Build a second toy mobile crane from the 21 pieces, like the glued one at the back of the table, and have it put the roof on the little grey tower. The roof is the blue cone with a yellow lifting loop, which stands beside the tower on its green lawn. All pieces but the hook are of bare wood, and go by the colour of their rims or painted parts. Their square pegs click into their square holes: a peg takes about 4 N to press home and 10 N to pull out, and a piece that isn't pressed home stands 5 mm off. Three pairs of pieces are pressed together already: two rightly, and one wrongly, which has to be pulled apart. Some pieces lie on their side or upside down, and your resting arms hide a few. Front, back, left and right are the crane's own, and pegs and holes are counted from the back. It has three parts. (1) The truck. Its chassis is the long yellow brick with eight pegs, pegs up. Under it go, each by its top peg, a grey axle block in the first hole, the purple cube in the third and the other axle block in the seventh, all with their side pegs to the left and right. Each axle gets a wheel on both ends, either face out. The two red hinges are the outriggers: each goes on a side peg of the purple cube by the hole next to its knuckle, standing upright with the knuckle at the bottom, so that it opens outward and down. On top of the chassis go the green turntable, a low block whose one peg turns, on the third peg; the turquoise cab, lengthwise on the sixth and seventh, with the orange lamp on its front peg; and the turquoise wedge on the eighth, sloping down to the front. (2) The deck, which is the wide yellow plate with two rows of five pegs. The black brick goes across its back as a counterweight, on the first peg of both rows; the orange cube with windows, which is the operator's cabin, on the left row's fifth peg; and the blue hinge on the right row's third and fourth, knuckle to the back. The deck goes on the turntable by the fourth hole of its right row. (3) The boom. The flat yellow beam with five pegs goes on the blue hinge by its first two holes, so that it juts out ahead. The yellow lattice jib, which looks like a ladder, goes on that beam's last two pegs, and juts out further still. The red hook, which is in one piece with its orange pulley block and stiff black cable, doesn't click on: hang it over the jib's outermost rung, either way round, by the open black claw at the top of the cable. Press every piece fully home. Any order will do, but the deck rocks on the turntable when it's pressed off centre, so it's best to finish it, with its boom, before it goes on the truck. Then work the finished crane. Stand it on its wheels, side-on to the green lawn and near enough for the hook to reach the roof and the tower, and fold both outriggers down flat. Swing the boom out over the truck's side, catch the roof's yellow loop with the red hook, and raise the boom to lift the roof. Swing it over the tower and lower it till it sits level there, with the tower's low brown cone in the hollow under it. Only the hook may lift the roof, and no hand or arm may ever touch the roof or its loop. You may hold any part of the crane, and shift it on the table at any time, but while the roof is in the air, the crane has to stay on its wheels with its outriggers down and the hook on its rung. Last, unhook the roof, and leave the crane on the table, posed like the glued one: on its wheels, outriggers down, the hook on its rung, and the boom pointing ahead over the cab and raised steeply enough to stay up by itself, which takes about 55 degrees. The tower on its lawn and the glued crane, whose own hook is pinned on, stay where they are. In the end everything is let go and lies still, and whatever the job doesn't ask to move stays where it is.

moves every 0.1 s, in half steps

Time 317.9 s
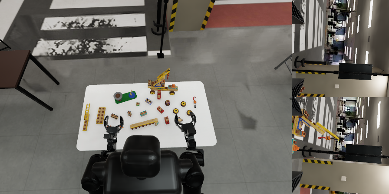C564 R561760353485495599599493515095e559759208 L435773353503483598600494495095e436766211

R495516512496500500500
R490534525490502499500
R485550537486502501461e546512529
R483554541486502501461e560510536
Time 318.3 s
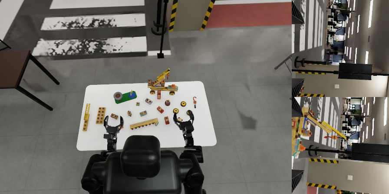C564 R559768358487503599599494513084e563761212 L435773353503483598600494495095e436766211

R482550535486500499465
R482550535486500501479
R483552539486502501495e539514545
R485552539486502501500e549510548
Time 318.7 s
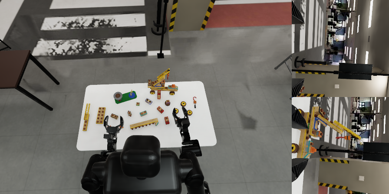C564 R557777365489511599599496512056e569764219 L435773353503483598600494495095e436766211

R481554539486500499500
R481558543484500499500
R483552541486500499500e516514553
R485550541486502501500e520512554
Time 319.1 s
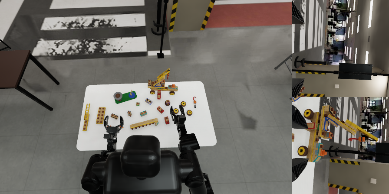C564 R553789374489523597599497512056e573767230 L435773353503483598600494495095e436766211

R483558541484502501500
R481552539486502501500
R483552539486502499500
R483556541484502499500e502510560
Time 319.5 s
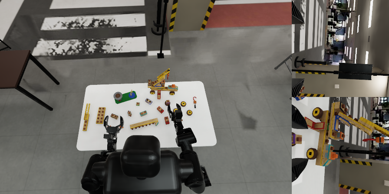C564 R550801381491534594599498510056e572770241 L435773353503483598600494495095e436766211

R483552539486502501500e504508560
R485552541486502501500
R483556541484502501500
R483550539486502499500
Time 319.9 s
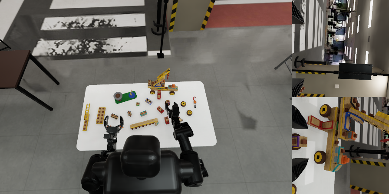C564 R548810388492543590600499509056e571772251 L435773353503483598600494495095e436766211

R490528523492500499500e505498536
R493526518494500500500e512496531
R497528518494502500500
R493528518492500501500
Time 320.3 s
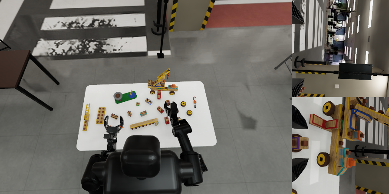C564 R546817393493548588600500508056e571772258 L435773353503483598600494495095e436766211

R495524514494500500500
R497516512
R493516508e509496517
R497514508e513494517
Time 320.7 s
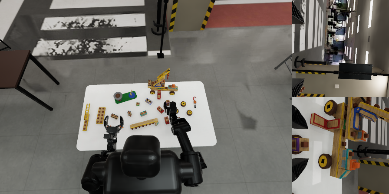C564 R545820395493549587600500508056e570771262 L435773353503483598600494495095e436766211

R500516506
R498516506
R498514506
R498508504
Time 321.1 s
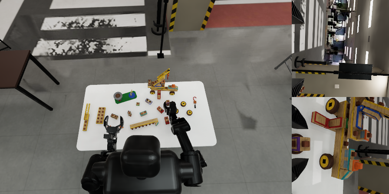C564 R545823396494550587600499508056e571771264 L435773353503483598600494495095e436766211

R498504502e509496509
Re510496507
hold
hold
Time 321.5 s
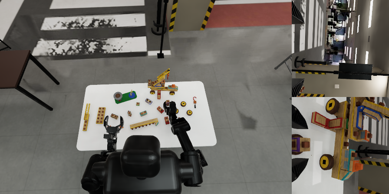C564 R545823397493549587600500508056e572771265 L435773353503483598600494495095e436766211

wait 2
R501516510498502500500
R503528518
R499524516
R499520512
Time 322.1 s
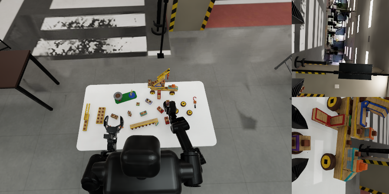C564 R546827399494550586600499507056e570771268 L435773353503483598600494495095e436766211

R497518512500502502500
R497518512
R497514510e507494521
R500510506e513492517
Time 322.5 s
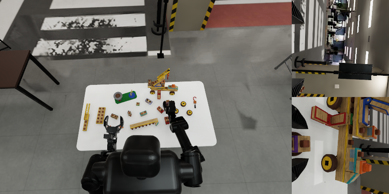C564 R545830402495550586600501506056e569770271 L435773353503483598600494495095e436766211

R502510506
R497512508
R497512508
R496508506
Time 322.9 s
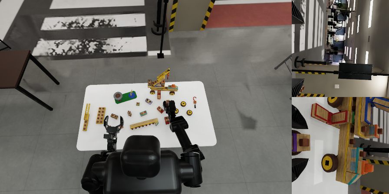C564 R545832403495550586600500506056e569770273 L435773353503483598600494495095e436766211

R498504502500500500460
R498500502500500500460e508496505
R498502500500500500460e508496505
R500500500500498498470
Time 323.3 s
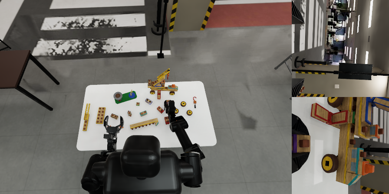C564 R545832403495550586600500506031e569769274 L435773353503483598600494495095e436766211

R498500500500498500470
R500500500500500500470
R500500500
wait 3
L515512491502508502500
L529524482502518506500
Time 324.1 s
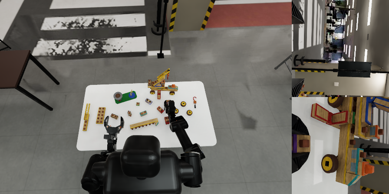C564 R545832403495550586600500506031e570769274 L436773352506481598600494493095e436766211

L544540473501526508475e424498503
L550544467503530510475e409498510
L538536479501522508478
L537532481502520506489
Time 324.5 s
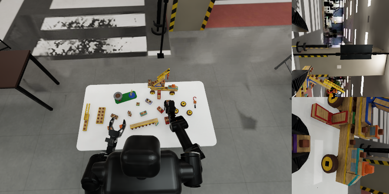C564 R545832403495550586600500506031e570769274 L445781346525480595597501474071e422766213

L548534473503526508500e440500526
L531532480502520506500e438498524
L536532478501522508500
L550536471503528508500
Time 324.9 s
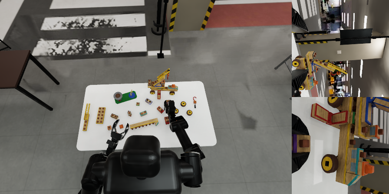C564 R545832403495550586600500506031e570769274 L453787341542480589591507459070e413766217

L534530478504520506500
L531530480504520506500
L546538473503526510500e478508535
L533532480501518508500e480504527
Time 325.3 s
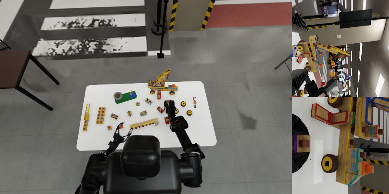C564 R545832403495550586600500506031e570769274 L461794336556481581583513446070e410767222

L536530478503520508500
L546536471503528508500
L531530482502520506500
L531528482504520506500
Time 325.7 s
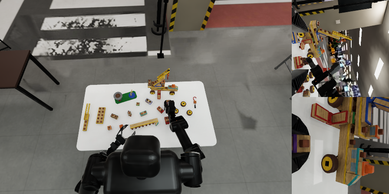C564 R545832403495550586600500506031e570769274 L468799332569482571573518434070e409769228

L540532475503524508500
L533530480501520508500
L527522484502516506500
L527520486504514506500
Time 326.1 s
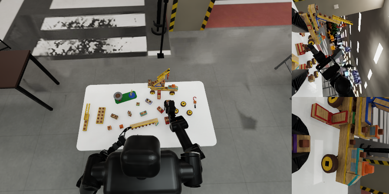C564 R545832403495550586600500506031e570769274 L475805327578484560562523425070e409770233

L523518488502512504500
L521514491502510502500
L517512493502508502500
L516508499500506502500
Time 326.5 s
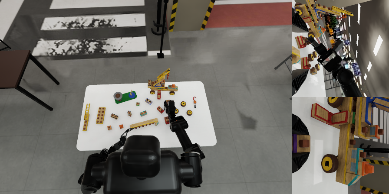C564 R545832403495550586600500506031e570769274 L478807326582486555557525421070e410771237

L516504501500504502500
L516502503
L518500503502504500500
L514500503
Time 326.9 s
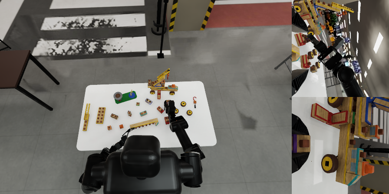C564 R545832403495550586600500506031e570769274 L481808326584486553555525420070e411772238

L508500501
hold
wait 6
R498478498498500500490
R498454498
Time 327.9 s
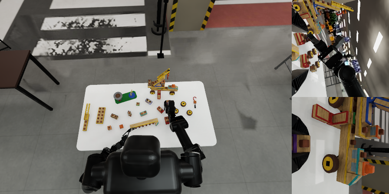C564 R545830403495551586600500506031e570769273 L482808326584486553554526420070e412772238

R491426491489508507490
R481418479477516514490
R472406476475518516490
R472408474475518516490
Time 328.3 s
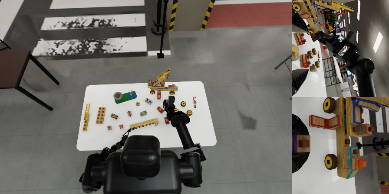C564 R542817397500566575599508493031e569769274 L482808326584486553554526420070e412772238

R472410474477518516490
R474410476477520514490e453498541
R472416472475520516490e445494546
R472420470475518514490
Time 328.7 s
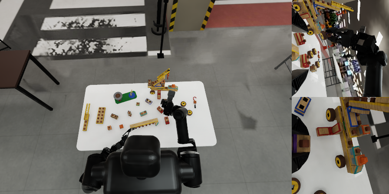C564 R537803390502579562597515479031e560769280 L482808326584486553554526420070e412772238

R465440461477518516490
R459458457477518516490
R472480466483512511490e615476516
R467490462483510509490e714434537
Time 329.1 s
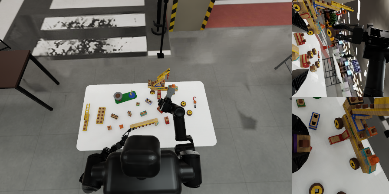C564 R528792383498587549590523463031e560766286 L482808326584486553554526420070e412772238

R470504440476512504490e719392557
R464512435476508504490e639408550
R471518430472512504490e591414548
R462510435474514506490
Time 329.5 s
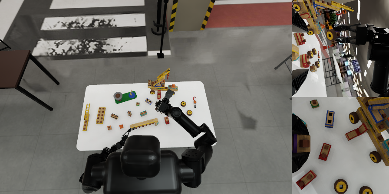C564 R521793371496594533585521451031e586751294 L482808326584486553554526420070e412772238

R463498457484508505490
R465498455485508507490
R462498447479514511490
R467498456483510507490e506466526
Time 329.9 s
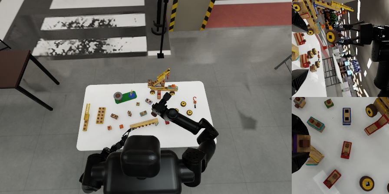C564 R514793361492598520579519441031e588744300 L482808326584486553554526420070e412772238

R469498460485510507490
R460502447479514511490
R463502453481510509490e493486518
R465508457483510509490
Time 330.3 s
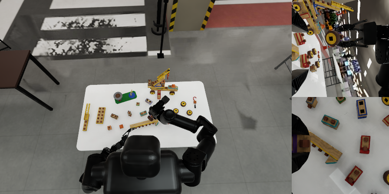C564 R507794352487599508572515432031e587742303 L482808326584486553554526420070e412772238

R463516453479514511490
R465518455481510511490
R469524460483510511490e496498506
R467532458479514511490e495496508
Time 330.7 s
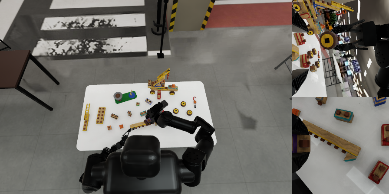C564 R500798343479598495564510424031e584744303 L482808326584486553554526420070e412772238

R476530464483510507490
R478528472485510507490
R482528475485510507490e496502502
R482524477487508507490e498496504
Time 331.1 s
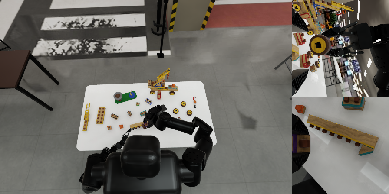C564 R495804337473595486558505419031e583745303 L482808326584486553554526420070e412772238

R491518485492506503490
R493516489494506502490
R493514489494504502490
R493510489494504504490
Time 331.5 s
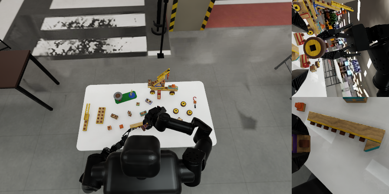C564 R493807334471594483556502417031e582746303 L482808326584486553554526420070e412772238

R493510491496504504490
R493510491496504504490
R493510491494504502490
R494508494
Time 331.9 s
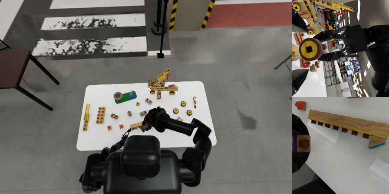C564 R492809333469593480553500415031e581748301 L482808326584486553554526420070e412772238

R496504498
hold
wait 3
L511494509498500500500
L519490515
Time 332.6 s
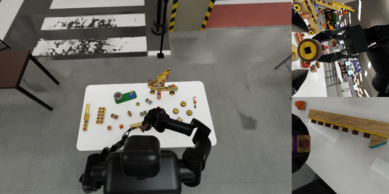C564 R491809332469593480553499415031e581748301 L483808327584487553554525420070e412772238

L519486511498500498500
L518492507
L516494507
L516498507
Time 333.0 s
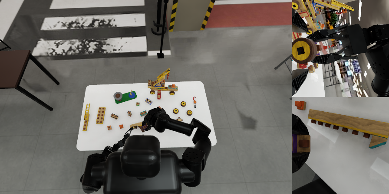C564 R491809332469593480553499415031e581748301 L486806329584486553555524420070e413773238

L513496509
L513496509
L513496509
L512496507e495500512
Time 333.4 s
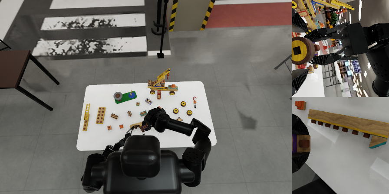C564 R491809332469593480553499415031e581748301 L489806331584486553555524420070e414773239

L506496504500500500460e493500510
L502500500500502500460
L500500500500502500460
L500500500500500500460
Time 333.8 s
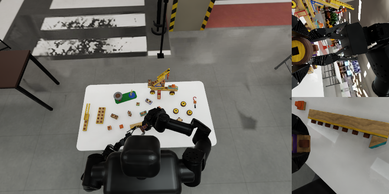C564 R491809332469593480553499415031e581748301 L489806331584486553554524420051e413773240

L500500500500500500460
L500500500500500500460
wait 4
L498500498
L494500496
L492502493
L488502493
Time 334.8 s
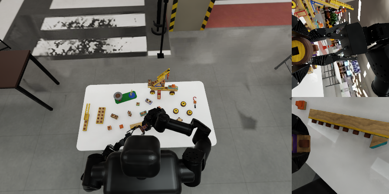C564 R491809332469593479553499415031e581748301 L489805331584486553555524420051e413773240

L487504491
R504500502 L483506491
R506502504 L481506491
R508502507 L477508490
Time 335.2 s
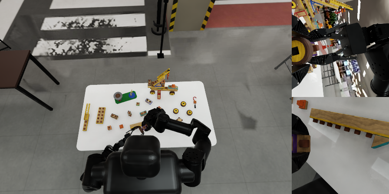C564 R491809332468593479553499415031e581748301 L487806329584486552554524420051e412772240

R506502506 L477508490
L484504493
L490504495
L494504498
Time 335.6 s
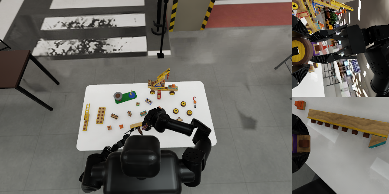C564 R492809332469593480553499415031e581748301 L485806328584486552554524420051e411772239

L494502500
L496502500
L496502500
L496502500
L496502500
L496502500
L496502500
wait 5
L486500495494498504490
L473502490487496509490
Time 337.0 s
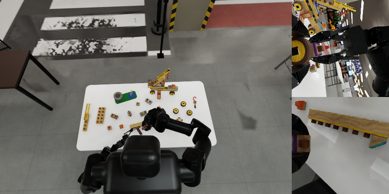C564 R491809332469593480553499415031e581748301 L484807328584488553555523419051e409771237

L468500492481492515490
L474496494477490518490
L478490492475490518490
L478490492473490518490
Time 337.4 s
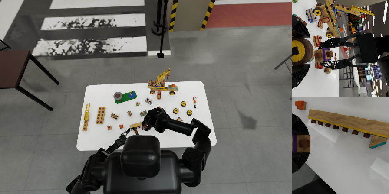C564 R491809332469593480553499415031e581748301 L476809327579512560558516420051e397762225

L478490494473490518490
L478490496475490518490
R491488487498492504490 L478490498475490518490
R482478475498484504490 L478490498475490518490
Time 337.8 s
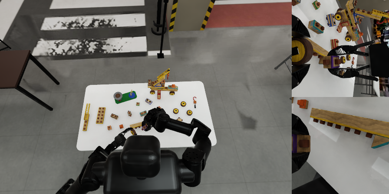C564 R491808331468592478554499416031e581748301 L471809326572532562563509423051e389754220

R469484458498478504490 L482488499477492516490
R458496443496476506490 L484490497479494515490
R460504441496476504490 L486492499483494513490
R469530454496476504490 L486492501485494513490
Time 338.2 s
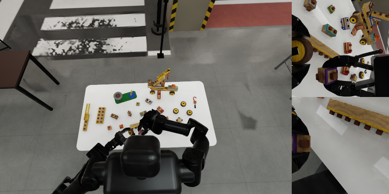C564 R483807321469591471568500427031e577749303 L467809326562552558567504426051e385750220

R477554462496474504490 L486492501483492513490
R486562471494478502490 L486488505485494513490
R493566481494478504490 L488488505485494511490
R499572492494478504490 L486490505483492513490
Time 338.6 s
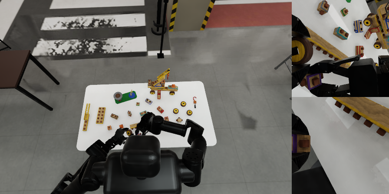C564 R479819317472588463580501440031e572752303 L463810325553566553570500429051e385752224

R506578496494478502490 L486490505483492513490
R504568496496480502490 L487486509485494513490
R506558500498484502490e470516494 L487488509485494511490
R504548500498488502490e470516492 L491486509489494509490
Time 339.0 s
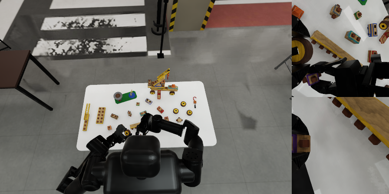C564 R480831316475587457588501452031e567754303 L459809325544577546574498433051e389758231

R502534496496492500490 L495488508494496506490
R502526500 L494490506491496507490
R502524500 L490494503487494509490
R504524498 L495490508489494509490
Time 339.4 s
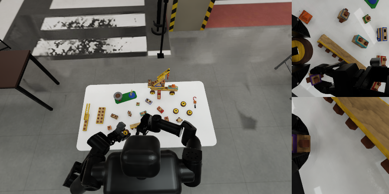C564 R480837317476586456589501454031e563755303 L456809325537584541577498436051e393763238

R502520496 L498490506489496507490
R502512496 L495492508494498504490
R500504496 L479494511491496509490e463478566
R500502498 L477496510489494511490
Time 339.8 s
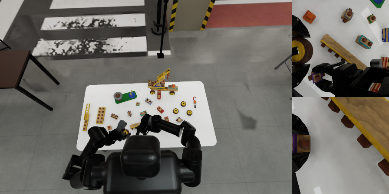C564 R480838317476586456589500454031e563755302 L456808324532588536578497438051e389761249

L477500508485494513490
L481500509487494511490e473472566
R502502496 L491502507494498506490e482480535
R502502496 L496502502
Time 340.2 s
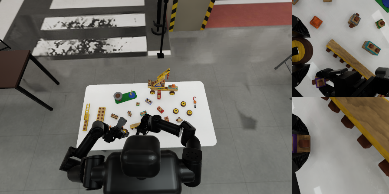C564 R480838316476586456589500454031e562755302 L453808325526592531580497441051e385758259

hold
hold
hold
R500500498500500500516
R500498500500500500516
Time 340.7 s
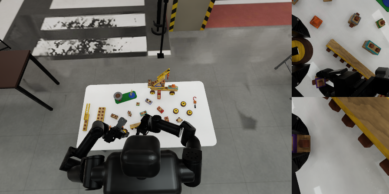C564 R480839316477586456589500454032e563756302 L453808325526592531580497441051e385758259

R500498500500500500514
R500498500500500500506
R502500500
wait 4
R503476508
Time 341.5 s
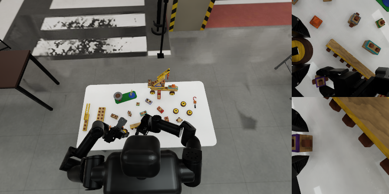C564 R480838316476586456589501454045e563755302 L453808325526592531580497440051e385758259

R507454515
R527446518510496501500 Le475476510
R549454513520488499500 Le467468514
R551464510518488497500
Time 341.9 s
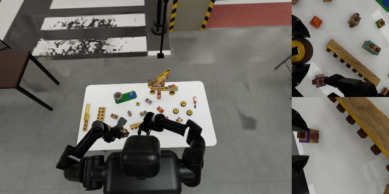C564 R487829319479590462591503458045e573752302 L453808325526592531580497440051e381753261

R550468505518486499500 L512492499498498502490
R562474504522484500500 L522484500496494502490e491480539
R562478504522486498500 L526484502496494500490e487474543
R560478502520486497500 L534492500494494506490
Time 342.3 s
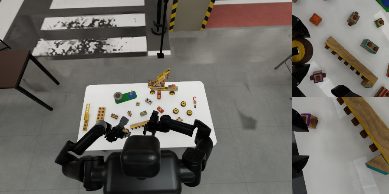C564 R500824320484595474595507468045e584747300 L456805325523593529582497443050e381751267

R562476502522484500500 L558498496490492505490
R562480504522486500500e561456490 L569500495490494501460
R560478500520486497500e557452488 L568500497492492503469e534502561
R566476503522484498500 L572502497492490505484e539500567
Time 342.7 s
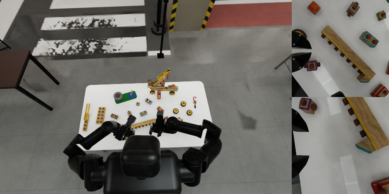C564 R513820321487598487597510480045e596739297 L469805324519595525586496449003e388753278

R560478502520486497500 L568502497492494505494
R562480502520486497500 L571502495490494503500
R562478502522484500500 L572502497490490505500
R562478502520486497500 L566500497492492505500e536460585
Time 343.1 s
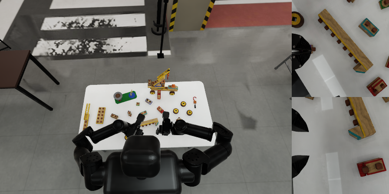C564 R524817322489599500599511490045e606731291 L482805323515597519589495455000e396753289

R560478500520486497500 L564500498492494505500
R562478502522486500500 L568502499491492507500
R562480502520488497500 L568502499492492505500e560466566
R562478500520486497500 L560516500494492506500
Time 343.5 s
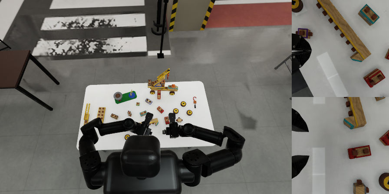C564 R539812323490598516599510503045e616721280 L497806323510599514592496461000e408746304

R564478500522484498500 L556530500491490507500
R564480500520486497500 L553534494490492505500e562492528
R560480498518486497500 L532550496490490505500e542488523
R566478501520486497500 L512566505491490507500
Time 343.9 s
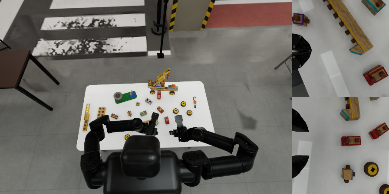C564 R552807324489595531599507516045e622709268 L506814322506600508594497467000e419745309

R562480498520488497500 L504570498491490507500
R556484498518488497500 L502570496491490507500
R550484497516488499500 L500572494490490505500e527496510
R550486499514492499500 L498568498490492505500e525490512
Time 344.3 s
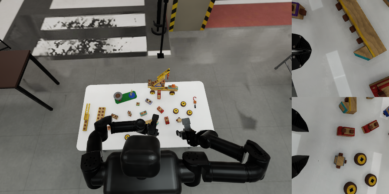C564 R562804325487590541597503524045e624699258 L507826321503600502596497473000e423747309

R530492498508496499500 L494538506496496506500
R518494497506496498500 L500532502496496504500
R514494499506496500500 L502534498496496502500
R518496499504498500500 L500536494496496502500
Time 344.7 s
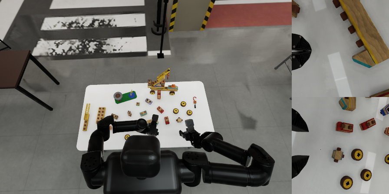C564 R568802325486588546596501528045e624694252 L506835322500600499597499476000e427747309

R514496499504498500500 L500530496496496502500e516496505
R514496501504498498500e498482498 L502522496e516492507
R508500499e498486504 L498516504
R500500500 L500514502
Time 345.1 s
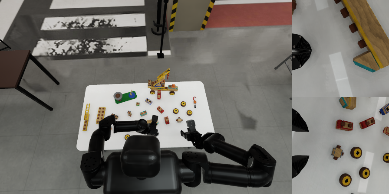C564 R570802325486587547596500529045e624691252 L506839322500600497597499477000e429746310

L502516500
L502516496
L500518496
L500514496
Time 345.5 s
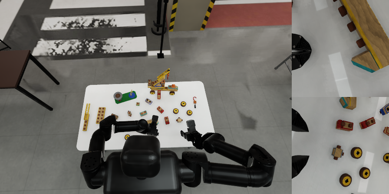C564 R570802325486587547596500529045e624691252 L506840322500600498597499477000e429747310

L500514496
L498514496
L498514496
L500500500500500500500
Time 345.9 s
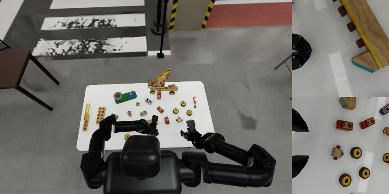C564 R570802325486587548596500529045e624691252 L506840322500600498597499476000e429747310

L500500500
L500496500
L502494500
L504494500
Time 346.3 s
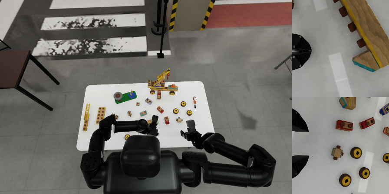C564 R570802325486587548596500529045e624691252 L506840322500600498597500476000e429746310

hold
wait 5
L498478502
L496456502
L478456525500492498500
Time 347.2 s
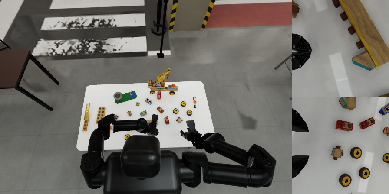C564 R570802325486587548596500529045e624691252 L506835322499600497597500477000e428745311

L461468543500484498500
L452480549502480500500
L455484545502482500540
L453488545500482500540e465474508
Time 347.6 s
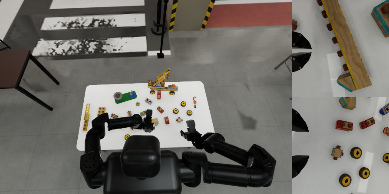C564 R570802325486587548596500529045e624691252 L497830332501600498600499490015e419742311

L448488553500482500540e465470510
L446490554502482502531
L444492552502480502519
L448492553502480500510
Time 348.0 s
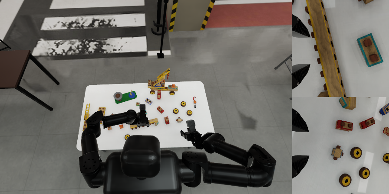C564 R570802325486587548596500529045e624691252 L487828342500600498600500503053e413738312

L446490554500480500500
L446490552500480500500
L446490554502482500500
L448492553502482500500e480478505
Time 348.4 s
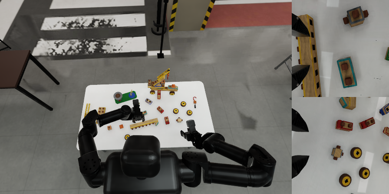C564 R570802325486587548596500529045e624691252 L478826351501600498599500515055e409735312

L446490552500480500500
L444490552502480502500
L444492552502480502500
L446492552500480500500
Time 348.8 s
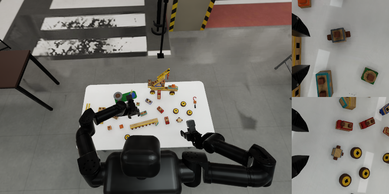C564 R570802325486587548596500529045e624691252 L467824363501600499595500530055e406732313

L448492551500482500500
L466494532502490500500
L474500524502492500500
L472504524500492500500
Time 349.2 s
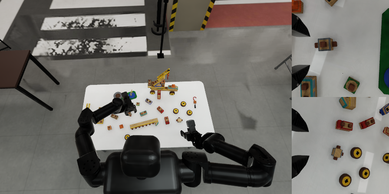C564 R570802325486587548596500529045e624691252 L461823369501600500593499536055e405730313

L472504526500490500500
L480502523500492500500
L487502515
L493508510
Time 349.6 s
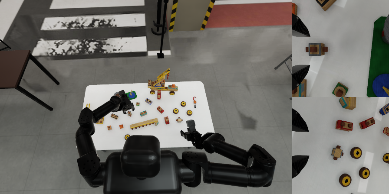C564 R570802325486587548596500529045e624691252 L456824373501600500591500542055e406730314

L498512502
L498516498
L496520496
L498522496
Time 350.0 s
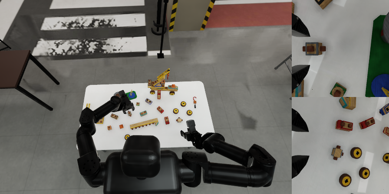C564 R570802325486587548596500529045e624691252 L456826374501600500591499542055e407731314

L498516496
L498510496
L498506496
L498506496
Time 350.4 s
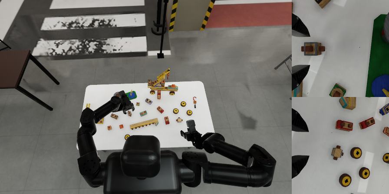C564 R570802325486587548596500529045e624691252 L456827374501600500591499542055e408731314

L498506496
L498506496
L498506496
L500504496
L500502496
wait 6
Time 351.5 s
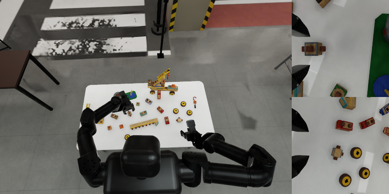C564 R570802325486587548596500529045e624691252 L456828374501600500591500541055e408732314

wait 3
L496516502500496500500
L492530505
L494540502500496500500
L498536500
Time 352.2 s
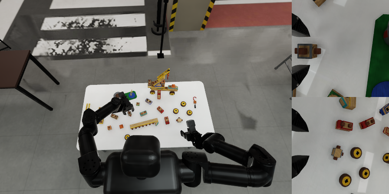C564 R570802325486587548596500529045e624691252 L454833374501600500590499544055e410733314

L500526498500496500500
L502520500
L504518502
L504518500
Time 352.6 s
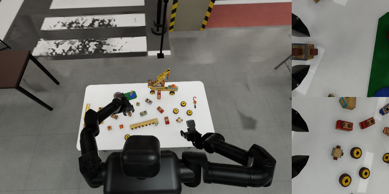C564 R570802325486587548596500529045e624691252 L454838374501600500589499545055e412735313

L502516500
L502514500
L502514500
L502514500
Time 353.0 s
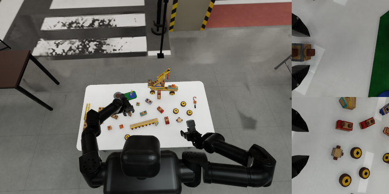C564 R570802325486587548596500529045e624691252 L454841374501600500589499545055e414736313

L502508498500502500460
L502502500500502500460
L504500500500500500460
L506502500500500498470
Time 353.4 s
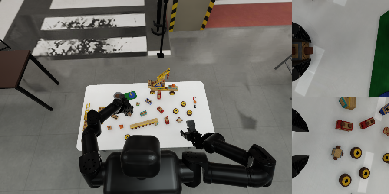C564 R570802325486587548596500529045e624691252 L454841374500600500589500545031e415736314

L506502498500500498470
L506502498500500500470
L506502498
L506502498
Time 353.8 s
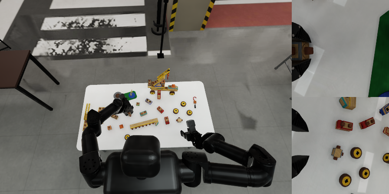C564 R570802325486587548596500529045e624691252 L454841374500600500589500545031e415736314

L506502498
L506502498
L504502498
L504502498
L504502498
L504502498
L504502498
L504502498
L504502498
L504502498
L504502498
L504480498
L504456498
L502440504
L501434510
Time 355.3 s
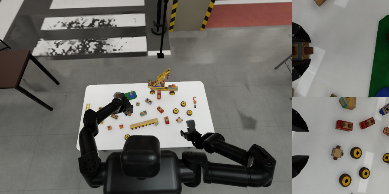C564 R570802325486587548596500529045e624691252 L454834373499600499589501545031e410734313

L503420508
L501402508
L503394510
L503394510
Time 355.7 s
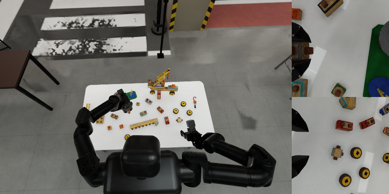C564 R570802325486587548596500529045e624691252 L454817373499600499589501545031e402727313

L503396508
L501394510e474468498
L501394508
L501394508
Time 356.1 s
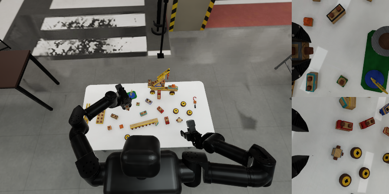C564 R570802325486587548596500529045e624691252 L454797373499600499589501545031e398721313

L501394508
L499394508
L501434508
L499472508
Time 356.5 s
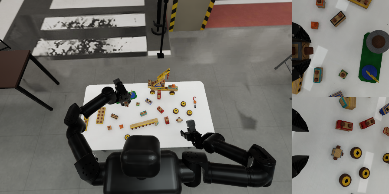C564 R570802325486587548596500529045e624691252 L454782374500600500589500545031e396716313

L498494502
L498496500
L498496500
L498496502
L498496502
L498496502
L498496502
L498496502
L498496502
L498496502
L500496502
L500496502e500500500
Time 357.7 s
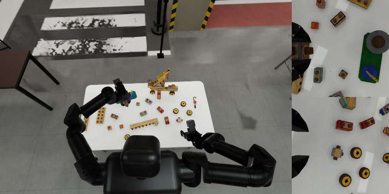C564 R570802325486587548596500529045e624691252 L454782374500600500589500545031e396715313

L498498504e500500500
L496502506502500500490e498502498
L493504510504500502490e498504498
L489506511506500504490e498508498
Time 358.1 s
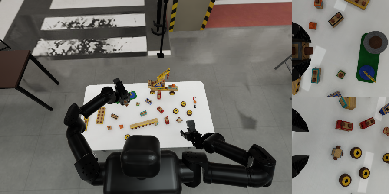C564 R570802325486587548596500529045e624691252 L453782375499600501589500545031e396716313

L487508513508498505490e496508496
L487508515510498505490e496510496
L485508519512498505490e496512494
L485508521512500507490e496512494
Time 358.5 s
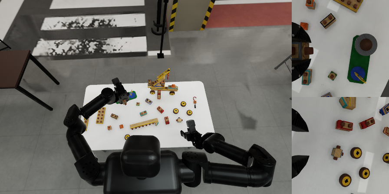C564 R570802325486587548596500529045e624691252 L449783380494599509589501546031e395718312

L480508523512498507490e496514494
L478506525514498507490e496514494
L474506526515498509490e495516492
L472506528517498509490e495516492
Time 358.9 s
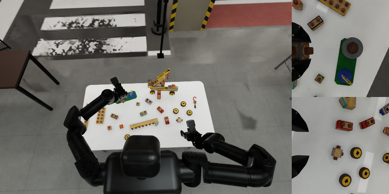C564 R570802325486587548596500529045e624691252 L444784385488597520588502547031e394720311

L472504530519498509490e495518490
L468500532519496511490e495520490
L466498534519496511490e497520490
L464496534521496512490e495520488
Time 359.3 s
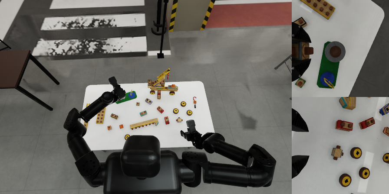C564 R570802325486587548596500529045e624691252 L436784393478592534587502550031e393724309

L460494533523496514490e493520487
L460490533523496514490e493520485
L457484535525496514490e493522485
L453480535525494514490e493522483
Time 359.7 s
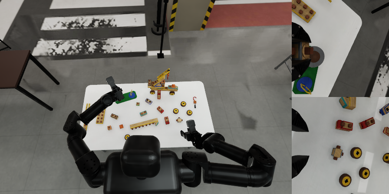C564 R570802325486587548596500529045e624691252 L427780401467581549585502553031e392728306

L452476531525494516490e493522483
L450470531527494518490e491522481
L448466528529494518490e491522481
L446462524529494518490e489522479
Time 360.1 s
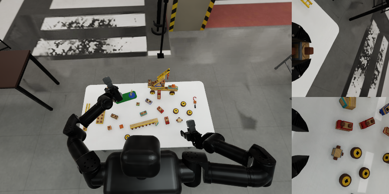C564 R570802325486587548596500529045e624691252 L416773408455564562582503557031e390732303

L446456520529494518490e490522477
L447450516531494520490e492522477
L445444510531492522490e492522477
L445442506531492522490e492522475
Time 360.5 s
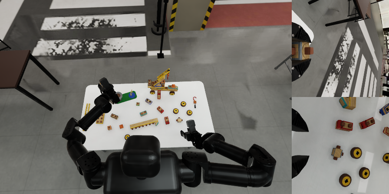C564 R570802325486587548596500529045e624691252 L404761411443540571578502562031e388736298

L448434502532494524490e492522475
L448432494532494526490e490520473
L453428487532492526490e490520473
L457424481532492526490e492518473
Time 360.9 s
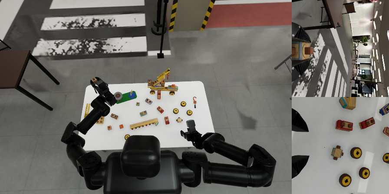C564 R570802325486587548596500529045e624691252 L393745410433510574574502567031e386740293

L462420475530494528490e490518473
L464418469530494530490e490518471
L471416462532492532490e490516471
L479416454532492534490e492516471
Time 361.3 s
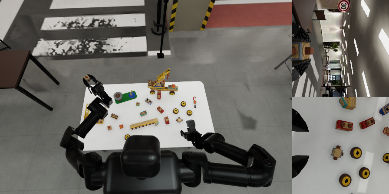C564 R570802325486587548596500529045e624691252 L387729405431481570571503571031e385743288

L488416449532494534490e490514469
L494418445530494534490e490514469
L502422440530494536490e490512469
L511424435529494538490e490510469
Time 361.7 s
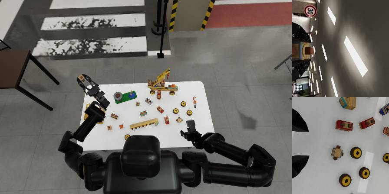C564 R570802325486587548596500529045e624691252 L386709391439444557565505575031e383746282

L519428431527494540490e490510467
L529434430527494540490e490510467
L537440426527494542490e490508469
L545448425525494544490e490506467
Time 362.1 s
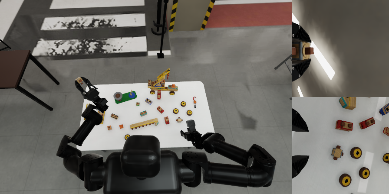C564 R570802325486587548596500529045e624691252 L393694377459418540560509580031e381747276

L551454425523494544490e488504467
L559464426523496544490e490504467
L567474427523496546490e490504469
L571484429521494546490e490502469
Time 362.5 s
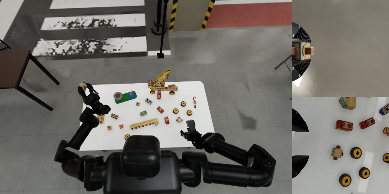C564 R570802325486587548596500529045e624691252 L405687363484404525553513584031e379748270

L575494431521494548490e490500469
L577504433521496548490e490500469
L577516437519496547490e490498469
L578524441517496547490e490498469
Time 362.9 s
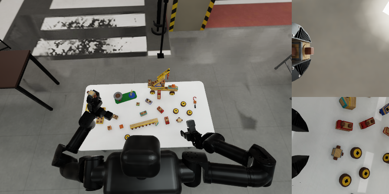C564 R570802325486587548596500529045e624691252 L423688348522403508544518588031e377748264

L578534445515496547490e490496469
L576544447515494547490e492496471
L572552451515494547490e492496471
L565560456515496547490e492494475
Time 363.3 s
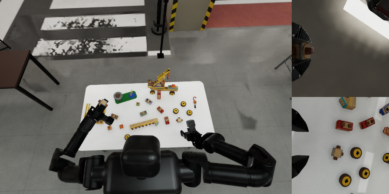C564 R570802325486587548596500529045e624691252 L439698337555416499533521592031e375747258

L561566462515496547490e492494477
L557572466513496547490e492494477
L550576469511496547490e492492475
L542580473511496545490e492492477
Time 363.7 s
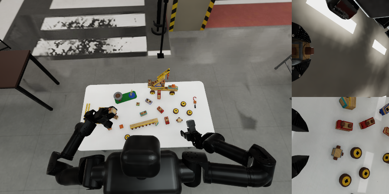C564 R570802325486587548596500529045e624691252 L451714330580440494523521595031e373745254

L534584476511496543490e493492479
L527586480511496543490e493492479
L519586483511496543490e493490479
L513584485511496541490e493490479
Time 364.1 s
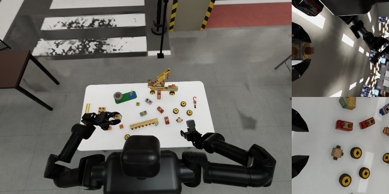C564 R570802325486587548596500529045e624691252 L456732327595469493513519597031e372744250

L507584488509496539490e493490481
L501582490509496539490e493490481
L497578492509496539490e493490481
L490574493508496535490e495490484
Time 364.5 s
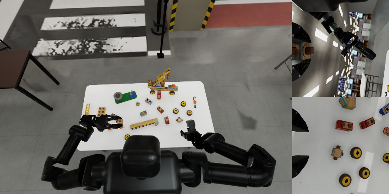C564 R570802325486587548596500529045e624691252 L456747325600494494506515599031e371742247

L486570495508496533490e495490486
L482568497508496533490e495492486
L480562497508498531490e495492488
L478558498506498528490e497492490
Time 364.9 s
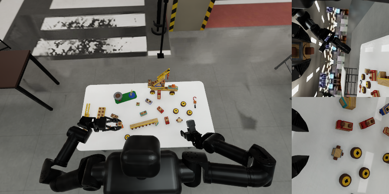C564 R570802325486587548596500529045e624691252 L452763325598520497501509600031e370740244

L478552500506498526490e497492490
L476546500506498524490e497492490
L476542500506498523490e497492490
L478538500505498520490e497492492
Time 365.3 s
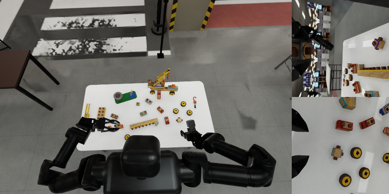C564 R570802325486587548596500529045e624691252 L447772325593536500498504600031e369739243

L480532501505498518490e497494492
L480528503505498516490e498494494
L482524501503498514490e498496494
L486520501503498512490e498496496
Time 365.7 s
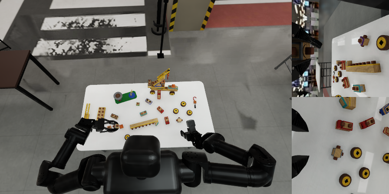C564 R570802325486587548596500529045e624691252 L443778326588547503496501600031e369738242

L490514501503500508490e498496498
L492510499502500506490e498498498
L494506500e500500498
L498504500e500500498
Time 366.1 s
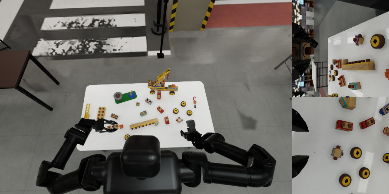C564 R570802325486587548596500529045e624691252 L442779326587550503496500600031e369738241

hold
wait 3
L500530500
L500560500
L500560498
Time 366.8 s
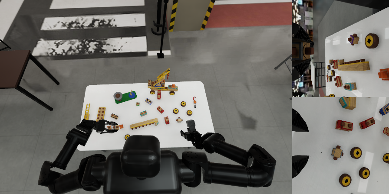C564 R570802325486587548596500529045e624691252 L442787326586550503496500600031e370740241

L500558498
L500558500
L502556498e509516509
L500532500e501504508
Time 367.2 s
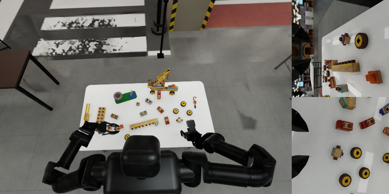C564 R570802325486587548596500529045e624691252 L442797326587550504496500600031e373744242

L498526500
L498528502
L502528500
L502524500
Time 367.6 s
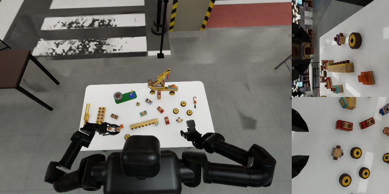C564 R570802325486587548596500529045e624691252 L441802326587550504496500600031e374745243

L500518500
L500516500e495496508
L500514500e495494508
L498516498
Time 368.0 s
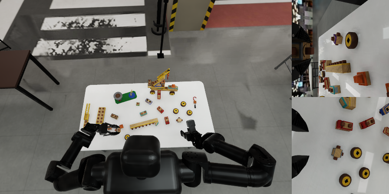C564 R570802325486587548596500529045e624691252 L441805326587550504496500600031e374746244

L500516498
L502510500
hold
hold
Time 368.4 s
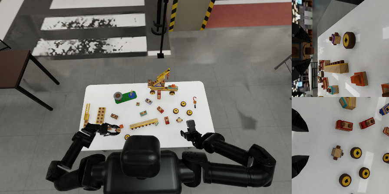C564 R570802325486587548596500529045e624692252 L441807326587550504496500600031e374747245

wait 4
R476506498500494500500
R452510499500486500500
R432512497500482500530
R428512497500480500530
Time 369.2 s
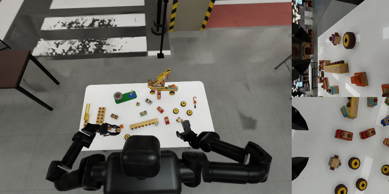C564 R560804324482587546592499538059e624698257 L442807326587550503496500600031e374747245

R426514497500480502523
R428514499500480500509
R428514497500480500500
R428512501502480500500
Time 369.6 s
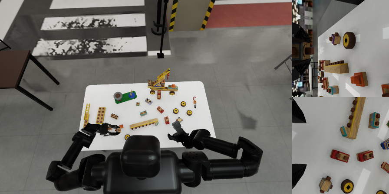C564 R545807323475587542586500551075e623708264 L442807326587550503496500600031e374747245

R458508503502488500500
R456508503500488500500
R444512500500484500500
R426512499500480502500
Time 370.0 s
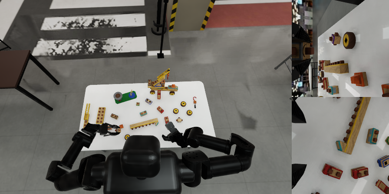C564 R534809323470587539580500560075e620716271 L442807326587550503496500600031e374747245

R458508501502488500500
R458508503502488500500
R444514500500484498500
R428514499500480500500e463564536
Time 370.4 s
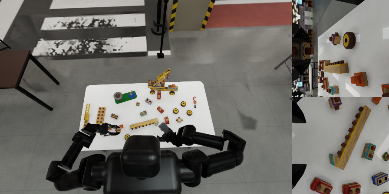C564 R522812322466587536572499569075e615724278 L442807326587550503496500600031e374747245

R456508501500488500500e477542516
R458510501500490500500
R444514500500484500500
R428514499500480502500
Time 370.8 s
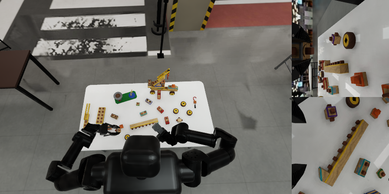C564 R511814322462587532564500576075e609733284 L442807326587550503496500600031e374747245

R458510501500488500500
R458510501500488498500
R444514500500484498500
R426514499502482500500
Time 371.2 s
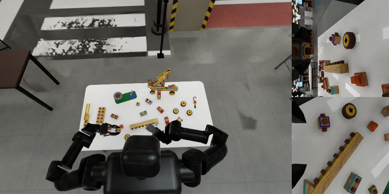C564 R500816322459587528556500583075e601739290 L442807326587550503496500600031e374747245

R458512499500488500500
R458512499500488500500
R446516502500484498500e452530523
R426514497500480500500e438534528
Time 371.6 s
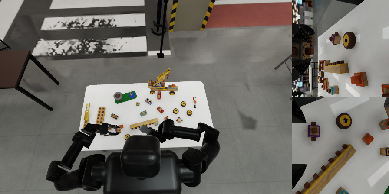C564 R488819321456587523546500589075e592745296 L442807326587550503496500600031e374747245

R456508501500490500500
R458510499500488500500
R444516500500484500500
R430516497500480500500
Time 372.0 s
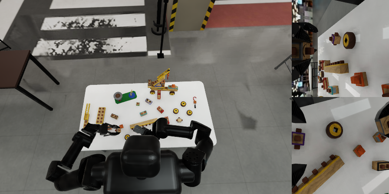C564 R477821320453586518536500593075e582748301 L442807326587550503496500600031e374747245

R460512499500488498500
R460512501500488498500
R444516500500484500500
R432514499500482500500
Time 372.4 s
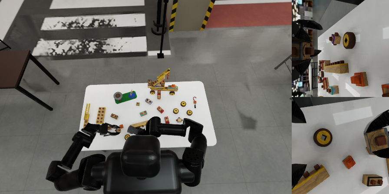C564 R466823320451586513526500597075e572749305 L442807326587550503496500600031e374747245

R460512501500488498500
R468514502502490498500
R468518502500490498500e466506504
R464516499500490500500e466506504
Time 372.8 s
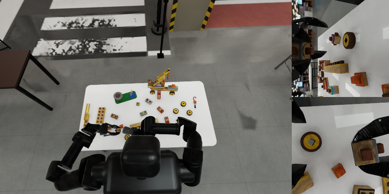C564 R459826320451587510519500598075e564749308 L442807326587550503496500600031e374747245

R474514502500494500500
R482512501500494500500
R488512501
R496514502
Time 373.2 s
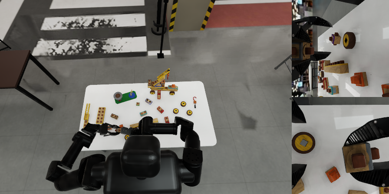C564 R454828320450586508515500599075e560750309 L442807326587550503496500600031e374747245

R498516502
R496516500
R496516500
R498514500
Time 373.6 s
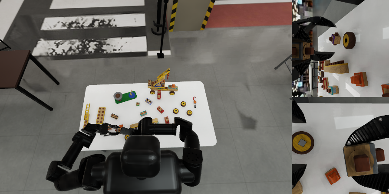C564 R453831320450586508515500599075e559750308 L442807326587550503496500600031e374747245

R500510500
R500504500
hold
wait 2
R496512500
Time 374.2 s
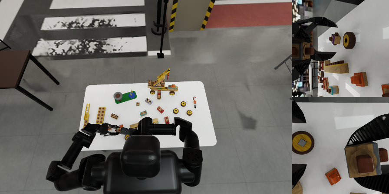C564 R453832320450587508515500599075e558751308 L442807326587550503496500600031e374747245

R492522499
R494526496
R496520498500502498500
R496514498
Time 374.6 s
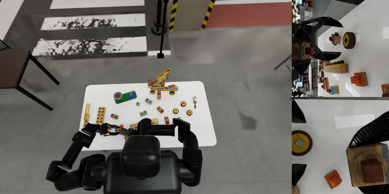C564 R452836320451587508515499599075e556752307 L442807326587550503496500600031e374747245

R496512500
R498514502
R498516500
R496516498
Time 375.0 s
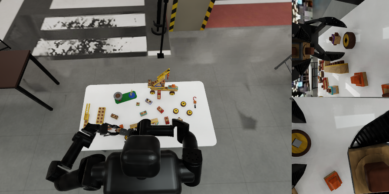C564 R451838320451587508516499599075e555753307 L442807326587550503496500600031e374747245

R498510498500500500460
R500504498500500500460
R502500500500500500460
R502500500498500500460
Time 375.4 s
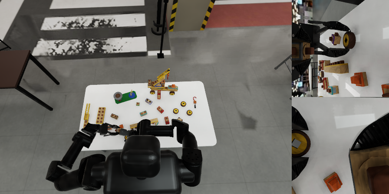C564 R450839320451587508516499599051e554753307 L442807326587550503496500600031e374747245

R502500500498500500460
R502500502500500500460
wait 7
R502478500
R504454500
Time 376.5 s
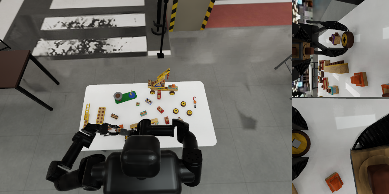C564 R451837319451587507515500599051e556752307 L442807326587550503496500600031e374747245

R522426506502512502490
R542412505502522502490
R556410502500524502490
R556408502500524502490
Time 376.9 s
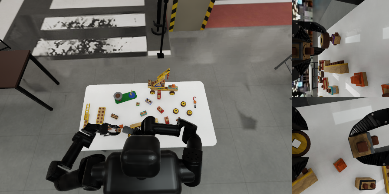C564 R461820320453587515530499595051e565752305 L442807326587550503496500600031e374747245

R560410504500524502490e548514467
R560410504500524502490
R570420505500526502490
R580430506500526502490
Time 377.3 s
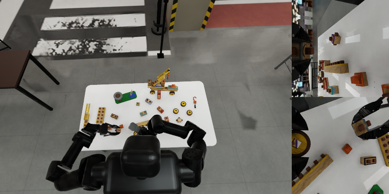C564 R475804321457587523547500589051e576753299 L442807326587550503496500600031e374747245

R580458506500522502490e578474477
R572478505502518502490e574472475
R570488501502516500490
R570492499500516500490
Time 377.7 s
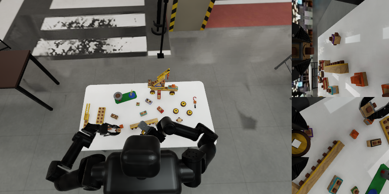C564 R489799322459587529557499582051e589749294 L442807326587550503496500600031e374747245

R572498501500516500490
R570500501500516500490
R572498501500518500490
R572498501500518500490
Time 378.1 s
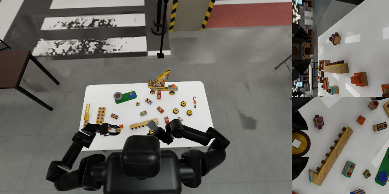C564 R506799323464587534568499573051e603742284 L442807326587550503496500600031e374747245

R572500501500516500490
R570500499500516500490
R572498501500518500490
R572498499500516500490
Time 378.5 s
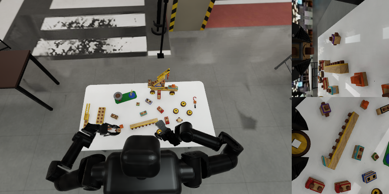C564 R520799323468587539576499564051e614731274 L442807326587550503496500600031e374747245

R574500501500516500490
R574502499498516500490
R572502499498516500490
R572502499500516498490
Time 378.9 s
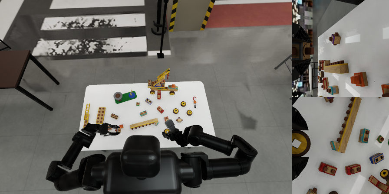C564 R535799324472586542584500555051e621715266 L442807326587550503496500600031e374747245

R574504499500518498490
R572506497498516500490
R574508497498516500490
R578510499500518498490
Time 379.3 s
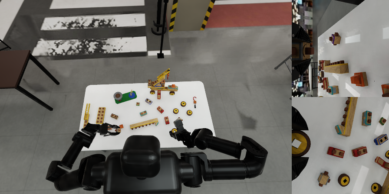C564 R550799325477586546590500544051e623698262 L442807326587550503496500600031e374747245

R574512497498516498490
R544510495498510498490e496458504
R538506499498510498490e495466508
R538506499498508500490
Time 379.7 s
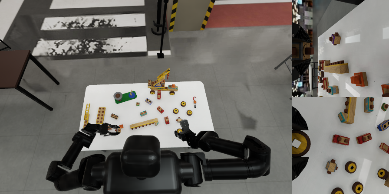C564 R558800325481587546593500538051e623690262 L442807326587550503496500600031e374747245

R542506501500508500490
R534508500500508498490
R526506498498506498490
R520504499500506500490
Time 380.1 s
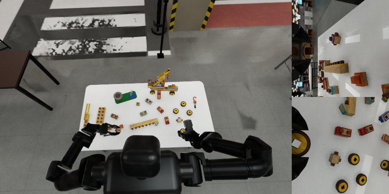C564 R565801325484587547594500533051e622685262 L442807326587550503496500600031e374747245

R518504501
R518504499498504500490
R518504499
R518502501500504500490
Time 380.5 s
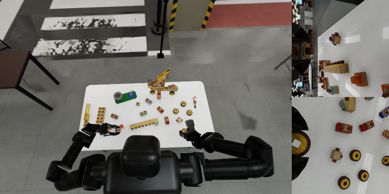C564 R568801325485587547595500531051e622684262 L442807326587550503496500600031e374747245

R514502501
R508502501
hold
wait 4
L508500501486494495490
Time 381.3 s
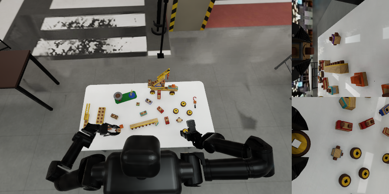C564 R570802325485587548596500530051e622683261 L442807326587550503496500600031e374747245

L516502501473488488490
L522502502467488484490
L520502501467486484490
L518502503467486486490
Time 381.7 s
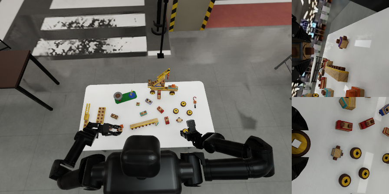C564 R570802325485587548596500530051e622683261 L446807326592540502487526596031e377750247

L518504503467486486490
L520502503467486486490
L520502503467486486490
L520502503467486484490
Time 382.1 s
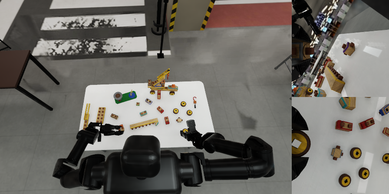C564 R570802325485587548596500530051e622683261 L450808327595530503482549585031e380753249

L518504503467486484490
L518504503467486486490e507508515
L518504505467486486490e507508515
L518504501467488486490
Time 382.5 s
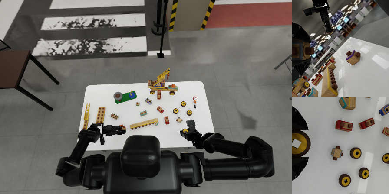C564 R570802325485587548596500530051e622683261 L453808327598521506481570569031e382756251

L520504503467486486490
L520504503467486486490
L518504505467486486490
L516502507467486484490
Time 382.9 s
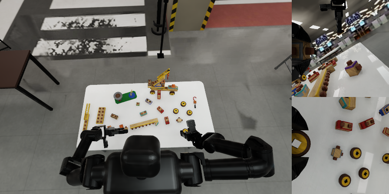C564 R570802325485587548596500530051e622683261 L458809328599512512484586548031e386759252

L516502505467484484490
L516504505467484486490
L516504503467486486490
L516504503467486486490
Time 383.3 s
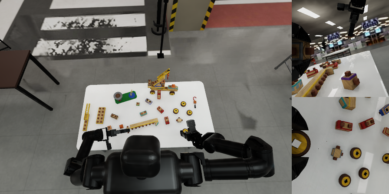C564 R570802325485587548596500530051e622683261 L462809329598505520490597524031e390762252

L516502505467486484490
L516504503467486484490
L516506503467486486490
L516504503467484486490
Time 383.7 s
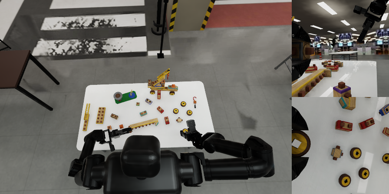C564 R570802325485587548596500530051e622683261 L465810330596500529499600500031e396766252

L514504503465484484490
L514506501465486484490
L514506503467486484490
L516504503467484484490
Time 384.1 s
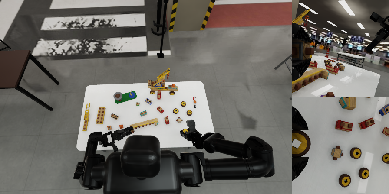C564 R570802325485587548596500530051e622683261 L469810331592498539512597477031e403770249

L516506501465484486490
L514506499465486484490e518506471
L514506499467486484490e510502471
L519514493465488488490
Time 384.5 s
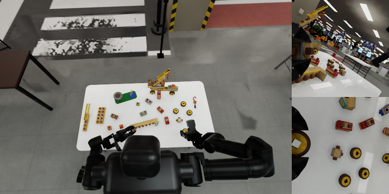C564 R570802325485587548596500530051e622683261 L472810332588498548524588459031e407771245

L521510493465486486490
L522506496467486484490
L522506496467486484490
L522504496467488484490
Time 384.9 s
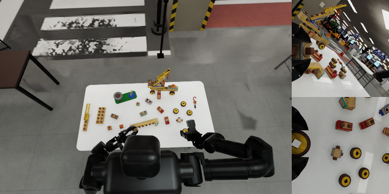C564 R570802325485587548596500530051e622683261 L476812333581503558540570440031e413772235

L522504496467488484490e505490454
L522502496467486484490e499488456
L525504492467488486490
L527504492467488486490
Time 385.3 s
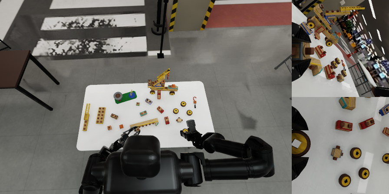C564 R570802325485587548596500530051e622683261 L479814333575509565553549431031e415770226

L524500496467488484490
L522500496467488484490e500488468
L520500497467486484490e490486473
L517498493483494491490
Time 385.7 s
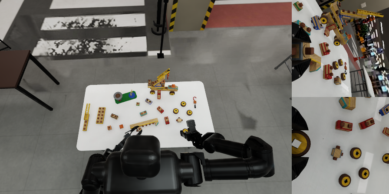C564 R570802325485587548596500530051e622683261 L483814334570516569564526428031e417768220

L517496493485496491490
L512502499479492490490
L516498499481492491490e491494491
L516498499479492488490e482494497
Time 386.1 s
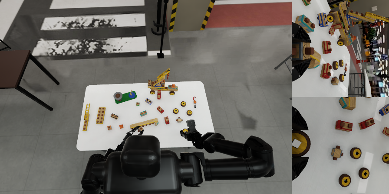C564 R570802325485587548596500530051e622683261 L485815334567522570570512429031e418767217

L516500497477492488490
L516496499481492491490
L510498497490496495490e494498498
L504496498e486498503
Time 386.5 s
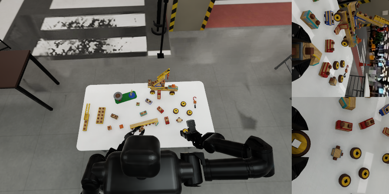C564 R570802325485587548596500530051e622683261 L487815334565526571573501432031e417767216

hold
hold
hold
R476498500500490502490
R450498501498480504490
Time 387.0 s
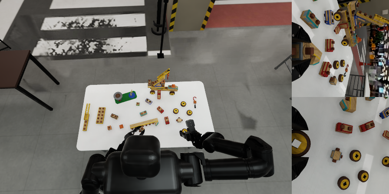C564 R567802325483587546594501534051e622685262 L487815334566526571573501432031e416767217

R432496503498474506490
R423494505499472508490
R434494503499476508490
R436494504497476508490
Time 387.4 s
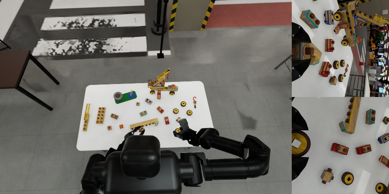C564 R553801325470587540586506551051e623693263 L487815334566526571573501432031e416767217

R429494505498472506490
R437492510502476506490
R437492510501478508490
R433494505498474506490
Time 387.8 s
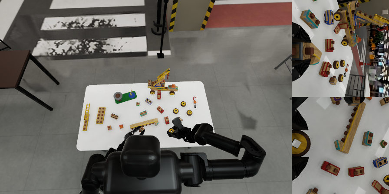C564 R541801325461586534576510564051e623704264 L487815334566526571573501432031e416767217

R437494508500476506490
R437490512501476508490
R431494505500474506490
R437492508500478506490e470580526
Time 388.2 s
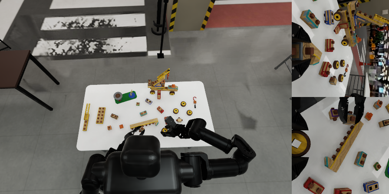C564 R526800325451584523561515578051e619722268 L487815334566526571573501432031e416767217

R435494508499476508490
R433494507497474508490
R436494504498476506490
R437494506500476506490
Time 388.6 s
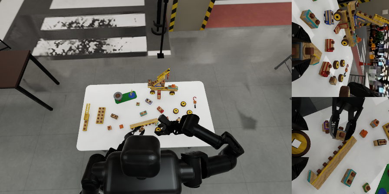C564 R513799326444582512545518587051e612734276 L487815334566526571573501432031e416767217

R432496503500474506490
R438498502498476506490
R448498502498480506490
R460502503500484504490
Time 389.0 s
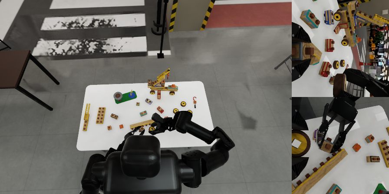C564 R503798327439579502531521593051e605740284 L487815334566526571573501432031e416767217

R464502499500486502490
R470502500498488502490
R476502500498490502490
R488502501
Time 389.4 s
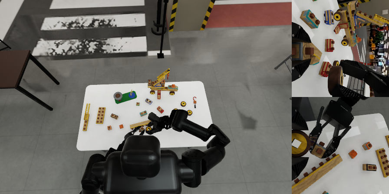C564 R496799327438578496522522595051e601741289 L487815334566526571573501432031e416767217

R492506499
R492510497500498500490
R490512495
R492512497500496502490
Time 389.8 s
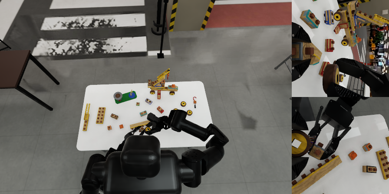C564 R494801326437578495521523595051e600742289 L487815334566526571573501432031e416767217

R492512497
R496510498
R498504500
hold
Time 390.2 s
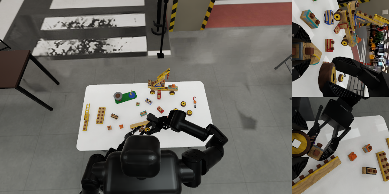C564 R494802326437578494520523595051e598743290 L487815334566526571573501432031e416767217

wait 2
R483500513
R468500528502502500490
R459498535502504502490
R464500532
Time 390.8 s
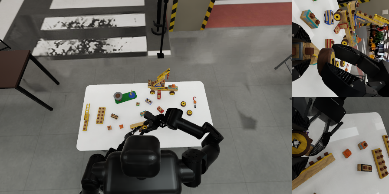C564 R488802330437577496521522595051e594745293 L487815334566526571573501432031e416767217

R479500521502502502490
R487512509
R492524501
R492522495
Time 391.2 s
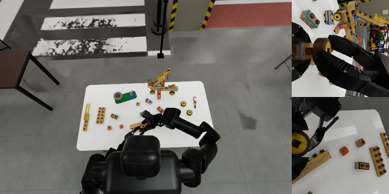C564 R484804333436577497521522595051e591747294 L487815334566526571573501432031e416767217

R496510498
R498504498
R498504500
R498504498
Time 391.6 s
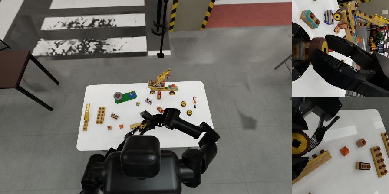C564 R484805333436577497521522595051e590747294 L487815334566526571573501432031e416767217

R500504498
R500504498
R498504500
R496504500
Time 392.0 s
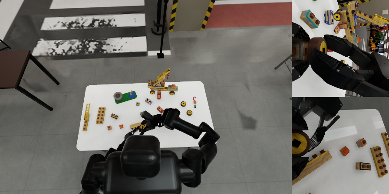C564 R484806333436577497521522595051e590747294 L487815334566526571573501432031e416767217

R500504500
R504506500
R502506500
R496504498
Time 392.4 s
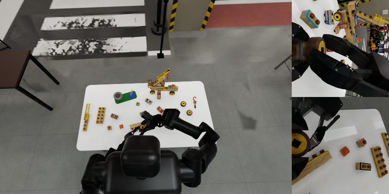C564 R484806333436576497521522595051e590748294 L487815334566526571573501432031e416767217

R500504500
R504504502
R502504502
R500504500
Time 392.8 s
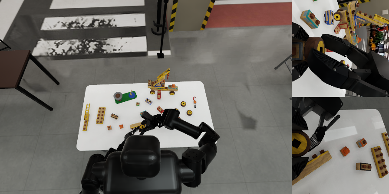C564 R483807333436576497521522595051e590748294 L487815334566526571573501432031e416767217

R500506500
R500506498
R500504498
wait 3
R500506498
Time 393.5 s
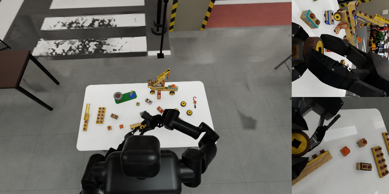C564 R483808333436576497521522595051e590748294 L487815334566526571573501432031e416767217

R500510498
R500512496
R500514496
R500514496
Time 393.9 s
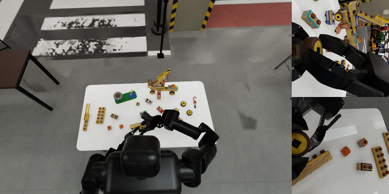C564 R483809333435576497521521595051e590748293 L487816333566527571573501432031e416767217

R500516494 L502496500
R500518494 L502494500
R500520494 L504492500
R502516494 L506488502
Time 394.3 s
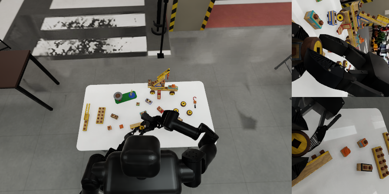C564 R482810332435576497521521596051e590749293 L486817333565528570573501432031e416766217

R504512494 L508486503
R504512496 L508484503
R504512496 L508484503
R504512494 L508484503
R504512494 L508484503
R504512496 L508484503
R504510496 L508484503
R504510496 L508484503
R504512496 L508486503
R504512496 L508486503
R504510496 L508484503
R504510496 L508484503
R506500498 L508486503
R510488501 L508486503
R508490501498500498516 L506486502
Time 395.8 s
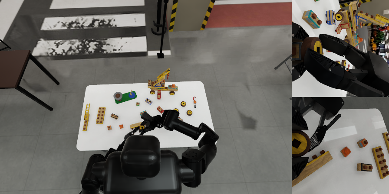C564 R483809332435576497521522595052e590749293 L487816333566527571573501432031e416766217

R504498500500500498516 L502494502
R502502498500500498514
R500500498500500500506 L494516500
L494516500
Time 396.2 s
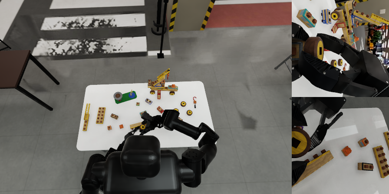C564 R483809332436577497521521595066e590748294 L488813333567524570572501431031e416767217

L494516500
L494516500
L492516499
L492516499
L494514500
L494514500
L494514500
L494514500
L494514500
L494512500
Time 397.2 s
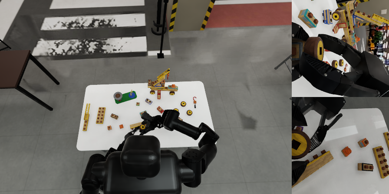C564 R483809332436577497521521595066e590748293 L488814334566525571573501431031e416767217

L496508500
L496504500
L496504500
L496504500
L496504500
L496504500
L496504500
L498504498
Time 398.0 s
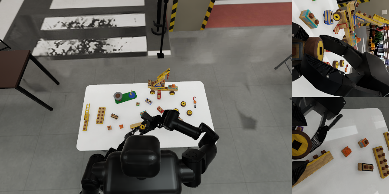C564 R483809332436577497521521595066e590748293 L487814334566526571573501432031e416767217

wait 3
R502494502
R502488502
R502490504500500500460
R500496502500500500460
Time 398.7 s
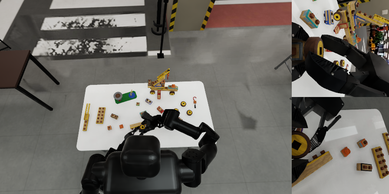C564 R484807332436577497521521595055e590748294 L487815333566526571573501432031e416767217

R502500502500500500460
R500502498500500500460
R500502498500500500460
R500502498500500498460
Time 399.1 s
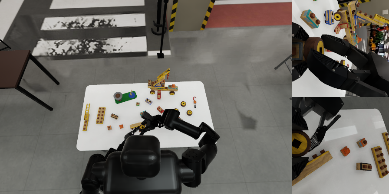C564 R484807333436577497521521595052e590748294 L487815333566526571573501432031e416767217

hold
hold
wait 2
R500506498
R500510496
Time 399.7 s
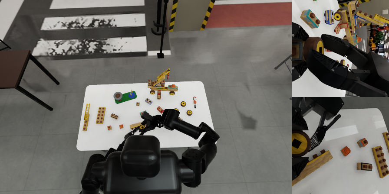C564 R484808333436577497521521595052e590748294 L487815333566526571573501432031e416767217

R500512496
R500514496
R500516494
R500516494
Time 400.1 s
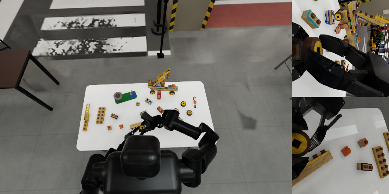C564 R483809332436577498521520596052e590748294 L487816333566527570573501432031e416767217

R500518494 L502496502
R501520492 L502494502
R501520492 L504492502
R503522490 L504490502
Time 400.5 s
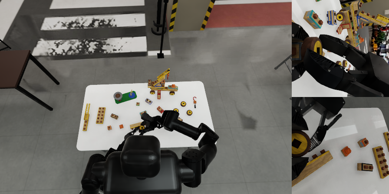C564 R483810332436577498521520596052e590749293 L487817333565528570573501432031e416766217

R503518492 L506486502
R505516490 L506486502
R505516492 L508484503
R505514492 L508484503
R505514492 L508484505
R505514492 L508484505
R505514492 L508484505
R505514492 L508484505
R505514492 L508484505
R505514492 L508484503
R505514492 L506486502
R505514492 L506486502
R505514492 L506486502
R508500495 L506486502
R510486497 L506486502
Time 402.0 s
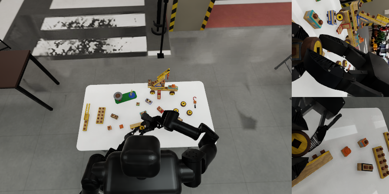C564 R483809332436577498521520596052e590749293 L487816333566527570573501432031e416766217

R508490499496500498516 L504488504
R504502496498500500516 L500500502
R502508494498500500514 L498506500
R502506494498500500506 L492522495494498504490
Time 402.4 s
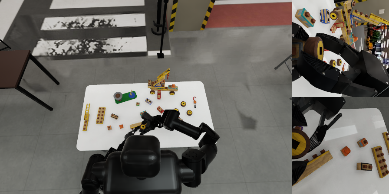C564 R483808332436577498521521595066e590748293 L489812334567524571572501431031e416767217

R502506494 L490524497494498504490
R502506494 L488524495496498504490
R502506494 L488524495496498504490
R502506494 L488524495496498504490
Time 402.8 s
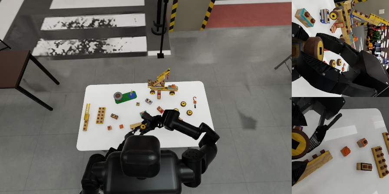C564 R483808332436576498521521595067e590748293 L489812334567523571572501431031e417767217

R502506494 L488524495494498504490
R502506496 L488524497494498504490
R502504496 L488522497496498504490
R502504498 L488522497496498504490
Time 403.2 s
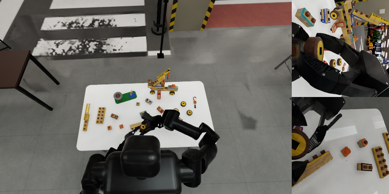C564 R483808332435576497521521595067e590748293 L489812334567524570572500431031e417767217

R502504498 L488522497496498504490
R502504498 L488522497496498504490
R502504498 L488522497496498504490
R502504498 L488522497496498504490
L488522497496498504490
L488522497496498504490
L488518499496498504490
L490516497
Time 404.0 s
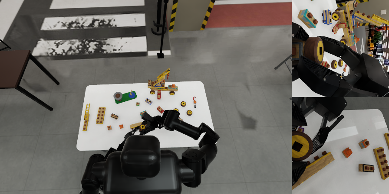C564 R484809331436577496521522595067e590748293 L488814334566525571573500432031e416767217

R500496504 L496512496
R500496504 L498510496
R500496504 L498510496
R498496504 L498510496
R498496504 L498510496
R498496504 L498510496
R498496504 L498508496
R498496504 L498508496
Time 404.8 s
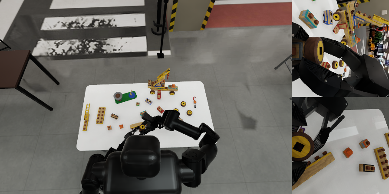C564 R484810331436577496521522595067e591748293 L488814334566525571573500432031e416767217

R498496504 L498506496
R498496504 L498506496
R498496504 L498506496
R498496504 L498506496
R498496504 L498506496
L500504498
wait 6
R502494500
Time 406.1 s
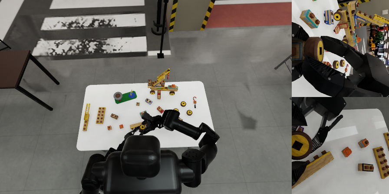C564 R484809332436577497521522595067e590748293 L487815334566526571573500432031e416767217

R502488502
R502490502500500500460
R502498502500500500460
R502502498500500498460
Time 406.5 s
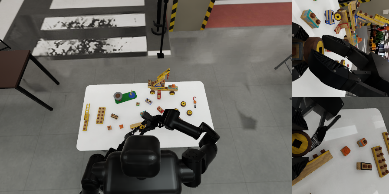C564 R484807333436577498522521595051e591748294 L487815333566526570573500432031e416767217

R500502494498500500460
R500502494498500500460
R500502494498500500460
R500502494
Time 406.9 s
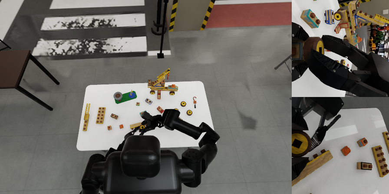C564 R484807333436577498522521595051e591748294 L487815333566526570573500432031e416767217

R500502494
R500502494
R500502494
R500502496
R500502496
R500502496
R500502496
R500502496
R500502496
R500502496
R500502496
R500502496
R500506496
R498510494
R498512494
R498512494
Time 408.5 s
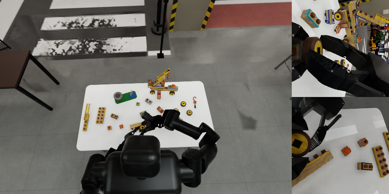C564 R484808332436577498522521595051e591748293 L488815333566526570573500431031e416767217

R498514494
R499516492
R501516492 L500496502
R501518490 L502492502
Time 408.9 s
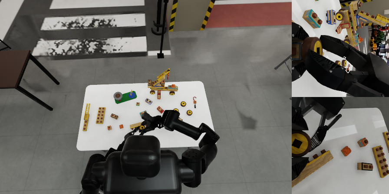C564 R483809332435576498522521595051e591748293 L487816333566527570573500432031e416767217

R501520490 L502492502
R501522490 L504490502
R503518490 L504486502
R505514490 L506484504
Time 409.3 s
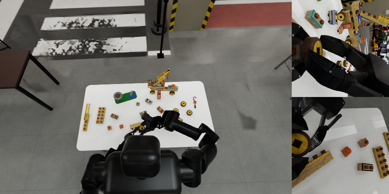C564 R483810332435576498521521595051e590749293 L487817333565528570573500432031e416766217

R505514492 L506482504
R505514492 L506482504
R505514492 L506482504
R505514492 L506482504
R505512492 L506482504
R505512492 L506482504
R505514492 L506482504
R505514492 L506482504
R505512492 L506484504
R505514492 L506484504
R505514492 L506484504
R508498495 L506484504
R510482499 L506484504
R508486499498500498516 L504486504
R504498496500498498516 L500496504
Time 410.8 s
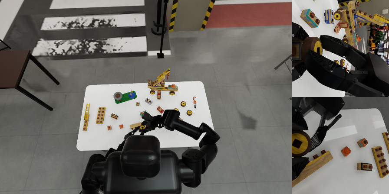C564 R484808332436577497521522595056e591748293 L488814333566525570573500431031e416766217

R502504496500498498514 L498504502
R500502502502500500506 L496518496
R502500506 L496518496
R504500506 L496520496
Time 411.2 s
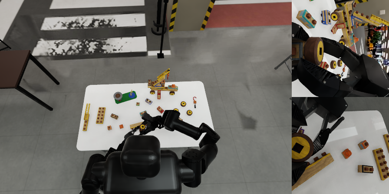C564 R484808331436576496520522595067e591748293 L488813334566524571573501431031e416767217

R504500506 L496520494
R504502506 L496520494
R502502506 L496520494
R502502506 L496520494
R504502506 L496520494
R502500506 L496518494
R501498508 L496516496
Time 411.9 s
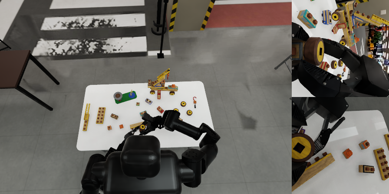C564 R484809330436577496521522595067e591748293 L488813334566525571573501432031e416767217

R499498508 L498512496
R499498508 L498512496
R499496508 L498512496
R499496508 L498512496
R499496508 L498512496
R499496508 L498512496
R499496508 L498508498
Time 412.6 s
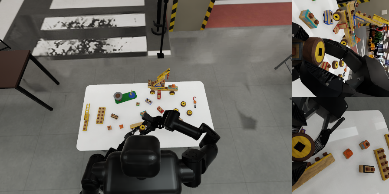C564 R484809330436577496521522595067e591748293 L488814334566525571573500432031e416767217

R499496508 L498504498
R499496508
R499498508
R500498506
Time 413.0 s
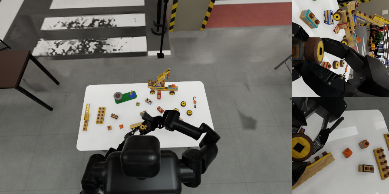C564 R484809331436577497521522595067e591748293 L487815334566526571573500432031e416767217

hold
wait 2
R500498506500500498500
R499494510
R499492512500498496500
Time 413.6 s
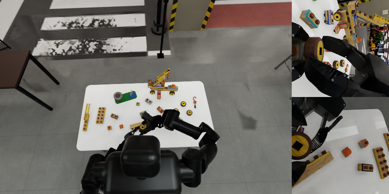C564 R484808332437577497521521596067e590748294 L487815334566526571573500432031e416767217

R499494510
R497494510500498496500
R499496508
R500496504
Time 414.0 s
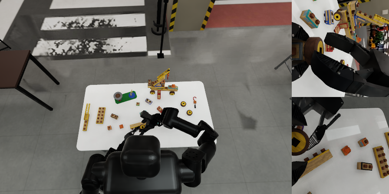C564 R484806334438579496520520596067e589747297 L487815334566526571573500432031e416767217

hold
hold
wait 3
R502502500500498500460
R500502500500498500460
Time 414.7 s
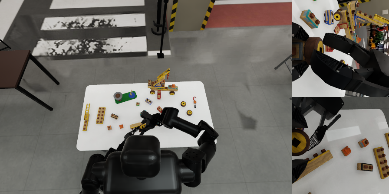C564 R484806333438579495519521596056e589747297 L487815334566526571573500432031e416767217

R500502502500500500460
R502502506502500498460
R502502506502500498460
R502502506502502498460
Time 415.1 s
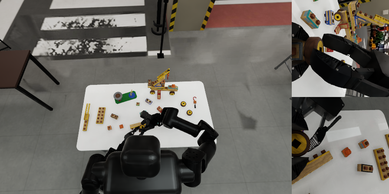C564 R483806333439579495519521596051e589746297 L487815334566526571573500432031e416767217

R502502506
R502502506
R502502506
R502502506
R502500504
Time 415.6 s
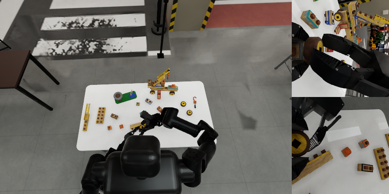C564 R483806333439579495519521596051e588747297 L487815334566526571573500432031e416767217

R502500504
R502500504
R502502504
R502502504
R502500504
R502500504
R502502504
R502502504
R502506504
R502510502
R500512500
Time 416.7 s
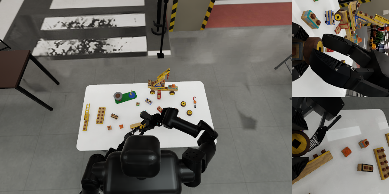C564 R483807333439579496519520596051e589747297 L487815334566527571573500432031e416767217

R502514500
R502516498 L502496500
R502516498 L504494500
R502518496 L504492502
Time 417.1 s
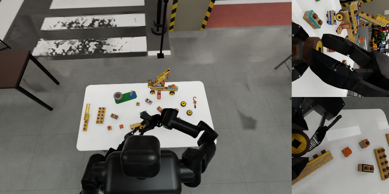C564 R483808333438579496519520596051e589747296 L487817333565528570573500432031e416767217

R502518496 L504490502
R502516498 L506486502
R504512498 L506484504
R504510500 L506484504
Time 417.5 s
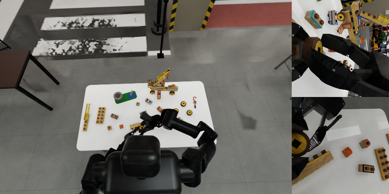C564 R483809332438579496519520596051e588748296 L486817333565528570573500432031e416766217

R504510500 L506482504
R504510500 L506482504
R504510500 L506482504
R504510500 L506482504
R504510500 L506482504
R504510500 L506482504
R504508500 L506482504
R504508500 L506482504
R504508500 L506482504
R504508500 L506484504
R504506500 L506484504
R504504500 L506484504
R504502502 L506484504
R504500502 L506484504
R504500502 L506486504
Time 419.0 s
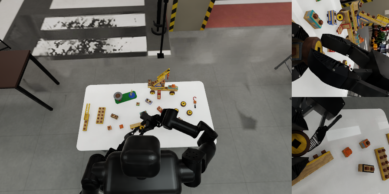C564 R483809333438579496519520596051e588748296 L487817333565528570573500432031e416766217

R504498502 L504488504
R504498502 L504490502
R504498504 L504492502
R504498504 L504494502
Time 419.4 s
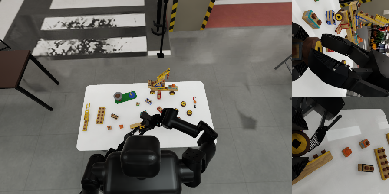C564 R483808333439579496519520596051e588747296 L487816333566527570573500432031e416766217

R504496504 L504494502
R502498502 L502496502
R502500502
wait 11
R502500502
R502498502
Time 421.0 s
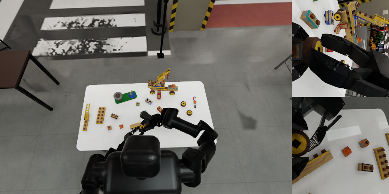C564 R483807333439579496520520596051e588747297 L487815334566526571573500432031e416767217

hold
hold
hold
hold
R502500502500500500516
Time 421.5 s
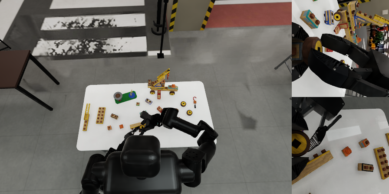C564 R483807333439579496520520596052e588747297 L487815334566526571573500432031e416767217

R502500502500500500516
R502500502500500500514
R500500498498500500506 L492510501
R498498496 L492512501
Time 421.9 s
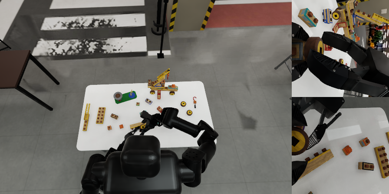C564 R484807334439579496520520596066e589747297 L488814333567525570573500431031e416767217

R498498496 L492508501
R496498496 L494506500
R496498496 L496506500
R496498498 L496506500
L496506500
L496506500
L496506500
L496504500
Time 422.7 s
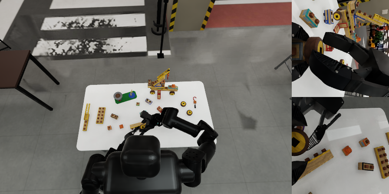C564 R484807334439579496520521596066e588747297 L488815334566526570573500431031e416767217

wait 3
R502490500
R504478504
R506470506
R505468508
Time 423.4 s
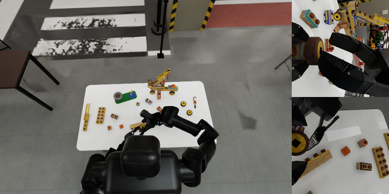C564 R484803334439579495520521596066e589746298 L487815333566526571573500432031e416767217

R504480502502498502460
R500492498502498502460
R500502496500500500467
R500502496500500500486
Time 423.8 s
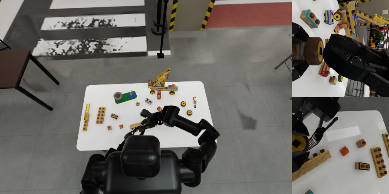C564 R485801334439579495519521596030e589745298 L487815333566526571573500432031e416767217

hold
hold
R498502498
R498506498
R500504500
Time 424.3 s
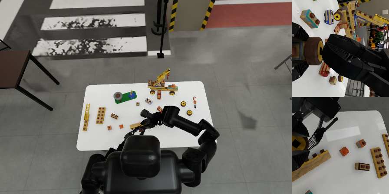C564 R484801334438579495519521596027e589745298 L487815333566526570573500432031e416767217

hold
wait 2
R500506498
R498510498
R498512496
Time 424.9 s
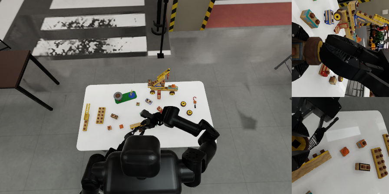C564 R484802334438579495519521596027e589745298 L487815333566526570573500432031e416767217

R498512496
R498512496
R498512494
R500514494
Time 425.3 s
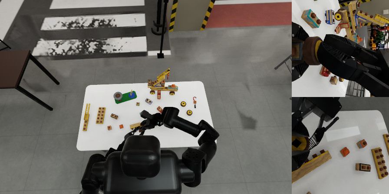C564 R484804333438578496519520596027e589746297 L487816333566527570573500432031e416767217

R500516494 L502496502
R502514494 L502494502
R502510494 L504492502
R502508494 L504490502
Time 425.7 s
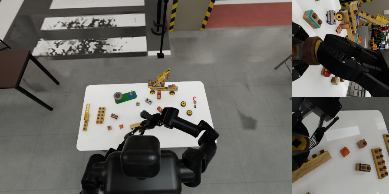C564 R483804333438578496519520596027e589746297 L487816333566527570573500432031e416766217

R504508494 L504490502
R504508494 L504490502
R502508494 L504490502
R502508494 L504490502
R504510494 L504492502
R504510494 L504492502
R502510494 L504492502
R504510494 L504494502
R504510494 L504494502
R504510494 L504494502
R504510494 L504494502
R504510494 L504494502
R502510494 L502494502
R504510494 L502494502
R504510494 L502494502
R502508494 L502494502
R502506496 L502494500
R502504496 L502496500
R502504496
R502504498
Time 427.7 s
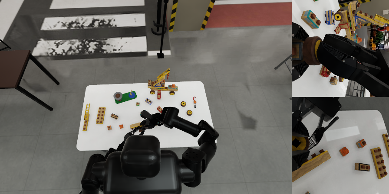C564 R483804334438578496519520596027e589746297 L487815333566526571573501432031e416767217

R502502498
R502504498
R502506496
R502506496 L500504498
R502506496
R502506496
R502506496
R502506496
R502508496
R502506496
R502506496
R502506496
R502506496
R502506496
R502504496
R502500498
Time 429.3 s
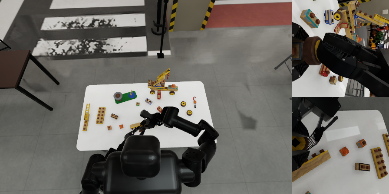C564 R483803334438578496519520596027e589746298 L488815333566526570573500431031e416767217

R502496498
R502492500
R502490502
R502488502 L496504502
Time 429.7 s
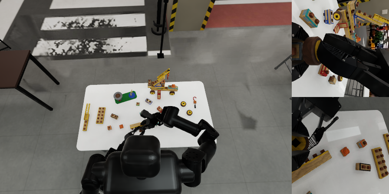C564 R484803334439579495519521596027e589745298 L488814333566526570573500431031e416767217

R500490502 L496504500
R500492502 L496504500
R498494502 L496506500
R498494502 L496508500
R498494502 L496508500
R498494502 L496508500
R498494502 L496508500
R498496502 L496508500
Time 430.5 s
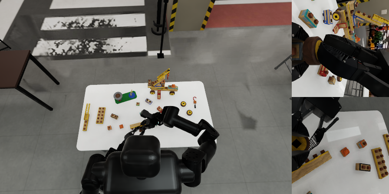C564 R484802334439579495519521596027e589745298 L488814334566525571573500431031e416767217

R500496502 L498508498
L498506498
L498504498
L498504498
L498504498
L500504498
L500504498
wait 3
R506486502502500500500
R512470503504500500500
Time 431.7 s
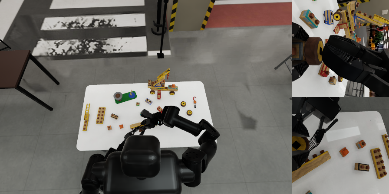C564 R485800334438579496519520596027e591745297 L487814334566526571573500432031e416767217

R514482501520498503500
R510502497532496504500
R511518481532494504540
R507516480534492506540
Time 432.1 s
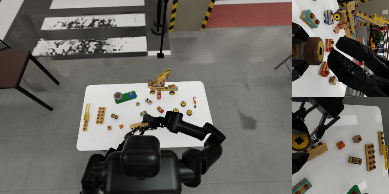C564 R487799335436576510517502599035e597743292 L487815334566526571573500432031e416767217

R509518481534492506540
R508518478532494506538
R507518480532494506527
R507520480532494506517
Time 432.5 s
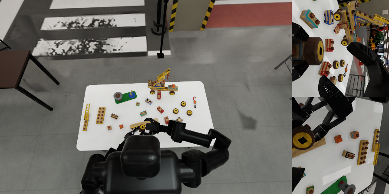C564 R488801333431566528513473595088e605741282 L487815334566526571573500432031e416767217

R509522481532494506507
R509522481532494504500
R511524485532494504500
R511524485532494506500
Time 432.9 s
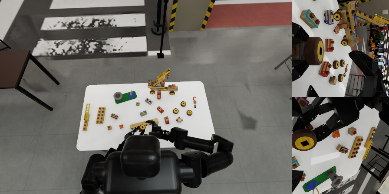C564 R489803331426553541511450586092e608740276 L487815334566526571573500432031e416767217

R513526485532496504500
R513526485532496504500
R511524485532494504500
R513526487532496504500
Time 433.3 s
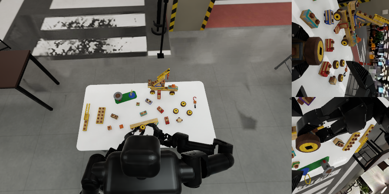C564 R491805330422538550511430570092e609741272 L487815334566526571573500432031e416767217

R511524489534496506500e491522479
R509524487534494506500e487524481
R513526491532496504500
R511524491534496504500
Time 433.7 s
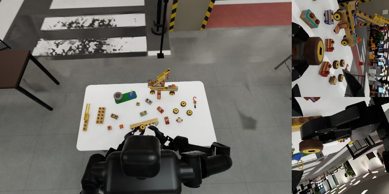C564 R493808328419520555513414550092e607745269 L487815334566526571573500432031e416767217

R509522489534494504500
R509524489532494504500
R509522491532496504500
R507522490530496504500
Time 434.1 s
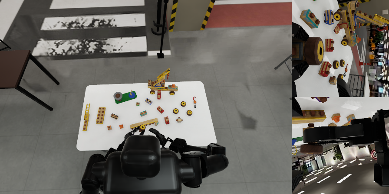C564 R494810326416502555515405528092e603750270 L487815334566526571573500432031e416767217

R505520492520496503500
R498516498512498501500
R492512503510500501500
R490510503508500501500
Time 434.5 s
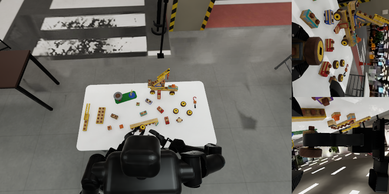C564 R493813326416496553517403519092e599753270 L487815334566526571573500432031e416767217

R496508502
R500504500
hold
hold
R481502509
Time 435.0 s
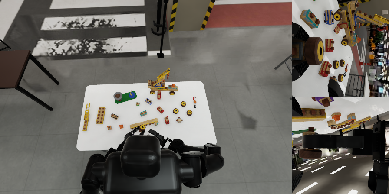C564 R493813327416496553516403518092e598754271 L487815334566526571573500432031e416767217

R467504518
R471500516
R481500515
R481500515
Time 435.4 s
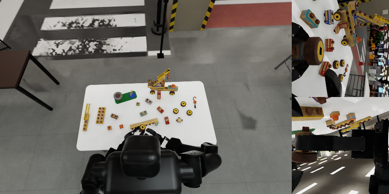C564 R487813329415496553516403518092e595756272 L487815334566526571573500432031e416767217

R479498515
R485500513
R489502511
R489500509
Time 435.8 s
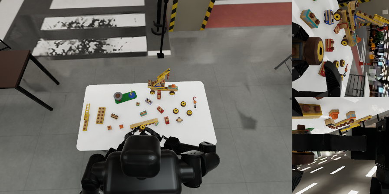C564 R484813331415495553517403518092e593757274 L487815334566526571573500432031e416767217

R489500509
R487500509
R489500509
R493500508500500500460
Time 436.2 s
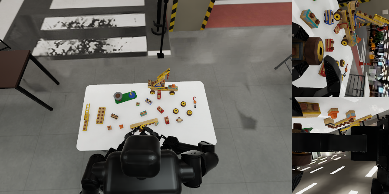C564 R482813333415495553517403518090e591758274 L487815334566526571573500432031e416767217

R498500504500500500460
R500500502500500500460
R500500502498500500460
R498500502500500500460
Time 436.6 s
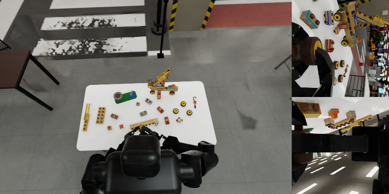C564 R482813333415496553517403518067e591758275 L487815334566526571573500432031e416767217

R498498502500500500460
R498498502500500500460
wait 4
L500500500500500500514
L500500500500500500508
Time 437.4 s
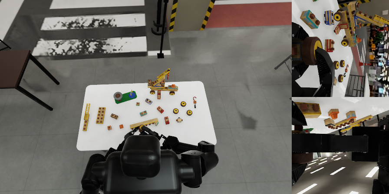C564 R482813333415496553516403519067e591758275 L487815334566526571573500432034e416767217

L502500500500500500507
hold
hold
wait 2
L496504500
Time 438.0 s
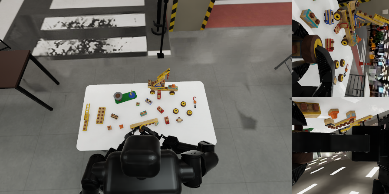C564 R482813333415496553516403519067e591758275 L488815333566526570573500432038e416767217

L494508498
L496506498
L496506500e488500505
L496504500e488500505
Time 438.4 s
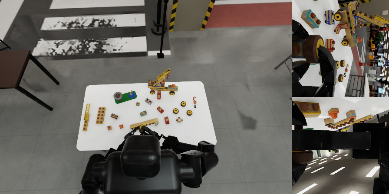C564 R482813333415496553516403518067e591758275 L487815333566526571573500432038e416767217

hold
hold
hold
L498500502500500500462
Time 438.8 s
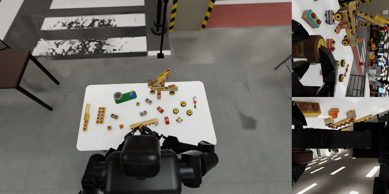C564 R482813333415496553516403518067e591758275 L487816333566526571573500432035e415766217

L500498502500500500462
L502498498500502500470
L502500498500500500470
L502500498500500500470
Le492500503
L502498498e492500503
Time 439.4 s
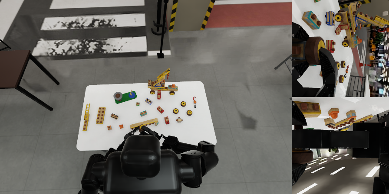C564 R482813333415496553516403518067e591758275 L487816334565526571574501432031e414766218

L502498498
L502498498
L502498498
L504498498
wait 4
R500500500500500500518
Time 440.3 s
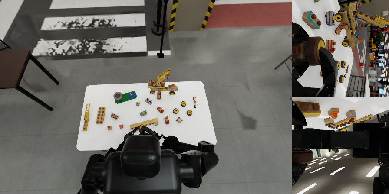C564 R482813333415496553517403518067e591758275 L487816334565526571574501432031e414766218

R500500500500500500518
R500500500500500500517
R500502500500500500508 L492500505
R500502500 L492500505
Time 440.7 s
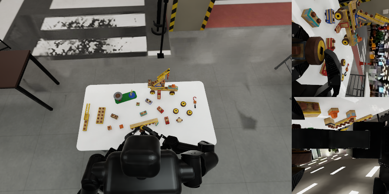C564 R482813333415496553517403518085e591758275 L488816333566526570573500431031e414766218

R502502500 L494500504
L496500504
L494500504
L496500502
L496500502
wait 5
R521500485
R540502473
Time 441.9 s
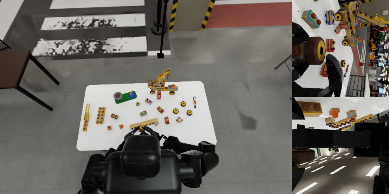C564 R485813332416495553517403518085e593757274 L487816333566526571573500432031e414766218

R558508472492502499500
R564506480484504499500
R551504490488504499500 Le485500509
R545504509480508499491 Le483500509
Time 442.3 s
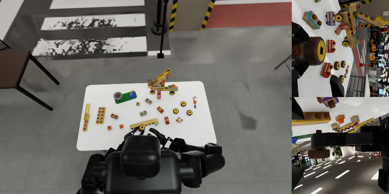C564 R497815329417502556516405527084e600752271 L486816333565526571574500432031e413766218

R552504528470512498491 L504500500
R539500523480508497492 L506498500
R532500526480508497500 L504498500489496491490
R542504535470512498500 L502498500477490482490
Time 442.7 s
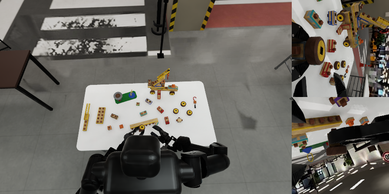C564 R506817335422515561517411543076e605747270 L487816333565528571575494434031e412766218

R536500531482508497500 L502496500485492487490
R534500530482508499500 L502496500483492487490
R544506537470512498500 L500498500475490480490e500498496
R536500533480508497500 L502494502485492485490e494498502
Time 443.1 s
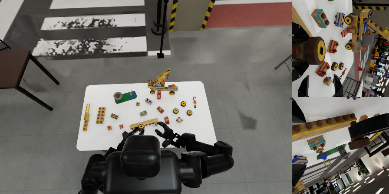C564 R515818342427527563518419556076e609741270 L486815333563530571578476442031e414766216

R532498530482508499500e513484493 L500498500485494489490
R542506535470512498500e515482493 L504498500477490482490
R536502531480508497500 L502494502485492487490
R534498530482508497500 L502496500483492487490
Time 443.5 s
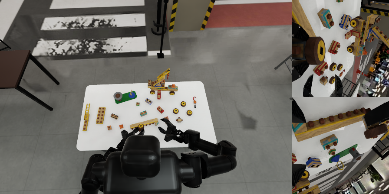C564 R521819347431537562520427566076e611738269 L487815333562533571578463449031e415766216

R544506535470512498500 L500498502475490482490e500500502
R536500533482508497500 L500494504485492487490e492500505
R532500532482508497500 L500494504485492489490
R546508535470512496500 L502496500477490482490
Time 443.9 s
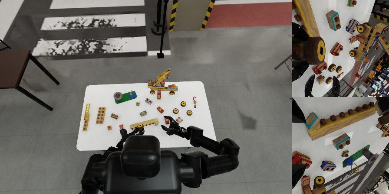C564 R529821352436550559524440576076e613735271 L486815333561537570576449460031e415766216

R538498535482508497500 L502492502485492487490
R534498532482508499500 L498496502485492487490e496502506
R544510535470512498500 L500498500477490480490e493502508
R538502537480508497500 L500498502485494489490
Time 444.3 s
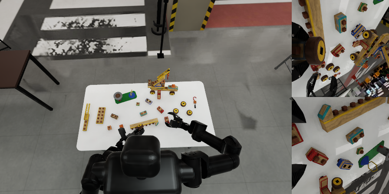C564 R539822360442562552529456585076e614732273 L486815333561540568571434475031e416766216

R538500535480508497500 L500494506485492489490
R548508537470512496500 L502494504477488482490
R536500537482510497500 L500494506485492487490e493502510
R534500536482508497500 L500494504485492487490e485502513
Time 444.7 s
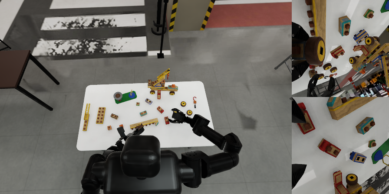C564 R546823366447570547533467588076e614731276 L486814334560542568566426488031e417766216

R546510535470510496500 L500500500477490482490
R538498537482510497500 L502500500485494487490
R536500537482510497500e485512521 L498498506485492487490
R542510533470512498500e476518532 L500498504477490482490e493504512
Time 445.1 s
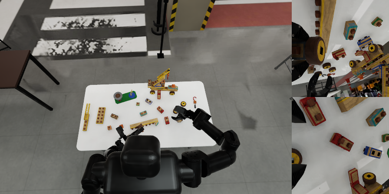C564 R555825372452581534539485591076e611732281 L486814333561545565556417505031e418767217

R536500537480510499500 L500498504485492487490e481502515
R530504532484508497500 L500500502487494491490
R528514526480508497500 L506500498483494487490
R526512528482508499500 L502498502485494487490
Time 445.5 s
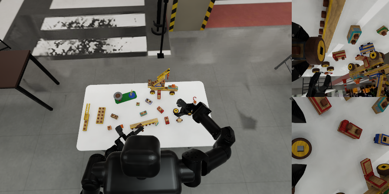C564 R561827377455585526544495590076e606734287 L486813334562547563549414516031e417767218

R519508519488506499500 L498500504488496493490e485500511
R507516511 L500500504489494491490e481500511
R498520504 L504498500487494489490
R496522500 L506500498487496489490
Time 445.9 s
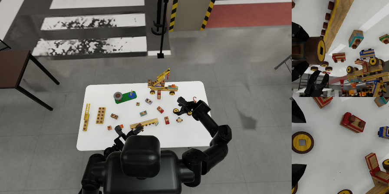C564 R563830381456587524546499589076e603736291 L486813334563549561541413528031e415768220

R496518500 L502498502491496491490
R496514498 L500500504492496495490e485498507
R496508498 L502500502485492489490e487500509
R498504498 L504498498477490480490
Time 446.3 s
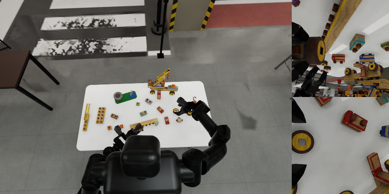C564 R563831381456587524546499589076e602737292 L486813334564550559532414538031e414768221

R496504498 L502498500473488478490
R496502498 L498498504471486478490
R496502498 L500496506471486478490e499504508
R496502496 L500496506473486478490e493502510
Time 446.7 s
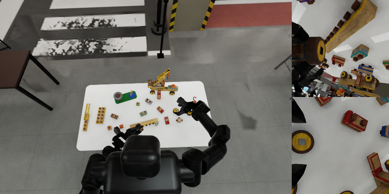C564 R563832381456587523546500589076e602737292 L485812334566551555513420559031e416769221

R496502498 L502498500473488480490
R496502498 L504498500471488478490
R496502498 L502496504471486478490e501504508
R496502498 L498496506473486478490e493502510
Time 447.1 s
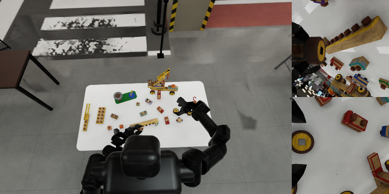C564 R563832381456587523546500589076e601737292 L485812334569552550495434575031e417769222

R496502498 L502494502473488480490
L504494502473488478490
L504490506475486478490e499502508
L500494506473486478490e489502511
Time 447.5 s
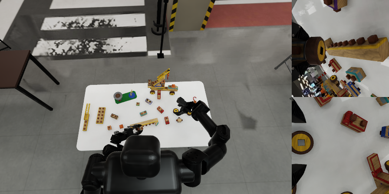C564 R563832381456587523546500589076e601737292 L485812334572550547478452585031e418770223

L504494502485494487490
L504496502
L504496502
L504496502
L504496502
L504496502
hold
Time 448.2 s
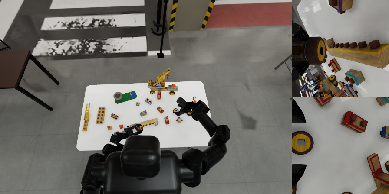C564 R563832381456587523546500589076e601737292 L485811335573550546475457587031e417770224

hold
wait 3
R498510500
R494520500
R494522500500498500500
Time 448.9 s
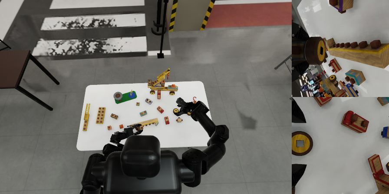C564 R562834381456587523546500589075e600738293 L485811335574550546475457587031e417770224

R496518502
R500512502
R498510502
R498512502
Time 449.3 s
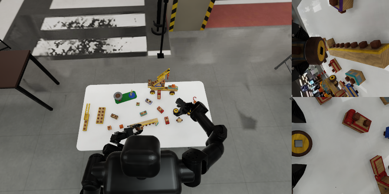C564 R561837381455587523545500589075e598740293 L485811335574550546475457587031e417770224

R496514502
R498512502
R500506502500500500460
R500502502500500500460
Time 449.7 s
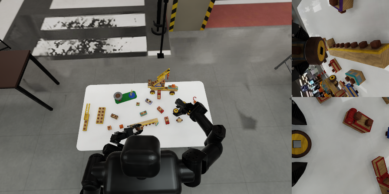C564 R561839381455587522545500589060e597741294 L485811335574550546475457587031e417770224

R500500502500500500460
R500498502502500500460
R500498502502500500460
R500498502500500500460
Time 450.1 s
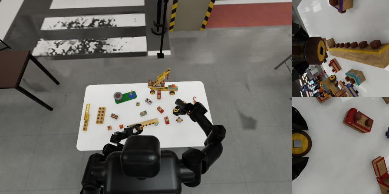C564 R561839381455587523545500589051e597741294 L485811335574550546475457587031e417770224

hold
hold
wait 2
R498476498
R494454496
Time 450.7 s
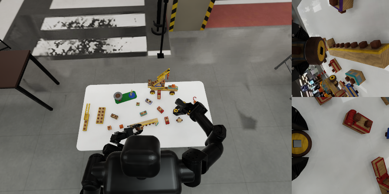C564 R561838380456587522545501589051e598740294 L485811335574550546475457587031e417770224

R473448482503502508490 Le476496506
R454458467505506516490 Le469494508
R451472450501506516490 L496504498
R449474450501506516490
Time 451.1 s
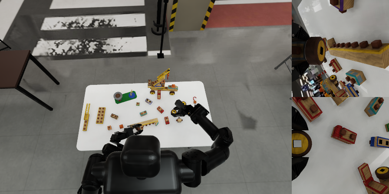C564 R553829374449582526549503587051e605737286 L485811335574549546475457587031e414769225

R445472452503506516490
R447476448503506516490
R466486468501504510490 Le479496507
R466486468501504510490 Le477496506
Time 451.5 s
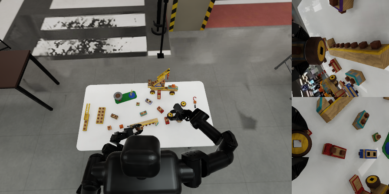C564 R544825366442576529552507585051e610735280 L485811335574549546475457587031e412769226

R457478461503506514490
R447476448503506518490
R466486466501504510490
R468486466499504510490
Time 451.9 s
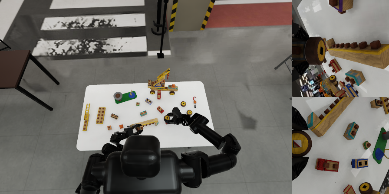C564 R536822358437570533555511583051e612734275 L485811334574550546475457587031e411769226

R457478461501506514490e508502468
R447476448503506518490e509504463
R466484468501504512490
R470486468499504510490
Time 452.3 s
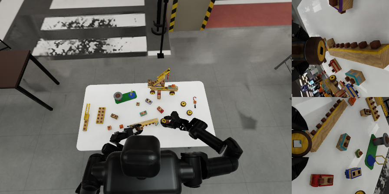C564 R528818351432564536557515581051e614735269 L485811334574550546475457587031e411769226

R458478463503506514490
R446476446503506518490 Le490498503
R466488464499504510490 Le488498503
R466488464499504510490
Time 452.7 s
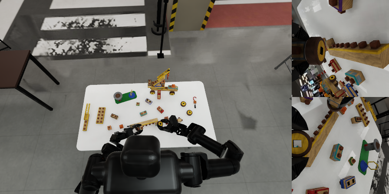C564 R520814344428557540559519578051e614735266 L485811335574550546475457587031e410769227

R459480461501506514490
R446478446501506518490
R466486466501504510490
R464486463499504510490
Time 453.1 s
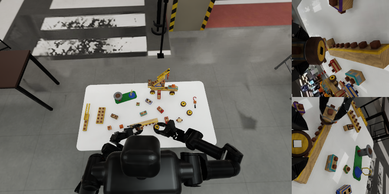C564 R512811336425550543560524576051e614736262 L485811334574550546475457587031e409769227

R457478461501508514490
R447478448501506518490
R466486464499504512490
R472490472499504508490
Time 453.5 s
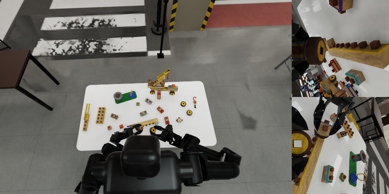C564 R505808329423543547561529574051e613738258 L485811334574550546475457587031e409769227

R472486476501504508490
R468488472501502510490
R477492478501504508490e490518477
R481494483500504506490e491516479
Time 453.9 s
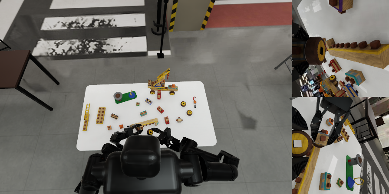C564 R500806324422538549561531573051e612741256 L485811334574550546475457587031e409769227

R489494489
R490498497
R488502499500500502490
R488506499
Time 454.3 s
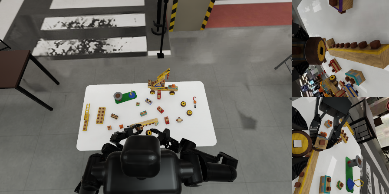C564 R497806323421537549561532573051e610743254 L485811334574550546475457587031e409769227

R488508499500502502490
R488508499
R492506499
hold
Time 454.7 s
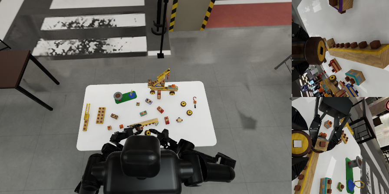C564 R495807323421536550561533572051e609746254 L485811334574550546475457587031e409769227

hold
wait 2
R493490512498504502490
R486480523496506502490
R478470529496508504490
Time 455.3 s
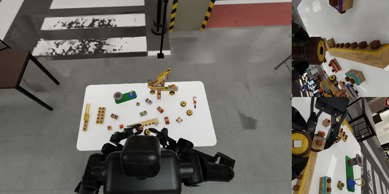C564 R494807325423538551563535570051e608746254 L485811334574550546475457587031e409769227

R478470531498508504490
R478470529496508504490
R480470531496508504490
R476484522
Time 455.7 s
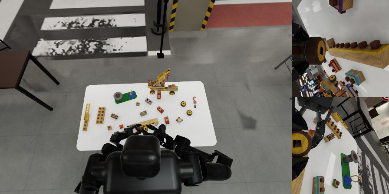C564 R490801331425538555566538564051e605749257 L485811334574550546475457587031e409769227

R477502514
R487508507
R496504504
hold
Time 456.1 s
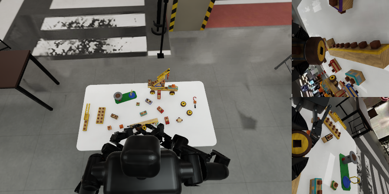C564 R487802333425537555566538564051e603752257 L485811334574550546475457587031e409768227

R498502500
R498502500
R498504500
R498504502
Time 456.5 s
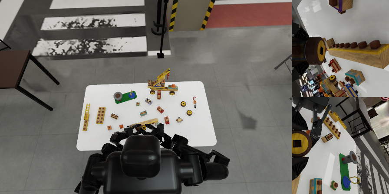C564 R487802333425537555566538564051e602752257 L485811334574550546475457587031e409768227

R496502500
R496502500
R498504500
R502504502
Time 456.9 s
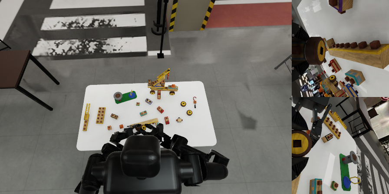C564 R486803333425537555566538564051e602753258 L485811334574550546475457587031e409768227

R498502502
R496500500
R498502502
R502504502
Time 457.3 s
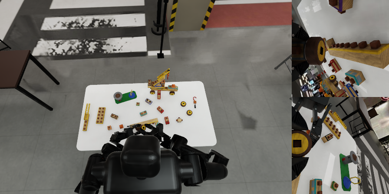C564 R486803333425537555566538564051e602753258 L485811335574550546475457587031e409768227

R500504502
R498502502
R498504502
R498506500
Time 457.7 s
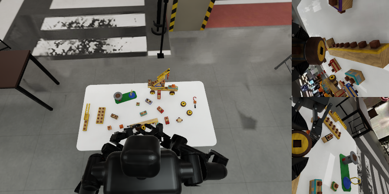C564 R486804334425537555566538564051e601754258 L485811335573550546475457587031e409768227

R498504500
hold
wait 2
R498506500
R496508500
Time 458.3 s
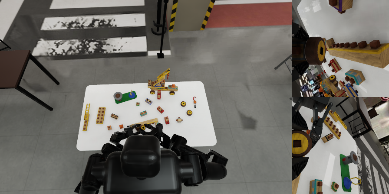C564 R485804334425537555566538564051e601754258 L485811335574550546475457587031e409768227

R494510500
R494510500 L502496500
R494510500 L506494498
R494512498 L508494499
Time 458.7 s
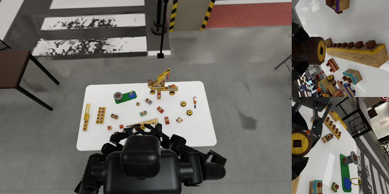C564 R484805334425537555566538564051e599755258 L484813335572551547475457587031e409768227

R496510498 L510492497
R498508496 L510490497
R498508496 L512488497
R498508496 L512488497
R500508496 L512488497
R500506496 L512488495
R500506496 L512488495
R500506496 L512488497
R500506496 L512488497
R500506496 L512488495
R500506496 L512488497
R500506496 L512488497
R500506496 L512488495
R502504496 L512488497
R502502496 L512488497
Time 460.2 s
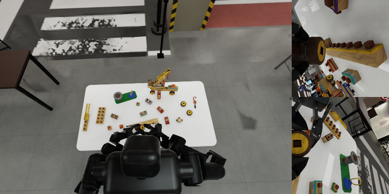C564 R484806334425537555566538564051e599756258 L483813335572551547475457587031e409768227

R504500496 L512488497
R506498496 L512488497
R506496496 L510490497
R506498496 L508494499
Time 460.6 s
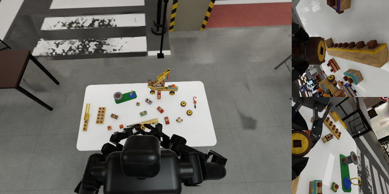C564 R485805334425537555566538565051e600755258 L484812335573550546475457587031e409768227

R504500498 L506496498
L504496498
L504496500
L504496500
L504496500
L504496500
L504496500
L504498500
L502498498
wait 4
R500502498500500500516
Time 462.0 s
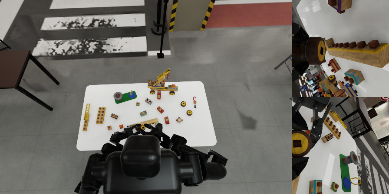C564 R485804334425537555566538565052e600755258 L485812335573550546475457587031e409769227

R500502498500500500516
R500504498498500500514
R500500498500500500506 L488514503
L488514503
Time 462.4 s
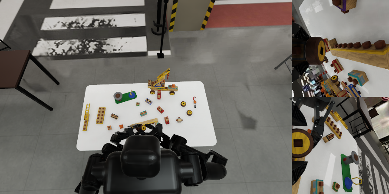C564 R485805334425537555566538564066e600755258 L486810334574549546475457587031e410769227

L492508503
L492508503
L492506503
L492506503
L492506503
L492506503
L492506503
L494506502
L496504502
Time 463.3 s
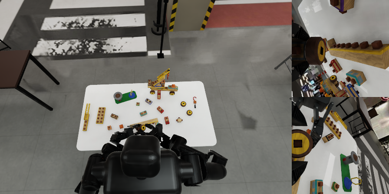C564 R485805334425537555566538564066e600754258 L486811334574549546475457587031e410769227

hold
hold
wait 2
R517488493
R535474484
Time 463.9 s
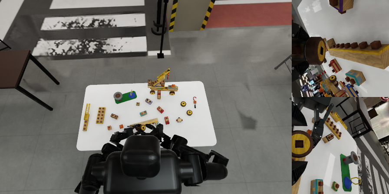C564 R487803332425537555566538564066e603752257 L485811334574550546475457587031e410769227

R555476486496504494500
R565482487493506487500
R565486488493506485500
R567492493493506485500
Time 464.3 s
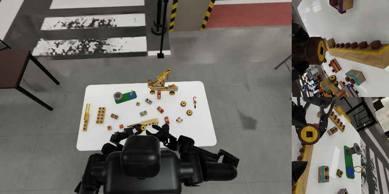C564 R500800330431546556572536560066e612740257 L485811334574550546475457587031e409769227

R571498493491508483500
R573500495491508481500
R571498495491508483500 L492504495501508508490
R573500495491508483500 L483508491503516514490
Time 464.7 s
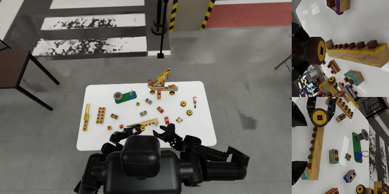C564 R515800329441558557580530553066e619727258 L484812334573552544480456587031e408768228

R573500495491508483500 L481506491505520516490
R573500495491508483500 L483506491505522516490
R572500497493508483500 L483508489505522516490
R573502495493508481500 L483510489505520514490
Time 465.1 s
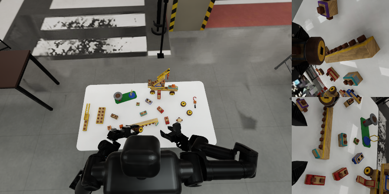C564 R531801328452568556586523546066e623712260 L479814332572559535498451587031e401766233

R573502495491508481500 L483510489503520514490
R571500495491508483500 L483510489503522516490
R572500497491508483500 L483510489503522516490
R573502495491508483500 L483510489503520516490
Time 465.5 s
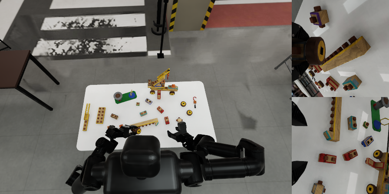C564 R546801326465577554591515539066e623697263 L475816330569567526516450585031e395764238

R574500497491508483500 L483510489503520516490
R575500495491508483500e488432525 L483510487505522514490
R572500497491508481500e486436525 L479512486505524518490
R571504493491508481500 L473514484504528522490
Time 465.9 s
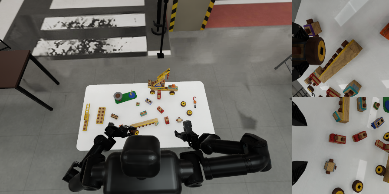C564 R561802326478584550594505533066e621685267 L470819327564575517536451579031e390762242

R548502497495504488500 L485506491503520514490
R538502499497504492500 L481510491503520514490e493496518
R540500499495504492500 L477514482505528520490e490494521
R528500500496504494500 L469516484504530524490
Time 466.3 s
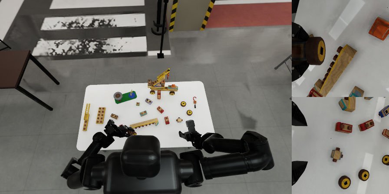C564 R568802325484586548595501530066e620680268 L466821325557582510553454572031e388760246

R510500503 L471514486504530524490
L471516484504530522490
L471514484506532523490
L469516484506532524490
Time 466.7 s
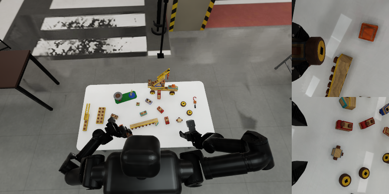C564 R570802325486587548596499529066e620679268 L458824322541591502576464554031e384757253

L471514484504532524490
L471516484504530524490
L471516486504530522490e484480533
L471516484504532522490e482478535
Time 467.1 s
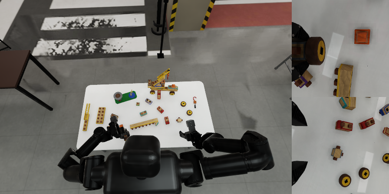C564 R569802325486587548596500529066e620679268 L452827319525597498591477534031e382755259

L467516486506532524490
L471516482504532524490
L473518482504530524490
L477520486504528522490
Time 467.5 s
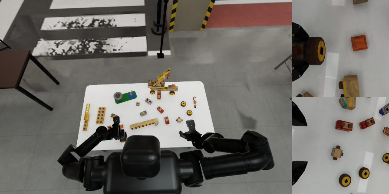C564 R570802325486587548596499529066e620679268 L445831317506600499599494513031e381753263

L485520487503524516490e496488526
L491518489501518512490e492484528
L490516495501510508490
L498516496
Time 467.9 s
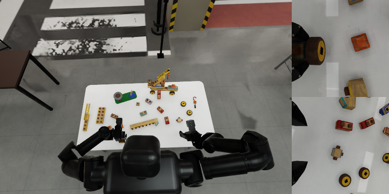C564 R570802325486587548596499529066e620679268 L443834316499600501600501503031e381751267

L500518496
L502518494
L504518494e499494510
L505514492e497492512
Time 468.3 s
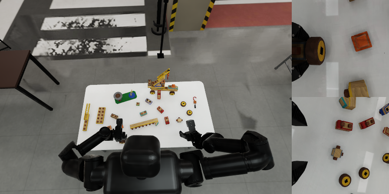C564 R570802325486587548596499529066e620679268 L443837315500600500600500503031e381751268

L498506496
L498502498
L500502498
hold
L500502496
L502502496
L502502496
L500502496
L500502496
L500502496
L500502496
L500502496
hold
L500500498500500500516
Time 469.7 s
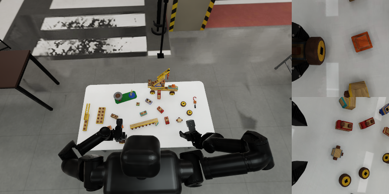C564 R570802325486587548596499529066e620679268 L443838315499600500600501503031e380750268

L500498498500500500516
L502498498500500500515
L502500498500500500507
hold
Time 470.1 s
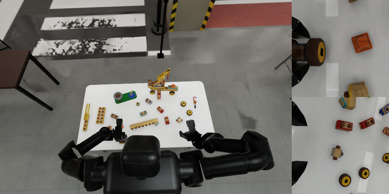C564 R570802325486587548596499529066e620680268 L442838315499600500600501503046e380750268

hold
L504500498
L504500498
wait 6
R501512516490502499500 L500474500
R500524532480506497500 L500450500
R497522550480506497516 L479438509510504499500
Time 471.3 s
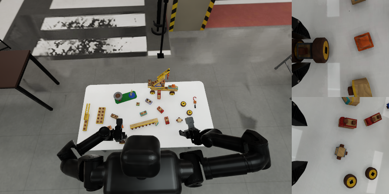C564 R570806328489592538596501526067e621688268 L443832314499600501600501502046e378748268

R496522552480508497516 L461438513520508497500
R503518546484508497513 L455446509520508499500
R500506534492506501505 L478470502510506499500e469456490
R493508540490508501500 L470472504514506499500e465444486
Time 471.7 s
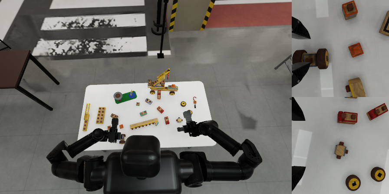C564 R570810334493596528597501522082e621717262 L437823316501599512600499497046e370737264

R497518544482508497500 L449460508522510498500
R493522546482506501500 L441456506522512500500
R499520550482508499500 L444456504522510500500
R501524544478508496500 L444454504524510498500
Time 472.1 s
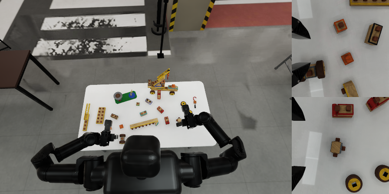C564 R569814341495599514599502517082e612734273 L426815318505596529599498489046e362718257

R497526540480508497500 L442456502522512500500
R501528546478510496500 L444456502522512500500
R501532548472510496500 L442456500522512500500
R499522538480508497500 L454472495514508501500
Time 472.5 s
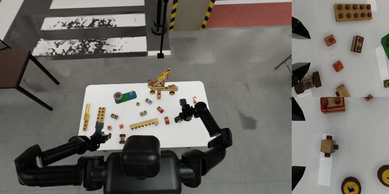C564 R569820349497600499599503512082e602739289 L416806320509590543598499481046e359696253

R503524538478508494500e444482586 L466480494510504501500
R503532540474508494500e423472603 L474480498510504499500
R503522536482506495500 L476486498506504500500
R508518525486506495500 L488496497
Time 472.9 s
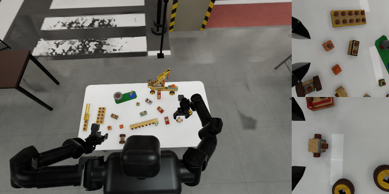C564 R568825356499599485600502507082e589736306 L411802319511587548597500478046e360686251

R507522519484506497500 L494498500
R497520520486506497500 L496498502
R503512518490506495500
R505508510494504498500
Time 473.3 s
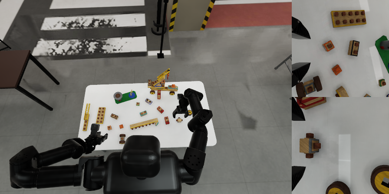C564 R568829360500597475600501503082e572730319 L411802319511587548597500478046e360685251

R508508505
R508512499
R504516496
R502516498e481496507
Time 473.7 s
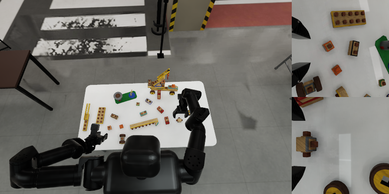C564 R568832360499597474600501502082e568729320 L411802319511587548597500477046e360685251

R502516498e479496507
R512508499
R510504499
hold
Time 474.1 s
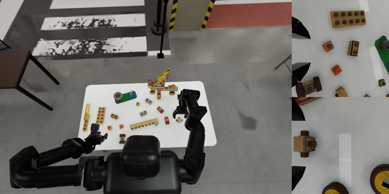C564 R569833360500597474600500502082e566729321 L411802319511587548597500477046e361685251

hold
hold
hold
R500512498
R500522496
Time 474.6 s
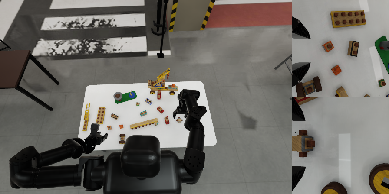C564 R569835360500597475600500502082e564729321 L411802319511587548597500478046e361685251

R500524494
R502520494498502498500e464510503
R502512496
R502512496
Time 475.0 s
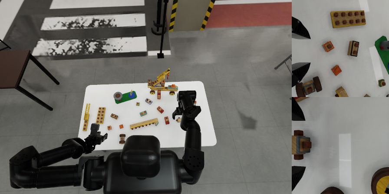C564 R568838359500597474600500501082e558731321 L411802319511587548597500478046e361685251

R506514496
R502516496
R502514496
R502508496498500500460
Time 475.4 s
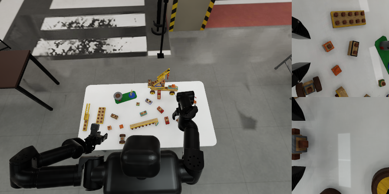C564 R569840359500597475600500501082e555732321 L411802319511587548597500478046e361685251

R502504496498500500460
R502502498498500500460
R500502500498500500460
R500502500498500500460
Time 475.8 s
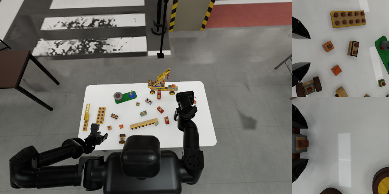C564 R569840359501597475600500501057e554732321 L411802319511587548597500478046e361685251

R500502500498500500460
R500502500498500500460
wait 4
R498478498502500500490
R494456496502498502490
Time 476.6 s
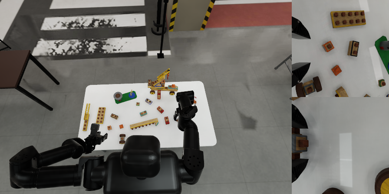C564 R569839358501596473600499501057e558732320 L411802319511587548597500478046e361685251

R478450494517490509490e726510424
R461446489531484518490e740522386
R445436488542478525490e716518371
R443430484546476525490e677504372
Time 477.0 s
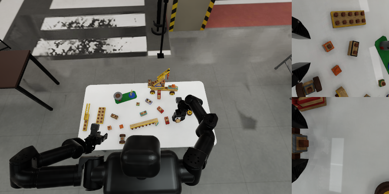C564 R563835356494599487599508509057e587734308 L411802319511587548597500478046e361685251

R436442471544474523490e634498383
R430458465541474523490e595494400
R430474465533476522490
R440486470529478520490
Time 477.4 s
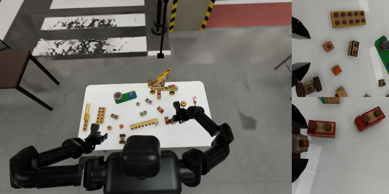C564 R551829351479597511595518527057e605734289 L411802319511587548597500478046e361685251

R442490470529480518490
R444494468529480518490
R442496468529480518490
R444498468529482518490
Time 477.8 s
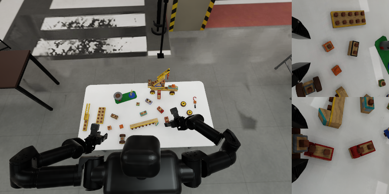C564 R540827347464589529587521544057e612732279 L411802319511587548597500478046e361685251

R442498464527482518490
R446498464527480518490
R446500466527480518490
R448502466527482518490
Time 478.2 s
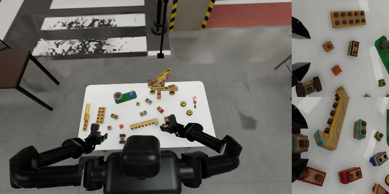C564 R530827343450577539578521558057e614732272 L411802319511587548597500478046e361685251

R446502466527482518490
R448504466525484516490
R448504468527484518490e486538469
R450506468527482518490e480544471
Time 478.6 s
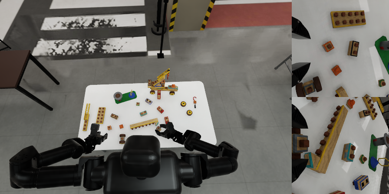C564 R518826337435560546567517572057e612738267 L411802319511587548597500478046e361685251

R454510473527484516490
R454510477527484516490
R452514473527484518490
R458516477525486516490
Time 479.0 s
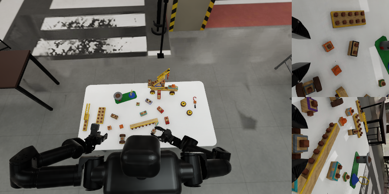C564 R506827331421538548554507584057e605749263 L411802319511587548597500478046e361685251

R477516486513492509490
R482516493512494507490
R480516493516492507490
R479520490514492507490
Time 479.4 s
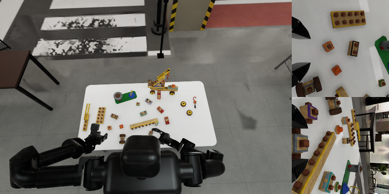C564 R501830328415527546548502588057e598756262 L411802319511587548597500478046e361685251

R488518495510494505490
R496516502
R502518504
R502516506
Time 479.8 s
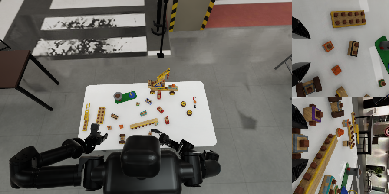C564 R500833327414525545546500589058e593760262 L411802319511587548597500478046e361685251

R500514504
R500514504
R502512504
R502506504
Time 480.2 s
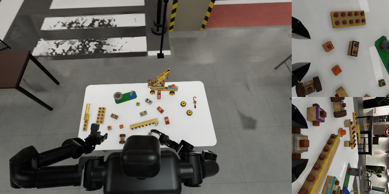C564 R499835327414524545546500589058e591761262 L411802319511587548597500478046e361685251

R502502506
R502502506
R502502504
R502502504
R502502504
R502502504
R502502504
R502502504
R502502502
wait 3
R502500502500502500516
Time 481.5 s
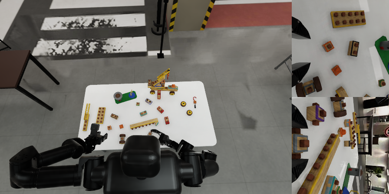C564 R499835327414524545546500589058e591762262 L411802319511587548597500478046e361685251

R502500502500502500516
R502500500500500500514
R500496500500498500507
R498496500
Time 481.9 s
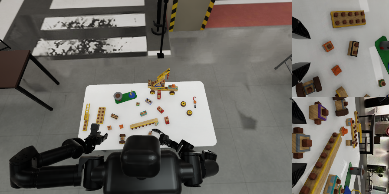C564 R500837328415526545547499588072e591761262 L411802319511587548597500478046e361685251

R496492500
R496492498
R496492498
R496494498
R496494498
R496494498
R496494498
R496494498
R496494498
R496494498
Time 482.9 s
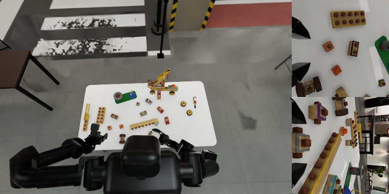C564 R500836328415526545547499588072e591761262 L411802319511587548597500478046e360685251

R498494500
R498498500
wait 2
R515484491 L522506502498502502500
R529468484 L542512503494502502500
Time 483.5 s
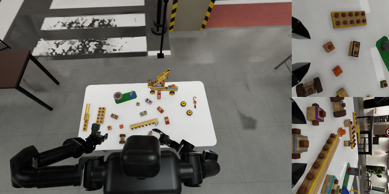C564 R500834327414525545546499589072e593760262 L411803319510587548597502478046e360687251

R545464485494508496500 L570514505492506499510
R549462489489514491500 L576514507492506501510
R541464491490512493500 L570510509492506499508
R540466495490512493500 L567510511492506499500
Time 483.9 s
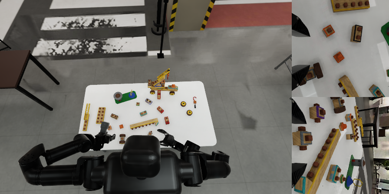C564 R510828325419532550553502585072e605750259 L424806319510591541597501474054e359704254

R546472497487516489500 L567514513492504503500
R548472499487516489500 L573514511494504502500
R544470497487516491500 L573512513494506502500
R548472497485516489500 L573514511490506501500
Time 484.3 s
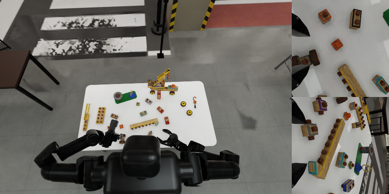C564 R522823325430545556564506576072e614737258 L439810321508594534595502470055e365728261

R546474499487514489500 L572516509490506499500
R546472501489514489500 L570516509492506501500
R550474499487516489500 L572518507490506503500
R548474499487516489500 L572516505490506501500
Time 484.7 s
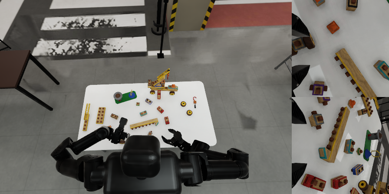C564 R533819325441556558574507567072e620724259 L452813322508596527594502466055e376744270

R546472499487516489500 L570516507490504503500
R548472499487516489500 L572518505490506503500
R548474501487516489500 L572518505490506501500
R548474501487516489500 L568518505490506503500
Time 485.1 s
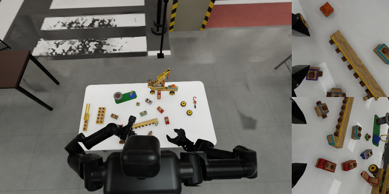C564 R544814325454567558582507557072e623712259 L466816323506598519593502463055e389753280

R550470501487516489500 L570518505490506503500e556504566
R548472503489514489500 L570516505490506503500e551494568
R548472503489514489500 L564516508492506505500
R550472501487516489500 L570518505492506503500
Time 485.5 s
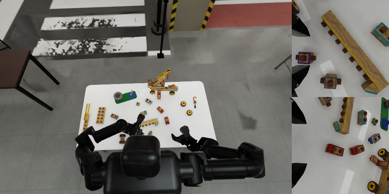C564 R555809324466576556589506546072e624700260 L479820324504599512592501460055e401754292

R548472503489516489500 L568518503490506503500e562492554
R544474503489514489500 L566518505490506505500e564482561
R542476503489514489500e493446514 L563516510492506505500
R540476505491512489500e491450513 L562516506492504503500
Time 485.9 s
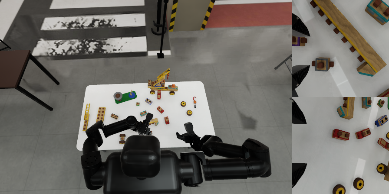C564 R564805325479583552594502535072e623689261 L493823325502600505590500456055e414752301

R520488501494506496500 L536512503496502504500
R516492501496504496500 L528514502496502502500e530472534
R516490501496504496500 L530518500494504502500e531466540
R516488503496504496500 L526514508498504504500
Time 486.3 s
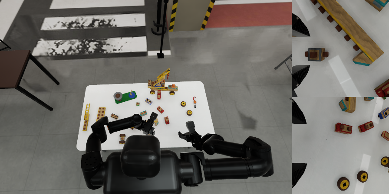C564 R568803324483585549595500531072e622685262 L499826326501600501589499455055e421748307

R512492501496504498500 L522514504
R508492503 L516512499498502502500e523480520
R504496502 L510512499e515474521
L502512504
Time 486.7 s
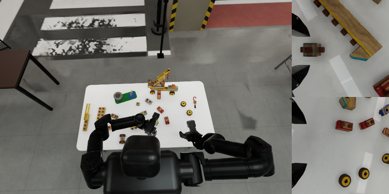C564 R570802325485586548595500530072e622683262 L502828326501600500589499454055e425746310

L500516500
L502516498
L502516496e505490508
L502512494e505486510
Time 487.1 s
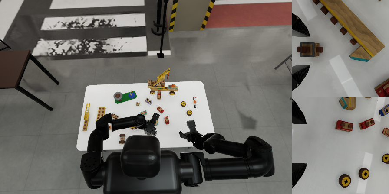C564 R570802325485586548595500530072e622683262 L502831326501600500589499454055e426745311

hold
hold
hold
hold
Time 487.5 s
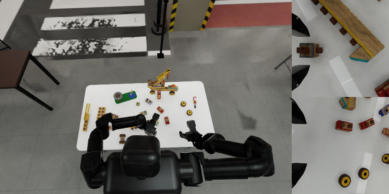C564 R570802325485586548595500530072e622683262 L502832326500600500589500454055e426744312

hold
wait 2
L500514500
L498526500500496500500
L496524498
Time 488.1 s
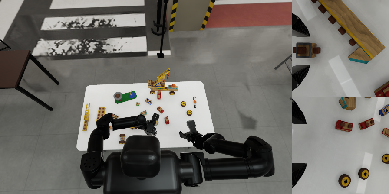C564 R570802325485586548595500530072e622683262 L502834326500600500590500455055e427744311

L498522496
L500518498
L498518496
L498516496
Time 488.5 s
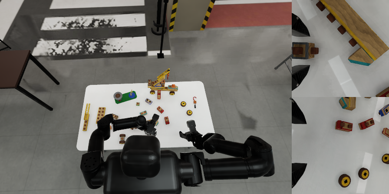C564 R570802325485586548595500530072e622683262 L502838326500600500590500456055e428746310

L498516496
L498516498
L498514496
L498508496500500500460
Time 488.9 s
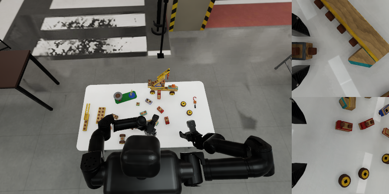C564 R570802325485586548595500530072e622683262 L502840326500600500590500456055e428746310

L498504496500500500460
L500502498500500500460
L500502498500500500470
L498502498500500500470
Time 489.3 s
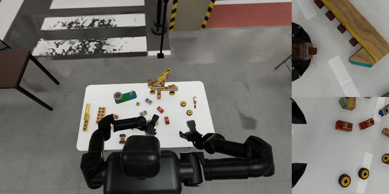C564 R570802325485586548595500530072e622683262 L502840326500600500590500456031e428746310

L498502498500500500470
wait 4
R509508517 L498480498
R516516533500502498500 L496460500
R526522552 L498458506509506493490
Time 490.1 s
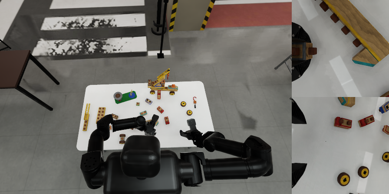C564 R572805329485586548595500530072e622687262 L501836325501600501589500455031e425746310

R530526560 L495466512517510485490
R528522554 L494478506515510485490
R526522552 L496478504515510485490
R528524558500502500500 L494478504517512485490
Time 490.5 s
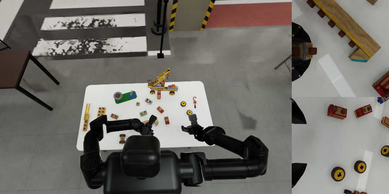C564 R577810339486587548596500530072e623696263 L500832327511599512586497449031e415745308

R528524558 L492480501515510485490
R528522560 L492480501515510485490
R530526560500504500500 L490480503515510485490
R530524558 L488482503515510487490
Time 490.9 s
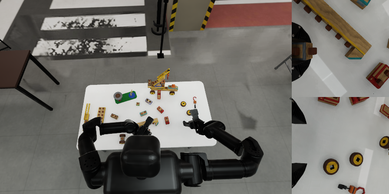C564 R583815351486587548596499528072e623709264 L498828328523595522581494442031e405743305

R528522558 L488484501515510485490
R530524562 L488484499515512483490
R528522558 L486484499515510487490
R528524558 L488484501515510487490
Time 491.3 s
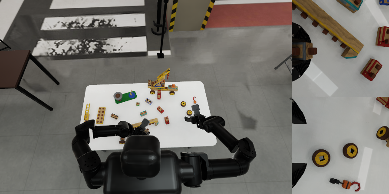C564 R588820360486587548596499528072e620720267 L495825329533590530577493436031e397742301

R530528560502504500500 L490482499515512485490
R526526554 L486486501515510487490
R523530548 L486482501517512483490e453496459
R519534543 L484480501519512483490e451494452
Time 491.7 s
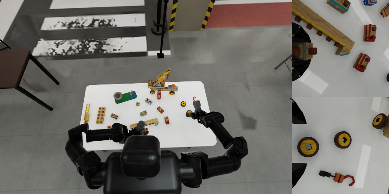C564 R593826373487586549596499527072e615730273 L493821330547579538569493428031e387740293

R512526527 L484488501513506489490
R505526514 L490484499513510485490
R501530508e481528507 L486480501519512481490
R496524502 L482490501513506489490
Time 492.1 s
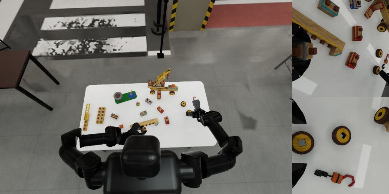C564 R594831376487586549596499527072e612735276 L490818331558569543563495423031e379738286

R498510500 L488492497511508491490
L492484503515510487490
L484490503513508489490
L488498501506504494490
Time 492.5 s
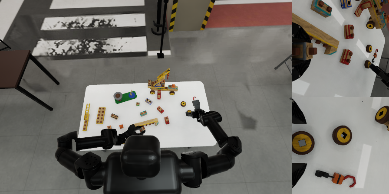C564 R594832376487586549596499526072e611736276 L488815331566560545558497419031e376736281

L490496503506504494490
L492492503511506491490
L486494503511506491490
L486494501511506491490
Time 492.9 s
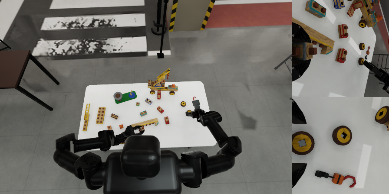C564 R594832376487586549596499526072e611736276 L487813332572552546554499416031e374736279

L490496503506504494490
L494504502
hold
hold
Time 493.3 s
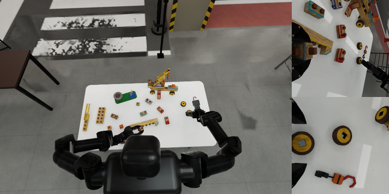C564 R594832376487586549596499526072e611736276 L486813332573550546553500415031e373735278

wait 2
R500510502
R498520506498498500500
R496522506498496502500
R498516506
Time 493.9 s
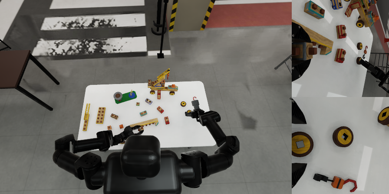C564 R594835377486587548596500528072e609738277 L486813332573550546553500415031e373735278

R502512504
R500512504
R500512504
R500514504
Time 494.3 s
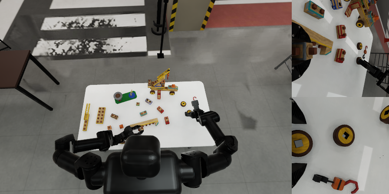C564 R594838378486587548596500528072e608739278 L486813332573550546553500415031e373735278

R498512504
R500506504500500500460
R500502502502498500460
R500500502502500498460
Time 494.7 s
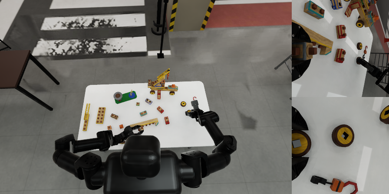C564 R593839379486586548596500529051e607740279 L486813332573550546553500415031e373735278

R500502498500500498460
R502500496498500500460
R502500496498500500460
R502500498
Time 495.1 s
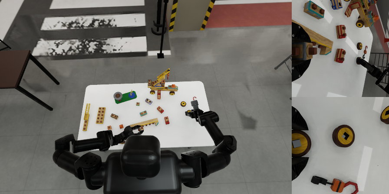C564 R593839378486587548596500529051e607740279 L486813332573550546553500415031e373736278

hold
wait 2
R498478498 L500510500
R494456496 L498522502
R471450490500498504490 L498520498
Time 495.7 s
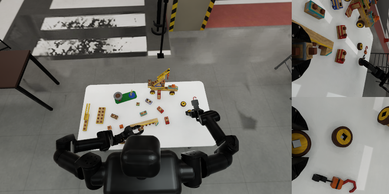C564 R593835377486587547596500528051e609738278 L486814332574550546553500415031e374736278

R448462476497498508490 L498510496
R438472470495498510490
R440474470495498508490
R438476470495498508490
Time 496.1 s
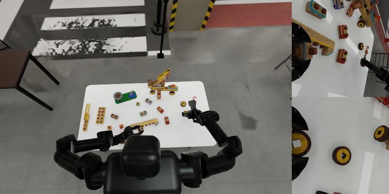C564 R581828371481588544596507528051e612735275 L486816332573550546553500415031e374737278

R434478467495498510490
R461486481
R461486481498500504490
R450482474496500506490
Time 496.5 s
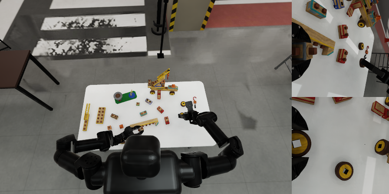C564 R571825366477588542595512528051e612735273 L486816332573550546553500415031e374737278

R432478467495498510490
R461486481e497512490
R461486481498498504490e495514490
R448482474497500508490
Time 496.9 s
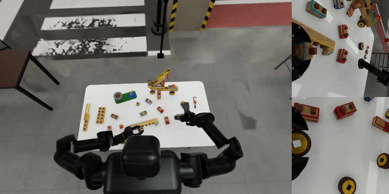C564 R562822361473588539595517528051e612737271 L486816332573550546553500415031e374737278

R432476469495498510490
R459486481
R459484483498498506490
R448482476497500508490
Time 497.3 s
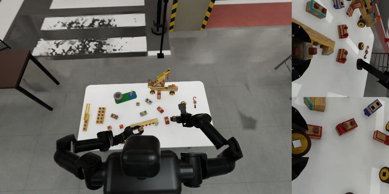C564 R554819357469588537594521528051e612737271 L486816332573550546553500415031e374737278

R432478467495500510490
R457486479498500506490
R459486481498498506490
R450482474498500506490
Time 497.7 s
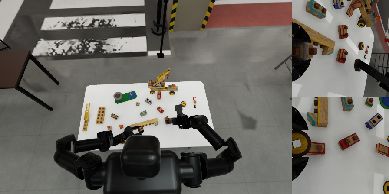C564 R542816351465587534593527527051e610740270 L486816332573550546553500415031e374737278

R432478467495498510490
R457486481498498506490
R459486481498498506490
R448482474495500508490
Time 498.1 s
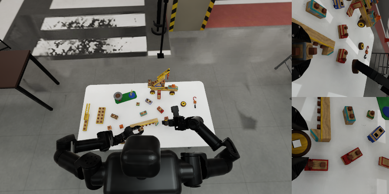C564 R532813346461586531591532527051e609742270 L486816332573550546553500415031e374737278

R432478467495500510490
R459488479e486520495
R458486477498498506490e484522495
R448482474496500506490
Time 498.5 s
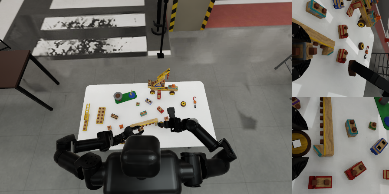C564 R523810341457586529590536526051e606746269 L486816332573550546553500415031e374737278

R432476467495498510490
R459486481498498506490
R459486479498500506490
R446482474495500508490
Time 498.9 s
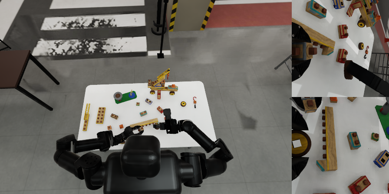C564 R513807336453584526588541525051e603750269 L486816332573550546553500415031e374737278

R434478465495498510490
R459486479498500506490
R465490482498500506490
R465492482
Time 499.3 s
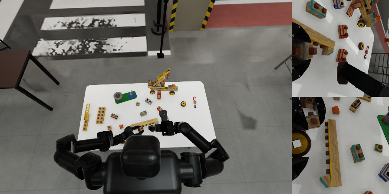C564 R504804332450583524586545524051e599753269 L486816332573550546553500415031e374737278

R463490479498498506490
R471492484498498506490
R479494488
R484496493
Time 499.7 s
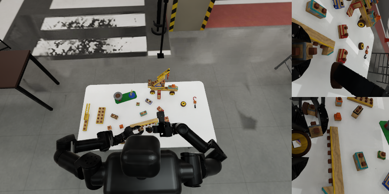C564 R500803329448582523585547524051e597755269 L486816332573550546553500415031e374737278

R488500493
R490506493
R488508493498500502490
R486508493
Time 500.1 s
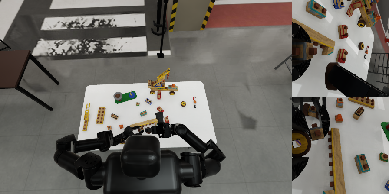C564 R497804328447582522585548524051e596757269 L486816332573550546553500415031e374737278

R488508493
R492506495
R496502498
hold
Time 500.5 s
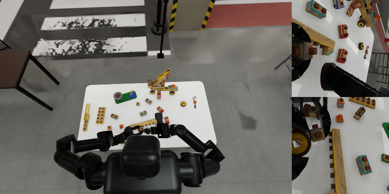C564 R496805327447582522584548524051e594758269 L486816332573550546553500415031e374737278

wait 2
R485498517502502502490
R470494534
R463492540502504502490
R467492538
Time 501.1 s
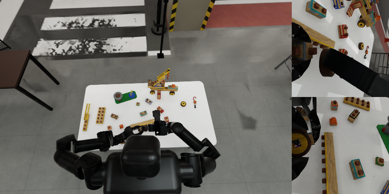C564 R491804333446581524584549523051e590760272 L486816332573550546553500415031e374737278

R478496525
R485504511
R486514501
R488512499
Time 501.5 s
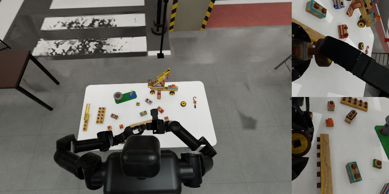C564 R488805336447581524584549523051e586761275 L486816332573550546553500415031e374737278

R494506500
hold
R498502500
R498504500
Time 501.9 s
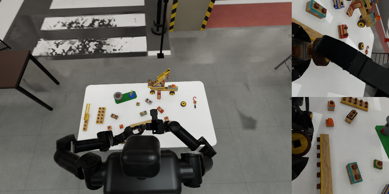C564 R487806336447581524584549523051e586762275 L486816332573550546553500415031e374737278

R498504500
R496504500
R494502500
R500504500
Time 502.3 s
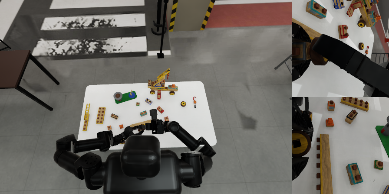C564 R486806336446581524584549523051e585762275 L486816332573550546553500415031e374737278

R504506500
R500504500
R496502500
R498504500
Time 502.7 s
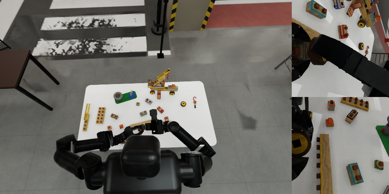C564 R486807335446581524584549522051e585762275 L486816332573550546553500415031e374737278

R504504500
R502504500
R500504502
R498504500
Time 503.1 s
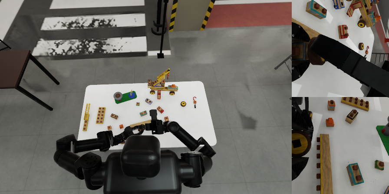C564 R486808335446581524584549523051e585762275 L486816332573550546553500415031e374737278

R498504498
hold
hold
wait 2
R498504496
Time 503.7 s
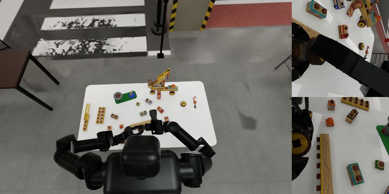C564 R486808335446581524584549523051e585763275 L485816332573550546553500415031e374737278

R496508494
R496512494
R495512492
R495514492
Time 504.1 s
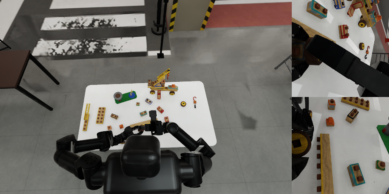C564 R485809335446581525584549523051e584763274 L485816332573551546553500415031e374737278

R495514492
R497512492 L504494502
R499508492 L506492502
R499508492 L506492502
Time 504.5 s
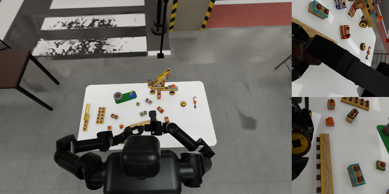C564 R484810335446580525584549523052e584763273 L485817332573551546553500415031e374737278

R499508492 L506492502
R499508492 L506492502
R499508492 L506492502
R499508492 L506492502
R499508492 L506494500
R499508492 L506494500
R499508492 L506494500
R499508492 L506494500
R499508492 L506494500
R499508492 L506494500
R501506492 L506494500
R500504494 L506494500
R502502494 L506494500
R502500496 L504494500
R502500496 L504494500
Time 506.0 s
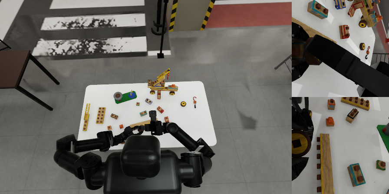C564 R485810335446581525584549522052e584763274 L485816332573551546553500415031e374737278

R502498498 L502496502
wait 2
R500502496
R500502496
R500502496
R500502496
R500502496
R500502496
R500502496
R500502496
R500502496
R500502496
R500502496
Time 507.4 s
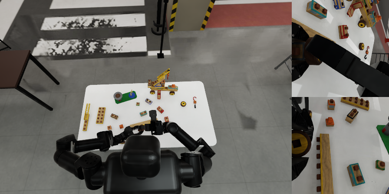C564 R485809335446581525584549522052e584763274 L485816332573550546553500415031e374737278

R500502496500500500516
R500502496500500500516
R500504496498498500514
R500500500500498500506 L484520499498498506490
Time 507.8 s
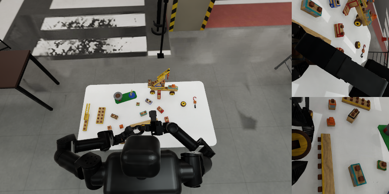C564 R485810334446581524584549522065e584763274 L487814332575548545552500415031e374737278

L484518499498498506490
L488512497
L490510497
L492510497
L492510497
L492510497
L492510497
L492510497
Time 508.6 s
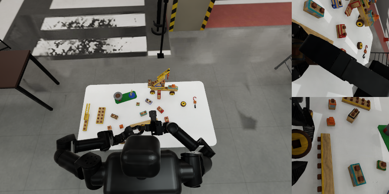C564 R485810334446581524584549523066e584763274 L487815332574550546552500415031e374737278

L494508498
L494506500
L496504500
L496504500
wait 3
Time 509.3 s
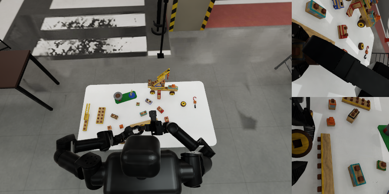C564 R485810334446581524584549523066e585763274 L486815332573550546553500415031e374737278

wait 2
R508484501
R518466501
R526458504
R526460504
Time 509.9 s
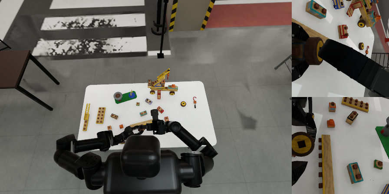C564 R488804334446581524584549523066e587761274 L486816332573550546553500415031e374737278

R514476503
R504492502
hold
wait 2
R519498509500502498500
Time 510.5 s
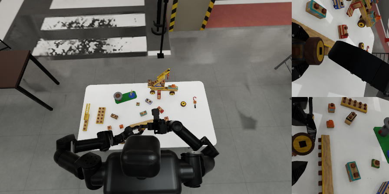C564 R490801335446581524584549523066e589760275 L486816332573550546553500415031e374737278

R537494519502502496500
R554502534505502492509
R557510540505502492509
R561518542505504490508
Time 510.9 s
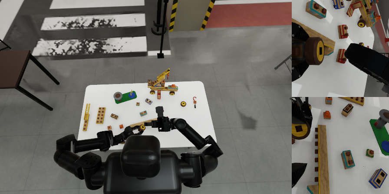C564 R500802341450582527587544523073e594756276 L486816332573550546553500415031e374737278

R561518542505504490500
R561518542503502492500
R563518545505502490500
R540512529502502494500
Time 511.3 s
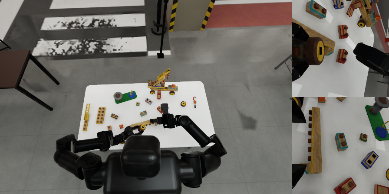C564 R511805349456584530589539523075e597752277 L486816332573550546553500415031e374737278

R538512525502502494500 L500500500492494497490
R552516534505502492500 L500500500482490495490
R565518545505504490500 L502496500480488493490
R538510527502502494500 L504492502490494495490
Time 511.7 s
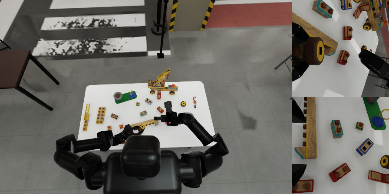C564 R520808355460586533591534523075e600750278 L485816332572553545558489419031e374737278

R538512527502502494500 L504494502490494495490
R550516534502502494500 L502494502482490495490
R567520543505504490500 L502494502480488493490
R540510527502502494500 L504492502490494495490
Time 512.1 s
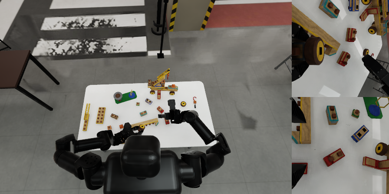C564 R529811360464586535593529523075e601748279 L485816332571555543562478425031e374736278

R538510525502502494500 L502494504490492495490
R550514536505502492500 L502494502482490495490
R565520543505504490500 L502494502480488495490
R538512525 L504492504490494495490
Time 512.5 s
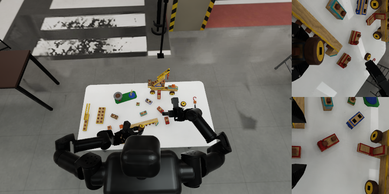C564 R538813367468587538594524523075e602746281 L485816331570558542567468433031e374736278

R539512523500502494500 L504492504490494495490
R550516532503500492500 L502496504484490495490
R565518543505504490500 L502494504482488495490
R539512523 L502492502490494495490
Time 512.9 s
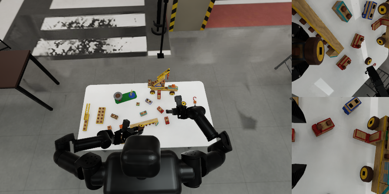C564 R548816374474588541596518522075e602744283 L485816332569560540570458442031e374736278

R537512523502502496500 L504492502490494495490
R550516534502500494500 L502494502482490495490
R567520543503504490500e493498514 L504494502480488493490
R540512525502502494500e493502508 L504492504490494495490e500506494
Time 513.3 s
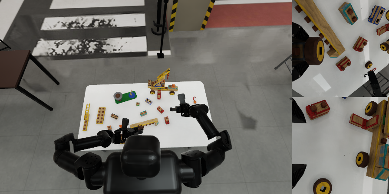C564 R558819380478588543597514522075e602743285 L485816332569562537572449452031e374736278

R535512522502502496500 L504494504490494495490
R550514534505502492500 L502496502484490495490
R563518541505504490500 L502496502480488495490
R537512523 L504494502488494495490
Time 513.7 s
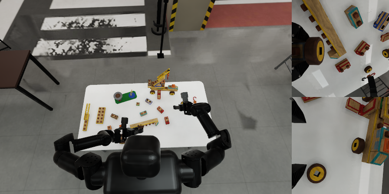C564 R566821386482587545597509521075e601742287 L485816331569564535573442463031e374736278

R535512522500502496500 L504494504490494495490
R546516533502502494500 L502496504484490495490
R563518543505504490500 L502496504480488495490
R536514525 L504494502490494495490
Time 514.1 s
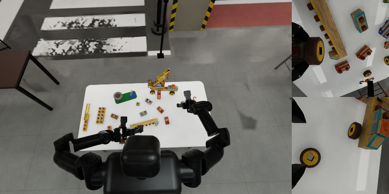C564 R576824392487587547598503520075e600741290 L485815331569565532573436475031e374736278

R529516520502502496500 L504494504490494495490
R530520524502500496500 L504496504484492495490
R535522522502502494500 L502496504484492495490
R525514518 L504494506490494495490
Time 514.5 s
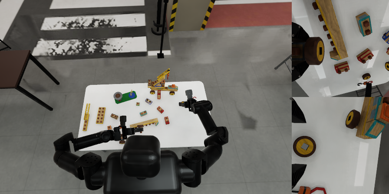C564 R582827397490587549598500519075e598741293 L485815331569566529571431486031e374736278

R511518509 L504494504488492495490
R506520506 L504494504484490495490
R500522504 L504494504486492495490
R502518504 L504496504490494497490
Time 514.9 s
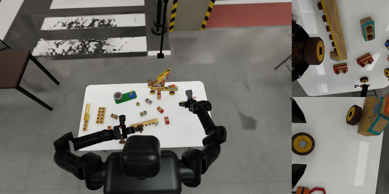C564 R582830398491586549598500519075e596742294 L485815331570567527570428497031e374736278

R502512504 L504496502492496497490
R502508500 L504494502484490495490
L504494504474484492490
L504494504471482490490
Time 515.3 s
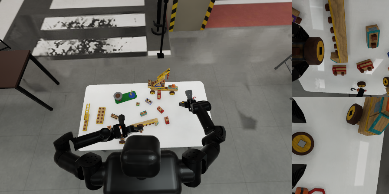C564 R583832399491586549598500519075e595742295 L485814331570568523566426515031e374737279

L504496504471484490490e504512494
L502496504471484490490e505514492
L504494504471482490490
L504496502471482490490
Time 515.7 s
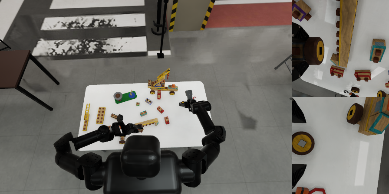C564 R583832398491586549598500519075e595742295 L485814331572567517557428540031e375738278

L504496502473482490490
L502496504471482490490
L504494502471482490490
L504496504471482490490
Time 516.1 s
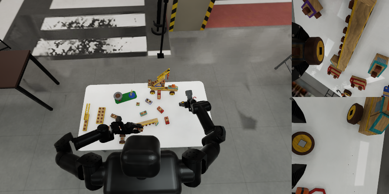C564 R583832398491587549598500519075e595742295 L485814331575565512545436562031e375739277

L504496502471482490490
L502496504471482490490
L504494502471484490490e509524483
L504496502471484490490e512530477
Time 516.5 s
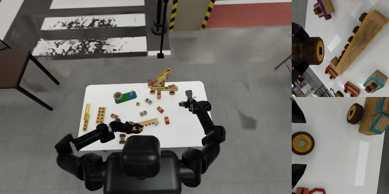C564 R583832398491587549598500519075e595742295 L485813331578562507532450580031e377742275

L504494502469480488490
L502496504469480490490
L504494504471480490490
L504494504471480488490
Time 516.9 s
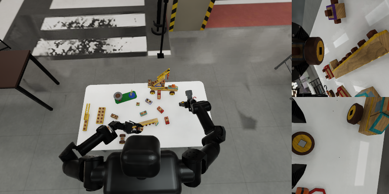C564 R583832398491587549598500519075e595742295 L485813331581559504519468593031e383754265

L502492504469480488490e561570432
L502494504469478488490e564562440
L500494506469478488490
L500492506471480488490
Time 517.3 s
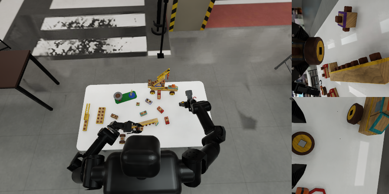C564 R583832398491587549598500519075e595742295 L485813331585553502504490599031e394764255

L502490506471480488490e558536468
L502494504482488493490e540524479
L502494506496494498490
L500494506
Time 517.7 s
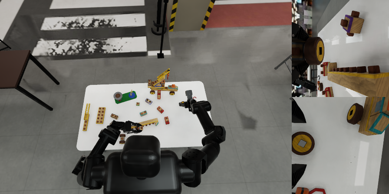C564 R583832398491587549598500519075e595742295 L485812332586550503496501600031e400768251

L504494502
L502496502
L502496502
L502496502
L502494504
L502494504
L502494504
L502494504
L502494504
L502496502
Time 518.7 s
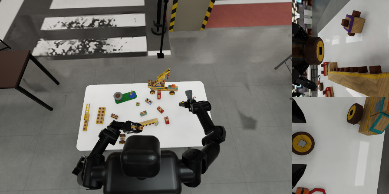C564 R583832398491587549598500519075e595742295 L485812332586550503496501600031e400768251

hold
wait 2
R500510504
R497520508
R497522508500502500500
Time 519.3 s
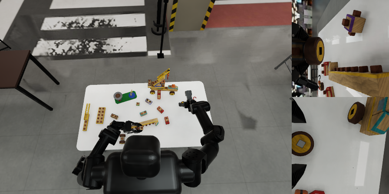C564 R582834399491587549598500519075e593743296 L486812332586550503496500600031e400768251

R500516506
R502510504
R500508506
R500510506
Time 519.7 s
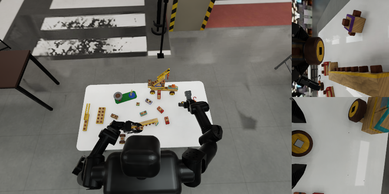C564 R582837400491587549598500518075e591744297 L486812332586550503496500600031e400768251

R500512506
R502510504
R500504504500502500460
R500500502500502500460
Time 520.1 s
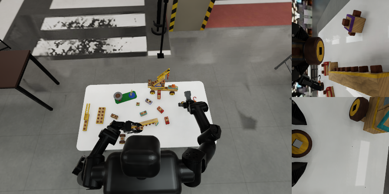C564 R582839400491587549598500518060e589745298 L486812332586550503496500600031e400768251

R500498502500500500460
R502498502500500500460
R502498502500500500460
R500498502500500500460
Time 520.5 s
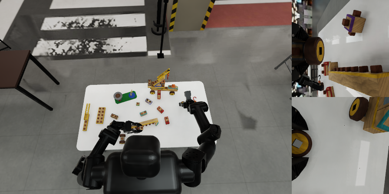C564 R582839400491587549598500518052e589745299 L486812332586550503496500600031e400768251

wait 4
R498478498
R496456496
R477450482502496504490 Le529514488
R456460465501494508490 Le539518483
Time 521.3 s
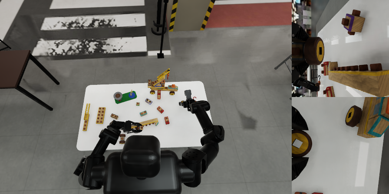C564 R579832398489587549598502519052e594743295 L486812332586551503496500600031e403770250

R453472457501494508490
R451474458503494508490 L498502500
R449476454501492508490 L498504500e531512488
R447478452501492510490 L498504498e539514487
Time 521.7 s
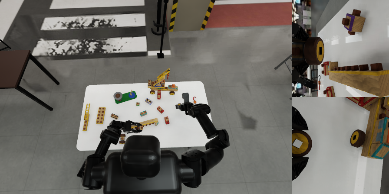C564 R569827389482585549597508523052e600743287 L486811332586550503496500600031e408772249

R449476452501492510490
R449478452501494508490 L498502500
R447478454501494508490e515508463
R445478452501492510490
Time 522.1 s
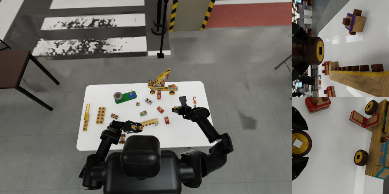C564 R558823379474583549595514528052e604743280 L486811332586550504496500600031e410773248

R447476452501492510490 Le512504497
R451476454503494508490 Le512504497
R449478452503494508490
R447478450501494508490 L498504500
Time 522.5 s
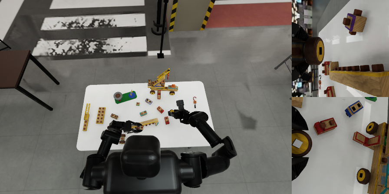C564 R548819370467581548593519532052e607743273 L486811332586550504496500600031e412773247

R447478452501494508490 L498504498
R447476452501492510490
R447478450501492510490
R449478452501494508490
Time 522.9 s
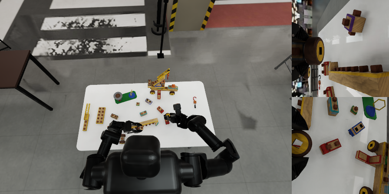C564 R538814360459578547590525536052e609742268 L486812332586550504496500600031e412773247

R447478450501494508490
R447476450501492510490
R447476452501492510490e500508474
R447476452501494510490e498510476
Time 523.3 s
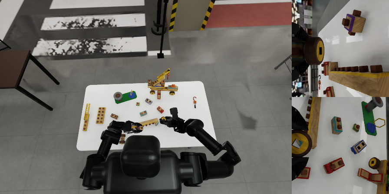C564 R527810351452575546586530541052e610743264 L486812332586550504496500600031e412773247

R445476450501494510490
R447478450499494508490
R449478452501494508490
R445476450501492510490
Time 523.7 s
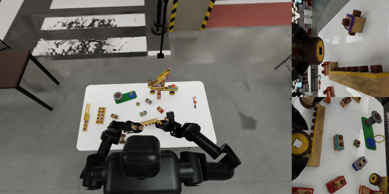C564 R517806341446571544582535545052e610744260 L486812332586550504496500600031e412773247

R445478448499492510490
R445476450501494510490
R443476450501494510490
R447480450499494510490
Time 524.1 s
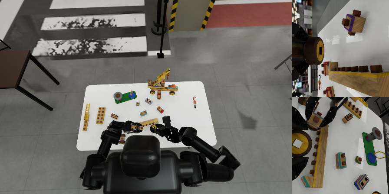C564 R508802333440568542578539548052e609745257 L486812332586550504496500600031e412773247

R468486470500496506490
R474490476502496504490
R472490476502496504490
R470490472500496506490
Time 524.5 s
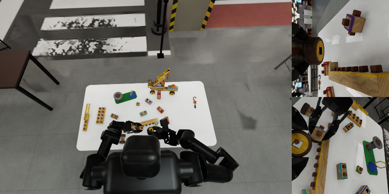C564 R501799327436565541575542551052e608747255 L486812332586550504496500600031e412773247

R477492480
R481494485500498504490e491512487
R487496489
R490500493
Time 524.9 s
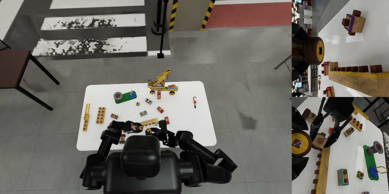C564 R498799324434564540574543552052e606749254 L486812332586550504496500600031e412773247

R490504495
R488508493
R490510495
R490510495
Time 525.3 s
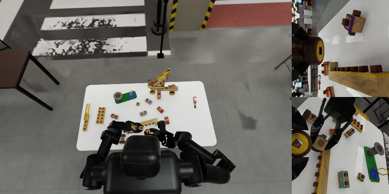C564 R495800323434564540574544552052e605750253 L486812332586550504496500600031e412773247

R494506498
hold
hold
hold
R490494521
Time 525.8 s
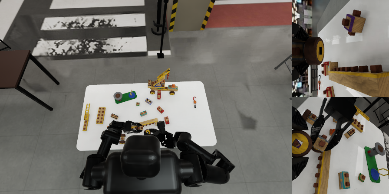C564 R495801323434564540574544552052e603752254 L486812332586550504496500600031e412773247

R479490541
R474484552
R477486546
R484490533500500502490
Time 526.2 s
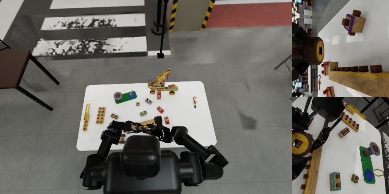C564 R490798332434564540574544552052e598756261 L486812332586550504496500600031e412773247

R485504517
R483516509
R488514501
R496506500
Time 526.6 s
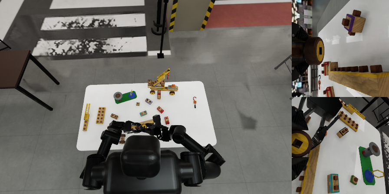C564 R488800334434564540573544551052e595758262 L486812332586550504496500600031e412773247

R498502500
hold
R496502500
R498502500
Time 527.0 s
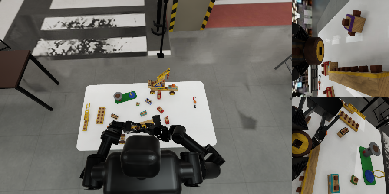C564 R488801334434564540574544552052e595759262 L486812332586550504496500600031e412773247

R496502500
R496502500
R494500500
R498502502
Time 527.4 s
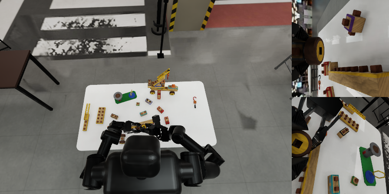C564 R487801334434564540573544552052e594759262 L486812332586550504496500600031e412773247

R502504504
R500502502
R496500500
R498502500
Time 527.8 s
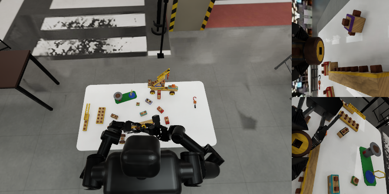C564 R487802334434564540573544552052e594759262 L486812332586550504496500600031e412773247

R502504502
R500502502
R498502500
R496502500
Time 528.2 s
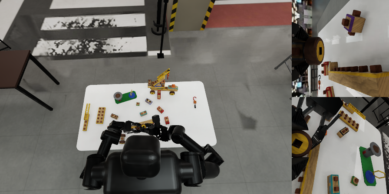C564 R487802334434564540573544552052e594759263 L485812332586550504496500600031e412773247

R496504498
R498504498
R500504498
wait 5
R502504500
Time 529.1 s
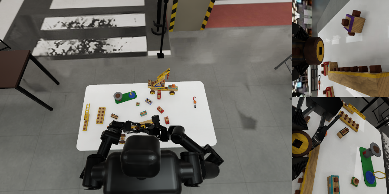C564 R486803334434563540573545552052e593760262 L485812332586550504496500600031e412773247

R500506500
R498506500
R498506500
R500506500
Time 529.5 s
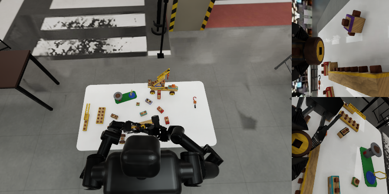C564 R485803334434563540573545552052e593760262 L486812332586550503496500600031e412773247

R500506500
R500504500
hold
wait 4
R498506500
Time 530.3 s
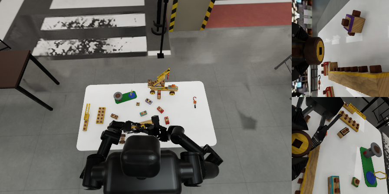C564 R485804334434563540573545552052e593760262 L485812332586550503496500600031e412773247

R496510498
R496510498
R496510498
R496512496
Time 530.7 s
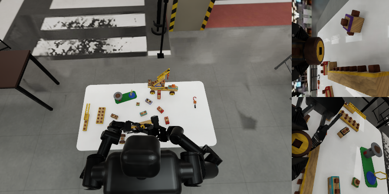C564 R484805334434563540573544552052e592761262 L485812332586551504495500600031e412773247

R496514494 L502496500
R498512494 L504496498
R500510494 L506494498
R500510494 L506492498
R500510494 L506492498
R500510494 L506492498
R500508494 L506492498
R500508494 L506492498
R500508494 L506492498
R500508494 L506494498
R500508494 L506494498
R500508494 L506494498
R500508494 L506494498
R500508494 L506494498
R500506494 L506494498
R502506494 L506494498
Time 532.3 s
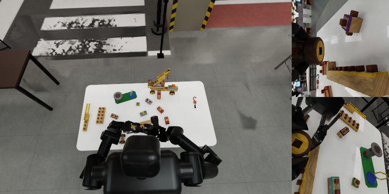C564 R484805334434563540573544552052e592761262 L485813332586551504495501600031e411773247

R502504496 L506494498
R502502496 L504494498
R502500496 L504494498
R504500498 L504496498
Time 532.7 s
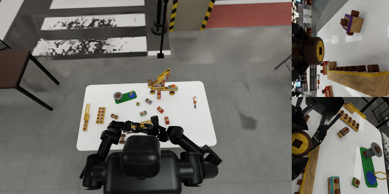C564 R484805334434563540573545551052e592761262 L485812332586551504495500600031e411773247

L504496500
hold
R502502498
R502504498
R502504498
R502504498
R502504496
R502504496
R500504496
R500504496
R500504496
R500506496
R500506496
R500504496500500500516
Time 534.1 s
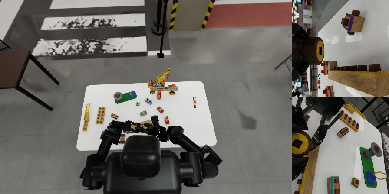C564 R484805334434563540573544552052e592761262 L485812332586551504496500600031e412773247

R500504496500500500516
R500504496498500500513
R498498498498498500506 L486516503
R496496498 L486518505
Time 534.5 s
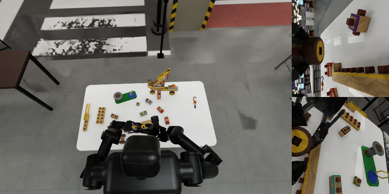C564 R485806334434564540574544551066e592761262 L487810331587548503497499600031e412773247

R496496500 L486516503
R496496498 L486516503
R496494498 L486516503
R496494498 L486516503
R496494498 L486516503
R496494498 L488516503
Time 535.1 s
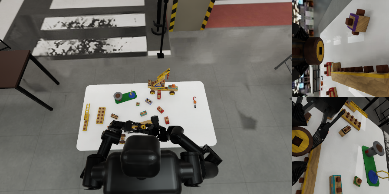C564 R485806334434565539574544551066e592761263 L487810332587549503497500600031e412773247

R496494500 L490512501
R496494500 L492508499
R496496500 L492508499
R496496500 L492508499
R498496500 L494508500
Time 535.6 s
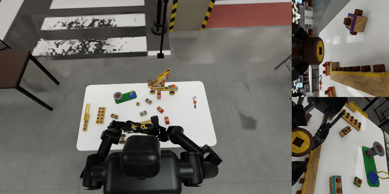C564 R485806334434564539574544551066e592761262 L486811332587550503496500600031e412773247

R498496502 L496506500
R498496502 L498504500
R498496502
R498496502
R498496502
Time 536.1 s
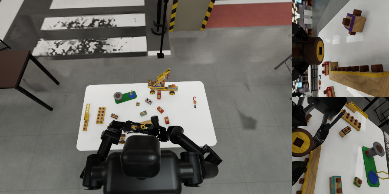C564 R485806334434564539574544551066e593760262 L486812332586550504496500600031e412773247

R498496502
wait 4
R514480495
R531462490
R555470492502504494500
R569482491501506490500
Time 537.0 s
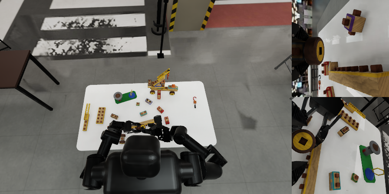C564 R492800332436565540575543550066e598756261 L486812332586550504496500600031e412773247

R571488489499506488500
R573494493501506486500
R573502493499506486500
R575506491499506486500
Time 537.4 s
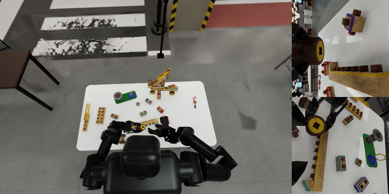C564 R506799331443571543581536547066e607747257 L486812332586550504496500600031e412773247

R548504495501504490500
R549506493499504490500 L506492496506510504490
R563504492499506488500 L513486493509518509490
R577506493499506486500e534446478 L518476495513520511490
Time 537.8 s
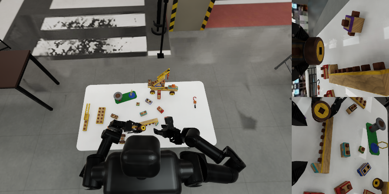C564 R518799330451575544585530544066e613738255 L487811331584554499503497600031e411773249

R547504491499504492500e517470483 L514482499510512507490
R547506493499504490500 L520490495510514505490
R563506492499506488500 L525496490511518509490
R577506493499506484500 L531494488511522511490
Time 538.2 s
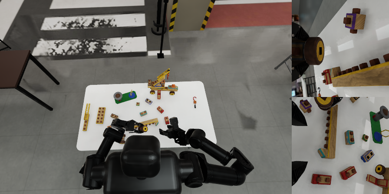C564 R530800329458578546588524540066e618729252 L490810329580559494514491599031e410772253

R547506491499502490500 L523492494508514507490e482492529
R547504491499504492500 L522492496510514507490e480490531
R563504490499506488500 L523496490511518511490
R575506489499506484500 L533492488513522511490
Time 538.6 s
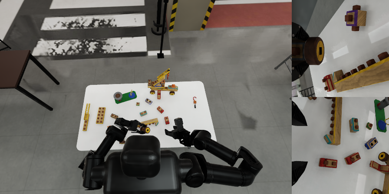C564 R541800328466581547591517537066e622718251 L495810327575565489526486596031e407771259

R545506489499502492500 L523494494508514507490
R547506493499504492500 L524494494508514505490e486488535
R565506494499506488500 L529496490511518509490e483486543
R577504493499508486500 L529496488513522513490
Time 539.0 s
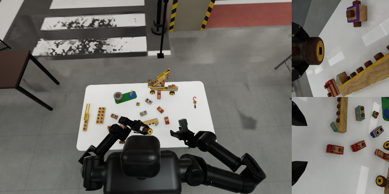C564 R552801326473584547593510534066e621718243 L499810326569571486537482591031e406769265

R548502495499504490500 L523492494510514507490
R548502497501504490500 L527492492510516507490
R565504494499506488500 L535496486513524511490e500484554
R555504494499506490500 L535494488511520509490e496480556
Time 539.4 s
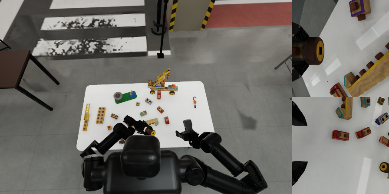C564 R563801326481586548595504531066e620718236 L504810323562576483550479584031e408768272

R544504497501504492500 L529498490513522513490
R542504495499504492500 L537498485517528517490
R528504496 L551494482519532515490
R512502499 L549494481517532515490e533476570
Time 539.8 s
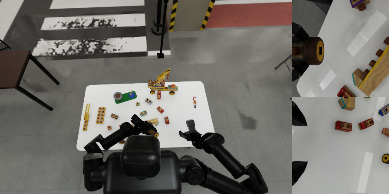C564 R569802325485587548596500529066e619718233 L511810320550585481567477571031e412765282

R504502498 L547500483517532517490e533468576
R504502498 L543504487521534519490
R502502498 L541516485519534519490
R502502498 L537524485517532517490
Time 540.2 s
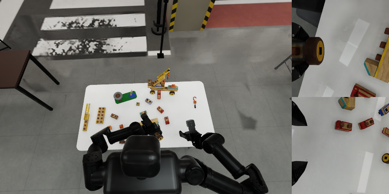C564 R569802325486587548596500529066e619718233 L520813317534593483584479551031e420761294

R502504498 L527534492519532517490e540466553
R502504498 L516540495519532519490e536460555
R504502498 L504544502519532521490
R504502500 L502546500519532519490
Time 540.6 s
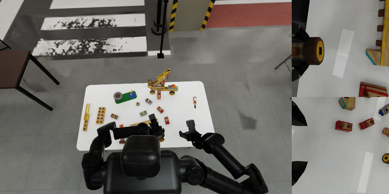C564 R569802325486587548596500529066e619718232 L522821316518598489595486529031e428755302

L500548502519532517490
R502502498 L500546500519532517490e540470531
L500526502511518511490e528468530
L498520504509516511490
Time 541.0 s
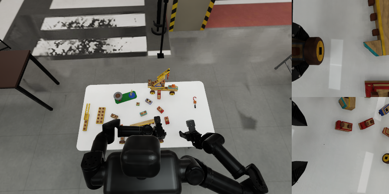C564 R569802325486587548596500529066e619718232 L522829316507600497599493511031e434751306

L500526506509516511490
L502526500509518511490
L500518502508512507490
L502512502504504502490
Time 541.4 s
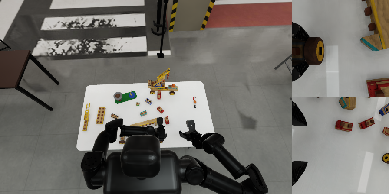C564 R569802325486587548596500529066e619718232 L522834316502600502600498502031e438750307

L502512500e510492507
L502514498e510492507
L500514500
L502512500
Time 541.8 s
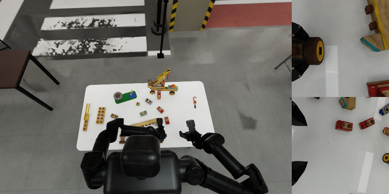C564 R569802325486587548596500529066e619718232 L522837317502600502600498502031e439749308

L504510498
L504506496
hold
hold
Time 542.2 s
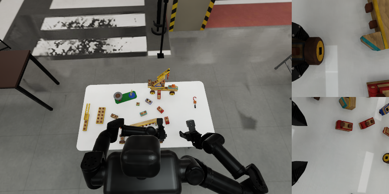C564 R569802325486587548596500529066e619718232 L522837317502600502600498502031e440749308

hold
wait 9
L498500498500502502516
L498500498500502502516
L498500498500500500515
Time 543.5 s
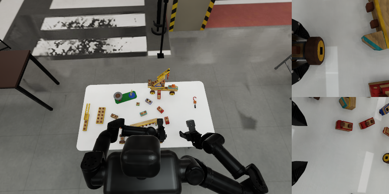C564 R569802325486587548596500529066e619718232 L522838316501600502600499501042e440750307

L502496502500498498507
L502496502
L502494504
L502494504
L502494504
L502494504
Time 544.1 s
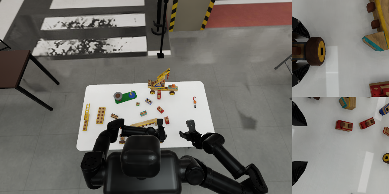C564 R569802325486587548596500529066e619718232 L522838316501600502600499501046e440750307

L504494504
L502496504
L502498504
L502498504
L502498504
L502498504
L502498504
L502498502
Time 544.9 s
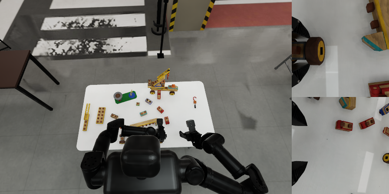C564 R569802325486587548596500529066e619718232 L522838316501600502600499502046e439749308

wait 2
L502478500
L502458500
L474450502500510500500
L446452502498520500500
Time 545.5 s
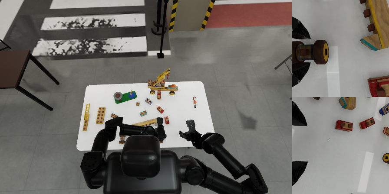C564 R569802325486587548596500529066e619718232 L519830316501600502600499497046e435747310

L427470505500524502510
L428482503500524500510
L436494500500520502508
L432496501500520502500
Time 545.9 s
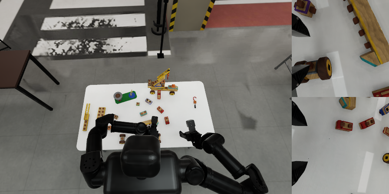C564 R569802325486587548596500529066e619718232 L505827317501600501598499481055e423741312

L430496497498524500500
L432496503500520502500
L434496501500522502500
L436496500500522502500e456464505
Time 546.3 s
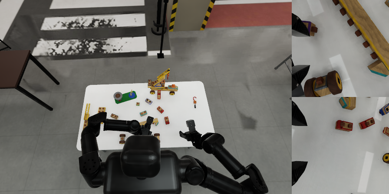C564 R569802325486587548596500529066e619718232 L492826317501600500594499466055e413736313

L436498504500518502500
L462498501500512502500
L468506500500510502500
L470510496500510500500
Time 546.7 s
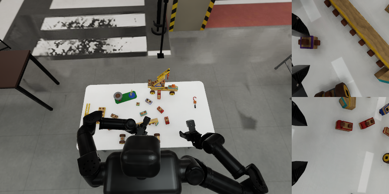C564 R569802325486587548596500529066e619718232 L485826317501600500590500457055e407732313

L466510498500508502500
L474508498498508502500
L484504499
L488510501
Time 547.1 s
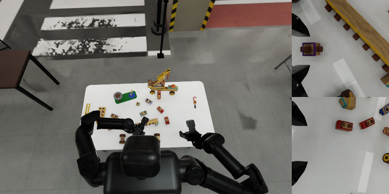C564 R569802325486587548596500529066e619718232 L481828317500600500588500453055e405731313

L494514500
L494518498
L496518496
L498516494
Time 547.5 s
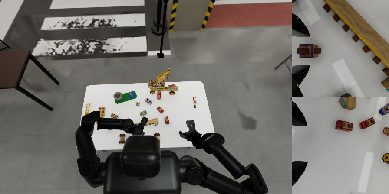C564 R569802325486587548596500529066e619718232 L480830318500600500589500453055e405731313

L498510494
L498506496
L498504496
L498504496
L498504496
L498502496
L498502496
L498502494
L500502496
L500502496
L498502496
L498502496
L498502496
L497518492500498500500
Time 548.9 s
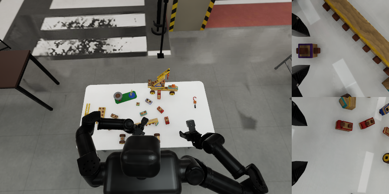C564 R569802325486587548596500529066e619718232 L480831318500600500589500453055e406732312

L495532488500494500500
L493530483
L495524490
L496522496
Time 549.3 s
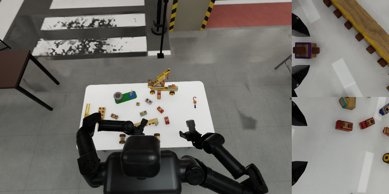C564 R569802325486587548596500529066e619718232 L480836316500600500590500456055e406735311

L498522496
L498520496
L498514496
L498514496
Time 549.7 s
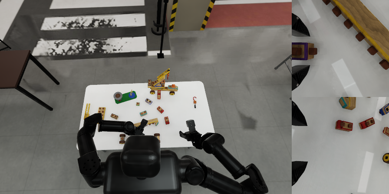C564 R569802325486587548596500529066e619718232 L480839316500600500590500456055e407736311

L500516496
L498518496
L498512494500500500460e499512492
L498506494500500500460e497510492
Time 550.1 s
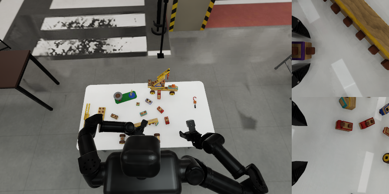C564 R569802325486587548596500529066e619718232 L480841316500600501590500455048e408737310

L498502496498498500460
L500500500500500500471
L500500500500500500470
L500500500500500500470
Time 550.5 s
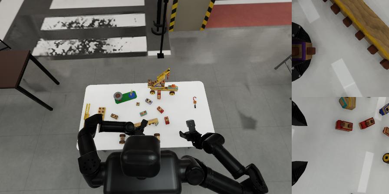C564 R569802325486587548596500529066e619718234 L480841316501600501590500456031e407737310

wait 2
R487510513496502500500 L500480500
R472520526494502500500 L500458502
R459528539492502497489 L504460506501508490490
R449530539490502499489 L504474506501516482490
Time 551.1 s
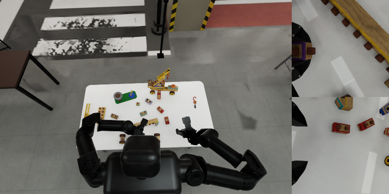C564 R562806331486589544596502527062e622712252 L481835317505600500588495452031e405734311

R478522525492502497491 L496488504501510490490
R497524516491502491500 L498490504501508492490
R472530526488504495500 L504488504501514486490
R455536537488500495500 L499484508501516482490
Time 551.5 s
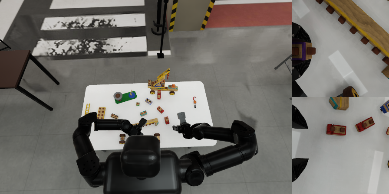C564 R557810337490592538597501524056e616693286 L481833318515599500582488444031e400732310

R453538537488502497500 L499484508501514482490e469492486
R453534543490504497500 L499484508501514482490e471494486
R453534545490504497500 L504484504501516482490
R455532543490504497500 L502486506501516484490
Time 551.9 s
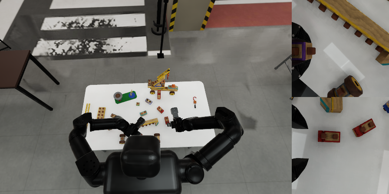C564 R549817344493595531598500521056e605694303 L482830319526596498574479436031e396730308

R457536543490504497500 L501482510501518480490
R457542543490504497500 L501480512502522476490
R474528528494502498500 L497486510501514486490
R491524513 L499486510501514484490
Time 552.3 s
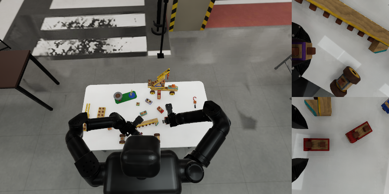C564 R541824352495597526598500519056e593698315 L483827321540591494560469426031e391726306

R500534504 L503482508502520476490
R500524502 L499478514502522476490
R500508502 L501478512502522474490
L501482514502522474490e481500483
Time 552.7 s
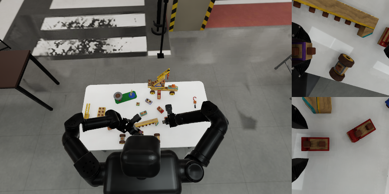C564 R541828352496597525598499519056e591700316 L484822323556582487540460417031e387724304

L495486514502522476490
L501482512500522474490
L499482514500522474490
L497486512502522476490
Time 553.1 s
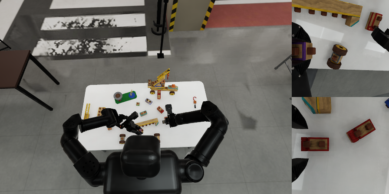C564 R541828352496597525598500519056e591700316 L485817326567570476516455412031e386725302

L497488512502520476490
L498496506499512486490
L498498504499510488490
L504490502501514484490
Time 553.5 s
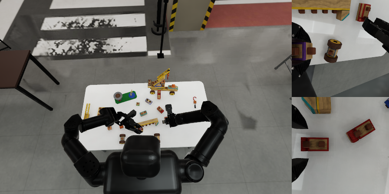C564 R541828352496597525598500519056e591700316 L485814327573561469500455411031e386726302

L500494506501514484490
L502494506499514484490
L502494506499514484490
L501492508501514484490
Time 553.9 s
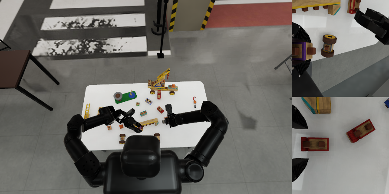C564 R541828352496597525598500519056e591700316 L485812328576552461485456412031e389729303

L502496506501508490490
L502500504
hold
Le498508494
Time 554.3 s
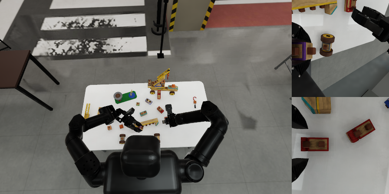C564 R541828352496597525598500519056e591700316 L485812329576550459482456412031e390730304

Le498508494
hold
hold
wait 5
R500518502
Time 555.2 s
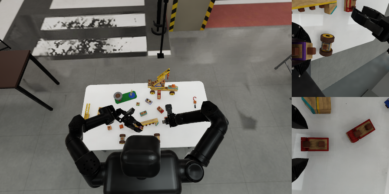C564 R541828352495597526598500519056e591701316 L486812329577550459482456412031e390731303

R502532506
R504528502
R502522504
R500520504
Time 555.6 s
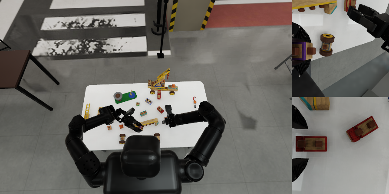C564 R541833353495597525598500519056e589704317 L486812329577550459482456412031e390731303

R500520502
R500518502
R500512502
R500510502
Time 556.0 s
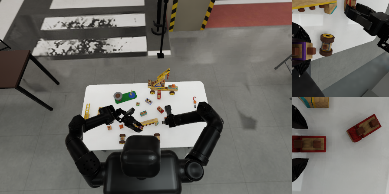C564 R541836354495597525598500519056e587706318 L486812329577550459482456412031e390731303

R500512502
R500514500
R502510500
R502504500500502500460
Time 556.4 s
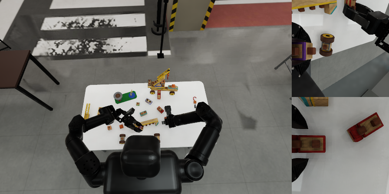C564 R541838354495597525598500519056e587708318 L486812329577550459482456412031e390731303

R500502502500502500460
R500500500500500500460
R502500500500500500470
R502500498500500500469
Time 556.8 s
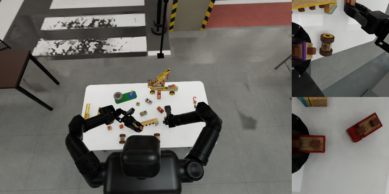C564 R541839354495597526598500518032e587708318 L486812329577550459482456412031e390731303

R502500498500500500469
hold
hold
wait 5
R498478498 L498516500
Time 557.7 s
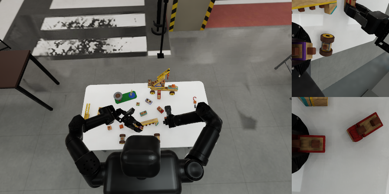C564 R541838354495597526598500518032e587707318 L486812329577550459482456412031e390732303

R496456498500498502490 L498530500
R479448488501486512490 L500524498
R463452479503474518490 L502510498
R458462469503472520490
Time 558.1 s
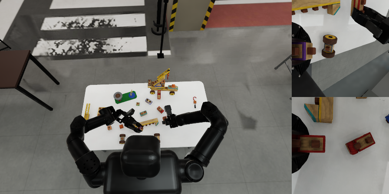C564 R537830352486596526596507528032e592702315 L485815329577550459482456412031e391733303

R454464469502472522490
R454468467502472522490
R454466469504470522490
R454468469502470522490
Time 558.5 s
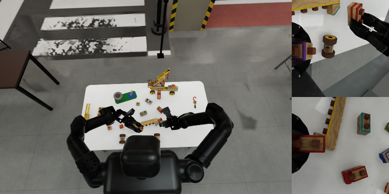C564 R526822344462590522583523551032e597698312 L485816329577550459482456412031e392733303

R454468469502472522490
R454468469504472522490
R454468469502472522490
R454468469502472522490
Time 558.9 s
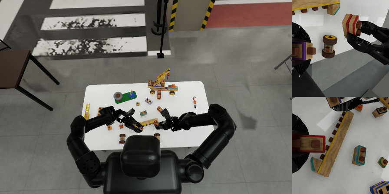C564 R516815338444581514566534567032e599697310 L485816329577550459482456412031e392733303

R454466473504472522490
R454468469504472522490
R454468469503472520490
R454470469502470522490
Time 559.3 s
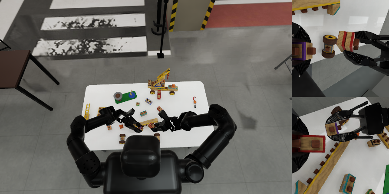C564 R506808331429571502543541580032e599698309 L485816329577550459482456412031e392733303

R454470475505472520490e498514504
R475484486503484512490
R477488488501488510490
R477490488501486510490
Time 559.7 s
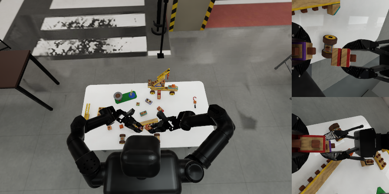C564 R500804327423564494529543585032e599699310 L485816329577550459482456412031e392733303

R475488488501486510490
R481490491501490508490
R486494493502494506490
R488502495
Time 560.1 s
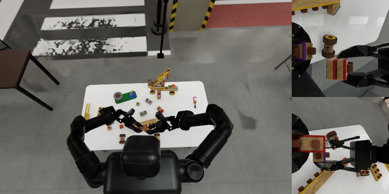C564 R496802325420559488520544588032e597701311 L485816329577550459482456412031e392733303

R488506497500498502490
R488508497502496502490
R488508497
R488508495
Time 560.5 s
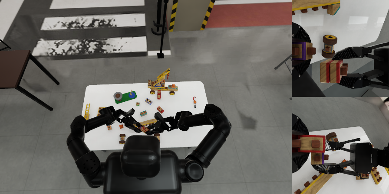C564 R494803324420558487517544588032e596702312 L485816329577550459482456412031e392733303

R492504499
R496502502
R498502504
hold
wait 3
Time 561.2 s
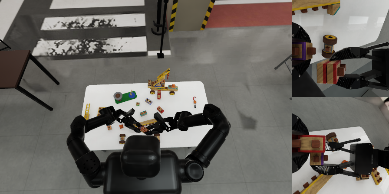C564 R493804323420558487517544588032e595703313 L485816329577550459482456412031e392733303

hold
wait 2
R495498518
R490498535
R487500545
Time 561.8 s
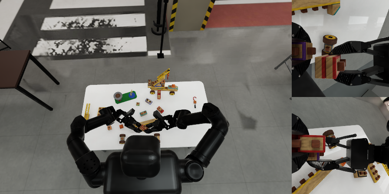C564 R491803328419558487518544588032e593703314 L485816329577550459482456412031e392733303

R489502543
R494502528
R491506511
R488514501
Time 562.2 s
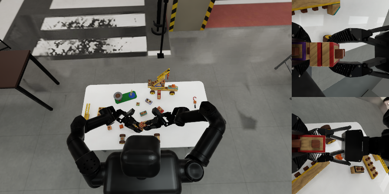C564 R489804333420558488518543588032e590704317 L485816329577550459482456412031e392733303

R490512499
R496506500
hold
R498502500
R496502500
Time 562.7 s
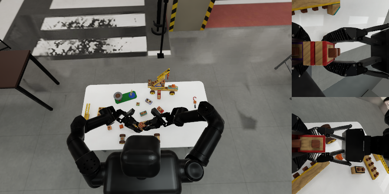C564 R488806333420558487518543588032e589705317 L485816329577550459482456412031e392733303

R496504500
R496502500
R496500500
R498502500
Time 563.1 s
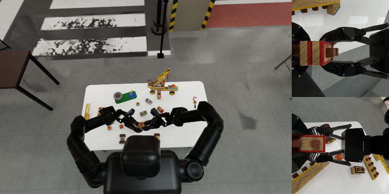C564 R487806333420558488518543588032e588706318 L485816329577550459482456412031e392733303

R502506500
R500504500
R496500498
R498502498
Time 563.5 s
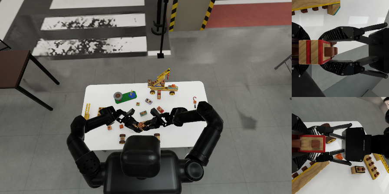C564 R487807333420558488518543588032e587706318 L485816329576550459482456412031e392733303

R500504500
R498504500
R496502500
R498500498
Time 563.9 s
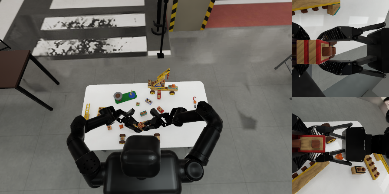C564 R487807333420558487518543588031e587707318 L485816329577550459482456412031e392733303

R498502496
hold
hold
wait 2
R496502496
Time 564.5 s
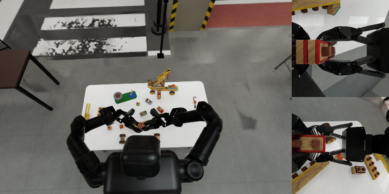C564 R487808333420558488518543588031e587707318 L485816329576550459482456412031e392733303

R494506496
R492508493
R494508494
R494506494
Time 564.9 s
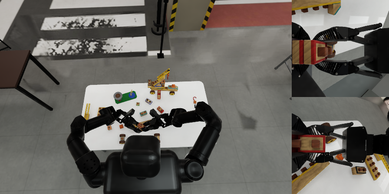C564 R486809332420558488518543588031e586708318 L485816329576550459482456412031e392733303

R494506494
R494506494 L502496502
R496504494 L504496502
R498502494 L504494502
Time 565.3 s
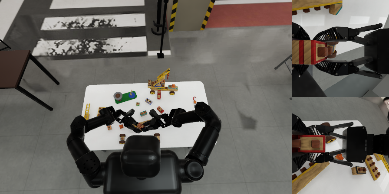C564 R485809332420558488518543588031e586708319 L485817328576550459482456412031e391733303

R498502494 L506494502
R498502494 L506494502
R498502496 L506494502
R498502496 L506494502
R498502496 L506494502
R498502494 L506492502
R498502494 L506492502
R498500496 L506492502
R498500496 L506492502
R498500494 L506492502
R500500496 L506492502
R502498498 L506492502
R502496500 L506492502
R504494502 L504494502
R502496500 L504494500
hold
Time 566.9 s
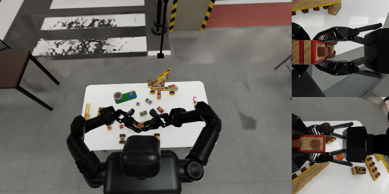C564 R486809333420558488518543589031e586708319 L485816329576550459482456412031e391733303

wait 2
R500498498498498500516
R500498498498498500516
R500500500500500500514
R502500504500502500506 L492512499
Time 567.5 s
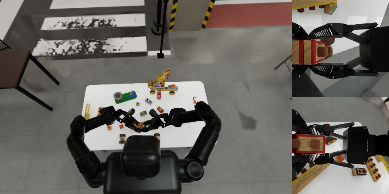C564 R485809332420558487517544588045e586708319 L486814329577549459481457412031e391733303

L492512499
L494510498
L494508496
L494508496
L494508496
L494508496
L494508496
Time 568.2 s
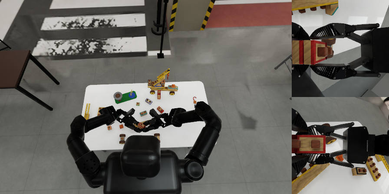C564 R486809332420558487517544588046e586708319 L486815329577549459481457412031e392733303

L494506498
L496504500
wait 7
R518486505
R533470508
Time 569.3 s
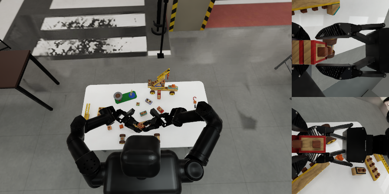C564 R487808333420558487517544588046e587707318 L486815329577550459482456412031e392733303

R548480525503506490500
R553494538503510482500
R542498535503510484500
R537510539503510482510
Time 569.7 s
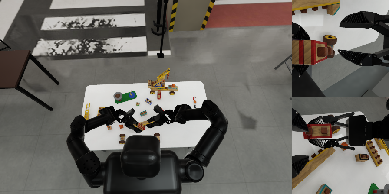C564 R497805340425566493528540587047e591700316 L486815329577550459482456412031e392733303

R541522543502514478510
R537520543501512480507
R537520543503512480500 L500500500490494501490
R543524549504514476500 L500498500480486505490
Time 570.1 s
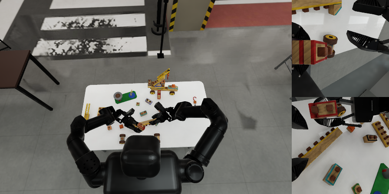C564 R504809348434575500540535585055e590697317 L485816329577549459483454413031e392733303

R537522543503512480500 L502496500482486505490
R535520545503512480500 L504492502482488503490
R543526549502514476500 L504492504480486505490
R537520545503512480500 L504494506482486505490
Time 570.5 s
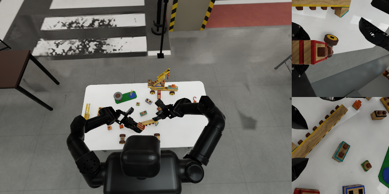C564 R512814357447585507553526581055e586695319 L485816328579546460494440420031e392733303

R537522545503512480500 L506492504482488503490
R543526549504514476500 L506492504480486503490
R537522545503512480500 L504494506482486503490
R537522543503512480500 L502494504482486505490
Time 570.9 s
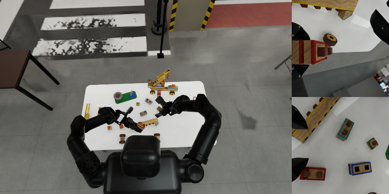C564 R521818368462592514564515575055e580695322 L485815329582542461505428431031e392734303

R543528547502514476500 L502494504478486504490
R535524543501512480500 L502494504482488503490
R533528540503512480500e473524510 L504494506480486505490e500510494
R534532536503510480500e473528510 L504494504478484504490
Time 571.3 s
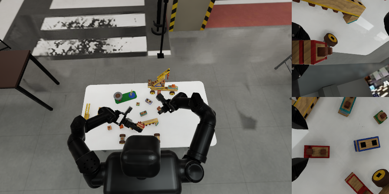C564 R528823376478596518572503569055e574698324 L485814329584540463514418444031e392734303

R520528527501508486500 L506494506482486503490
R509528517500504494500 L502496504482486505490
R501530508 L502494504478484504490
R500526502 L502494504482488503490
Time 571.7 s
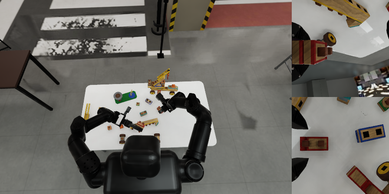C564 R530828379482597519574500567055e570702326 L486814329586537466521412457031e392735302

R500514500 L502496506480486505490
R502506500 L506494504474482506490
L504494504470480506490
L502494504470480506490
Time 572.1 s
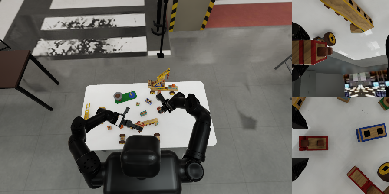C564 R530830380482597519574500567055e570703326 L486813329589535470530407480031e393736302

L502494506472480506490
L502494504472480506490
L502496504470478506490e497516486
L500496504469478508490e497518484
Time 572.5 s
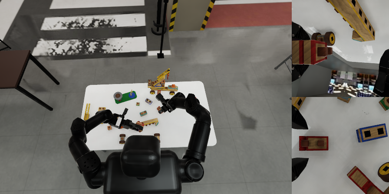C564 R530830379482597519574500567055e570703326 L486812329591534476536407506031e393738301

L500494506470478506490
L498494506470480506490
L496498504469480508490
L496500502469480508490
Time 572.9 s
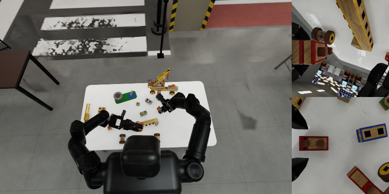C564 R530830379483597519574500567055e570704326 L486811331593533482538413532031e391740298

L498500500470480506490
L500498498470480506490
L500498498469480508490
L500498496469480508490
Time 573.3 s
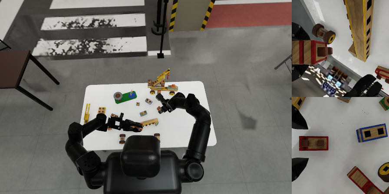C564 R530830379483597519574500567055e570704326 L486811331593535488536423553031e388739295

L500496496470482506490e478504470
L500496494470482506490e478506468
L502492500470480504490
L502490498470480506490
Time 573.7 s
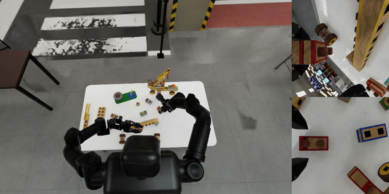C564 R530830379483597519574500567055e570704326 L487811330592539491533439572031e385745285

L500488506466472504490e542636327
L491488507460468505490e549612341
L479490509455464507490e550586359
L476492506457464507490e542558389
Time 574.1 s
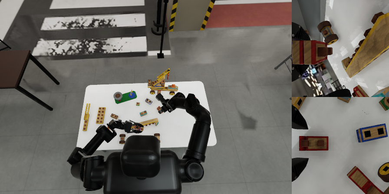C564 R530830379483597519574500567055e570704326 L487811331590543497521461590031e392762263

L490488503466472504490
L502486504472478504490
L504486502472480504490e528520466
L504488500470480504490e538524469
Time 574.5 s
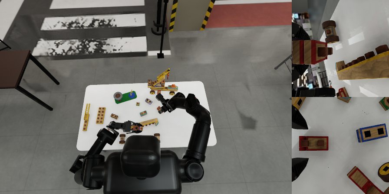C564 R530830379483597519574500567055e570704326 L486810331588547501507484599031e397767253

L502488504470478504490
L500488504472480506490
L502488502486490503490e531514488
L504490502e527514490
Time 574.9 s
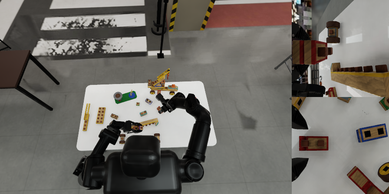C564 R530830379483597519574500567055e570704326 L486809331586551503497500600031e402769251

L502494502
L498496504
L500496502
L500496502
L500496502
L500496502
L500496502
L500496502
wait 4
R498514502
R496524504
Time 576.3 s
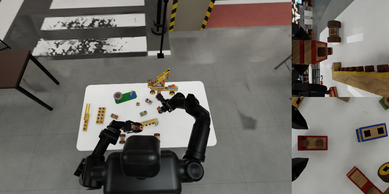C564 R530832380482597519574500567055e569705326 L486809332587550503496500600031e403770250

R496524500
R498518502
R500516502
R500516502
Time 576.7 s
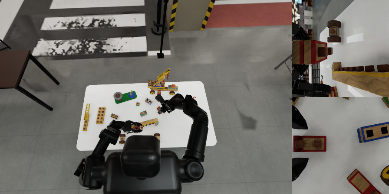C564 R529835380482597519574500567055e567708326 L486809332587550503496499600031e403770250

R500514502
R498514502
R498514502
R498512500
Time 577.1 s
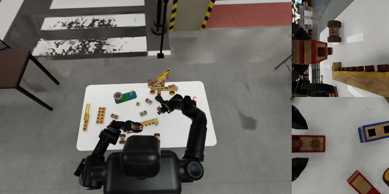C564 R529838380482597519574500567055e566711326 L486809332587550503496499600031e403770250

R500506500500500500460e506512496
R500502500500500500460e508508497
R500500502500502500460
R500498502500500500470
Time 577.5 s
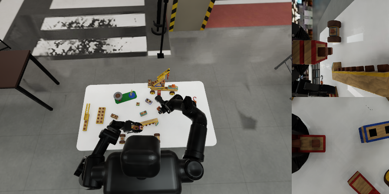C564 R529839380483597519574500567031e566712326 L486809332587550503496499600031e403770250

R500498502500500500470
R500498500500500500470
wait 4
R498476498
R496454494502498502490
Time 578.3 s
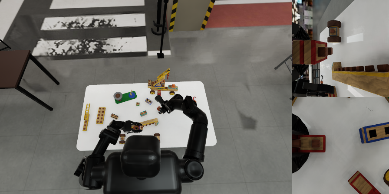C564 R529836380483597519574500567031e568710326 L486809332587550503496499600031e404770250

R483444479505486510490 Le533514488
R475450458505476514490 Le543518485
R479468458503480512490
R475470458503480512490 L498504500
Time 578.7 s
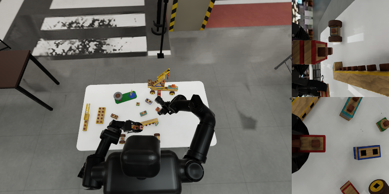C564 R525827374472594520564503577031e577702323 L486808332587549503497499600031e409772248

R472466448505474516490 L498506500
R477472456503480512490 L498506498e521506493
R479474454503482512490 L498504498e521508491
R470468448505474516490
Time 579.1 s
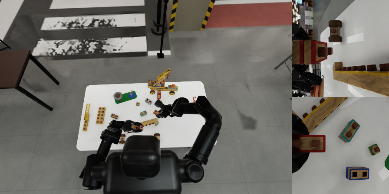C564 R520821365460590518550505587031e584698320 L486808332587549503497499600031e411773247

R479476454503480512490 L498506498
R477474456503480512490 L500506498
R469466450505476516490 L500506498
R479474456503482512490 L498504498
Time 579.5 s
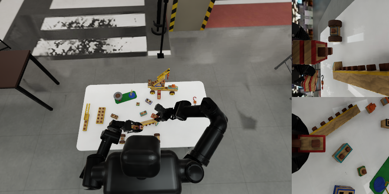C564 R515815356449585513535506593031e589696317 L486808332587549503496499600031e411773247

R479474454503480512490 L498504498
R472466448505474516490 L498504498
R479474456503482512490e525502482 L498504498
R479474456503482512490e523504482 L498504498
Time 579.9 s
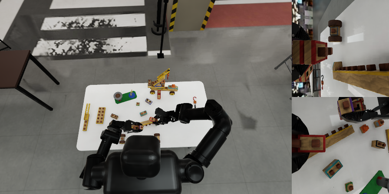C564 R510809347440580508520506598031e594695314 L486808332587549503496499600031e411773247

R471470452505476514490 L500504498
R475474458505480512490
R480480465503484510490
R482482467501486510490
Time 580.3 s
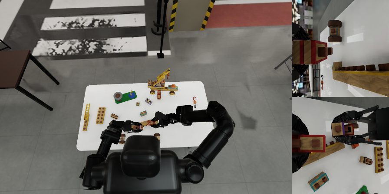C564 R506805340433575502507503600031e596695312 L486808332587550503496499600031e411773247

R484486471501488508490
R488488477502490506490
R489490479502490506490
R495494488502494504490
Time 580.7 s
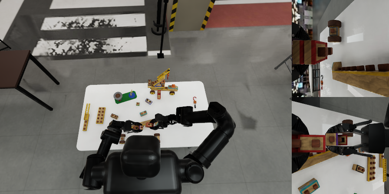C564 R503802335429571498499502600031e597695311 L486809332587550503496499600031e411773247

R495502492
R493508491
R489510489500496502490
R487508491
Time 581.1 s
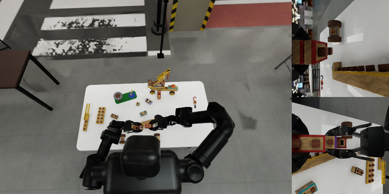C564 R501803333429570497497501600031e597696312 L486809332587550503496499600031e411773247

R490508495
R494504498
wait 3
R500500500
R502498500
hold
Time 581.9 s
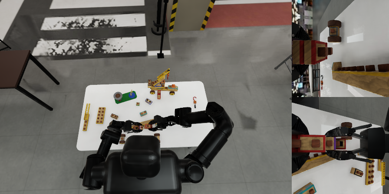C564 R500804333429570497497501600031e596697312 L486809332587550503496499600031e411773247

hold
R488490499
R474480498
R464472497
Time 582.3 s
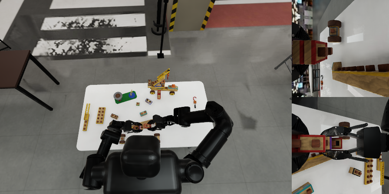C564 R497801333429570497497502600031e595695313 L486809332587550503496499600031e411773247

R464472497
R466474498
R464474497
R472486496
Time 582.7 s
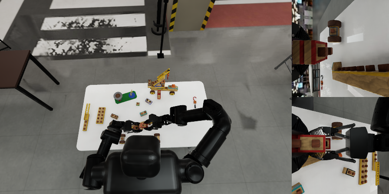C564 R491797332429570497497502600031e592693315 L486809332587550503496499600031e411773247

R478496496
R490504497
R496502498
R498502500
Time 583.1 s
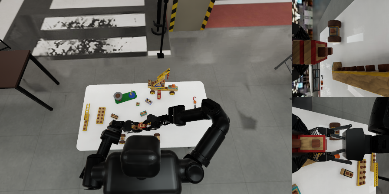C564 R489797332429570497497501600031e590693316 L486809332587550503496499600031e411773247

R498504502
R498504502
R498504502
R496502502
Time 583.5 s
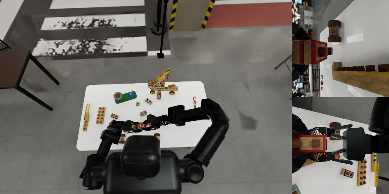C564 R489798332429570496497502600031e590694316 L486809332587550503496499600031e411773247

R494502502
R498502504
R502504504
R500504502
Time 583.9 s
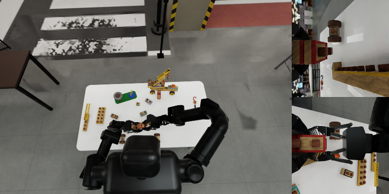C564 R488798332429570497497501600031e589694317 L486809332587550503496499600031e411773247

R496502500
R498502502
R500504504
R500504502
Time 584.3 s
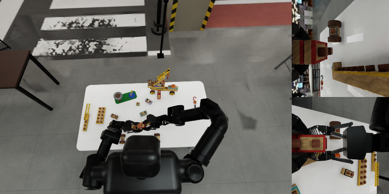C564 R488798332429570497497501600031e589694317 L486809332587550503496499600031e411773247

R496502500
R496502500
R496504500
hold
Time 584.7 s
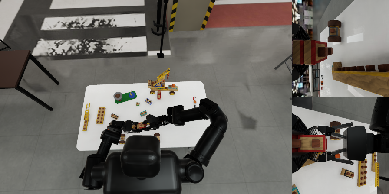C564 R488799332429570497497502600031e589695317 L486809332587550503496499600031e411773247

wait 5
R498502500
R498504500
R498506500
R498506500
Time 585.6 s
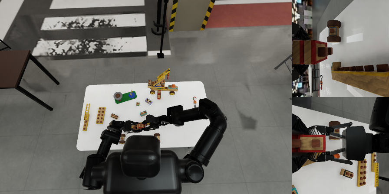C564 R487799332428570497497501600031e588695318 L486809332587550503496500600031e411773247

R500508500
R500506502
R500504502
hold
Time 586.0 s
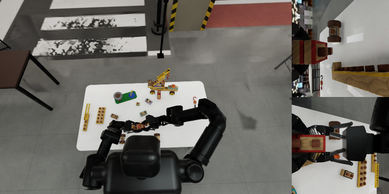C564 R486800332428570496496502600031e587696318 L486809332587550503496500600031e411773247

R502502502
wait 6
R500506500
R498508500
R498510498
R498510498
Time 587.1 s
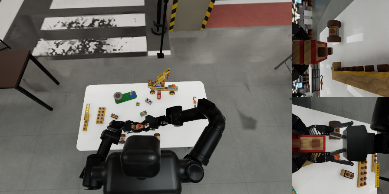C564 R485801332428570497497501600031e587697318 L486809332587550503496500600031e411773247

R498512498
R496512498
R500510496 L502496500
R502508496 L504494498
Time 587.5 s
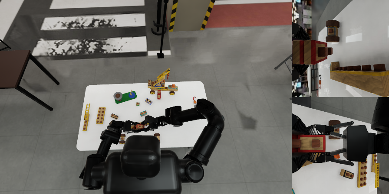C564 R485802332428570497497501600031e586698319 L485810332586551504496500600031e411773247

R502506496 L506494498
R502506496 L506492498
R502506496 L506492500
R502506496 L506492500
R504506496 L506492500
R504506496 L506492500
R502506496 L506492500
R502506496 L506492500
R504506496 L506494500
R504506496 L506494500
R502506496 L506494500
R504504496 L506494498
R504500498 L506494498
R506498498 L506494498
R504498498 L504494498
R504500498 L504496498
R504502498 L504498498
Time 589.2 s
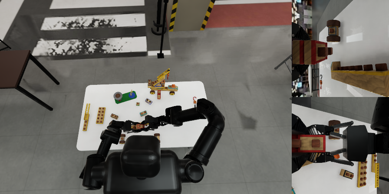C564 R485802332428570497497501600031e586697319 L486809332586550504496500600031e411773247

R504502496 L502498498
R504502496
R502502496
R502502498
R502504498
R502504498
R502502498
R502502498
R502504498
R502504498
R502502498
R502502498502500498516
R502504498502500498516
R502504498500500500514
R500500496498500502506 L494512500
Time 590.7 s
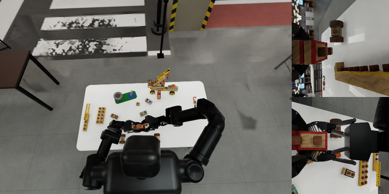C564 R486802333429571498497500600045e586697319 L487807332587548503497499600031e411773247

R499498492 L494512502
R499496492 L494512502
R497496492 L492512501
R497496492 L492512501
R497496492 L492512501
R497496492 L492512501
R497496492 L492512501
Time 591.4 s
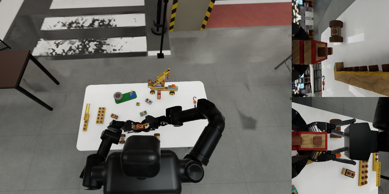C564 R486802332429570498498501600046e587697319 L487808332587549503497499600031e411773247

R496498494 L494508502
R498498496 L494506502
L496504500
L496504500
L496502502
L496502502
L496502502
L496502502
L496502502
hold
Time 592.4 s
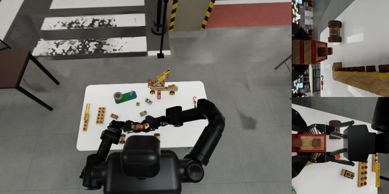C564 R485802332429570497497501600046e587697319 L486808332587550503497499600031e411773247

hold
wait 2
L480488499
L458476499
L456478499508508503490
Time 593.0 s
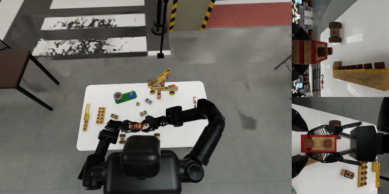C564 R485802332429570497497501600046e587697319 L482807332587550503497500600031e409772247

L468486496516516505490
L480492497522522508490
L486496497525526510490
L492500497527528510490
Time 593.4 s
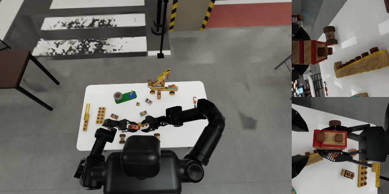C564 R485802332429570497497501600046e587697319 L477805331583555498514483597031e403770249

L494500496525528510490
L492500495526528508490
L492500495526528508490
L492504497525528510490
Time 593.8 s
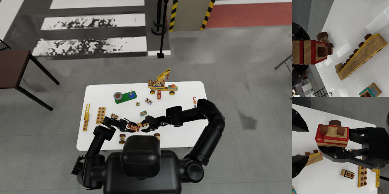C564 R485802332429570497497501600046e587697319 L475805330579561493534467588031e399767254

L492502497526528508490e462476531
L492502495526528508490e458470533
L490502495525528510490
L494502496526530508490
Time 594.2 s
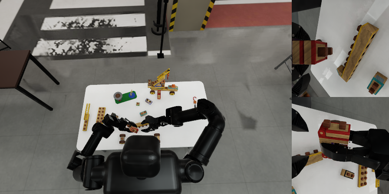C564 R485802332429570497497501600046e587697319 L473805330574567490551455574031e393763259

L492502495526530506490
L490504495526528508490e472472534
L492502497524528508490e467468536
L488502495524530508490
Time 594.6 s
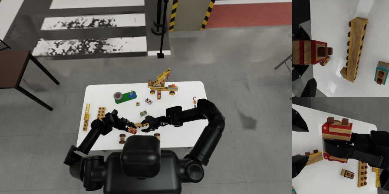C564 R485802332429570497497501600046e587697319 L471805329567573488568446549031e388758266

L492502495524530506490
L492504495524530506490
L492502497526530506490e488478531
L492502497524530506490e486476531
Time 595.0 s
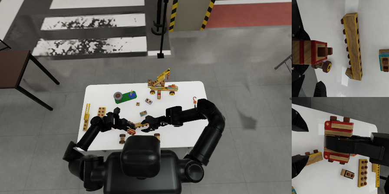C564 R485802332429570497497501600046e587697319 L469806328562577488577442527031e387756270

L488502497524530506490
L494502496524532504490
L492502495522532504490
L496500498522530504490
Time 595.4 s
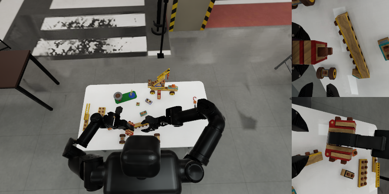C564 R485802332429570497497501600046e587697319 L466807327556582488582443499031e386754275

L496502498522530504490
L496500498522532504490
L494500500522532504490
L496498500522532502490e497486520
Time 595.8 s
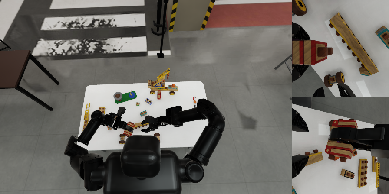C564 R485802332429570497497501600046e587697319 L464808327550586489581449471031e389754279

L496498500522532502490e495484518
L490498497522534504490
L494498496520534503490
L498496498520534501490
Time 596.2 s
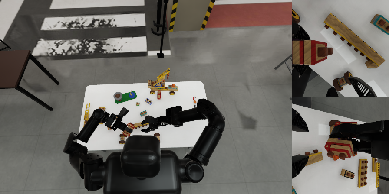C564 R485802332429570497497501600046e587697319 L463809326546588491571457444031e387750282

L492498497522534504490
L492500493520536503490
L495500490520536503490e470460506
L495498490520536503490
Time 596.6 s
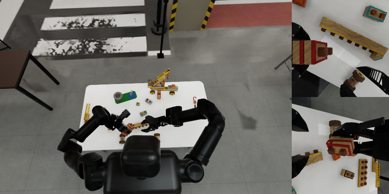C564 R485802332429570497497501600046e587697319 L460809326542590493556468423031e381743284

L493500487518538503490
L495502490516538503490
L493504489516538505490
L493504489516538505490e477452508
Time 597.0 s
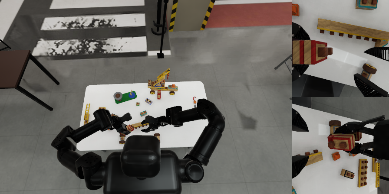C564 R485802332429570497497501600046e587697319 L459810326538592494534480408031e376734285

L493502487516538503490e480456505
L489502489514536503490
L491504487512536503490
L493504489514536505490
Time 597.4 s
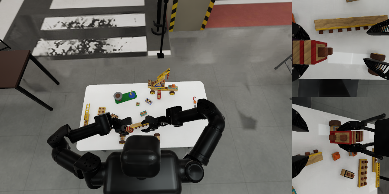C564 R485802332429570497497501600046e587697319 L456810325534594495509491401031e373727285

L491504489514538505490
L493504487512538503490
L489506489510538505490
L491506487510538505490
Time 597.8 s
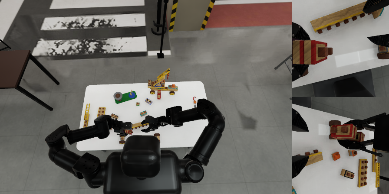C564 R485802332429570497497501600046e587697319 L455811324531595495485499401031e371723284

L491504491510536505490
L489506491510536505490
L488506493510536505490
L487506491508536507490
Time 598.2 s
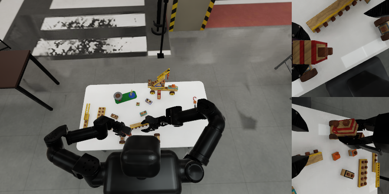C564 R485802332429570497497501600046e587697319 L453811323525597495456506410031e370721284

L488506493508538507490
L488506495508538507490e498502496
L486506495508536507490e498504496
L488506493508536505490
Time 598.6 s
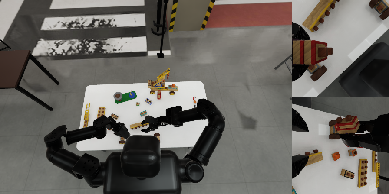C564 R485802332429570497497501600046e587697319 L450812322520598495433509426031e370720284

L488506493506536506490
L488504495505536508490
L492504495508538507490
L492504495506538506490
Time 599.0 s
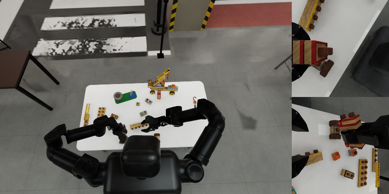C564 R485802332429570497497501600046e587697319 L448813321514599495417509444031e370719285

L490504495505536508490
L490504497505538508490
L490504493505538508490
L490504495505536508490
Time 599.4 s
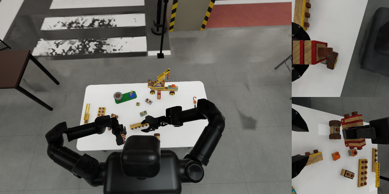C564 R485802332429570497497501600046e587697319 L446813320506600497404505472031e371718288

L492504493503538510490
L490504495503538510490e511508515
L492504497505538508490e511510513
L498504498502522504490
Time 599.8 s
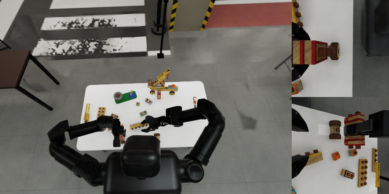C564 R485802332429570497497501600046e587697319 L444814320499600499400499497031e373719290

L502502496500506502490
hold
hold
hold
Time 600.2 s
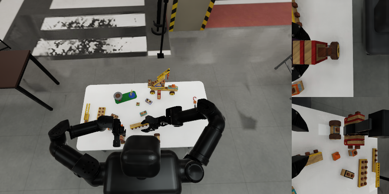C564 R485802332429570497497501600046e587697318 L444814320499600500400498498031e373719291

hold
R512484501
R526468502
R544482495503500488500
R555504484502500476500
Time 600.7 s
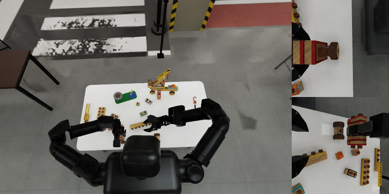C564 R492799331433574498497501600046e590692316 L444814319499600499400499498031e373719291

R550524473500498470540
R544538473502498466540
R540548469503498464539
R540548469502498466521
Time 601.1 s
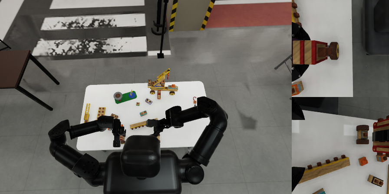C564 R502807326452588499497500600088e584687319 L444814319499600499400499498031e373719291

R540548469500498466509
R540550471501500464500
R536550470502498466500
R532544472500498470500
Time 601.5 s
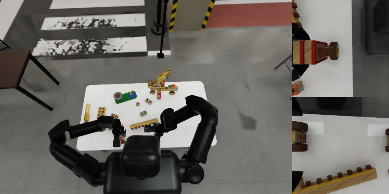C564 R510817320476597499497500600094e573687324 L444814319499600499400499498031e373719291

R523530484499498480500
R517524491501498484500
R517526491501500482500e475526510
R513524489501500484500e479530509
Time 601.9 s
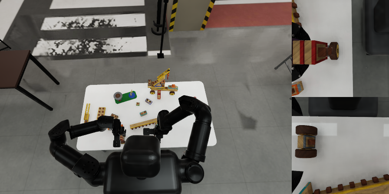C564 R515822317489599500496500600094e566691326 L444814319499600499400499498031e374719291

R509520491501500490500
R506514494501500492500
R504514498
R500514500e504524500
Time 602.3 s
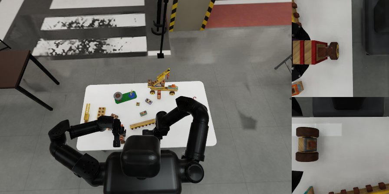C564 R516825316493600500496500600094e563694327 L444814319499600499400499498031e374719291

R502516500500500498500e510528499
R500516500
R498514500502500498500
R500508500
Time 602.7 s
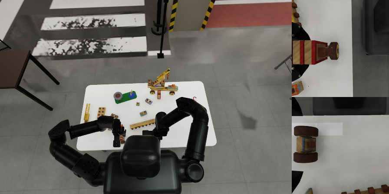C564 R516828316494600500496499600094e564698327 L444814319499600499400499498031e374719291

hold
hold
hold
R504518504500504496500
R508532507498506494500
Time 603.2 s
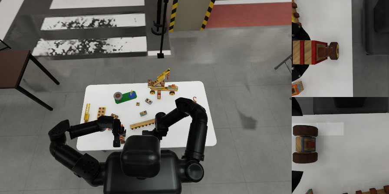C564 R516830316496600501498499600094e563700328 L444814319499600499400499498031e374719291

R508526503498504494500
R506522500e508530497
R502522500e514534495
R498522498
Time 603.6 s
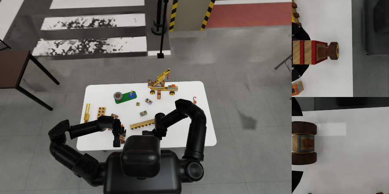C564 R517835317499600500499500600094e563705327 L444814319499600499400499498031e374719291

R498518500
R500512500
R500512500
R500514498e510524495
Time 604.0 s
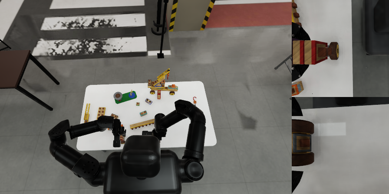C564 R517838317498600500499500600094e563708327 L444814319499600499400499498031e374719291

R500516498e512526495
R498512498
R498504500500502500460
R500500500500500500460
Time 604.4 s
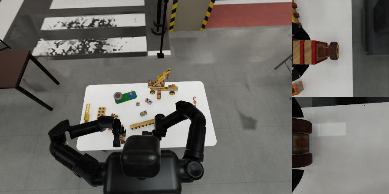C564 R517839317499600500499500600083e564711326 L444814319499600499400499498031e374719291

R500500500500500500460
R500500500500500500460
R500500498500500500460
R500500500500500500460
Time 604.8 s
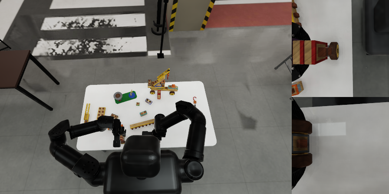C564 R517839317499600500499500600076e565711326 L444814319499600499400499498031e374719291

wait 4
R504486500500500506490
R508472501499500510490
R518476501500500522490
R518486501500498532490
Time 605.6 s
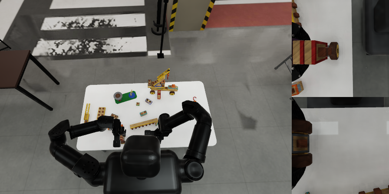C564 R518836318486599501498499600076e574707324 L444814319499600499400499498031e374719291

R532494496498500534490
R526494498498500534490
R528498498498500534490
R528498500497500536490
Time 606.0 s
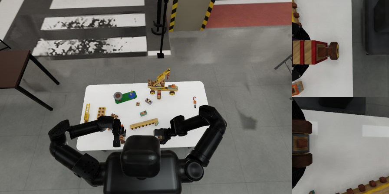C564 R522834318460592499496500600076e593707314 L444814319499600499400499498031e374719291

R532502502498502534490
R532504502498502534490
R530502502500502534490
R534504504500502532490
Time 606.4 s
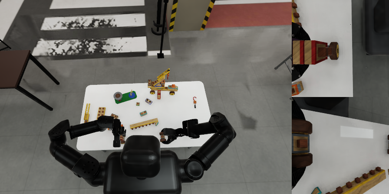C564 R527833318438578498497500600076e604712303 L444814319499600499400499498031e374719291

R522506502499502518490
R520506503499500516490
R510498503500498522490
R524506504501502520490
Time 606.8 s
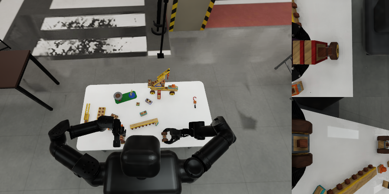C564 R530833318427568497496500600076e605718300 L444814319499600499400499498031e374719291

R514506501499502512490
R512508503499500508490
R508508503499500512490
R512512503499500512490
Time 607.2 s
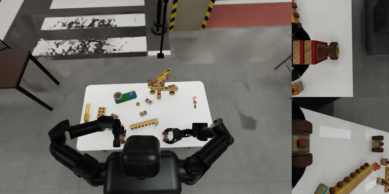C564 R532835319421562497496500600076e605723298 L444814319499600499400499498031e374719291

R510510499500500506490
R504504502
hold
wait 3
R500502500
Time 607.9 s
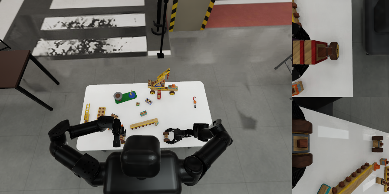C564 R533836319420560497497500600076e604726298 L444814319499600499400499498031e374719291

R500506500
R500506500
R500506500
R500506500
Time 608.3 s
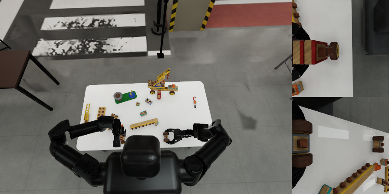C564 R533837319420560497496500600076e603727298 L444814319499600499400499498031e374719291

R500506500502500502490
hold
hold
hold
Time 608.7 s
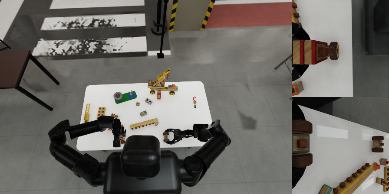C564 R533837319420559497496499600076e603728298 L444814319499600499400499498031e374719291

hold
R500502500500500500518
R500502500500500500518
R502502500500500500516
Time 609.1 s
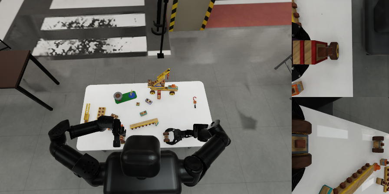C564 R533838319420559497496499600088e603728298 L444814319499600499400499498031e374719291

R502500502500500500508
hold
hold
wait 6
R510478499 L518510499
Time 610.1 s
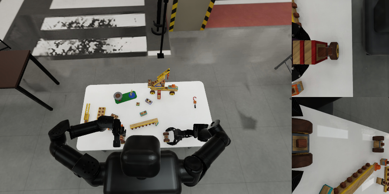C564 R533837319420559497496499600093e603727297 L445814319499600500400499498031e374720291

R520456499 L536520499
R528450502498508498500 L552530496
R528454502496516496500 L559534494
R520462499496514496500 L549530493
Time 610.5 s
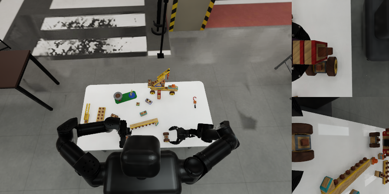C564 R539828319421562502503501600093e610718292 L455820319499600500400499498031e381725297

R516470501496518496500 L548530495
R516474503494524494500 L554534498
R518478499494524494500 L557532494
R514476501496524496500 L553534494e545542515
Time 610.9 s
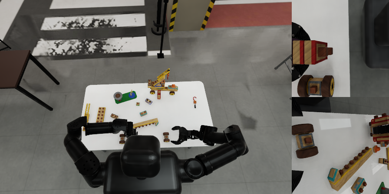C564 R542824320425565510517503599093e616712286 L465825318499600500400499498031e388730302

R518476501494528494500 L556536496e549546513
R516478501494524496500 L556532496
R518474503496528496500 L552534498
R528472506495534492500 L550538499
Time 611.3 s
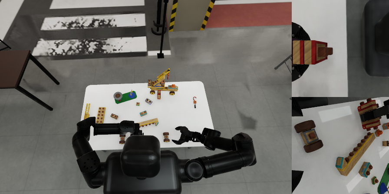C564 R548820321433570524539506592093e621708270 L478832317499600500400499498031e399738305

R528470504493538491500 L532540498
R523464510495536492500 L510538499
R525464510495536492500 L496524502
R525464512497538492500 L498508500
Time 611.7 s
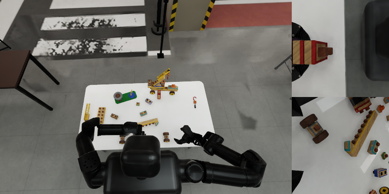C564 R555814322447577536563507578093e623709249 L480838317499600499400499498031e404742306

R525466510497538492500
R526466508495536492500
R530468508493534491500
R530468508495534492500
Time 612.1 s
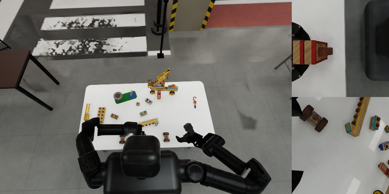C564 R561809323461581543580506560093e622710239 L480838317499600499400499498031e404742306

R516478507498520494500
R512482505498516494500
R518484503496522494500
R518482505496520494500
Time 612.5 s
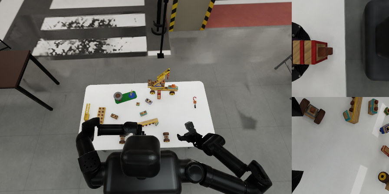C564 R565806324473584547589503546093e621711236 L480838317498600499400498498031e404742306

R510488503498512496500
R508488505500510498500e497508492
R510490501498512498500
R510490503498512496500
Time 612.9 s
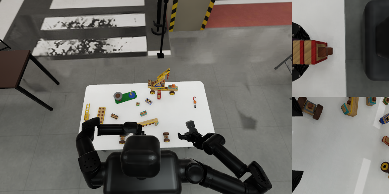C564 R568803325480586548593501536093e621712235 L480838317498600499400498498031e404742306

R510490503498512496500
R510490501498512496500
R508492501498508498500
R502496500
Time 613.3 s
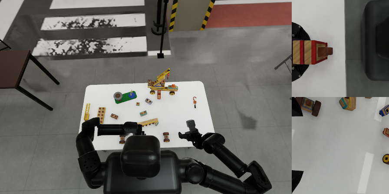C564 R569802325485587548595500530093e621712235 L480838317498600499400498498031e404742306

hold
hold
hold
L500504500
L500506500
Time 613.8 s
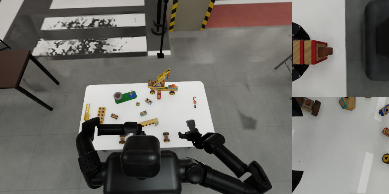C564 R570802325485587548596500530093e621713235 L480838317499600500400499498031e404742306

L498508500
L498510498
L498510496
L500510494
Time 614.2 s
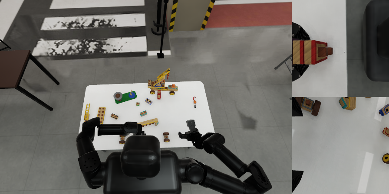C564 R570802325485587548596500530093e621713235 L480839318499600500400499498031e404742306

L500508496
L498504496
L498502496
L498502496
L498502496
L498502496
L498502496
hold
L500500498500500500516
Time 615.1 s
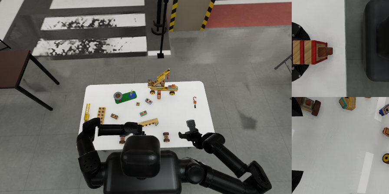C564 R570802325485587548596500530093e621713235 L480840317499600500400499498031e404742305

L500500500500500500516
L500500500500500500515
L498500500500500500507
hold
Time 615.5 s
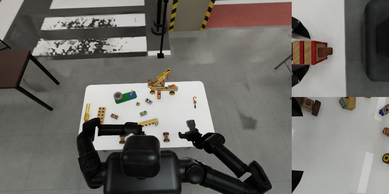C564 R570802325485587548596500530093e621713235 L480840317499600499400499498045e404742305

hold
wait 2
L500474500
L500450500
L505428508498494496500
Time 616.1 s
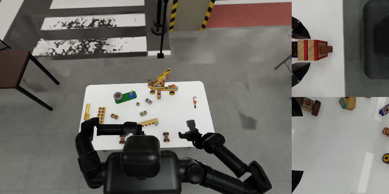C564 R570802325485587548596500530093e621713235 L480834316498600498400498498045e402740305

L505420510496490494500
L505438514495480488500
L507460515491472481500
L505474516487468481521
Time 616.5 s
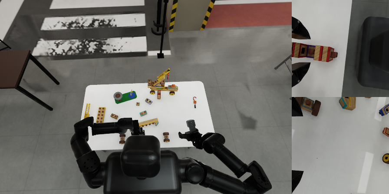C564 R570802325485587548596500530093e621713235 L481824318509599493402507483047e395737303

L509478519487468481521e472510472
L510484523487468481517e478512472
L508490525485466481507
L506492530485466483500
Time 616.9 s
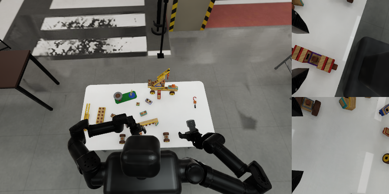C564 R570802325485587548596500530093e621713235 L483821322525596487410517460066e391739299

L506494530487466483500
L508496531487466483500
L508498529487468483500
L508498531487468483500
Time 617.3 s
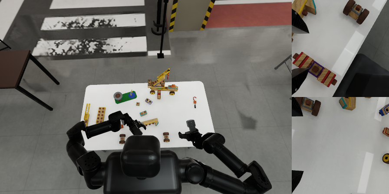C564 R570802325485587548596500530093e621713235 L485820327540591485424523439066e388740295

L506500530485466483500
L506500530485466481500
L504500530487466481500
L504502530487466483500
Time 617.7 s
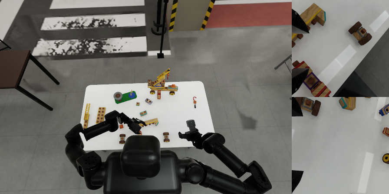C564 R570802325485587548596500530093e621713235 L487819332554583487442526423066e387742292

L506502528487468483500
L506502528485468483500
L504504530485468483500e502526474
L506504530487466483500e504526472
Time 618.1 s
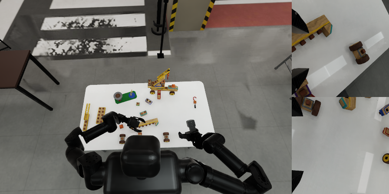C564 R570802325485587548596500530093e621713235 L489819337566575493464523410066e386745288

L510504529485466481500
L510506527485468481500
L508508529485468481500
L508510525485468481500
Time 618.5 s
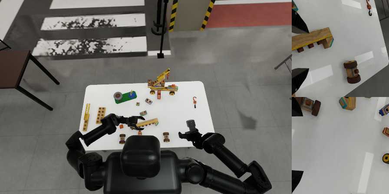C564 R570802325485587548596500530093e621713235 L491820344577564504492516402066e388750283

L506512524487468483500
L508516523485468483500
L508518523485468481500
L509520521485468481500
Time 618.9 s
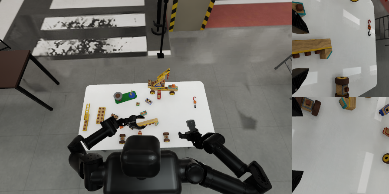C564 R570802325485587548596500530093e621713235 L493823348582554517516506402066e390755279

L507520515487470483500
L507514509491482489500
L506514504496494496500
L505510508e516514495
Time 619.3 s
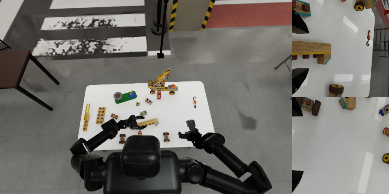C564 R570802325485587548596500530093e621713235 L494826350583550523527500404066e392758276

L506512504e516514495
L508514505
L508514505
L506510504
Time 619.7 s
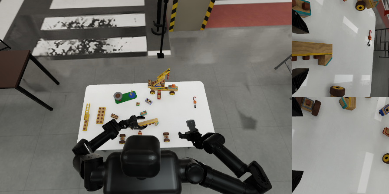C564 R570802325485587548596500530093e621713235 L495828350583550524527500404066e395760276

L504506502
hold
hold
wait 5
L502516500
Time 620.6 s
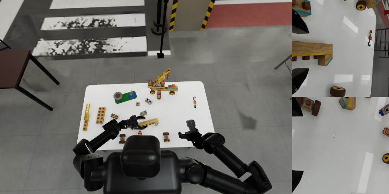C564 R570802325485587548596500530093e621713235 L495829351583550523527500404066e395760276

L506530498
L504528496
L510520499
L514516501
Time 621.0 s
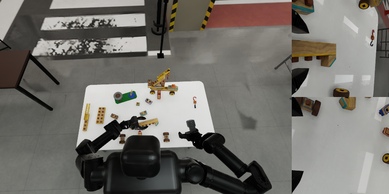C564 R570802325485587548596500530093e621713235 L497834351583550524527500404066e399762276

L518512501
L512510505
L508506505
L508506505
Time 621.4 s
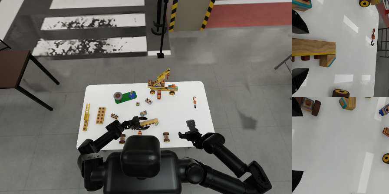C564 R570802325485587548596500530093e621713235 L500836351583550523527500404066e402763277

L510508505
L512508505
L508506503
L504502502500500498460
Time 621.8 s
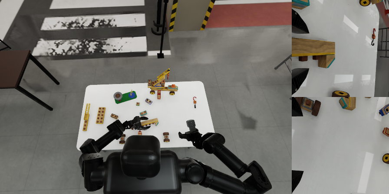C564 R570802325485587548596500530093e621713235 L502837352583550523527500404066e404764278

L500500502500500498460
L498500502500500500460
L500500500500498500460
L500500500500498500460
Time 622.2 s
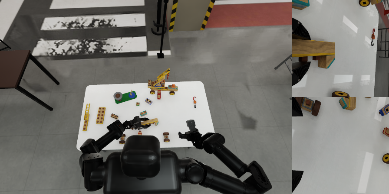C564 R570802325485587548596500530093e621713235 L502837352584549524527500404043e404764278

L500500500500500500460
hold
hold
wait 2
R476500500508490497500 L498478500
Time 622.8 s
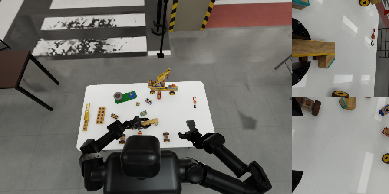C564 R570802325485587548596500530093e621713235 L502837352584549523527500404043e404764278

R454502499517482493500 L496458498
R431504489519474493460 L491444491488500503490
R425506487519472491460 L485446485473502508490
R423506489521472491461 L481444483471504512490
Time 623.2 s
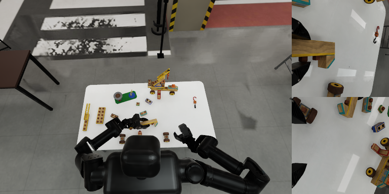C564 R559801325483580557589488543073e622712238 L500830348582555517527490404043e398761278

R423506487521470491477 L477444480471504512490
R423506487519470491492 L478448476471504512490
R423506487519470491500 L475452478471504512490
R429508489521470491500 L475452478471504512490
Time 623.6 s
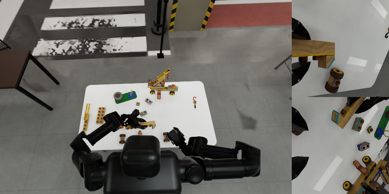C564 R541801325474569567576472558050e622707265 L494821342575566498526468409043e393754284

R431514485519470489500 L473452478471502512490e498480526
R429516483519470489500e444518634 L473452478471502512490e504482528
R425510489521470489500 L478452476469504512490
R426508491521470489500 L479452479471504512490
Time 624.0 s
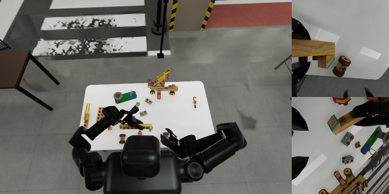C564 R527802323465561571560457567050e611708294 L488813335568571480528450418043e394750291

R424504493521470491500 L477454480471502512490
R426506493521470491500 L479462481473502510490
R432504495521474491500 L485468489481502507490
R456504497514484495500 L490482493490502503490
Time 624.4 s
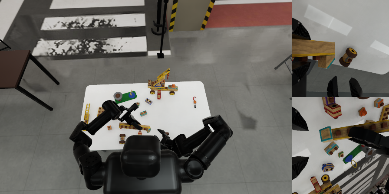C564 R514803322455553572544444570050e600715306 L484806332563571468530440426043e395746297

R462504497510486497500 L496492496
R466504500510486495500e479520513
R466502502510486495500e481520511 Le493484510
R472504500508490497500 Le493482512
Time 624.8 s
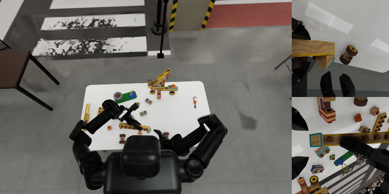C564 R507804321450550571536437569050e596718310 L484805331563570467530439427043e395744298

R478502500506492498500 L494502504
R484502503504494498500
R487504507
R487506507504496498500
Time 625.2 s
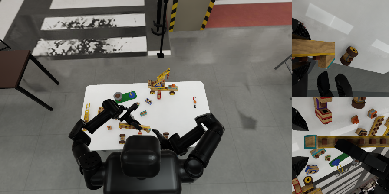C564 R504804322448549570532435569050e593719311 L484806331563570467530439427043e394743298

R487508507e496514498 Le493484508
R485506507e498514496 Le493482510
R492504505502498500500 L496500502
R496502502
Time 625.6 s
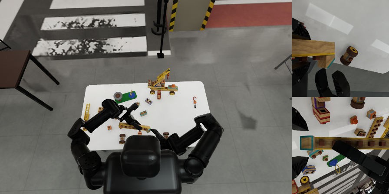C564 R502805323447548570531434568050e592721311 L484806331563570467530439427043e394741299

hold
hold
hold
R491510513500502500500
R484518523
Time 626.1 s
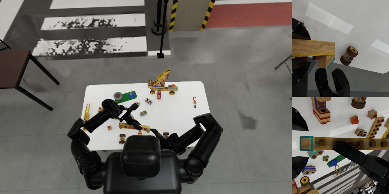C564 R501806325447548570531434568050e591722312 L484806331563570467530439427043e393741299

R485512521
R487510517
R487512515
R489510513
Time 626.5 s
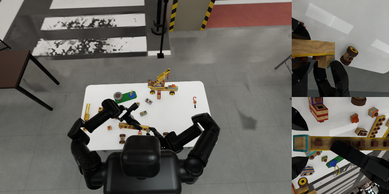C564 R498808328448548571531434568050e589724313 L484806331563570467530439427043e393741299

R491508511
R493506508
R493506508
R491508509
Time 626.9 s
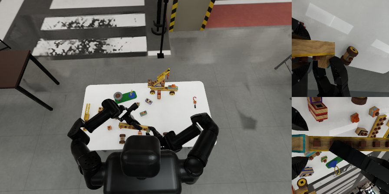C564 R497810330448548571531434568050e587724313 L484806331563570467530439427043e393741299

R491508511
R493504508
R498502504498502500460
R498500500498502500460
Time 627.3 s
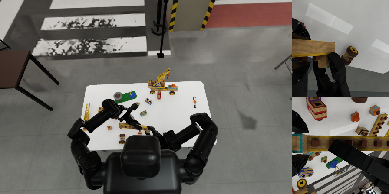C564 R496811331448548571532434568036e586725314 L484806331563570467530439427043e393741299

R498500500500500500460
R498500500500500500470
R498498500500500502469
R498498500500500502469
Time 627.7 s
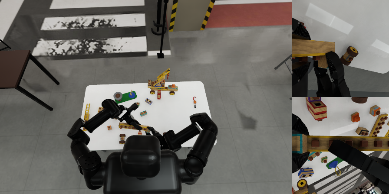C564 R496811331448548571532434568032e586725314 L484805331563570467530439427043e393741299

hold
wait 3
L500500500500500500514
L500500500500500500514
L500500502500500500513
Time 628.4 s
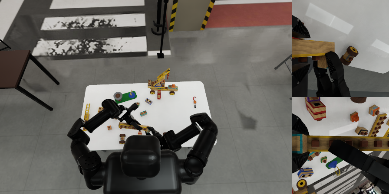C564 R496810331448548571532434568032e587725314 L484805331563570467530439427052e393741299

L500500502500500500506
hold
hold
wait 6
L488486505
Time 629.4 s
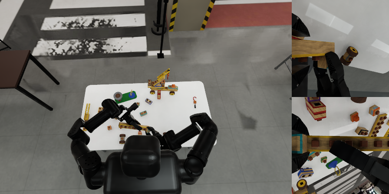C564 R496811331448548571532434568032e587725314 L484805332563570467530438427055e393740299

L475472512
L465464520
L465462520
L477476512
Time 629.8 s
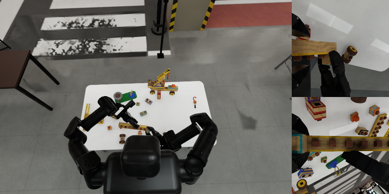C564 R496811331448548571532434568032e587725314 L479799334563570466530438427055e390736300

L490492505
hold
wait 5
L501500520
L499500542
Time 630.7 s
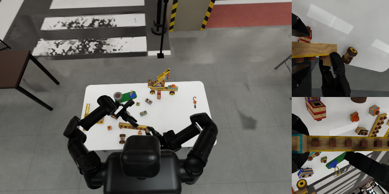C564 R496811331448548571532434568032e587725314 L477798337563570466530438427055e390735300

L482480551504490504500
L465462544507482509500
L449442518513476511500
L442434492517474513500
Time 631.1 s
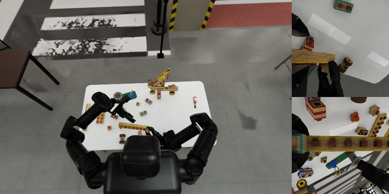C564 R496811331448548571532434568032e587725314 L469790343560577480544446428055e386732299

L439446478515474513500e442488446
L442460476513476509500e440474446
L447476484509480509500
L449486478509482509500
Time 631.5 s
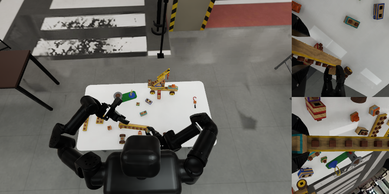C564 R496811331448548571532434568032e587725314 L458783338556583496559456432055e375728288

L442492474511480511500
L444496476509482511500e446446436
L446498476509482509500e451438432
L438502472509480511500
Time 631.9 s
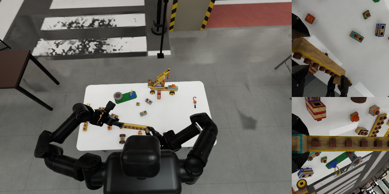C564 R496811331448548571532434568032e587725314 L446782334550586510571466439055e365718274

L444504470507482511500
L448504472509482511500
L440504472511480511500
L446504472507482511500
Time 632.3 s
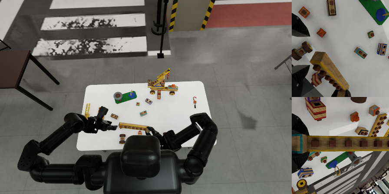C564 R496811331448548571532434568032e587725314 L434782330541588523582476447055e360705258

L448516468507482511500
L444526468509480511500
L448528466505482510500
L458538471505482508500
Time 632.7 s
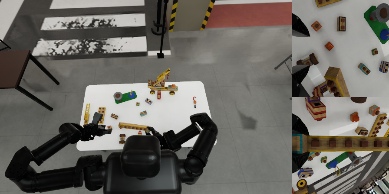C564 R496811331448548571532434568032e587725314 L424785325532589533589485456055e359692248

L459546477509480511500
L464548471505482508500
L474542476504486506500
L475536482506486506500
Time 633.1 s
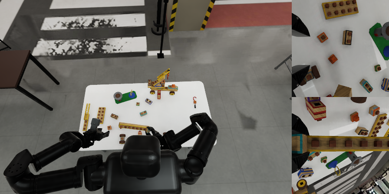C564 R496811331448548571532434568032e587725314 L416794322520588543595494468055e360688244

L481530485504488504500
L485524485502492504500
L489518491502494504500
L493516491502494502500
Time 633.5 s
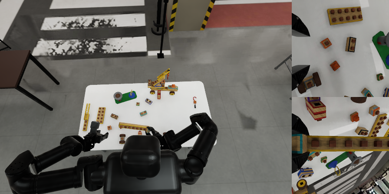C564 R496811331448548571532434568032e587725314 L412798320514587546596498474055e360688244

L494514494
L494514494500496500500
L492514495502494502500
L490514495502494502500
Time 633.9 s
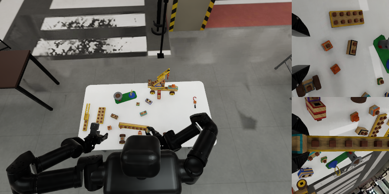C564 R496811331448548571532434568032e587725314 L411800319512587548597499477055e360689244

L496512496
L498506500
hold
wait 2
R511512509489496491490
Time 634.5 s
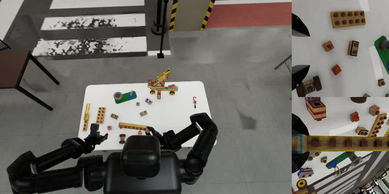C564 R496811331448550569531436570032e587724314 L411801319512587548597499478055e360689244

R521522517475492484490
R526520530471492482490
R524518530471492484490
R526518532471492484490
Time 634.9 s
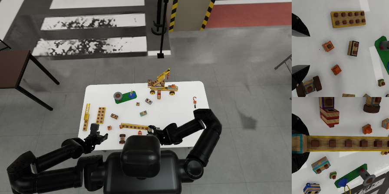C564 R501817334451570552519451585031e589713316 L411801319512587548598499478055e360689244

R528518534473492482490
R528518536473492482490
R526520534471492482490
R526520536471494482490
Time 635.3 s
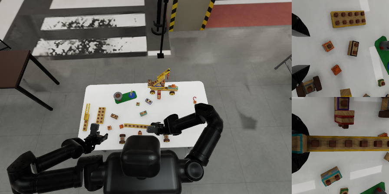C564 R506822338459586531508470595031e587705318 L411801319512587548598499478055e360689244

R526520536473492482490
R526522534473492482490
R526524534471492482490
R520524529475494484490
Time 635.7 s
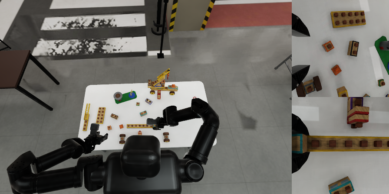C564 R511826341468594510499489599031e581701322 L411801319512587548598499478055e360689244

R516522527483496487490
R513520517487496489490
R509514511490498493490
R506514506
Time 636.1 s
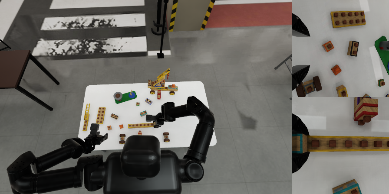C564 R513830345475597499496500600031e574702324 L411801319512587548598499478055e360689244

R504516504
R502516500
R502516502
R502516500
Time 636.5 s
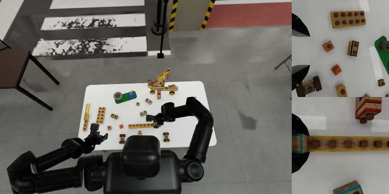C564 R513833345475597499496500600031e573705325 L411801319512587548598499478055e360689244

R502512500
R502506500
hold
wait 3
R502500502500500500516
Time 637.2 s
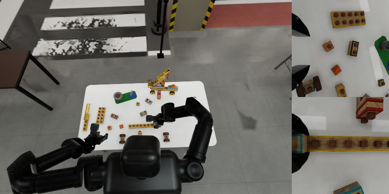C564 R513834345475597499496500600031e573705325 L411801319512587548598499478055e360689244

R502500502500500500516
R502500500500500500514
R502500498500500500506
hold
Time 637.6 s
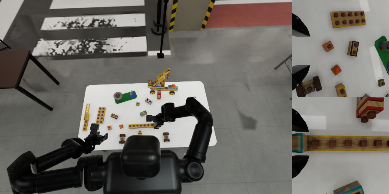C564 R513834346475597499496500600045e573705325 L411801319512587548598499478055e360689244

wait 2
R502480498
R506458500
R497436514500496500500
R486426523500490500500
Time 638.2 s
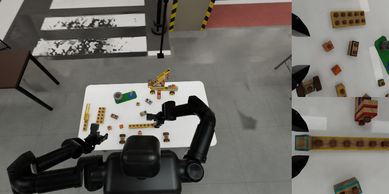C564 R513825347475597498494500600045e574700324 L411801319512587548598499478055e360689244

R467446542502484500510
R454472553502482500510
R456486551500486500508
R458494553500486500500
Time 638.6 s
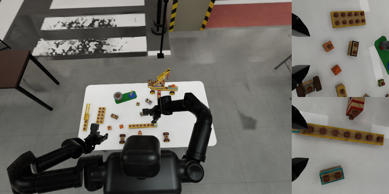C564 R505819356475597495482500598055e567696326 L411801319512587548598499478055e360689244

R454498555500484500500
R454500551502486500500
R454504551502486500500
R456508549500486500500e460546503
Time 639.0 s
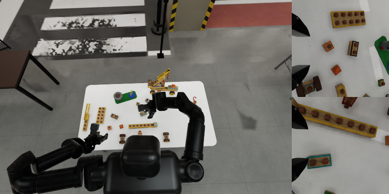C564 R497819364476597493472500596055e558700328 L411801319512587548598499478055e360689244

R458506549500488502500e466550502
R474504528500494502500
R481512521500494500500
R483520519500494500500
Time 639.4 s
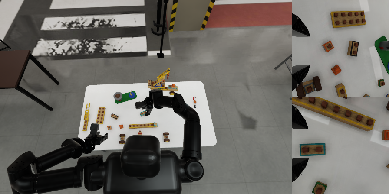C564 R491821372476597491464500593055e552708328 L411801319512587548598499478055e360689244

R483520517500494500500
R487516515e488540493
R489510511500498500500e496534494
R492512503
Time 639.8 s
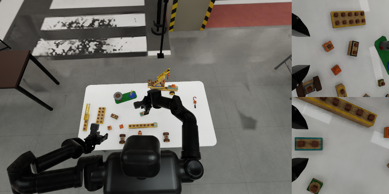C564 R489824374477597490462500592055e549714327 L411801319512587548598499478055e360689244

R496512502
R498516498
R496516498
R498514498
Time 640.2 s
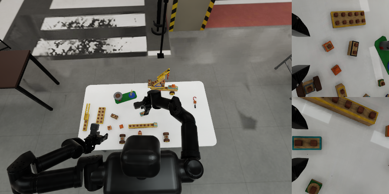C564 R488827374476597490462500592055e548717327 L411801319512587548598499478055e360689244

R498508500e506518494
Re508514497
hold
hold
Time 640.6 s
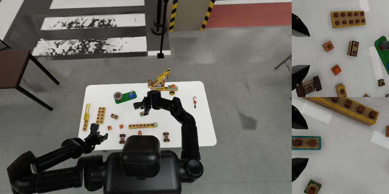C564 R488828374476597490461500592055e548720326 L411801319512587548598499478055e360689244

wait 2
R500516498
R498528496
R496526494
R496522496
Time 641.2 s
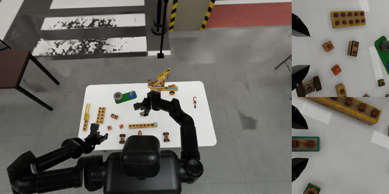C564 R487832373476597490462500593055e547722325 L411801319512587548598499478055e360689244

R498520500e499526492
R498520498e501526490
R494516498500504502500
R498508500
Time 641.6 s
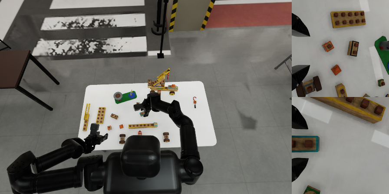C564 R487836373476597491463500593055e546727324 L411801319512587548598499478055e360689244

R496508500
R496512500
R496514498
R498508498500500500460
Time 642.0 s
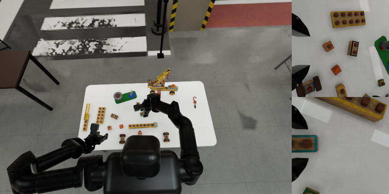C564 R487838373476597491463500593051e545729323 L411801319512587548598499478055e360689244

R498502500500498500460e502510496
R498500500500498500460e502510496
R498500498500502502470
R500500500500502500470
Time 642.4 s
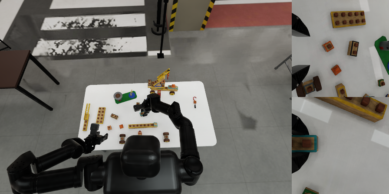C564 R487838373476597491463500593031e545730323 L411801319512587548598499478055e360689244

R498500500500500500470
hold
hold
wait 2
R500478494
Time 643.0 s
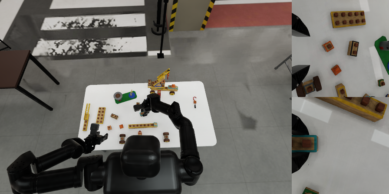C564 R487837373476597491463500593031e547729323 L411801319512587548598499478055e360689244

R503454492
R514450475500510500490
R521460451500518500490
R524468438500518500490
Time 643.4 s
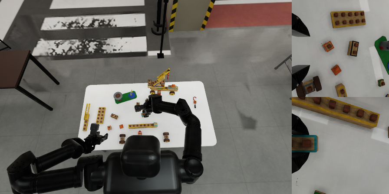C564 R490830368476597493471500596031e557722325 L411801319512587548598499478055e360689244

R523470435500518502490e575482491
R525474434500518502490e571490487
R525478436498518502490
R511484455498510502490
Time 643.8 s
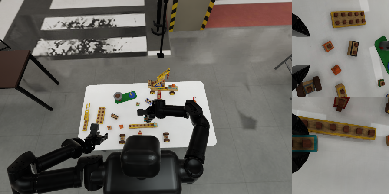C564 R496826356475597496484500599031e571719323 L411801319512587548598499478055e360689244

R510488467500510500490
R514490467500510500490
R514490465500510500490
R512492473500508500490
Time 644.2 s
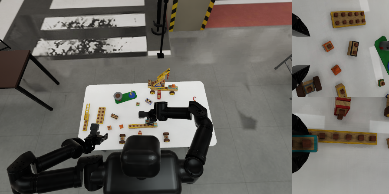C564 R499823349475597498493500600031e576719321 L411801319512587548598499478055e360689244

R506494476500506502490
R507496484
R505502488
R503508492
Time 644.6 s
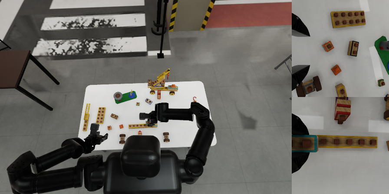C564 R500823346474597499495500600031e579720320 L411801319512587548598499478055e360689244

R505512492500502500490
R505512492
R505510492
R502504496
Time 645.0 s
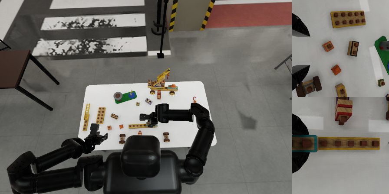C564 R501825345474597499496500600031e579721319 L411801319512587548598499478055e360689244

hold
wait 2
R506504498
R510506497
R508506497
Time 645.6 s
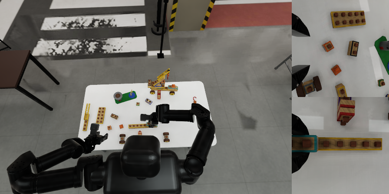C564 R502826345474597499496500600031e580721319 L411801319512587548598499478055e360689244

hold
R500504498
R500504500
R500504500
R500504500
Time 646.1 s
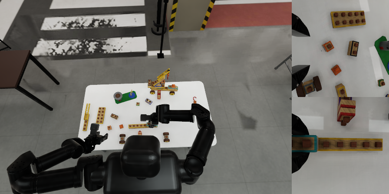C564 R502827345474597499496500600031e580721319 L411801319512587548598499478055e360689244

R500504500
R498504500
R500504502
R504504502
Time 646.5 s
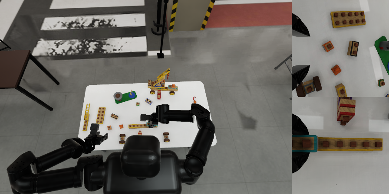C564 R502827345474597499495499600031e580722319 L411801319512587548598499478055e360689244

R502504498
R498504496
R500504498
R502504500
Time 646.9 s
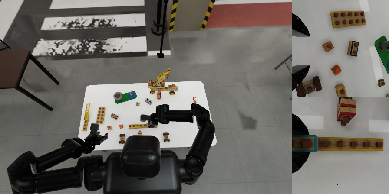C564 R502828345474597499495499600031e580722318 L411801319512587548598499478055e360689244

hold
R500504502
hold
hold
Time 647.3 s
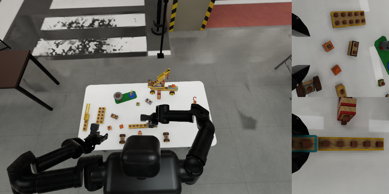C564 R502828345474597499496500600031e580722319 L411801319512587548598499478055e360689244

hold
hold
R500504500
R500506498
R502508498
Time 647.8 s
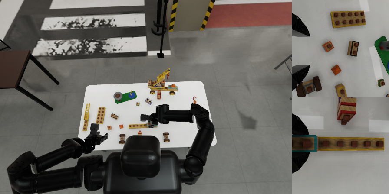C564 R502829345474597499496500600031e579722319 L411801319512587548598499478055e360689244

R502512498
R502514496
R502514496
R502510496
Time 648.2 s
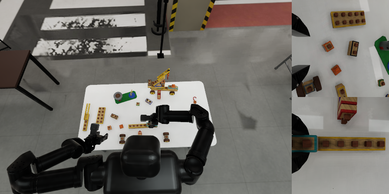C564 R502830345474597499496499600031e579723318 L411801319512587548598499478055e360689244

R502508496
R502508496
R502508496
R502508496
R502508496
R502508496
R504508496
R504508496
R502508496
R502508496
R502508496
R502508496
R502504496
R502500496
R502500496500500498516
R502500496500500498516
R502500496498500500514
R500500498500500500506
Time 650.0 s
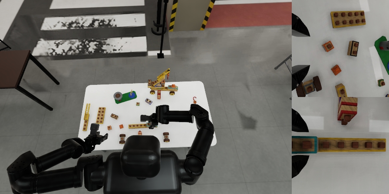C564 R502830345474597499495500600045e579723318 L411801319512587548598499478055e360689244

hold
hold
hold
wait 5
R504476500 L511512511498514504500
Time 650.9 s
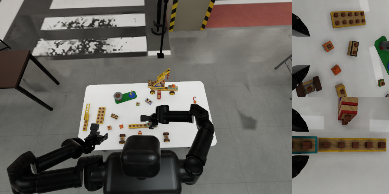C564 R503829344475597499496500600045e580722318 L411802319512587547597500476055e360691245

R510452501 L525522522496526506500
R526444498502514504500 L532524534496532506500
R545448491504528506500 L531524538496534506500
R533472490502520504500 L518512529498520504500
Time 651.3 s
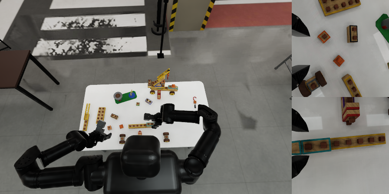C564 R509820343473596504508498600045e589719314 L417807324518590540590502456055e359701252

R531480486504520506500 L516512529498520504500
R549480481504530506500 L524522532496530506500
R545486487502522502500 L520514529500520504500
R535484488504522504500 L518512529498518504500
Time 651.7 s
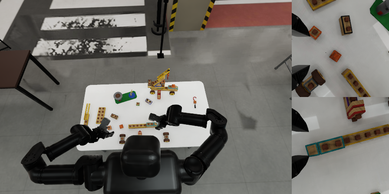C564 R517817341472595511524496597045e599719306 L421811328522592534581503442055e360710257

R549482483503530508500 L524522528496528506500
R543490485502522504500 L520512527498520502500
R539488487504522504500 L518514525498520504500
R549480483504530506500 L522522532495528508500
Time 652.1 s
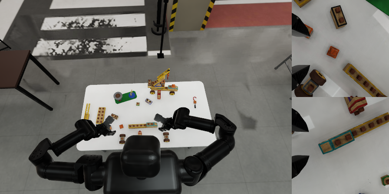C564 R527814338471594518542495590045e607718297 L426816332524593527569503428055e362719264

R545490487502522504500 L524514526498520504500
R537486489504522506500 L520514523498520504500
R551482484506532506500 L522524526494528506500
R543490487502522504500 L523516522496520502500
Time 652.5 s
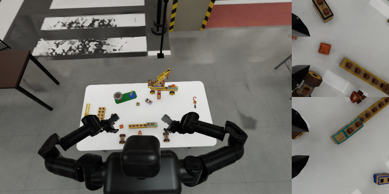C564 R537811335472592526559495581045e616714285 L431819337526595519556502417055e367726272

R539488485502520504500 L519518521496520504500
R553482486506532506500 L522526526494528506500
R543490485502524504500 L521518519496520504500
R539490483502522504500 L515522519498518504500
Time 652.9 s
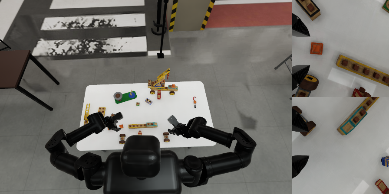C564 R545809332474591532571495570045e620711276 L435823341526596513543501410055e371730278

R551482484504530506500 L519532521496526506500
R545492483502522504500 L517524513496518504500
R541490485502522504500 L505524508500506502500
R549486483504528504500 L500528504
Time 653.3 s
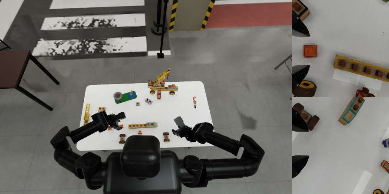C564 R553806330477589539582497557045e623705265 L437828344525597509533500405055e374732284

R543490485502522502500 L502526498e508520497
R531492484502518504500 L498512498e504514494
R533490490504518504500
R535494488502518502500
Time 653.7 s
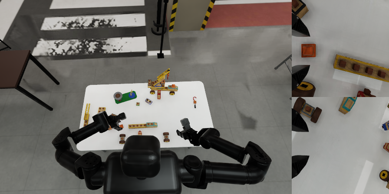C564 R563804327482588544591498542045e624700255 L438831343525597508532500405055e375734283

R525494492502514502500
R517496493500510502500
R515496493500508502500
R512496497502508502500
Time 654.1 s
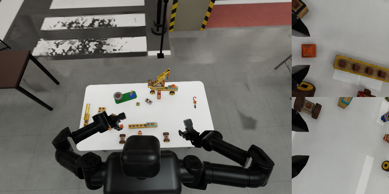C564 R566803326484587546593499536045e624697251 L438831344525597508532500405055e375734283

R512496495502508502500
R512496495500506502500
R514496495500508502500
R512496497502506500500e499502482
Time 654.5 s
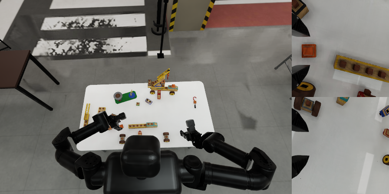C564 R569802325485587547595500530045e624696248 L438831344525597508532500405055e375734283

R506498498e499504488
hold
hold
hold
L504514500500496500500
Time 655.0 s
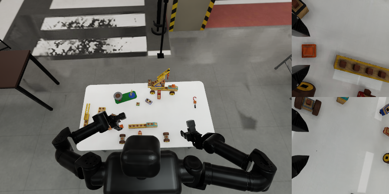C564 R570802324486587548596499529045e624696247 L438831344525597508532500405055e375734283

L506524500
L508524495498496500500
L506520498
L506516498
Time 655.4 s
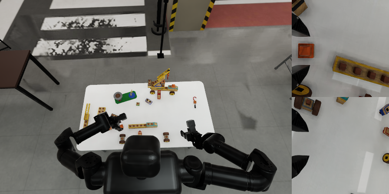C564 R570802325486587548596499529045e624696247 L438835344524597509535500406055e377737284

L504516500
L504514500
L504516498
L504516498
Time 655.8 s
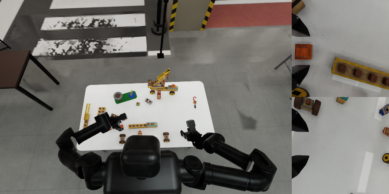C564 R570802325486587548596499529045e624696247 L439838344524597509535500406055e378738284

L504514496
L504508498500500500460
L504502498500500500460
L502500498500500500460
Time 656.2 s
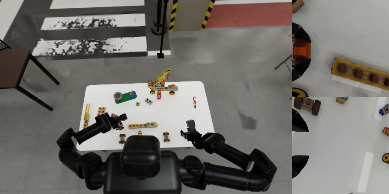C564 R570802325486587548596499529045e624696247 L439839344524597509536500407030e379739284

L502500498500500500471
L502500498500500500471
L502500498500500498471
L504500498
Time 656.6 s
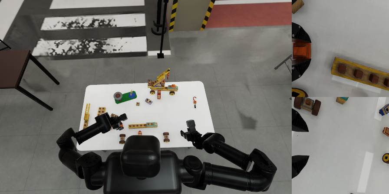C564 R570802325486587548596499529045e624696247 L439839344524597509536500407030e379739284

hold
hold
hold
L502476498
L504454498
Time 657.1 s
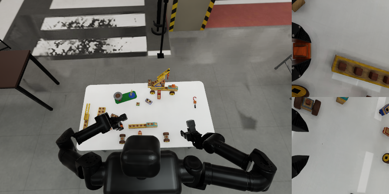C564 R570802325486587548596499529045e624696247 L439837343524597508536499407030e378738284

L528424508502508500490
L550408507502512500490
L571404511502514498490
L580410510502514498490
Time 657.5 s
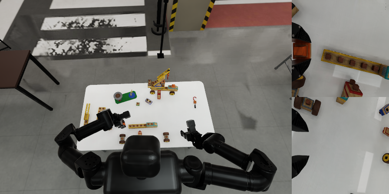C564 R570802325486587548596499529045e624696247 L448821343524597506530499404030e379734289

L580434510502512498490
L578458507502510498490
L574472505502510500490
L576482507502510500490
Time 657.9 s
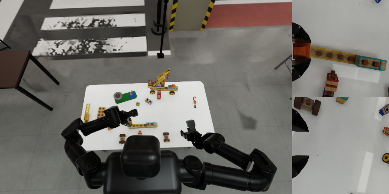C564 R570802325486587548596499529045e624696247 L463813345525597505523499403030e388735298

L576492505502510500490
L574498505500508500490
L544498503
L544500505502504500490
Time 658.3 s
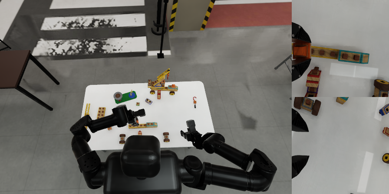C564 R570802325486587548596499529045e624696247 L476812345525597504518499402030e397738304

L556502506502506500490
L578498501500510500490
L544498505
L544502505500506500490
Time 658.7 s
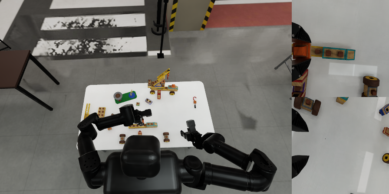C564 R570802325486587548596499529045e624696247 L487812345526597503514499401030e406739308

L556506506500506500490
L574504503502510500490
L546502503502506500490
L534506504500504500490
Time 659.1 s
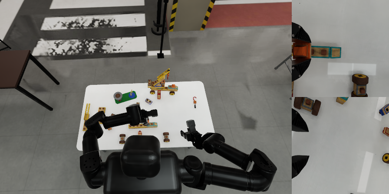C564 R570802325486587548596499529045e624696247 L497813346526596502510500400030e415740312

L534510504500504502490e533490516
L538508503e535488516
L528506506502504500490
L522506504
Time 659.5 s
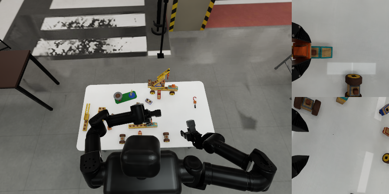C564 R570802325486587548596499529045e624696247 L504815346526597501507499400030e421738314

L514504501
L510506503
L504512502
L504516500e506492506
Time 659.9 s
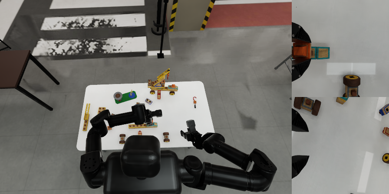C564 R570802325486587548596499529045e624696247 L506817346526596501507499400030e423739314

L506516498e506490506
L506512504
L504508502
hold
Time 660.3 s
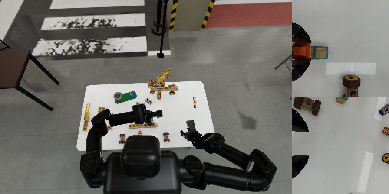C564 R570802325486587548596499529045e624696247 L507819346526597501507499400030e424738315

hold
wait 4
L504504494500502500490
L507508488
L505508488
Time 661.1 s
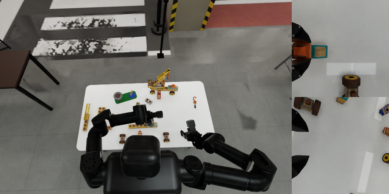C564 R570802325486587548596499529045e624696247 L507820346526597501506500400030e424738315

L501504492
L500500498
L500502498e504488506
L500504498e503488508
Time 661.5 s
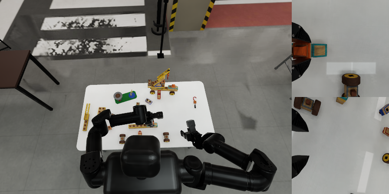C564 R570802325486587548596499529045e624696247 L508821345526597501506500400030e424738315

L498502502
L498502502
hold
L498502502
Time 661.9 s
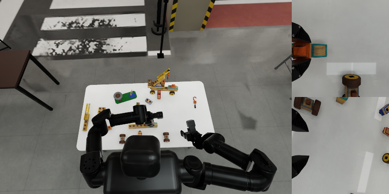C564 R570802325486587548596499529045e624696247 L507821345526597501506500400030e424737315

L500502500
L502502498
L500502498
L498502500e502488506
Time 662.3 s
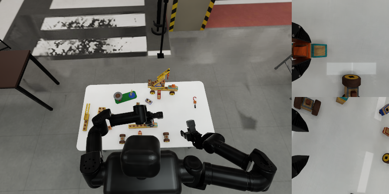C564 R570802325486587548596499529045e624696247 L508822345526597501506500400030e424737315

L498502500e501486508
L498502500
L498504500
L500504502
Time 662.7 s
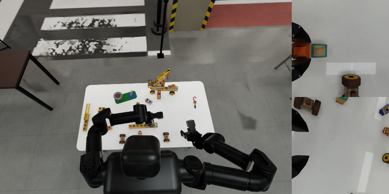C564 R570802325486587548596499529045e624696247 L508822345526596501506500400030e424736316

hold
hold
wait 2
L498504500
L498510500
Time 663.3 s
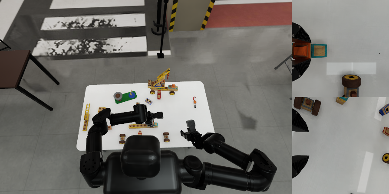C564 R570802325486587548596499529045e624696247 L508823345526597501506500400030e425736316

L496514500
L496516496
L496512496
L496512496
L496512496
L496510496
L494510496
L494512496
L496512496
L496510496
L494510496
L494512496
L496512496
L496510496
L494510496
L494506496
L494502496
L494502496500500502517
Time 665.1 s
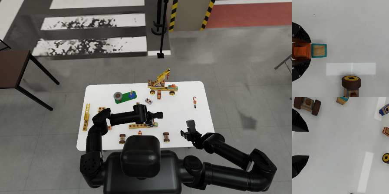C564 R570802325486587548596499529045e624696247 L508823346526596502506500400031e425736316

L494502496500500502517
L496502496498500502515
L500500496498500500507
hold
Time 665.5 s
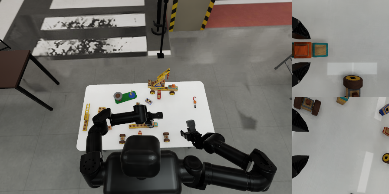C564 R570802325486587548596499529045e624696247 L507824345525597501506500400046e425736316

hold
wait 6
L496476500
L492452501
L482452527504486498500
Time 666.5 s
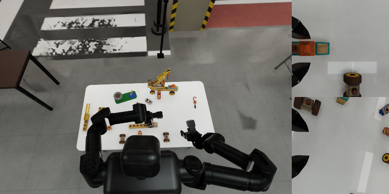C564 R570802325486587548596499529045e624696247 L506818346526597502508500400046e423735316

L473468546506472496500
L466492550504464494509
L471504548505462492509
L469512548503460492507
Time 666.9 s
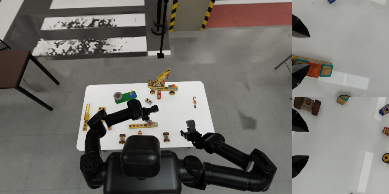C564 R570802325486587548596499529045e624696247 L500816356527595513532504405053e419740313

L469514546503460492500e489526481
L467516548502460494500e491520483
L464514556504462494500
L468514552502462494500
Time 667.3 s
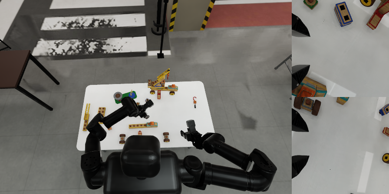C564 R570802325486587548596499529045e624696247 L493818368526593525557506418054e418745309

L471514548503460492500
L473514548503460492500
L471516546503462492500e503514488
L473514546503462492500e502508494
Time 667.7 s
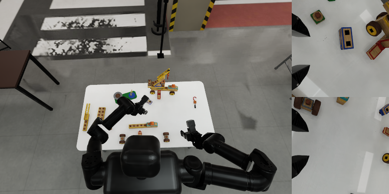C564 R570802325486587548596499529045e624696247 L487820378523591534577505437054e420750305

L464514552504460494500
L468514552504460494500
L475516546503462492500
L473516548503462492500
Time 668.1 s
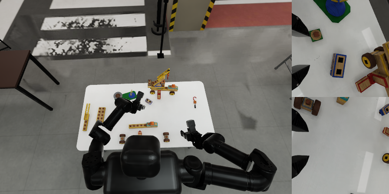C564 R570802325486587548596499529045e624696247 L480822389515589544592503461054e422753303

L471516544504464494500
L484512525502478496500
L489516519500482496500e504496504
L488516525502480496500e506494506
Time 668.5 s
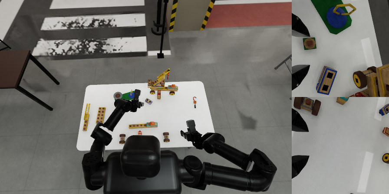C564 R570802325486587548596499529045e624696247 L477824396510587548598500478054e425754303

L482516525502482500500
L489514519502486500500
L497504512502492498500
L498508506
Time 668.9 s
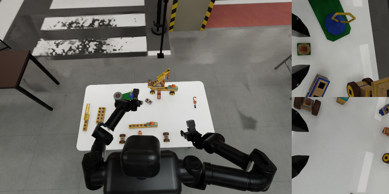C564 R570802325486587548596499529045e624696247 L474826399507586550599500487054e426753304

L500514502
L500518502e499490510
L504516502e501488512
L496516506
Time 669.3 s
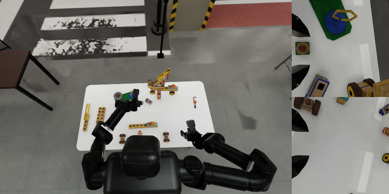C564 R570802325486587548596499529045e624696247 L475829400507586550599499487054e426752305

L496514504
L500508502
L504502500
hold
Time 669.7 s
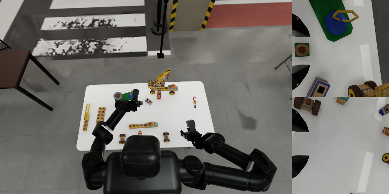C564 R570802325486587548596499529045e624696247 L474831400507587550599500487054e427752305

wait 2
L502514502500496500500
L500524504500492500500
L500524502498494500500
L500522500
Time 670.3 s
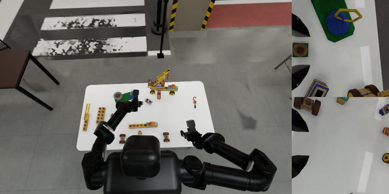C564 R570802325486587548596499529045e624696247 L474834401505587550600499491054e429752305

L500518504
L502514504
L500512504
L502512504
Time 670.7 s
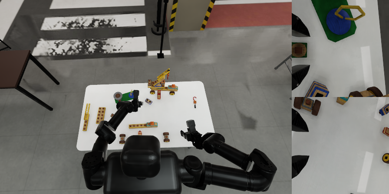C564 R570802325486587548596499529045e624696247 L474837402505587550600499491054e431752306

L500514504e505486512
L502512504e503486512
L492506503500500504460
L494502502500500502460
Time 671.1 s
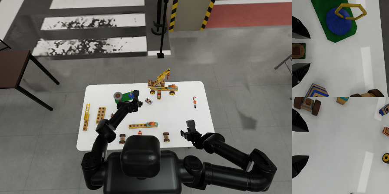C564 R570802325486587548596499529045e624696247 L474839402505587550600500491047e432750308

L502500500500500500460
L502500500500500500471
L502500500500500500471
L502500500500500500471
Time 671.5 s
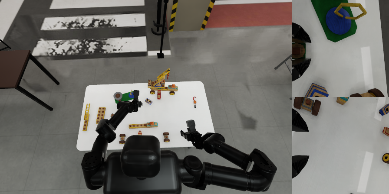C564 R570802325486587548596499529045e624696247 L474839402505587550600500491030e432750308

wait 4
L500478496
L501456492500502500490
L502458476500518498490
L503472458500532498490
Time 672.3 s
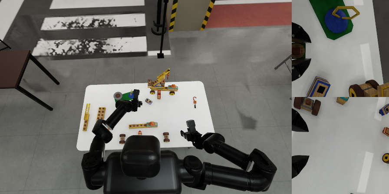C564 R570802325486587548596499529045e624696247 L475832401507587549599500486030e426750307

L502486446500538500490
L506488442500540500490
L504490440500540502490
L500492442500538502490
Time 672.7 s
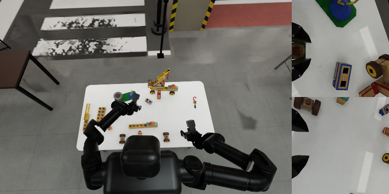C564 R570802325486587548596499529045e624696247 L476830388522587544590499456030e412749303

L504492444500538500490
L502490446502538502490
L502490444502538502490
L502490442500538500490
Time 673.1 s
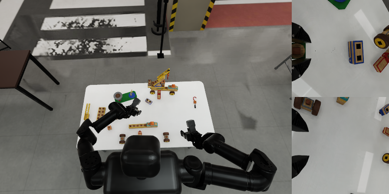C564 R570802325486587548596499529045e624696247 L477828376533587537575499434030e402746301

L500490444500538502490
L502490446502538502490
L504490444502538500490e467484488
L500492444500538500490e467486486
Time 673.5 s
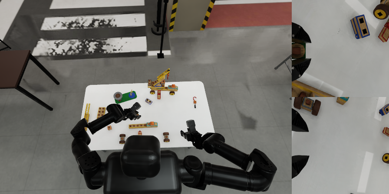C564 R570802325486587548596499529045e624696247 L477826365542587527554500416030e395742299

L502492442500538500490
L502490442500536500490
L502490442500538500490
L502492448500536502490
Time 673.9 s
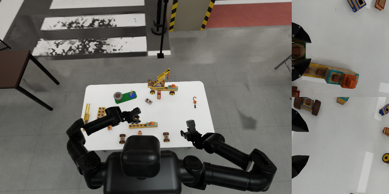C564 R570802325486587548596499529045e624696247 L478824354548587514529499404030e389738298

L498496466500522502490
L500496472500518500490
L498498472500518500490
L500498472500518500490
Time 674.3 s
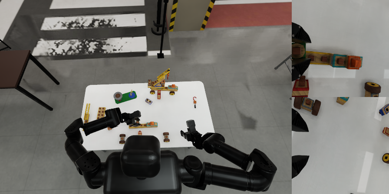C564 R570802325486587548596499529045e624696247 L479824348549587507516499401030e388735298

L500498476500514500490
L499498486500510500490
L499504490
L498510494502504500490
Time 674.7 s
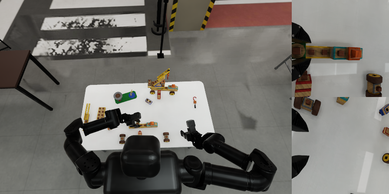C564 R570802325486587548596499529045e624696247 L479824345550587504509500400030e387734298

L497514492
L495518490498502502490
L495516492
L498508496e501510492
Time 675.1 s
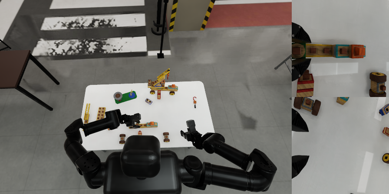C564 R570802325486587548596499529045e624696247 L479827344549587504508500400030e387735298

L500504496
hold
hold
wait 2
L500502500500502498490
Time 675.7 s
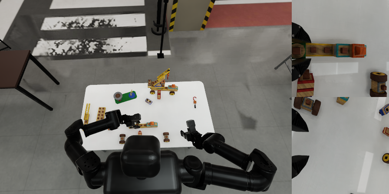C564 R570802325486587548596499529045e624696247 L479827343549587503507500400030e387736297

L498506502
L494510502
L494512500
L496508498
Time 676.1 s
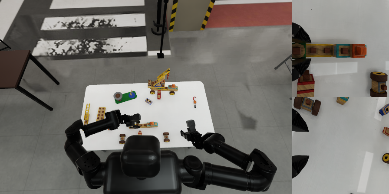C564 R570802325486587548596499529045e624696247 L479828344550587503507500400030e387737297

L498506498
L498506500
L496506500
L498506498
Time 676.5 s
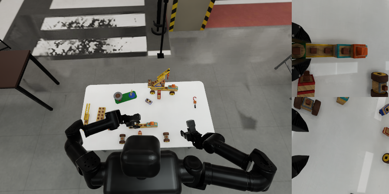C564 R570802325486587548596499529045e624696247 L478828344550587503507500400030e387737297

L500506496
L498506498
L496506500
L498506500
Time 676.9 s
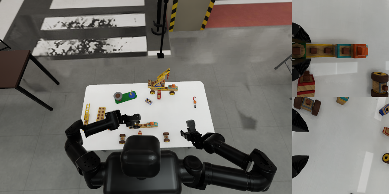C564 R570802325486587548596499529045e624696247 L478829344550586503507500400030e387737297

L500506498
L500506500
L500506502
L498504500
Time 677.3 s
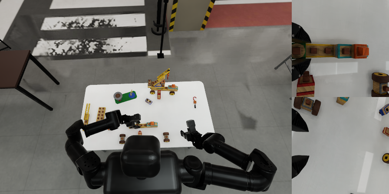C564 R570802325486587548596499529045e624696247 L479829344550587503507500400030e388737297

hold
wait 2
L498506498
L498508498
L498512498
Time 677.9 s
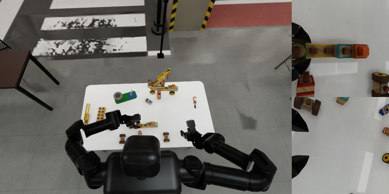C564 R570802325486587548596499529045e624696247 L479830344550586503507500400030e388737297

L496514498
L496514496
L496514496
L496514496
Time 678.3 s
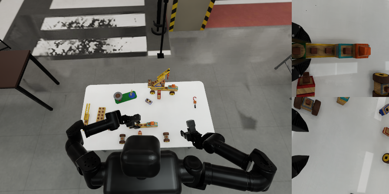C564 R570802325486587548596499529045e624696247 L479831344551586504507500400030e388738297

L496510496
L496510496
L496510496
L496510496
L496510496
L496510496
L496510496
L496510496
L496510496
L496510496
L496510496
L496510496
L496506496
L496500496
L496500496500500502517
L496500496500502502517
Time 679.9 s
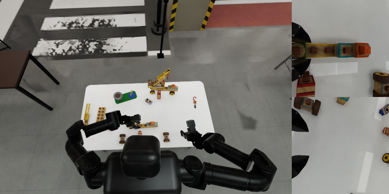C564 R570802325486587548596499529045e624696247 L479831343550587503506500400035e388738297

L496500500500500502515
L498500502500500502507
hold
hold
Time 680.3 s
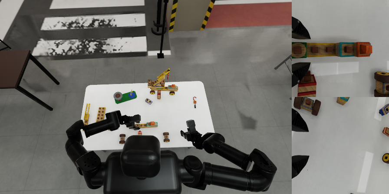C564 R570802325486587548596499529045e624696247 L478831343549587503506500400046e388737297

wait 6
L492476501
L486454499
L508454507501498512500
L533468508498496526500
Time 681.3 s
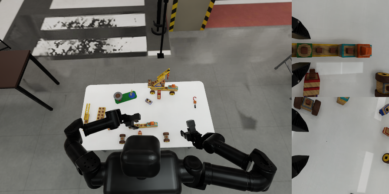C564 R570802325486587548596499529046e624696247 L477826343542591502508499400046e388735299

L542476505501502516500
L533494508501500514510
L520514507499496520510
L536510503499500516507
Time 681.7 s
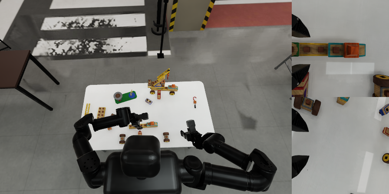C564 R570802325486587548596499529046e624696247 L484825344530595502509499400053e400736307

L522508508501498514500
L512512503501498508500
L506514500
L500518500
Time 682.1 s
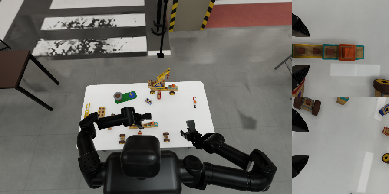C564 R570802325486587548596499529046e624696247 L486827345525597503509500400054e406737310

L502518500
L502516500
L502514498
L502508498
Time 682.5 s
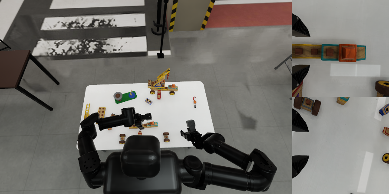C564 R570802325486587548596499529046e624696247 L487830345525597502510500400054e407739309

hold
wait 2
L502516500
L504526500
L502526496
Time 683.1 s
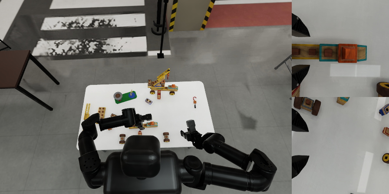C564 R570802325486587548596499529046e624696247 L487833345526597503509500400054e408740309

L502520496
L502518498
L502516498
L502514500
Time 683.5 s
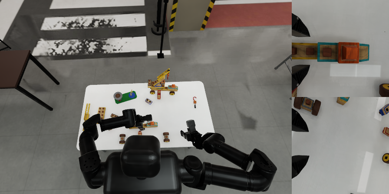C564 R570802325486587548596499529046e624696247 L488836344526597503509500400054e409741308

L502514500
L502516498
L502514498
L502506498498502500460
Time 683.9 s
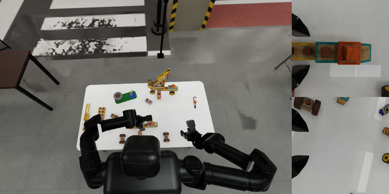C564 R570802325486587548596499529046e624696247 L488839344526597502509500400051e410742308

L500502500498502500460
L500498502500500500460
L500498502502500500470
L500498502502500500470
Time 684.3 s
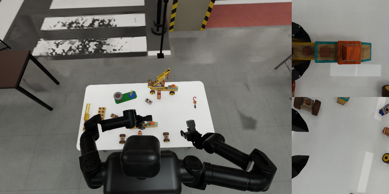C564 R570802325486587548596499529046e624696247 L488839344526597502509500400031e410742308

L500498500500500500470
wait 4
L500478500
L500456500
L499426492
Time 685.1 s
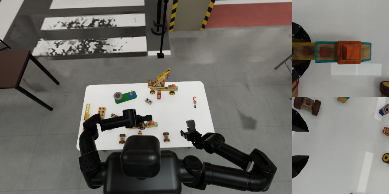C564 R570802325486587548596499529046e624696247 L487834343525597501509499400031e408740309

L495410480502502498490
L491410461
L485414451502504498490
L480444440
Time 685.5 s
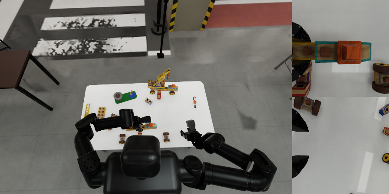C564 R570802325486587548596499529046e624696247 L484818334525597501507499400031e401737307

L480470438502504498490
L480486436
L483494435500504498490
L482500437
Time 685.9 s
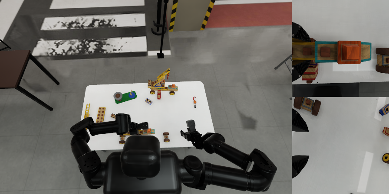C564 R570802325486587548596499529046e624696247 L480815322525597502505500400031e395739302

L480504436
L491500461e483494491
L492506469498502498490e486486497
L487510479
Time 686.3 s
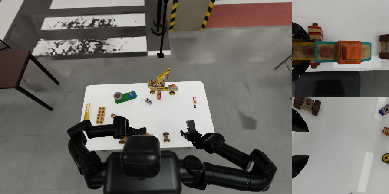C564 R570802325486587548596499529046e624696247 L477817313526597501504499400031e391739298

L486512473
L494510474
L495508480e494490504
L499510488e497484510
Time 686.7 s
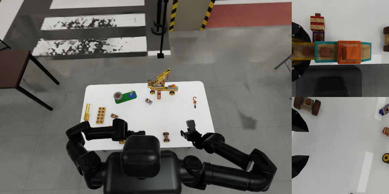C564 R570802325486587548596499529046e624696247 L476819308526596500504499400031e389739297

L496512502502502502490
L496514502
L500514498
L502514498
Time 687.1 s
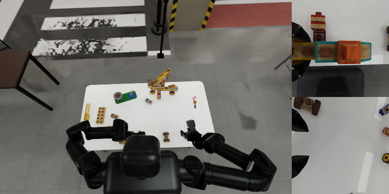C564 R570802325486587548596499529046e624696247 L475821308525597501503500400031e389738298

L502510498e499488508
L502504498e499488510
L500498506
L502498504
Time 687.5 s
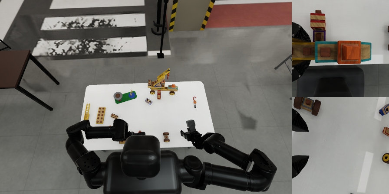C564 R570802325486587548596499529046e624696247 L475822308525597500503500400031e389737299

hold
hold
L519500511
L537500521
L546498527
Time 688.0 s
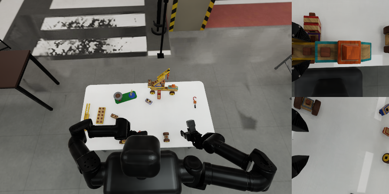C564 R570802325486587548596499529046e624696247 L479822310525597500503500400031e393738301

L542498525
L542498523e544494535
L541498523e542486535
L525500520
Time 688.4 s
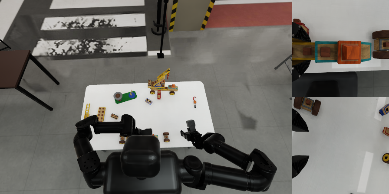C564 R570802325486587548596499529046e624696247 L487822314526597500503500400031e401737307

L521500515
L521500512
L523498514e526484524
L519498513e522478524
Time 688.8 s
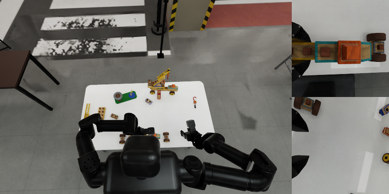C564 R570802325486587548596499529046e624696247 L492822316526597500503499400031e405736310

L513502515
L511506511
L508504505
L504502504e507484511
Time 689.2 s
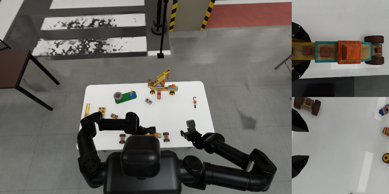C564 R570802325486587548596499529046e624696247 L493822317525597500503499400031e407735312

L500504502e505482512
L498506506
L500508502
L502510502
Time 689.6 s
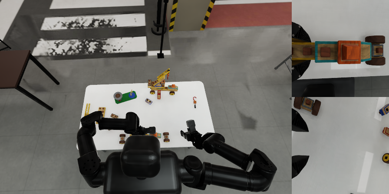C564 R570802325486587548596499529046e624696247 L493824318525597500503500400031e407733313

L502506502
L500506502
L500502500
hold
L500508500
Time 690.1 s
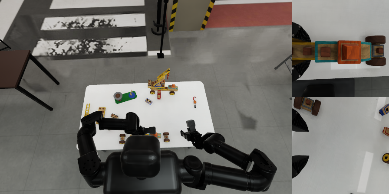C564 R570802325486587548596499529046e624696247 L493824318525597501503500400031e408733313

L500514500
L500518500
L502518500
L500512498
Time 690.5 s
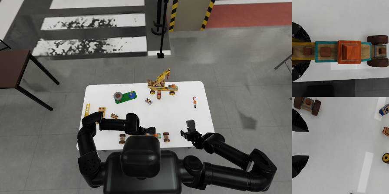C564 R570802325486587548596499529046e624696247 L493827318525597501503500400031e408734312

L498508496
L500506498
L500506500e504494504
L498504502e504492506
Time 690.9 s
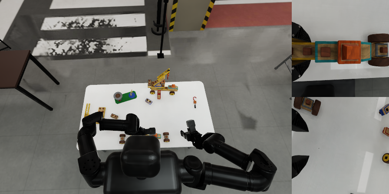C564 R570802325486587548596499529046e624696247 L493828317526597500503500400031e408734312

L498502504
L500502502
L502502498
L500504500
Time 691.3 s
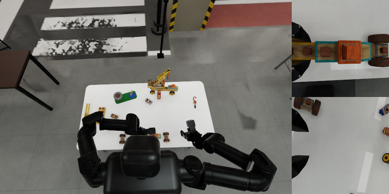C564 R570802325486587548596499529046e624696247 L493829317526597501503500400031e408734313

L498504502
L498504502
L500502500
L502504502
L502504504
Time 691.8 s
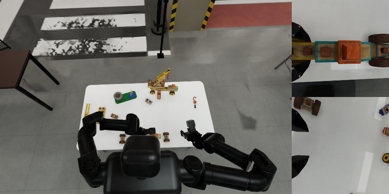C564 R570802325486587548596499529046e624696247 L493829317525597500503500400031e408734313

L502502502
hold
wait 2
L502506500
L500510500
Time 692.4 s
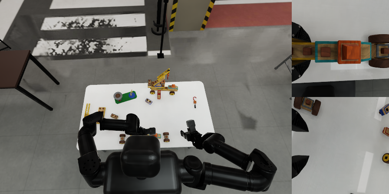C564 R570802325486587548596499529046e624696247 L493830318525597501503500400031e409734313

L498512500
L498512498
L498510498
L498506498
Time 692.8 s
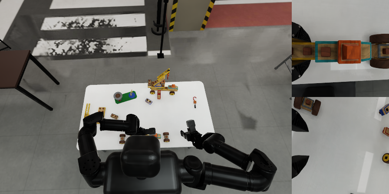C564 R570802325486587548596499529046e624696247 L493831318526597501503500400031e409735312

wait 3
L498504498
L498506498
L498504498
L496504498
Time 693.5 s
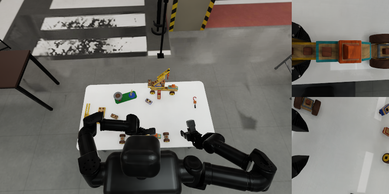C564 R570802325486587548596499529046e624696247 L494832318526597501503500400031e409735312

L496504498
L496504498
L496502498
L496502498
L496502498
L496502498
L496502498
L496502498
L496502498
L496502498
L496502498
L496504498
L496506498
L496506496
L496504498
L494504498
L494504498
L494504498
L494504498
L494504498
L494504498
L494504498
L494504498
L494504498
L494504498
L494504498
L494484498
L496466496
L524440498
L552424504502502494490
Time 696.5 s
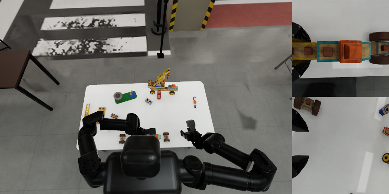C564 R570802325486587548596499529046e624696247 L494826315524597499503499400031e410734313

L573440495503504492490
L577462493502502494490
L565478488
L565488490
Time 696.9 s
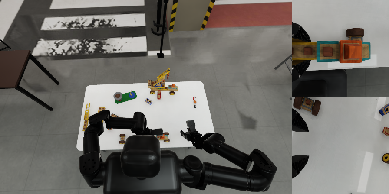C564 R570802325486587548596499529046e624696247 L507819313526597500502499400031e420735315

L565496492500500496490e553500510
L563496488e547496509
L532496498
L528500500502500496490
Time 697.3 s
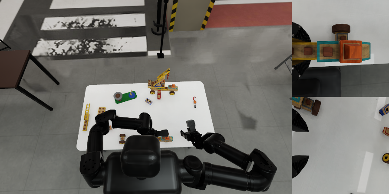C564 R570802325486587548596499529046e624696247 L516820311528596500502499400031e428736317

L530504498
L532504494
L526502498e524492506
L522500502e518490505
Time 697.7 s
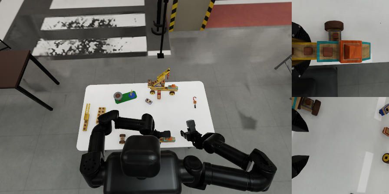C564 R570802325486587548596499529046e624696247 L521821310529596499502499400031e431737316

L514502505
L512506505
L510508501
L512508499
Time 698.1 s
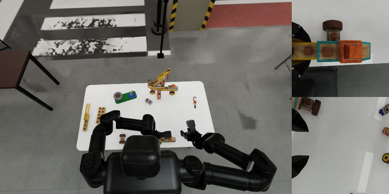C564 R570802325486587548596499529046e624696247 L522824310528596500502499400031e433737316

L512504501
L508498503
L506494502
L506494502
L506494502
L506494502
L506494502
L506494502
L506494502
L506494502
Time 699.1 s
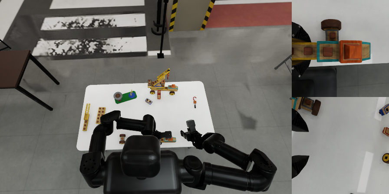C564 R570802325486587548596499529046e624696247 L523824310529596500502499400031e434737316

L504496500
hold
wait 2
L491500513
L482500525
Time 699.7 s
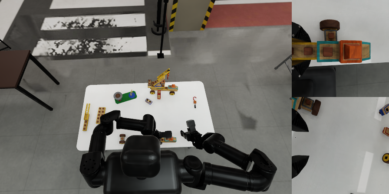C564 R570802325486587548596499529046e624696247 L523824311530596499501499400031e433737317

L478502531502496500490
L480502523
L485502517
L487500519
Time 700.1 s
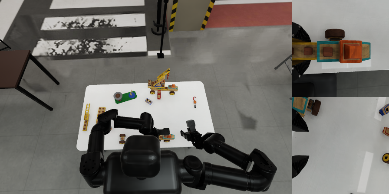C564 R570802325486587548596499529046e624696247 L520824315530595500503499400031e430735317

L487502515500498502490
L487502515e490506497
L489502513e490506495
L493506508
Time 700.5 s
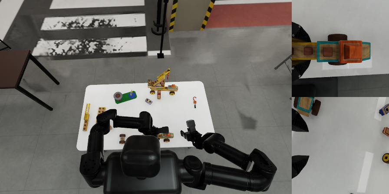C564 R570802325486587548596499529046e624696247 L518824318529596501503500400031e429735317

L496510502
L496510502
L494508500
L494506500
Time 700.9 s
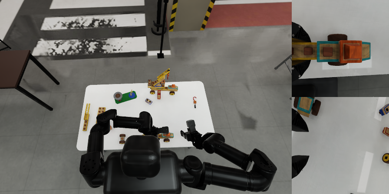C564 R570802325486587548596499529046e624696247 L518824318529596501503500400031e429735317

L496506500
L496506500
L496504502
L496504502
L496504502
L496504502
L496504502
L496504500
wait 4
L498502500500498500490
L498502502
L500502500
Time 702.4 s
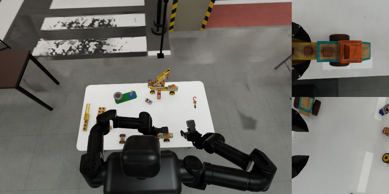C564 R570802325486587548596499529046e624696247 L518825318529596501504500400031e429736317

L502502500
hold
L500502500
L500502498
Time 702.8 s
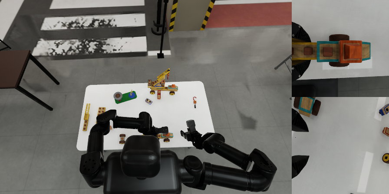C564 R570802325486587548596499529046e624696247 L518826318529596501505499400031e429736317

L500502496
L500502500
L500502504
L498502502
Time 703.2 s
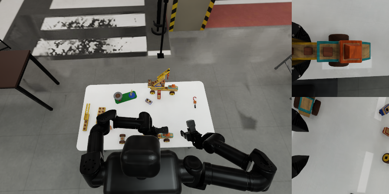C564 R570802325486587548596499529046e624696247 L518826318529596501505499400031e429736316

L496502500
L500500498
L504500498
L504500498
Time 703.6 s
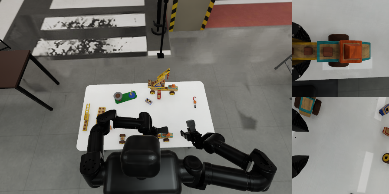C564 R570802325486587548596499529046e624696247 L518826318529596501505500400031e429736316

L502500500e500508496
L500500500e496508496
L498500498
hold
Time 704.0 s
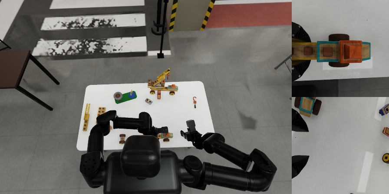C564 R570802325486587548596499529046e624696247 L517827318529596501505500400031e428737316

L502500498
L504498498
L504498498
L504498498
L504498498
L504498498
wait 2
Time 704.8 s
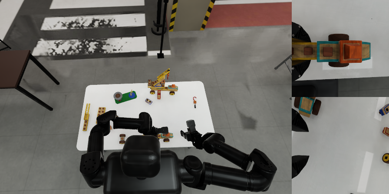C564 R570802325486587548596499529046e624696247 L518827318529596501505500400031e428738316

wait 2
L498502500500498498490
L498504500500498496490
L498506500500500494490
L498508500
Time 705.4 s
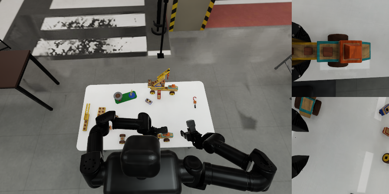C564 R570802325486587548596499529046e624696247 L518827318532595501505500400031e427738315

L494508498500500496490
L494508498500500496490
L494510498500500496490
L496508498500500494490
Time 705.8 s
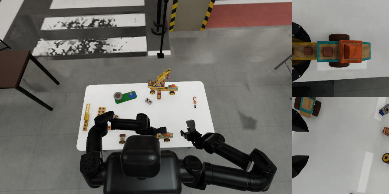C564 R570802325486587548596499529046e624696247 L518828318535594502505500400031e425739315

L494506498
L494504498
L496504498
L496504498
L496502498
L496502498
L496502498
L496502498
L496502498
L496502498
L496502498
hold
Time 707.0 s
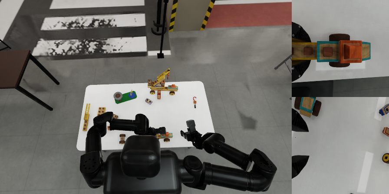C564 R570802325486587548596499529046e624696247 L518829318536593502505500400031e423739314

L498506498
L498510498
L496514498
L494514498
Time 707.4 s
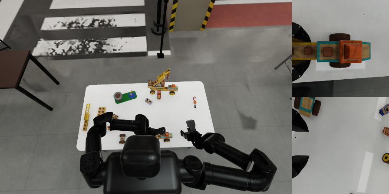C564 R570802325486587548596499529046e624696247 L517830318537593502505500400031e423739314

L496510498
L496508500
L496508500
L496508500
L496508500
L496508500
L496508500
L496508500
L496508500
L496508500
L496508500
L496508500
L496508500
L496504500
L496500500
L496500500500500502516
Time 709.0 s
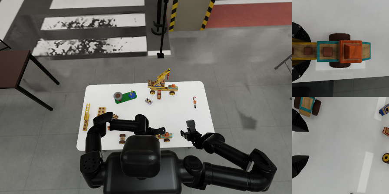C564 R570802325486587548596499529046e624696247 L517830318537593502505500400031e422739314

L498500500500500502516
L498500500500500502515
L504498502500500500507
L504498504
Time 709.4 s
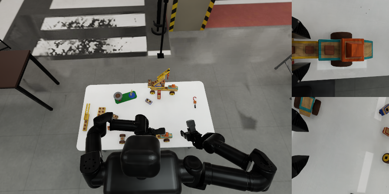C564 R570802325486587548596499529046e624696247 L516830317535594501505499400046e423739314

L504498504
L504498506
L504498506
L504498506
L504498504
L504498504
L504498504
L504498504
L504498504
L502498504
L502498504
L502498504
L502498504
L502498504
L502498504
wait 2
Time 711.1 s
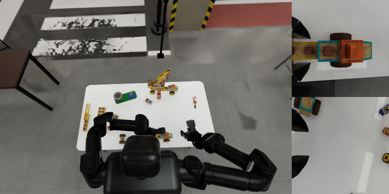C564 R570802325486587548596499529046e624696247 L517830318536593501505499400046e422739314

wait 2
R478494498498488498500 L494476500
R456486497494474496500 L488454499
R448480500496470496510 L474440500502492498500
R454480505498472494510 L462440501502482498500
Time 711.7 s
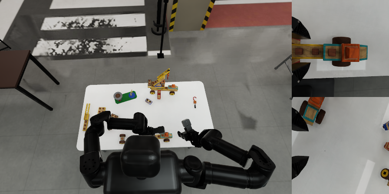C564 R563800324482589542590497544050e624698251 L513821318536593504510501400046e418737314

R458484501498474494507 L458444497500480498500
R458484501498474496500 L456446495500480496500e446510476
R458484499496476496500 L450448497500478496500e440506474
R458484501496476496500 L446450494500478496500
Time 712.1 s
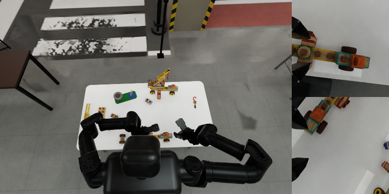C564 R554797323478591536580496560055e624700258 L504810318536593511525501403046e407738310

R474488504500484498500 L468470496500488498500
R472494502500484498500 L464474495500486498500
R464496497496478496500 L450466495500480498500
R454494497496474496500 L436460498502476498500
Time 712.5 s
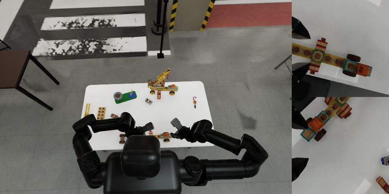C564 R548796323475592531570495571055e623703265 L494803319536592517538502407046e397736306

R476496502500486496500 L464476495500488498500
R476502500498486496500 L458488493500488498500
R468508498496480496500 L440488496502480498500
R458508499496476496500 L424488495500476498500
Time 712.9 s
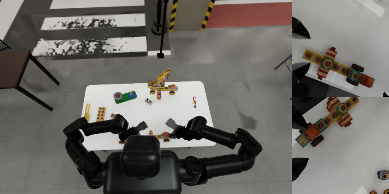C564 R541797322475593526560495580055e621706274 L484800319535591523549503413046e387733299

R478504500498486496500 L456492493498488498500
R478508500498484498500 L456498493500486498500
R474518498498480496500 L440500494500480498500
R464522494496476494500 L422504493500476500500
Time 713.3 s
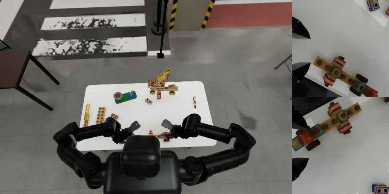C564 R536799322474594521549494587055e618709282 L473799319533590528560503420046e377730289

R478514494498486496500 L454502495500486498500
R480514499498486498500 L454502493500488498500
R474520496496480496500 L438500496500482498500
R466524494496476494500 L422502495500476500500
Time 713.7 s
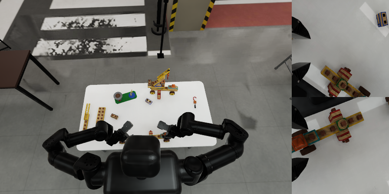C564 R530803321474595516537495593055e613712290 L461799319530590532570502428046e369724278

R480516497498484496500 L454502493500486500500
R482516497496484496500e480500533 L457502491500486498500
R476522496496480496500e471502542 L442500494500480496500
R468524496496476494500 L422504493500476500500
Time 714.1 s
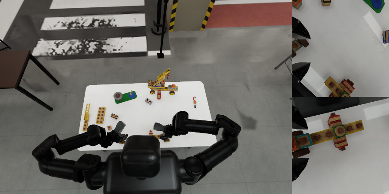C564 R525807320476596510523496597055e608714298 L450799320527589537579502438046e363717267

R482516495498486496500 L452502493500486500500
R482516497498486496500 L455504491500486500500
R476522494496480496500 L440504492500482498500
R468526494496476496500 L423508489498478498500
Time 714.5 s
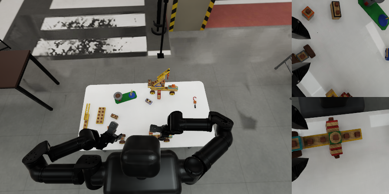C564 R520810319477597505510497599055e602716304 L439799320523588542586502449046e360709257

R484516497498486496500 L453506489498486500500
R486518497496486496500 L455508489498486500500
R480526497496480494500 L442508492500480496500
R474530496496478494500 L424512493500476498500
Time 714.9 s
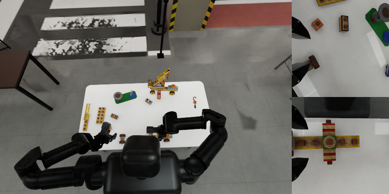C564 R516815318480598500497499600055e596717309 L428799320519587546592501460046e359701249

R484520497498486496500 L451510491498484500500
R496518500 L459510491498488500500e501470488
R500520500 L460510493498488500500e503470490
R498522498 L454512493498488502500
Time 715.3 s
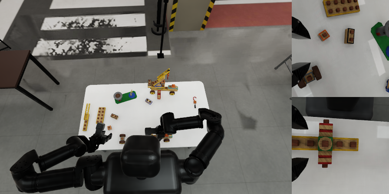C564 R514819318481598499492499600055e592718312 L419800320515587547595500469046e359695245

R498518498 L466508494500490500500
R500514500 L470506492500492500500
R500508500 L479508490498492500500
L480506493498494500500
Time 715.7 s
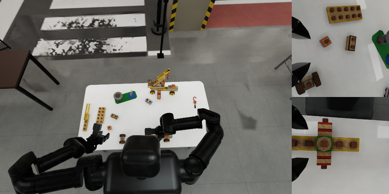C564 R514821318481598499492499600055e592720312 L415801320513586549596500473046e360693244

L482506493498494500500
L480506495498494500500
L482506493498494500500
L482506493
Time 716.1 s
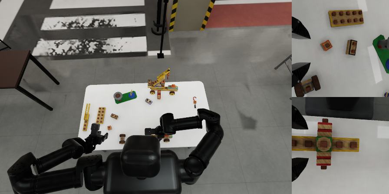C564 R514821318481598499492499600055e592720312 L412801320512586549597500477046e360692243

L491506491
L494504494
L498502494
L498502494
L498502494
L498502494
L498502494
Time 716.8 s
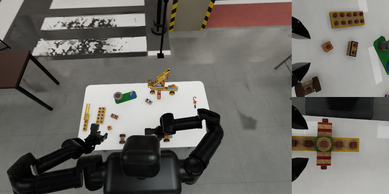C564 R514821318481598499492499600055e592720312 L410802319511586549597500478046e360691243

L500502494
L500502496
hold
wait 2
R498518500500504500500
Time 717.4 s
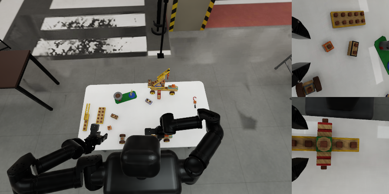C564 R514821318481598499493499600055e592720312 L410802319511587549597500478046e360691243

R498532500500506500500
R498526498
R498522500
R496522500
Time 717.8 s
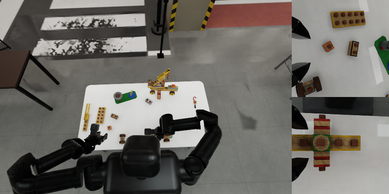C564 R513827318481598500495499600055e590723312 L410802319511587549597500478046e360691243

R500522498
R500516500
R500510500
R498512498
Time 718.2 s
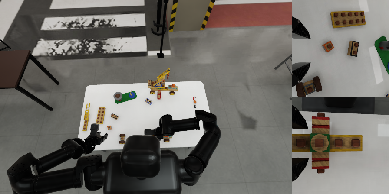C564 R513829318481598500495499600055e590725312 L410802319511587549597500478046e360691243

R498514498
R500516498
R500510500
R500504498498502500460
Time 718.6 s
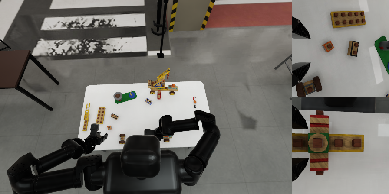C564 R513832318481598500495500600051e589726312 L410802319511587549597500478046e360691243

R498500498498502502460
R500500500500500502460
R502500502500500500469
R502500500500500500469
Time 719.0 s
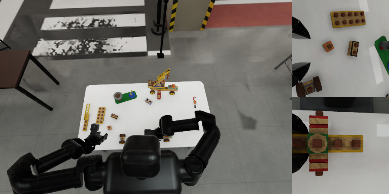C564 R513832318480598499496500600032e589726311 L410802319511587549597500478046e360691243

R502500500500500500469
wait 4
R498478500
R494458500
R458458505
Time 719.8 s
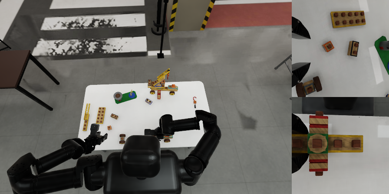C564 R512828317482598499496501600032e589725312 L410802319511587549597500478046e360691243

R431470505502500506490
R426480501501500508490
R434490501502500506490
R428494501
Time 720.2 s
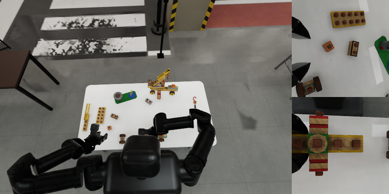C564 R501825317478598499496500600032e582727315 L410802319511587549597500478046e360691243

R428494501500500506490
R452494503
R464496501
R464496501500500502490
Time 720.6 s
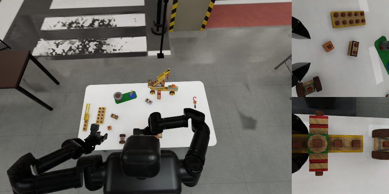C564 R491824317477597499496500600032e574731317 L410802319511587549597500478046e360691243

R460496501e473498512
R470496502500502504490e479494511
R474496502
R484498503
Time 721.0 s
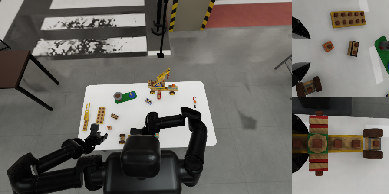C564 R485824317475597499497500600032e570731319 L410802319511587549597500478046e360691243

R484500501
R486504501
R484506501
R482508501
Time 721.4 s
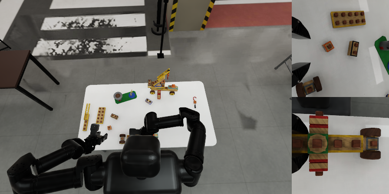C564 R483825317475597499497500600032e567732319 L410802319511587549597500478046e360691243

R486506501502500502490
R492500499
R496498500
R496496500
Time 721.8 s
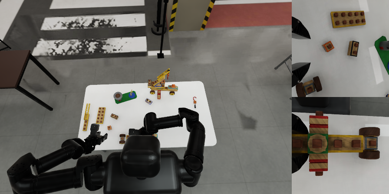C564 R482826317474597500497499600032e566733319 L410802319511587549597500478046e360691243

R496496500
R496496500
R496496500
R494496500
R496498500
R496498500
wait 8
R482500499
R464500499
R456500499
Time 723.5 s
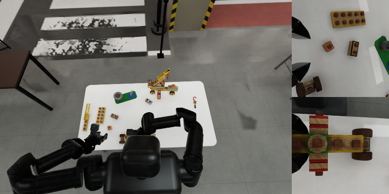C564 R476826316474596499496500600032e562734319 L410802319511587549597500478046e360691243

R466502502
R476502500
R480502503
R482500503
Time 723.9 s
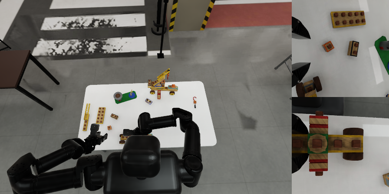C564 R471826316474596499496500600032e557735320 L410802319511587549597500478046e360691243

R484500503
R488502503
R488502501
R492502501
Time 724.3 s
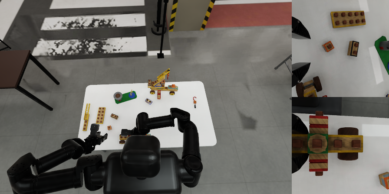C564 R468826316474596500496499600032e554735320 L410802319511587549597500478046e360691243

R496506502
R502510502
R502508500
R502504500
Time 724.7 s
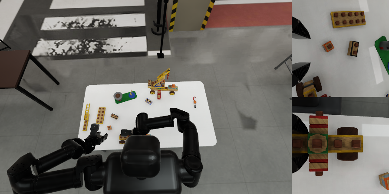C564 R467827316474596500497499600032e553736320 L410802319511587549597500478046e360691243

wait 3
R500502500
R500504500
R500504500
R500504500
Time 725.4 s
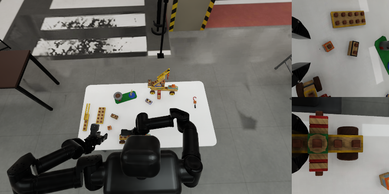C564 R467827316474597500497499600032e553736320 L410802319511587549597500478046e360691243

R500504500
hold
hold
R502502502
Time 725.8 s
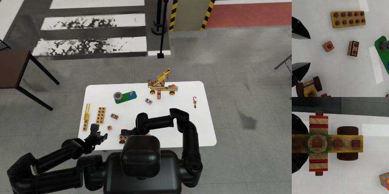C564 R467828316474597500497499600032e553736319 L410802319511587549597500478046e360691243

R500504498
R502502496
R504502498
R504502502
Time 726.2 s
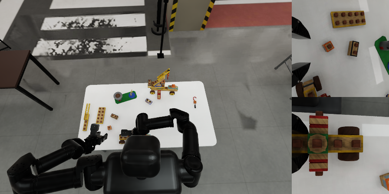C564 R467828316474596500497500600032e553736319 L410802319511587549597500478046e360691243

R500502502
R498502504
R498502500
R500500498
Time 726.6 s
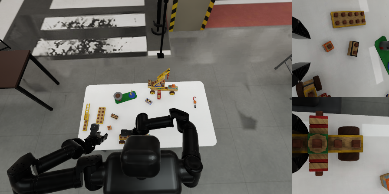C564 R467828316474597500497500600032e553736319 L410802319511587549597500478046e360691243

R502500498
R504500498
R502502500
hold
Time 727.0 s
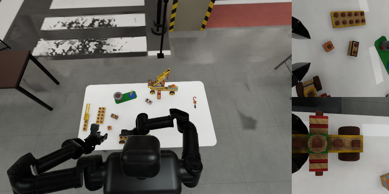C564 R468829316474597500497499600032e553736319 L410802319511587549597500478046e360691243

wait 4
R500502500
R500504500
R500506500
R502506500
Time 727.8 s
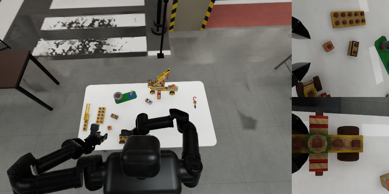C564 R467829316473596500497499600032e553737319 L410802319511587549597500478046e360691243

R504504500
R504504500
R504504500
R504502500
R506502500
R506502500
R504502500
R504502500
R506502500
R506502500
R504502500
R504502500
R506502500
R506506498
R506510498
R508514499
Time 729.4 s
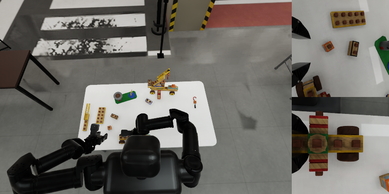C564 R467830316473596500497499600032e553737319 L410802319511587549597500478046e360691243

R512516499
R510512499
R512512499
R514510499
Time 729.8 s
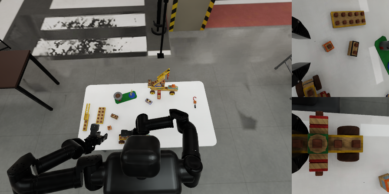C564 R466830316472596500496499600032e553737319 L410802319511587549597500478046e360691243

R514510499
R514510499
R514510499
R514510499
R514510499
R514510499
R514510499
R514510499
R514510499
R514510499
R514506499
R514500499
R514500499498500498516
R508500499498500498516
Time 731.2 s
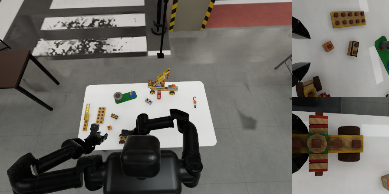C564 R467830316473596499497500600036e553737319 L410802319511587549597500478046e360691243

R506502498500500498514
R504502500500500500506
hold
R504502500
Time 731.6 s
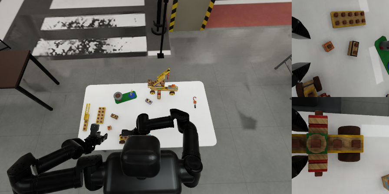C564 R468830316473596499497500600046e554737319 L410802319511587549597500478046e360691243

hold
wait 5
R506478498
R508456499
R520430505504512502500
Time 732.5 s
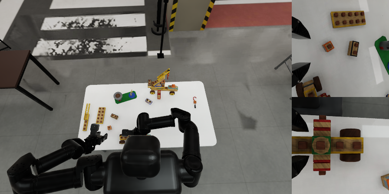C564 R470824316474596500498500600046e557735320 L410802319511587549597500478046e360691243

R533416508504522504500
R548414505504528506500e570480497
R554414508503532508500e578466497
R563418512506532506500
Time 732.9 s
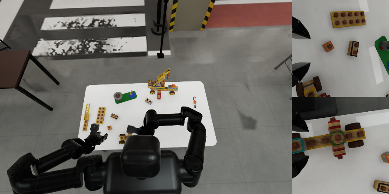C564 R479810316471596506516499599046e568732319 L410802319511587549597500478046e360691243

R563418510506532506500
R572430507506532506500
R582442510506532506500
R582466508504528504500e593462454
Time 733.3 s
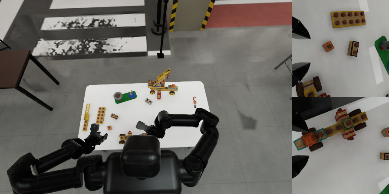C564 R496795319470594518542496591046e589725311 L410802319511587549597500478046e360691243

R574484505504524504500e582466450
R568492503502520504500
R568496501502520504500
R570498505504522504500
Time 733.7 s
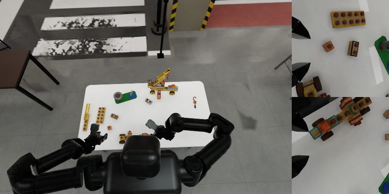C564 R511793320471592525556495583046e604720300 L410802319511587549597500478046e360691243

R568500503502522504500
R568500503502522504500
R570500503502522502500
R568500501502522502500
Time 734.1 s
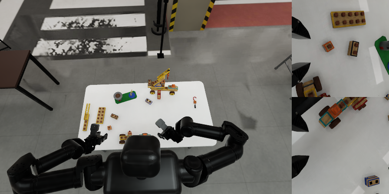C564 R523793321473591530567496574046e615715287 L410802319511587549597500478046e360691243

R568500503502522504500
R572500503502522504500
R570500505504522502500
R568504503504522502500
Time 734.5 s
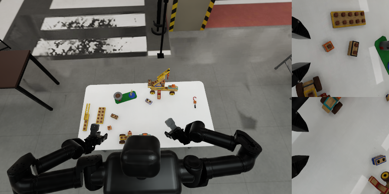C564 R537793323475590537578496563046e622707271 L410802319511587549597500478046e360691243

R570510501502522504500
R568510501500522504500
R568516501500522502500
R570522503502522502500
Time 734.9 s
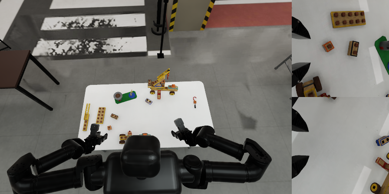C564 R550794324478588542586497550046e624700258 L410802319511587549597500478046e360691243

R568524501502522502500
R542516499500514502500
R534516498500512502500
R534514502500512502500e500502478
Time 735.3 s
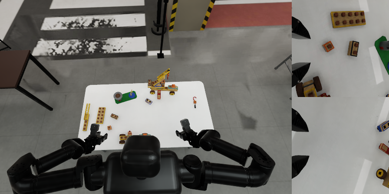C564 R561798324482587545592499539046e624696252 L410802319511587549597500478046e360691243

R538518499498512500500e499502480
R528510504502510500500
R522508504502506500500
R518510499500506500500
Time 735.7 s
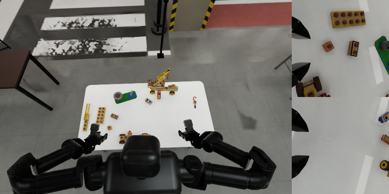C564 R565800325484587547594499534046e624696249 L410802319511587549597500478046e360691243

R518508501
R518508499500506500500
R518508501500506502500
R518508499
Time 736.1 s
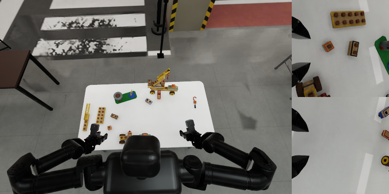C564 R568801325485587548595500531046e624695248 L410802319511587549597500478046e360691243

R514506499500504500500
R508504499
R504502498
hold
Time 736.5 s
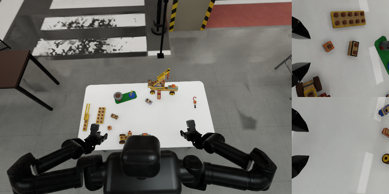C564 R569802325485586548596500529046e624695248 L410802319511587549597500478046e360691242

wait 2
L500478500
L500454500
L516450503500510502500
L532462504498522506500
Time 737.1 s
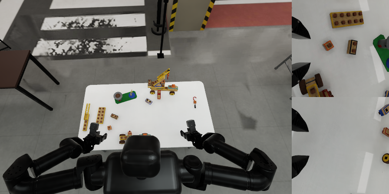C564 R570802325485587548596500529046e624695248 L411796318512587547597500476046e361687240

L540484503495530508474
L544500505495536508474
L542512503493538508479
L536514505495536508492
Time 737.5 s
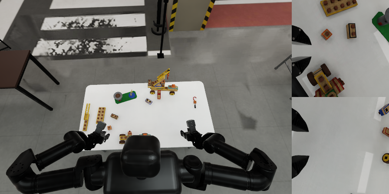C564 R570802325485587548596500529046e624695248 L420796317518591538586504450022e359694247

L536516505495534510500
L536518503493534510500
L540516505493536508500
L536514506495536508500
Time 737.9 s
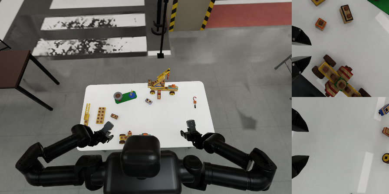C564 R570802325485587548596500529046e624695248 L427801316520594528570506429021e359705256

L538514505495536508500
L538516505493536510500
L540516505493536510500
L538514507495534508500
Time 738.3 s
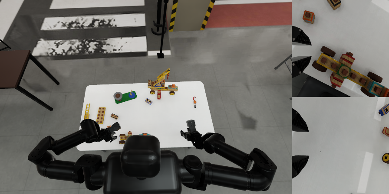C564 R570802325485587548596500529046e624695248 L434804316519597518549506413021e363717267

L538516503493534508500
L538518499493536508500
L540518497493538508500
L536518495493536510500
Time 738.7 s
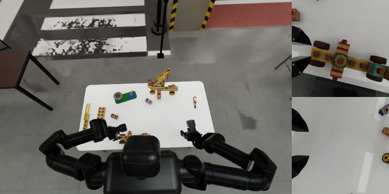C564 R570802325485587548596500529046e624695248 L440808316517598509529504404021e368724276

L524510496496522506500
L518510497496518504500
L518512501496522506500
L520512499496522506500
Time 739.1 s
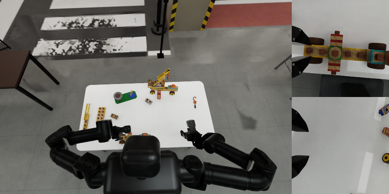C564 R570802325485587548596500529046e624695248 L445811315514599502511501401021e372725285

L512508501498514504500
L506510502500508502500
L506512502e507490517
L506514500500504502500e509490519
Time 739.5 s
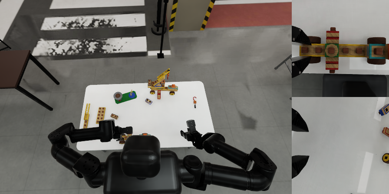C564 R570802325485587548596500529046e624695248 L447813315512599500505500400021e374723289

L504512504
L504512502500504502500
L502508502
hold
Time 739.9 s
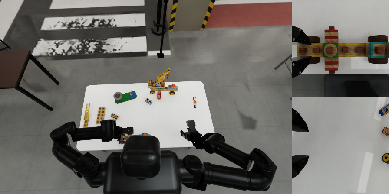C564 R570802325485587548596500529046e624695248 L447815315511599500503500400021e375723291

hold
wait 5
L500508500500498498500
L498514498500494498500
L492518495500494500500
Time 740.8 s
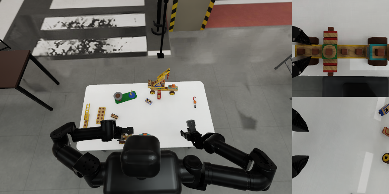C564 R570802325485587548596500529046e624695248 L447817316512599501505500400021e375724290

L494510496
L496510500
L498514498
L498518496
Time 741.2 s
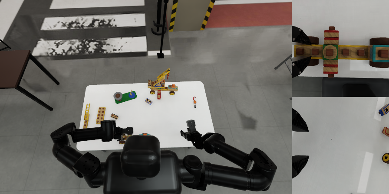C564 R570802325485587548596500529046e624695248 L447819316512599501506501400021e375725290

L500514496e505496510
L498508498e503492510
hold
hold
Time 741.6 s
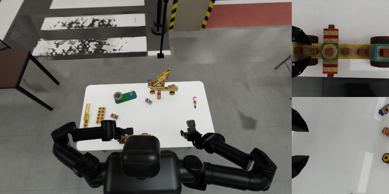C564 R570802325485587548596500529046e624695248 L447820315512599501506500400021e375724291

hold
L500504498
L498510498
L498514496
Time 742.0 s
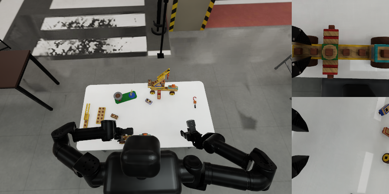C564 R570802325485587548596500529046e624695248 L447821316512599501506501400021e375724291

L498516494
L498512494
L500506496
L496506496
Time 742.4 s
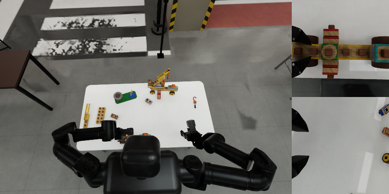C564 R570802325485587548596500529046e624695248 L447822316513599501505501400021e375725291

L494506496
L494506496
L494506496
L494506496
L494506496
L494506496
L494506496
L494506496
L494506496
L494506496
L494500496
L494496496
L494476496
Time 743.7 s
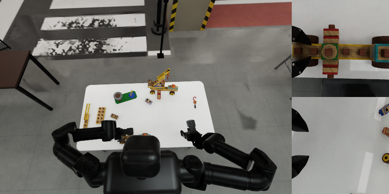C564 R570802325485587548596500529046e624695248 L446821315512599501506500400021e375725291

L498458496
L502466504
L500488502
hold
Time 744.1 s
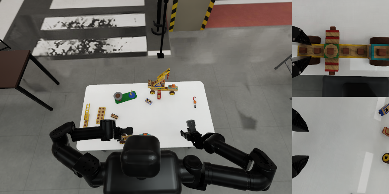C564 R570802325485587548596500529046e624695248 L446817315512599501506500400021e375723290

hold
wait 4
L495488512500494500500
L490478523500488500500
L479490549502474498540
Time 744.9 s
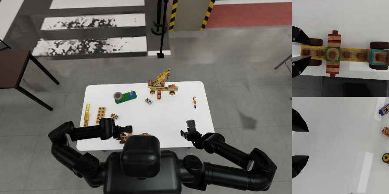C564 R570802325485587548596500529046e624695248 L446814317512599501509500400021e374722290

L470508560504466496540
L465516564502462496540
L470518562502462496540
L469518566504462496529
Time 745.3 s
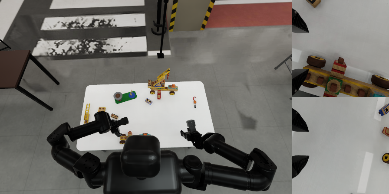C564 R570802325485587548596500529046e624695248 L439817330513599507537502407074e373725287

L472518562502462494518e502508498
L472518562502462494507e504506502
L467518566502462496500
L469518564502462496500
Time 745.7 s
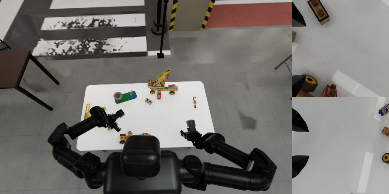C564 R570802325485587548596500529046e624695248 L433820341514598512557502418087e374727287

L470518562502462496500
L470518562502464496500
L472518562502464494500
L472520560502462494500
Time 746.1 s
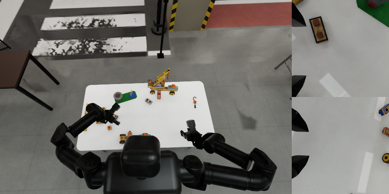C564 R570802325485587548596500529046e624695248 L427824356513597519579501438087e377730289

L472520556502464496500
L483514537500478498500
L488514527500482498500
L490516527502482496500
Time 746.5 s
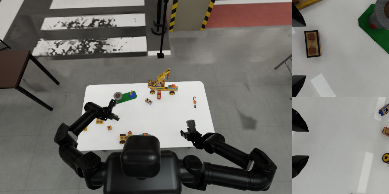C564 R570802325485587548596500529046e624695248 L423827363511597522588501452087e379733290

L490518525502484496500
L493516518500488498500
L497510512500492498500
L500510506
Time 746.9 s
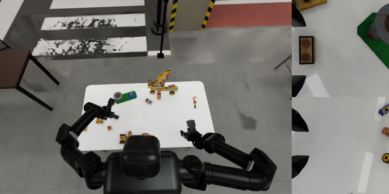C564 R570802325485587548596500529046e624695248 L421829367511597524591500459087e381735291

L502514502
L504518502
L502520500
L502518500
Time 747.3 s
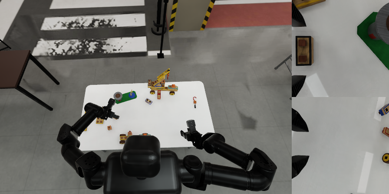C564 R570802325485587548596500529046e624695248 L421831368511596524591500459087e382736291

L502514498
L502508498
L502504498
hold
L502502498
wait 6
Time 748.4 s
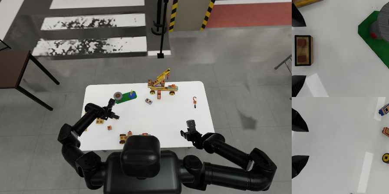C564 R570802325485587548596500529046e624695248 L421833368511596524591500459087e382736292

hold
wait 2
L500512500500498500500
L498522500500496500500
L498524500500496500500
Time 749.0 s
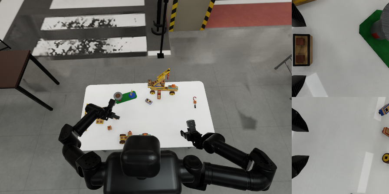C564 R570802325485587548596500529046e624695248 L421835368511596524592499461087e383737292

L496520500500496502500
L498514500
L502514500
L500514502
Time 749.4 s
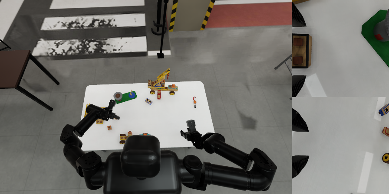C564 R570802325485587548596500529046e624695248 L421838368510597524593500462087e384739292

L500516502
L500514502
L500508500500500500460
L500504500500500500460
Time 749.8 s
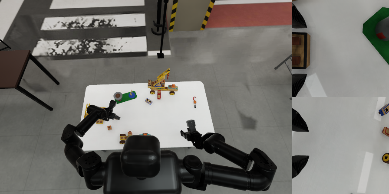C564 R570802325485587548596500529046e624695248 L421840368510597524593500462075e385739292

L498500500500500500460
L500500500500500500460
L500500500500500500460
L500500500500500500460
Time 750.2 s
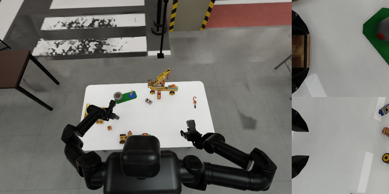C564 R570802325485587548596500529046e624695248 L421841368510597524593500462063e385739292

L500500500500500500460
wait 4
L498480500
L496462500
L470454498502492500490
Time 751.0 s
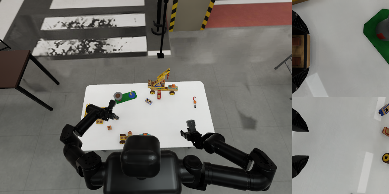C564 R570802325485587548596500529046e624695248 L421837367510597523593499463063e383738291

L447460490502484500490
L447476484500486500490
L449484482500486500490
L441486480502482500490
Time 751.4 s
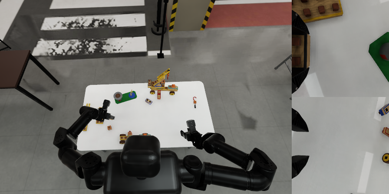C564 R570802325485587548596500529046e624695248 L410832364507597524597499474063e377735286

L437488480502482500490
L439490478500484500490
L443488480500484500490e478494464
L441488484500484502490e480494467
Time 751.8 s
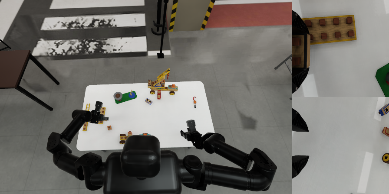C564 R570802325485587548596500529046e624695248 L398830359504597525599500486063e372732279

L469494490500490500490
L472496492502492500490
L473496490502492500490
L467496490500492500490
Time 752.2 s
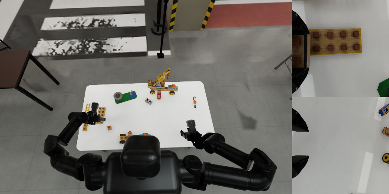C564 R570802325485587548596500529046e624695248 L392830357502597525600500492063e370731276

L478496494500494500490
L478498496502494500490
L486498497
L492504497
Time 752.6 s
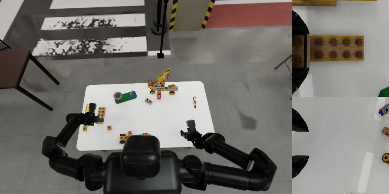C564 R570802325485587548596500529046e624695248 L389830356501597525600500495063e369730274

L498508502
L494512502
L496514498
L496510498
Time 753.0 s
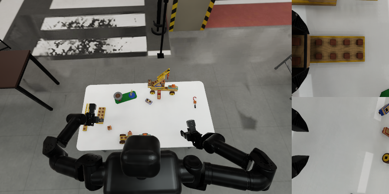C564 R570802325485587548596500529046e624695248 L388832356502597526600500495063e369731274

L498504500
hold
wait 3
L498504500500496500490
L496508498500494500490
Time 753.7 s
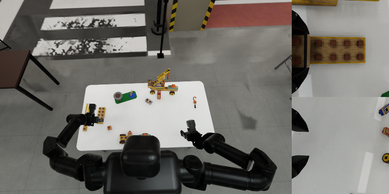C564 R570802325485587548596500529046e624695248 L387833356501597526600500497063e369731274

L498510496
L500506498
L500504500
L500504500
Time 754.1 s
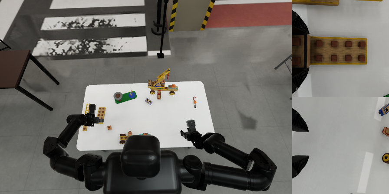C564 R570802325485587548596500529046e624695248 L387834355501597526600500498063e370732274

L498504500
L498504498
L500504498
L504504498
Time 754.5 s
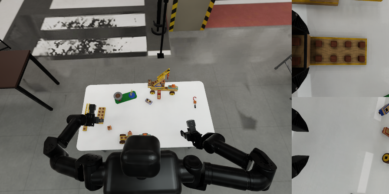C564 R570802325485587548596500529046e624695248 L387834356501597526600500498063e370732274

L500504498
L496504496
L498504498
L500504498
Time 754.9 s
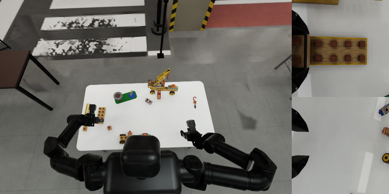C564 R570802325485587548596500529046e624695248 L388834356501597526600500498063e370732274

L500504500
L498504500
hold
hold
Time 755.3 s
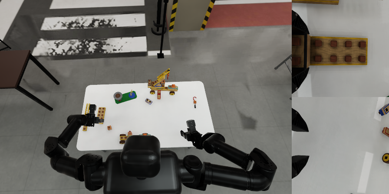C564 R570802325485587548596500529046e624695248 L387835356501597526600500498063e370732274

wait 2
L500504500
L500508498
L500510498
L500514494
L501516492
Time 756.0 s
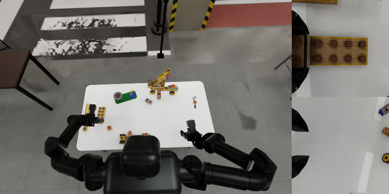C564 R570802325485587548596500529046e624695248 L387836356501596527600500498063e370733274

L503516490
L503514490
L503510490
L503510490
L503510490
L503510490
L503510490
L503510490
L503510490
L503510490
L503510490
L503510490
L503510490
L503510490
L503504490
L503500490
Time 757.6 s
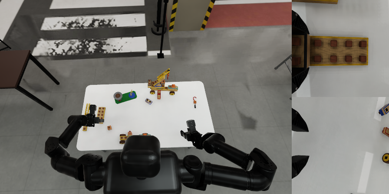C564 R570802325485587548596500529046e624695248 L387837356501596527600500498063e370733274

L503500490498500500516
L501502492498500500516
L500502496498500500514
L500500498500500500507
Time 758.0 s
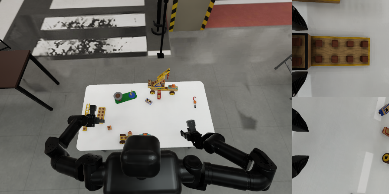C564 R570802325485587548596500529046e624695248 L387837355501597526600500498077e370733274

hold
hold
hold
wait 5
L498480496
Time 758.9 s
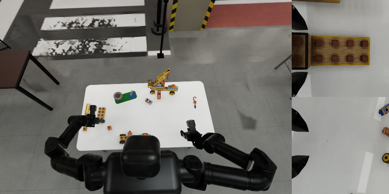C564 R570802325485587548596500529046e624695248 L388836355501597526600500498078e370732273

L498460494
L519450483506494500500
L544450473512486501500
L563472458514482501477
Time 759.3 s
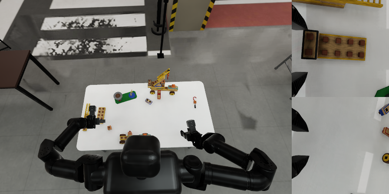C564 R570802325485587548596500529046e624695248 L391828352498595530600500504078e366728268

L565488456516482503477
L557498462512488501481
L557498462512486499493
L555498464514482501500
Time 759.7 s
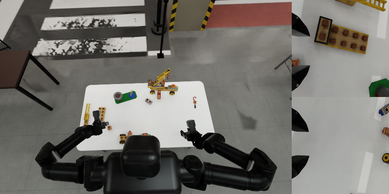C564 R570802325485587548596500529046e624695248 L402825346490590542598501520056e364727261

L559502460510486501500
L536504474504494498500
L529508484504496498500
L525508488506492502500
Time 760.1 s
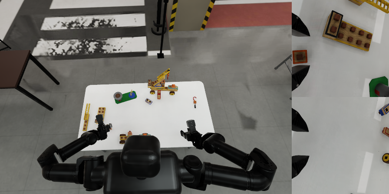C564 R570802325485587548596500529046e624695248 L409825341487588546596501526056e365729259

L535512482504494500500
L529510486504496498500
L517506491
L510510495e507518490
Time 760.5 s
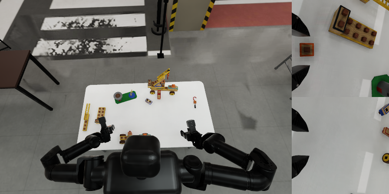C564 R570802325485587548596500529046e624695248 L413826339486587547596500529056e367733258

L504514500e509518493
L500516502
L500516504
L502516504
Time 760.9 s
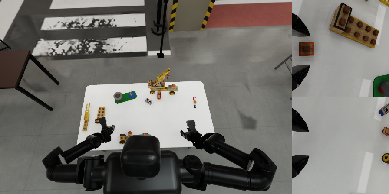C564 R570802325485587548596500529046e624695248 L413829339486587547596500529056e368736257

L500510502
L500504502
hold
hold
L496514506502496500500
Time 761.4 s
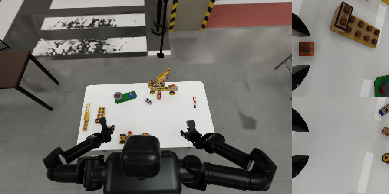C564 R570802325485587548596500529046e624695248 L413830340485587547596500530056e368737257

L491524507502494500500
L492522501
L494520502
L498518504
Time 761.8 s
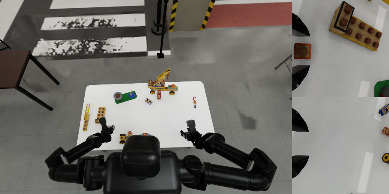C564 R570802325485587548596500529046e624695248 L412834341484587548595500532056e370739257

L500518504
L500514504
L500514506
L500516506
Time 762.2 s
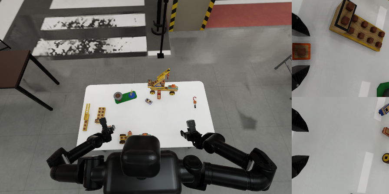C564 R570802325485587548596500529046e624695248 L411837341484587547595500532056e371741257

L500512506
L500506502500498500460
L500502502500498500460
L502502500500500500460
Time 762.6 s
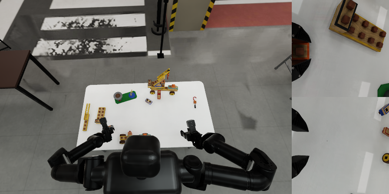C564 R570802325485587548596500529046e624695248 L411838342484587547595500532030e371742258

L500502500500500500470
L500500500500500500470
L500500500500500500470
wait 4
L500480502
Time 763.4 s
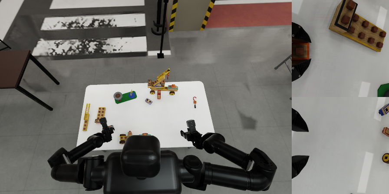C564 R570802325485587548596500529046e624695248 L411838341484587547595500533031e371741258

L500460502
L486440529502506500490
L474434550502514500490
L461442567504514502490
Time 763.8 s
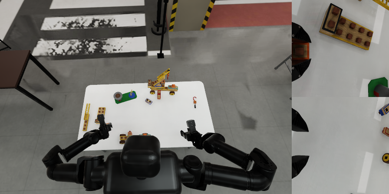C564 R570802325485587548596500529046e624695248 L408828347487587548596500527031e368735260

L461460567502512500490
L462476557500508500490
L457480563502508502490
L459488565502510500490
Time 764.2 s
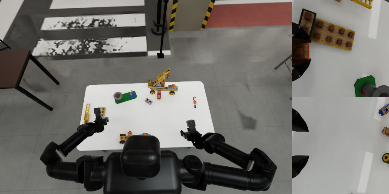C564 R570802325485587548596500529046e624695248 L402824358491587548598500519031e367732264

L461492563502510500490
L459494563502508502490
L459496565502510500490
L462496559502510500490
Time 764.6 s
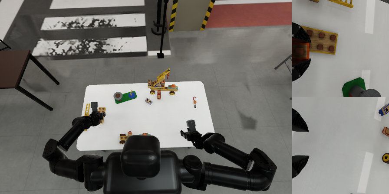C564 R570802325485587548596500529046e624695248 L394823370495587550599499511031e369734270

L460500559502508502490
L466504560500510500490e523518538
L466504554500508500490
L478498535
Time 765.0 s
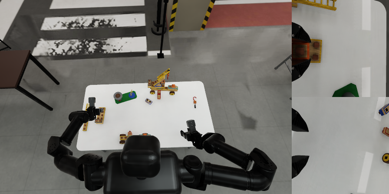C564 R570802325485587548596500529046e624695248 L388824380498587550600500504031e373736277

L482502529502502500490
L486512525500506500490
L484510525
L486506521500504500490
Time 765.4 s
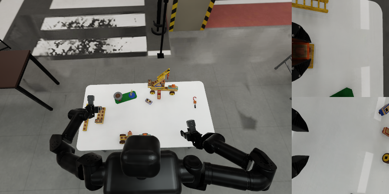C564 R570802325485587548596500529046e624695248 L385826385500586550600500501031e375737281

L491506517
L493510510
L500514504
L500514504
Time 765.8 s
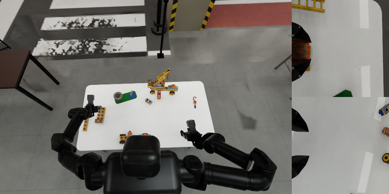C564 R570802325485587548596500529046e624695248 L384828387500586550600500500031e377737283

L498514504
L500512504
L500506502
hold
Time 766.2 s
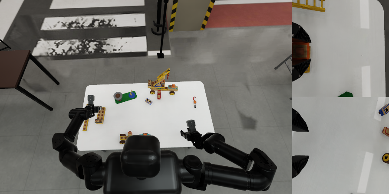C564 R570802325485587548596500529046e624695248 L383830387500587550600500500031e378738283

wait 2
L506502506500504500490
L509506509
L508506505
L504504500
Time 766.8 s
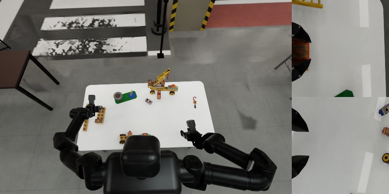C564 R570802325485587548596500529046e624695248 L385831388501587550600499499031e379738284

L500502500
L500504500
L500506500
L502506500
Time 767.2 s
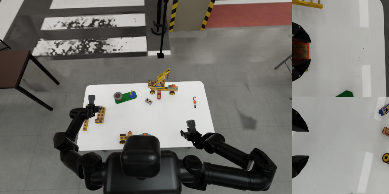C564 R570802325485587548596500529046e624695248 L384831388501586550600500499031e379739285

L500504500
L498504498
L500502500
L504504500
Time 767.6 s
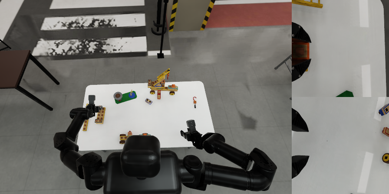C564 R570802325485587548596500529046e624695248 L384832388501586550600499499031e379739285

L500504498
L498504498
L498504498
L500504498
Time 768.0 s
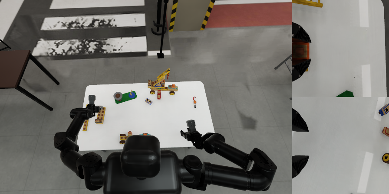C564 R570802325485587548596500529046e624695248 L385832388501586550600499499031e379739285

L500504500
L500506502
L500504500
hold
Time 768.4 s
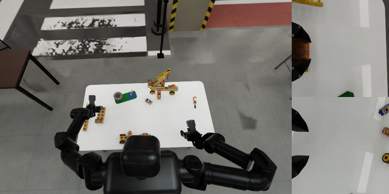C564 R570802325485587548596500529046e624695248 L385833388501587550600500499031e380739285

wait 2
L500504500
L500508500
L500512496
L500514494
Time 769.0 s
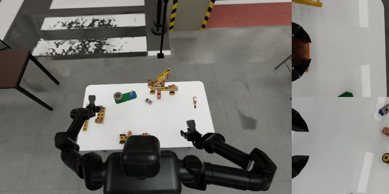C564 R570802325485587548596500529046e624695248 L384833389501586551600499499031e380739285

L503516492
L503518492
L503516492
L501514490
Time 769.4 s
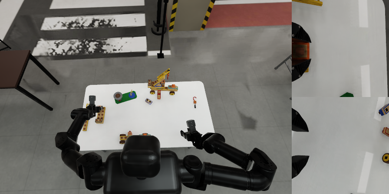C564 R570802325485587548596500529046e624695248 L384834389501586551600500499031e380740285

L501510492
L503510492
L503510492
L501510492
L501510492
L503510492
L503510492
L503510492
L503510492
L503510492
L501510492
L501506492
L503500492
L503500492498502502514
L500500494498502500508
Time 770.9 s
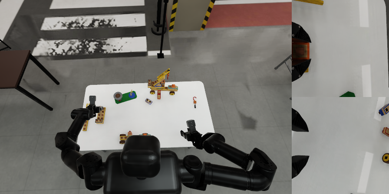C564 R570802325485587548596500529046e624695248 L385834388501586550600500498034e380740285

L498500496498500500507
hold
hold
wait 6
R485506517500496500500 L498478494
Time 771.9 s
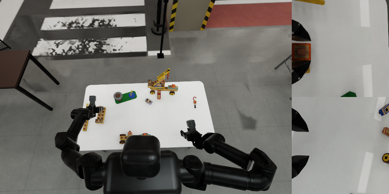C564 R570802325485587548596500529046e624695248 L385834388501587550600500498038e380740285

R472510534502492502500 L497456486
R460510551506488502509 L506448468502504500500
R458514555506486502509 L519456451502506500500
R458512551504488502508 L522466445500506500500
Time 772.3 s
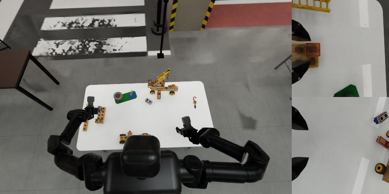C564 R561805334480585548593501537053e624702258 L386824381501587550600500497038e372734277

R460512551504488502500 L526472444500506500500
R458514555506488502500 L528476440500508500500
R458514557506488502500 L531480434498508500500
R456514555504488504500 L531480434500506500500
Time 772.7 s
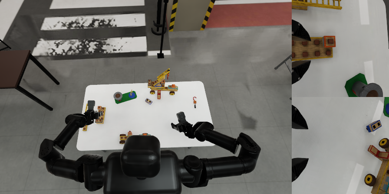C564 R554807343474583549590501544055e622708268 L390820370503587550600500494038e367729269

R456512557506488504500 L531478434500508500500
R458514557506488502500 L531482432498508500500
R458514557504488502500 L529480434500506500500e481458461
R456514557504486502500 L531480432500506498500
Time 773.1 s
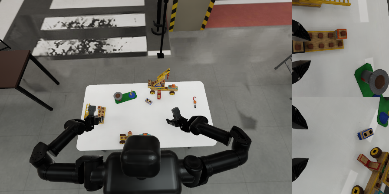C564 R543810355467581548584502554055e618714280 L396814356505586550599500489038e362718260

R458512557506488502500 L531480430498508498500
R458514555506488502500 L529480430498508500500
R456514557506488502500 L529482430500508500500
R458512557506488502500e466512552 L531484428498506500500
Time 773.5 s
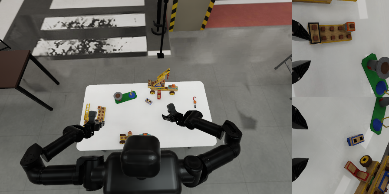C564 R535813365462579548580502560055e612719289 L400810345507586550599500485038e359707256

R458512557506488504500e464510552 L531484426498506500500
R460516557504488502500 L533482428498508500500
R460516553504488502500 L529484426498508500500
R458514555506488502500 L527484436498506500500
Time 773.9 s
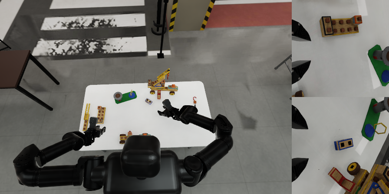C564 R526816376455576547574502568055e605722299 L405805332509586550598501481038e359695253

R458516557506488502500 L524486440
R458514555504488502500 L524486448498504498500
R460516555504488502500 L519490457
R458516557506488502500 L514494465498504500500
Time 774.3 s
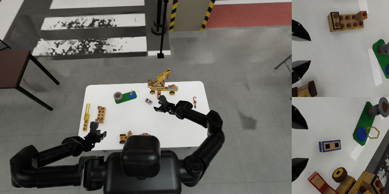C564 R516819388448573544566501575055e594726307 L409802322510587549598500479038e360686251

R460516553504488502500 L512494473
R478512531502494500500 L509496483
R486512525502496500500 L505500490
R482516525502494500500 L504500494
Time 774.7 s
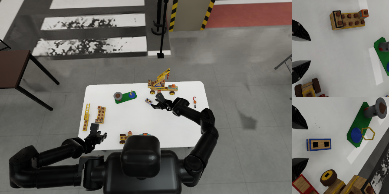C564 R511821394445572543562501578055e587729311 L410801320510587549598500478038e361684251

R478516525502494500500 L502502496
R485514519 L504502496
R491512515502498500500 L502502496
R493512510 L502502498e501494508
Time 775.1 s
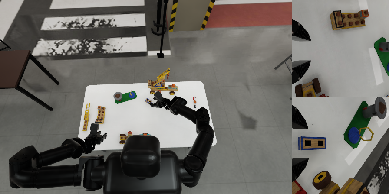C564 R507824399444571542560500580055e581731314 L410801319510587549598500478038e361684251

R496514504 L504500498
R496516502 L502500498
R494516502
R496516504
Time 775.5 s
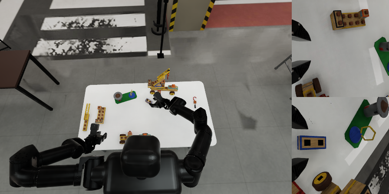C564 R506826399444571542560500580055e578733314 L410801319510587549598500478038e361684252

R496512502
R498506500
hold
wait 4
R494512502
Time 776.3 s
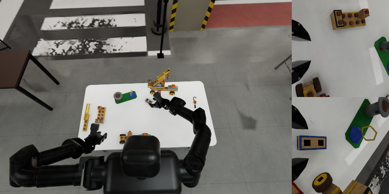C564 R506828400444571542560500580055e577734314 L410802319511587548598500478038e361684252

R490522505
R490522503
R496518504
R498516506
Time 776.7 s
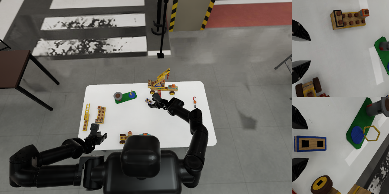C564 R504832400443571542559500580055e572737315 L410801319511587549598500478038e361684252

R496516504
R498512504
R498512504
R496514506
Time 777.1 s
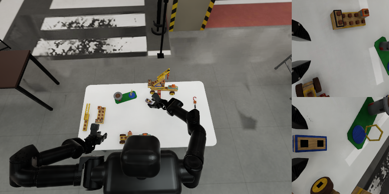C564 R503834401444571542559500580055e569738315 L410801319511587549598500478038e361684252

R496512504
R500506502500500500460
R502500502500500500460
R502500500500500500460
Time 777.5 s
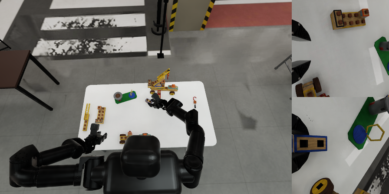C564 R502835402443571542559500581031e567739315 L410801319511587549598500478038e361684252

R500500500500500500470
R500500500500500500470
R500500500500500500470
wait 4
R500478496498500502490
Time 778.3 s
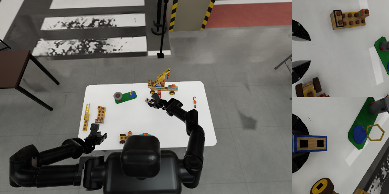C564 R502835401443571541559500581031e568739315 L410801319511587549598500478038e361684252

R498456494496502502490
R497458490488514503490
R487472479477522506490
R486484469473524508490
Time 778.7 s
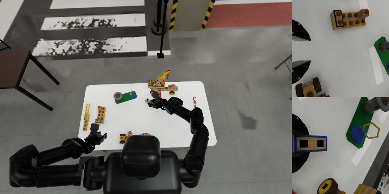C564 R502830398446574539566509574031e573735315 L410801319511587549598500478038e361684252

R490484473474524506490
R490488473474524506490
R490488475474526506490
R492492473474526506490
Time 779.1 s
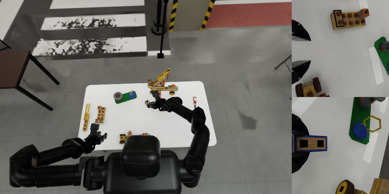C564 R501828392450579534578525557031e575734316 L410801319511587549598500478038e361684252

R492494471473524508490
R492496469473526508490
R494496472472526506490
R490496469472524506490
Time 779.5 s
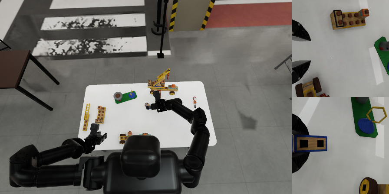C564 R499827385452584526586540532031e575735315 L410801319511587549598500478038e361684252

R492494473474526506490
R492498471474526506490
R494498472474526506490
R494498472472526506490
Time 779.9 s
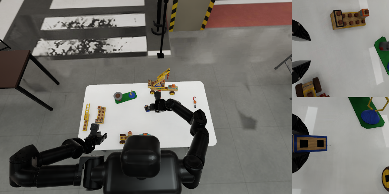C564 R497827379452586518588547506031e575737313 L410801319511587549598500478038e361684252

R494496470472526506490
R494496472474526506490
R492498471474526506490
R492498469472526506490
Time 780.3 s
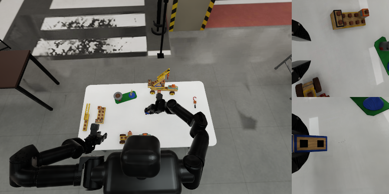C564 R496826373451587509584549480031e576741311 L410801319511587549598500478038e361684252

R492496469472526506490
R492496469474526506490
R492496469474526506490
R492496469473524508490e513508487
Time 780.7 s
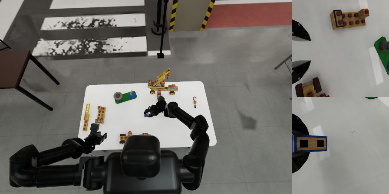C564 R494826366448586501576547454031e577744307 L410801319511587549598500478038e361684252

R492496469473524508490e513508487
R494498468472526504490
R490496467472526506490
R490494469474524506490
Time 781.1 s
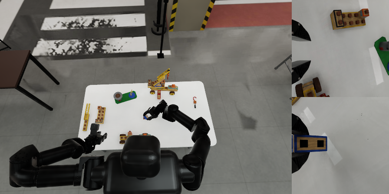C564 R492825360444583494563538432031e579747304 L410801319511587549598500478038e361684252

R492496469474526506490
R490496467471526508490e501536462
R490496467472524506490e497542456
R488494469471526508490
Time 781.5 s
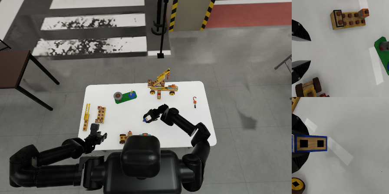C564 R491825354440579489547524415031e580753297 L410801319511587549598500478038e361684252

R486490469473526508490
R490496469474526506490
R492498467474526506490e491536455
R492504469474524506490e483542451
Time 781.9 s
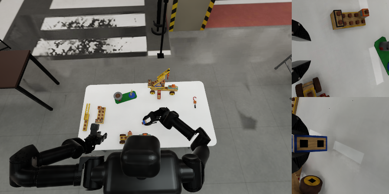C564 R489825348434574486530508405031e580757291 L410801319511587549598500478038e361684252

R488506473477522508490
R493504483484516505490
R497506492494506504490
R496508498e475522478
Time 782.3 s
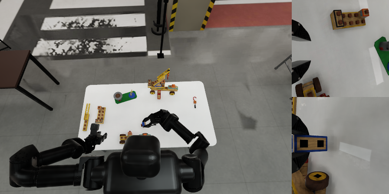C564 R488827345431571485522500402031e578761286 L410801319511587549598500478038e361684252

R500514500e470526474
R496514498
R502514502
R500510502
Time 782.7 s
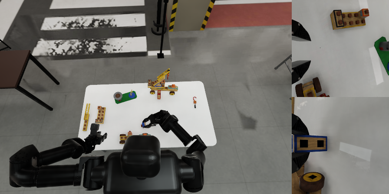C564 R488829344431570485521500402031e574764283 L410801319511587549598500478038e361684252

R500506500e479514486
Re481514485
hold
hold
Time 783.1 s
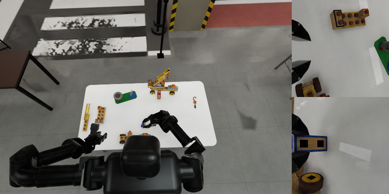C564 R488830344430570485521500402031e571766281 L410801319511587549598500478038e361684252

R502500500500500500516
R502500500500500500516
R500500500500500500514
R500500500500500500506
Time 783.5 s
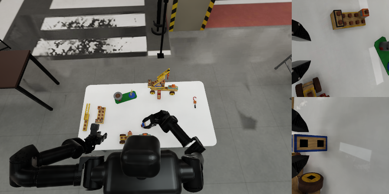C564 R488830344430570485521500402045e571766281 L410801319511587549598500478038e361684252

hold
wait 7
R512478503 L518504505494488494500
R522458506 L535508510489476487500
R536452505510492495500 L549508519487472483518
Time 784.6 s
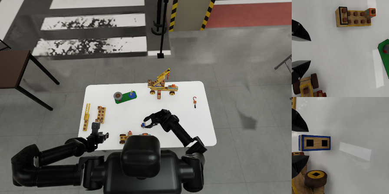C564 R491825345431571485522500402046e575765281 L415803320510589544599494490039e360690253

R542458497517482489500e535488492 L546508523487470485518
R547470489521474487500e539484493 L546508523487470485514
R545476489525474490500 L549508521487470483505
R553482488525474486500 L544508523487470485500
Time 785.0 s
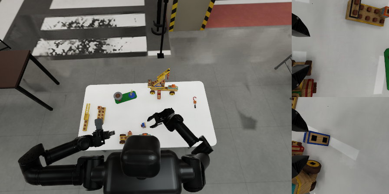C564 R502820343441579486539512409046e583761280 L424805322511593536598484513055e359705255

R551484484523472486500 L544508523487470485500
R549484483523472488500 L546506523487470483500
R549484485523474488500e560454502 L547508521487470485500
R549484483523474486500e564448502 L547508521487468485500
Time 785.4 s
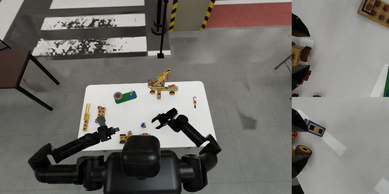C564 R512817340451587489557522420046e593755279 L433807326513595529590476536055e362720257

R551484484525472486500 L549508521487468483500
R549484483525472488500 L547508521487470485500
R551486484523474486500 L547510519487470485500
R549486483523474486500 L549510519487468483500
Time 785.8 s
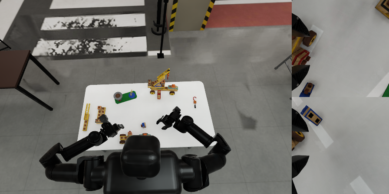C564 R523814338462593497573527438046e603746277 L442809329518596523577472558055e368734260

R547484483523472488500e547442491 L547510517485468483500
R549484481523472488500e547438491 L547510517485470485500
R551484484523472486500 L547508519485470485500
R549484481523474486500 L549510519485468483500
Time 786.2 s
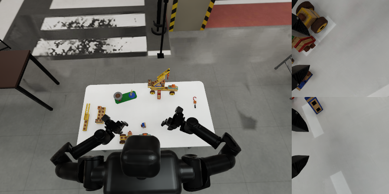C564 R534811335472596507586528458046e612735274 L451811332524596517558472576055e376746263

R549486481523474488500 L547510517485468485500
R549484481523472488500 L547510517485470485500
R549484483523474486500 L549508517485470483500
R547484483523474486500 L547510517485468485500
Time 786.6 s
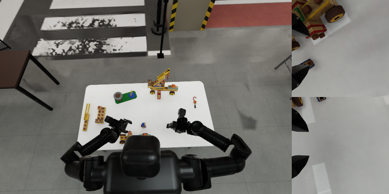C564 R544809332478596517594525477046e618724270 L459813335530595513539475589055e384755265

R547484481521472487500e525422480 L547508517485468485500
R549484481521472487500e523416480 L549510517485470485500e542526525
R551486482523474486500 L547510517485470485500e540520527
R548486479523474486500 L547508519485470485500
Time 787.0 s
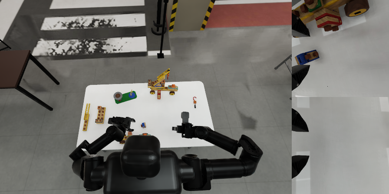C564 R556805330484593532599516502046e623706264 L470816339538592510513484598055e395762269

R546486477521474487500 L551510516485470483500
R548486477521474487500 L549510517485470485500
R546488477519476487500 L543512513485472487500
R527494480509486493500 L529508510491482491500e523508512
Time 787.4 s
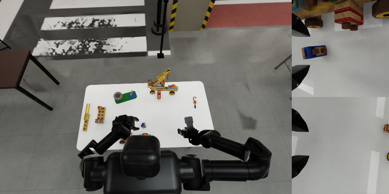C564 R565803327486589543598505521046e624692259 L478818341545589510492493599055e405767271

R519496485506490494500 L523510510493484491500e517504509
R517494491510488495500 L521512510493484491500
R519496487508490495500 L526512506493484491500
R513498489504494496500e499490484 L518512503494488494500
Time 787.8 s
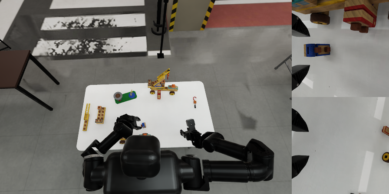C564 R570802326486587548596499528046e623687258 L483820343548587511481498598055e409769272

R503500492e501502486 L512512501496494496500
R496498498 L506514500
R494498500 L508514501
L508516501
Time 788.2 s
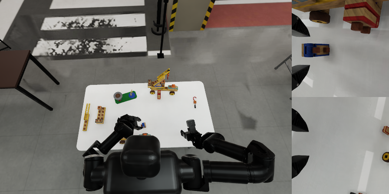C564 R570801325487587548596499529046e623687256 L483822344549587511479499598055e411769271

L508516501
L506512498
L504504498
hold
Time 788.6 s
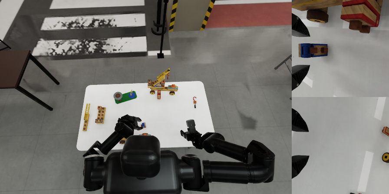C564 R570801325486587548596499529046e623687256 L484824344549587511479499598055e412770271

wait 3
L506520500498496500500
L506536498498494500500
L504532494
L504524498
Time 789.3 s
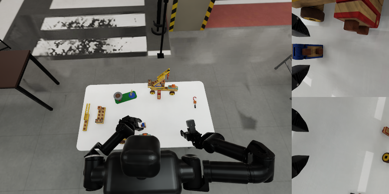C564 R570801325486587548596499529046e623687256 L485829343549587512476500597055e414771269

L506522502
L506522500500498500500
L504520500
L504514500
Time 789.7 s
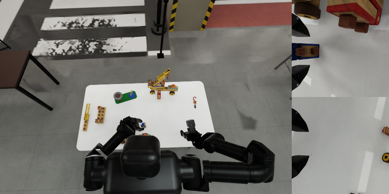C564 R570801325486587548596499529046e623687256 L486833344549586512476500597055e415772269

L504512500
L504512500
L506514500
L504514500
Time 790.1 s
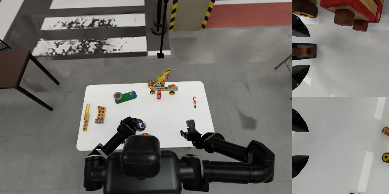C564 R570801325486587548596499529046e623687256 L487835344549587512475500597055e416772269

L502508500498500500460
L500502498498500500460
L502498500500500500460
L502498502500500500470
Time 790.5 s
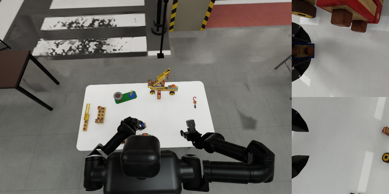C564 R570801325486587548596499529046e623687256 L487836344549587511475501597031e417772269

L502498502500500500470
L500498502502500500470
hold
hold
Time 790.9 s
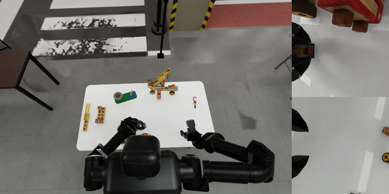C564 R570801325486587548596499529046e623687256 L487836344549586512475501597031e416772269

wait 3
L496478502
L494458504500502502490
L475460514509512511490
L456472521519520519490
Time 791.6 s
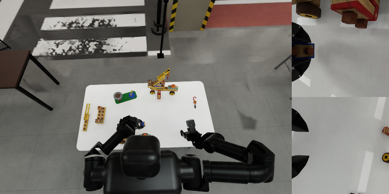C564 R570801325486587548596499529046e623687256 L483830345545588513480495598031e413770271

L444486520518524523490
L447492518518526523490
L444494522518524525490e464482505
L444496520518524523490e466484502
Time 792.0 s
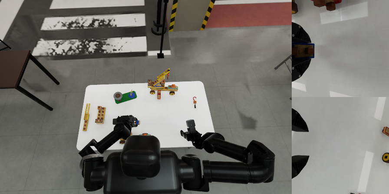C564 R570801325486587548596499529046e623687256 L473829349533593518497482598031e405766273

L449498518519524521490
L440498520518524523490
L444496520518524523490
L444496520518524525490
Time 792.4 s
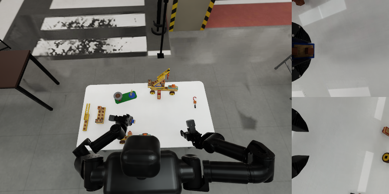C564 R570801325486587548596499529046e623687256 L461828353522594526518470594031e396762274

L445496518518524525490
L444496520518524523490
L442496520518524523490
L444496520518524523490e471480486
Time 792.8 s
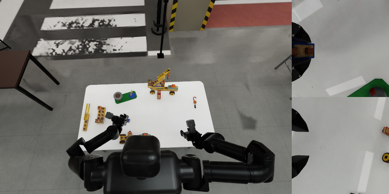C564 R570801325486587548596499529046e623687256 L448827358509592538542462582031e388756273

L444496520518524523490e473482484
L441500518516522523490
L436502520516522523490
L440500520516524523490
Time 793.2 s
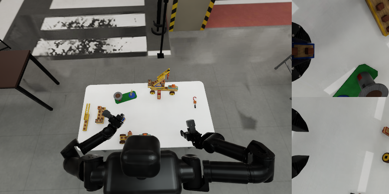C564 R570801325486587548596499529046e623687256 L437827362503587548562460568031e382751271

L438498520518522525490
L438498520518522525490
L443500518516524523490
L438500520516522525490
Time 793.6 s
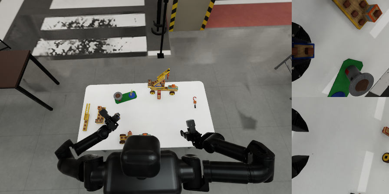C564 R570801325486587548596499529046e623687256 L426826366497580560579464551031e376745269

L438498520518522525490e481482485
L441500518518522523490
L437502516516522523490
L437502518516522525490
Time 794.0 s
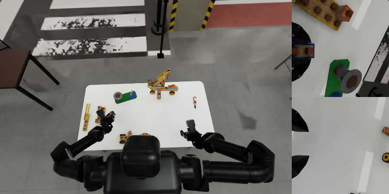C564 R570801325486587548596499529046e623687256 L415825371496570571591473531031e373741266

L437502518516522525490
L438500520516522523490
L437500518516522523490
L441500518516520523490
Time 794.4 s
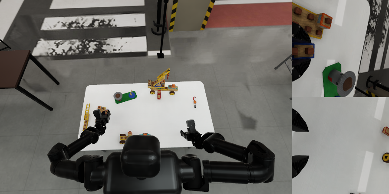C564 R570801325486587548596499529046e623687256 L404824375499560580598486512031e370738265

L457500511511510515490
L465502508509508513490
L469502510509512513490
L465508508507510513490
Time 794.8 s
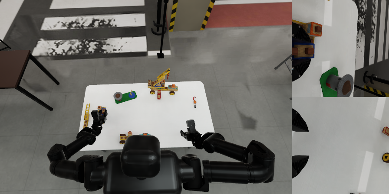C564 R570801325486587548596499529046e623687256 L398824377500554584600494504031e370738264

L472504506507508511490
L482502505506504506490
L490510501
L496514502500502502490
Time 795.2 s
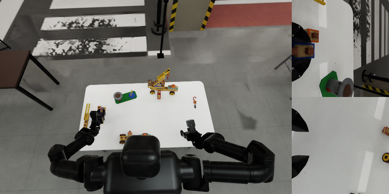C564 R570801325486587548596499529046e623687256 L394825378501551586600499500031e370738264

L494516502
L492516501502502502490e510518495
L494512504e510518495
L496510500
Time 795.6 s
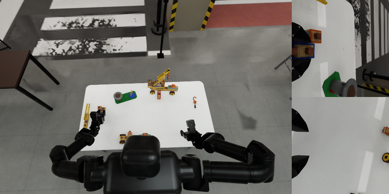C564 R570801325486587548596499529046e623687256 L393827378502551586600500498031e372741264

L498502502
hold
hold
L500502500500498500490
L500502498498496500490
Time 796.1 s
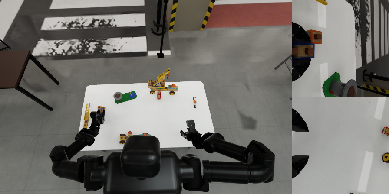C564 R570801325486587548596499529046e623687256 L393828378501551586600500499031e372741264

L502504498
L504504500
L500504500
L500504500
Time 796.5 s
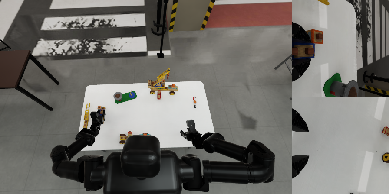C564 R570801325486587548596499529046e623687256 L393828378500551586600500500031e372741264

L498504500
hold
L500502500
L504502500
L502502500
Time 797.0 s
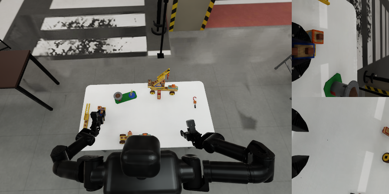C564 R570801325486587548596499529046e623687256 L393829378500551586600500500031e372742264

L498504500
L500504500
hold
L502502500
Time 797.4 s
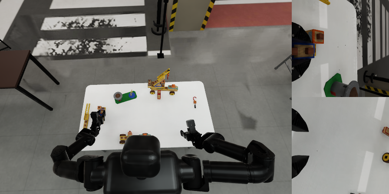C564 R570801325486587548596499529046e623687256 L393829378500551586600500500031e373742264

L500504502
hold
hold
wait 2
L500506498
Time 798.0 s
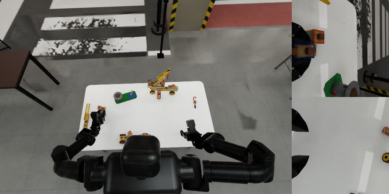C564 R570801325486587548596499529046e623687256 L393830378500551586600500500031e373743264

L500510498
L502514496
L503518492
L503520490
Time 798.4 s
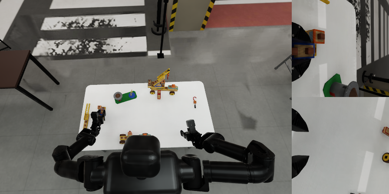C564 R570801325486587548596499529046e623687256 L393830379500550587600500500031e374744265

L501524488
L501522488
L503516488
L503516486
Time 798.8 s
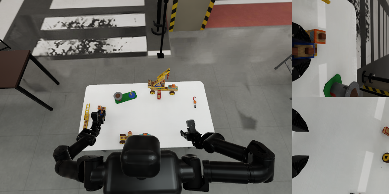C564 R570801325486587548596499529046e623687256 L393831379500550587600500500031e374744265

L503516486
L503516486
L503516486
L503516486
L503516486
L503516486
L503516486
L503516486
L503516488
L503516488
L503508488
L503500488
L503502488496500500517
L500502494498500500516
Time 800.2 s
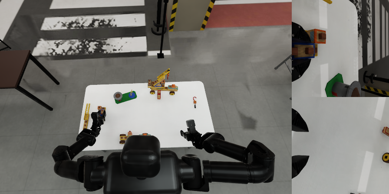C564 R570801325486587548596499529046e623687256 L393832377500551586600500500035e374744264

L500502496498500500515
L498494502500500500507
L498492504
L498494504
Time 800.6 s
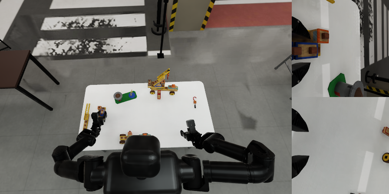C564 R570801325486587548596499529046e623687256 L393832377500552585600500500046e374743264

L498494504
L498492504
L498492504
L498492504
L498494504
L498494504
L500494504
L500494504
L500494504
L498494504
L498494504
L498496504
L500496504
L500496504
L500496504
L500496504
L499478490
L498460476
L481454457488500501500
L470456446474502500500
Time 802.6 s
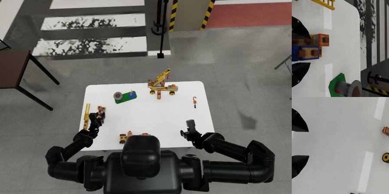C564 R570801325486587548596499529046e623687256 L390826370499558582600500501046e368734261

L453464451470502500509
L451474458472502500509
L462484471480500501507
L460488473480500501500
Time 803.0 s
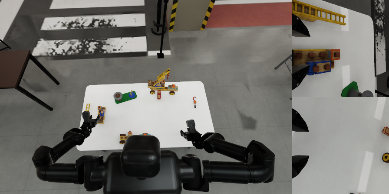C564 R570801325486587548596499529046e623687256 L381822361500572569600500500054e362720258

L454496463472502500500
L454490473478500502500
L452490475480500501500
L449498462474500500500
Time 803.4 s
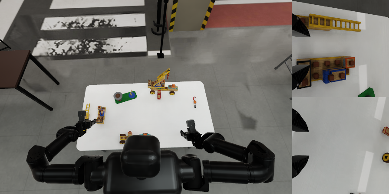C564 R570801325486587548596499529046e623687256 L373823353501584554600499499054e360714257

L446494472480498503500
L454496475480498501500
L450506464474500500500
L452502475478500500500
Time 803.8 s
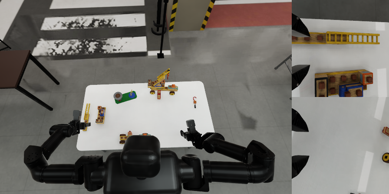C564 R570801325486587548596499529046e623687256 L363824345501592538600500499054e360713258

L465508486484500501500
L473514486486500501500
L477516486486498501500
L478512492490498499500
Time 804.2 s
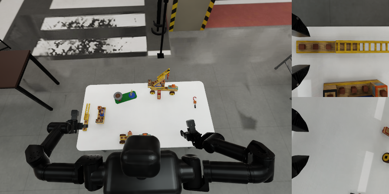C564 R570801325486587548596499529046e623687256 L358827342500596528600500499054e361715261

L486508497494500500500
L490510499
L498512504
L500514504
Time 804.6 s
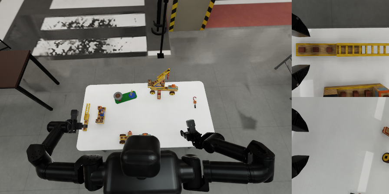C564 R570801325486587548596499529046e623687256 L357829342500597526600500499054e362717262

L500516502
L500518500
L498514498
L498508496
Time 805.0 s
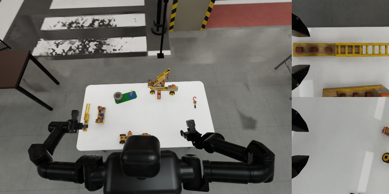C564 R570801325486587548596499529046e623687256 L357831342500597526600500499054e362719263

L498504498
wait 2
L500514498
L498524498500498500500
L498528496
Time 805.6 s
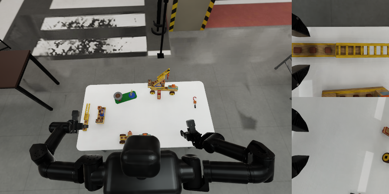C564 R570801325486587548596499529046e623687256 L357834342500596526600500500054e363721264

L496522496
L498514498498498500500
L500512500
L500514502
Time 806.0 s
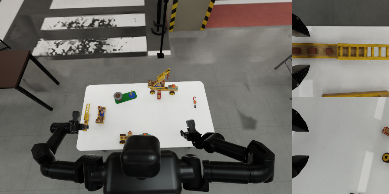C564 R570801325486587548596499529046e623687256 L356837342500597526600500501054e364723265

L500514502
L500514502
L500508502500500500460
L500504500500500500460
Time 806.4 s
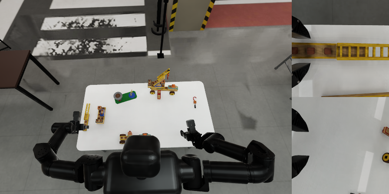C564 R570801325486587548596499529046e623687256 L356839342500597526600500501039e364724265

L498500500500500500460
L498500500500500500470
L498500500500500500470
L498500500500500500470
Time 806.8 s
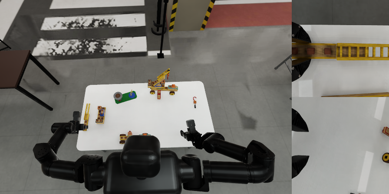C564 R570801325486587548596499529046e623687256 L356839342500597526600499501031e364724265

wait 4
L500480500
L500460500
L513430517
L526416530
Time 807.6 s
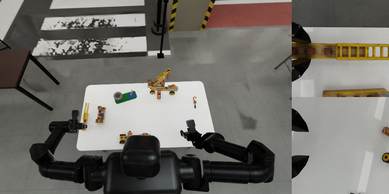C564 R570801325486587548596499529046e623687256 L358830342500597524600500502031e363720265

L545414547
L551420552
L558442558
L562464558
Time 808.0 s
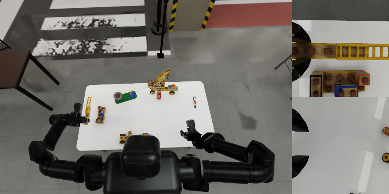C564 R570801325486587548596499529046e623687256 L367818352499597525600500501031e363719268

L555480548
L551486550502498500490
L553492552
L557496550
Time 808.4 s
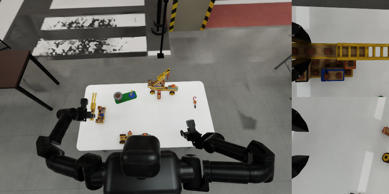C564 R570801325486587548596499529046e623687256 L378817361499597525600501502031e368725276

L551498548
L551500548e533536540
L551502546e533534538
L530500528
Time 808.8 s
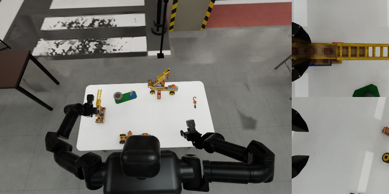C564 R570801325486587548596499529046e623687256 L387817368499597525600500502031e373730283

L521502521
L521506521
L527508522
L517508517
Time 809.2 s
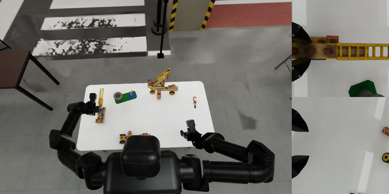C564 R570801325486587548596499529046e623687256 L391819373499597525600500502031e377732287

L513504515
L509508509
L504510506
L504512504
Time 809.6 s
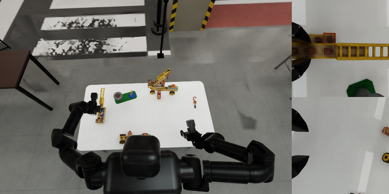C564 R570801325486587548596499529046e623687256 L392821374499597526600500502031e378734288

L504514502
L504512502
L502508500
L502504500
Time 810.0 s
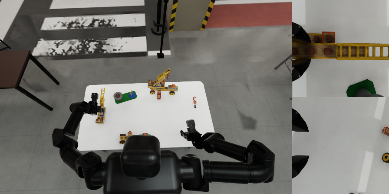C564 R570801325486587548596499529046e623687256 L393822375499597526600500502031e379734289

hold
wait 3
L502504500
L502506500498502498490
L502506498
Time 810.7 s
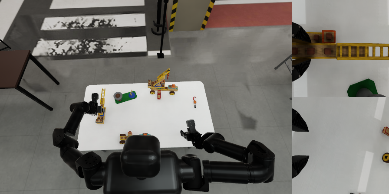C564 R570801325486587548596499529046e623687256 L393824374500597525600499501031e379734289

L500504500
hold
L500502502
L498502502
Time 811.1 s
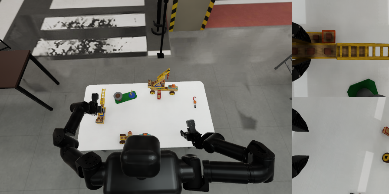C564 R570801325486587548596499529046e623687256 L393824375500597525600499501031e380734290

hold
L500502498
L504502500
L502502500
L498502500
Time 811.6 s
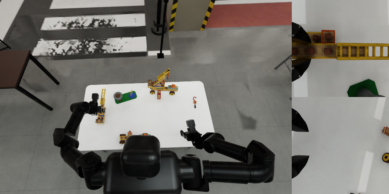C564 R570801325486587548596499529046e623687256 L393825375500597525600499501031e380735290

L498502500
L500502500
hold
L500502502
hold
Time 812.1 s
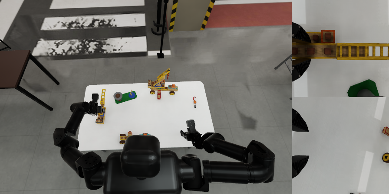C564 R570801325486587548596499529046e623687256 L393825375500597525600499501031e380735290

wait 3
L500502500
L500506500
L500510498
L500512496
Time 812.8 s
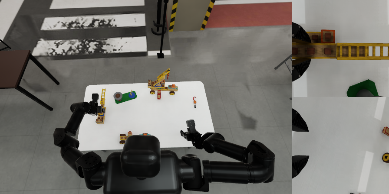C564 R570801325486587548596499529046e623687256 L393826375500597525600499501031e380735290

L500514494
L501516492
L501514492
L501512492
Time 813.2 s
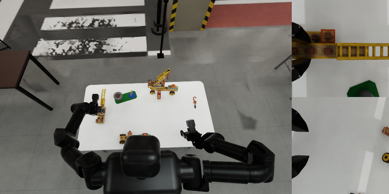C564 R570801325486587548596499529046e623687256 L393827375500597526600499501031e380735290

L500508494
L500508494
L500508494
L500508494
L500508494
L500508494
L500508494
L500508494
L500508494
L500508494
L500508494
L500504494
L500500494
L500500494498500500516
L500500494498500500516
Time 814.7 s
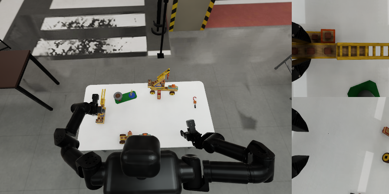C564 R570801325486587548596499529046e623687256 L393827375500597525600499501035e380735290

L500500496500500500515
L500500498500500500507
hold
hold
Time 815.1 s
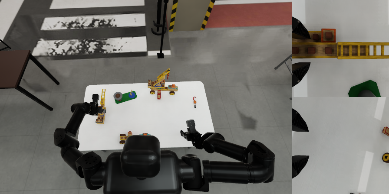C564 R570801325486587548596499529046e623687256 L393827374500597525600499501045e380735289

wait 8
L500478496
L500456494
L519450483504512498500
L540454471506524496500
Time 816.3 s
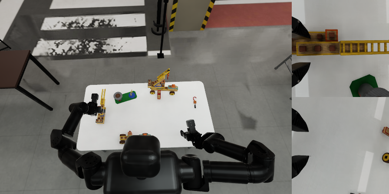C564 R570801325486587548596499529046e623687256 L395819371502597526600499496045e377733286

L555472456504532496510
L561486454504534496510
L540496469502524498508
L540500469502524498500
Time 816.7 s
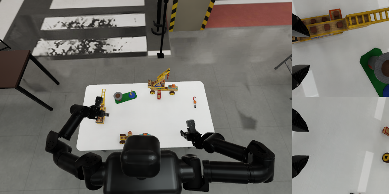C564 R570801325486587548596499529046e623687256 L405816364510596527597497477055e372730280

L549496461504530496500
L542498469504522496500
L540498467504522498500
L551498459504530496500
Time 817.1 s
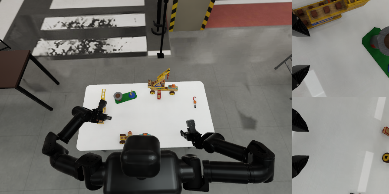C564 R570801325486587548596499529046e623687256 L414815358517594528591495460055e369729277

L542500469502522496500
L540498469502522498500
L551496461504530498500
L542498467502524496500
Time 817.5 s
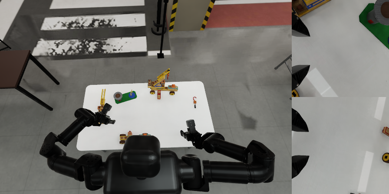C564 R570801325486587548596499529046e623687256 L421814352523594527584495446055e368727274

L542498467502524496500
L549496461504530496500
L542498467502522496500
L540498467502522498500e499506490
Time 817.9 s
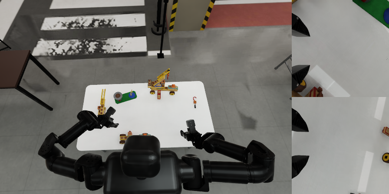C564 R570801325486587548596499529046e623687256 L430814345530592524572494431055e367726272

L551496461504530496500e499506488
L544496467502522496500
L542496467504522496500
L549496459504530496500
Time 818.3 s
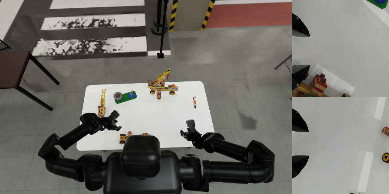C564 R570801325486587548596499529046e623687256 L439813338536591521559495419055e367727271

L543498463502522496500
L542496469504522496500
L551496463504530496500
L543496465502522496500
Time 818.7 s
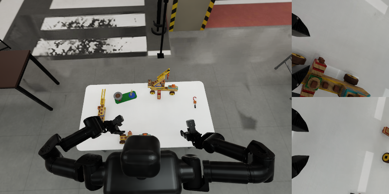C564 R570801325486587548596499529046e623687256 L447812331541590516544496410055e367727271

L544494469504522496500
L553494462504530496500
L544496467502524496500
L544494469504524496500
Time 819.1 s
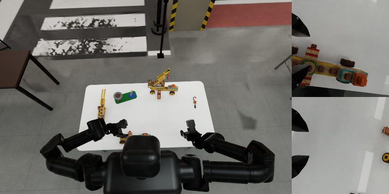C564 R570801325486587548596499529046e623687256 L455811325545589511528498404055e367728272

L548494467504528496500
L546494467502522494500
L536500474502518496500
L532506476502518498500
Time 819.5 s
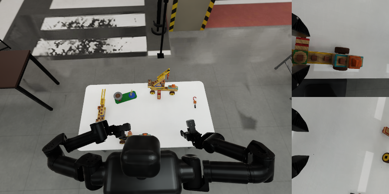C564 R570801325486587548596499529046e623687256 L462811320548587506514499401055e368729273

L534506478502516496500
L527504484502512498500
L521502487500508498500
L515504493
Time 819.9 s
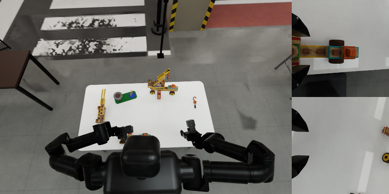C564 R570801325486587548596499529046e623687256 L467812317550587503507500400055e370731274

L508510499
L506516498
L508516497
L508516497
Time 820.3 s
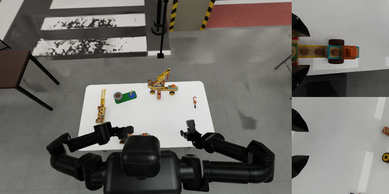C564 R570801325486587548596499529046e623687256 L468814317550587503506500400055e370733275

L506510498
L504506498
Le502510494
L504502498
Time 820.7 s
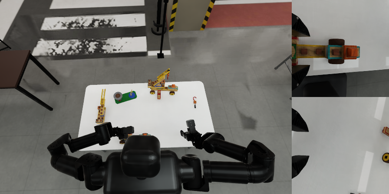C564 R570801325486587548596499529046e623687256 L468816317550587503506500400055e371734274

hold
L504498500
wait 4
L506518498
L512534497
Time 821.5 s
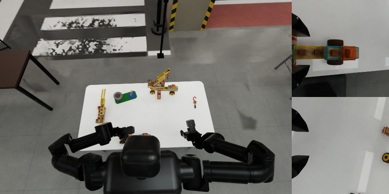C564 R570801325486587548596499529046e623687256 L469817317550586503506501400055e372735274

L509532493
L506528494
L506526498
L506526494
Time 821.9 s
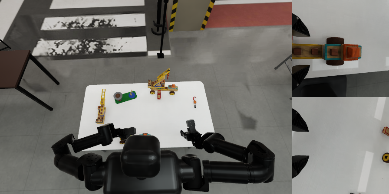C564 R570801325486587548596499529046e623687256 L471822317550587503506500400055e374738275

L504522496
L502516498
L502516498
L502516498
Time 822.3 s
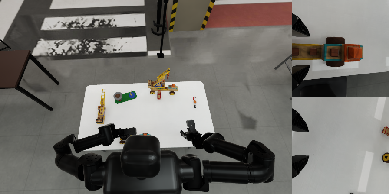C564 R570801325486587548596499529046e623687256 L472825317550587503506500400055e375740275

L502518496
L502516498
L500510498500500500460
L498506498500500500460
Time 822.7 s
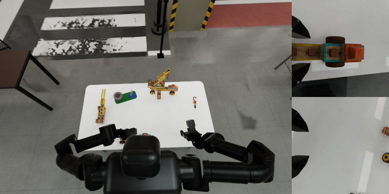C564 R570801325486587548596499529046e623687256 L473827317550586503506500400048e376741275

L498504496500500502460
L496504498500500502470
L496504498500500502470
L496506500500500500470
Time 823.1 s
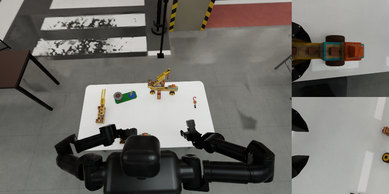C564 R570801325486587548596499529046e623687256 L473827316550586503506500400031e376741276

L496506500
L494504500
L494504498
L494504498
L494506498
L494506498
L494504498
L494504498
L494504500
L494506500
L494504498
L494504498
L494504498
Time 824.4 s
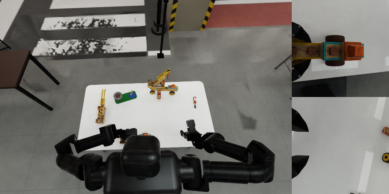C564 R570801325486587548596499529046e623687256 L473827316551586503505500400031e376741275

L494484502
L492462505
L492454533500498500490
L492458564
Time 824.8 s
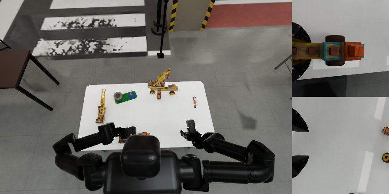C564 R570801325486587548596499529046e623687256 L471822319549587502506499400031e375739277

L487468571
L489472573502496498490
L489476575
L486478579504496498490
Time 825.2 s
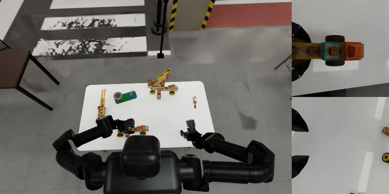C564 R570801325486587548596499529046e623687256 L468818332549587503508499400031e376737281

L484478579e511504517
L485476577502496498490e515504519
L487478575
L487478575
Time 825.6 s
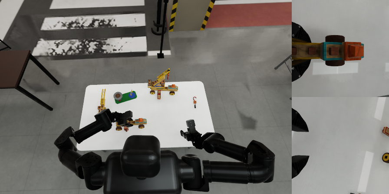C564 R570801325486587548596499529046e623687256 L464814346550587504510498401031e378737285

L486476581504496498490
L484476579504496498490
L484476579502496498490
L484476579
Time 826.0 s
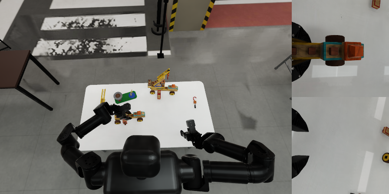C564 R570801325486587548596499529046e623687256 L461811360550587505512499401031e382736290

L485476575504496500490
L491482549
L495484540e515506513
L495484540e517506515
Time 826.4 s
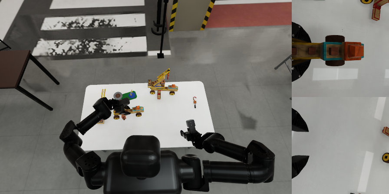C564 R570801325486587548596499529046e623687256 L458809369549587506514500401031e385736295

L495486540500498496490
L496488534
L498486530
L501486520
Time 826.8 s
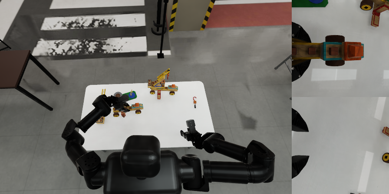C564 R570801325486587548596499529046e623687256 L457808374550586506515499401031e387736297

L499490518502498500490
L501492518
L501492520
L499492520
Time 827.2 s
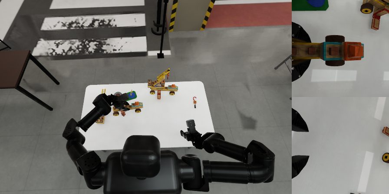C564 R570801325486587548596499529046e623687256 L456808377550587507516499401031e388736298

L499494520
L501494514
L504494506
L504494504
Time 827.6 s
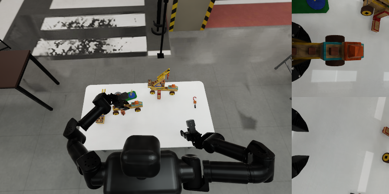C564 R570801325486587548596499529046e623687256 L456808379550587507516499401031e389736299

L504494504
L504494504
L504494504
L504494504
L502494502
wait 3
L502516500
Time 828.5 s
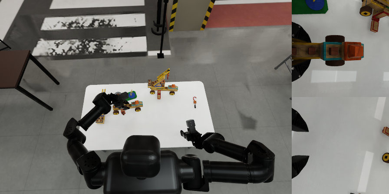C564 R570801325486587548596499529046e623687256 L456807379550586508515500401031e390736299

L504534500
L502550496
L500552494
L498550496500498502490
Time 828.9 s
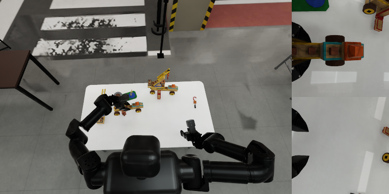C564 R570801325486587548596499529046e623687256 L457815379550586508516500401031e392739299

L498546496
L500532496
L500526498
L500524498
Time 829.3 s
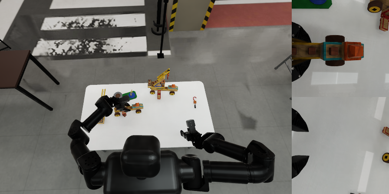C564 R570801325486587548596499529046e623687256 L457821379549587508516501401031e393741299

L500526496
L500522498
L500516498
L500516498
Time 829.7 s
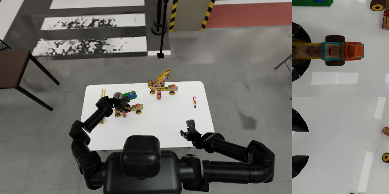C564 R570801325486587548596499529046e623687256 L457824379549587508516500401031e395742299

L500518496
L500520496
L500516496
L500510498
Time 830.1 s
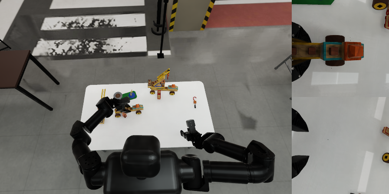C564 R570801325486587548596499529046e623687256 L457826379549587508516500401031e395743299

L500506498
L502504498
L502504498
L500504498
L500504498
L500504498
L500504498
L500504498
L500504498
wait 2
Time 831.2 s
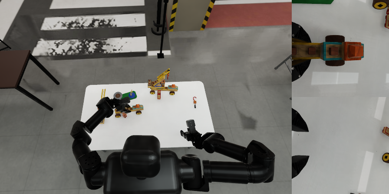C564 R570801325486587548596499529046e623687256 L457827379549587508516500401031e396743299

L500500500500500500516
L500498500500500500516
L500498500500500500514
L498498500500500500507
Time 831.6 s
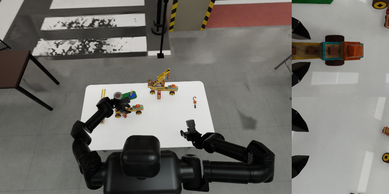C564 R570801325486587548596499529046e623687256 L457827379549587508516500401045e396743299

hold
hold
hold
L492480499
L484460497
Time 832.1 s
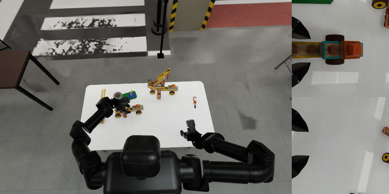C564 R570801325486587548596499529046e623687256 L456824378549587508516500401046e395742299

L480446497499500510500
L482446495496500522500
L489452487496500530460
L485460479496500534460
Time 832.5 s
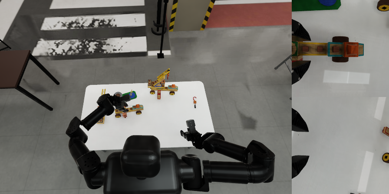C564 R570801325486587548596499529046e623687256 L452815377537593506517500402038e392737301

L480478467496502534462
L478490464496502534481
L488500473496500522500
L495506480497500518500
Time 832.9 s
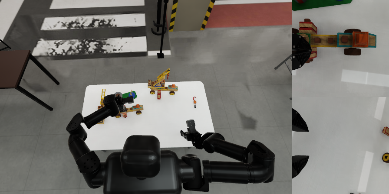C564 R570801325486587548596499529046e623687256 L448813371515599503518500402000e393732305

L485514479497500520500
L492514477495502518500
L491510485497500514500
L496512494499500510500e514510503
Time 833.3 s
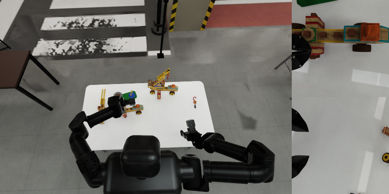C564 R570801325486587548596499529046e623687256 L446814368504600501518501402000e395731307

L498514494500500506500e512512501
L501520490498500504500
L496520494498500506500
L496520496
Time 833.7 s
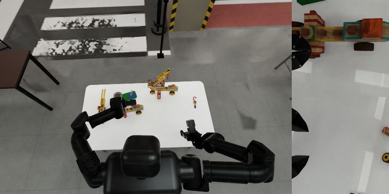C564 R570801325486587548596499529046e623687256 L446817367501600501517501402000e397733307

L498512498
L498506498
L500504496
L498504496
L498504498
L498504498
L498504498
L498504498
L498504498
L498504498
L500504498
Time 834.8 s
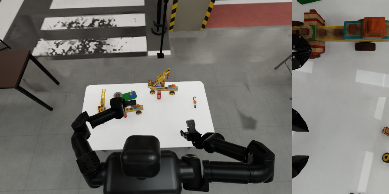C564 R570801325486587548596499529046e623687256 L445818367500600500517500402000e398733307

hold
hold
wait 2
L500512500
L500524502
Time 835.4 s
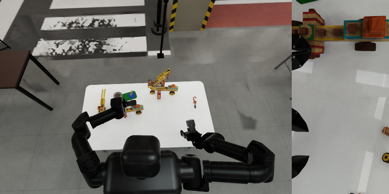C564 R570801325486587548596499529046e623687256 L445819367500600501517501402000e398734307

L500522500
L500512500
L500504502
L500504502
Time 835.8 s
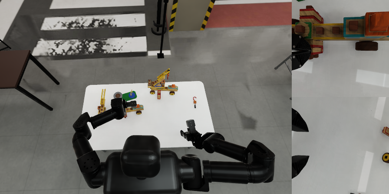C564 R570801325486587548596499529046e623687256 L445822367500600500517500401000e399735307

L500504494
L503504486
L504504478
L504504476
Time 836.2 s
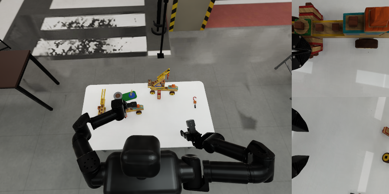C564 R570801325486587548596499529046e623687256 L446823365500600501517501402000e398736306

L502506476
L502508478
L501500484
L501492490
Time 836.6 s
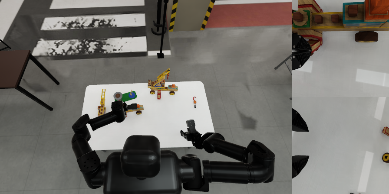C564 R570801325486587548596499529046e623687256 L447823362500600500517500401000e397736305

L495488516
L491488537
L492500532
L497514512
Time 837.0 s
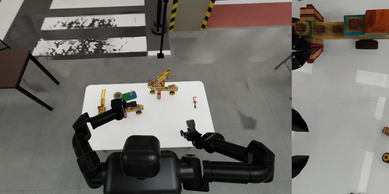C564 R570801325486587548596499529046e623687256 L445823366500600501517501401000e398736306

L503520482
L509518463
L509520457
L506522464
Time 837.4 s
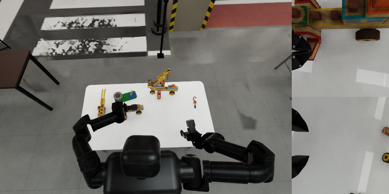C564 R570801325486587548596499529046e623687256 L447826361500600501517501401000e398738305

L504514478
L501514486
L501516492
L499512492e505516490
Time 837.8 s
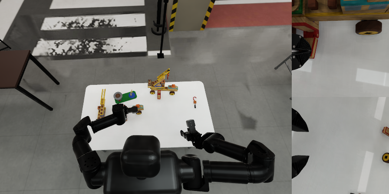C564 R570801325486587548596499529046e623687256 L447830358500600501517501401000e398740303

L498512496e505516492
L502514498
L502514500
L500510500
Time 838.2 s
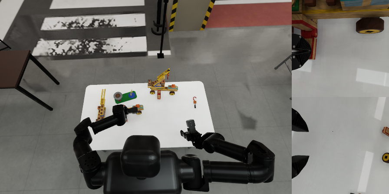C564 R570801325486587548596499529046e623687256 L447832358500600500517500401000e398743302

L500510500
L500510500
L500508500
L500504500
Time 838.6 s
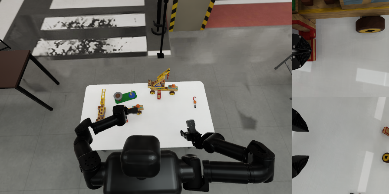C564 R570801325486587548596499529046e623687256 L447834358500600500517500401000e399743301

hold
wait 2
L498480500
L498458500
L497426514504498502500
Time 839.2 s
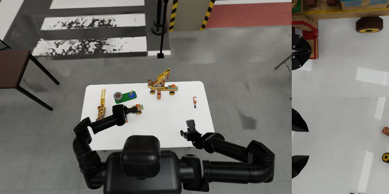C564 R570801325486587548596499529046e623687256 L447829357500600500518500402000e398741302

L496410526508500503500
L492412554514502503500
L485424571516500503500
L485456577514498503500
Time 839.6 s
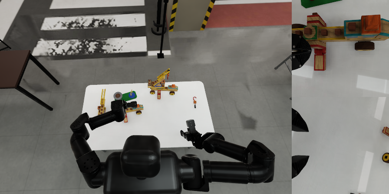C564 R570801325486587548596499529046e623687256 L445814368498600508517508402000e396734306

L485482575510500503500
L487494565508500501500
L489494543506498500500e512506503
L492500533506498500500e514512501
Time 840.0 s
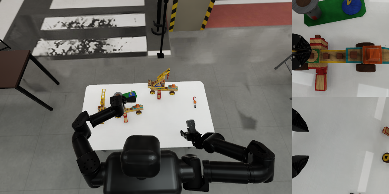C564 R570801325486587548596499529046e623687256 L443813379497599514517514402000e399733308

L498510530
L494510530504500500500
L496506528
L497504520
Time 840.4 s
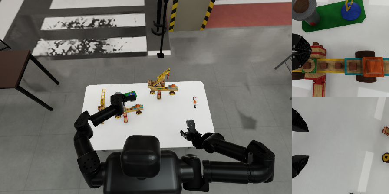C564 R570801325486587548596499529046e623687256 L442815384496599515517516403000e401734309

L499506514502498500500
L497510510
L500512506
L500512506
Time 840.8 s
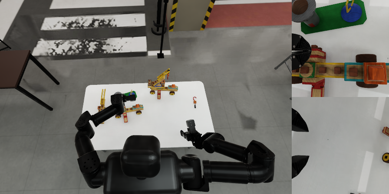C564 R570801325486587548596499529046e623687256 L442817386496599516517517403000e403735309

L502510506
L502506502
hold
hold
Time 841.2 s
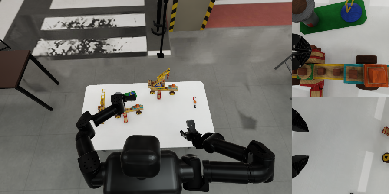C564 R570801325486587548596499529046e623687256 L442818386496599516517517403000e404736309

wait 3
L500512498502498500500
L502526496502496500500
L503524492
L500514496
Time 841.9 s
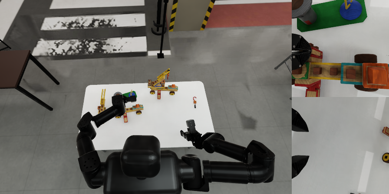C564 R570801325486587548596499529046e623687256 L442822386496598517519518403000e405738309

L498506500
L498506500
L499504508
L497502514
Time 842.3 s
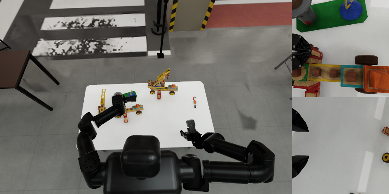C564 R570801325486587548596499529046e623687256 L442823387496598517519518403000e405738309

L495502518
L495502520
L495504520
L495506518
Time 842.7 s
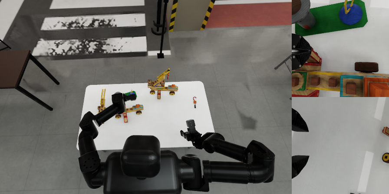C564 R570801325486587548596499529046e623687256 L442823390496598517519518403000e408738310

L495498512
L496490506
L501488484
L505488464
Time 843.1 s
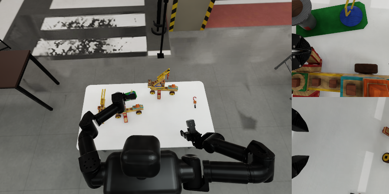C564 R570801325486587548596499529046e623687256 L441822390496598517520518404000e408737310

L504504472
L501520488
L493522514
L492518532
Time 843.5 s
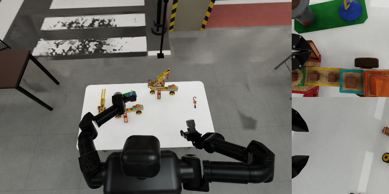C564 R570801325486587548596499529046e623687256 L442825389496598517519517403000e407739309

L489518539
L488518535
L490512521
L493512514
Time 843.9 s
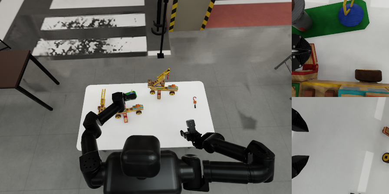C564 R570801325486587548596499529046e623687256 L441829394496598517519517403000e413739311

L495514512
L495510508
L498512502
L498514500
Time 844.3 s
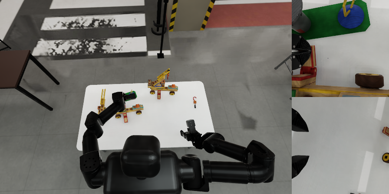C564 R570801325486587548596499529046e623687256 L440831396496598517519518403000e415739312

L498516498
L498514498
L498512496
L498512496
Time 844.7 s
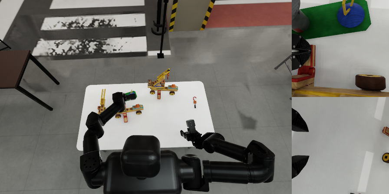C564 R570801325486587548596499529046e623687256 L440833396496598518519518404000e416740312

L500512496
L500508496
L500506496
L498504496
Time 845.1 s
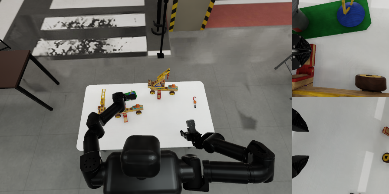C564 R570801325486587548596499529046e623687256 L440833396496598518519518404000e417740312

L498504496
L498504496
L498504496
L498504496
L498504496
L498502496
L498502496
hold
L498474498
L498446498
L501426508
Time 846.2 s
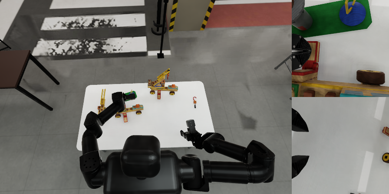C564 R570801325486587548596499529046e623687256 L440828394496599516520516403000e413739312

L503422512
L501452510
L499478510
L498494504
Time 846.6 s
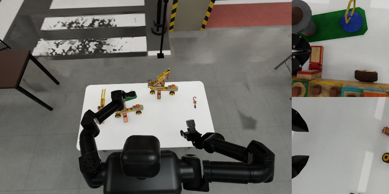C564 R570801325486587548596499529046e623687256 L440821395496599516519517403000e410736312

L498494504
L498494504
L500494504
L498494506
L498494506
L498494506
L498494506
L498494506
L498494506
L498496504
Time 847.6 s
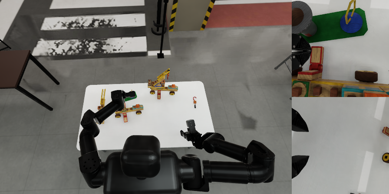C564 R570801325486587548596499529046e623687256 L440820395496598517519517403000e410735312

hold
hold
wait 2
L488492495500490498500
L477484490500480496500
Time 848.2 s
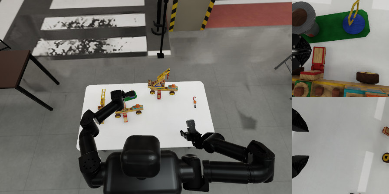C564 R570801325486587548596499529046e623687256 L438819395495598517524518404000e409736312

L467486486503472492540
L463494481503466490540
L459500477503464490540
L461500479503464490531
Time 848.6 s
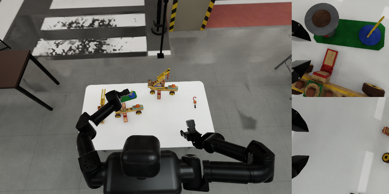C564 R570801325486587548596499529046e623687256 L430817391496598519547518413041e404738308

L461500477503464488519
L461500479503464488510
L461500479501464490500
L461500479501464490500
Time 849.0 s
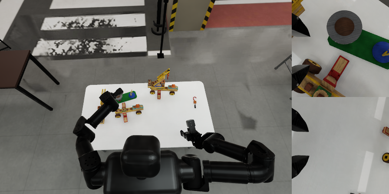C564 R570801325486587548596499529046e623687256 L421817388498598520568516429054e401742304

L461500479503464490500
L459502477503464488500
L461502477503464488500
L457500479503464490500
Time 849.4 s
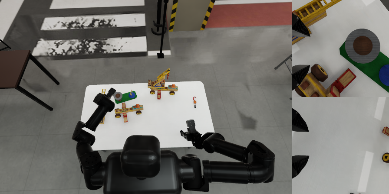C564 R570801325486587548596499529046e623687256 L412816384499597522585513449054e400747299

L461500479503464488500
L466502476501462488500e582576470
L466510466499456486500e588570474
L453514459499450486500e580556478
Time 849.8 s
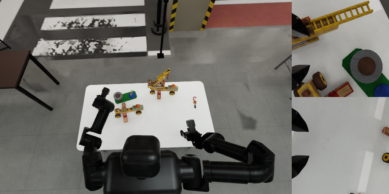C564 R570801325486587548596499529046e623687256 L405814382498597525594510469054e409756295

L449516458499450486500e567540483
L456518463499458486500
L477512480501476490500
L483512487501482492500
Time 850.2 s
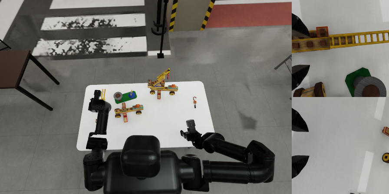C564 R570801325486587548596499529046e623687256 L397815378499597526600504491054e417760293

L481514487500480494500
L479514486500480494500
L489512489500486494500
L494514494498494496500
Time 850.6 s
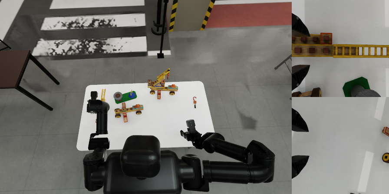C564 R570801325486587548596499529046e623687256 L393817376499596526600501503054e421761294

L500520496
L504520500e528504502
L504518500e530504502
L508520499
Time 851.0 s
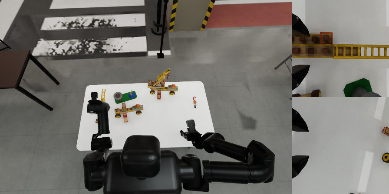C564 R570801325486587548596499529046e623687256 L393820376499597526600500503054e424761294

L502512498
L504508498
L504506498
L504504498
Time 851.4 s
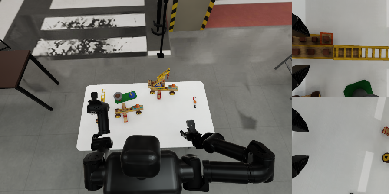C564 R570801325486587548596499529046e623687256 L392821376499597526600500503054e425761294

L504504498
L504504498
L504504498
L504504498
L504504498
L504504498
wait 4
L500516502
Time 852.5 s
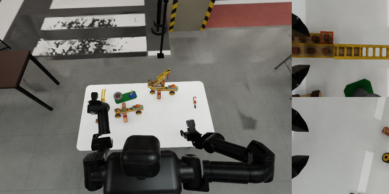C564 R570801325486587548596499529046e623687256 L393822376499597526600500503054e425761294

L500532506
L502538506
L502532506
L500522504
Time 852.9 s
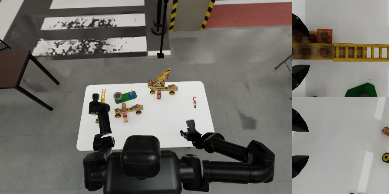C564 R570801325486587548596499529046e623687256 L393829377499597525600500503054e428761295

L500516504
L500514506
L502514506
L500512506e488500497
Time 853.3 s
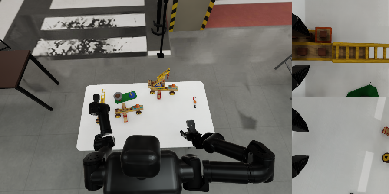C564 R570801325486587548596499529046e623687256 L393833377500597526600499503054e428761295

L500510506e484502497
L492510501
L496512500
L498506500500500500460
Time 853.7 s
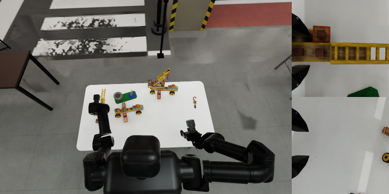C564 R570801325486587548596499529046e623687256 L392835378499597526600500503051e427761295

L500500502502500500460
L504500502502500500460
L502502496500500500469
L502502496498500500470
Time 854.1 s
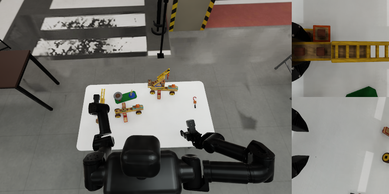C564 R570801325486587548596499529046e623687256 L393835378499596527600500503031e427761295

L500502498498500500470
hold
hold
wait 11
L502480498
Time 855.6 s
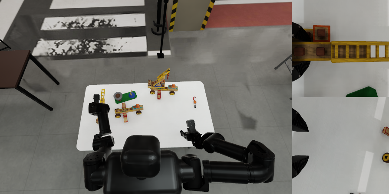C564 R570801325486587548596499529046e623687256 L393834378500597526600499503031e427761295

L504458498500502500490
L514450507502518502490
L521454512502534504490
L532466508502540504490
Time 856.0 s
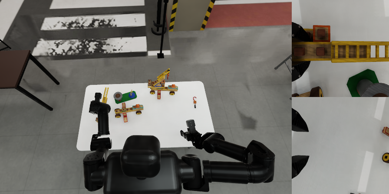C564 R570801325486587548596499529046e623687256 L397828378504597525600498492031e423762293

L533468508502538504490
L537470509502538504490
L537470511502540504490
L539470511502540502490
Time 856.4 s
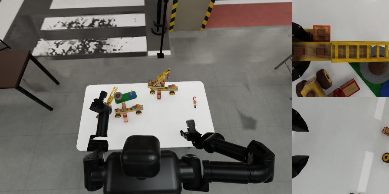C564 R570801325486587548596499529046e623687256 L407822379511597523592499461031e418763290

L537470511502538502490
L539472511502538502490
L541472511502538502490e464488501
L541470511502538502490e462484503
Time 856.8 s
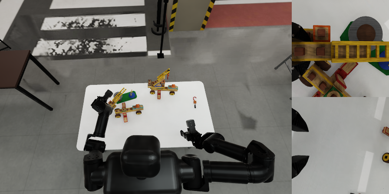C564 R570801325486587548596499529046e623687256 L416818380517597519578498438031e413761290

L535466512504540504490
L543466513504540502490
L541468511502538500490
L541468513502538500490
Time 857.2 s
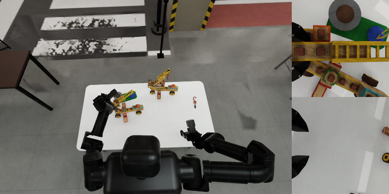C564 R570801325486587548596499529046e623687256 L424813382522597514558499419031e409759291

L539468513502538502490e477474518
L541470511502538502490e477472520
L533470512504536502490
L523478510502522502490
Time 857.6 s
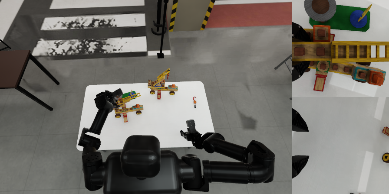C564 R570801325486587548596499529046e623687256 L433808383524597509536499407031e406755295

L516484507502516502490
L520484507502520500490
L522484508502520500490e485476517
L516486507502514502490e483474517
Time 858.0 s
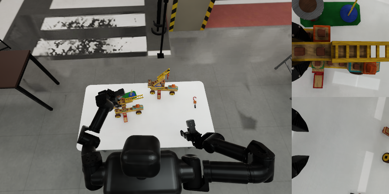C564 R570801325486587548596499529046e623687256 L437807383526596506525499403031e405753297

L506488506502510504490
L506496506502506500490
L504504504502504500490
L506508504500504500490
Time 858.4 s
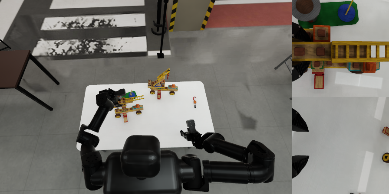C564 R570801325486587548596499529046e623687256 L438807384525597505520500402031e404751298

L510510503500506500490e495490508
L508502505e493488508
L498494504
L498494504
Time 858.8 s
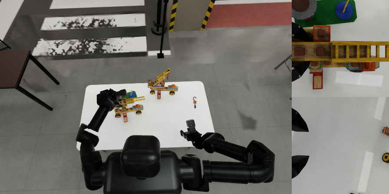C564 R570801325486587548596499529046e623687256 L439809384525597504518499402031e404750299

L498496504
L500494504
L500494504
L500494504
L500494504
L500496502
L500496502
L500496502
L500496502
L500496502
L498496502
L498496502
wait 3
L507500488
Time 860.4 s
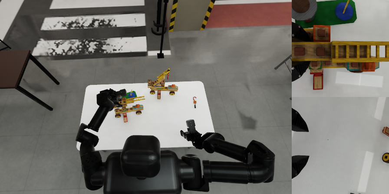C564 R570801325486587548596499529046e623687256 L439808384525597505518500402031e404750298

L514498475
L520502465500502502490
L518504469
L514504477e484496493
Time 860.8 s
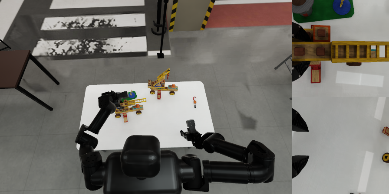C564 R570801325486587548596499529046e623687256 L442807379524597505517501402031e402752296

L505506482e482492497
L503506486
L505504492
L502506494
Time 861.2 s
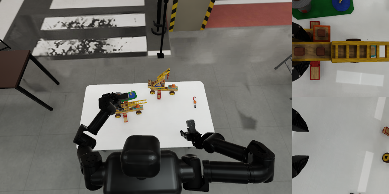C564 R570801325486587548596499529046e623687256 L443808377524597505517501402031e400751295

L500504498
L500506498e492490505
L500508498e490488505
L498504500
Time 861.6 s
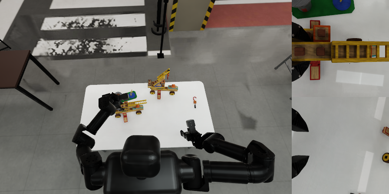C564 R570801325486587548596499529046e623687256 L443809376524597505517500402031e399750295

hold
L500502500
L498502500
L500504500
L504504500
L502504500e496492506
L500504500e494490506
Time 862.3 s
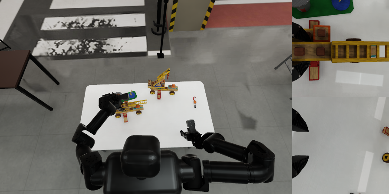C564 R570801325486587548596499529046e623687256 L444809377525597505517500402031e398749296

L496504500
L500504500
L500504500
L500504502
L500504502
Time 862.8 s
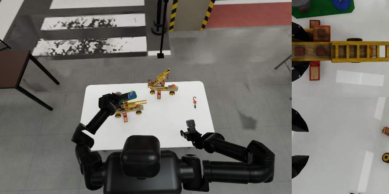C564 R570801325486587548596499529046e623687256 L443810377524597505517500402031e398748296

hold
hold
hold
L500504500
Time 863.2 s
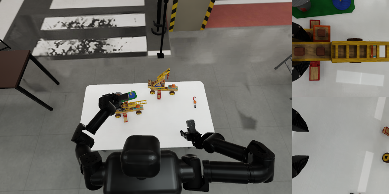C564 R570801325486587548596499529046e623687256 L443810377524597505517500402031e398749296

L500508500
L500510498
L500512496
L500514496
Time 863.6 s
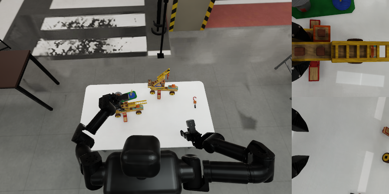C564 R570801325486587548596499529046e623687256 L443811377524597505517501401031e398749296

L500514496
L500510496
L500508494
L500508494
L500506494
L500506494
L500508494
L500508494
L500506494
L500506494
L500506494
L500506494
L500506494
L500506496
L500502496
L500498496
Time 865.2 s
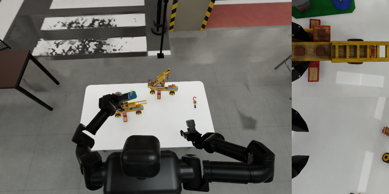C564 R570801325486587548596499529046e623687256 L443812377524597505517501402031e398749295

L500498496498508500490
L500498498498518500490
L500500500498520500490
L498498500498518500490
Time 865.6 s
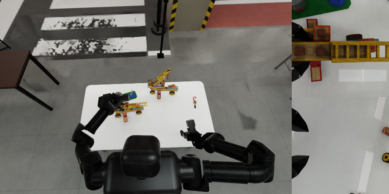C564 R570801325486587548596499529046e623687256 L443812377525597502506500400031e398748296

L498498500498512500490
hold
hold
hold
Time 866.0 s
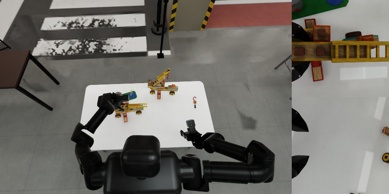C564 R570801325486587548596499529046e623687256 L443812377525597500503500400031e397747297

hold
L500498500500500500516
L500498500500500500516
L500498500502500500515
L500498502502498500507
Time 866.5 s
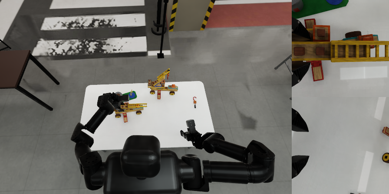C564 R570801325486587548596499529046e623687256 L443812376525597500503500400045e397747297

hold
hold
hold
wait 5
R511508519502502500500 L496480500
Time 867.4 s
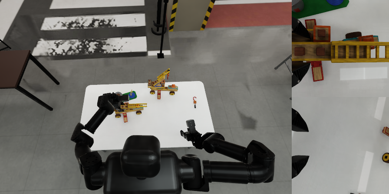C564 R570801325486587548596499529046e623687256 L443812377525597501503500400046e397747297

R521514538504504502500 L494458500
R532518556506508500500 L492442503502492500500
R538518565506510500500 L494438506504484498500
R534516561506510500500 L496444502504484496500
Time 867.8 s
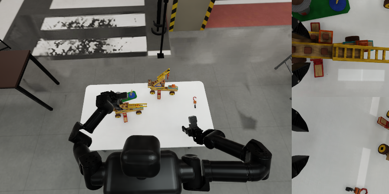C564 R575805336488585551597500524046e624694259 L442801376526597503511501401046e394745296

R536516561506510498500 L489454489504480496500
R534518561506508500500 L484464475504478496500e465488478
R536518563506508500500 L484470467502478496500e464488475
R538518563506510498500 L481482461502478496500
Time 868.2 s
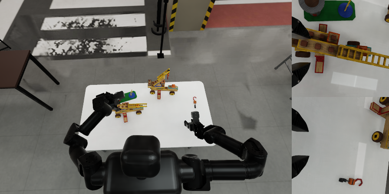C564 R582809348491583555598499518046e624701262 L439794372527596511527503404046e389744292

R538518565508510501500 L479494454502478496500
R538518563508510501500 L475500450502478496500
R538520565506510500500 L477498452504478496500
R536518565506510500500 L475500450504478494500
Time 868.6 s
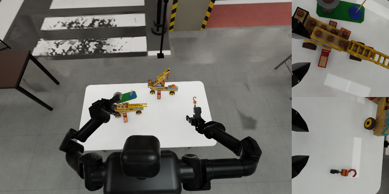C564 R588813358494581559599499512046e623709265 L435793364527595517541504409046e384746284

R538516565506510500500 L475502452502478494500
R538518563506510500500 L475502450500476496500
R538518565508510499500 L477502450502476496500
R536518563506510498500 L477500452504478496500
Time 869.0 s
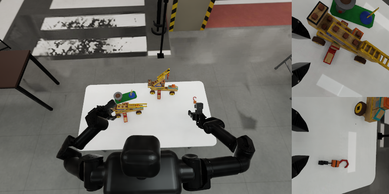C564 R596817373499577563600498504046e620718270 L429793354527593525558505419046e381750272

R536518561506510500500e484528535 L475502450502478496500
R540516565508510501500e481526537 L475502450502478496500
R540518561506508500500 L475502452502478496500
R536518561506508500500 L482506449501476492500
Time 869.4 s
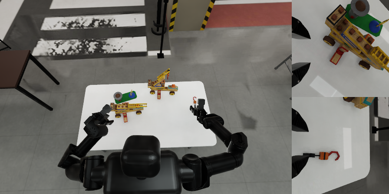C564 R601820384501575566600499499046e616724276 L424792346524592531569506428046e383755262

R540520563506510498500 L482510447501476492500
R538520563506510500500 L480508448502476494500
R536522561506510500500 L474504442502474494500
R536526559506510500500 L470504436503470492500
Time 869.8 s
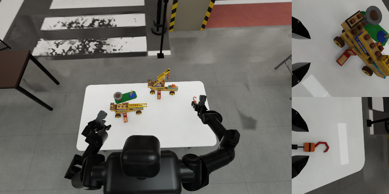C564 R609826397506572569600500492046e609732285 L418793334521590539583505444046e393764246

R523518538504508500500 L479504454500478496500
R515520519 L479506454500478496500
R509524513 L475504452502474496500
R501524510 L481506455500478494500
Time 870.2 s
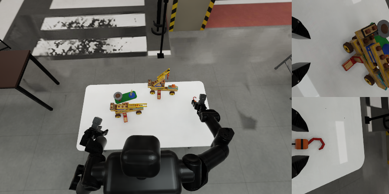C564 R611830402507571570599500490046e604737289 L413793325517588544591503459046e402767233

R506510504 L486514467500482494500
R504500502 L488520475502482496500
L494522477500486496500e573514459
L495518482500488496500e564510468
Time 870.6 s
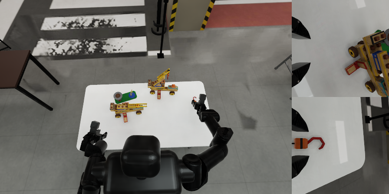C564 R611831402507571570599500489046e603737290 L411797320514587547595501469046e413769225

L495514488500492498500
L500512494500494498500
L502512500502494498500
L504516500500494498500
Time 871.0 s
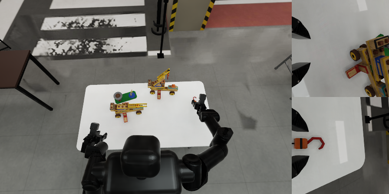C564 R611831402507571570599500489046e603737290 L410799320512587548597501474046e420770223

L502516498500494498500
L502516500500494498500
L502512498
L502506498
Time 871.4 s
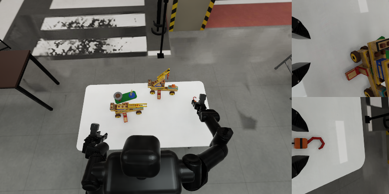C564 R611831402508571570599500489046e602737290 L410801319511586549597500478046e424771222

L502504498
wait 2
R502510504
R501518508
R497522510
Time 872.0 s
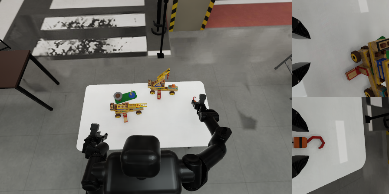C564 R612833403508571570599500489046e601739292 L410802319511587549597500478046e424770222

R499518510500500502500
R500510506
R502510504
R500512506
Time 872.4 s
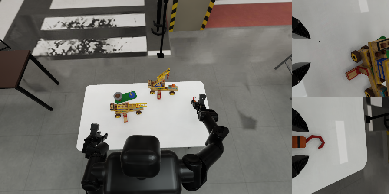C564 R612836404507571570599501489046e597740294 L410802319511587549597500478046e424770222

R497514508
R500510506
R498506504500502500460
R498502502500500500460
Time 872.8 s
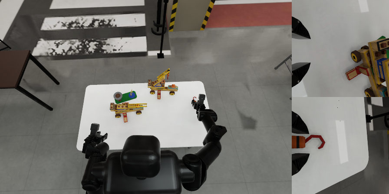C564 R612837405507571570599500489030e595742296 L410802319511587549597500478046e424770222

R496500502500500502463
R498500500500500502478
R498500500500500500477
R498500500500500500477
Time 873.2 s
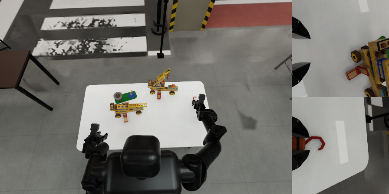C564 R612837405507571570599501489024e595741295 L410802319511587549597500477046e424770222

hold
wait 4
R496480498
R494458498
R469462486502494500490
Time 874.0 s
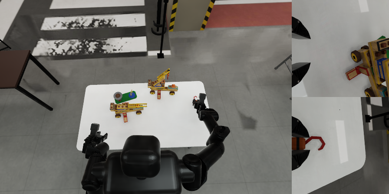C564 R611832405508571570599500489024e600739293 L410802319511587549597500477046e424770222

R440480472502488502490
R434494465500486502490
R440496466500486500490
R436500463500486500490
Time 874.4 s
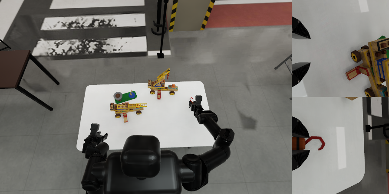C564 R599830398501570571600501498024e606736287 L410802319511587549597500477046e424770222

R435504461498486500490
R435502461498486500490
R434500463500486500490
R434502463500486502490
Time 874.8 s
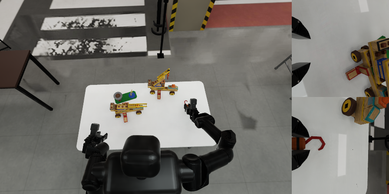C564 R587830391494571570600501508024e609735283 L410802319511587549597500477046e424770222

R435504461500486502490
R437502461500486500490
R437502461500486500490
R437502461500488500490
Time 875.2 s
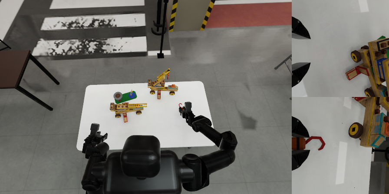C564 R574830384488571570599500517024e610734280 L410802319511587549597500477046e424770222

R435502461500488500490e504490500
R435502461500486500490e504490504
R436500463500486500490
R436500463500486500490
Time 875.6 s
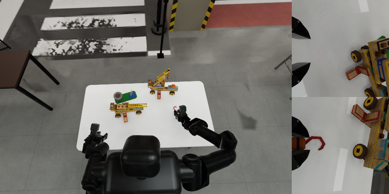C564 R562830376482571568597500526024e611733280 L410802319511587549597500477046e424770222

R436500463500486500490
R437502461498486500490
R435502459498486500490
R435500461500486502490
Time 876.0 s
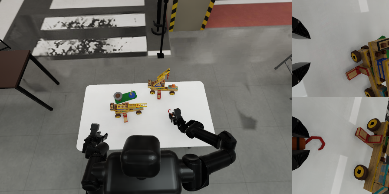C564 R549830369475571566594500535024e611734280 L410802319511587549597500477046e424770222

R435502461500486502490
R435502461500488500490
R435502461498488500490
R433502459498486500490
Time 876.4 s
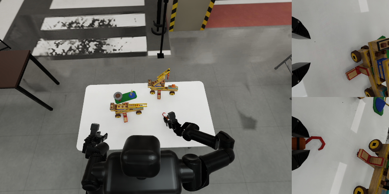C564 R537831361470571564590500543024e609736280 L410802319511587549597500477046e424770222

R435500461500486500490
R434500463500486502490
R437502461500486500490
R435502459500486500490e485508519
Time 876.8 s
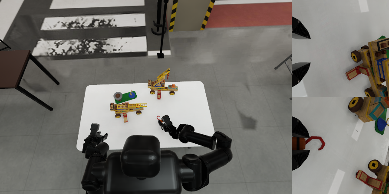C564 R524831354464571561586500551024e607738281 L410802319511587549597500477046e424770222

R435500461498486502490e485508519
R436500463500486500490
R434498463500488500490
R433500459500488500490
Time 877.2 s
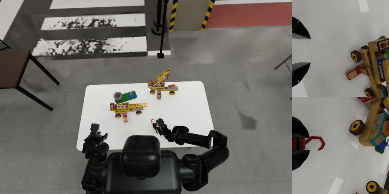C564 R513831348459571557581500558024e604740284 L410802319511587549597500477046e424770222

R435500461500486500490
R437502459500486500490
R440500466500488500490
R461500477500492502490
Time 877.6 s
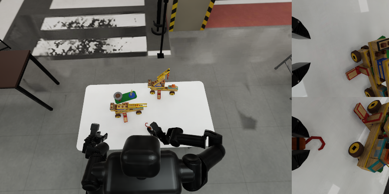C564 R500831340454571553576500565024e599745287 L410802319511587549597500477046e424770222

R471506484500494502490
R473512484500494500490e483508515
R469514480498492500490e481508517
R477510488
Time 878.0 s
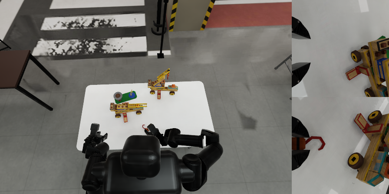C564 R494832336451571551573500569024e597746288 L410802319511587549597500477046e424770222

R484508493
R492512495
R498516498
R500518498
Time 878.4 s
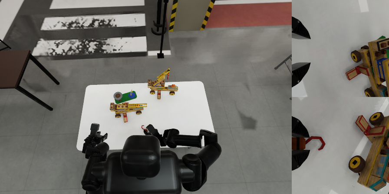C564 R493834336451571551572500569024e595748289 L410802319511587549597500477046e424770222

R500516498
R500518498
R498512500
R498506498
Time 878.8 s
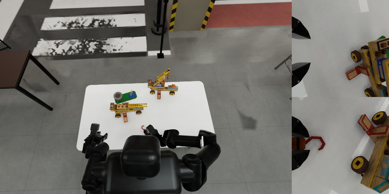C564 R493837336451571551572500569024e594749288 L410802319511587549597500477046e424770222

hold
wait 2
R500500500500498500516
R500500500500498500516
R500500502502500498514
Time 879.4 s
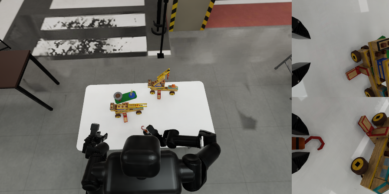C564 R493837335451571551572500569035e594749289 L410802319511587549597500477046e424770222

R502500502500500498507
hold
hold
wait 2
R509478493 L522498504500512504500
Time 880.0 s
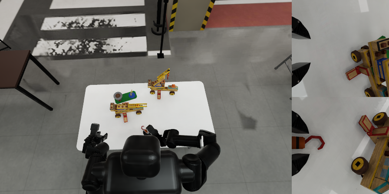C564 R493837335451571550572500570039e594749289 L410802319511587549597500477046e424770222

R515456485 L544496505497526508500
R535450484500504500500 L550492505497530508490
R549454487498510500500 L544492507499528508490
R557460488494512498500 L539492509499526508492
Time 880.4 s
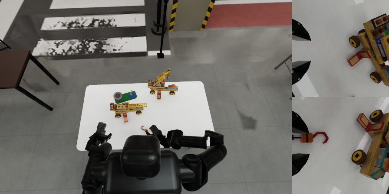C564 R502828332454573551575501566039e602742285 L420801320516588544591504458038e418770223

R557464490494510498500 L542492507499526508500
R565468494496510496500 L542494507499524508500
R569472495496512496500 L542494507499524508500
R540482497498508498500 L524496506500516504500
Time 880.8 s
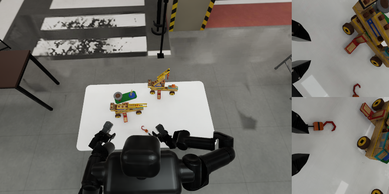C564 R514822330460576552580501560039e611733280 L428800321519590541583508444037e414770225

R540482499496508498500 L524498506500516504500
R554478496494510498500 L532498506499520508500
R570472497496512496500 L540498507499524508500
R540482497498508500500 L526500506500516504500
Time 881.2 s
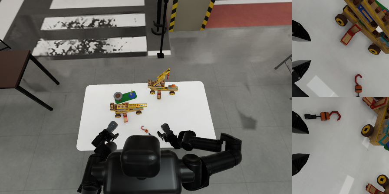C564 R524819329465578551583501555039e615727276 L434800321520591537575511434037e413770228

R538482497498508500500 L522502504500516506500
R555478494494510498500 L532504504497520508500
R571474495494512496500 L540504505497524508500
R540482499498506498500 L524502506500516504500
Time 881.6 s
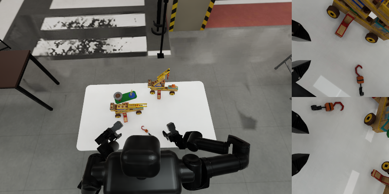C564 R536814328470580551587501549039e620717270 L441801322521592533564512424037e412771232

R540482497498508498500 L522504504500516504500
R554476496496510498500 L530508504499520508500
R568472497494512496500 L538510505499524508500
R540482499498508498500 L524506504500516504500
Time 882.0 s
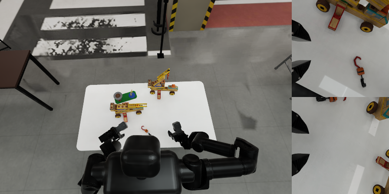C564 R545811327475583550590501543039e622710265 L446803322522593530554514417037e411771234

R540482499498508498500 L522508504500516504500
R555480492494510498500 L528512504499520508500
R573474495494512496500 L536514503497524508500
R542482499498506498500 L522508504500514506500
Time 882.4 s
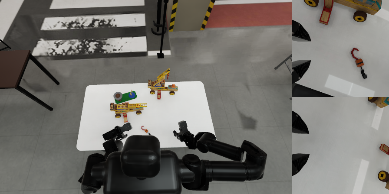C564 R557806326480585549593501537039e624701258 L453805322522594525541515410037e411772237

R542482499498506498500 L526510504500518506500
R555478494496510498500 L540516503499528508500e488500535
R552480498498510496500 L532514504499522508500e486500533
R536486499498506498500e498486468 L536516505499526510500
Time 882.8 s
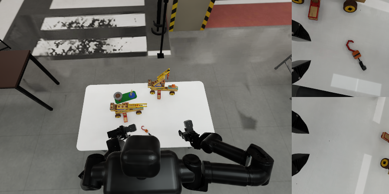C564 R566803325484586548595500532039e624695252 L459808323521595521525516405037e410772243

R534486496496506498500e498490468 L548520505497534510500
R524490502 L554522504497536510500
R508496503 L554522506497536512500
L558522504497536512500
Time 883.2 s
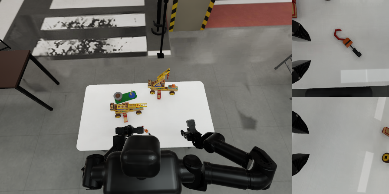C564 R570801325486587548596499529039e624694249 L470813323518597514499514401037e412773250

L558522506497536510500
L558522504497538510500
L554522506499536512500
L556522506499536512500e516496563
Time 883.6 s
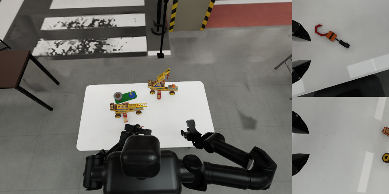C564 R570801325486587548596499529039e624694249 L482818323514599507472511405037e416774260

L556522506497536512500e515492569
L553520510499538512500
L556520508499538512500
L556522508499536512500
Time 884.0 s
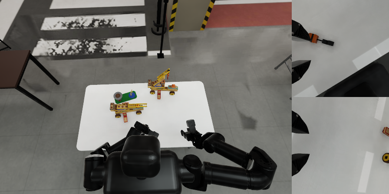C564 R570801325486587548596499529039e624694249 L492822323508600503450507414037e420772270

L552522508497534510500e528482564
L530514508500522506500e510482555
L519514511501518508500
L522518506500518506500
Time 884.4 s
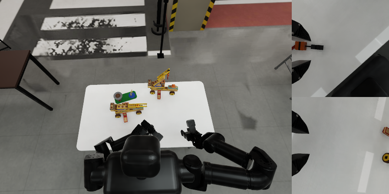C564 R570801325486587548596499529039e624694249 L501826324503600500433502426037e425769280

L524518506500516506500
L516514505500514506500e507480541
L510506503500508502500e497480540
L497506510
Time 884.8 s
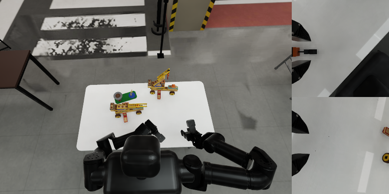C564 R570801325486587548596499529039e624694249 L504829324501600500428500431037e427767286

L496514506
L498516502
L498516502e495488520
L500516498e494486524
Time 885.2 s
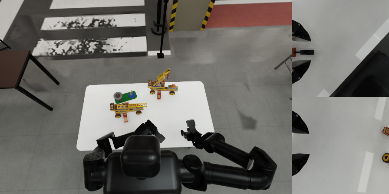C564 R570801325486587548596499529039e624694249 L505832324501600499428500431037e427766287

L493510508
L496506504
L496502504
L498500504
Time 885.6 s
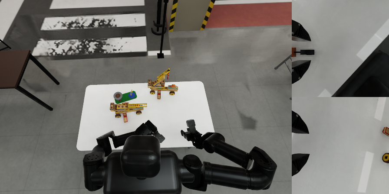C564 R570801325486587548596499529039e624694249 L504833324500600500428500431037e426765289

L498500504
L498500504
L498498504
L498498504
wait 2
L496512500
L494522498500496500500
L492526495
L494522494500496502500
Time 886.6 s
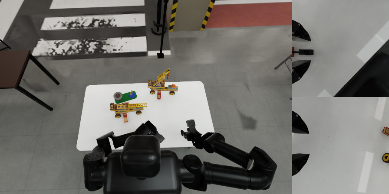C564 R570801325486587548596499529039e624694249 L504836325501600500429501430037e426766288

L496516496e497494510
L500514496e497492514
L498512504
L496516502
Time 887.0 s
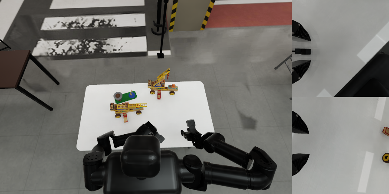C564 R570801325486587548596499529039e624694249 L503839324500600501430500429037e426765289

L498516500
L500510496498500500464
L502504496498500500464
L502500498500500500473
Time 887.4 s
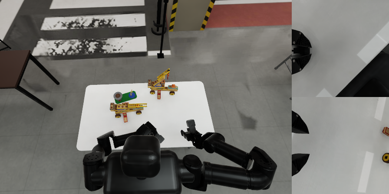C564 R570801325486587548596499529039e624694249 L503840324500600500430500429011e426765289

L502500498500500500490
L502500498500500500490
L502500498500500500490
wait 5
R484488501506494504500 L500478500
R468476502509486509500 L498456500500500498490
R446484498511482511500 L500450506495498488490
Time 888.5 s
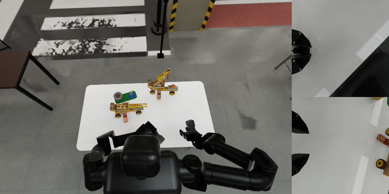C564 R565798326480584551593501535039e624693248 L503835323501600498430500429011e425765290

R432494499513482511500 L493458512487494479490
R434500493509482511500 L491468511487494481490
R434500495509482511500 L491470509487494481490e461486507
R430500499511482511500 L496466506485494479490e459484507
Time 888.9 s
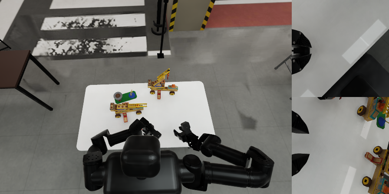C564 R554798326468578554589504546039e624696250 L503830323514598489432501426011e419763290

R432502497511482511500 L489466515489494481490
R436502498511482511500 L491466513489494479490
R432502497511480513500 L489466507485494479490
R436502498509482511500 L489470509487494481490
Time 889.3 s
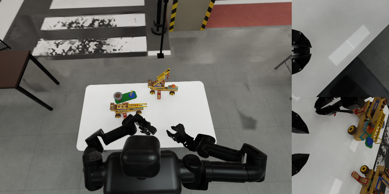C564 R538797326453568556580506560039e624703257 L501823325529593479436503423011e411761289

R438502498511484509500 L491468509487494481490
R432502499513482511500 L489466507485494479490
R438504498511482511500 L489470511487492481490
R438504500511482511500 L487472511487492481490
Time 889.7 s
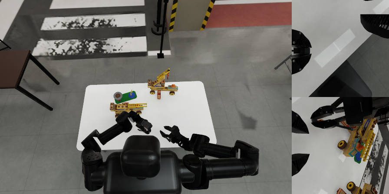C564 R526797326442560555572506569039e623709263 L500817325541587472439504421011e408761287

R432502501511482511500 L487470507485494479490
R438502500509482509500 L485472511487494481490
R438502500511482509500 L487472511487492481490
R434502501513482511500 L489470509485492481490
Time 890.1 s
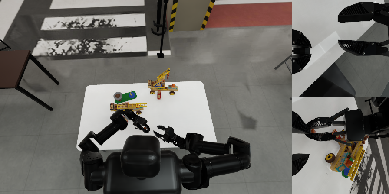C564 R511797327429549551560504580039e620718271 L498810326556575465443504418011e404761285

R436502500511482511500 L487474509487494483490
R446512500511484509500e475534546 L487470509485494479490
R450516501511484509500e473534546 L485468509485492479490
R462518501508486507500 L485474511487492483490
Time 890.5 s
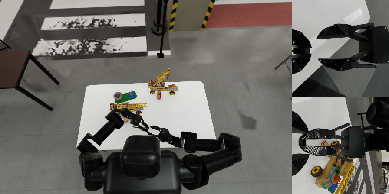C564 R499798327420540545550501587039e615726279 L496804327567562460447503415011e403761283

R477518506506494504500 L487472509487494483490
R485518509504498502500 L489472507487494483490
R487518507 L489476507489494483490
R494514506500498500500 L496478506493496487490
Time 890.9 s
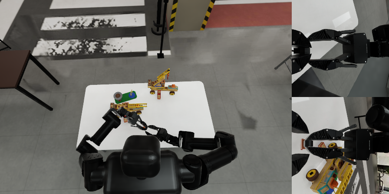C564 R495801328418537544548500588039e612729282 L495800328575552458450501413011e402761281

R500508502 L496484506495498490490e492494503
L496484504493498489490e492494503
L491486507495496492490
L494484506495496492490
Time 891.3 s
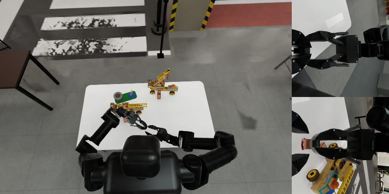C564 R495802328418537544547500588039e611730282 L494797328579544457452501413011e401761282

L492484505493496491490
L494490506494498494490
L496496506
L500496502
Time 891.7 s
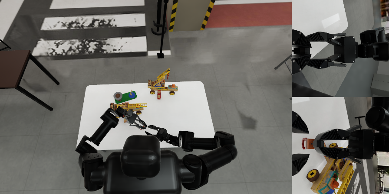C564 R495802328418537544547500588039e611730282 L493795329581539456453499412011e401761281

L500496502
L500496502
L500496502
L500496502
L500496502
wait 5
R485512509498500498500
R473520516
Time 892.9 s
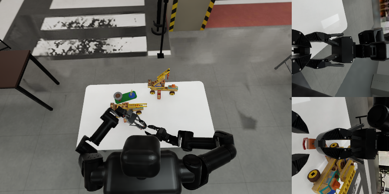C564 R494804329418538543547501588039e610731284 L493794329581539457453500412012e401761281

R477512514498500500500
R483510513
R481512511
R479508511
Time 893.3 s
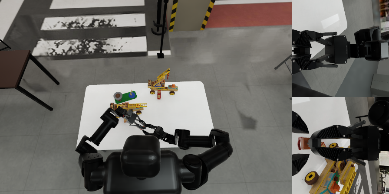C564 R489806331418538543547502588039e607734287 L493794329581539457453500412012e401761281

R485508509
R492506505
R492506505
R490506505
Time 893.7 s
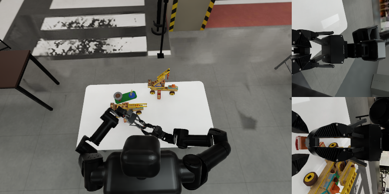C564 R487807333418539543547502588039e605736288 L493794329581539457453500412012e401761281

R485506507
R490506505
R494504502500502500461
R498502500500502500461
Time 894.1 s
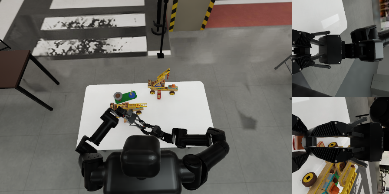C564 R486807334419538544548501588027e604737289 L493795329581539457453500412012e401761281

R498502498500500500470
R500500500500500500477
R500500500500500500477
R500500500500500498477
hold
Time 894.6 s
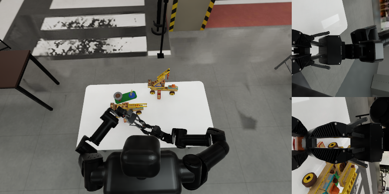C564 R486808334419539544548502588024e604737289 L493795329581539457453500412012e401761281

hold
hold
hold
L500500500500500500514
L500500500500500500514
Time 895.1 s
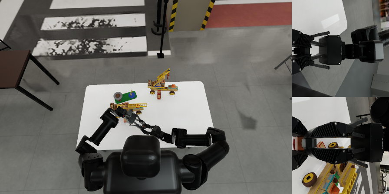C564 R486808334419539544548501588024e604737289 L493794329581539457453500412016e401761281

L500500500500500500513
L500500500502500500506
hold
hold
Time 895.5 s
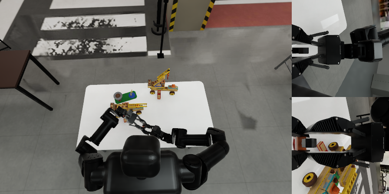C564 R486808334419539544548501588024e604737289 L494794329581539457453500412024e401761281

L498504502
L498504502
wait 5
L485494507
L475488512
L473484518
L485488513
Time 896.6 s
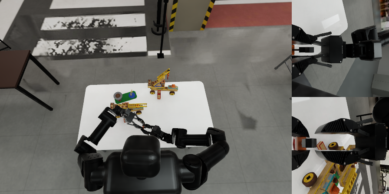C564 R486808334419539544548501588024e604737289 L489793331581539457453500412024e400760282

L487492509
L487492507e485486511
L485490509e483482513
L487492507
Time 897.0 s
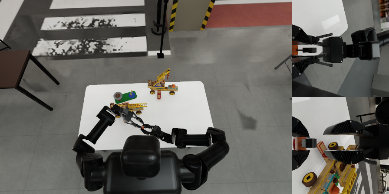C564 R486808334419539544548501588024e604737289 L487792332581539457453500412024e397758283

L489492507
L489492507
L491494507
L496494504
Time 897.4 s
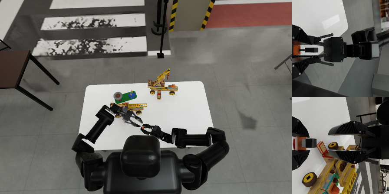C564 R486808334419539544548501588024e604737289 L485791333581540457453500412024e397757283

L498496502e492492505
L500496502e494492506
hold
hold
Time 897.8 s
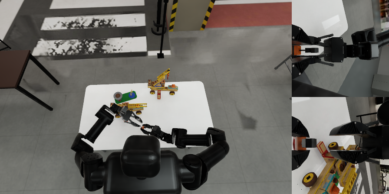C564 R486808334419539544548501588024e604737289 L485791334581540457453500412024e396756284

hold
L482496501498492504500
L462496501495482508500
L448500496495472512500
L449504488495466512500
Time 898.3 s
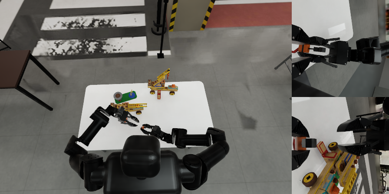C564 R486808334419539544548501588024e604737289 L477791335585544469468496405024e387752277

L449508482493466512500
L449508480493466514500
R507502519498492496490 L449508480493466514500
R513504537499486492490 L449508480493466514500
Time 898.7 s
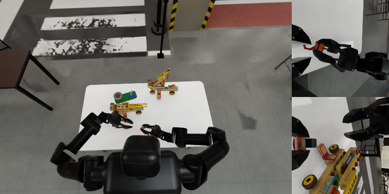C564 R486808335418541540544502590024e604735291 L466792333586551490495489401024e374744264

R525502568501484486490 L453508481493468514500
R525502574499480484490 L455508481493472514500
R522498564501486488490 L469506484495480508500
R520500562501486488490 L469506486495480508500
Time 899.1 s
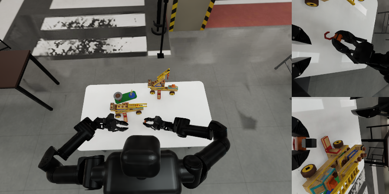C564 R490809346417549528532500595024e603730296 L458794331582557505516486402024e366733256

R522506564497480484490 L465506486493476510500
R521500568501486486490 L467506486495480510500
R521498568501486488490 L469506484495480510500
R524506564497480486490 L463506485493474510500
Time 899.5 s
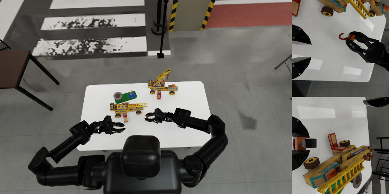C564 R494809357419557515518499598024e599727302 L451795329576562518534485407024e362719254

R521500568501486486490 L469506486495480510500e484422505
R521502568501486486490 L469510482493480510500e490402529
R523504568499480484490 L467508482493476510500
R522502564501484486490 L467512482493482510500
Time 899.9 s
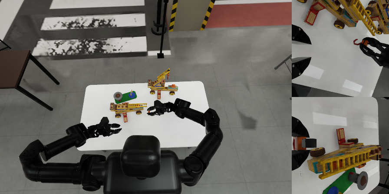C564 R498810369424565504505499600024e591725310 L443796328568568528550485415024e360699259

R518500563501486488490 L464514475491478509500
R518506563497484486490 L455510481493468512500
R502502554501490490490 L449510478493466516500
R488500535 L451510479491466513500
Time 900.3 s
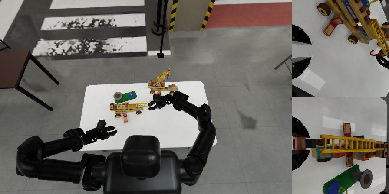C564 R499810379429570497495500600024e582725316 L433798325553575539570487430024e361686263

R489502511 L453508481491466513500
R496500504 L451508483493466514500
L453508481493466512500
L453508481493466512500
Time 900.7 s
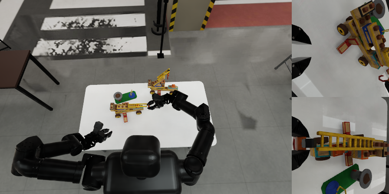C564 R498810379429571497495500600024e580725317 L422800323534582547587492451024e363680262

L475504486496480506500
L481502491496484506500
L474504492495480508500
L477504490496482506500
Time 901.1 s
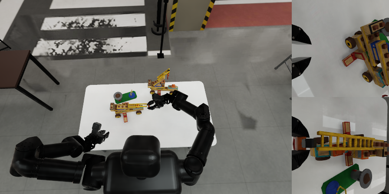C564 R498810379429571497495500600024e580725317 L416801321523584548593496464024e363678262

L485502491498488504500
L486500493498490504500
L488502493498490504500
L488502495498490504500
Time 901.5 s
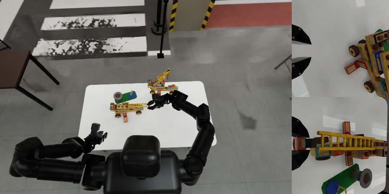C564 R498810379429571497495500600024e580725317 L412802320516586549596499472024e363678262

L490502493498490502500
L492502495498490502500
L492502495498492502500
hold
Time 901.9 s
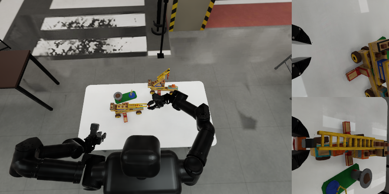C564 R498810380429571497495500600024e580725317 L410802319511587549597500478024e363678261

L504498498
L504498498
L504500498
hold
hold
L504500498
L504500498
L504500498
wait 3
R490500495500502500490
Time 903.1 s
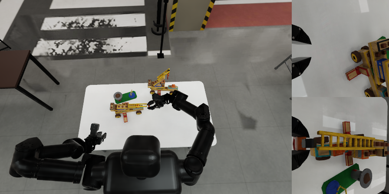C564 R498811380429571497496500600024e580725317 L410802319511587549598500478024e363678261

R483502491500506500490
R475500488
R476498492
R476496496
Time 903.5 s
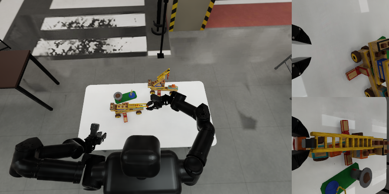C564 R496811379429571499499500600024e581725317 L410802319511587549598500478024e363678261

R476496496
R482498499
R488502499
R494506500
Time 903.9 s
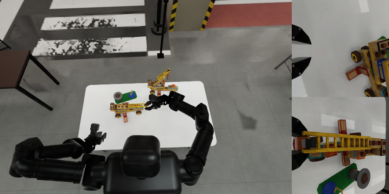C564 R492811379429571499498500600024e579725318 L410802319511587549598500478024e363678261

R496510498
R498510498
R500510498
R500510498
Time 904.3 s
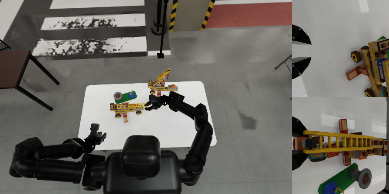C564 R493813379429571499499500600024e578727317 L410802319511587549598500478024e363678261

R500508498
R498506498
R498502496
R498500496
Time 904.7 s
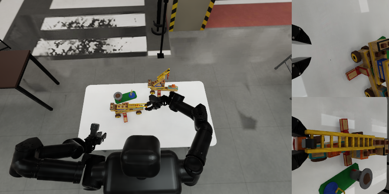C564 R493814379429571499498500600024e578727317 L410802319511587549598500478024e363678261

R498500496
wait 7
R500500500500500500516
R500500500500500500516
R500500500500500500514
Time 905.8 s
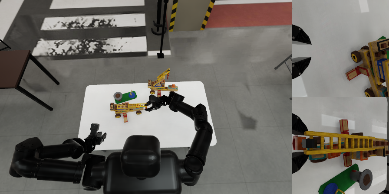C564 R493814378429571499498500600035e578727317 L410802319511587549598500478024e363678261

R500500500500500500507
hold
hold
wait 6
R518492501 L515496517498512502500
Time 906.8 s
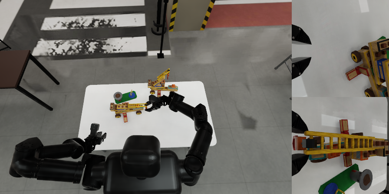C564 R493814378429571499498500600039e578727317 L411802319512587548597500476024e363679262

R538484503 L530492532498522504500
R550474524500506504500 L536486553500526504531
R548468537499512510500 L540488553498528504531
R539472539501512510500 L533488548500524504524
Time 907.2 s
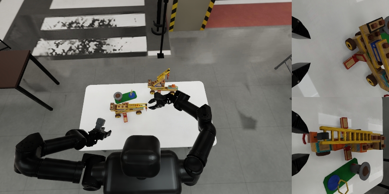C564 R502808383426568502502500600039e583725316 L419800327518589542591502459050e363682265

R535474545501514510500 L531488546500522504510
R526470554501516512500 L533490544498524504500
R528470558501516512500 L533488546500524504500
R524474554501516512500 L537490547498526506500
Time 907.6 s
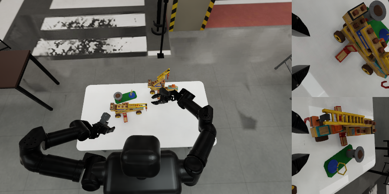C564 R507802393421561510512500599039e583726315 L426798335522590537583503444055e365684273

R522474554501516512500 L545490551496532506500
R515482537499510508500 L531492540498522504500
R512488529500508506500 L529494540498522506500
R510488527499508508500 L539492547496530506500
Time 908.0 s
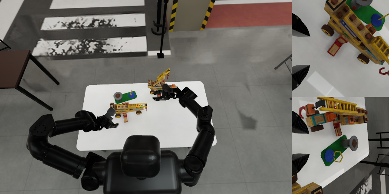C564 R510798400419556515519501598039e581727316 L433797343526592530571503429055e373678287

R511492519500506506500 L531490544500522506500
R505498508 L529492542500522506500
L539492547496530506500
L531490546500522504500
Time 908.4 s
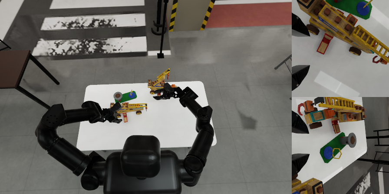C564 R511798401418555517521501598039e580728316 L441795351528593523557503418055e383674298

L529492544500522506500
L539492547498530506500
L535488547500522504500
L531492542498522504500
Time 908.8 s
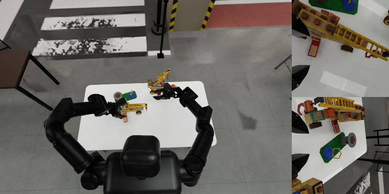C564 R511798402418555517521501598039e580728316 L447793358529594517544503410055e391672305

L539490549496530506500
L533488544502522504500
L533490544502522504500
L535494543496526506500
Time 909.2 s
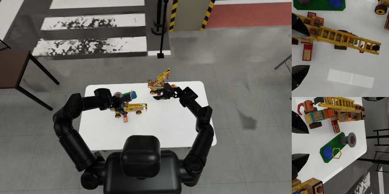C564 R511798402418555517521501598039e580728316 L454792366528596508525501403055e402672312

L537490545500522504500
L527494538500518504500e529516520
L524496530498516504500e525518518
L526496530500514502500
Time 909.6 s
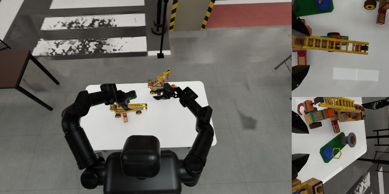C564 R511798402418555517521501598039e580728316 L460791373526597503512500401055e409675316

L518496523500512502500
L515496519500510502500
L511498513500506500500
L509502511502504500500
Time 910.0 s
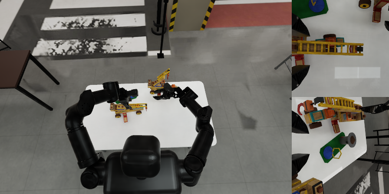C564 R511798402418555517521501598039e580728316 L462790375526597501507499400055e412676318

L507506511502504500500
L511508509500506500500
L511510509e501522508
L509506509500504502500e498520506
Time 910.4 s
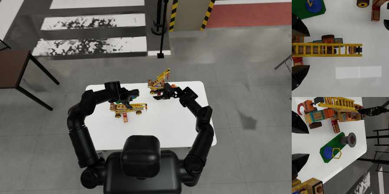C564 R511798402418555517521501598039e580728316 L464792377525597500503499400055e414679319

L506502504
L502498504
L500498504
L500500504
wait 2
L500498504
L500498504
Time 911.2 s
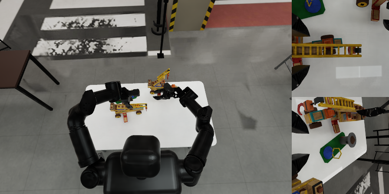C564 R511798402418555517521501598039e580728316 L464792377525597500503499400055e413681320

hold
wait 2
L506520500500498500500
L510536499
L508532495
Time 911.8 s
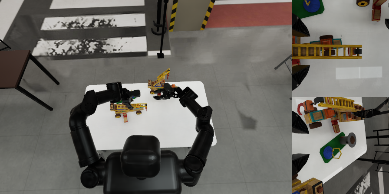C564 R511798402418555517521501598039e580728316 L465796377525597500504500400055e414683320

L506526498
L506522502500498498500e494526504
L506524496e492528503
L504520498
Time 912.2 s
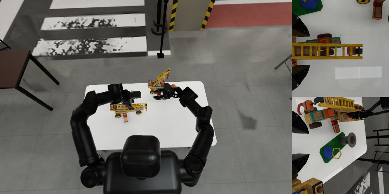C564 R511798402418555517521501598039e580728316 L467800377525597500504499400055e414687321

L504514500
L502514500
L504514500
L504516500
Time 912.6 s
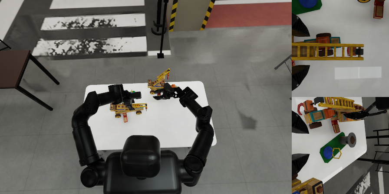C564 R511798402418555517521501598039e580728316 L467803377525597500505499400055e415689322

L504514500
L502508498500500500460e492514499
L502502500502500500460e492510499
L502500498500498500460
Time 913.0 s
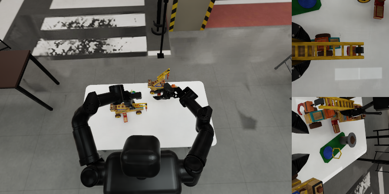C564 R511798402418555517521501598039e580728316 L468805378525597501504500400031e414691322

L500502496500498500470
L500502498500500500470
L500500496498500500470
hold
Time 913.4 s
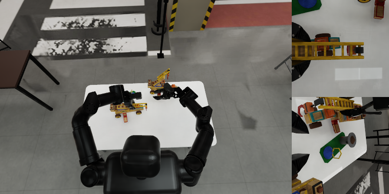C564 R511798402418555517521501598039e580728316 L468805378525597501505500400031e414691322

hold
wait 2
L500502502500496500490
L500502506500492500490
L499502512500486500490
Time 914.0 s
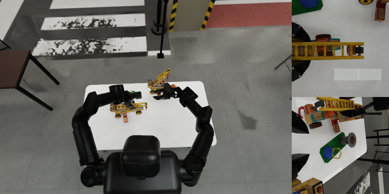C564 R511798402418555517521501598039e580728316 L468805378525597502508500400031e415691322

L499500516500480500490
L497500520500474500490
L494502524500470500490
L494502526500470500490e496522502
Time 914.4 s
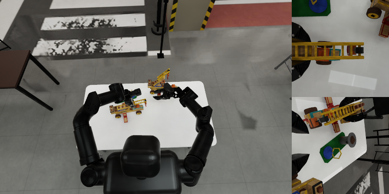C564 R511798402418555517521501598039e580728316 L467805382524597506526500403031e416693323

L492500524500470500490e494524502
L490500523500468498490
L490500523500468498490
L488500523500468500490
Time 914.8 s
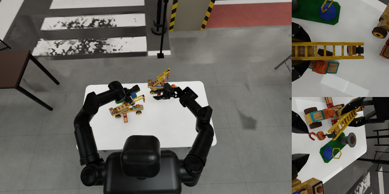C564 R511798402418555517521501598039e580728316 L465805388522597512549500413031e416697323

L488500523500470500490
L486500521500470500490
L485500521502470500490
L485500519502470500490
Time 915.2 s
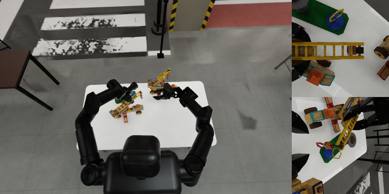C564 R511798402418555517521501598039e580728316 L462805392518597517567501426031e417699323

L483500519500468500490
L489500513500480498490e496520500
L489500509500484498490e494520498
L487500511500480498490
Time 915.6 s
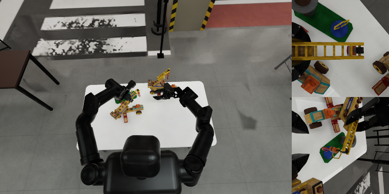C564 R511798402418555517521501598039e580728316 L459805394515597520578501437031e416702323

L487500511500480500490
L489500509500482500490
L489500509500482500490
L491500507500488500490
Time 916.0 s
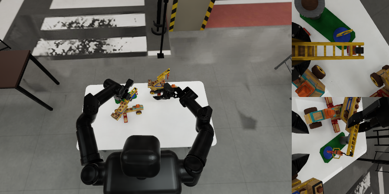C564 R511798402418555517521501598039e580728316 L456805396513597521585501447031e416704323

L494500506500490498490
L494500506500490500490
L496500504500494500490
hold
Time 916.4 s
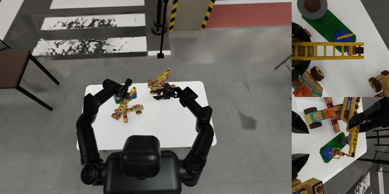C564 R511798402418555517521501598039e580728316 L455805397512597522588500452031e416705323

hold
hold
L498500502502498500490
L496500502502496500490
L494500504500492498490
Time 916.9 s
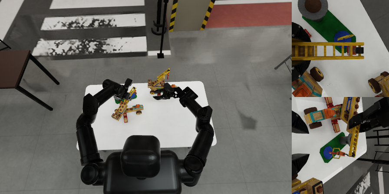C564 R511798402418555517521501598039e580728316 L455805397511597523588501453031e416705323

L492500505500490498490
L490500505500488500490
L490500505500486500490
L488500505500484500490
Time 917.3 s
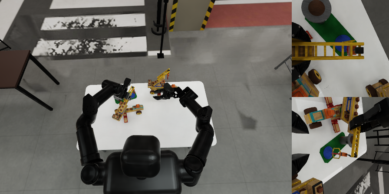C564 R511798402418555517521501598039e580728316 L453805398509597523592501461031e416706323

L488500505500484498490
L490500505500486498490
L490500503500488498490
L494500504500492498490
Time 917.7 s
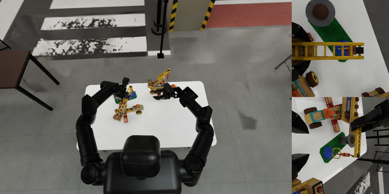C564 R511798402418555517521501598039e580728316 L451805398507597524595501469031e414707322

L496500504500494500490
L498500502502496500490
L500498500
L498494500504500496490
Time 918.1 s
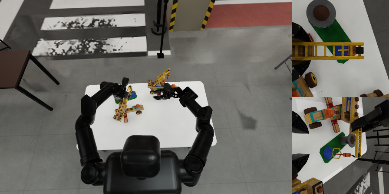C564 R511798402418555517521501598039e580728316 L451804399507597525596501471031e413707322

L498492500506500496490
L498490500508500497490
L500488500510500499490
L500488500510500499490
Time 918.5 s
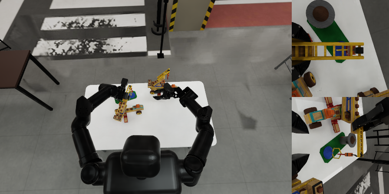C564 R511798402418555517521501598039e580728316 L451803398508595531596501471031e407707320

L500488500508500497490
L498490500
L500492500504500498490
L500492500506500498490
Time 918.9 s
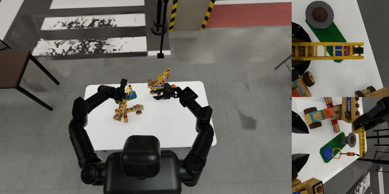C564 R511798402418555517521501598039e580728316 L451802398509594534596501471031e404706319

L500490500506500498490
L498486500508500497490
L498484498512500497490
L498480496514500495490
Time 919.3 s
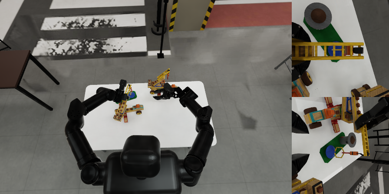C564 R511798402418555517521501598039e580728316 L451799398512591540596501471031e397707315

L498478494516502495490
L497478492518500495490e452514467
L497476492518500495490e452514465
L499478490519500493490
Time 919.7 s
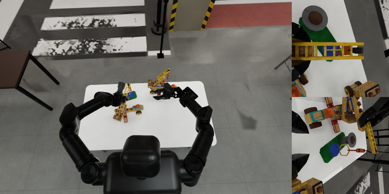C564 R511798402418555517521501598039e580728316 L450795396515584551596501471031e389709309

L499478490519500493490
L497478488519500493490
L497478488519500493490
L495480488516496495490
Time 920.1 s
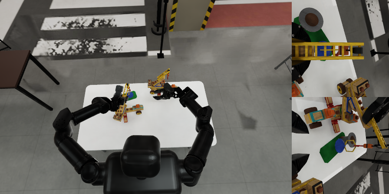C564 R511798402418555517521501598039e580728316 L449791394517576562596501472031e382710303

L495482488516494495490
L493486491514488495490
L488488495510482497490
L488494497504480498490
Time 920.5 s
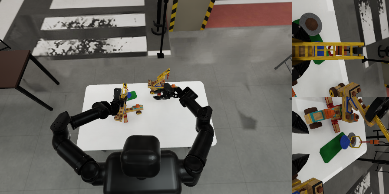C564 R511798402418555517521501598039e580728316 L447788393512570570598501482031e379713300

L488496499502478498490
L488498501502476500490
L490498501500476500490
L490498501500478498490
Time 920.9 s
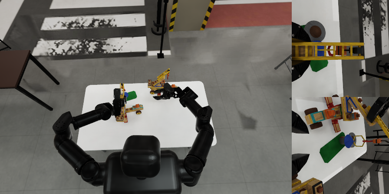C564 R511798402418555517521501598039e580728316 L444788393501570571600501497031e380715300

L490498499502478498490
L490498499502476500490
L490498499500476500490
L490498499500478498490
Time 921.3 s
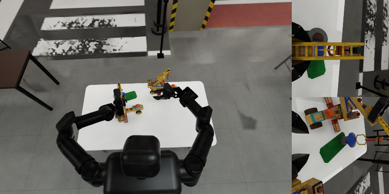C564 R511798402418555517521501598039e580728316 L441788393487570570599501516031e383718302

L488498499500478498490
L488498499500476500490
L488498497502476500490
L490498497502480500490
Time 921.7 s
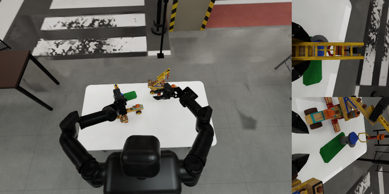C564 R511798402418555517521501598039e580728316 L439788392476570567594501533031e386720304

L492498499502484500490
L494498500500488500490
L496498500500490498490e507490511
Le505488508
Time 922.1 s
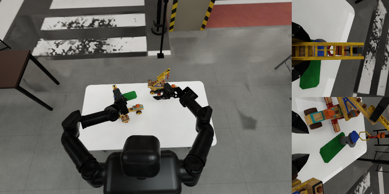C564 R511798402418555517521501598039e580728316 L437788391471570565591501541031e387721305

L500496502
L500496502
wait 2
L500498502
L500500502
L498502504498500500490
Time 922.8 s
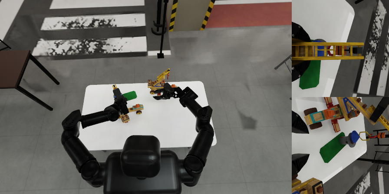C564 R511798402418555517521501598039e580728316 L437788391471570565591501541031e388720306

L498504506496500498490
L498506506494498498490
L496506506492498497490e503484508
L497506508492500497490e503482508
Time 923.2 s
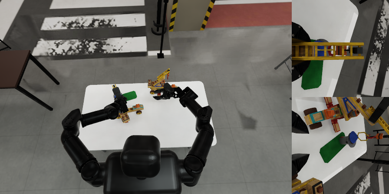C564 R511798402418555517521501598039e580728316 L437790392472574562591500541031e388719307

L497504508494500498490
L495506508494500498490
L495506508494500498490
L495504508494500498490
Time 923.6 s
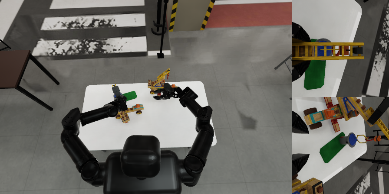C564 R511798402418555517521501598039e580728316 L437791393474577558591501541031e388717308

L496504506
L496502506498498498490
L498502504e506486506
L498500504e504486506
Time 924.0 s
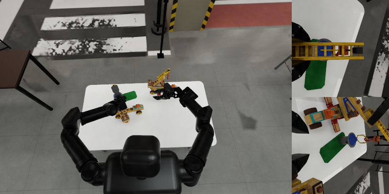C564 R511798402418555517521501598039e580728316 L436792393474579556591500541031e389716308

hold
hold
hold
L500504502496500500490
L498506504494500498490
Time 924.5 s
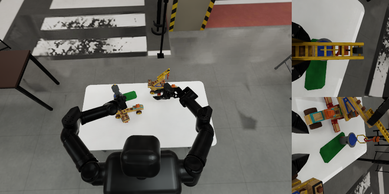C564 R511798402418555517521501598039e580728316 L436792394475580555591500541031e389715309

L498510506490500497490
L495512508488500495490
L497510508490500495490
L498506506492498497490
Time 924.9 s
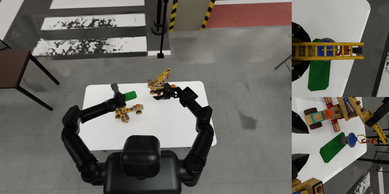C564 R511798402418555517521501598039e580728316 L436794395477584550591501541031e390714309

L500502504496502500490
L502500504
L504498504500506500490
L504498504500510500490
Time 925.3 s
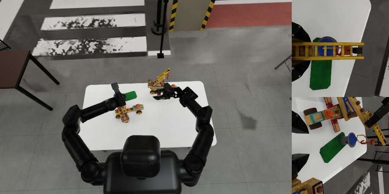C564 R511798402418555517521501598039e580728316 L437795395479585549592501539031e391714310

L506498504502512500490
L504498506502512500490
L506500504500514500490
L508500503500516500490
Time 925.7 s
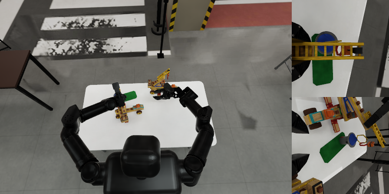C564 R511798402418555517521501598039e580728316 L439795396485584551596500528031e390712310

L504500502500512500490
L502500502500510500490
L500500502500508500490
L498500502500504502490
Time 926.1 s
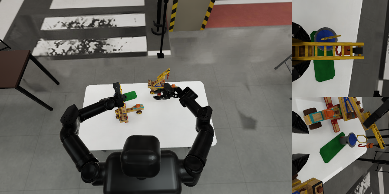C564 R511798402418555517521501598039e580728316 L440795396489584552598500521031e389712309

hold
hold
hold
hold
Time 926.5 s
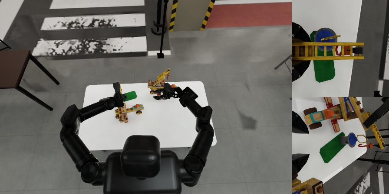C564 R511798402418555517521501598039e580728316 L440795396488584552598501521031e389711309

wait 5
L500496498502500500490
L502492496506500500490
L505486492514502501490
L505484486518502503490
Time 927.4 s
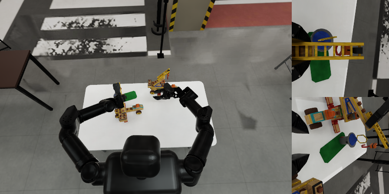C564 R511798402418555517521501598039e580728316 L440792397487580559598501521031e387712308

L506482478520500503490
L508478474524500504490
L510478473526502504490
L512480471526504504490
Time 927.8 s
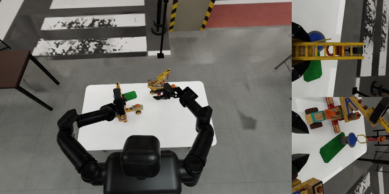C564 R511798402418555517521501598039e580728316 L440787394484569571598502521031e384714305

L514482471524508504490
L514484471522512502490
L514486473520518501490
L516488477518524501490
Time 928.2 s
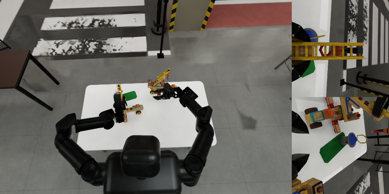C564 R511798402418555517521501598039e580728316 L443782389491553584599501510031e380716299

L515492481514530499490
L511494483512532499490
L507492484510532499490
L507494484508532499490
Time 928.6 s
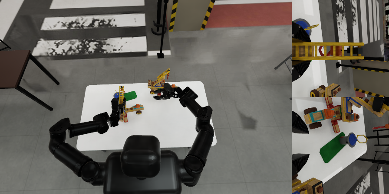C564 R511798402418555517521501598039e580728316 L446781386512545588599501486031e373715292

L505494484510532499490
L505492484510532497490
L503494484508530495490
L501494486508532495490
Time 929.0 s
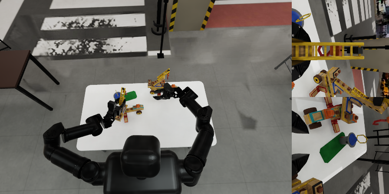C564 R511798402418555517521501598039e580728316 L448779383534538586593501463031e369714285

L499494486510532495490
L495494488510530495490
L493494487508530495490
L493494487508530495490
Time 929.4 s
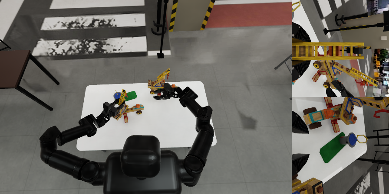C564 R511798402418555517521501598039e580728316 L448778380556531577581501441031e366713280

L491494487509532493490
L489494489507532492490
L486496493507530492490
L488494493509530491490
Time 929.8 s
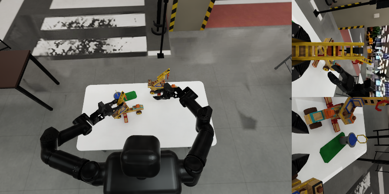C564 R511798402418555517521501598039e580728316 L447777378572525565567500425031e366714280

L488494495507530490490
L488496495507532490490
L488496497507532490490
L488496499505530490490
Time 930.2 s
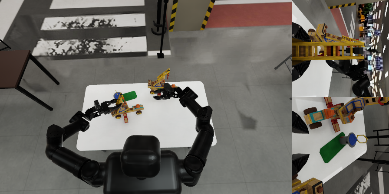C564 R511798402418555517521501598039e580728316 L445776376587517546546500411031e370718285

L486496501505530490490
L486496501505532488490
L488498505503526490490
L490498505503520492490
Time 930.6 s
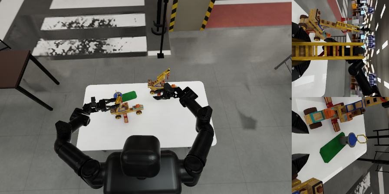C564 R511798402418555517521501598039e580728316 L443775375597509523523500403031e378725293

L492498505502514494490
L492498505502510494490
L496498506500504496490
L498500504
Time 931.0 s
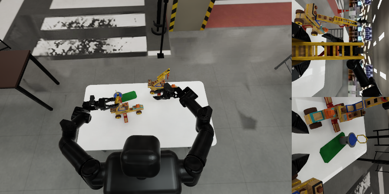C564 R511798402418555517521501598039e580728316 L442775375598507516516500401031e382729297

hold
hold
L498500502500500498523
L498500502500500498523
L500500500500500500521
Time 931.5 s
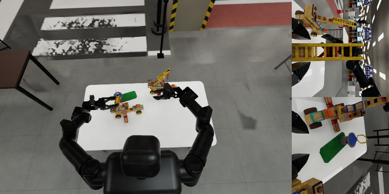C564 R511798402418555517521501598039e580728316 L441775376598506517517500401047e382729297

L502502496500500500509
L502502496
L500502496
L500502496
L500502496
L500502496
L500502496
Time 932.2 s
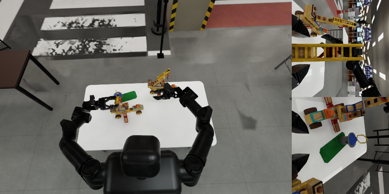C564 R511798402418555517521501598039e580728316 L442775376598506517517500401052e382729297

hold
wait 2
L474500494
L451498491
L438498496
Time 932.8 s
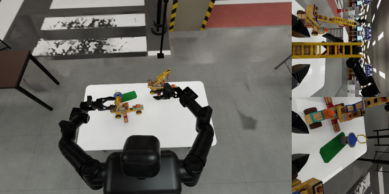C564 R511798402418555517521501598039e580728316 L436775374599506516516500401052e381729296

L450498497
L462498497
L476498498
L480498499
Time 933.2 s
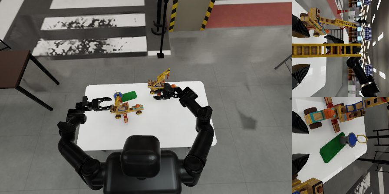C564 R511798402418555517521501598039e580728316 L429774373599506516516500401052e381730294

L480498499
L478500500
L482500501
L484500499
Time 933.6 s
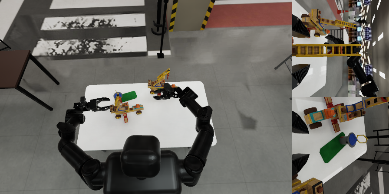C564 R511798402418555517521501598039e580728316 L426774373598506516516500401052e381730294

L484498499
L482500501
L486500501
L496500502
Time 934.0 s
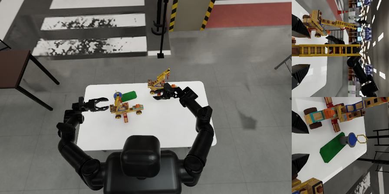C564 R511798402418555517521501598039e580728316 L423774372598506516517500401052e381730294

hold
hold
hold
hold
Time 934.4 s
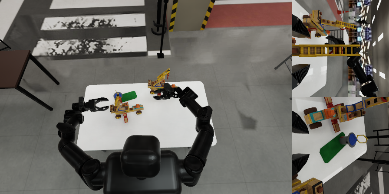C564 R511798402418555517521501598039e580728316 L423774372598506517517500401052e381730294

hold
hold
hold
hold
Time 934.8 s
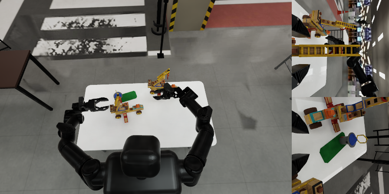C564 R511798402418555517521501598039e580728316 L423774372598506517517500401052e381730294

hold
hold
hold
hold
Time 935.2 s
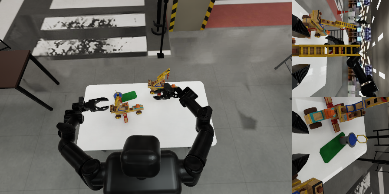C564 R511798402418555517521501598039e580728316 L423774372598506517517500401052e381730294

done
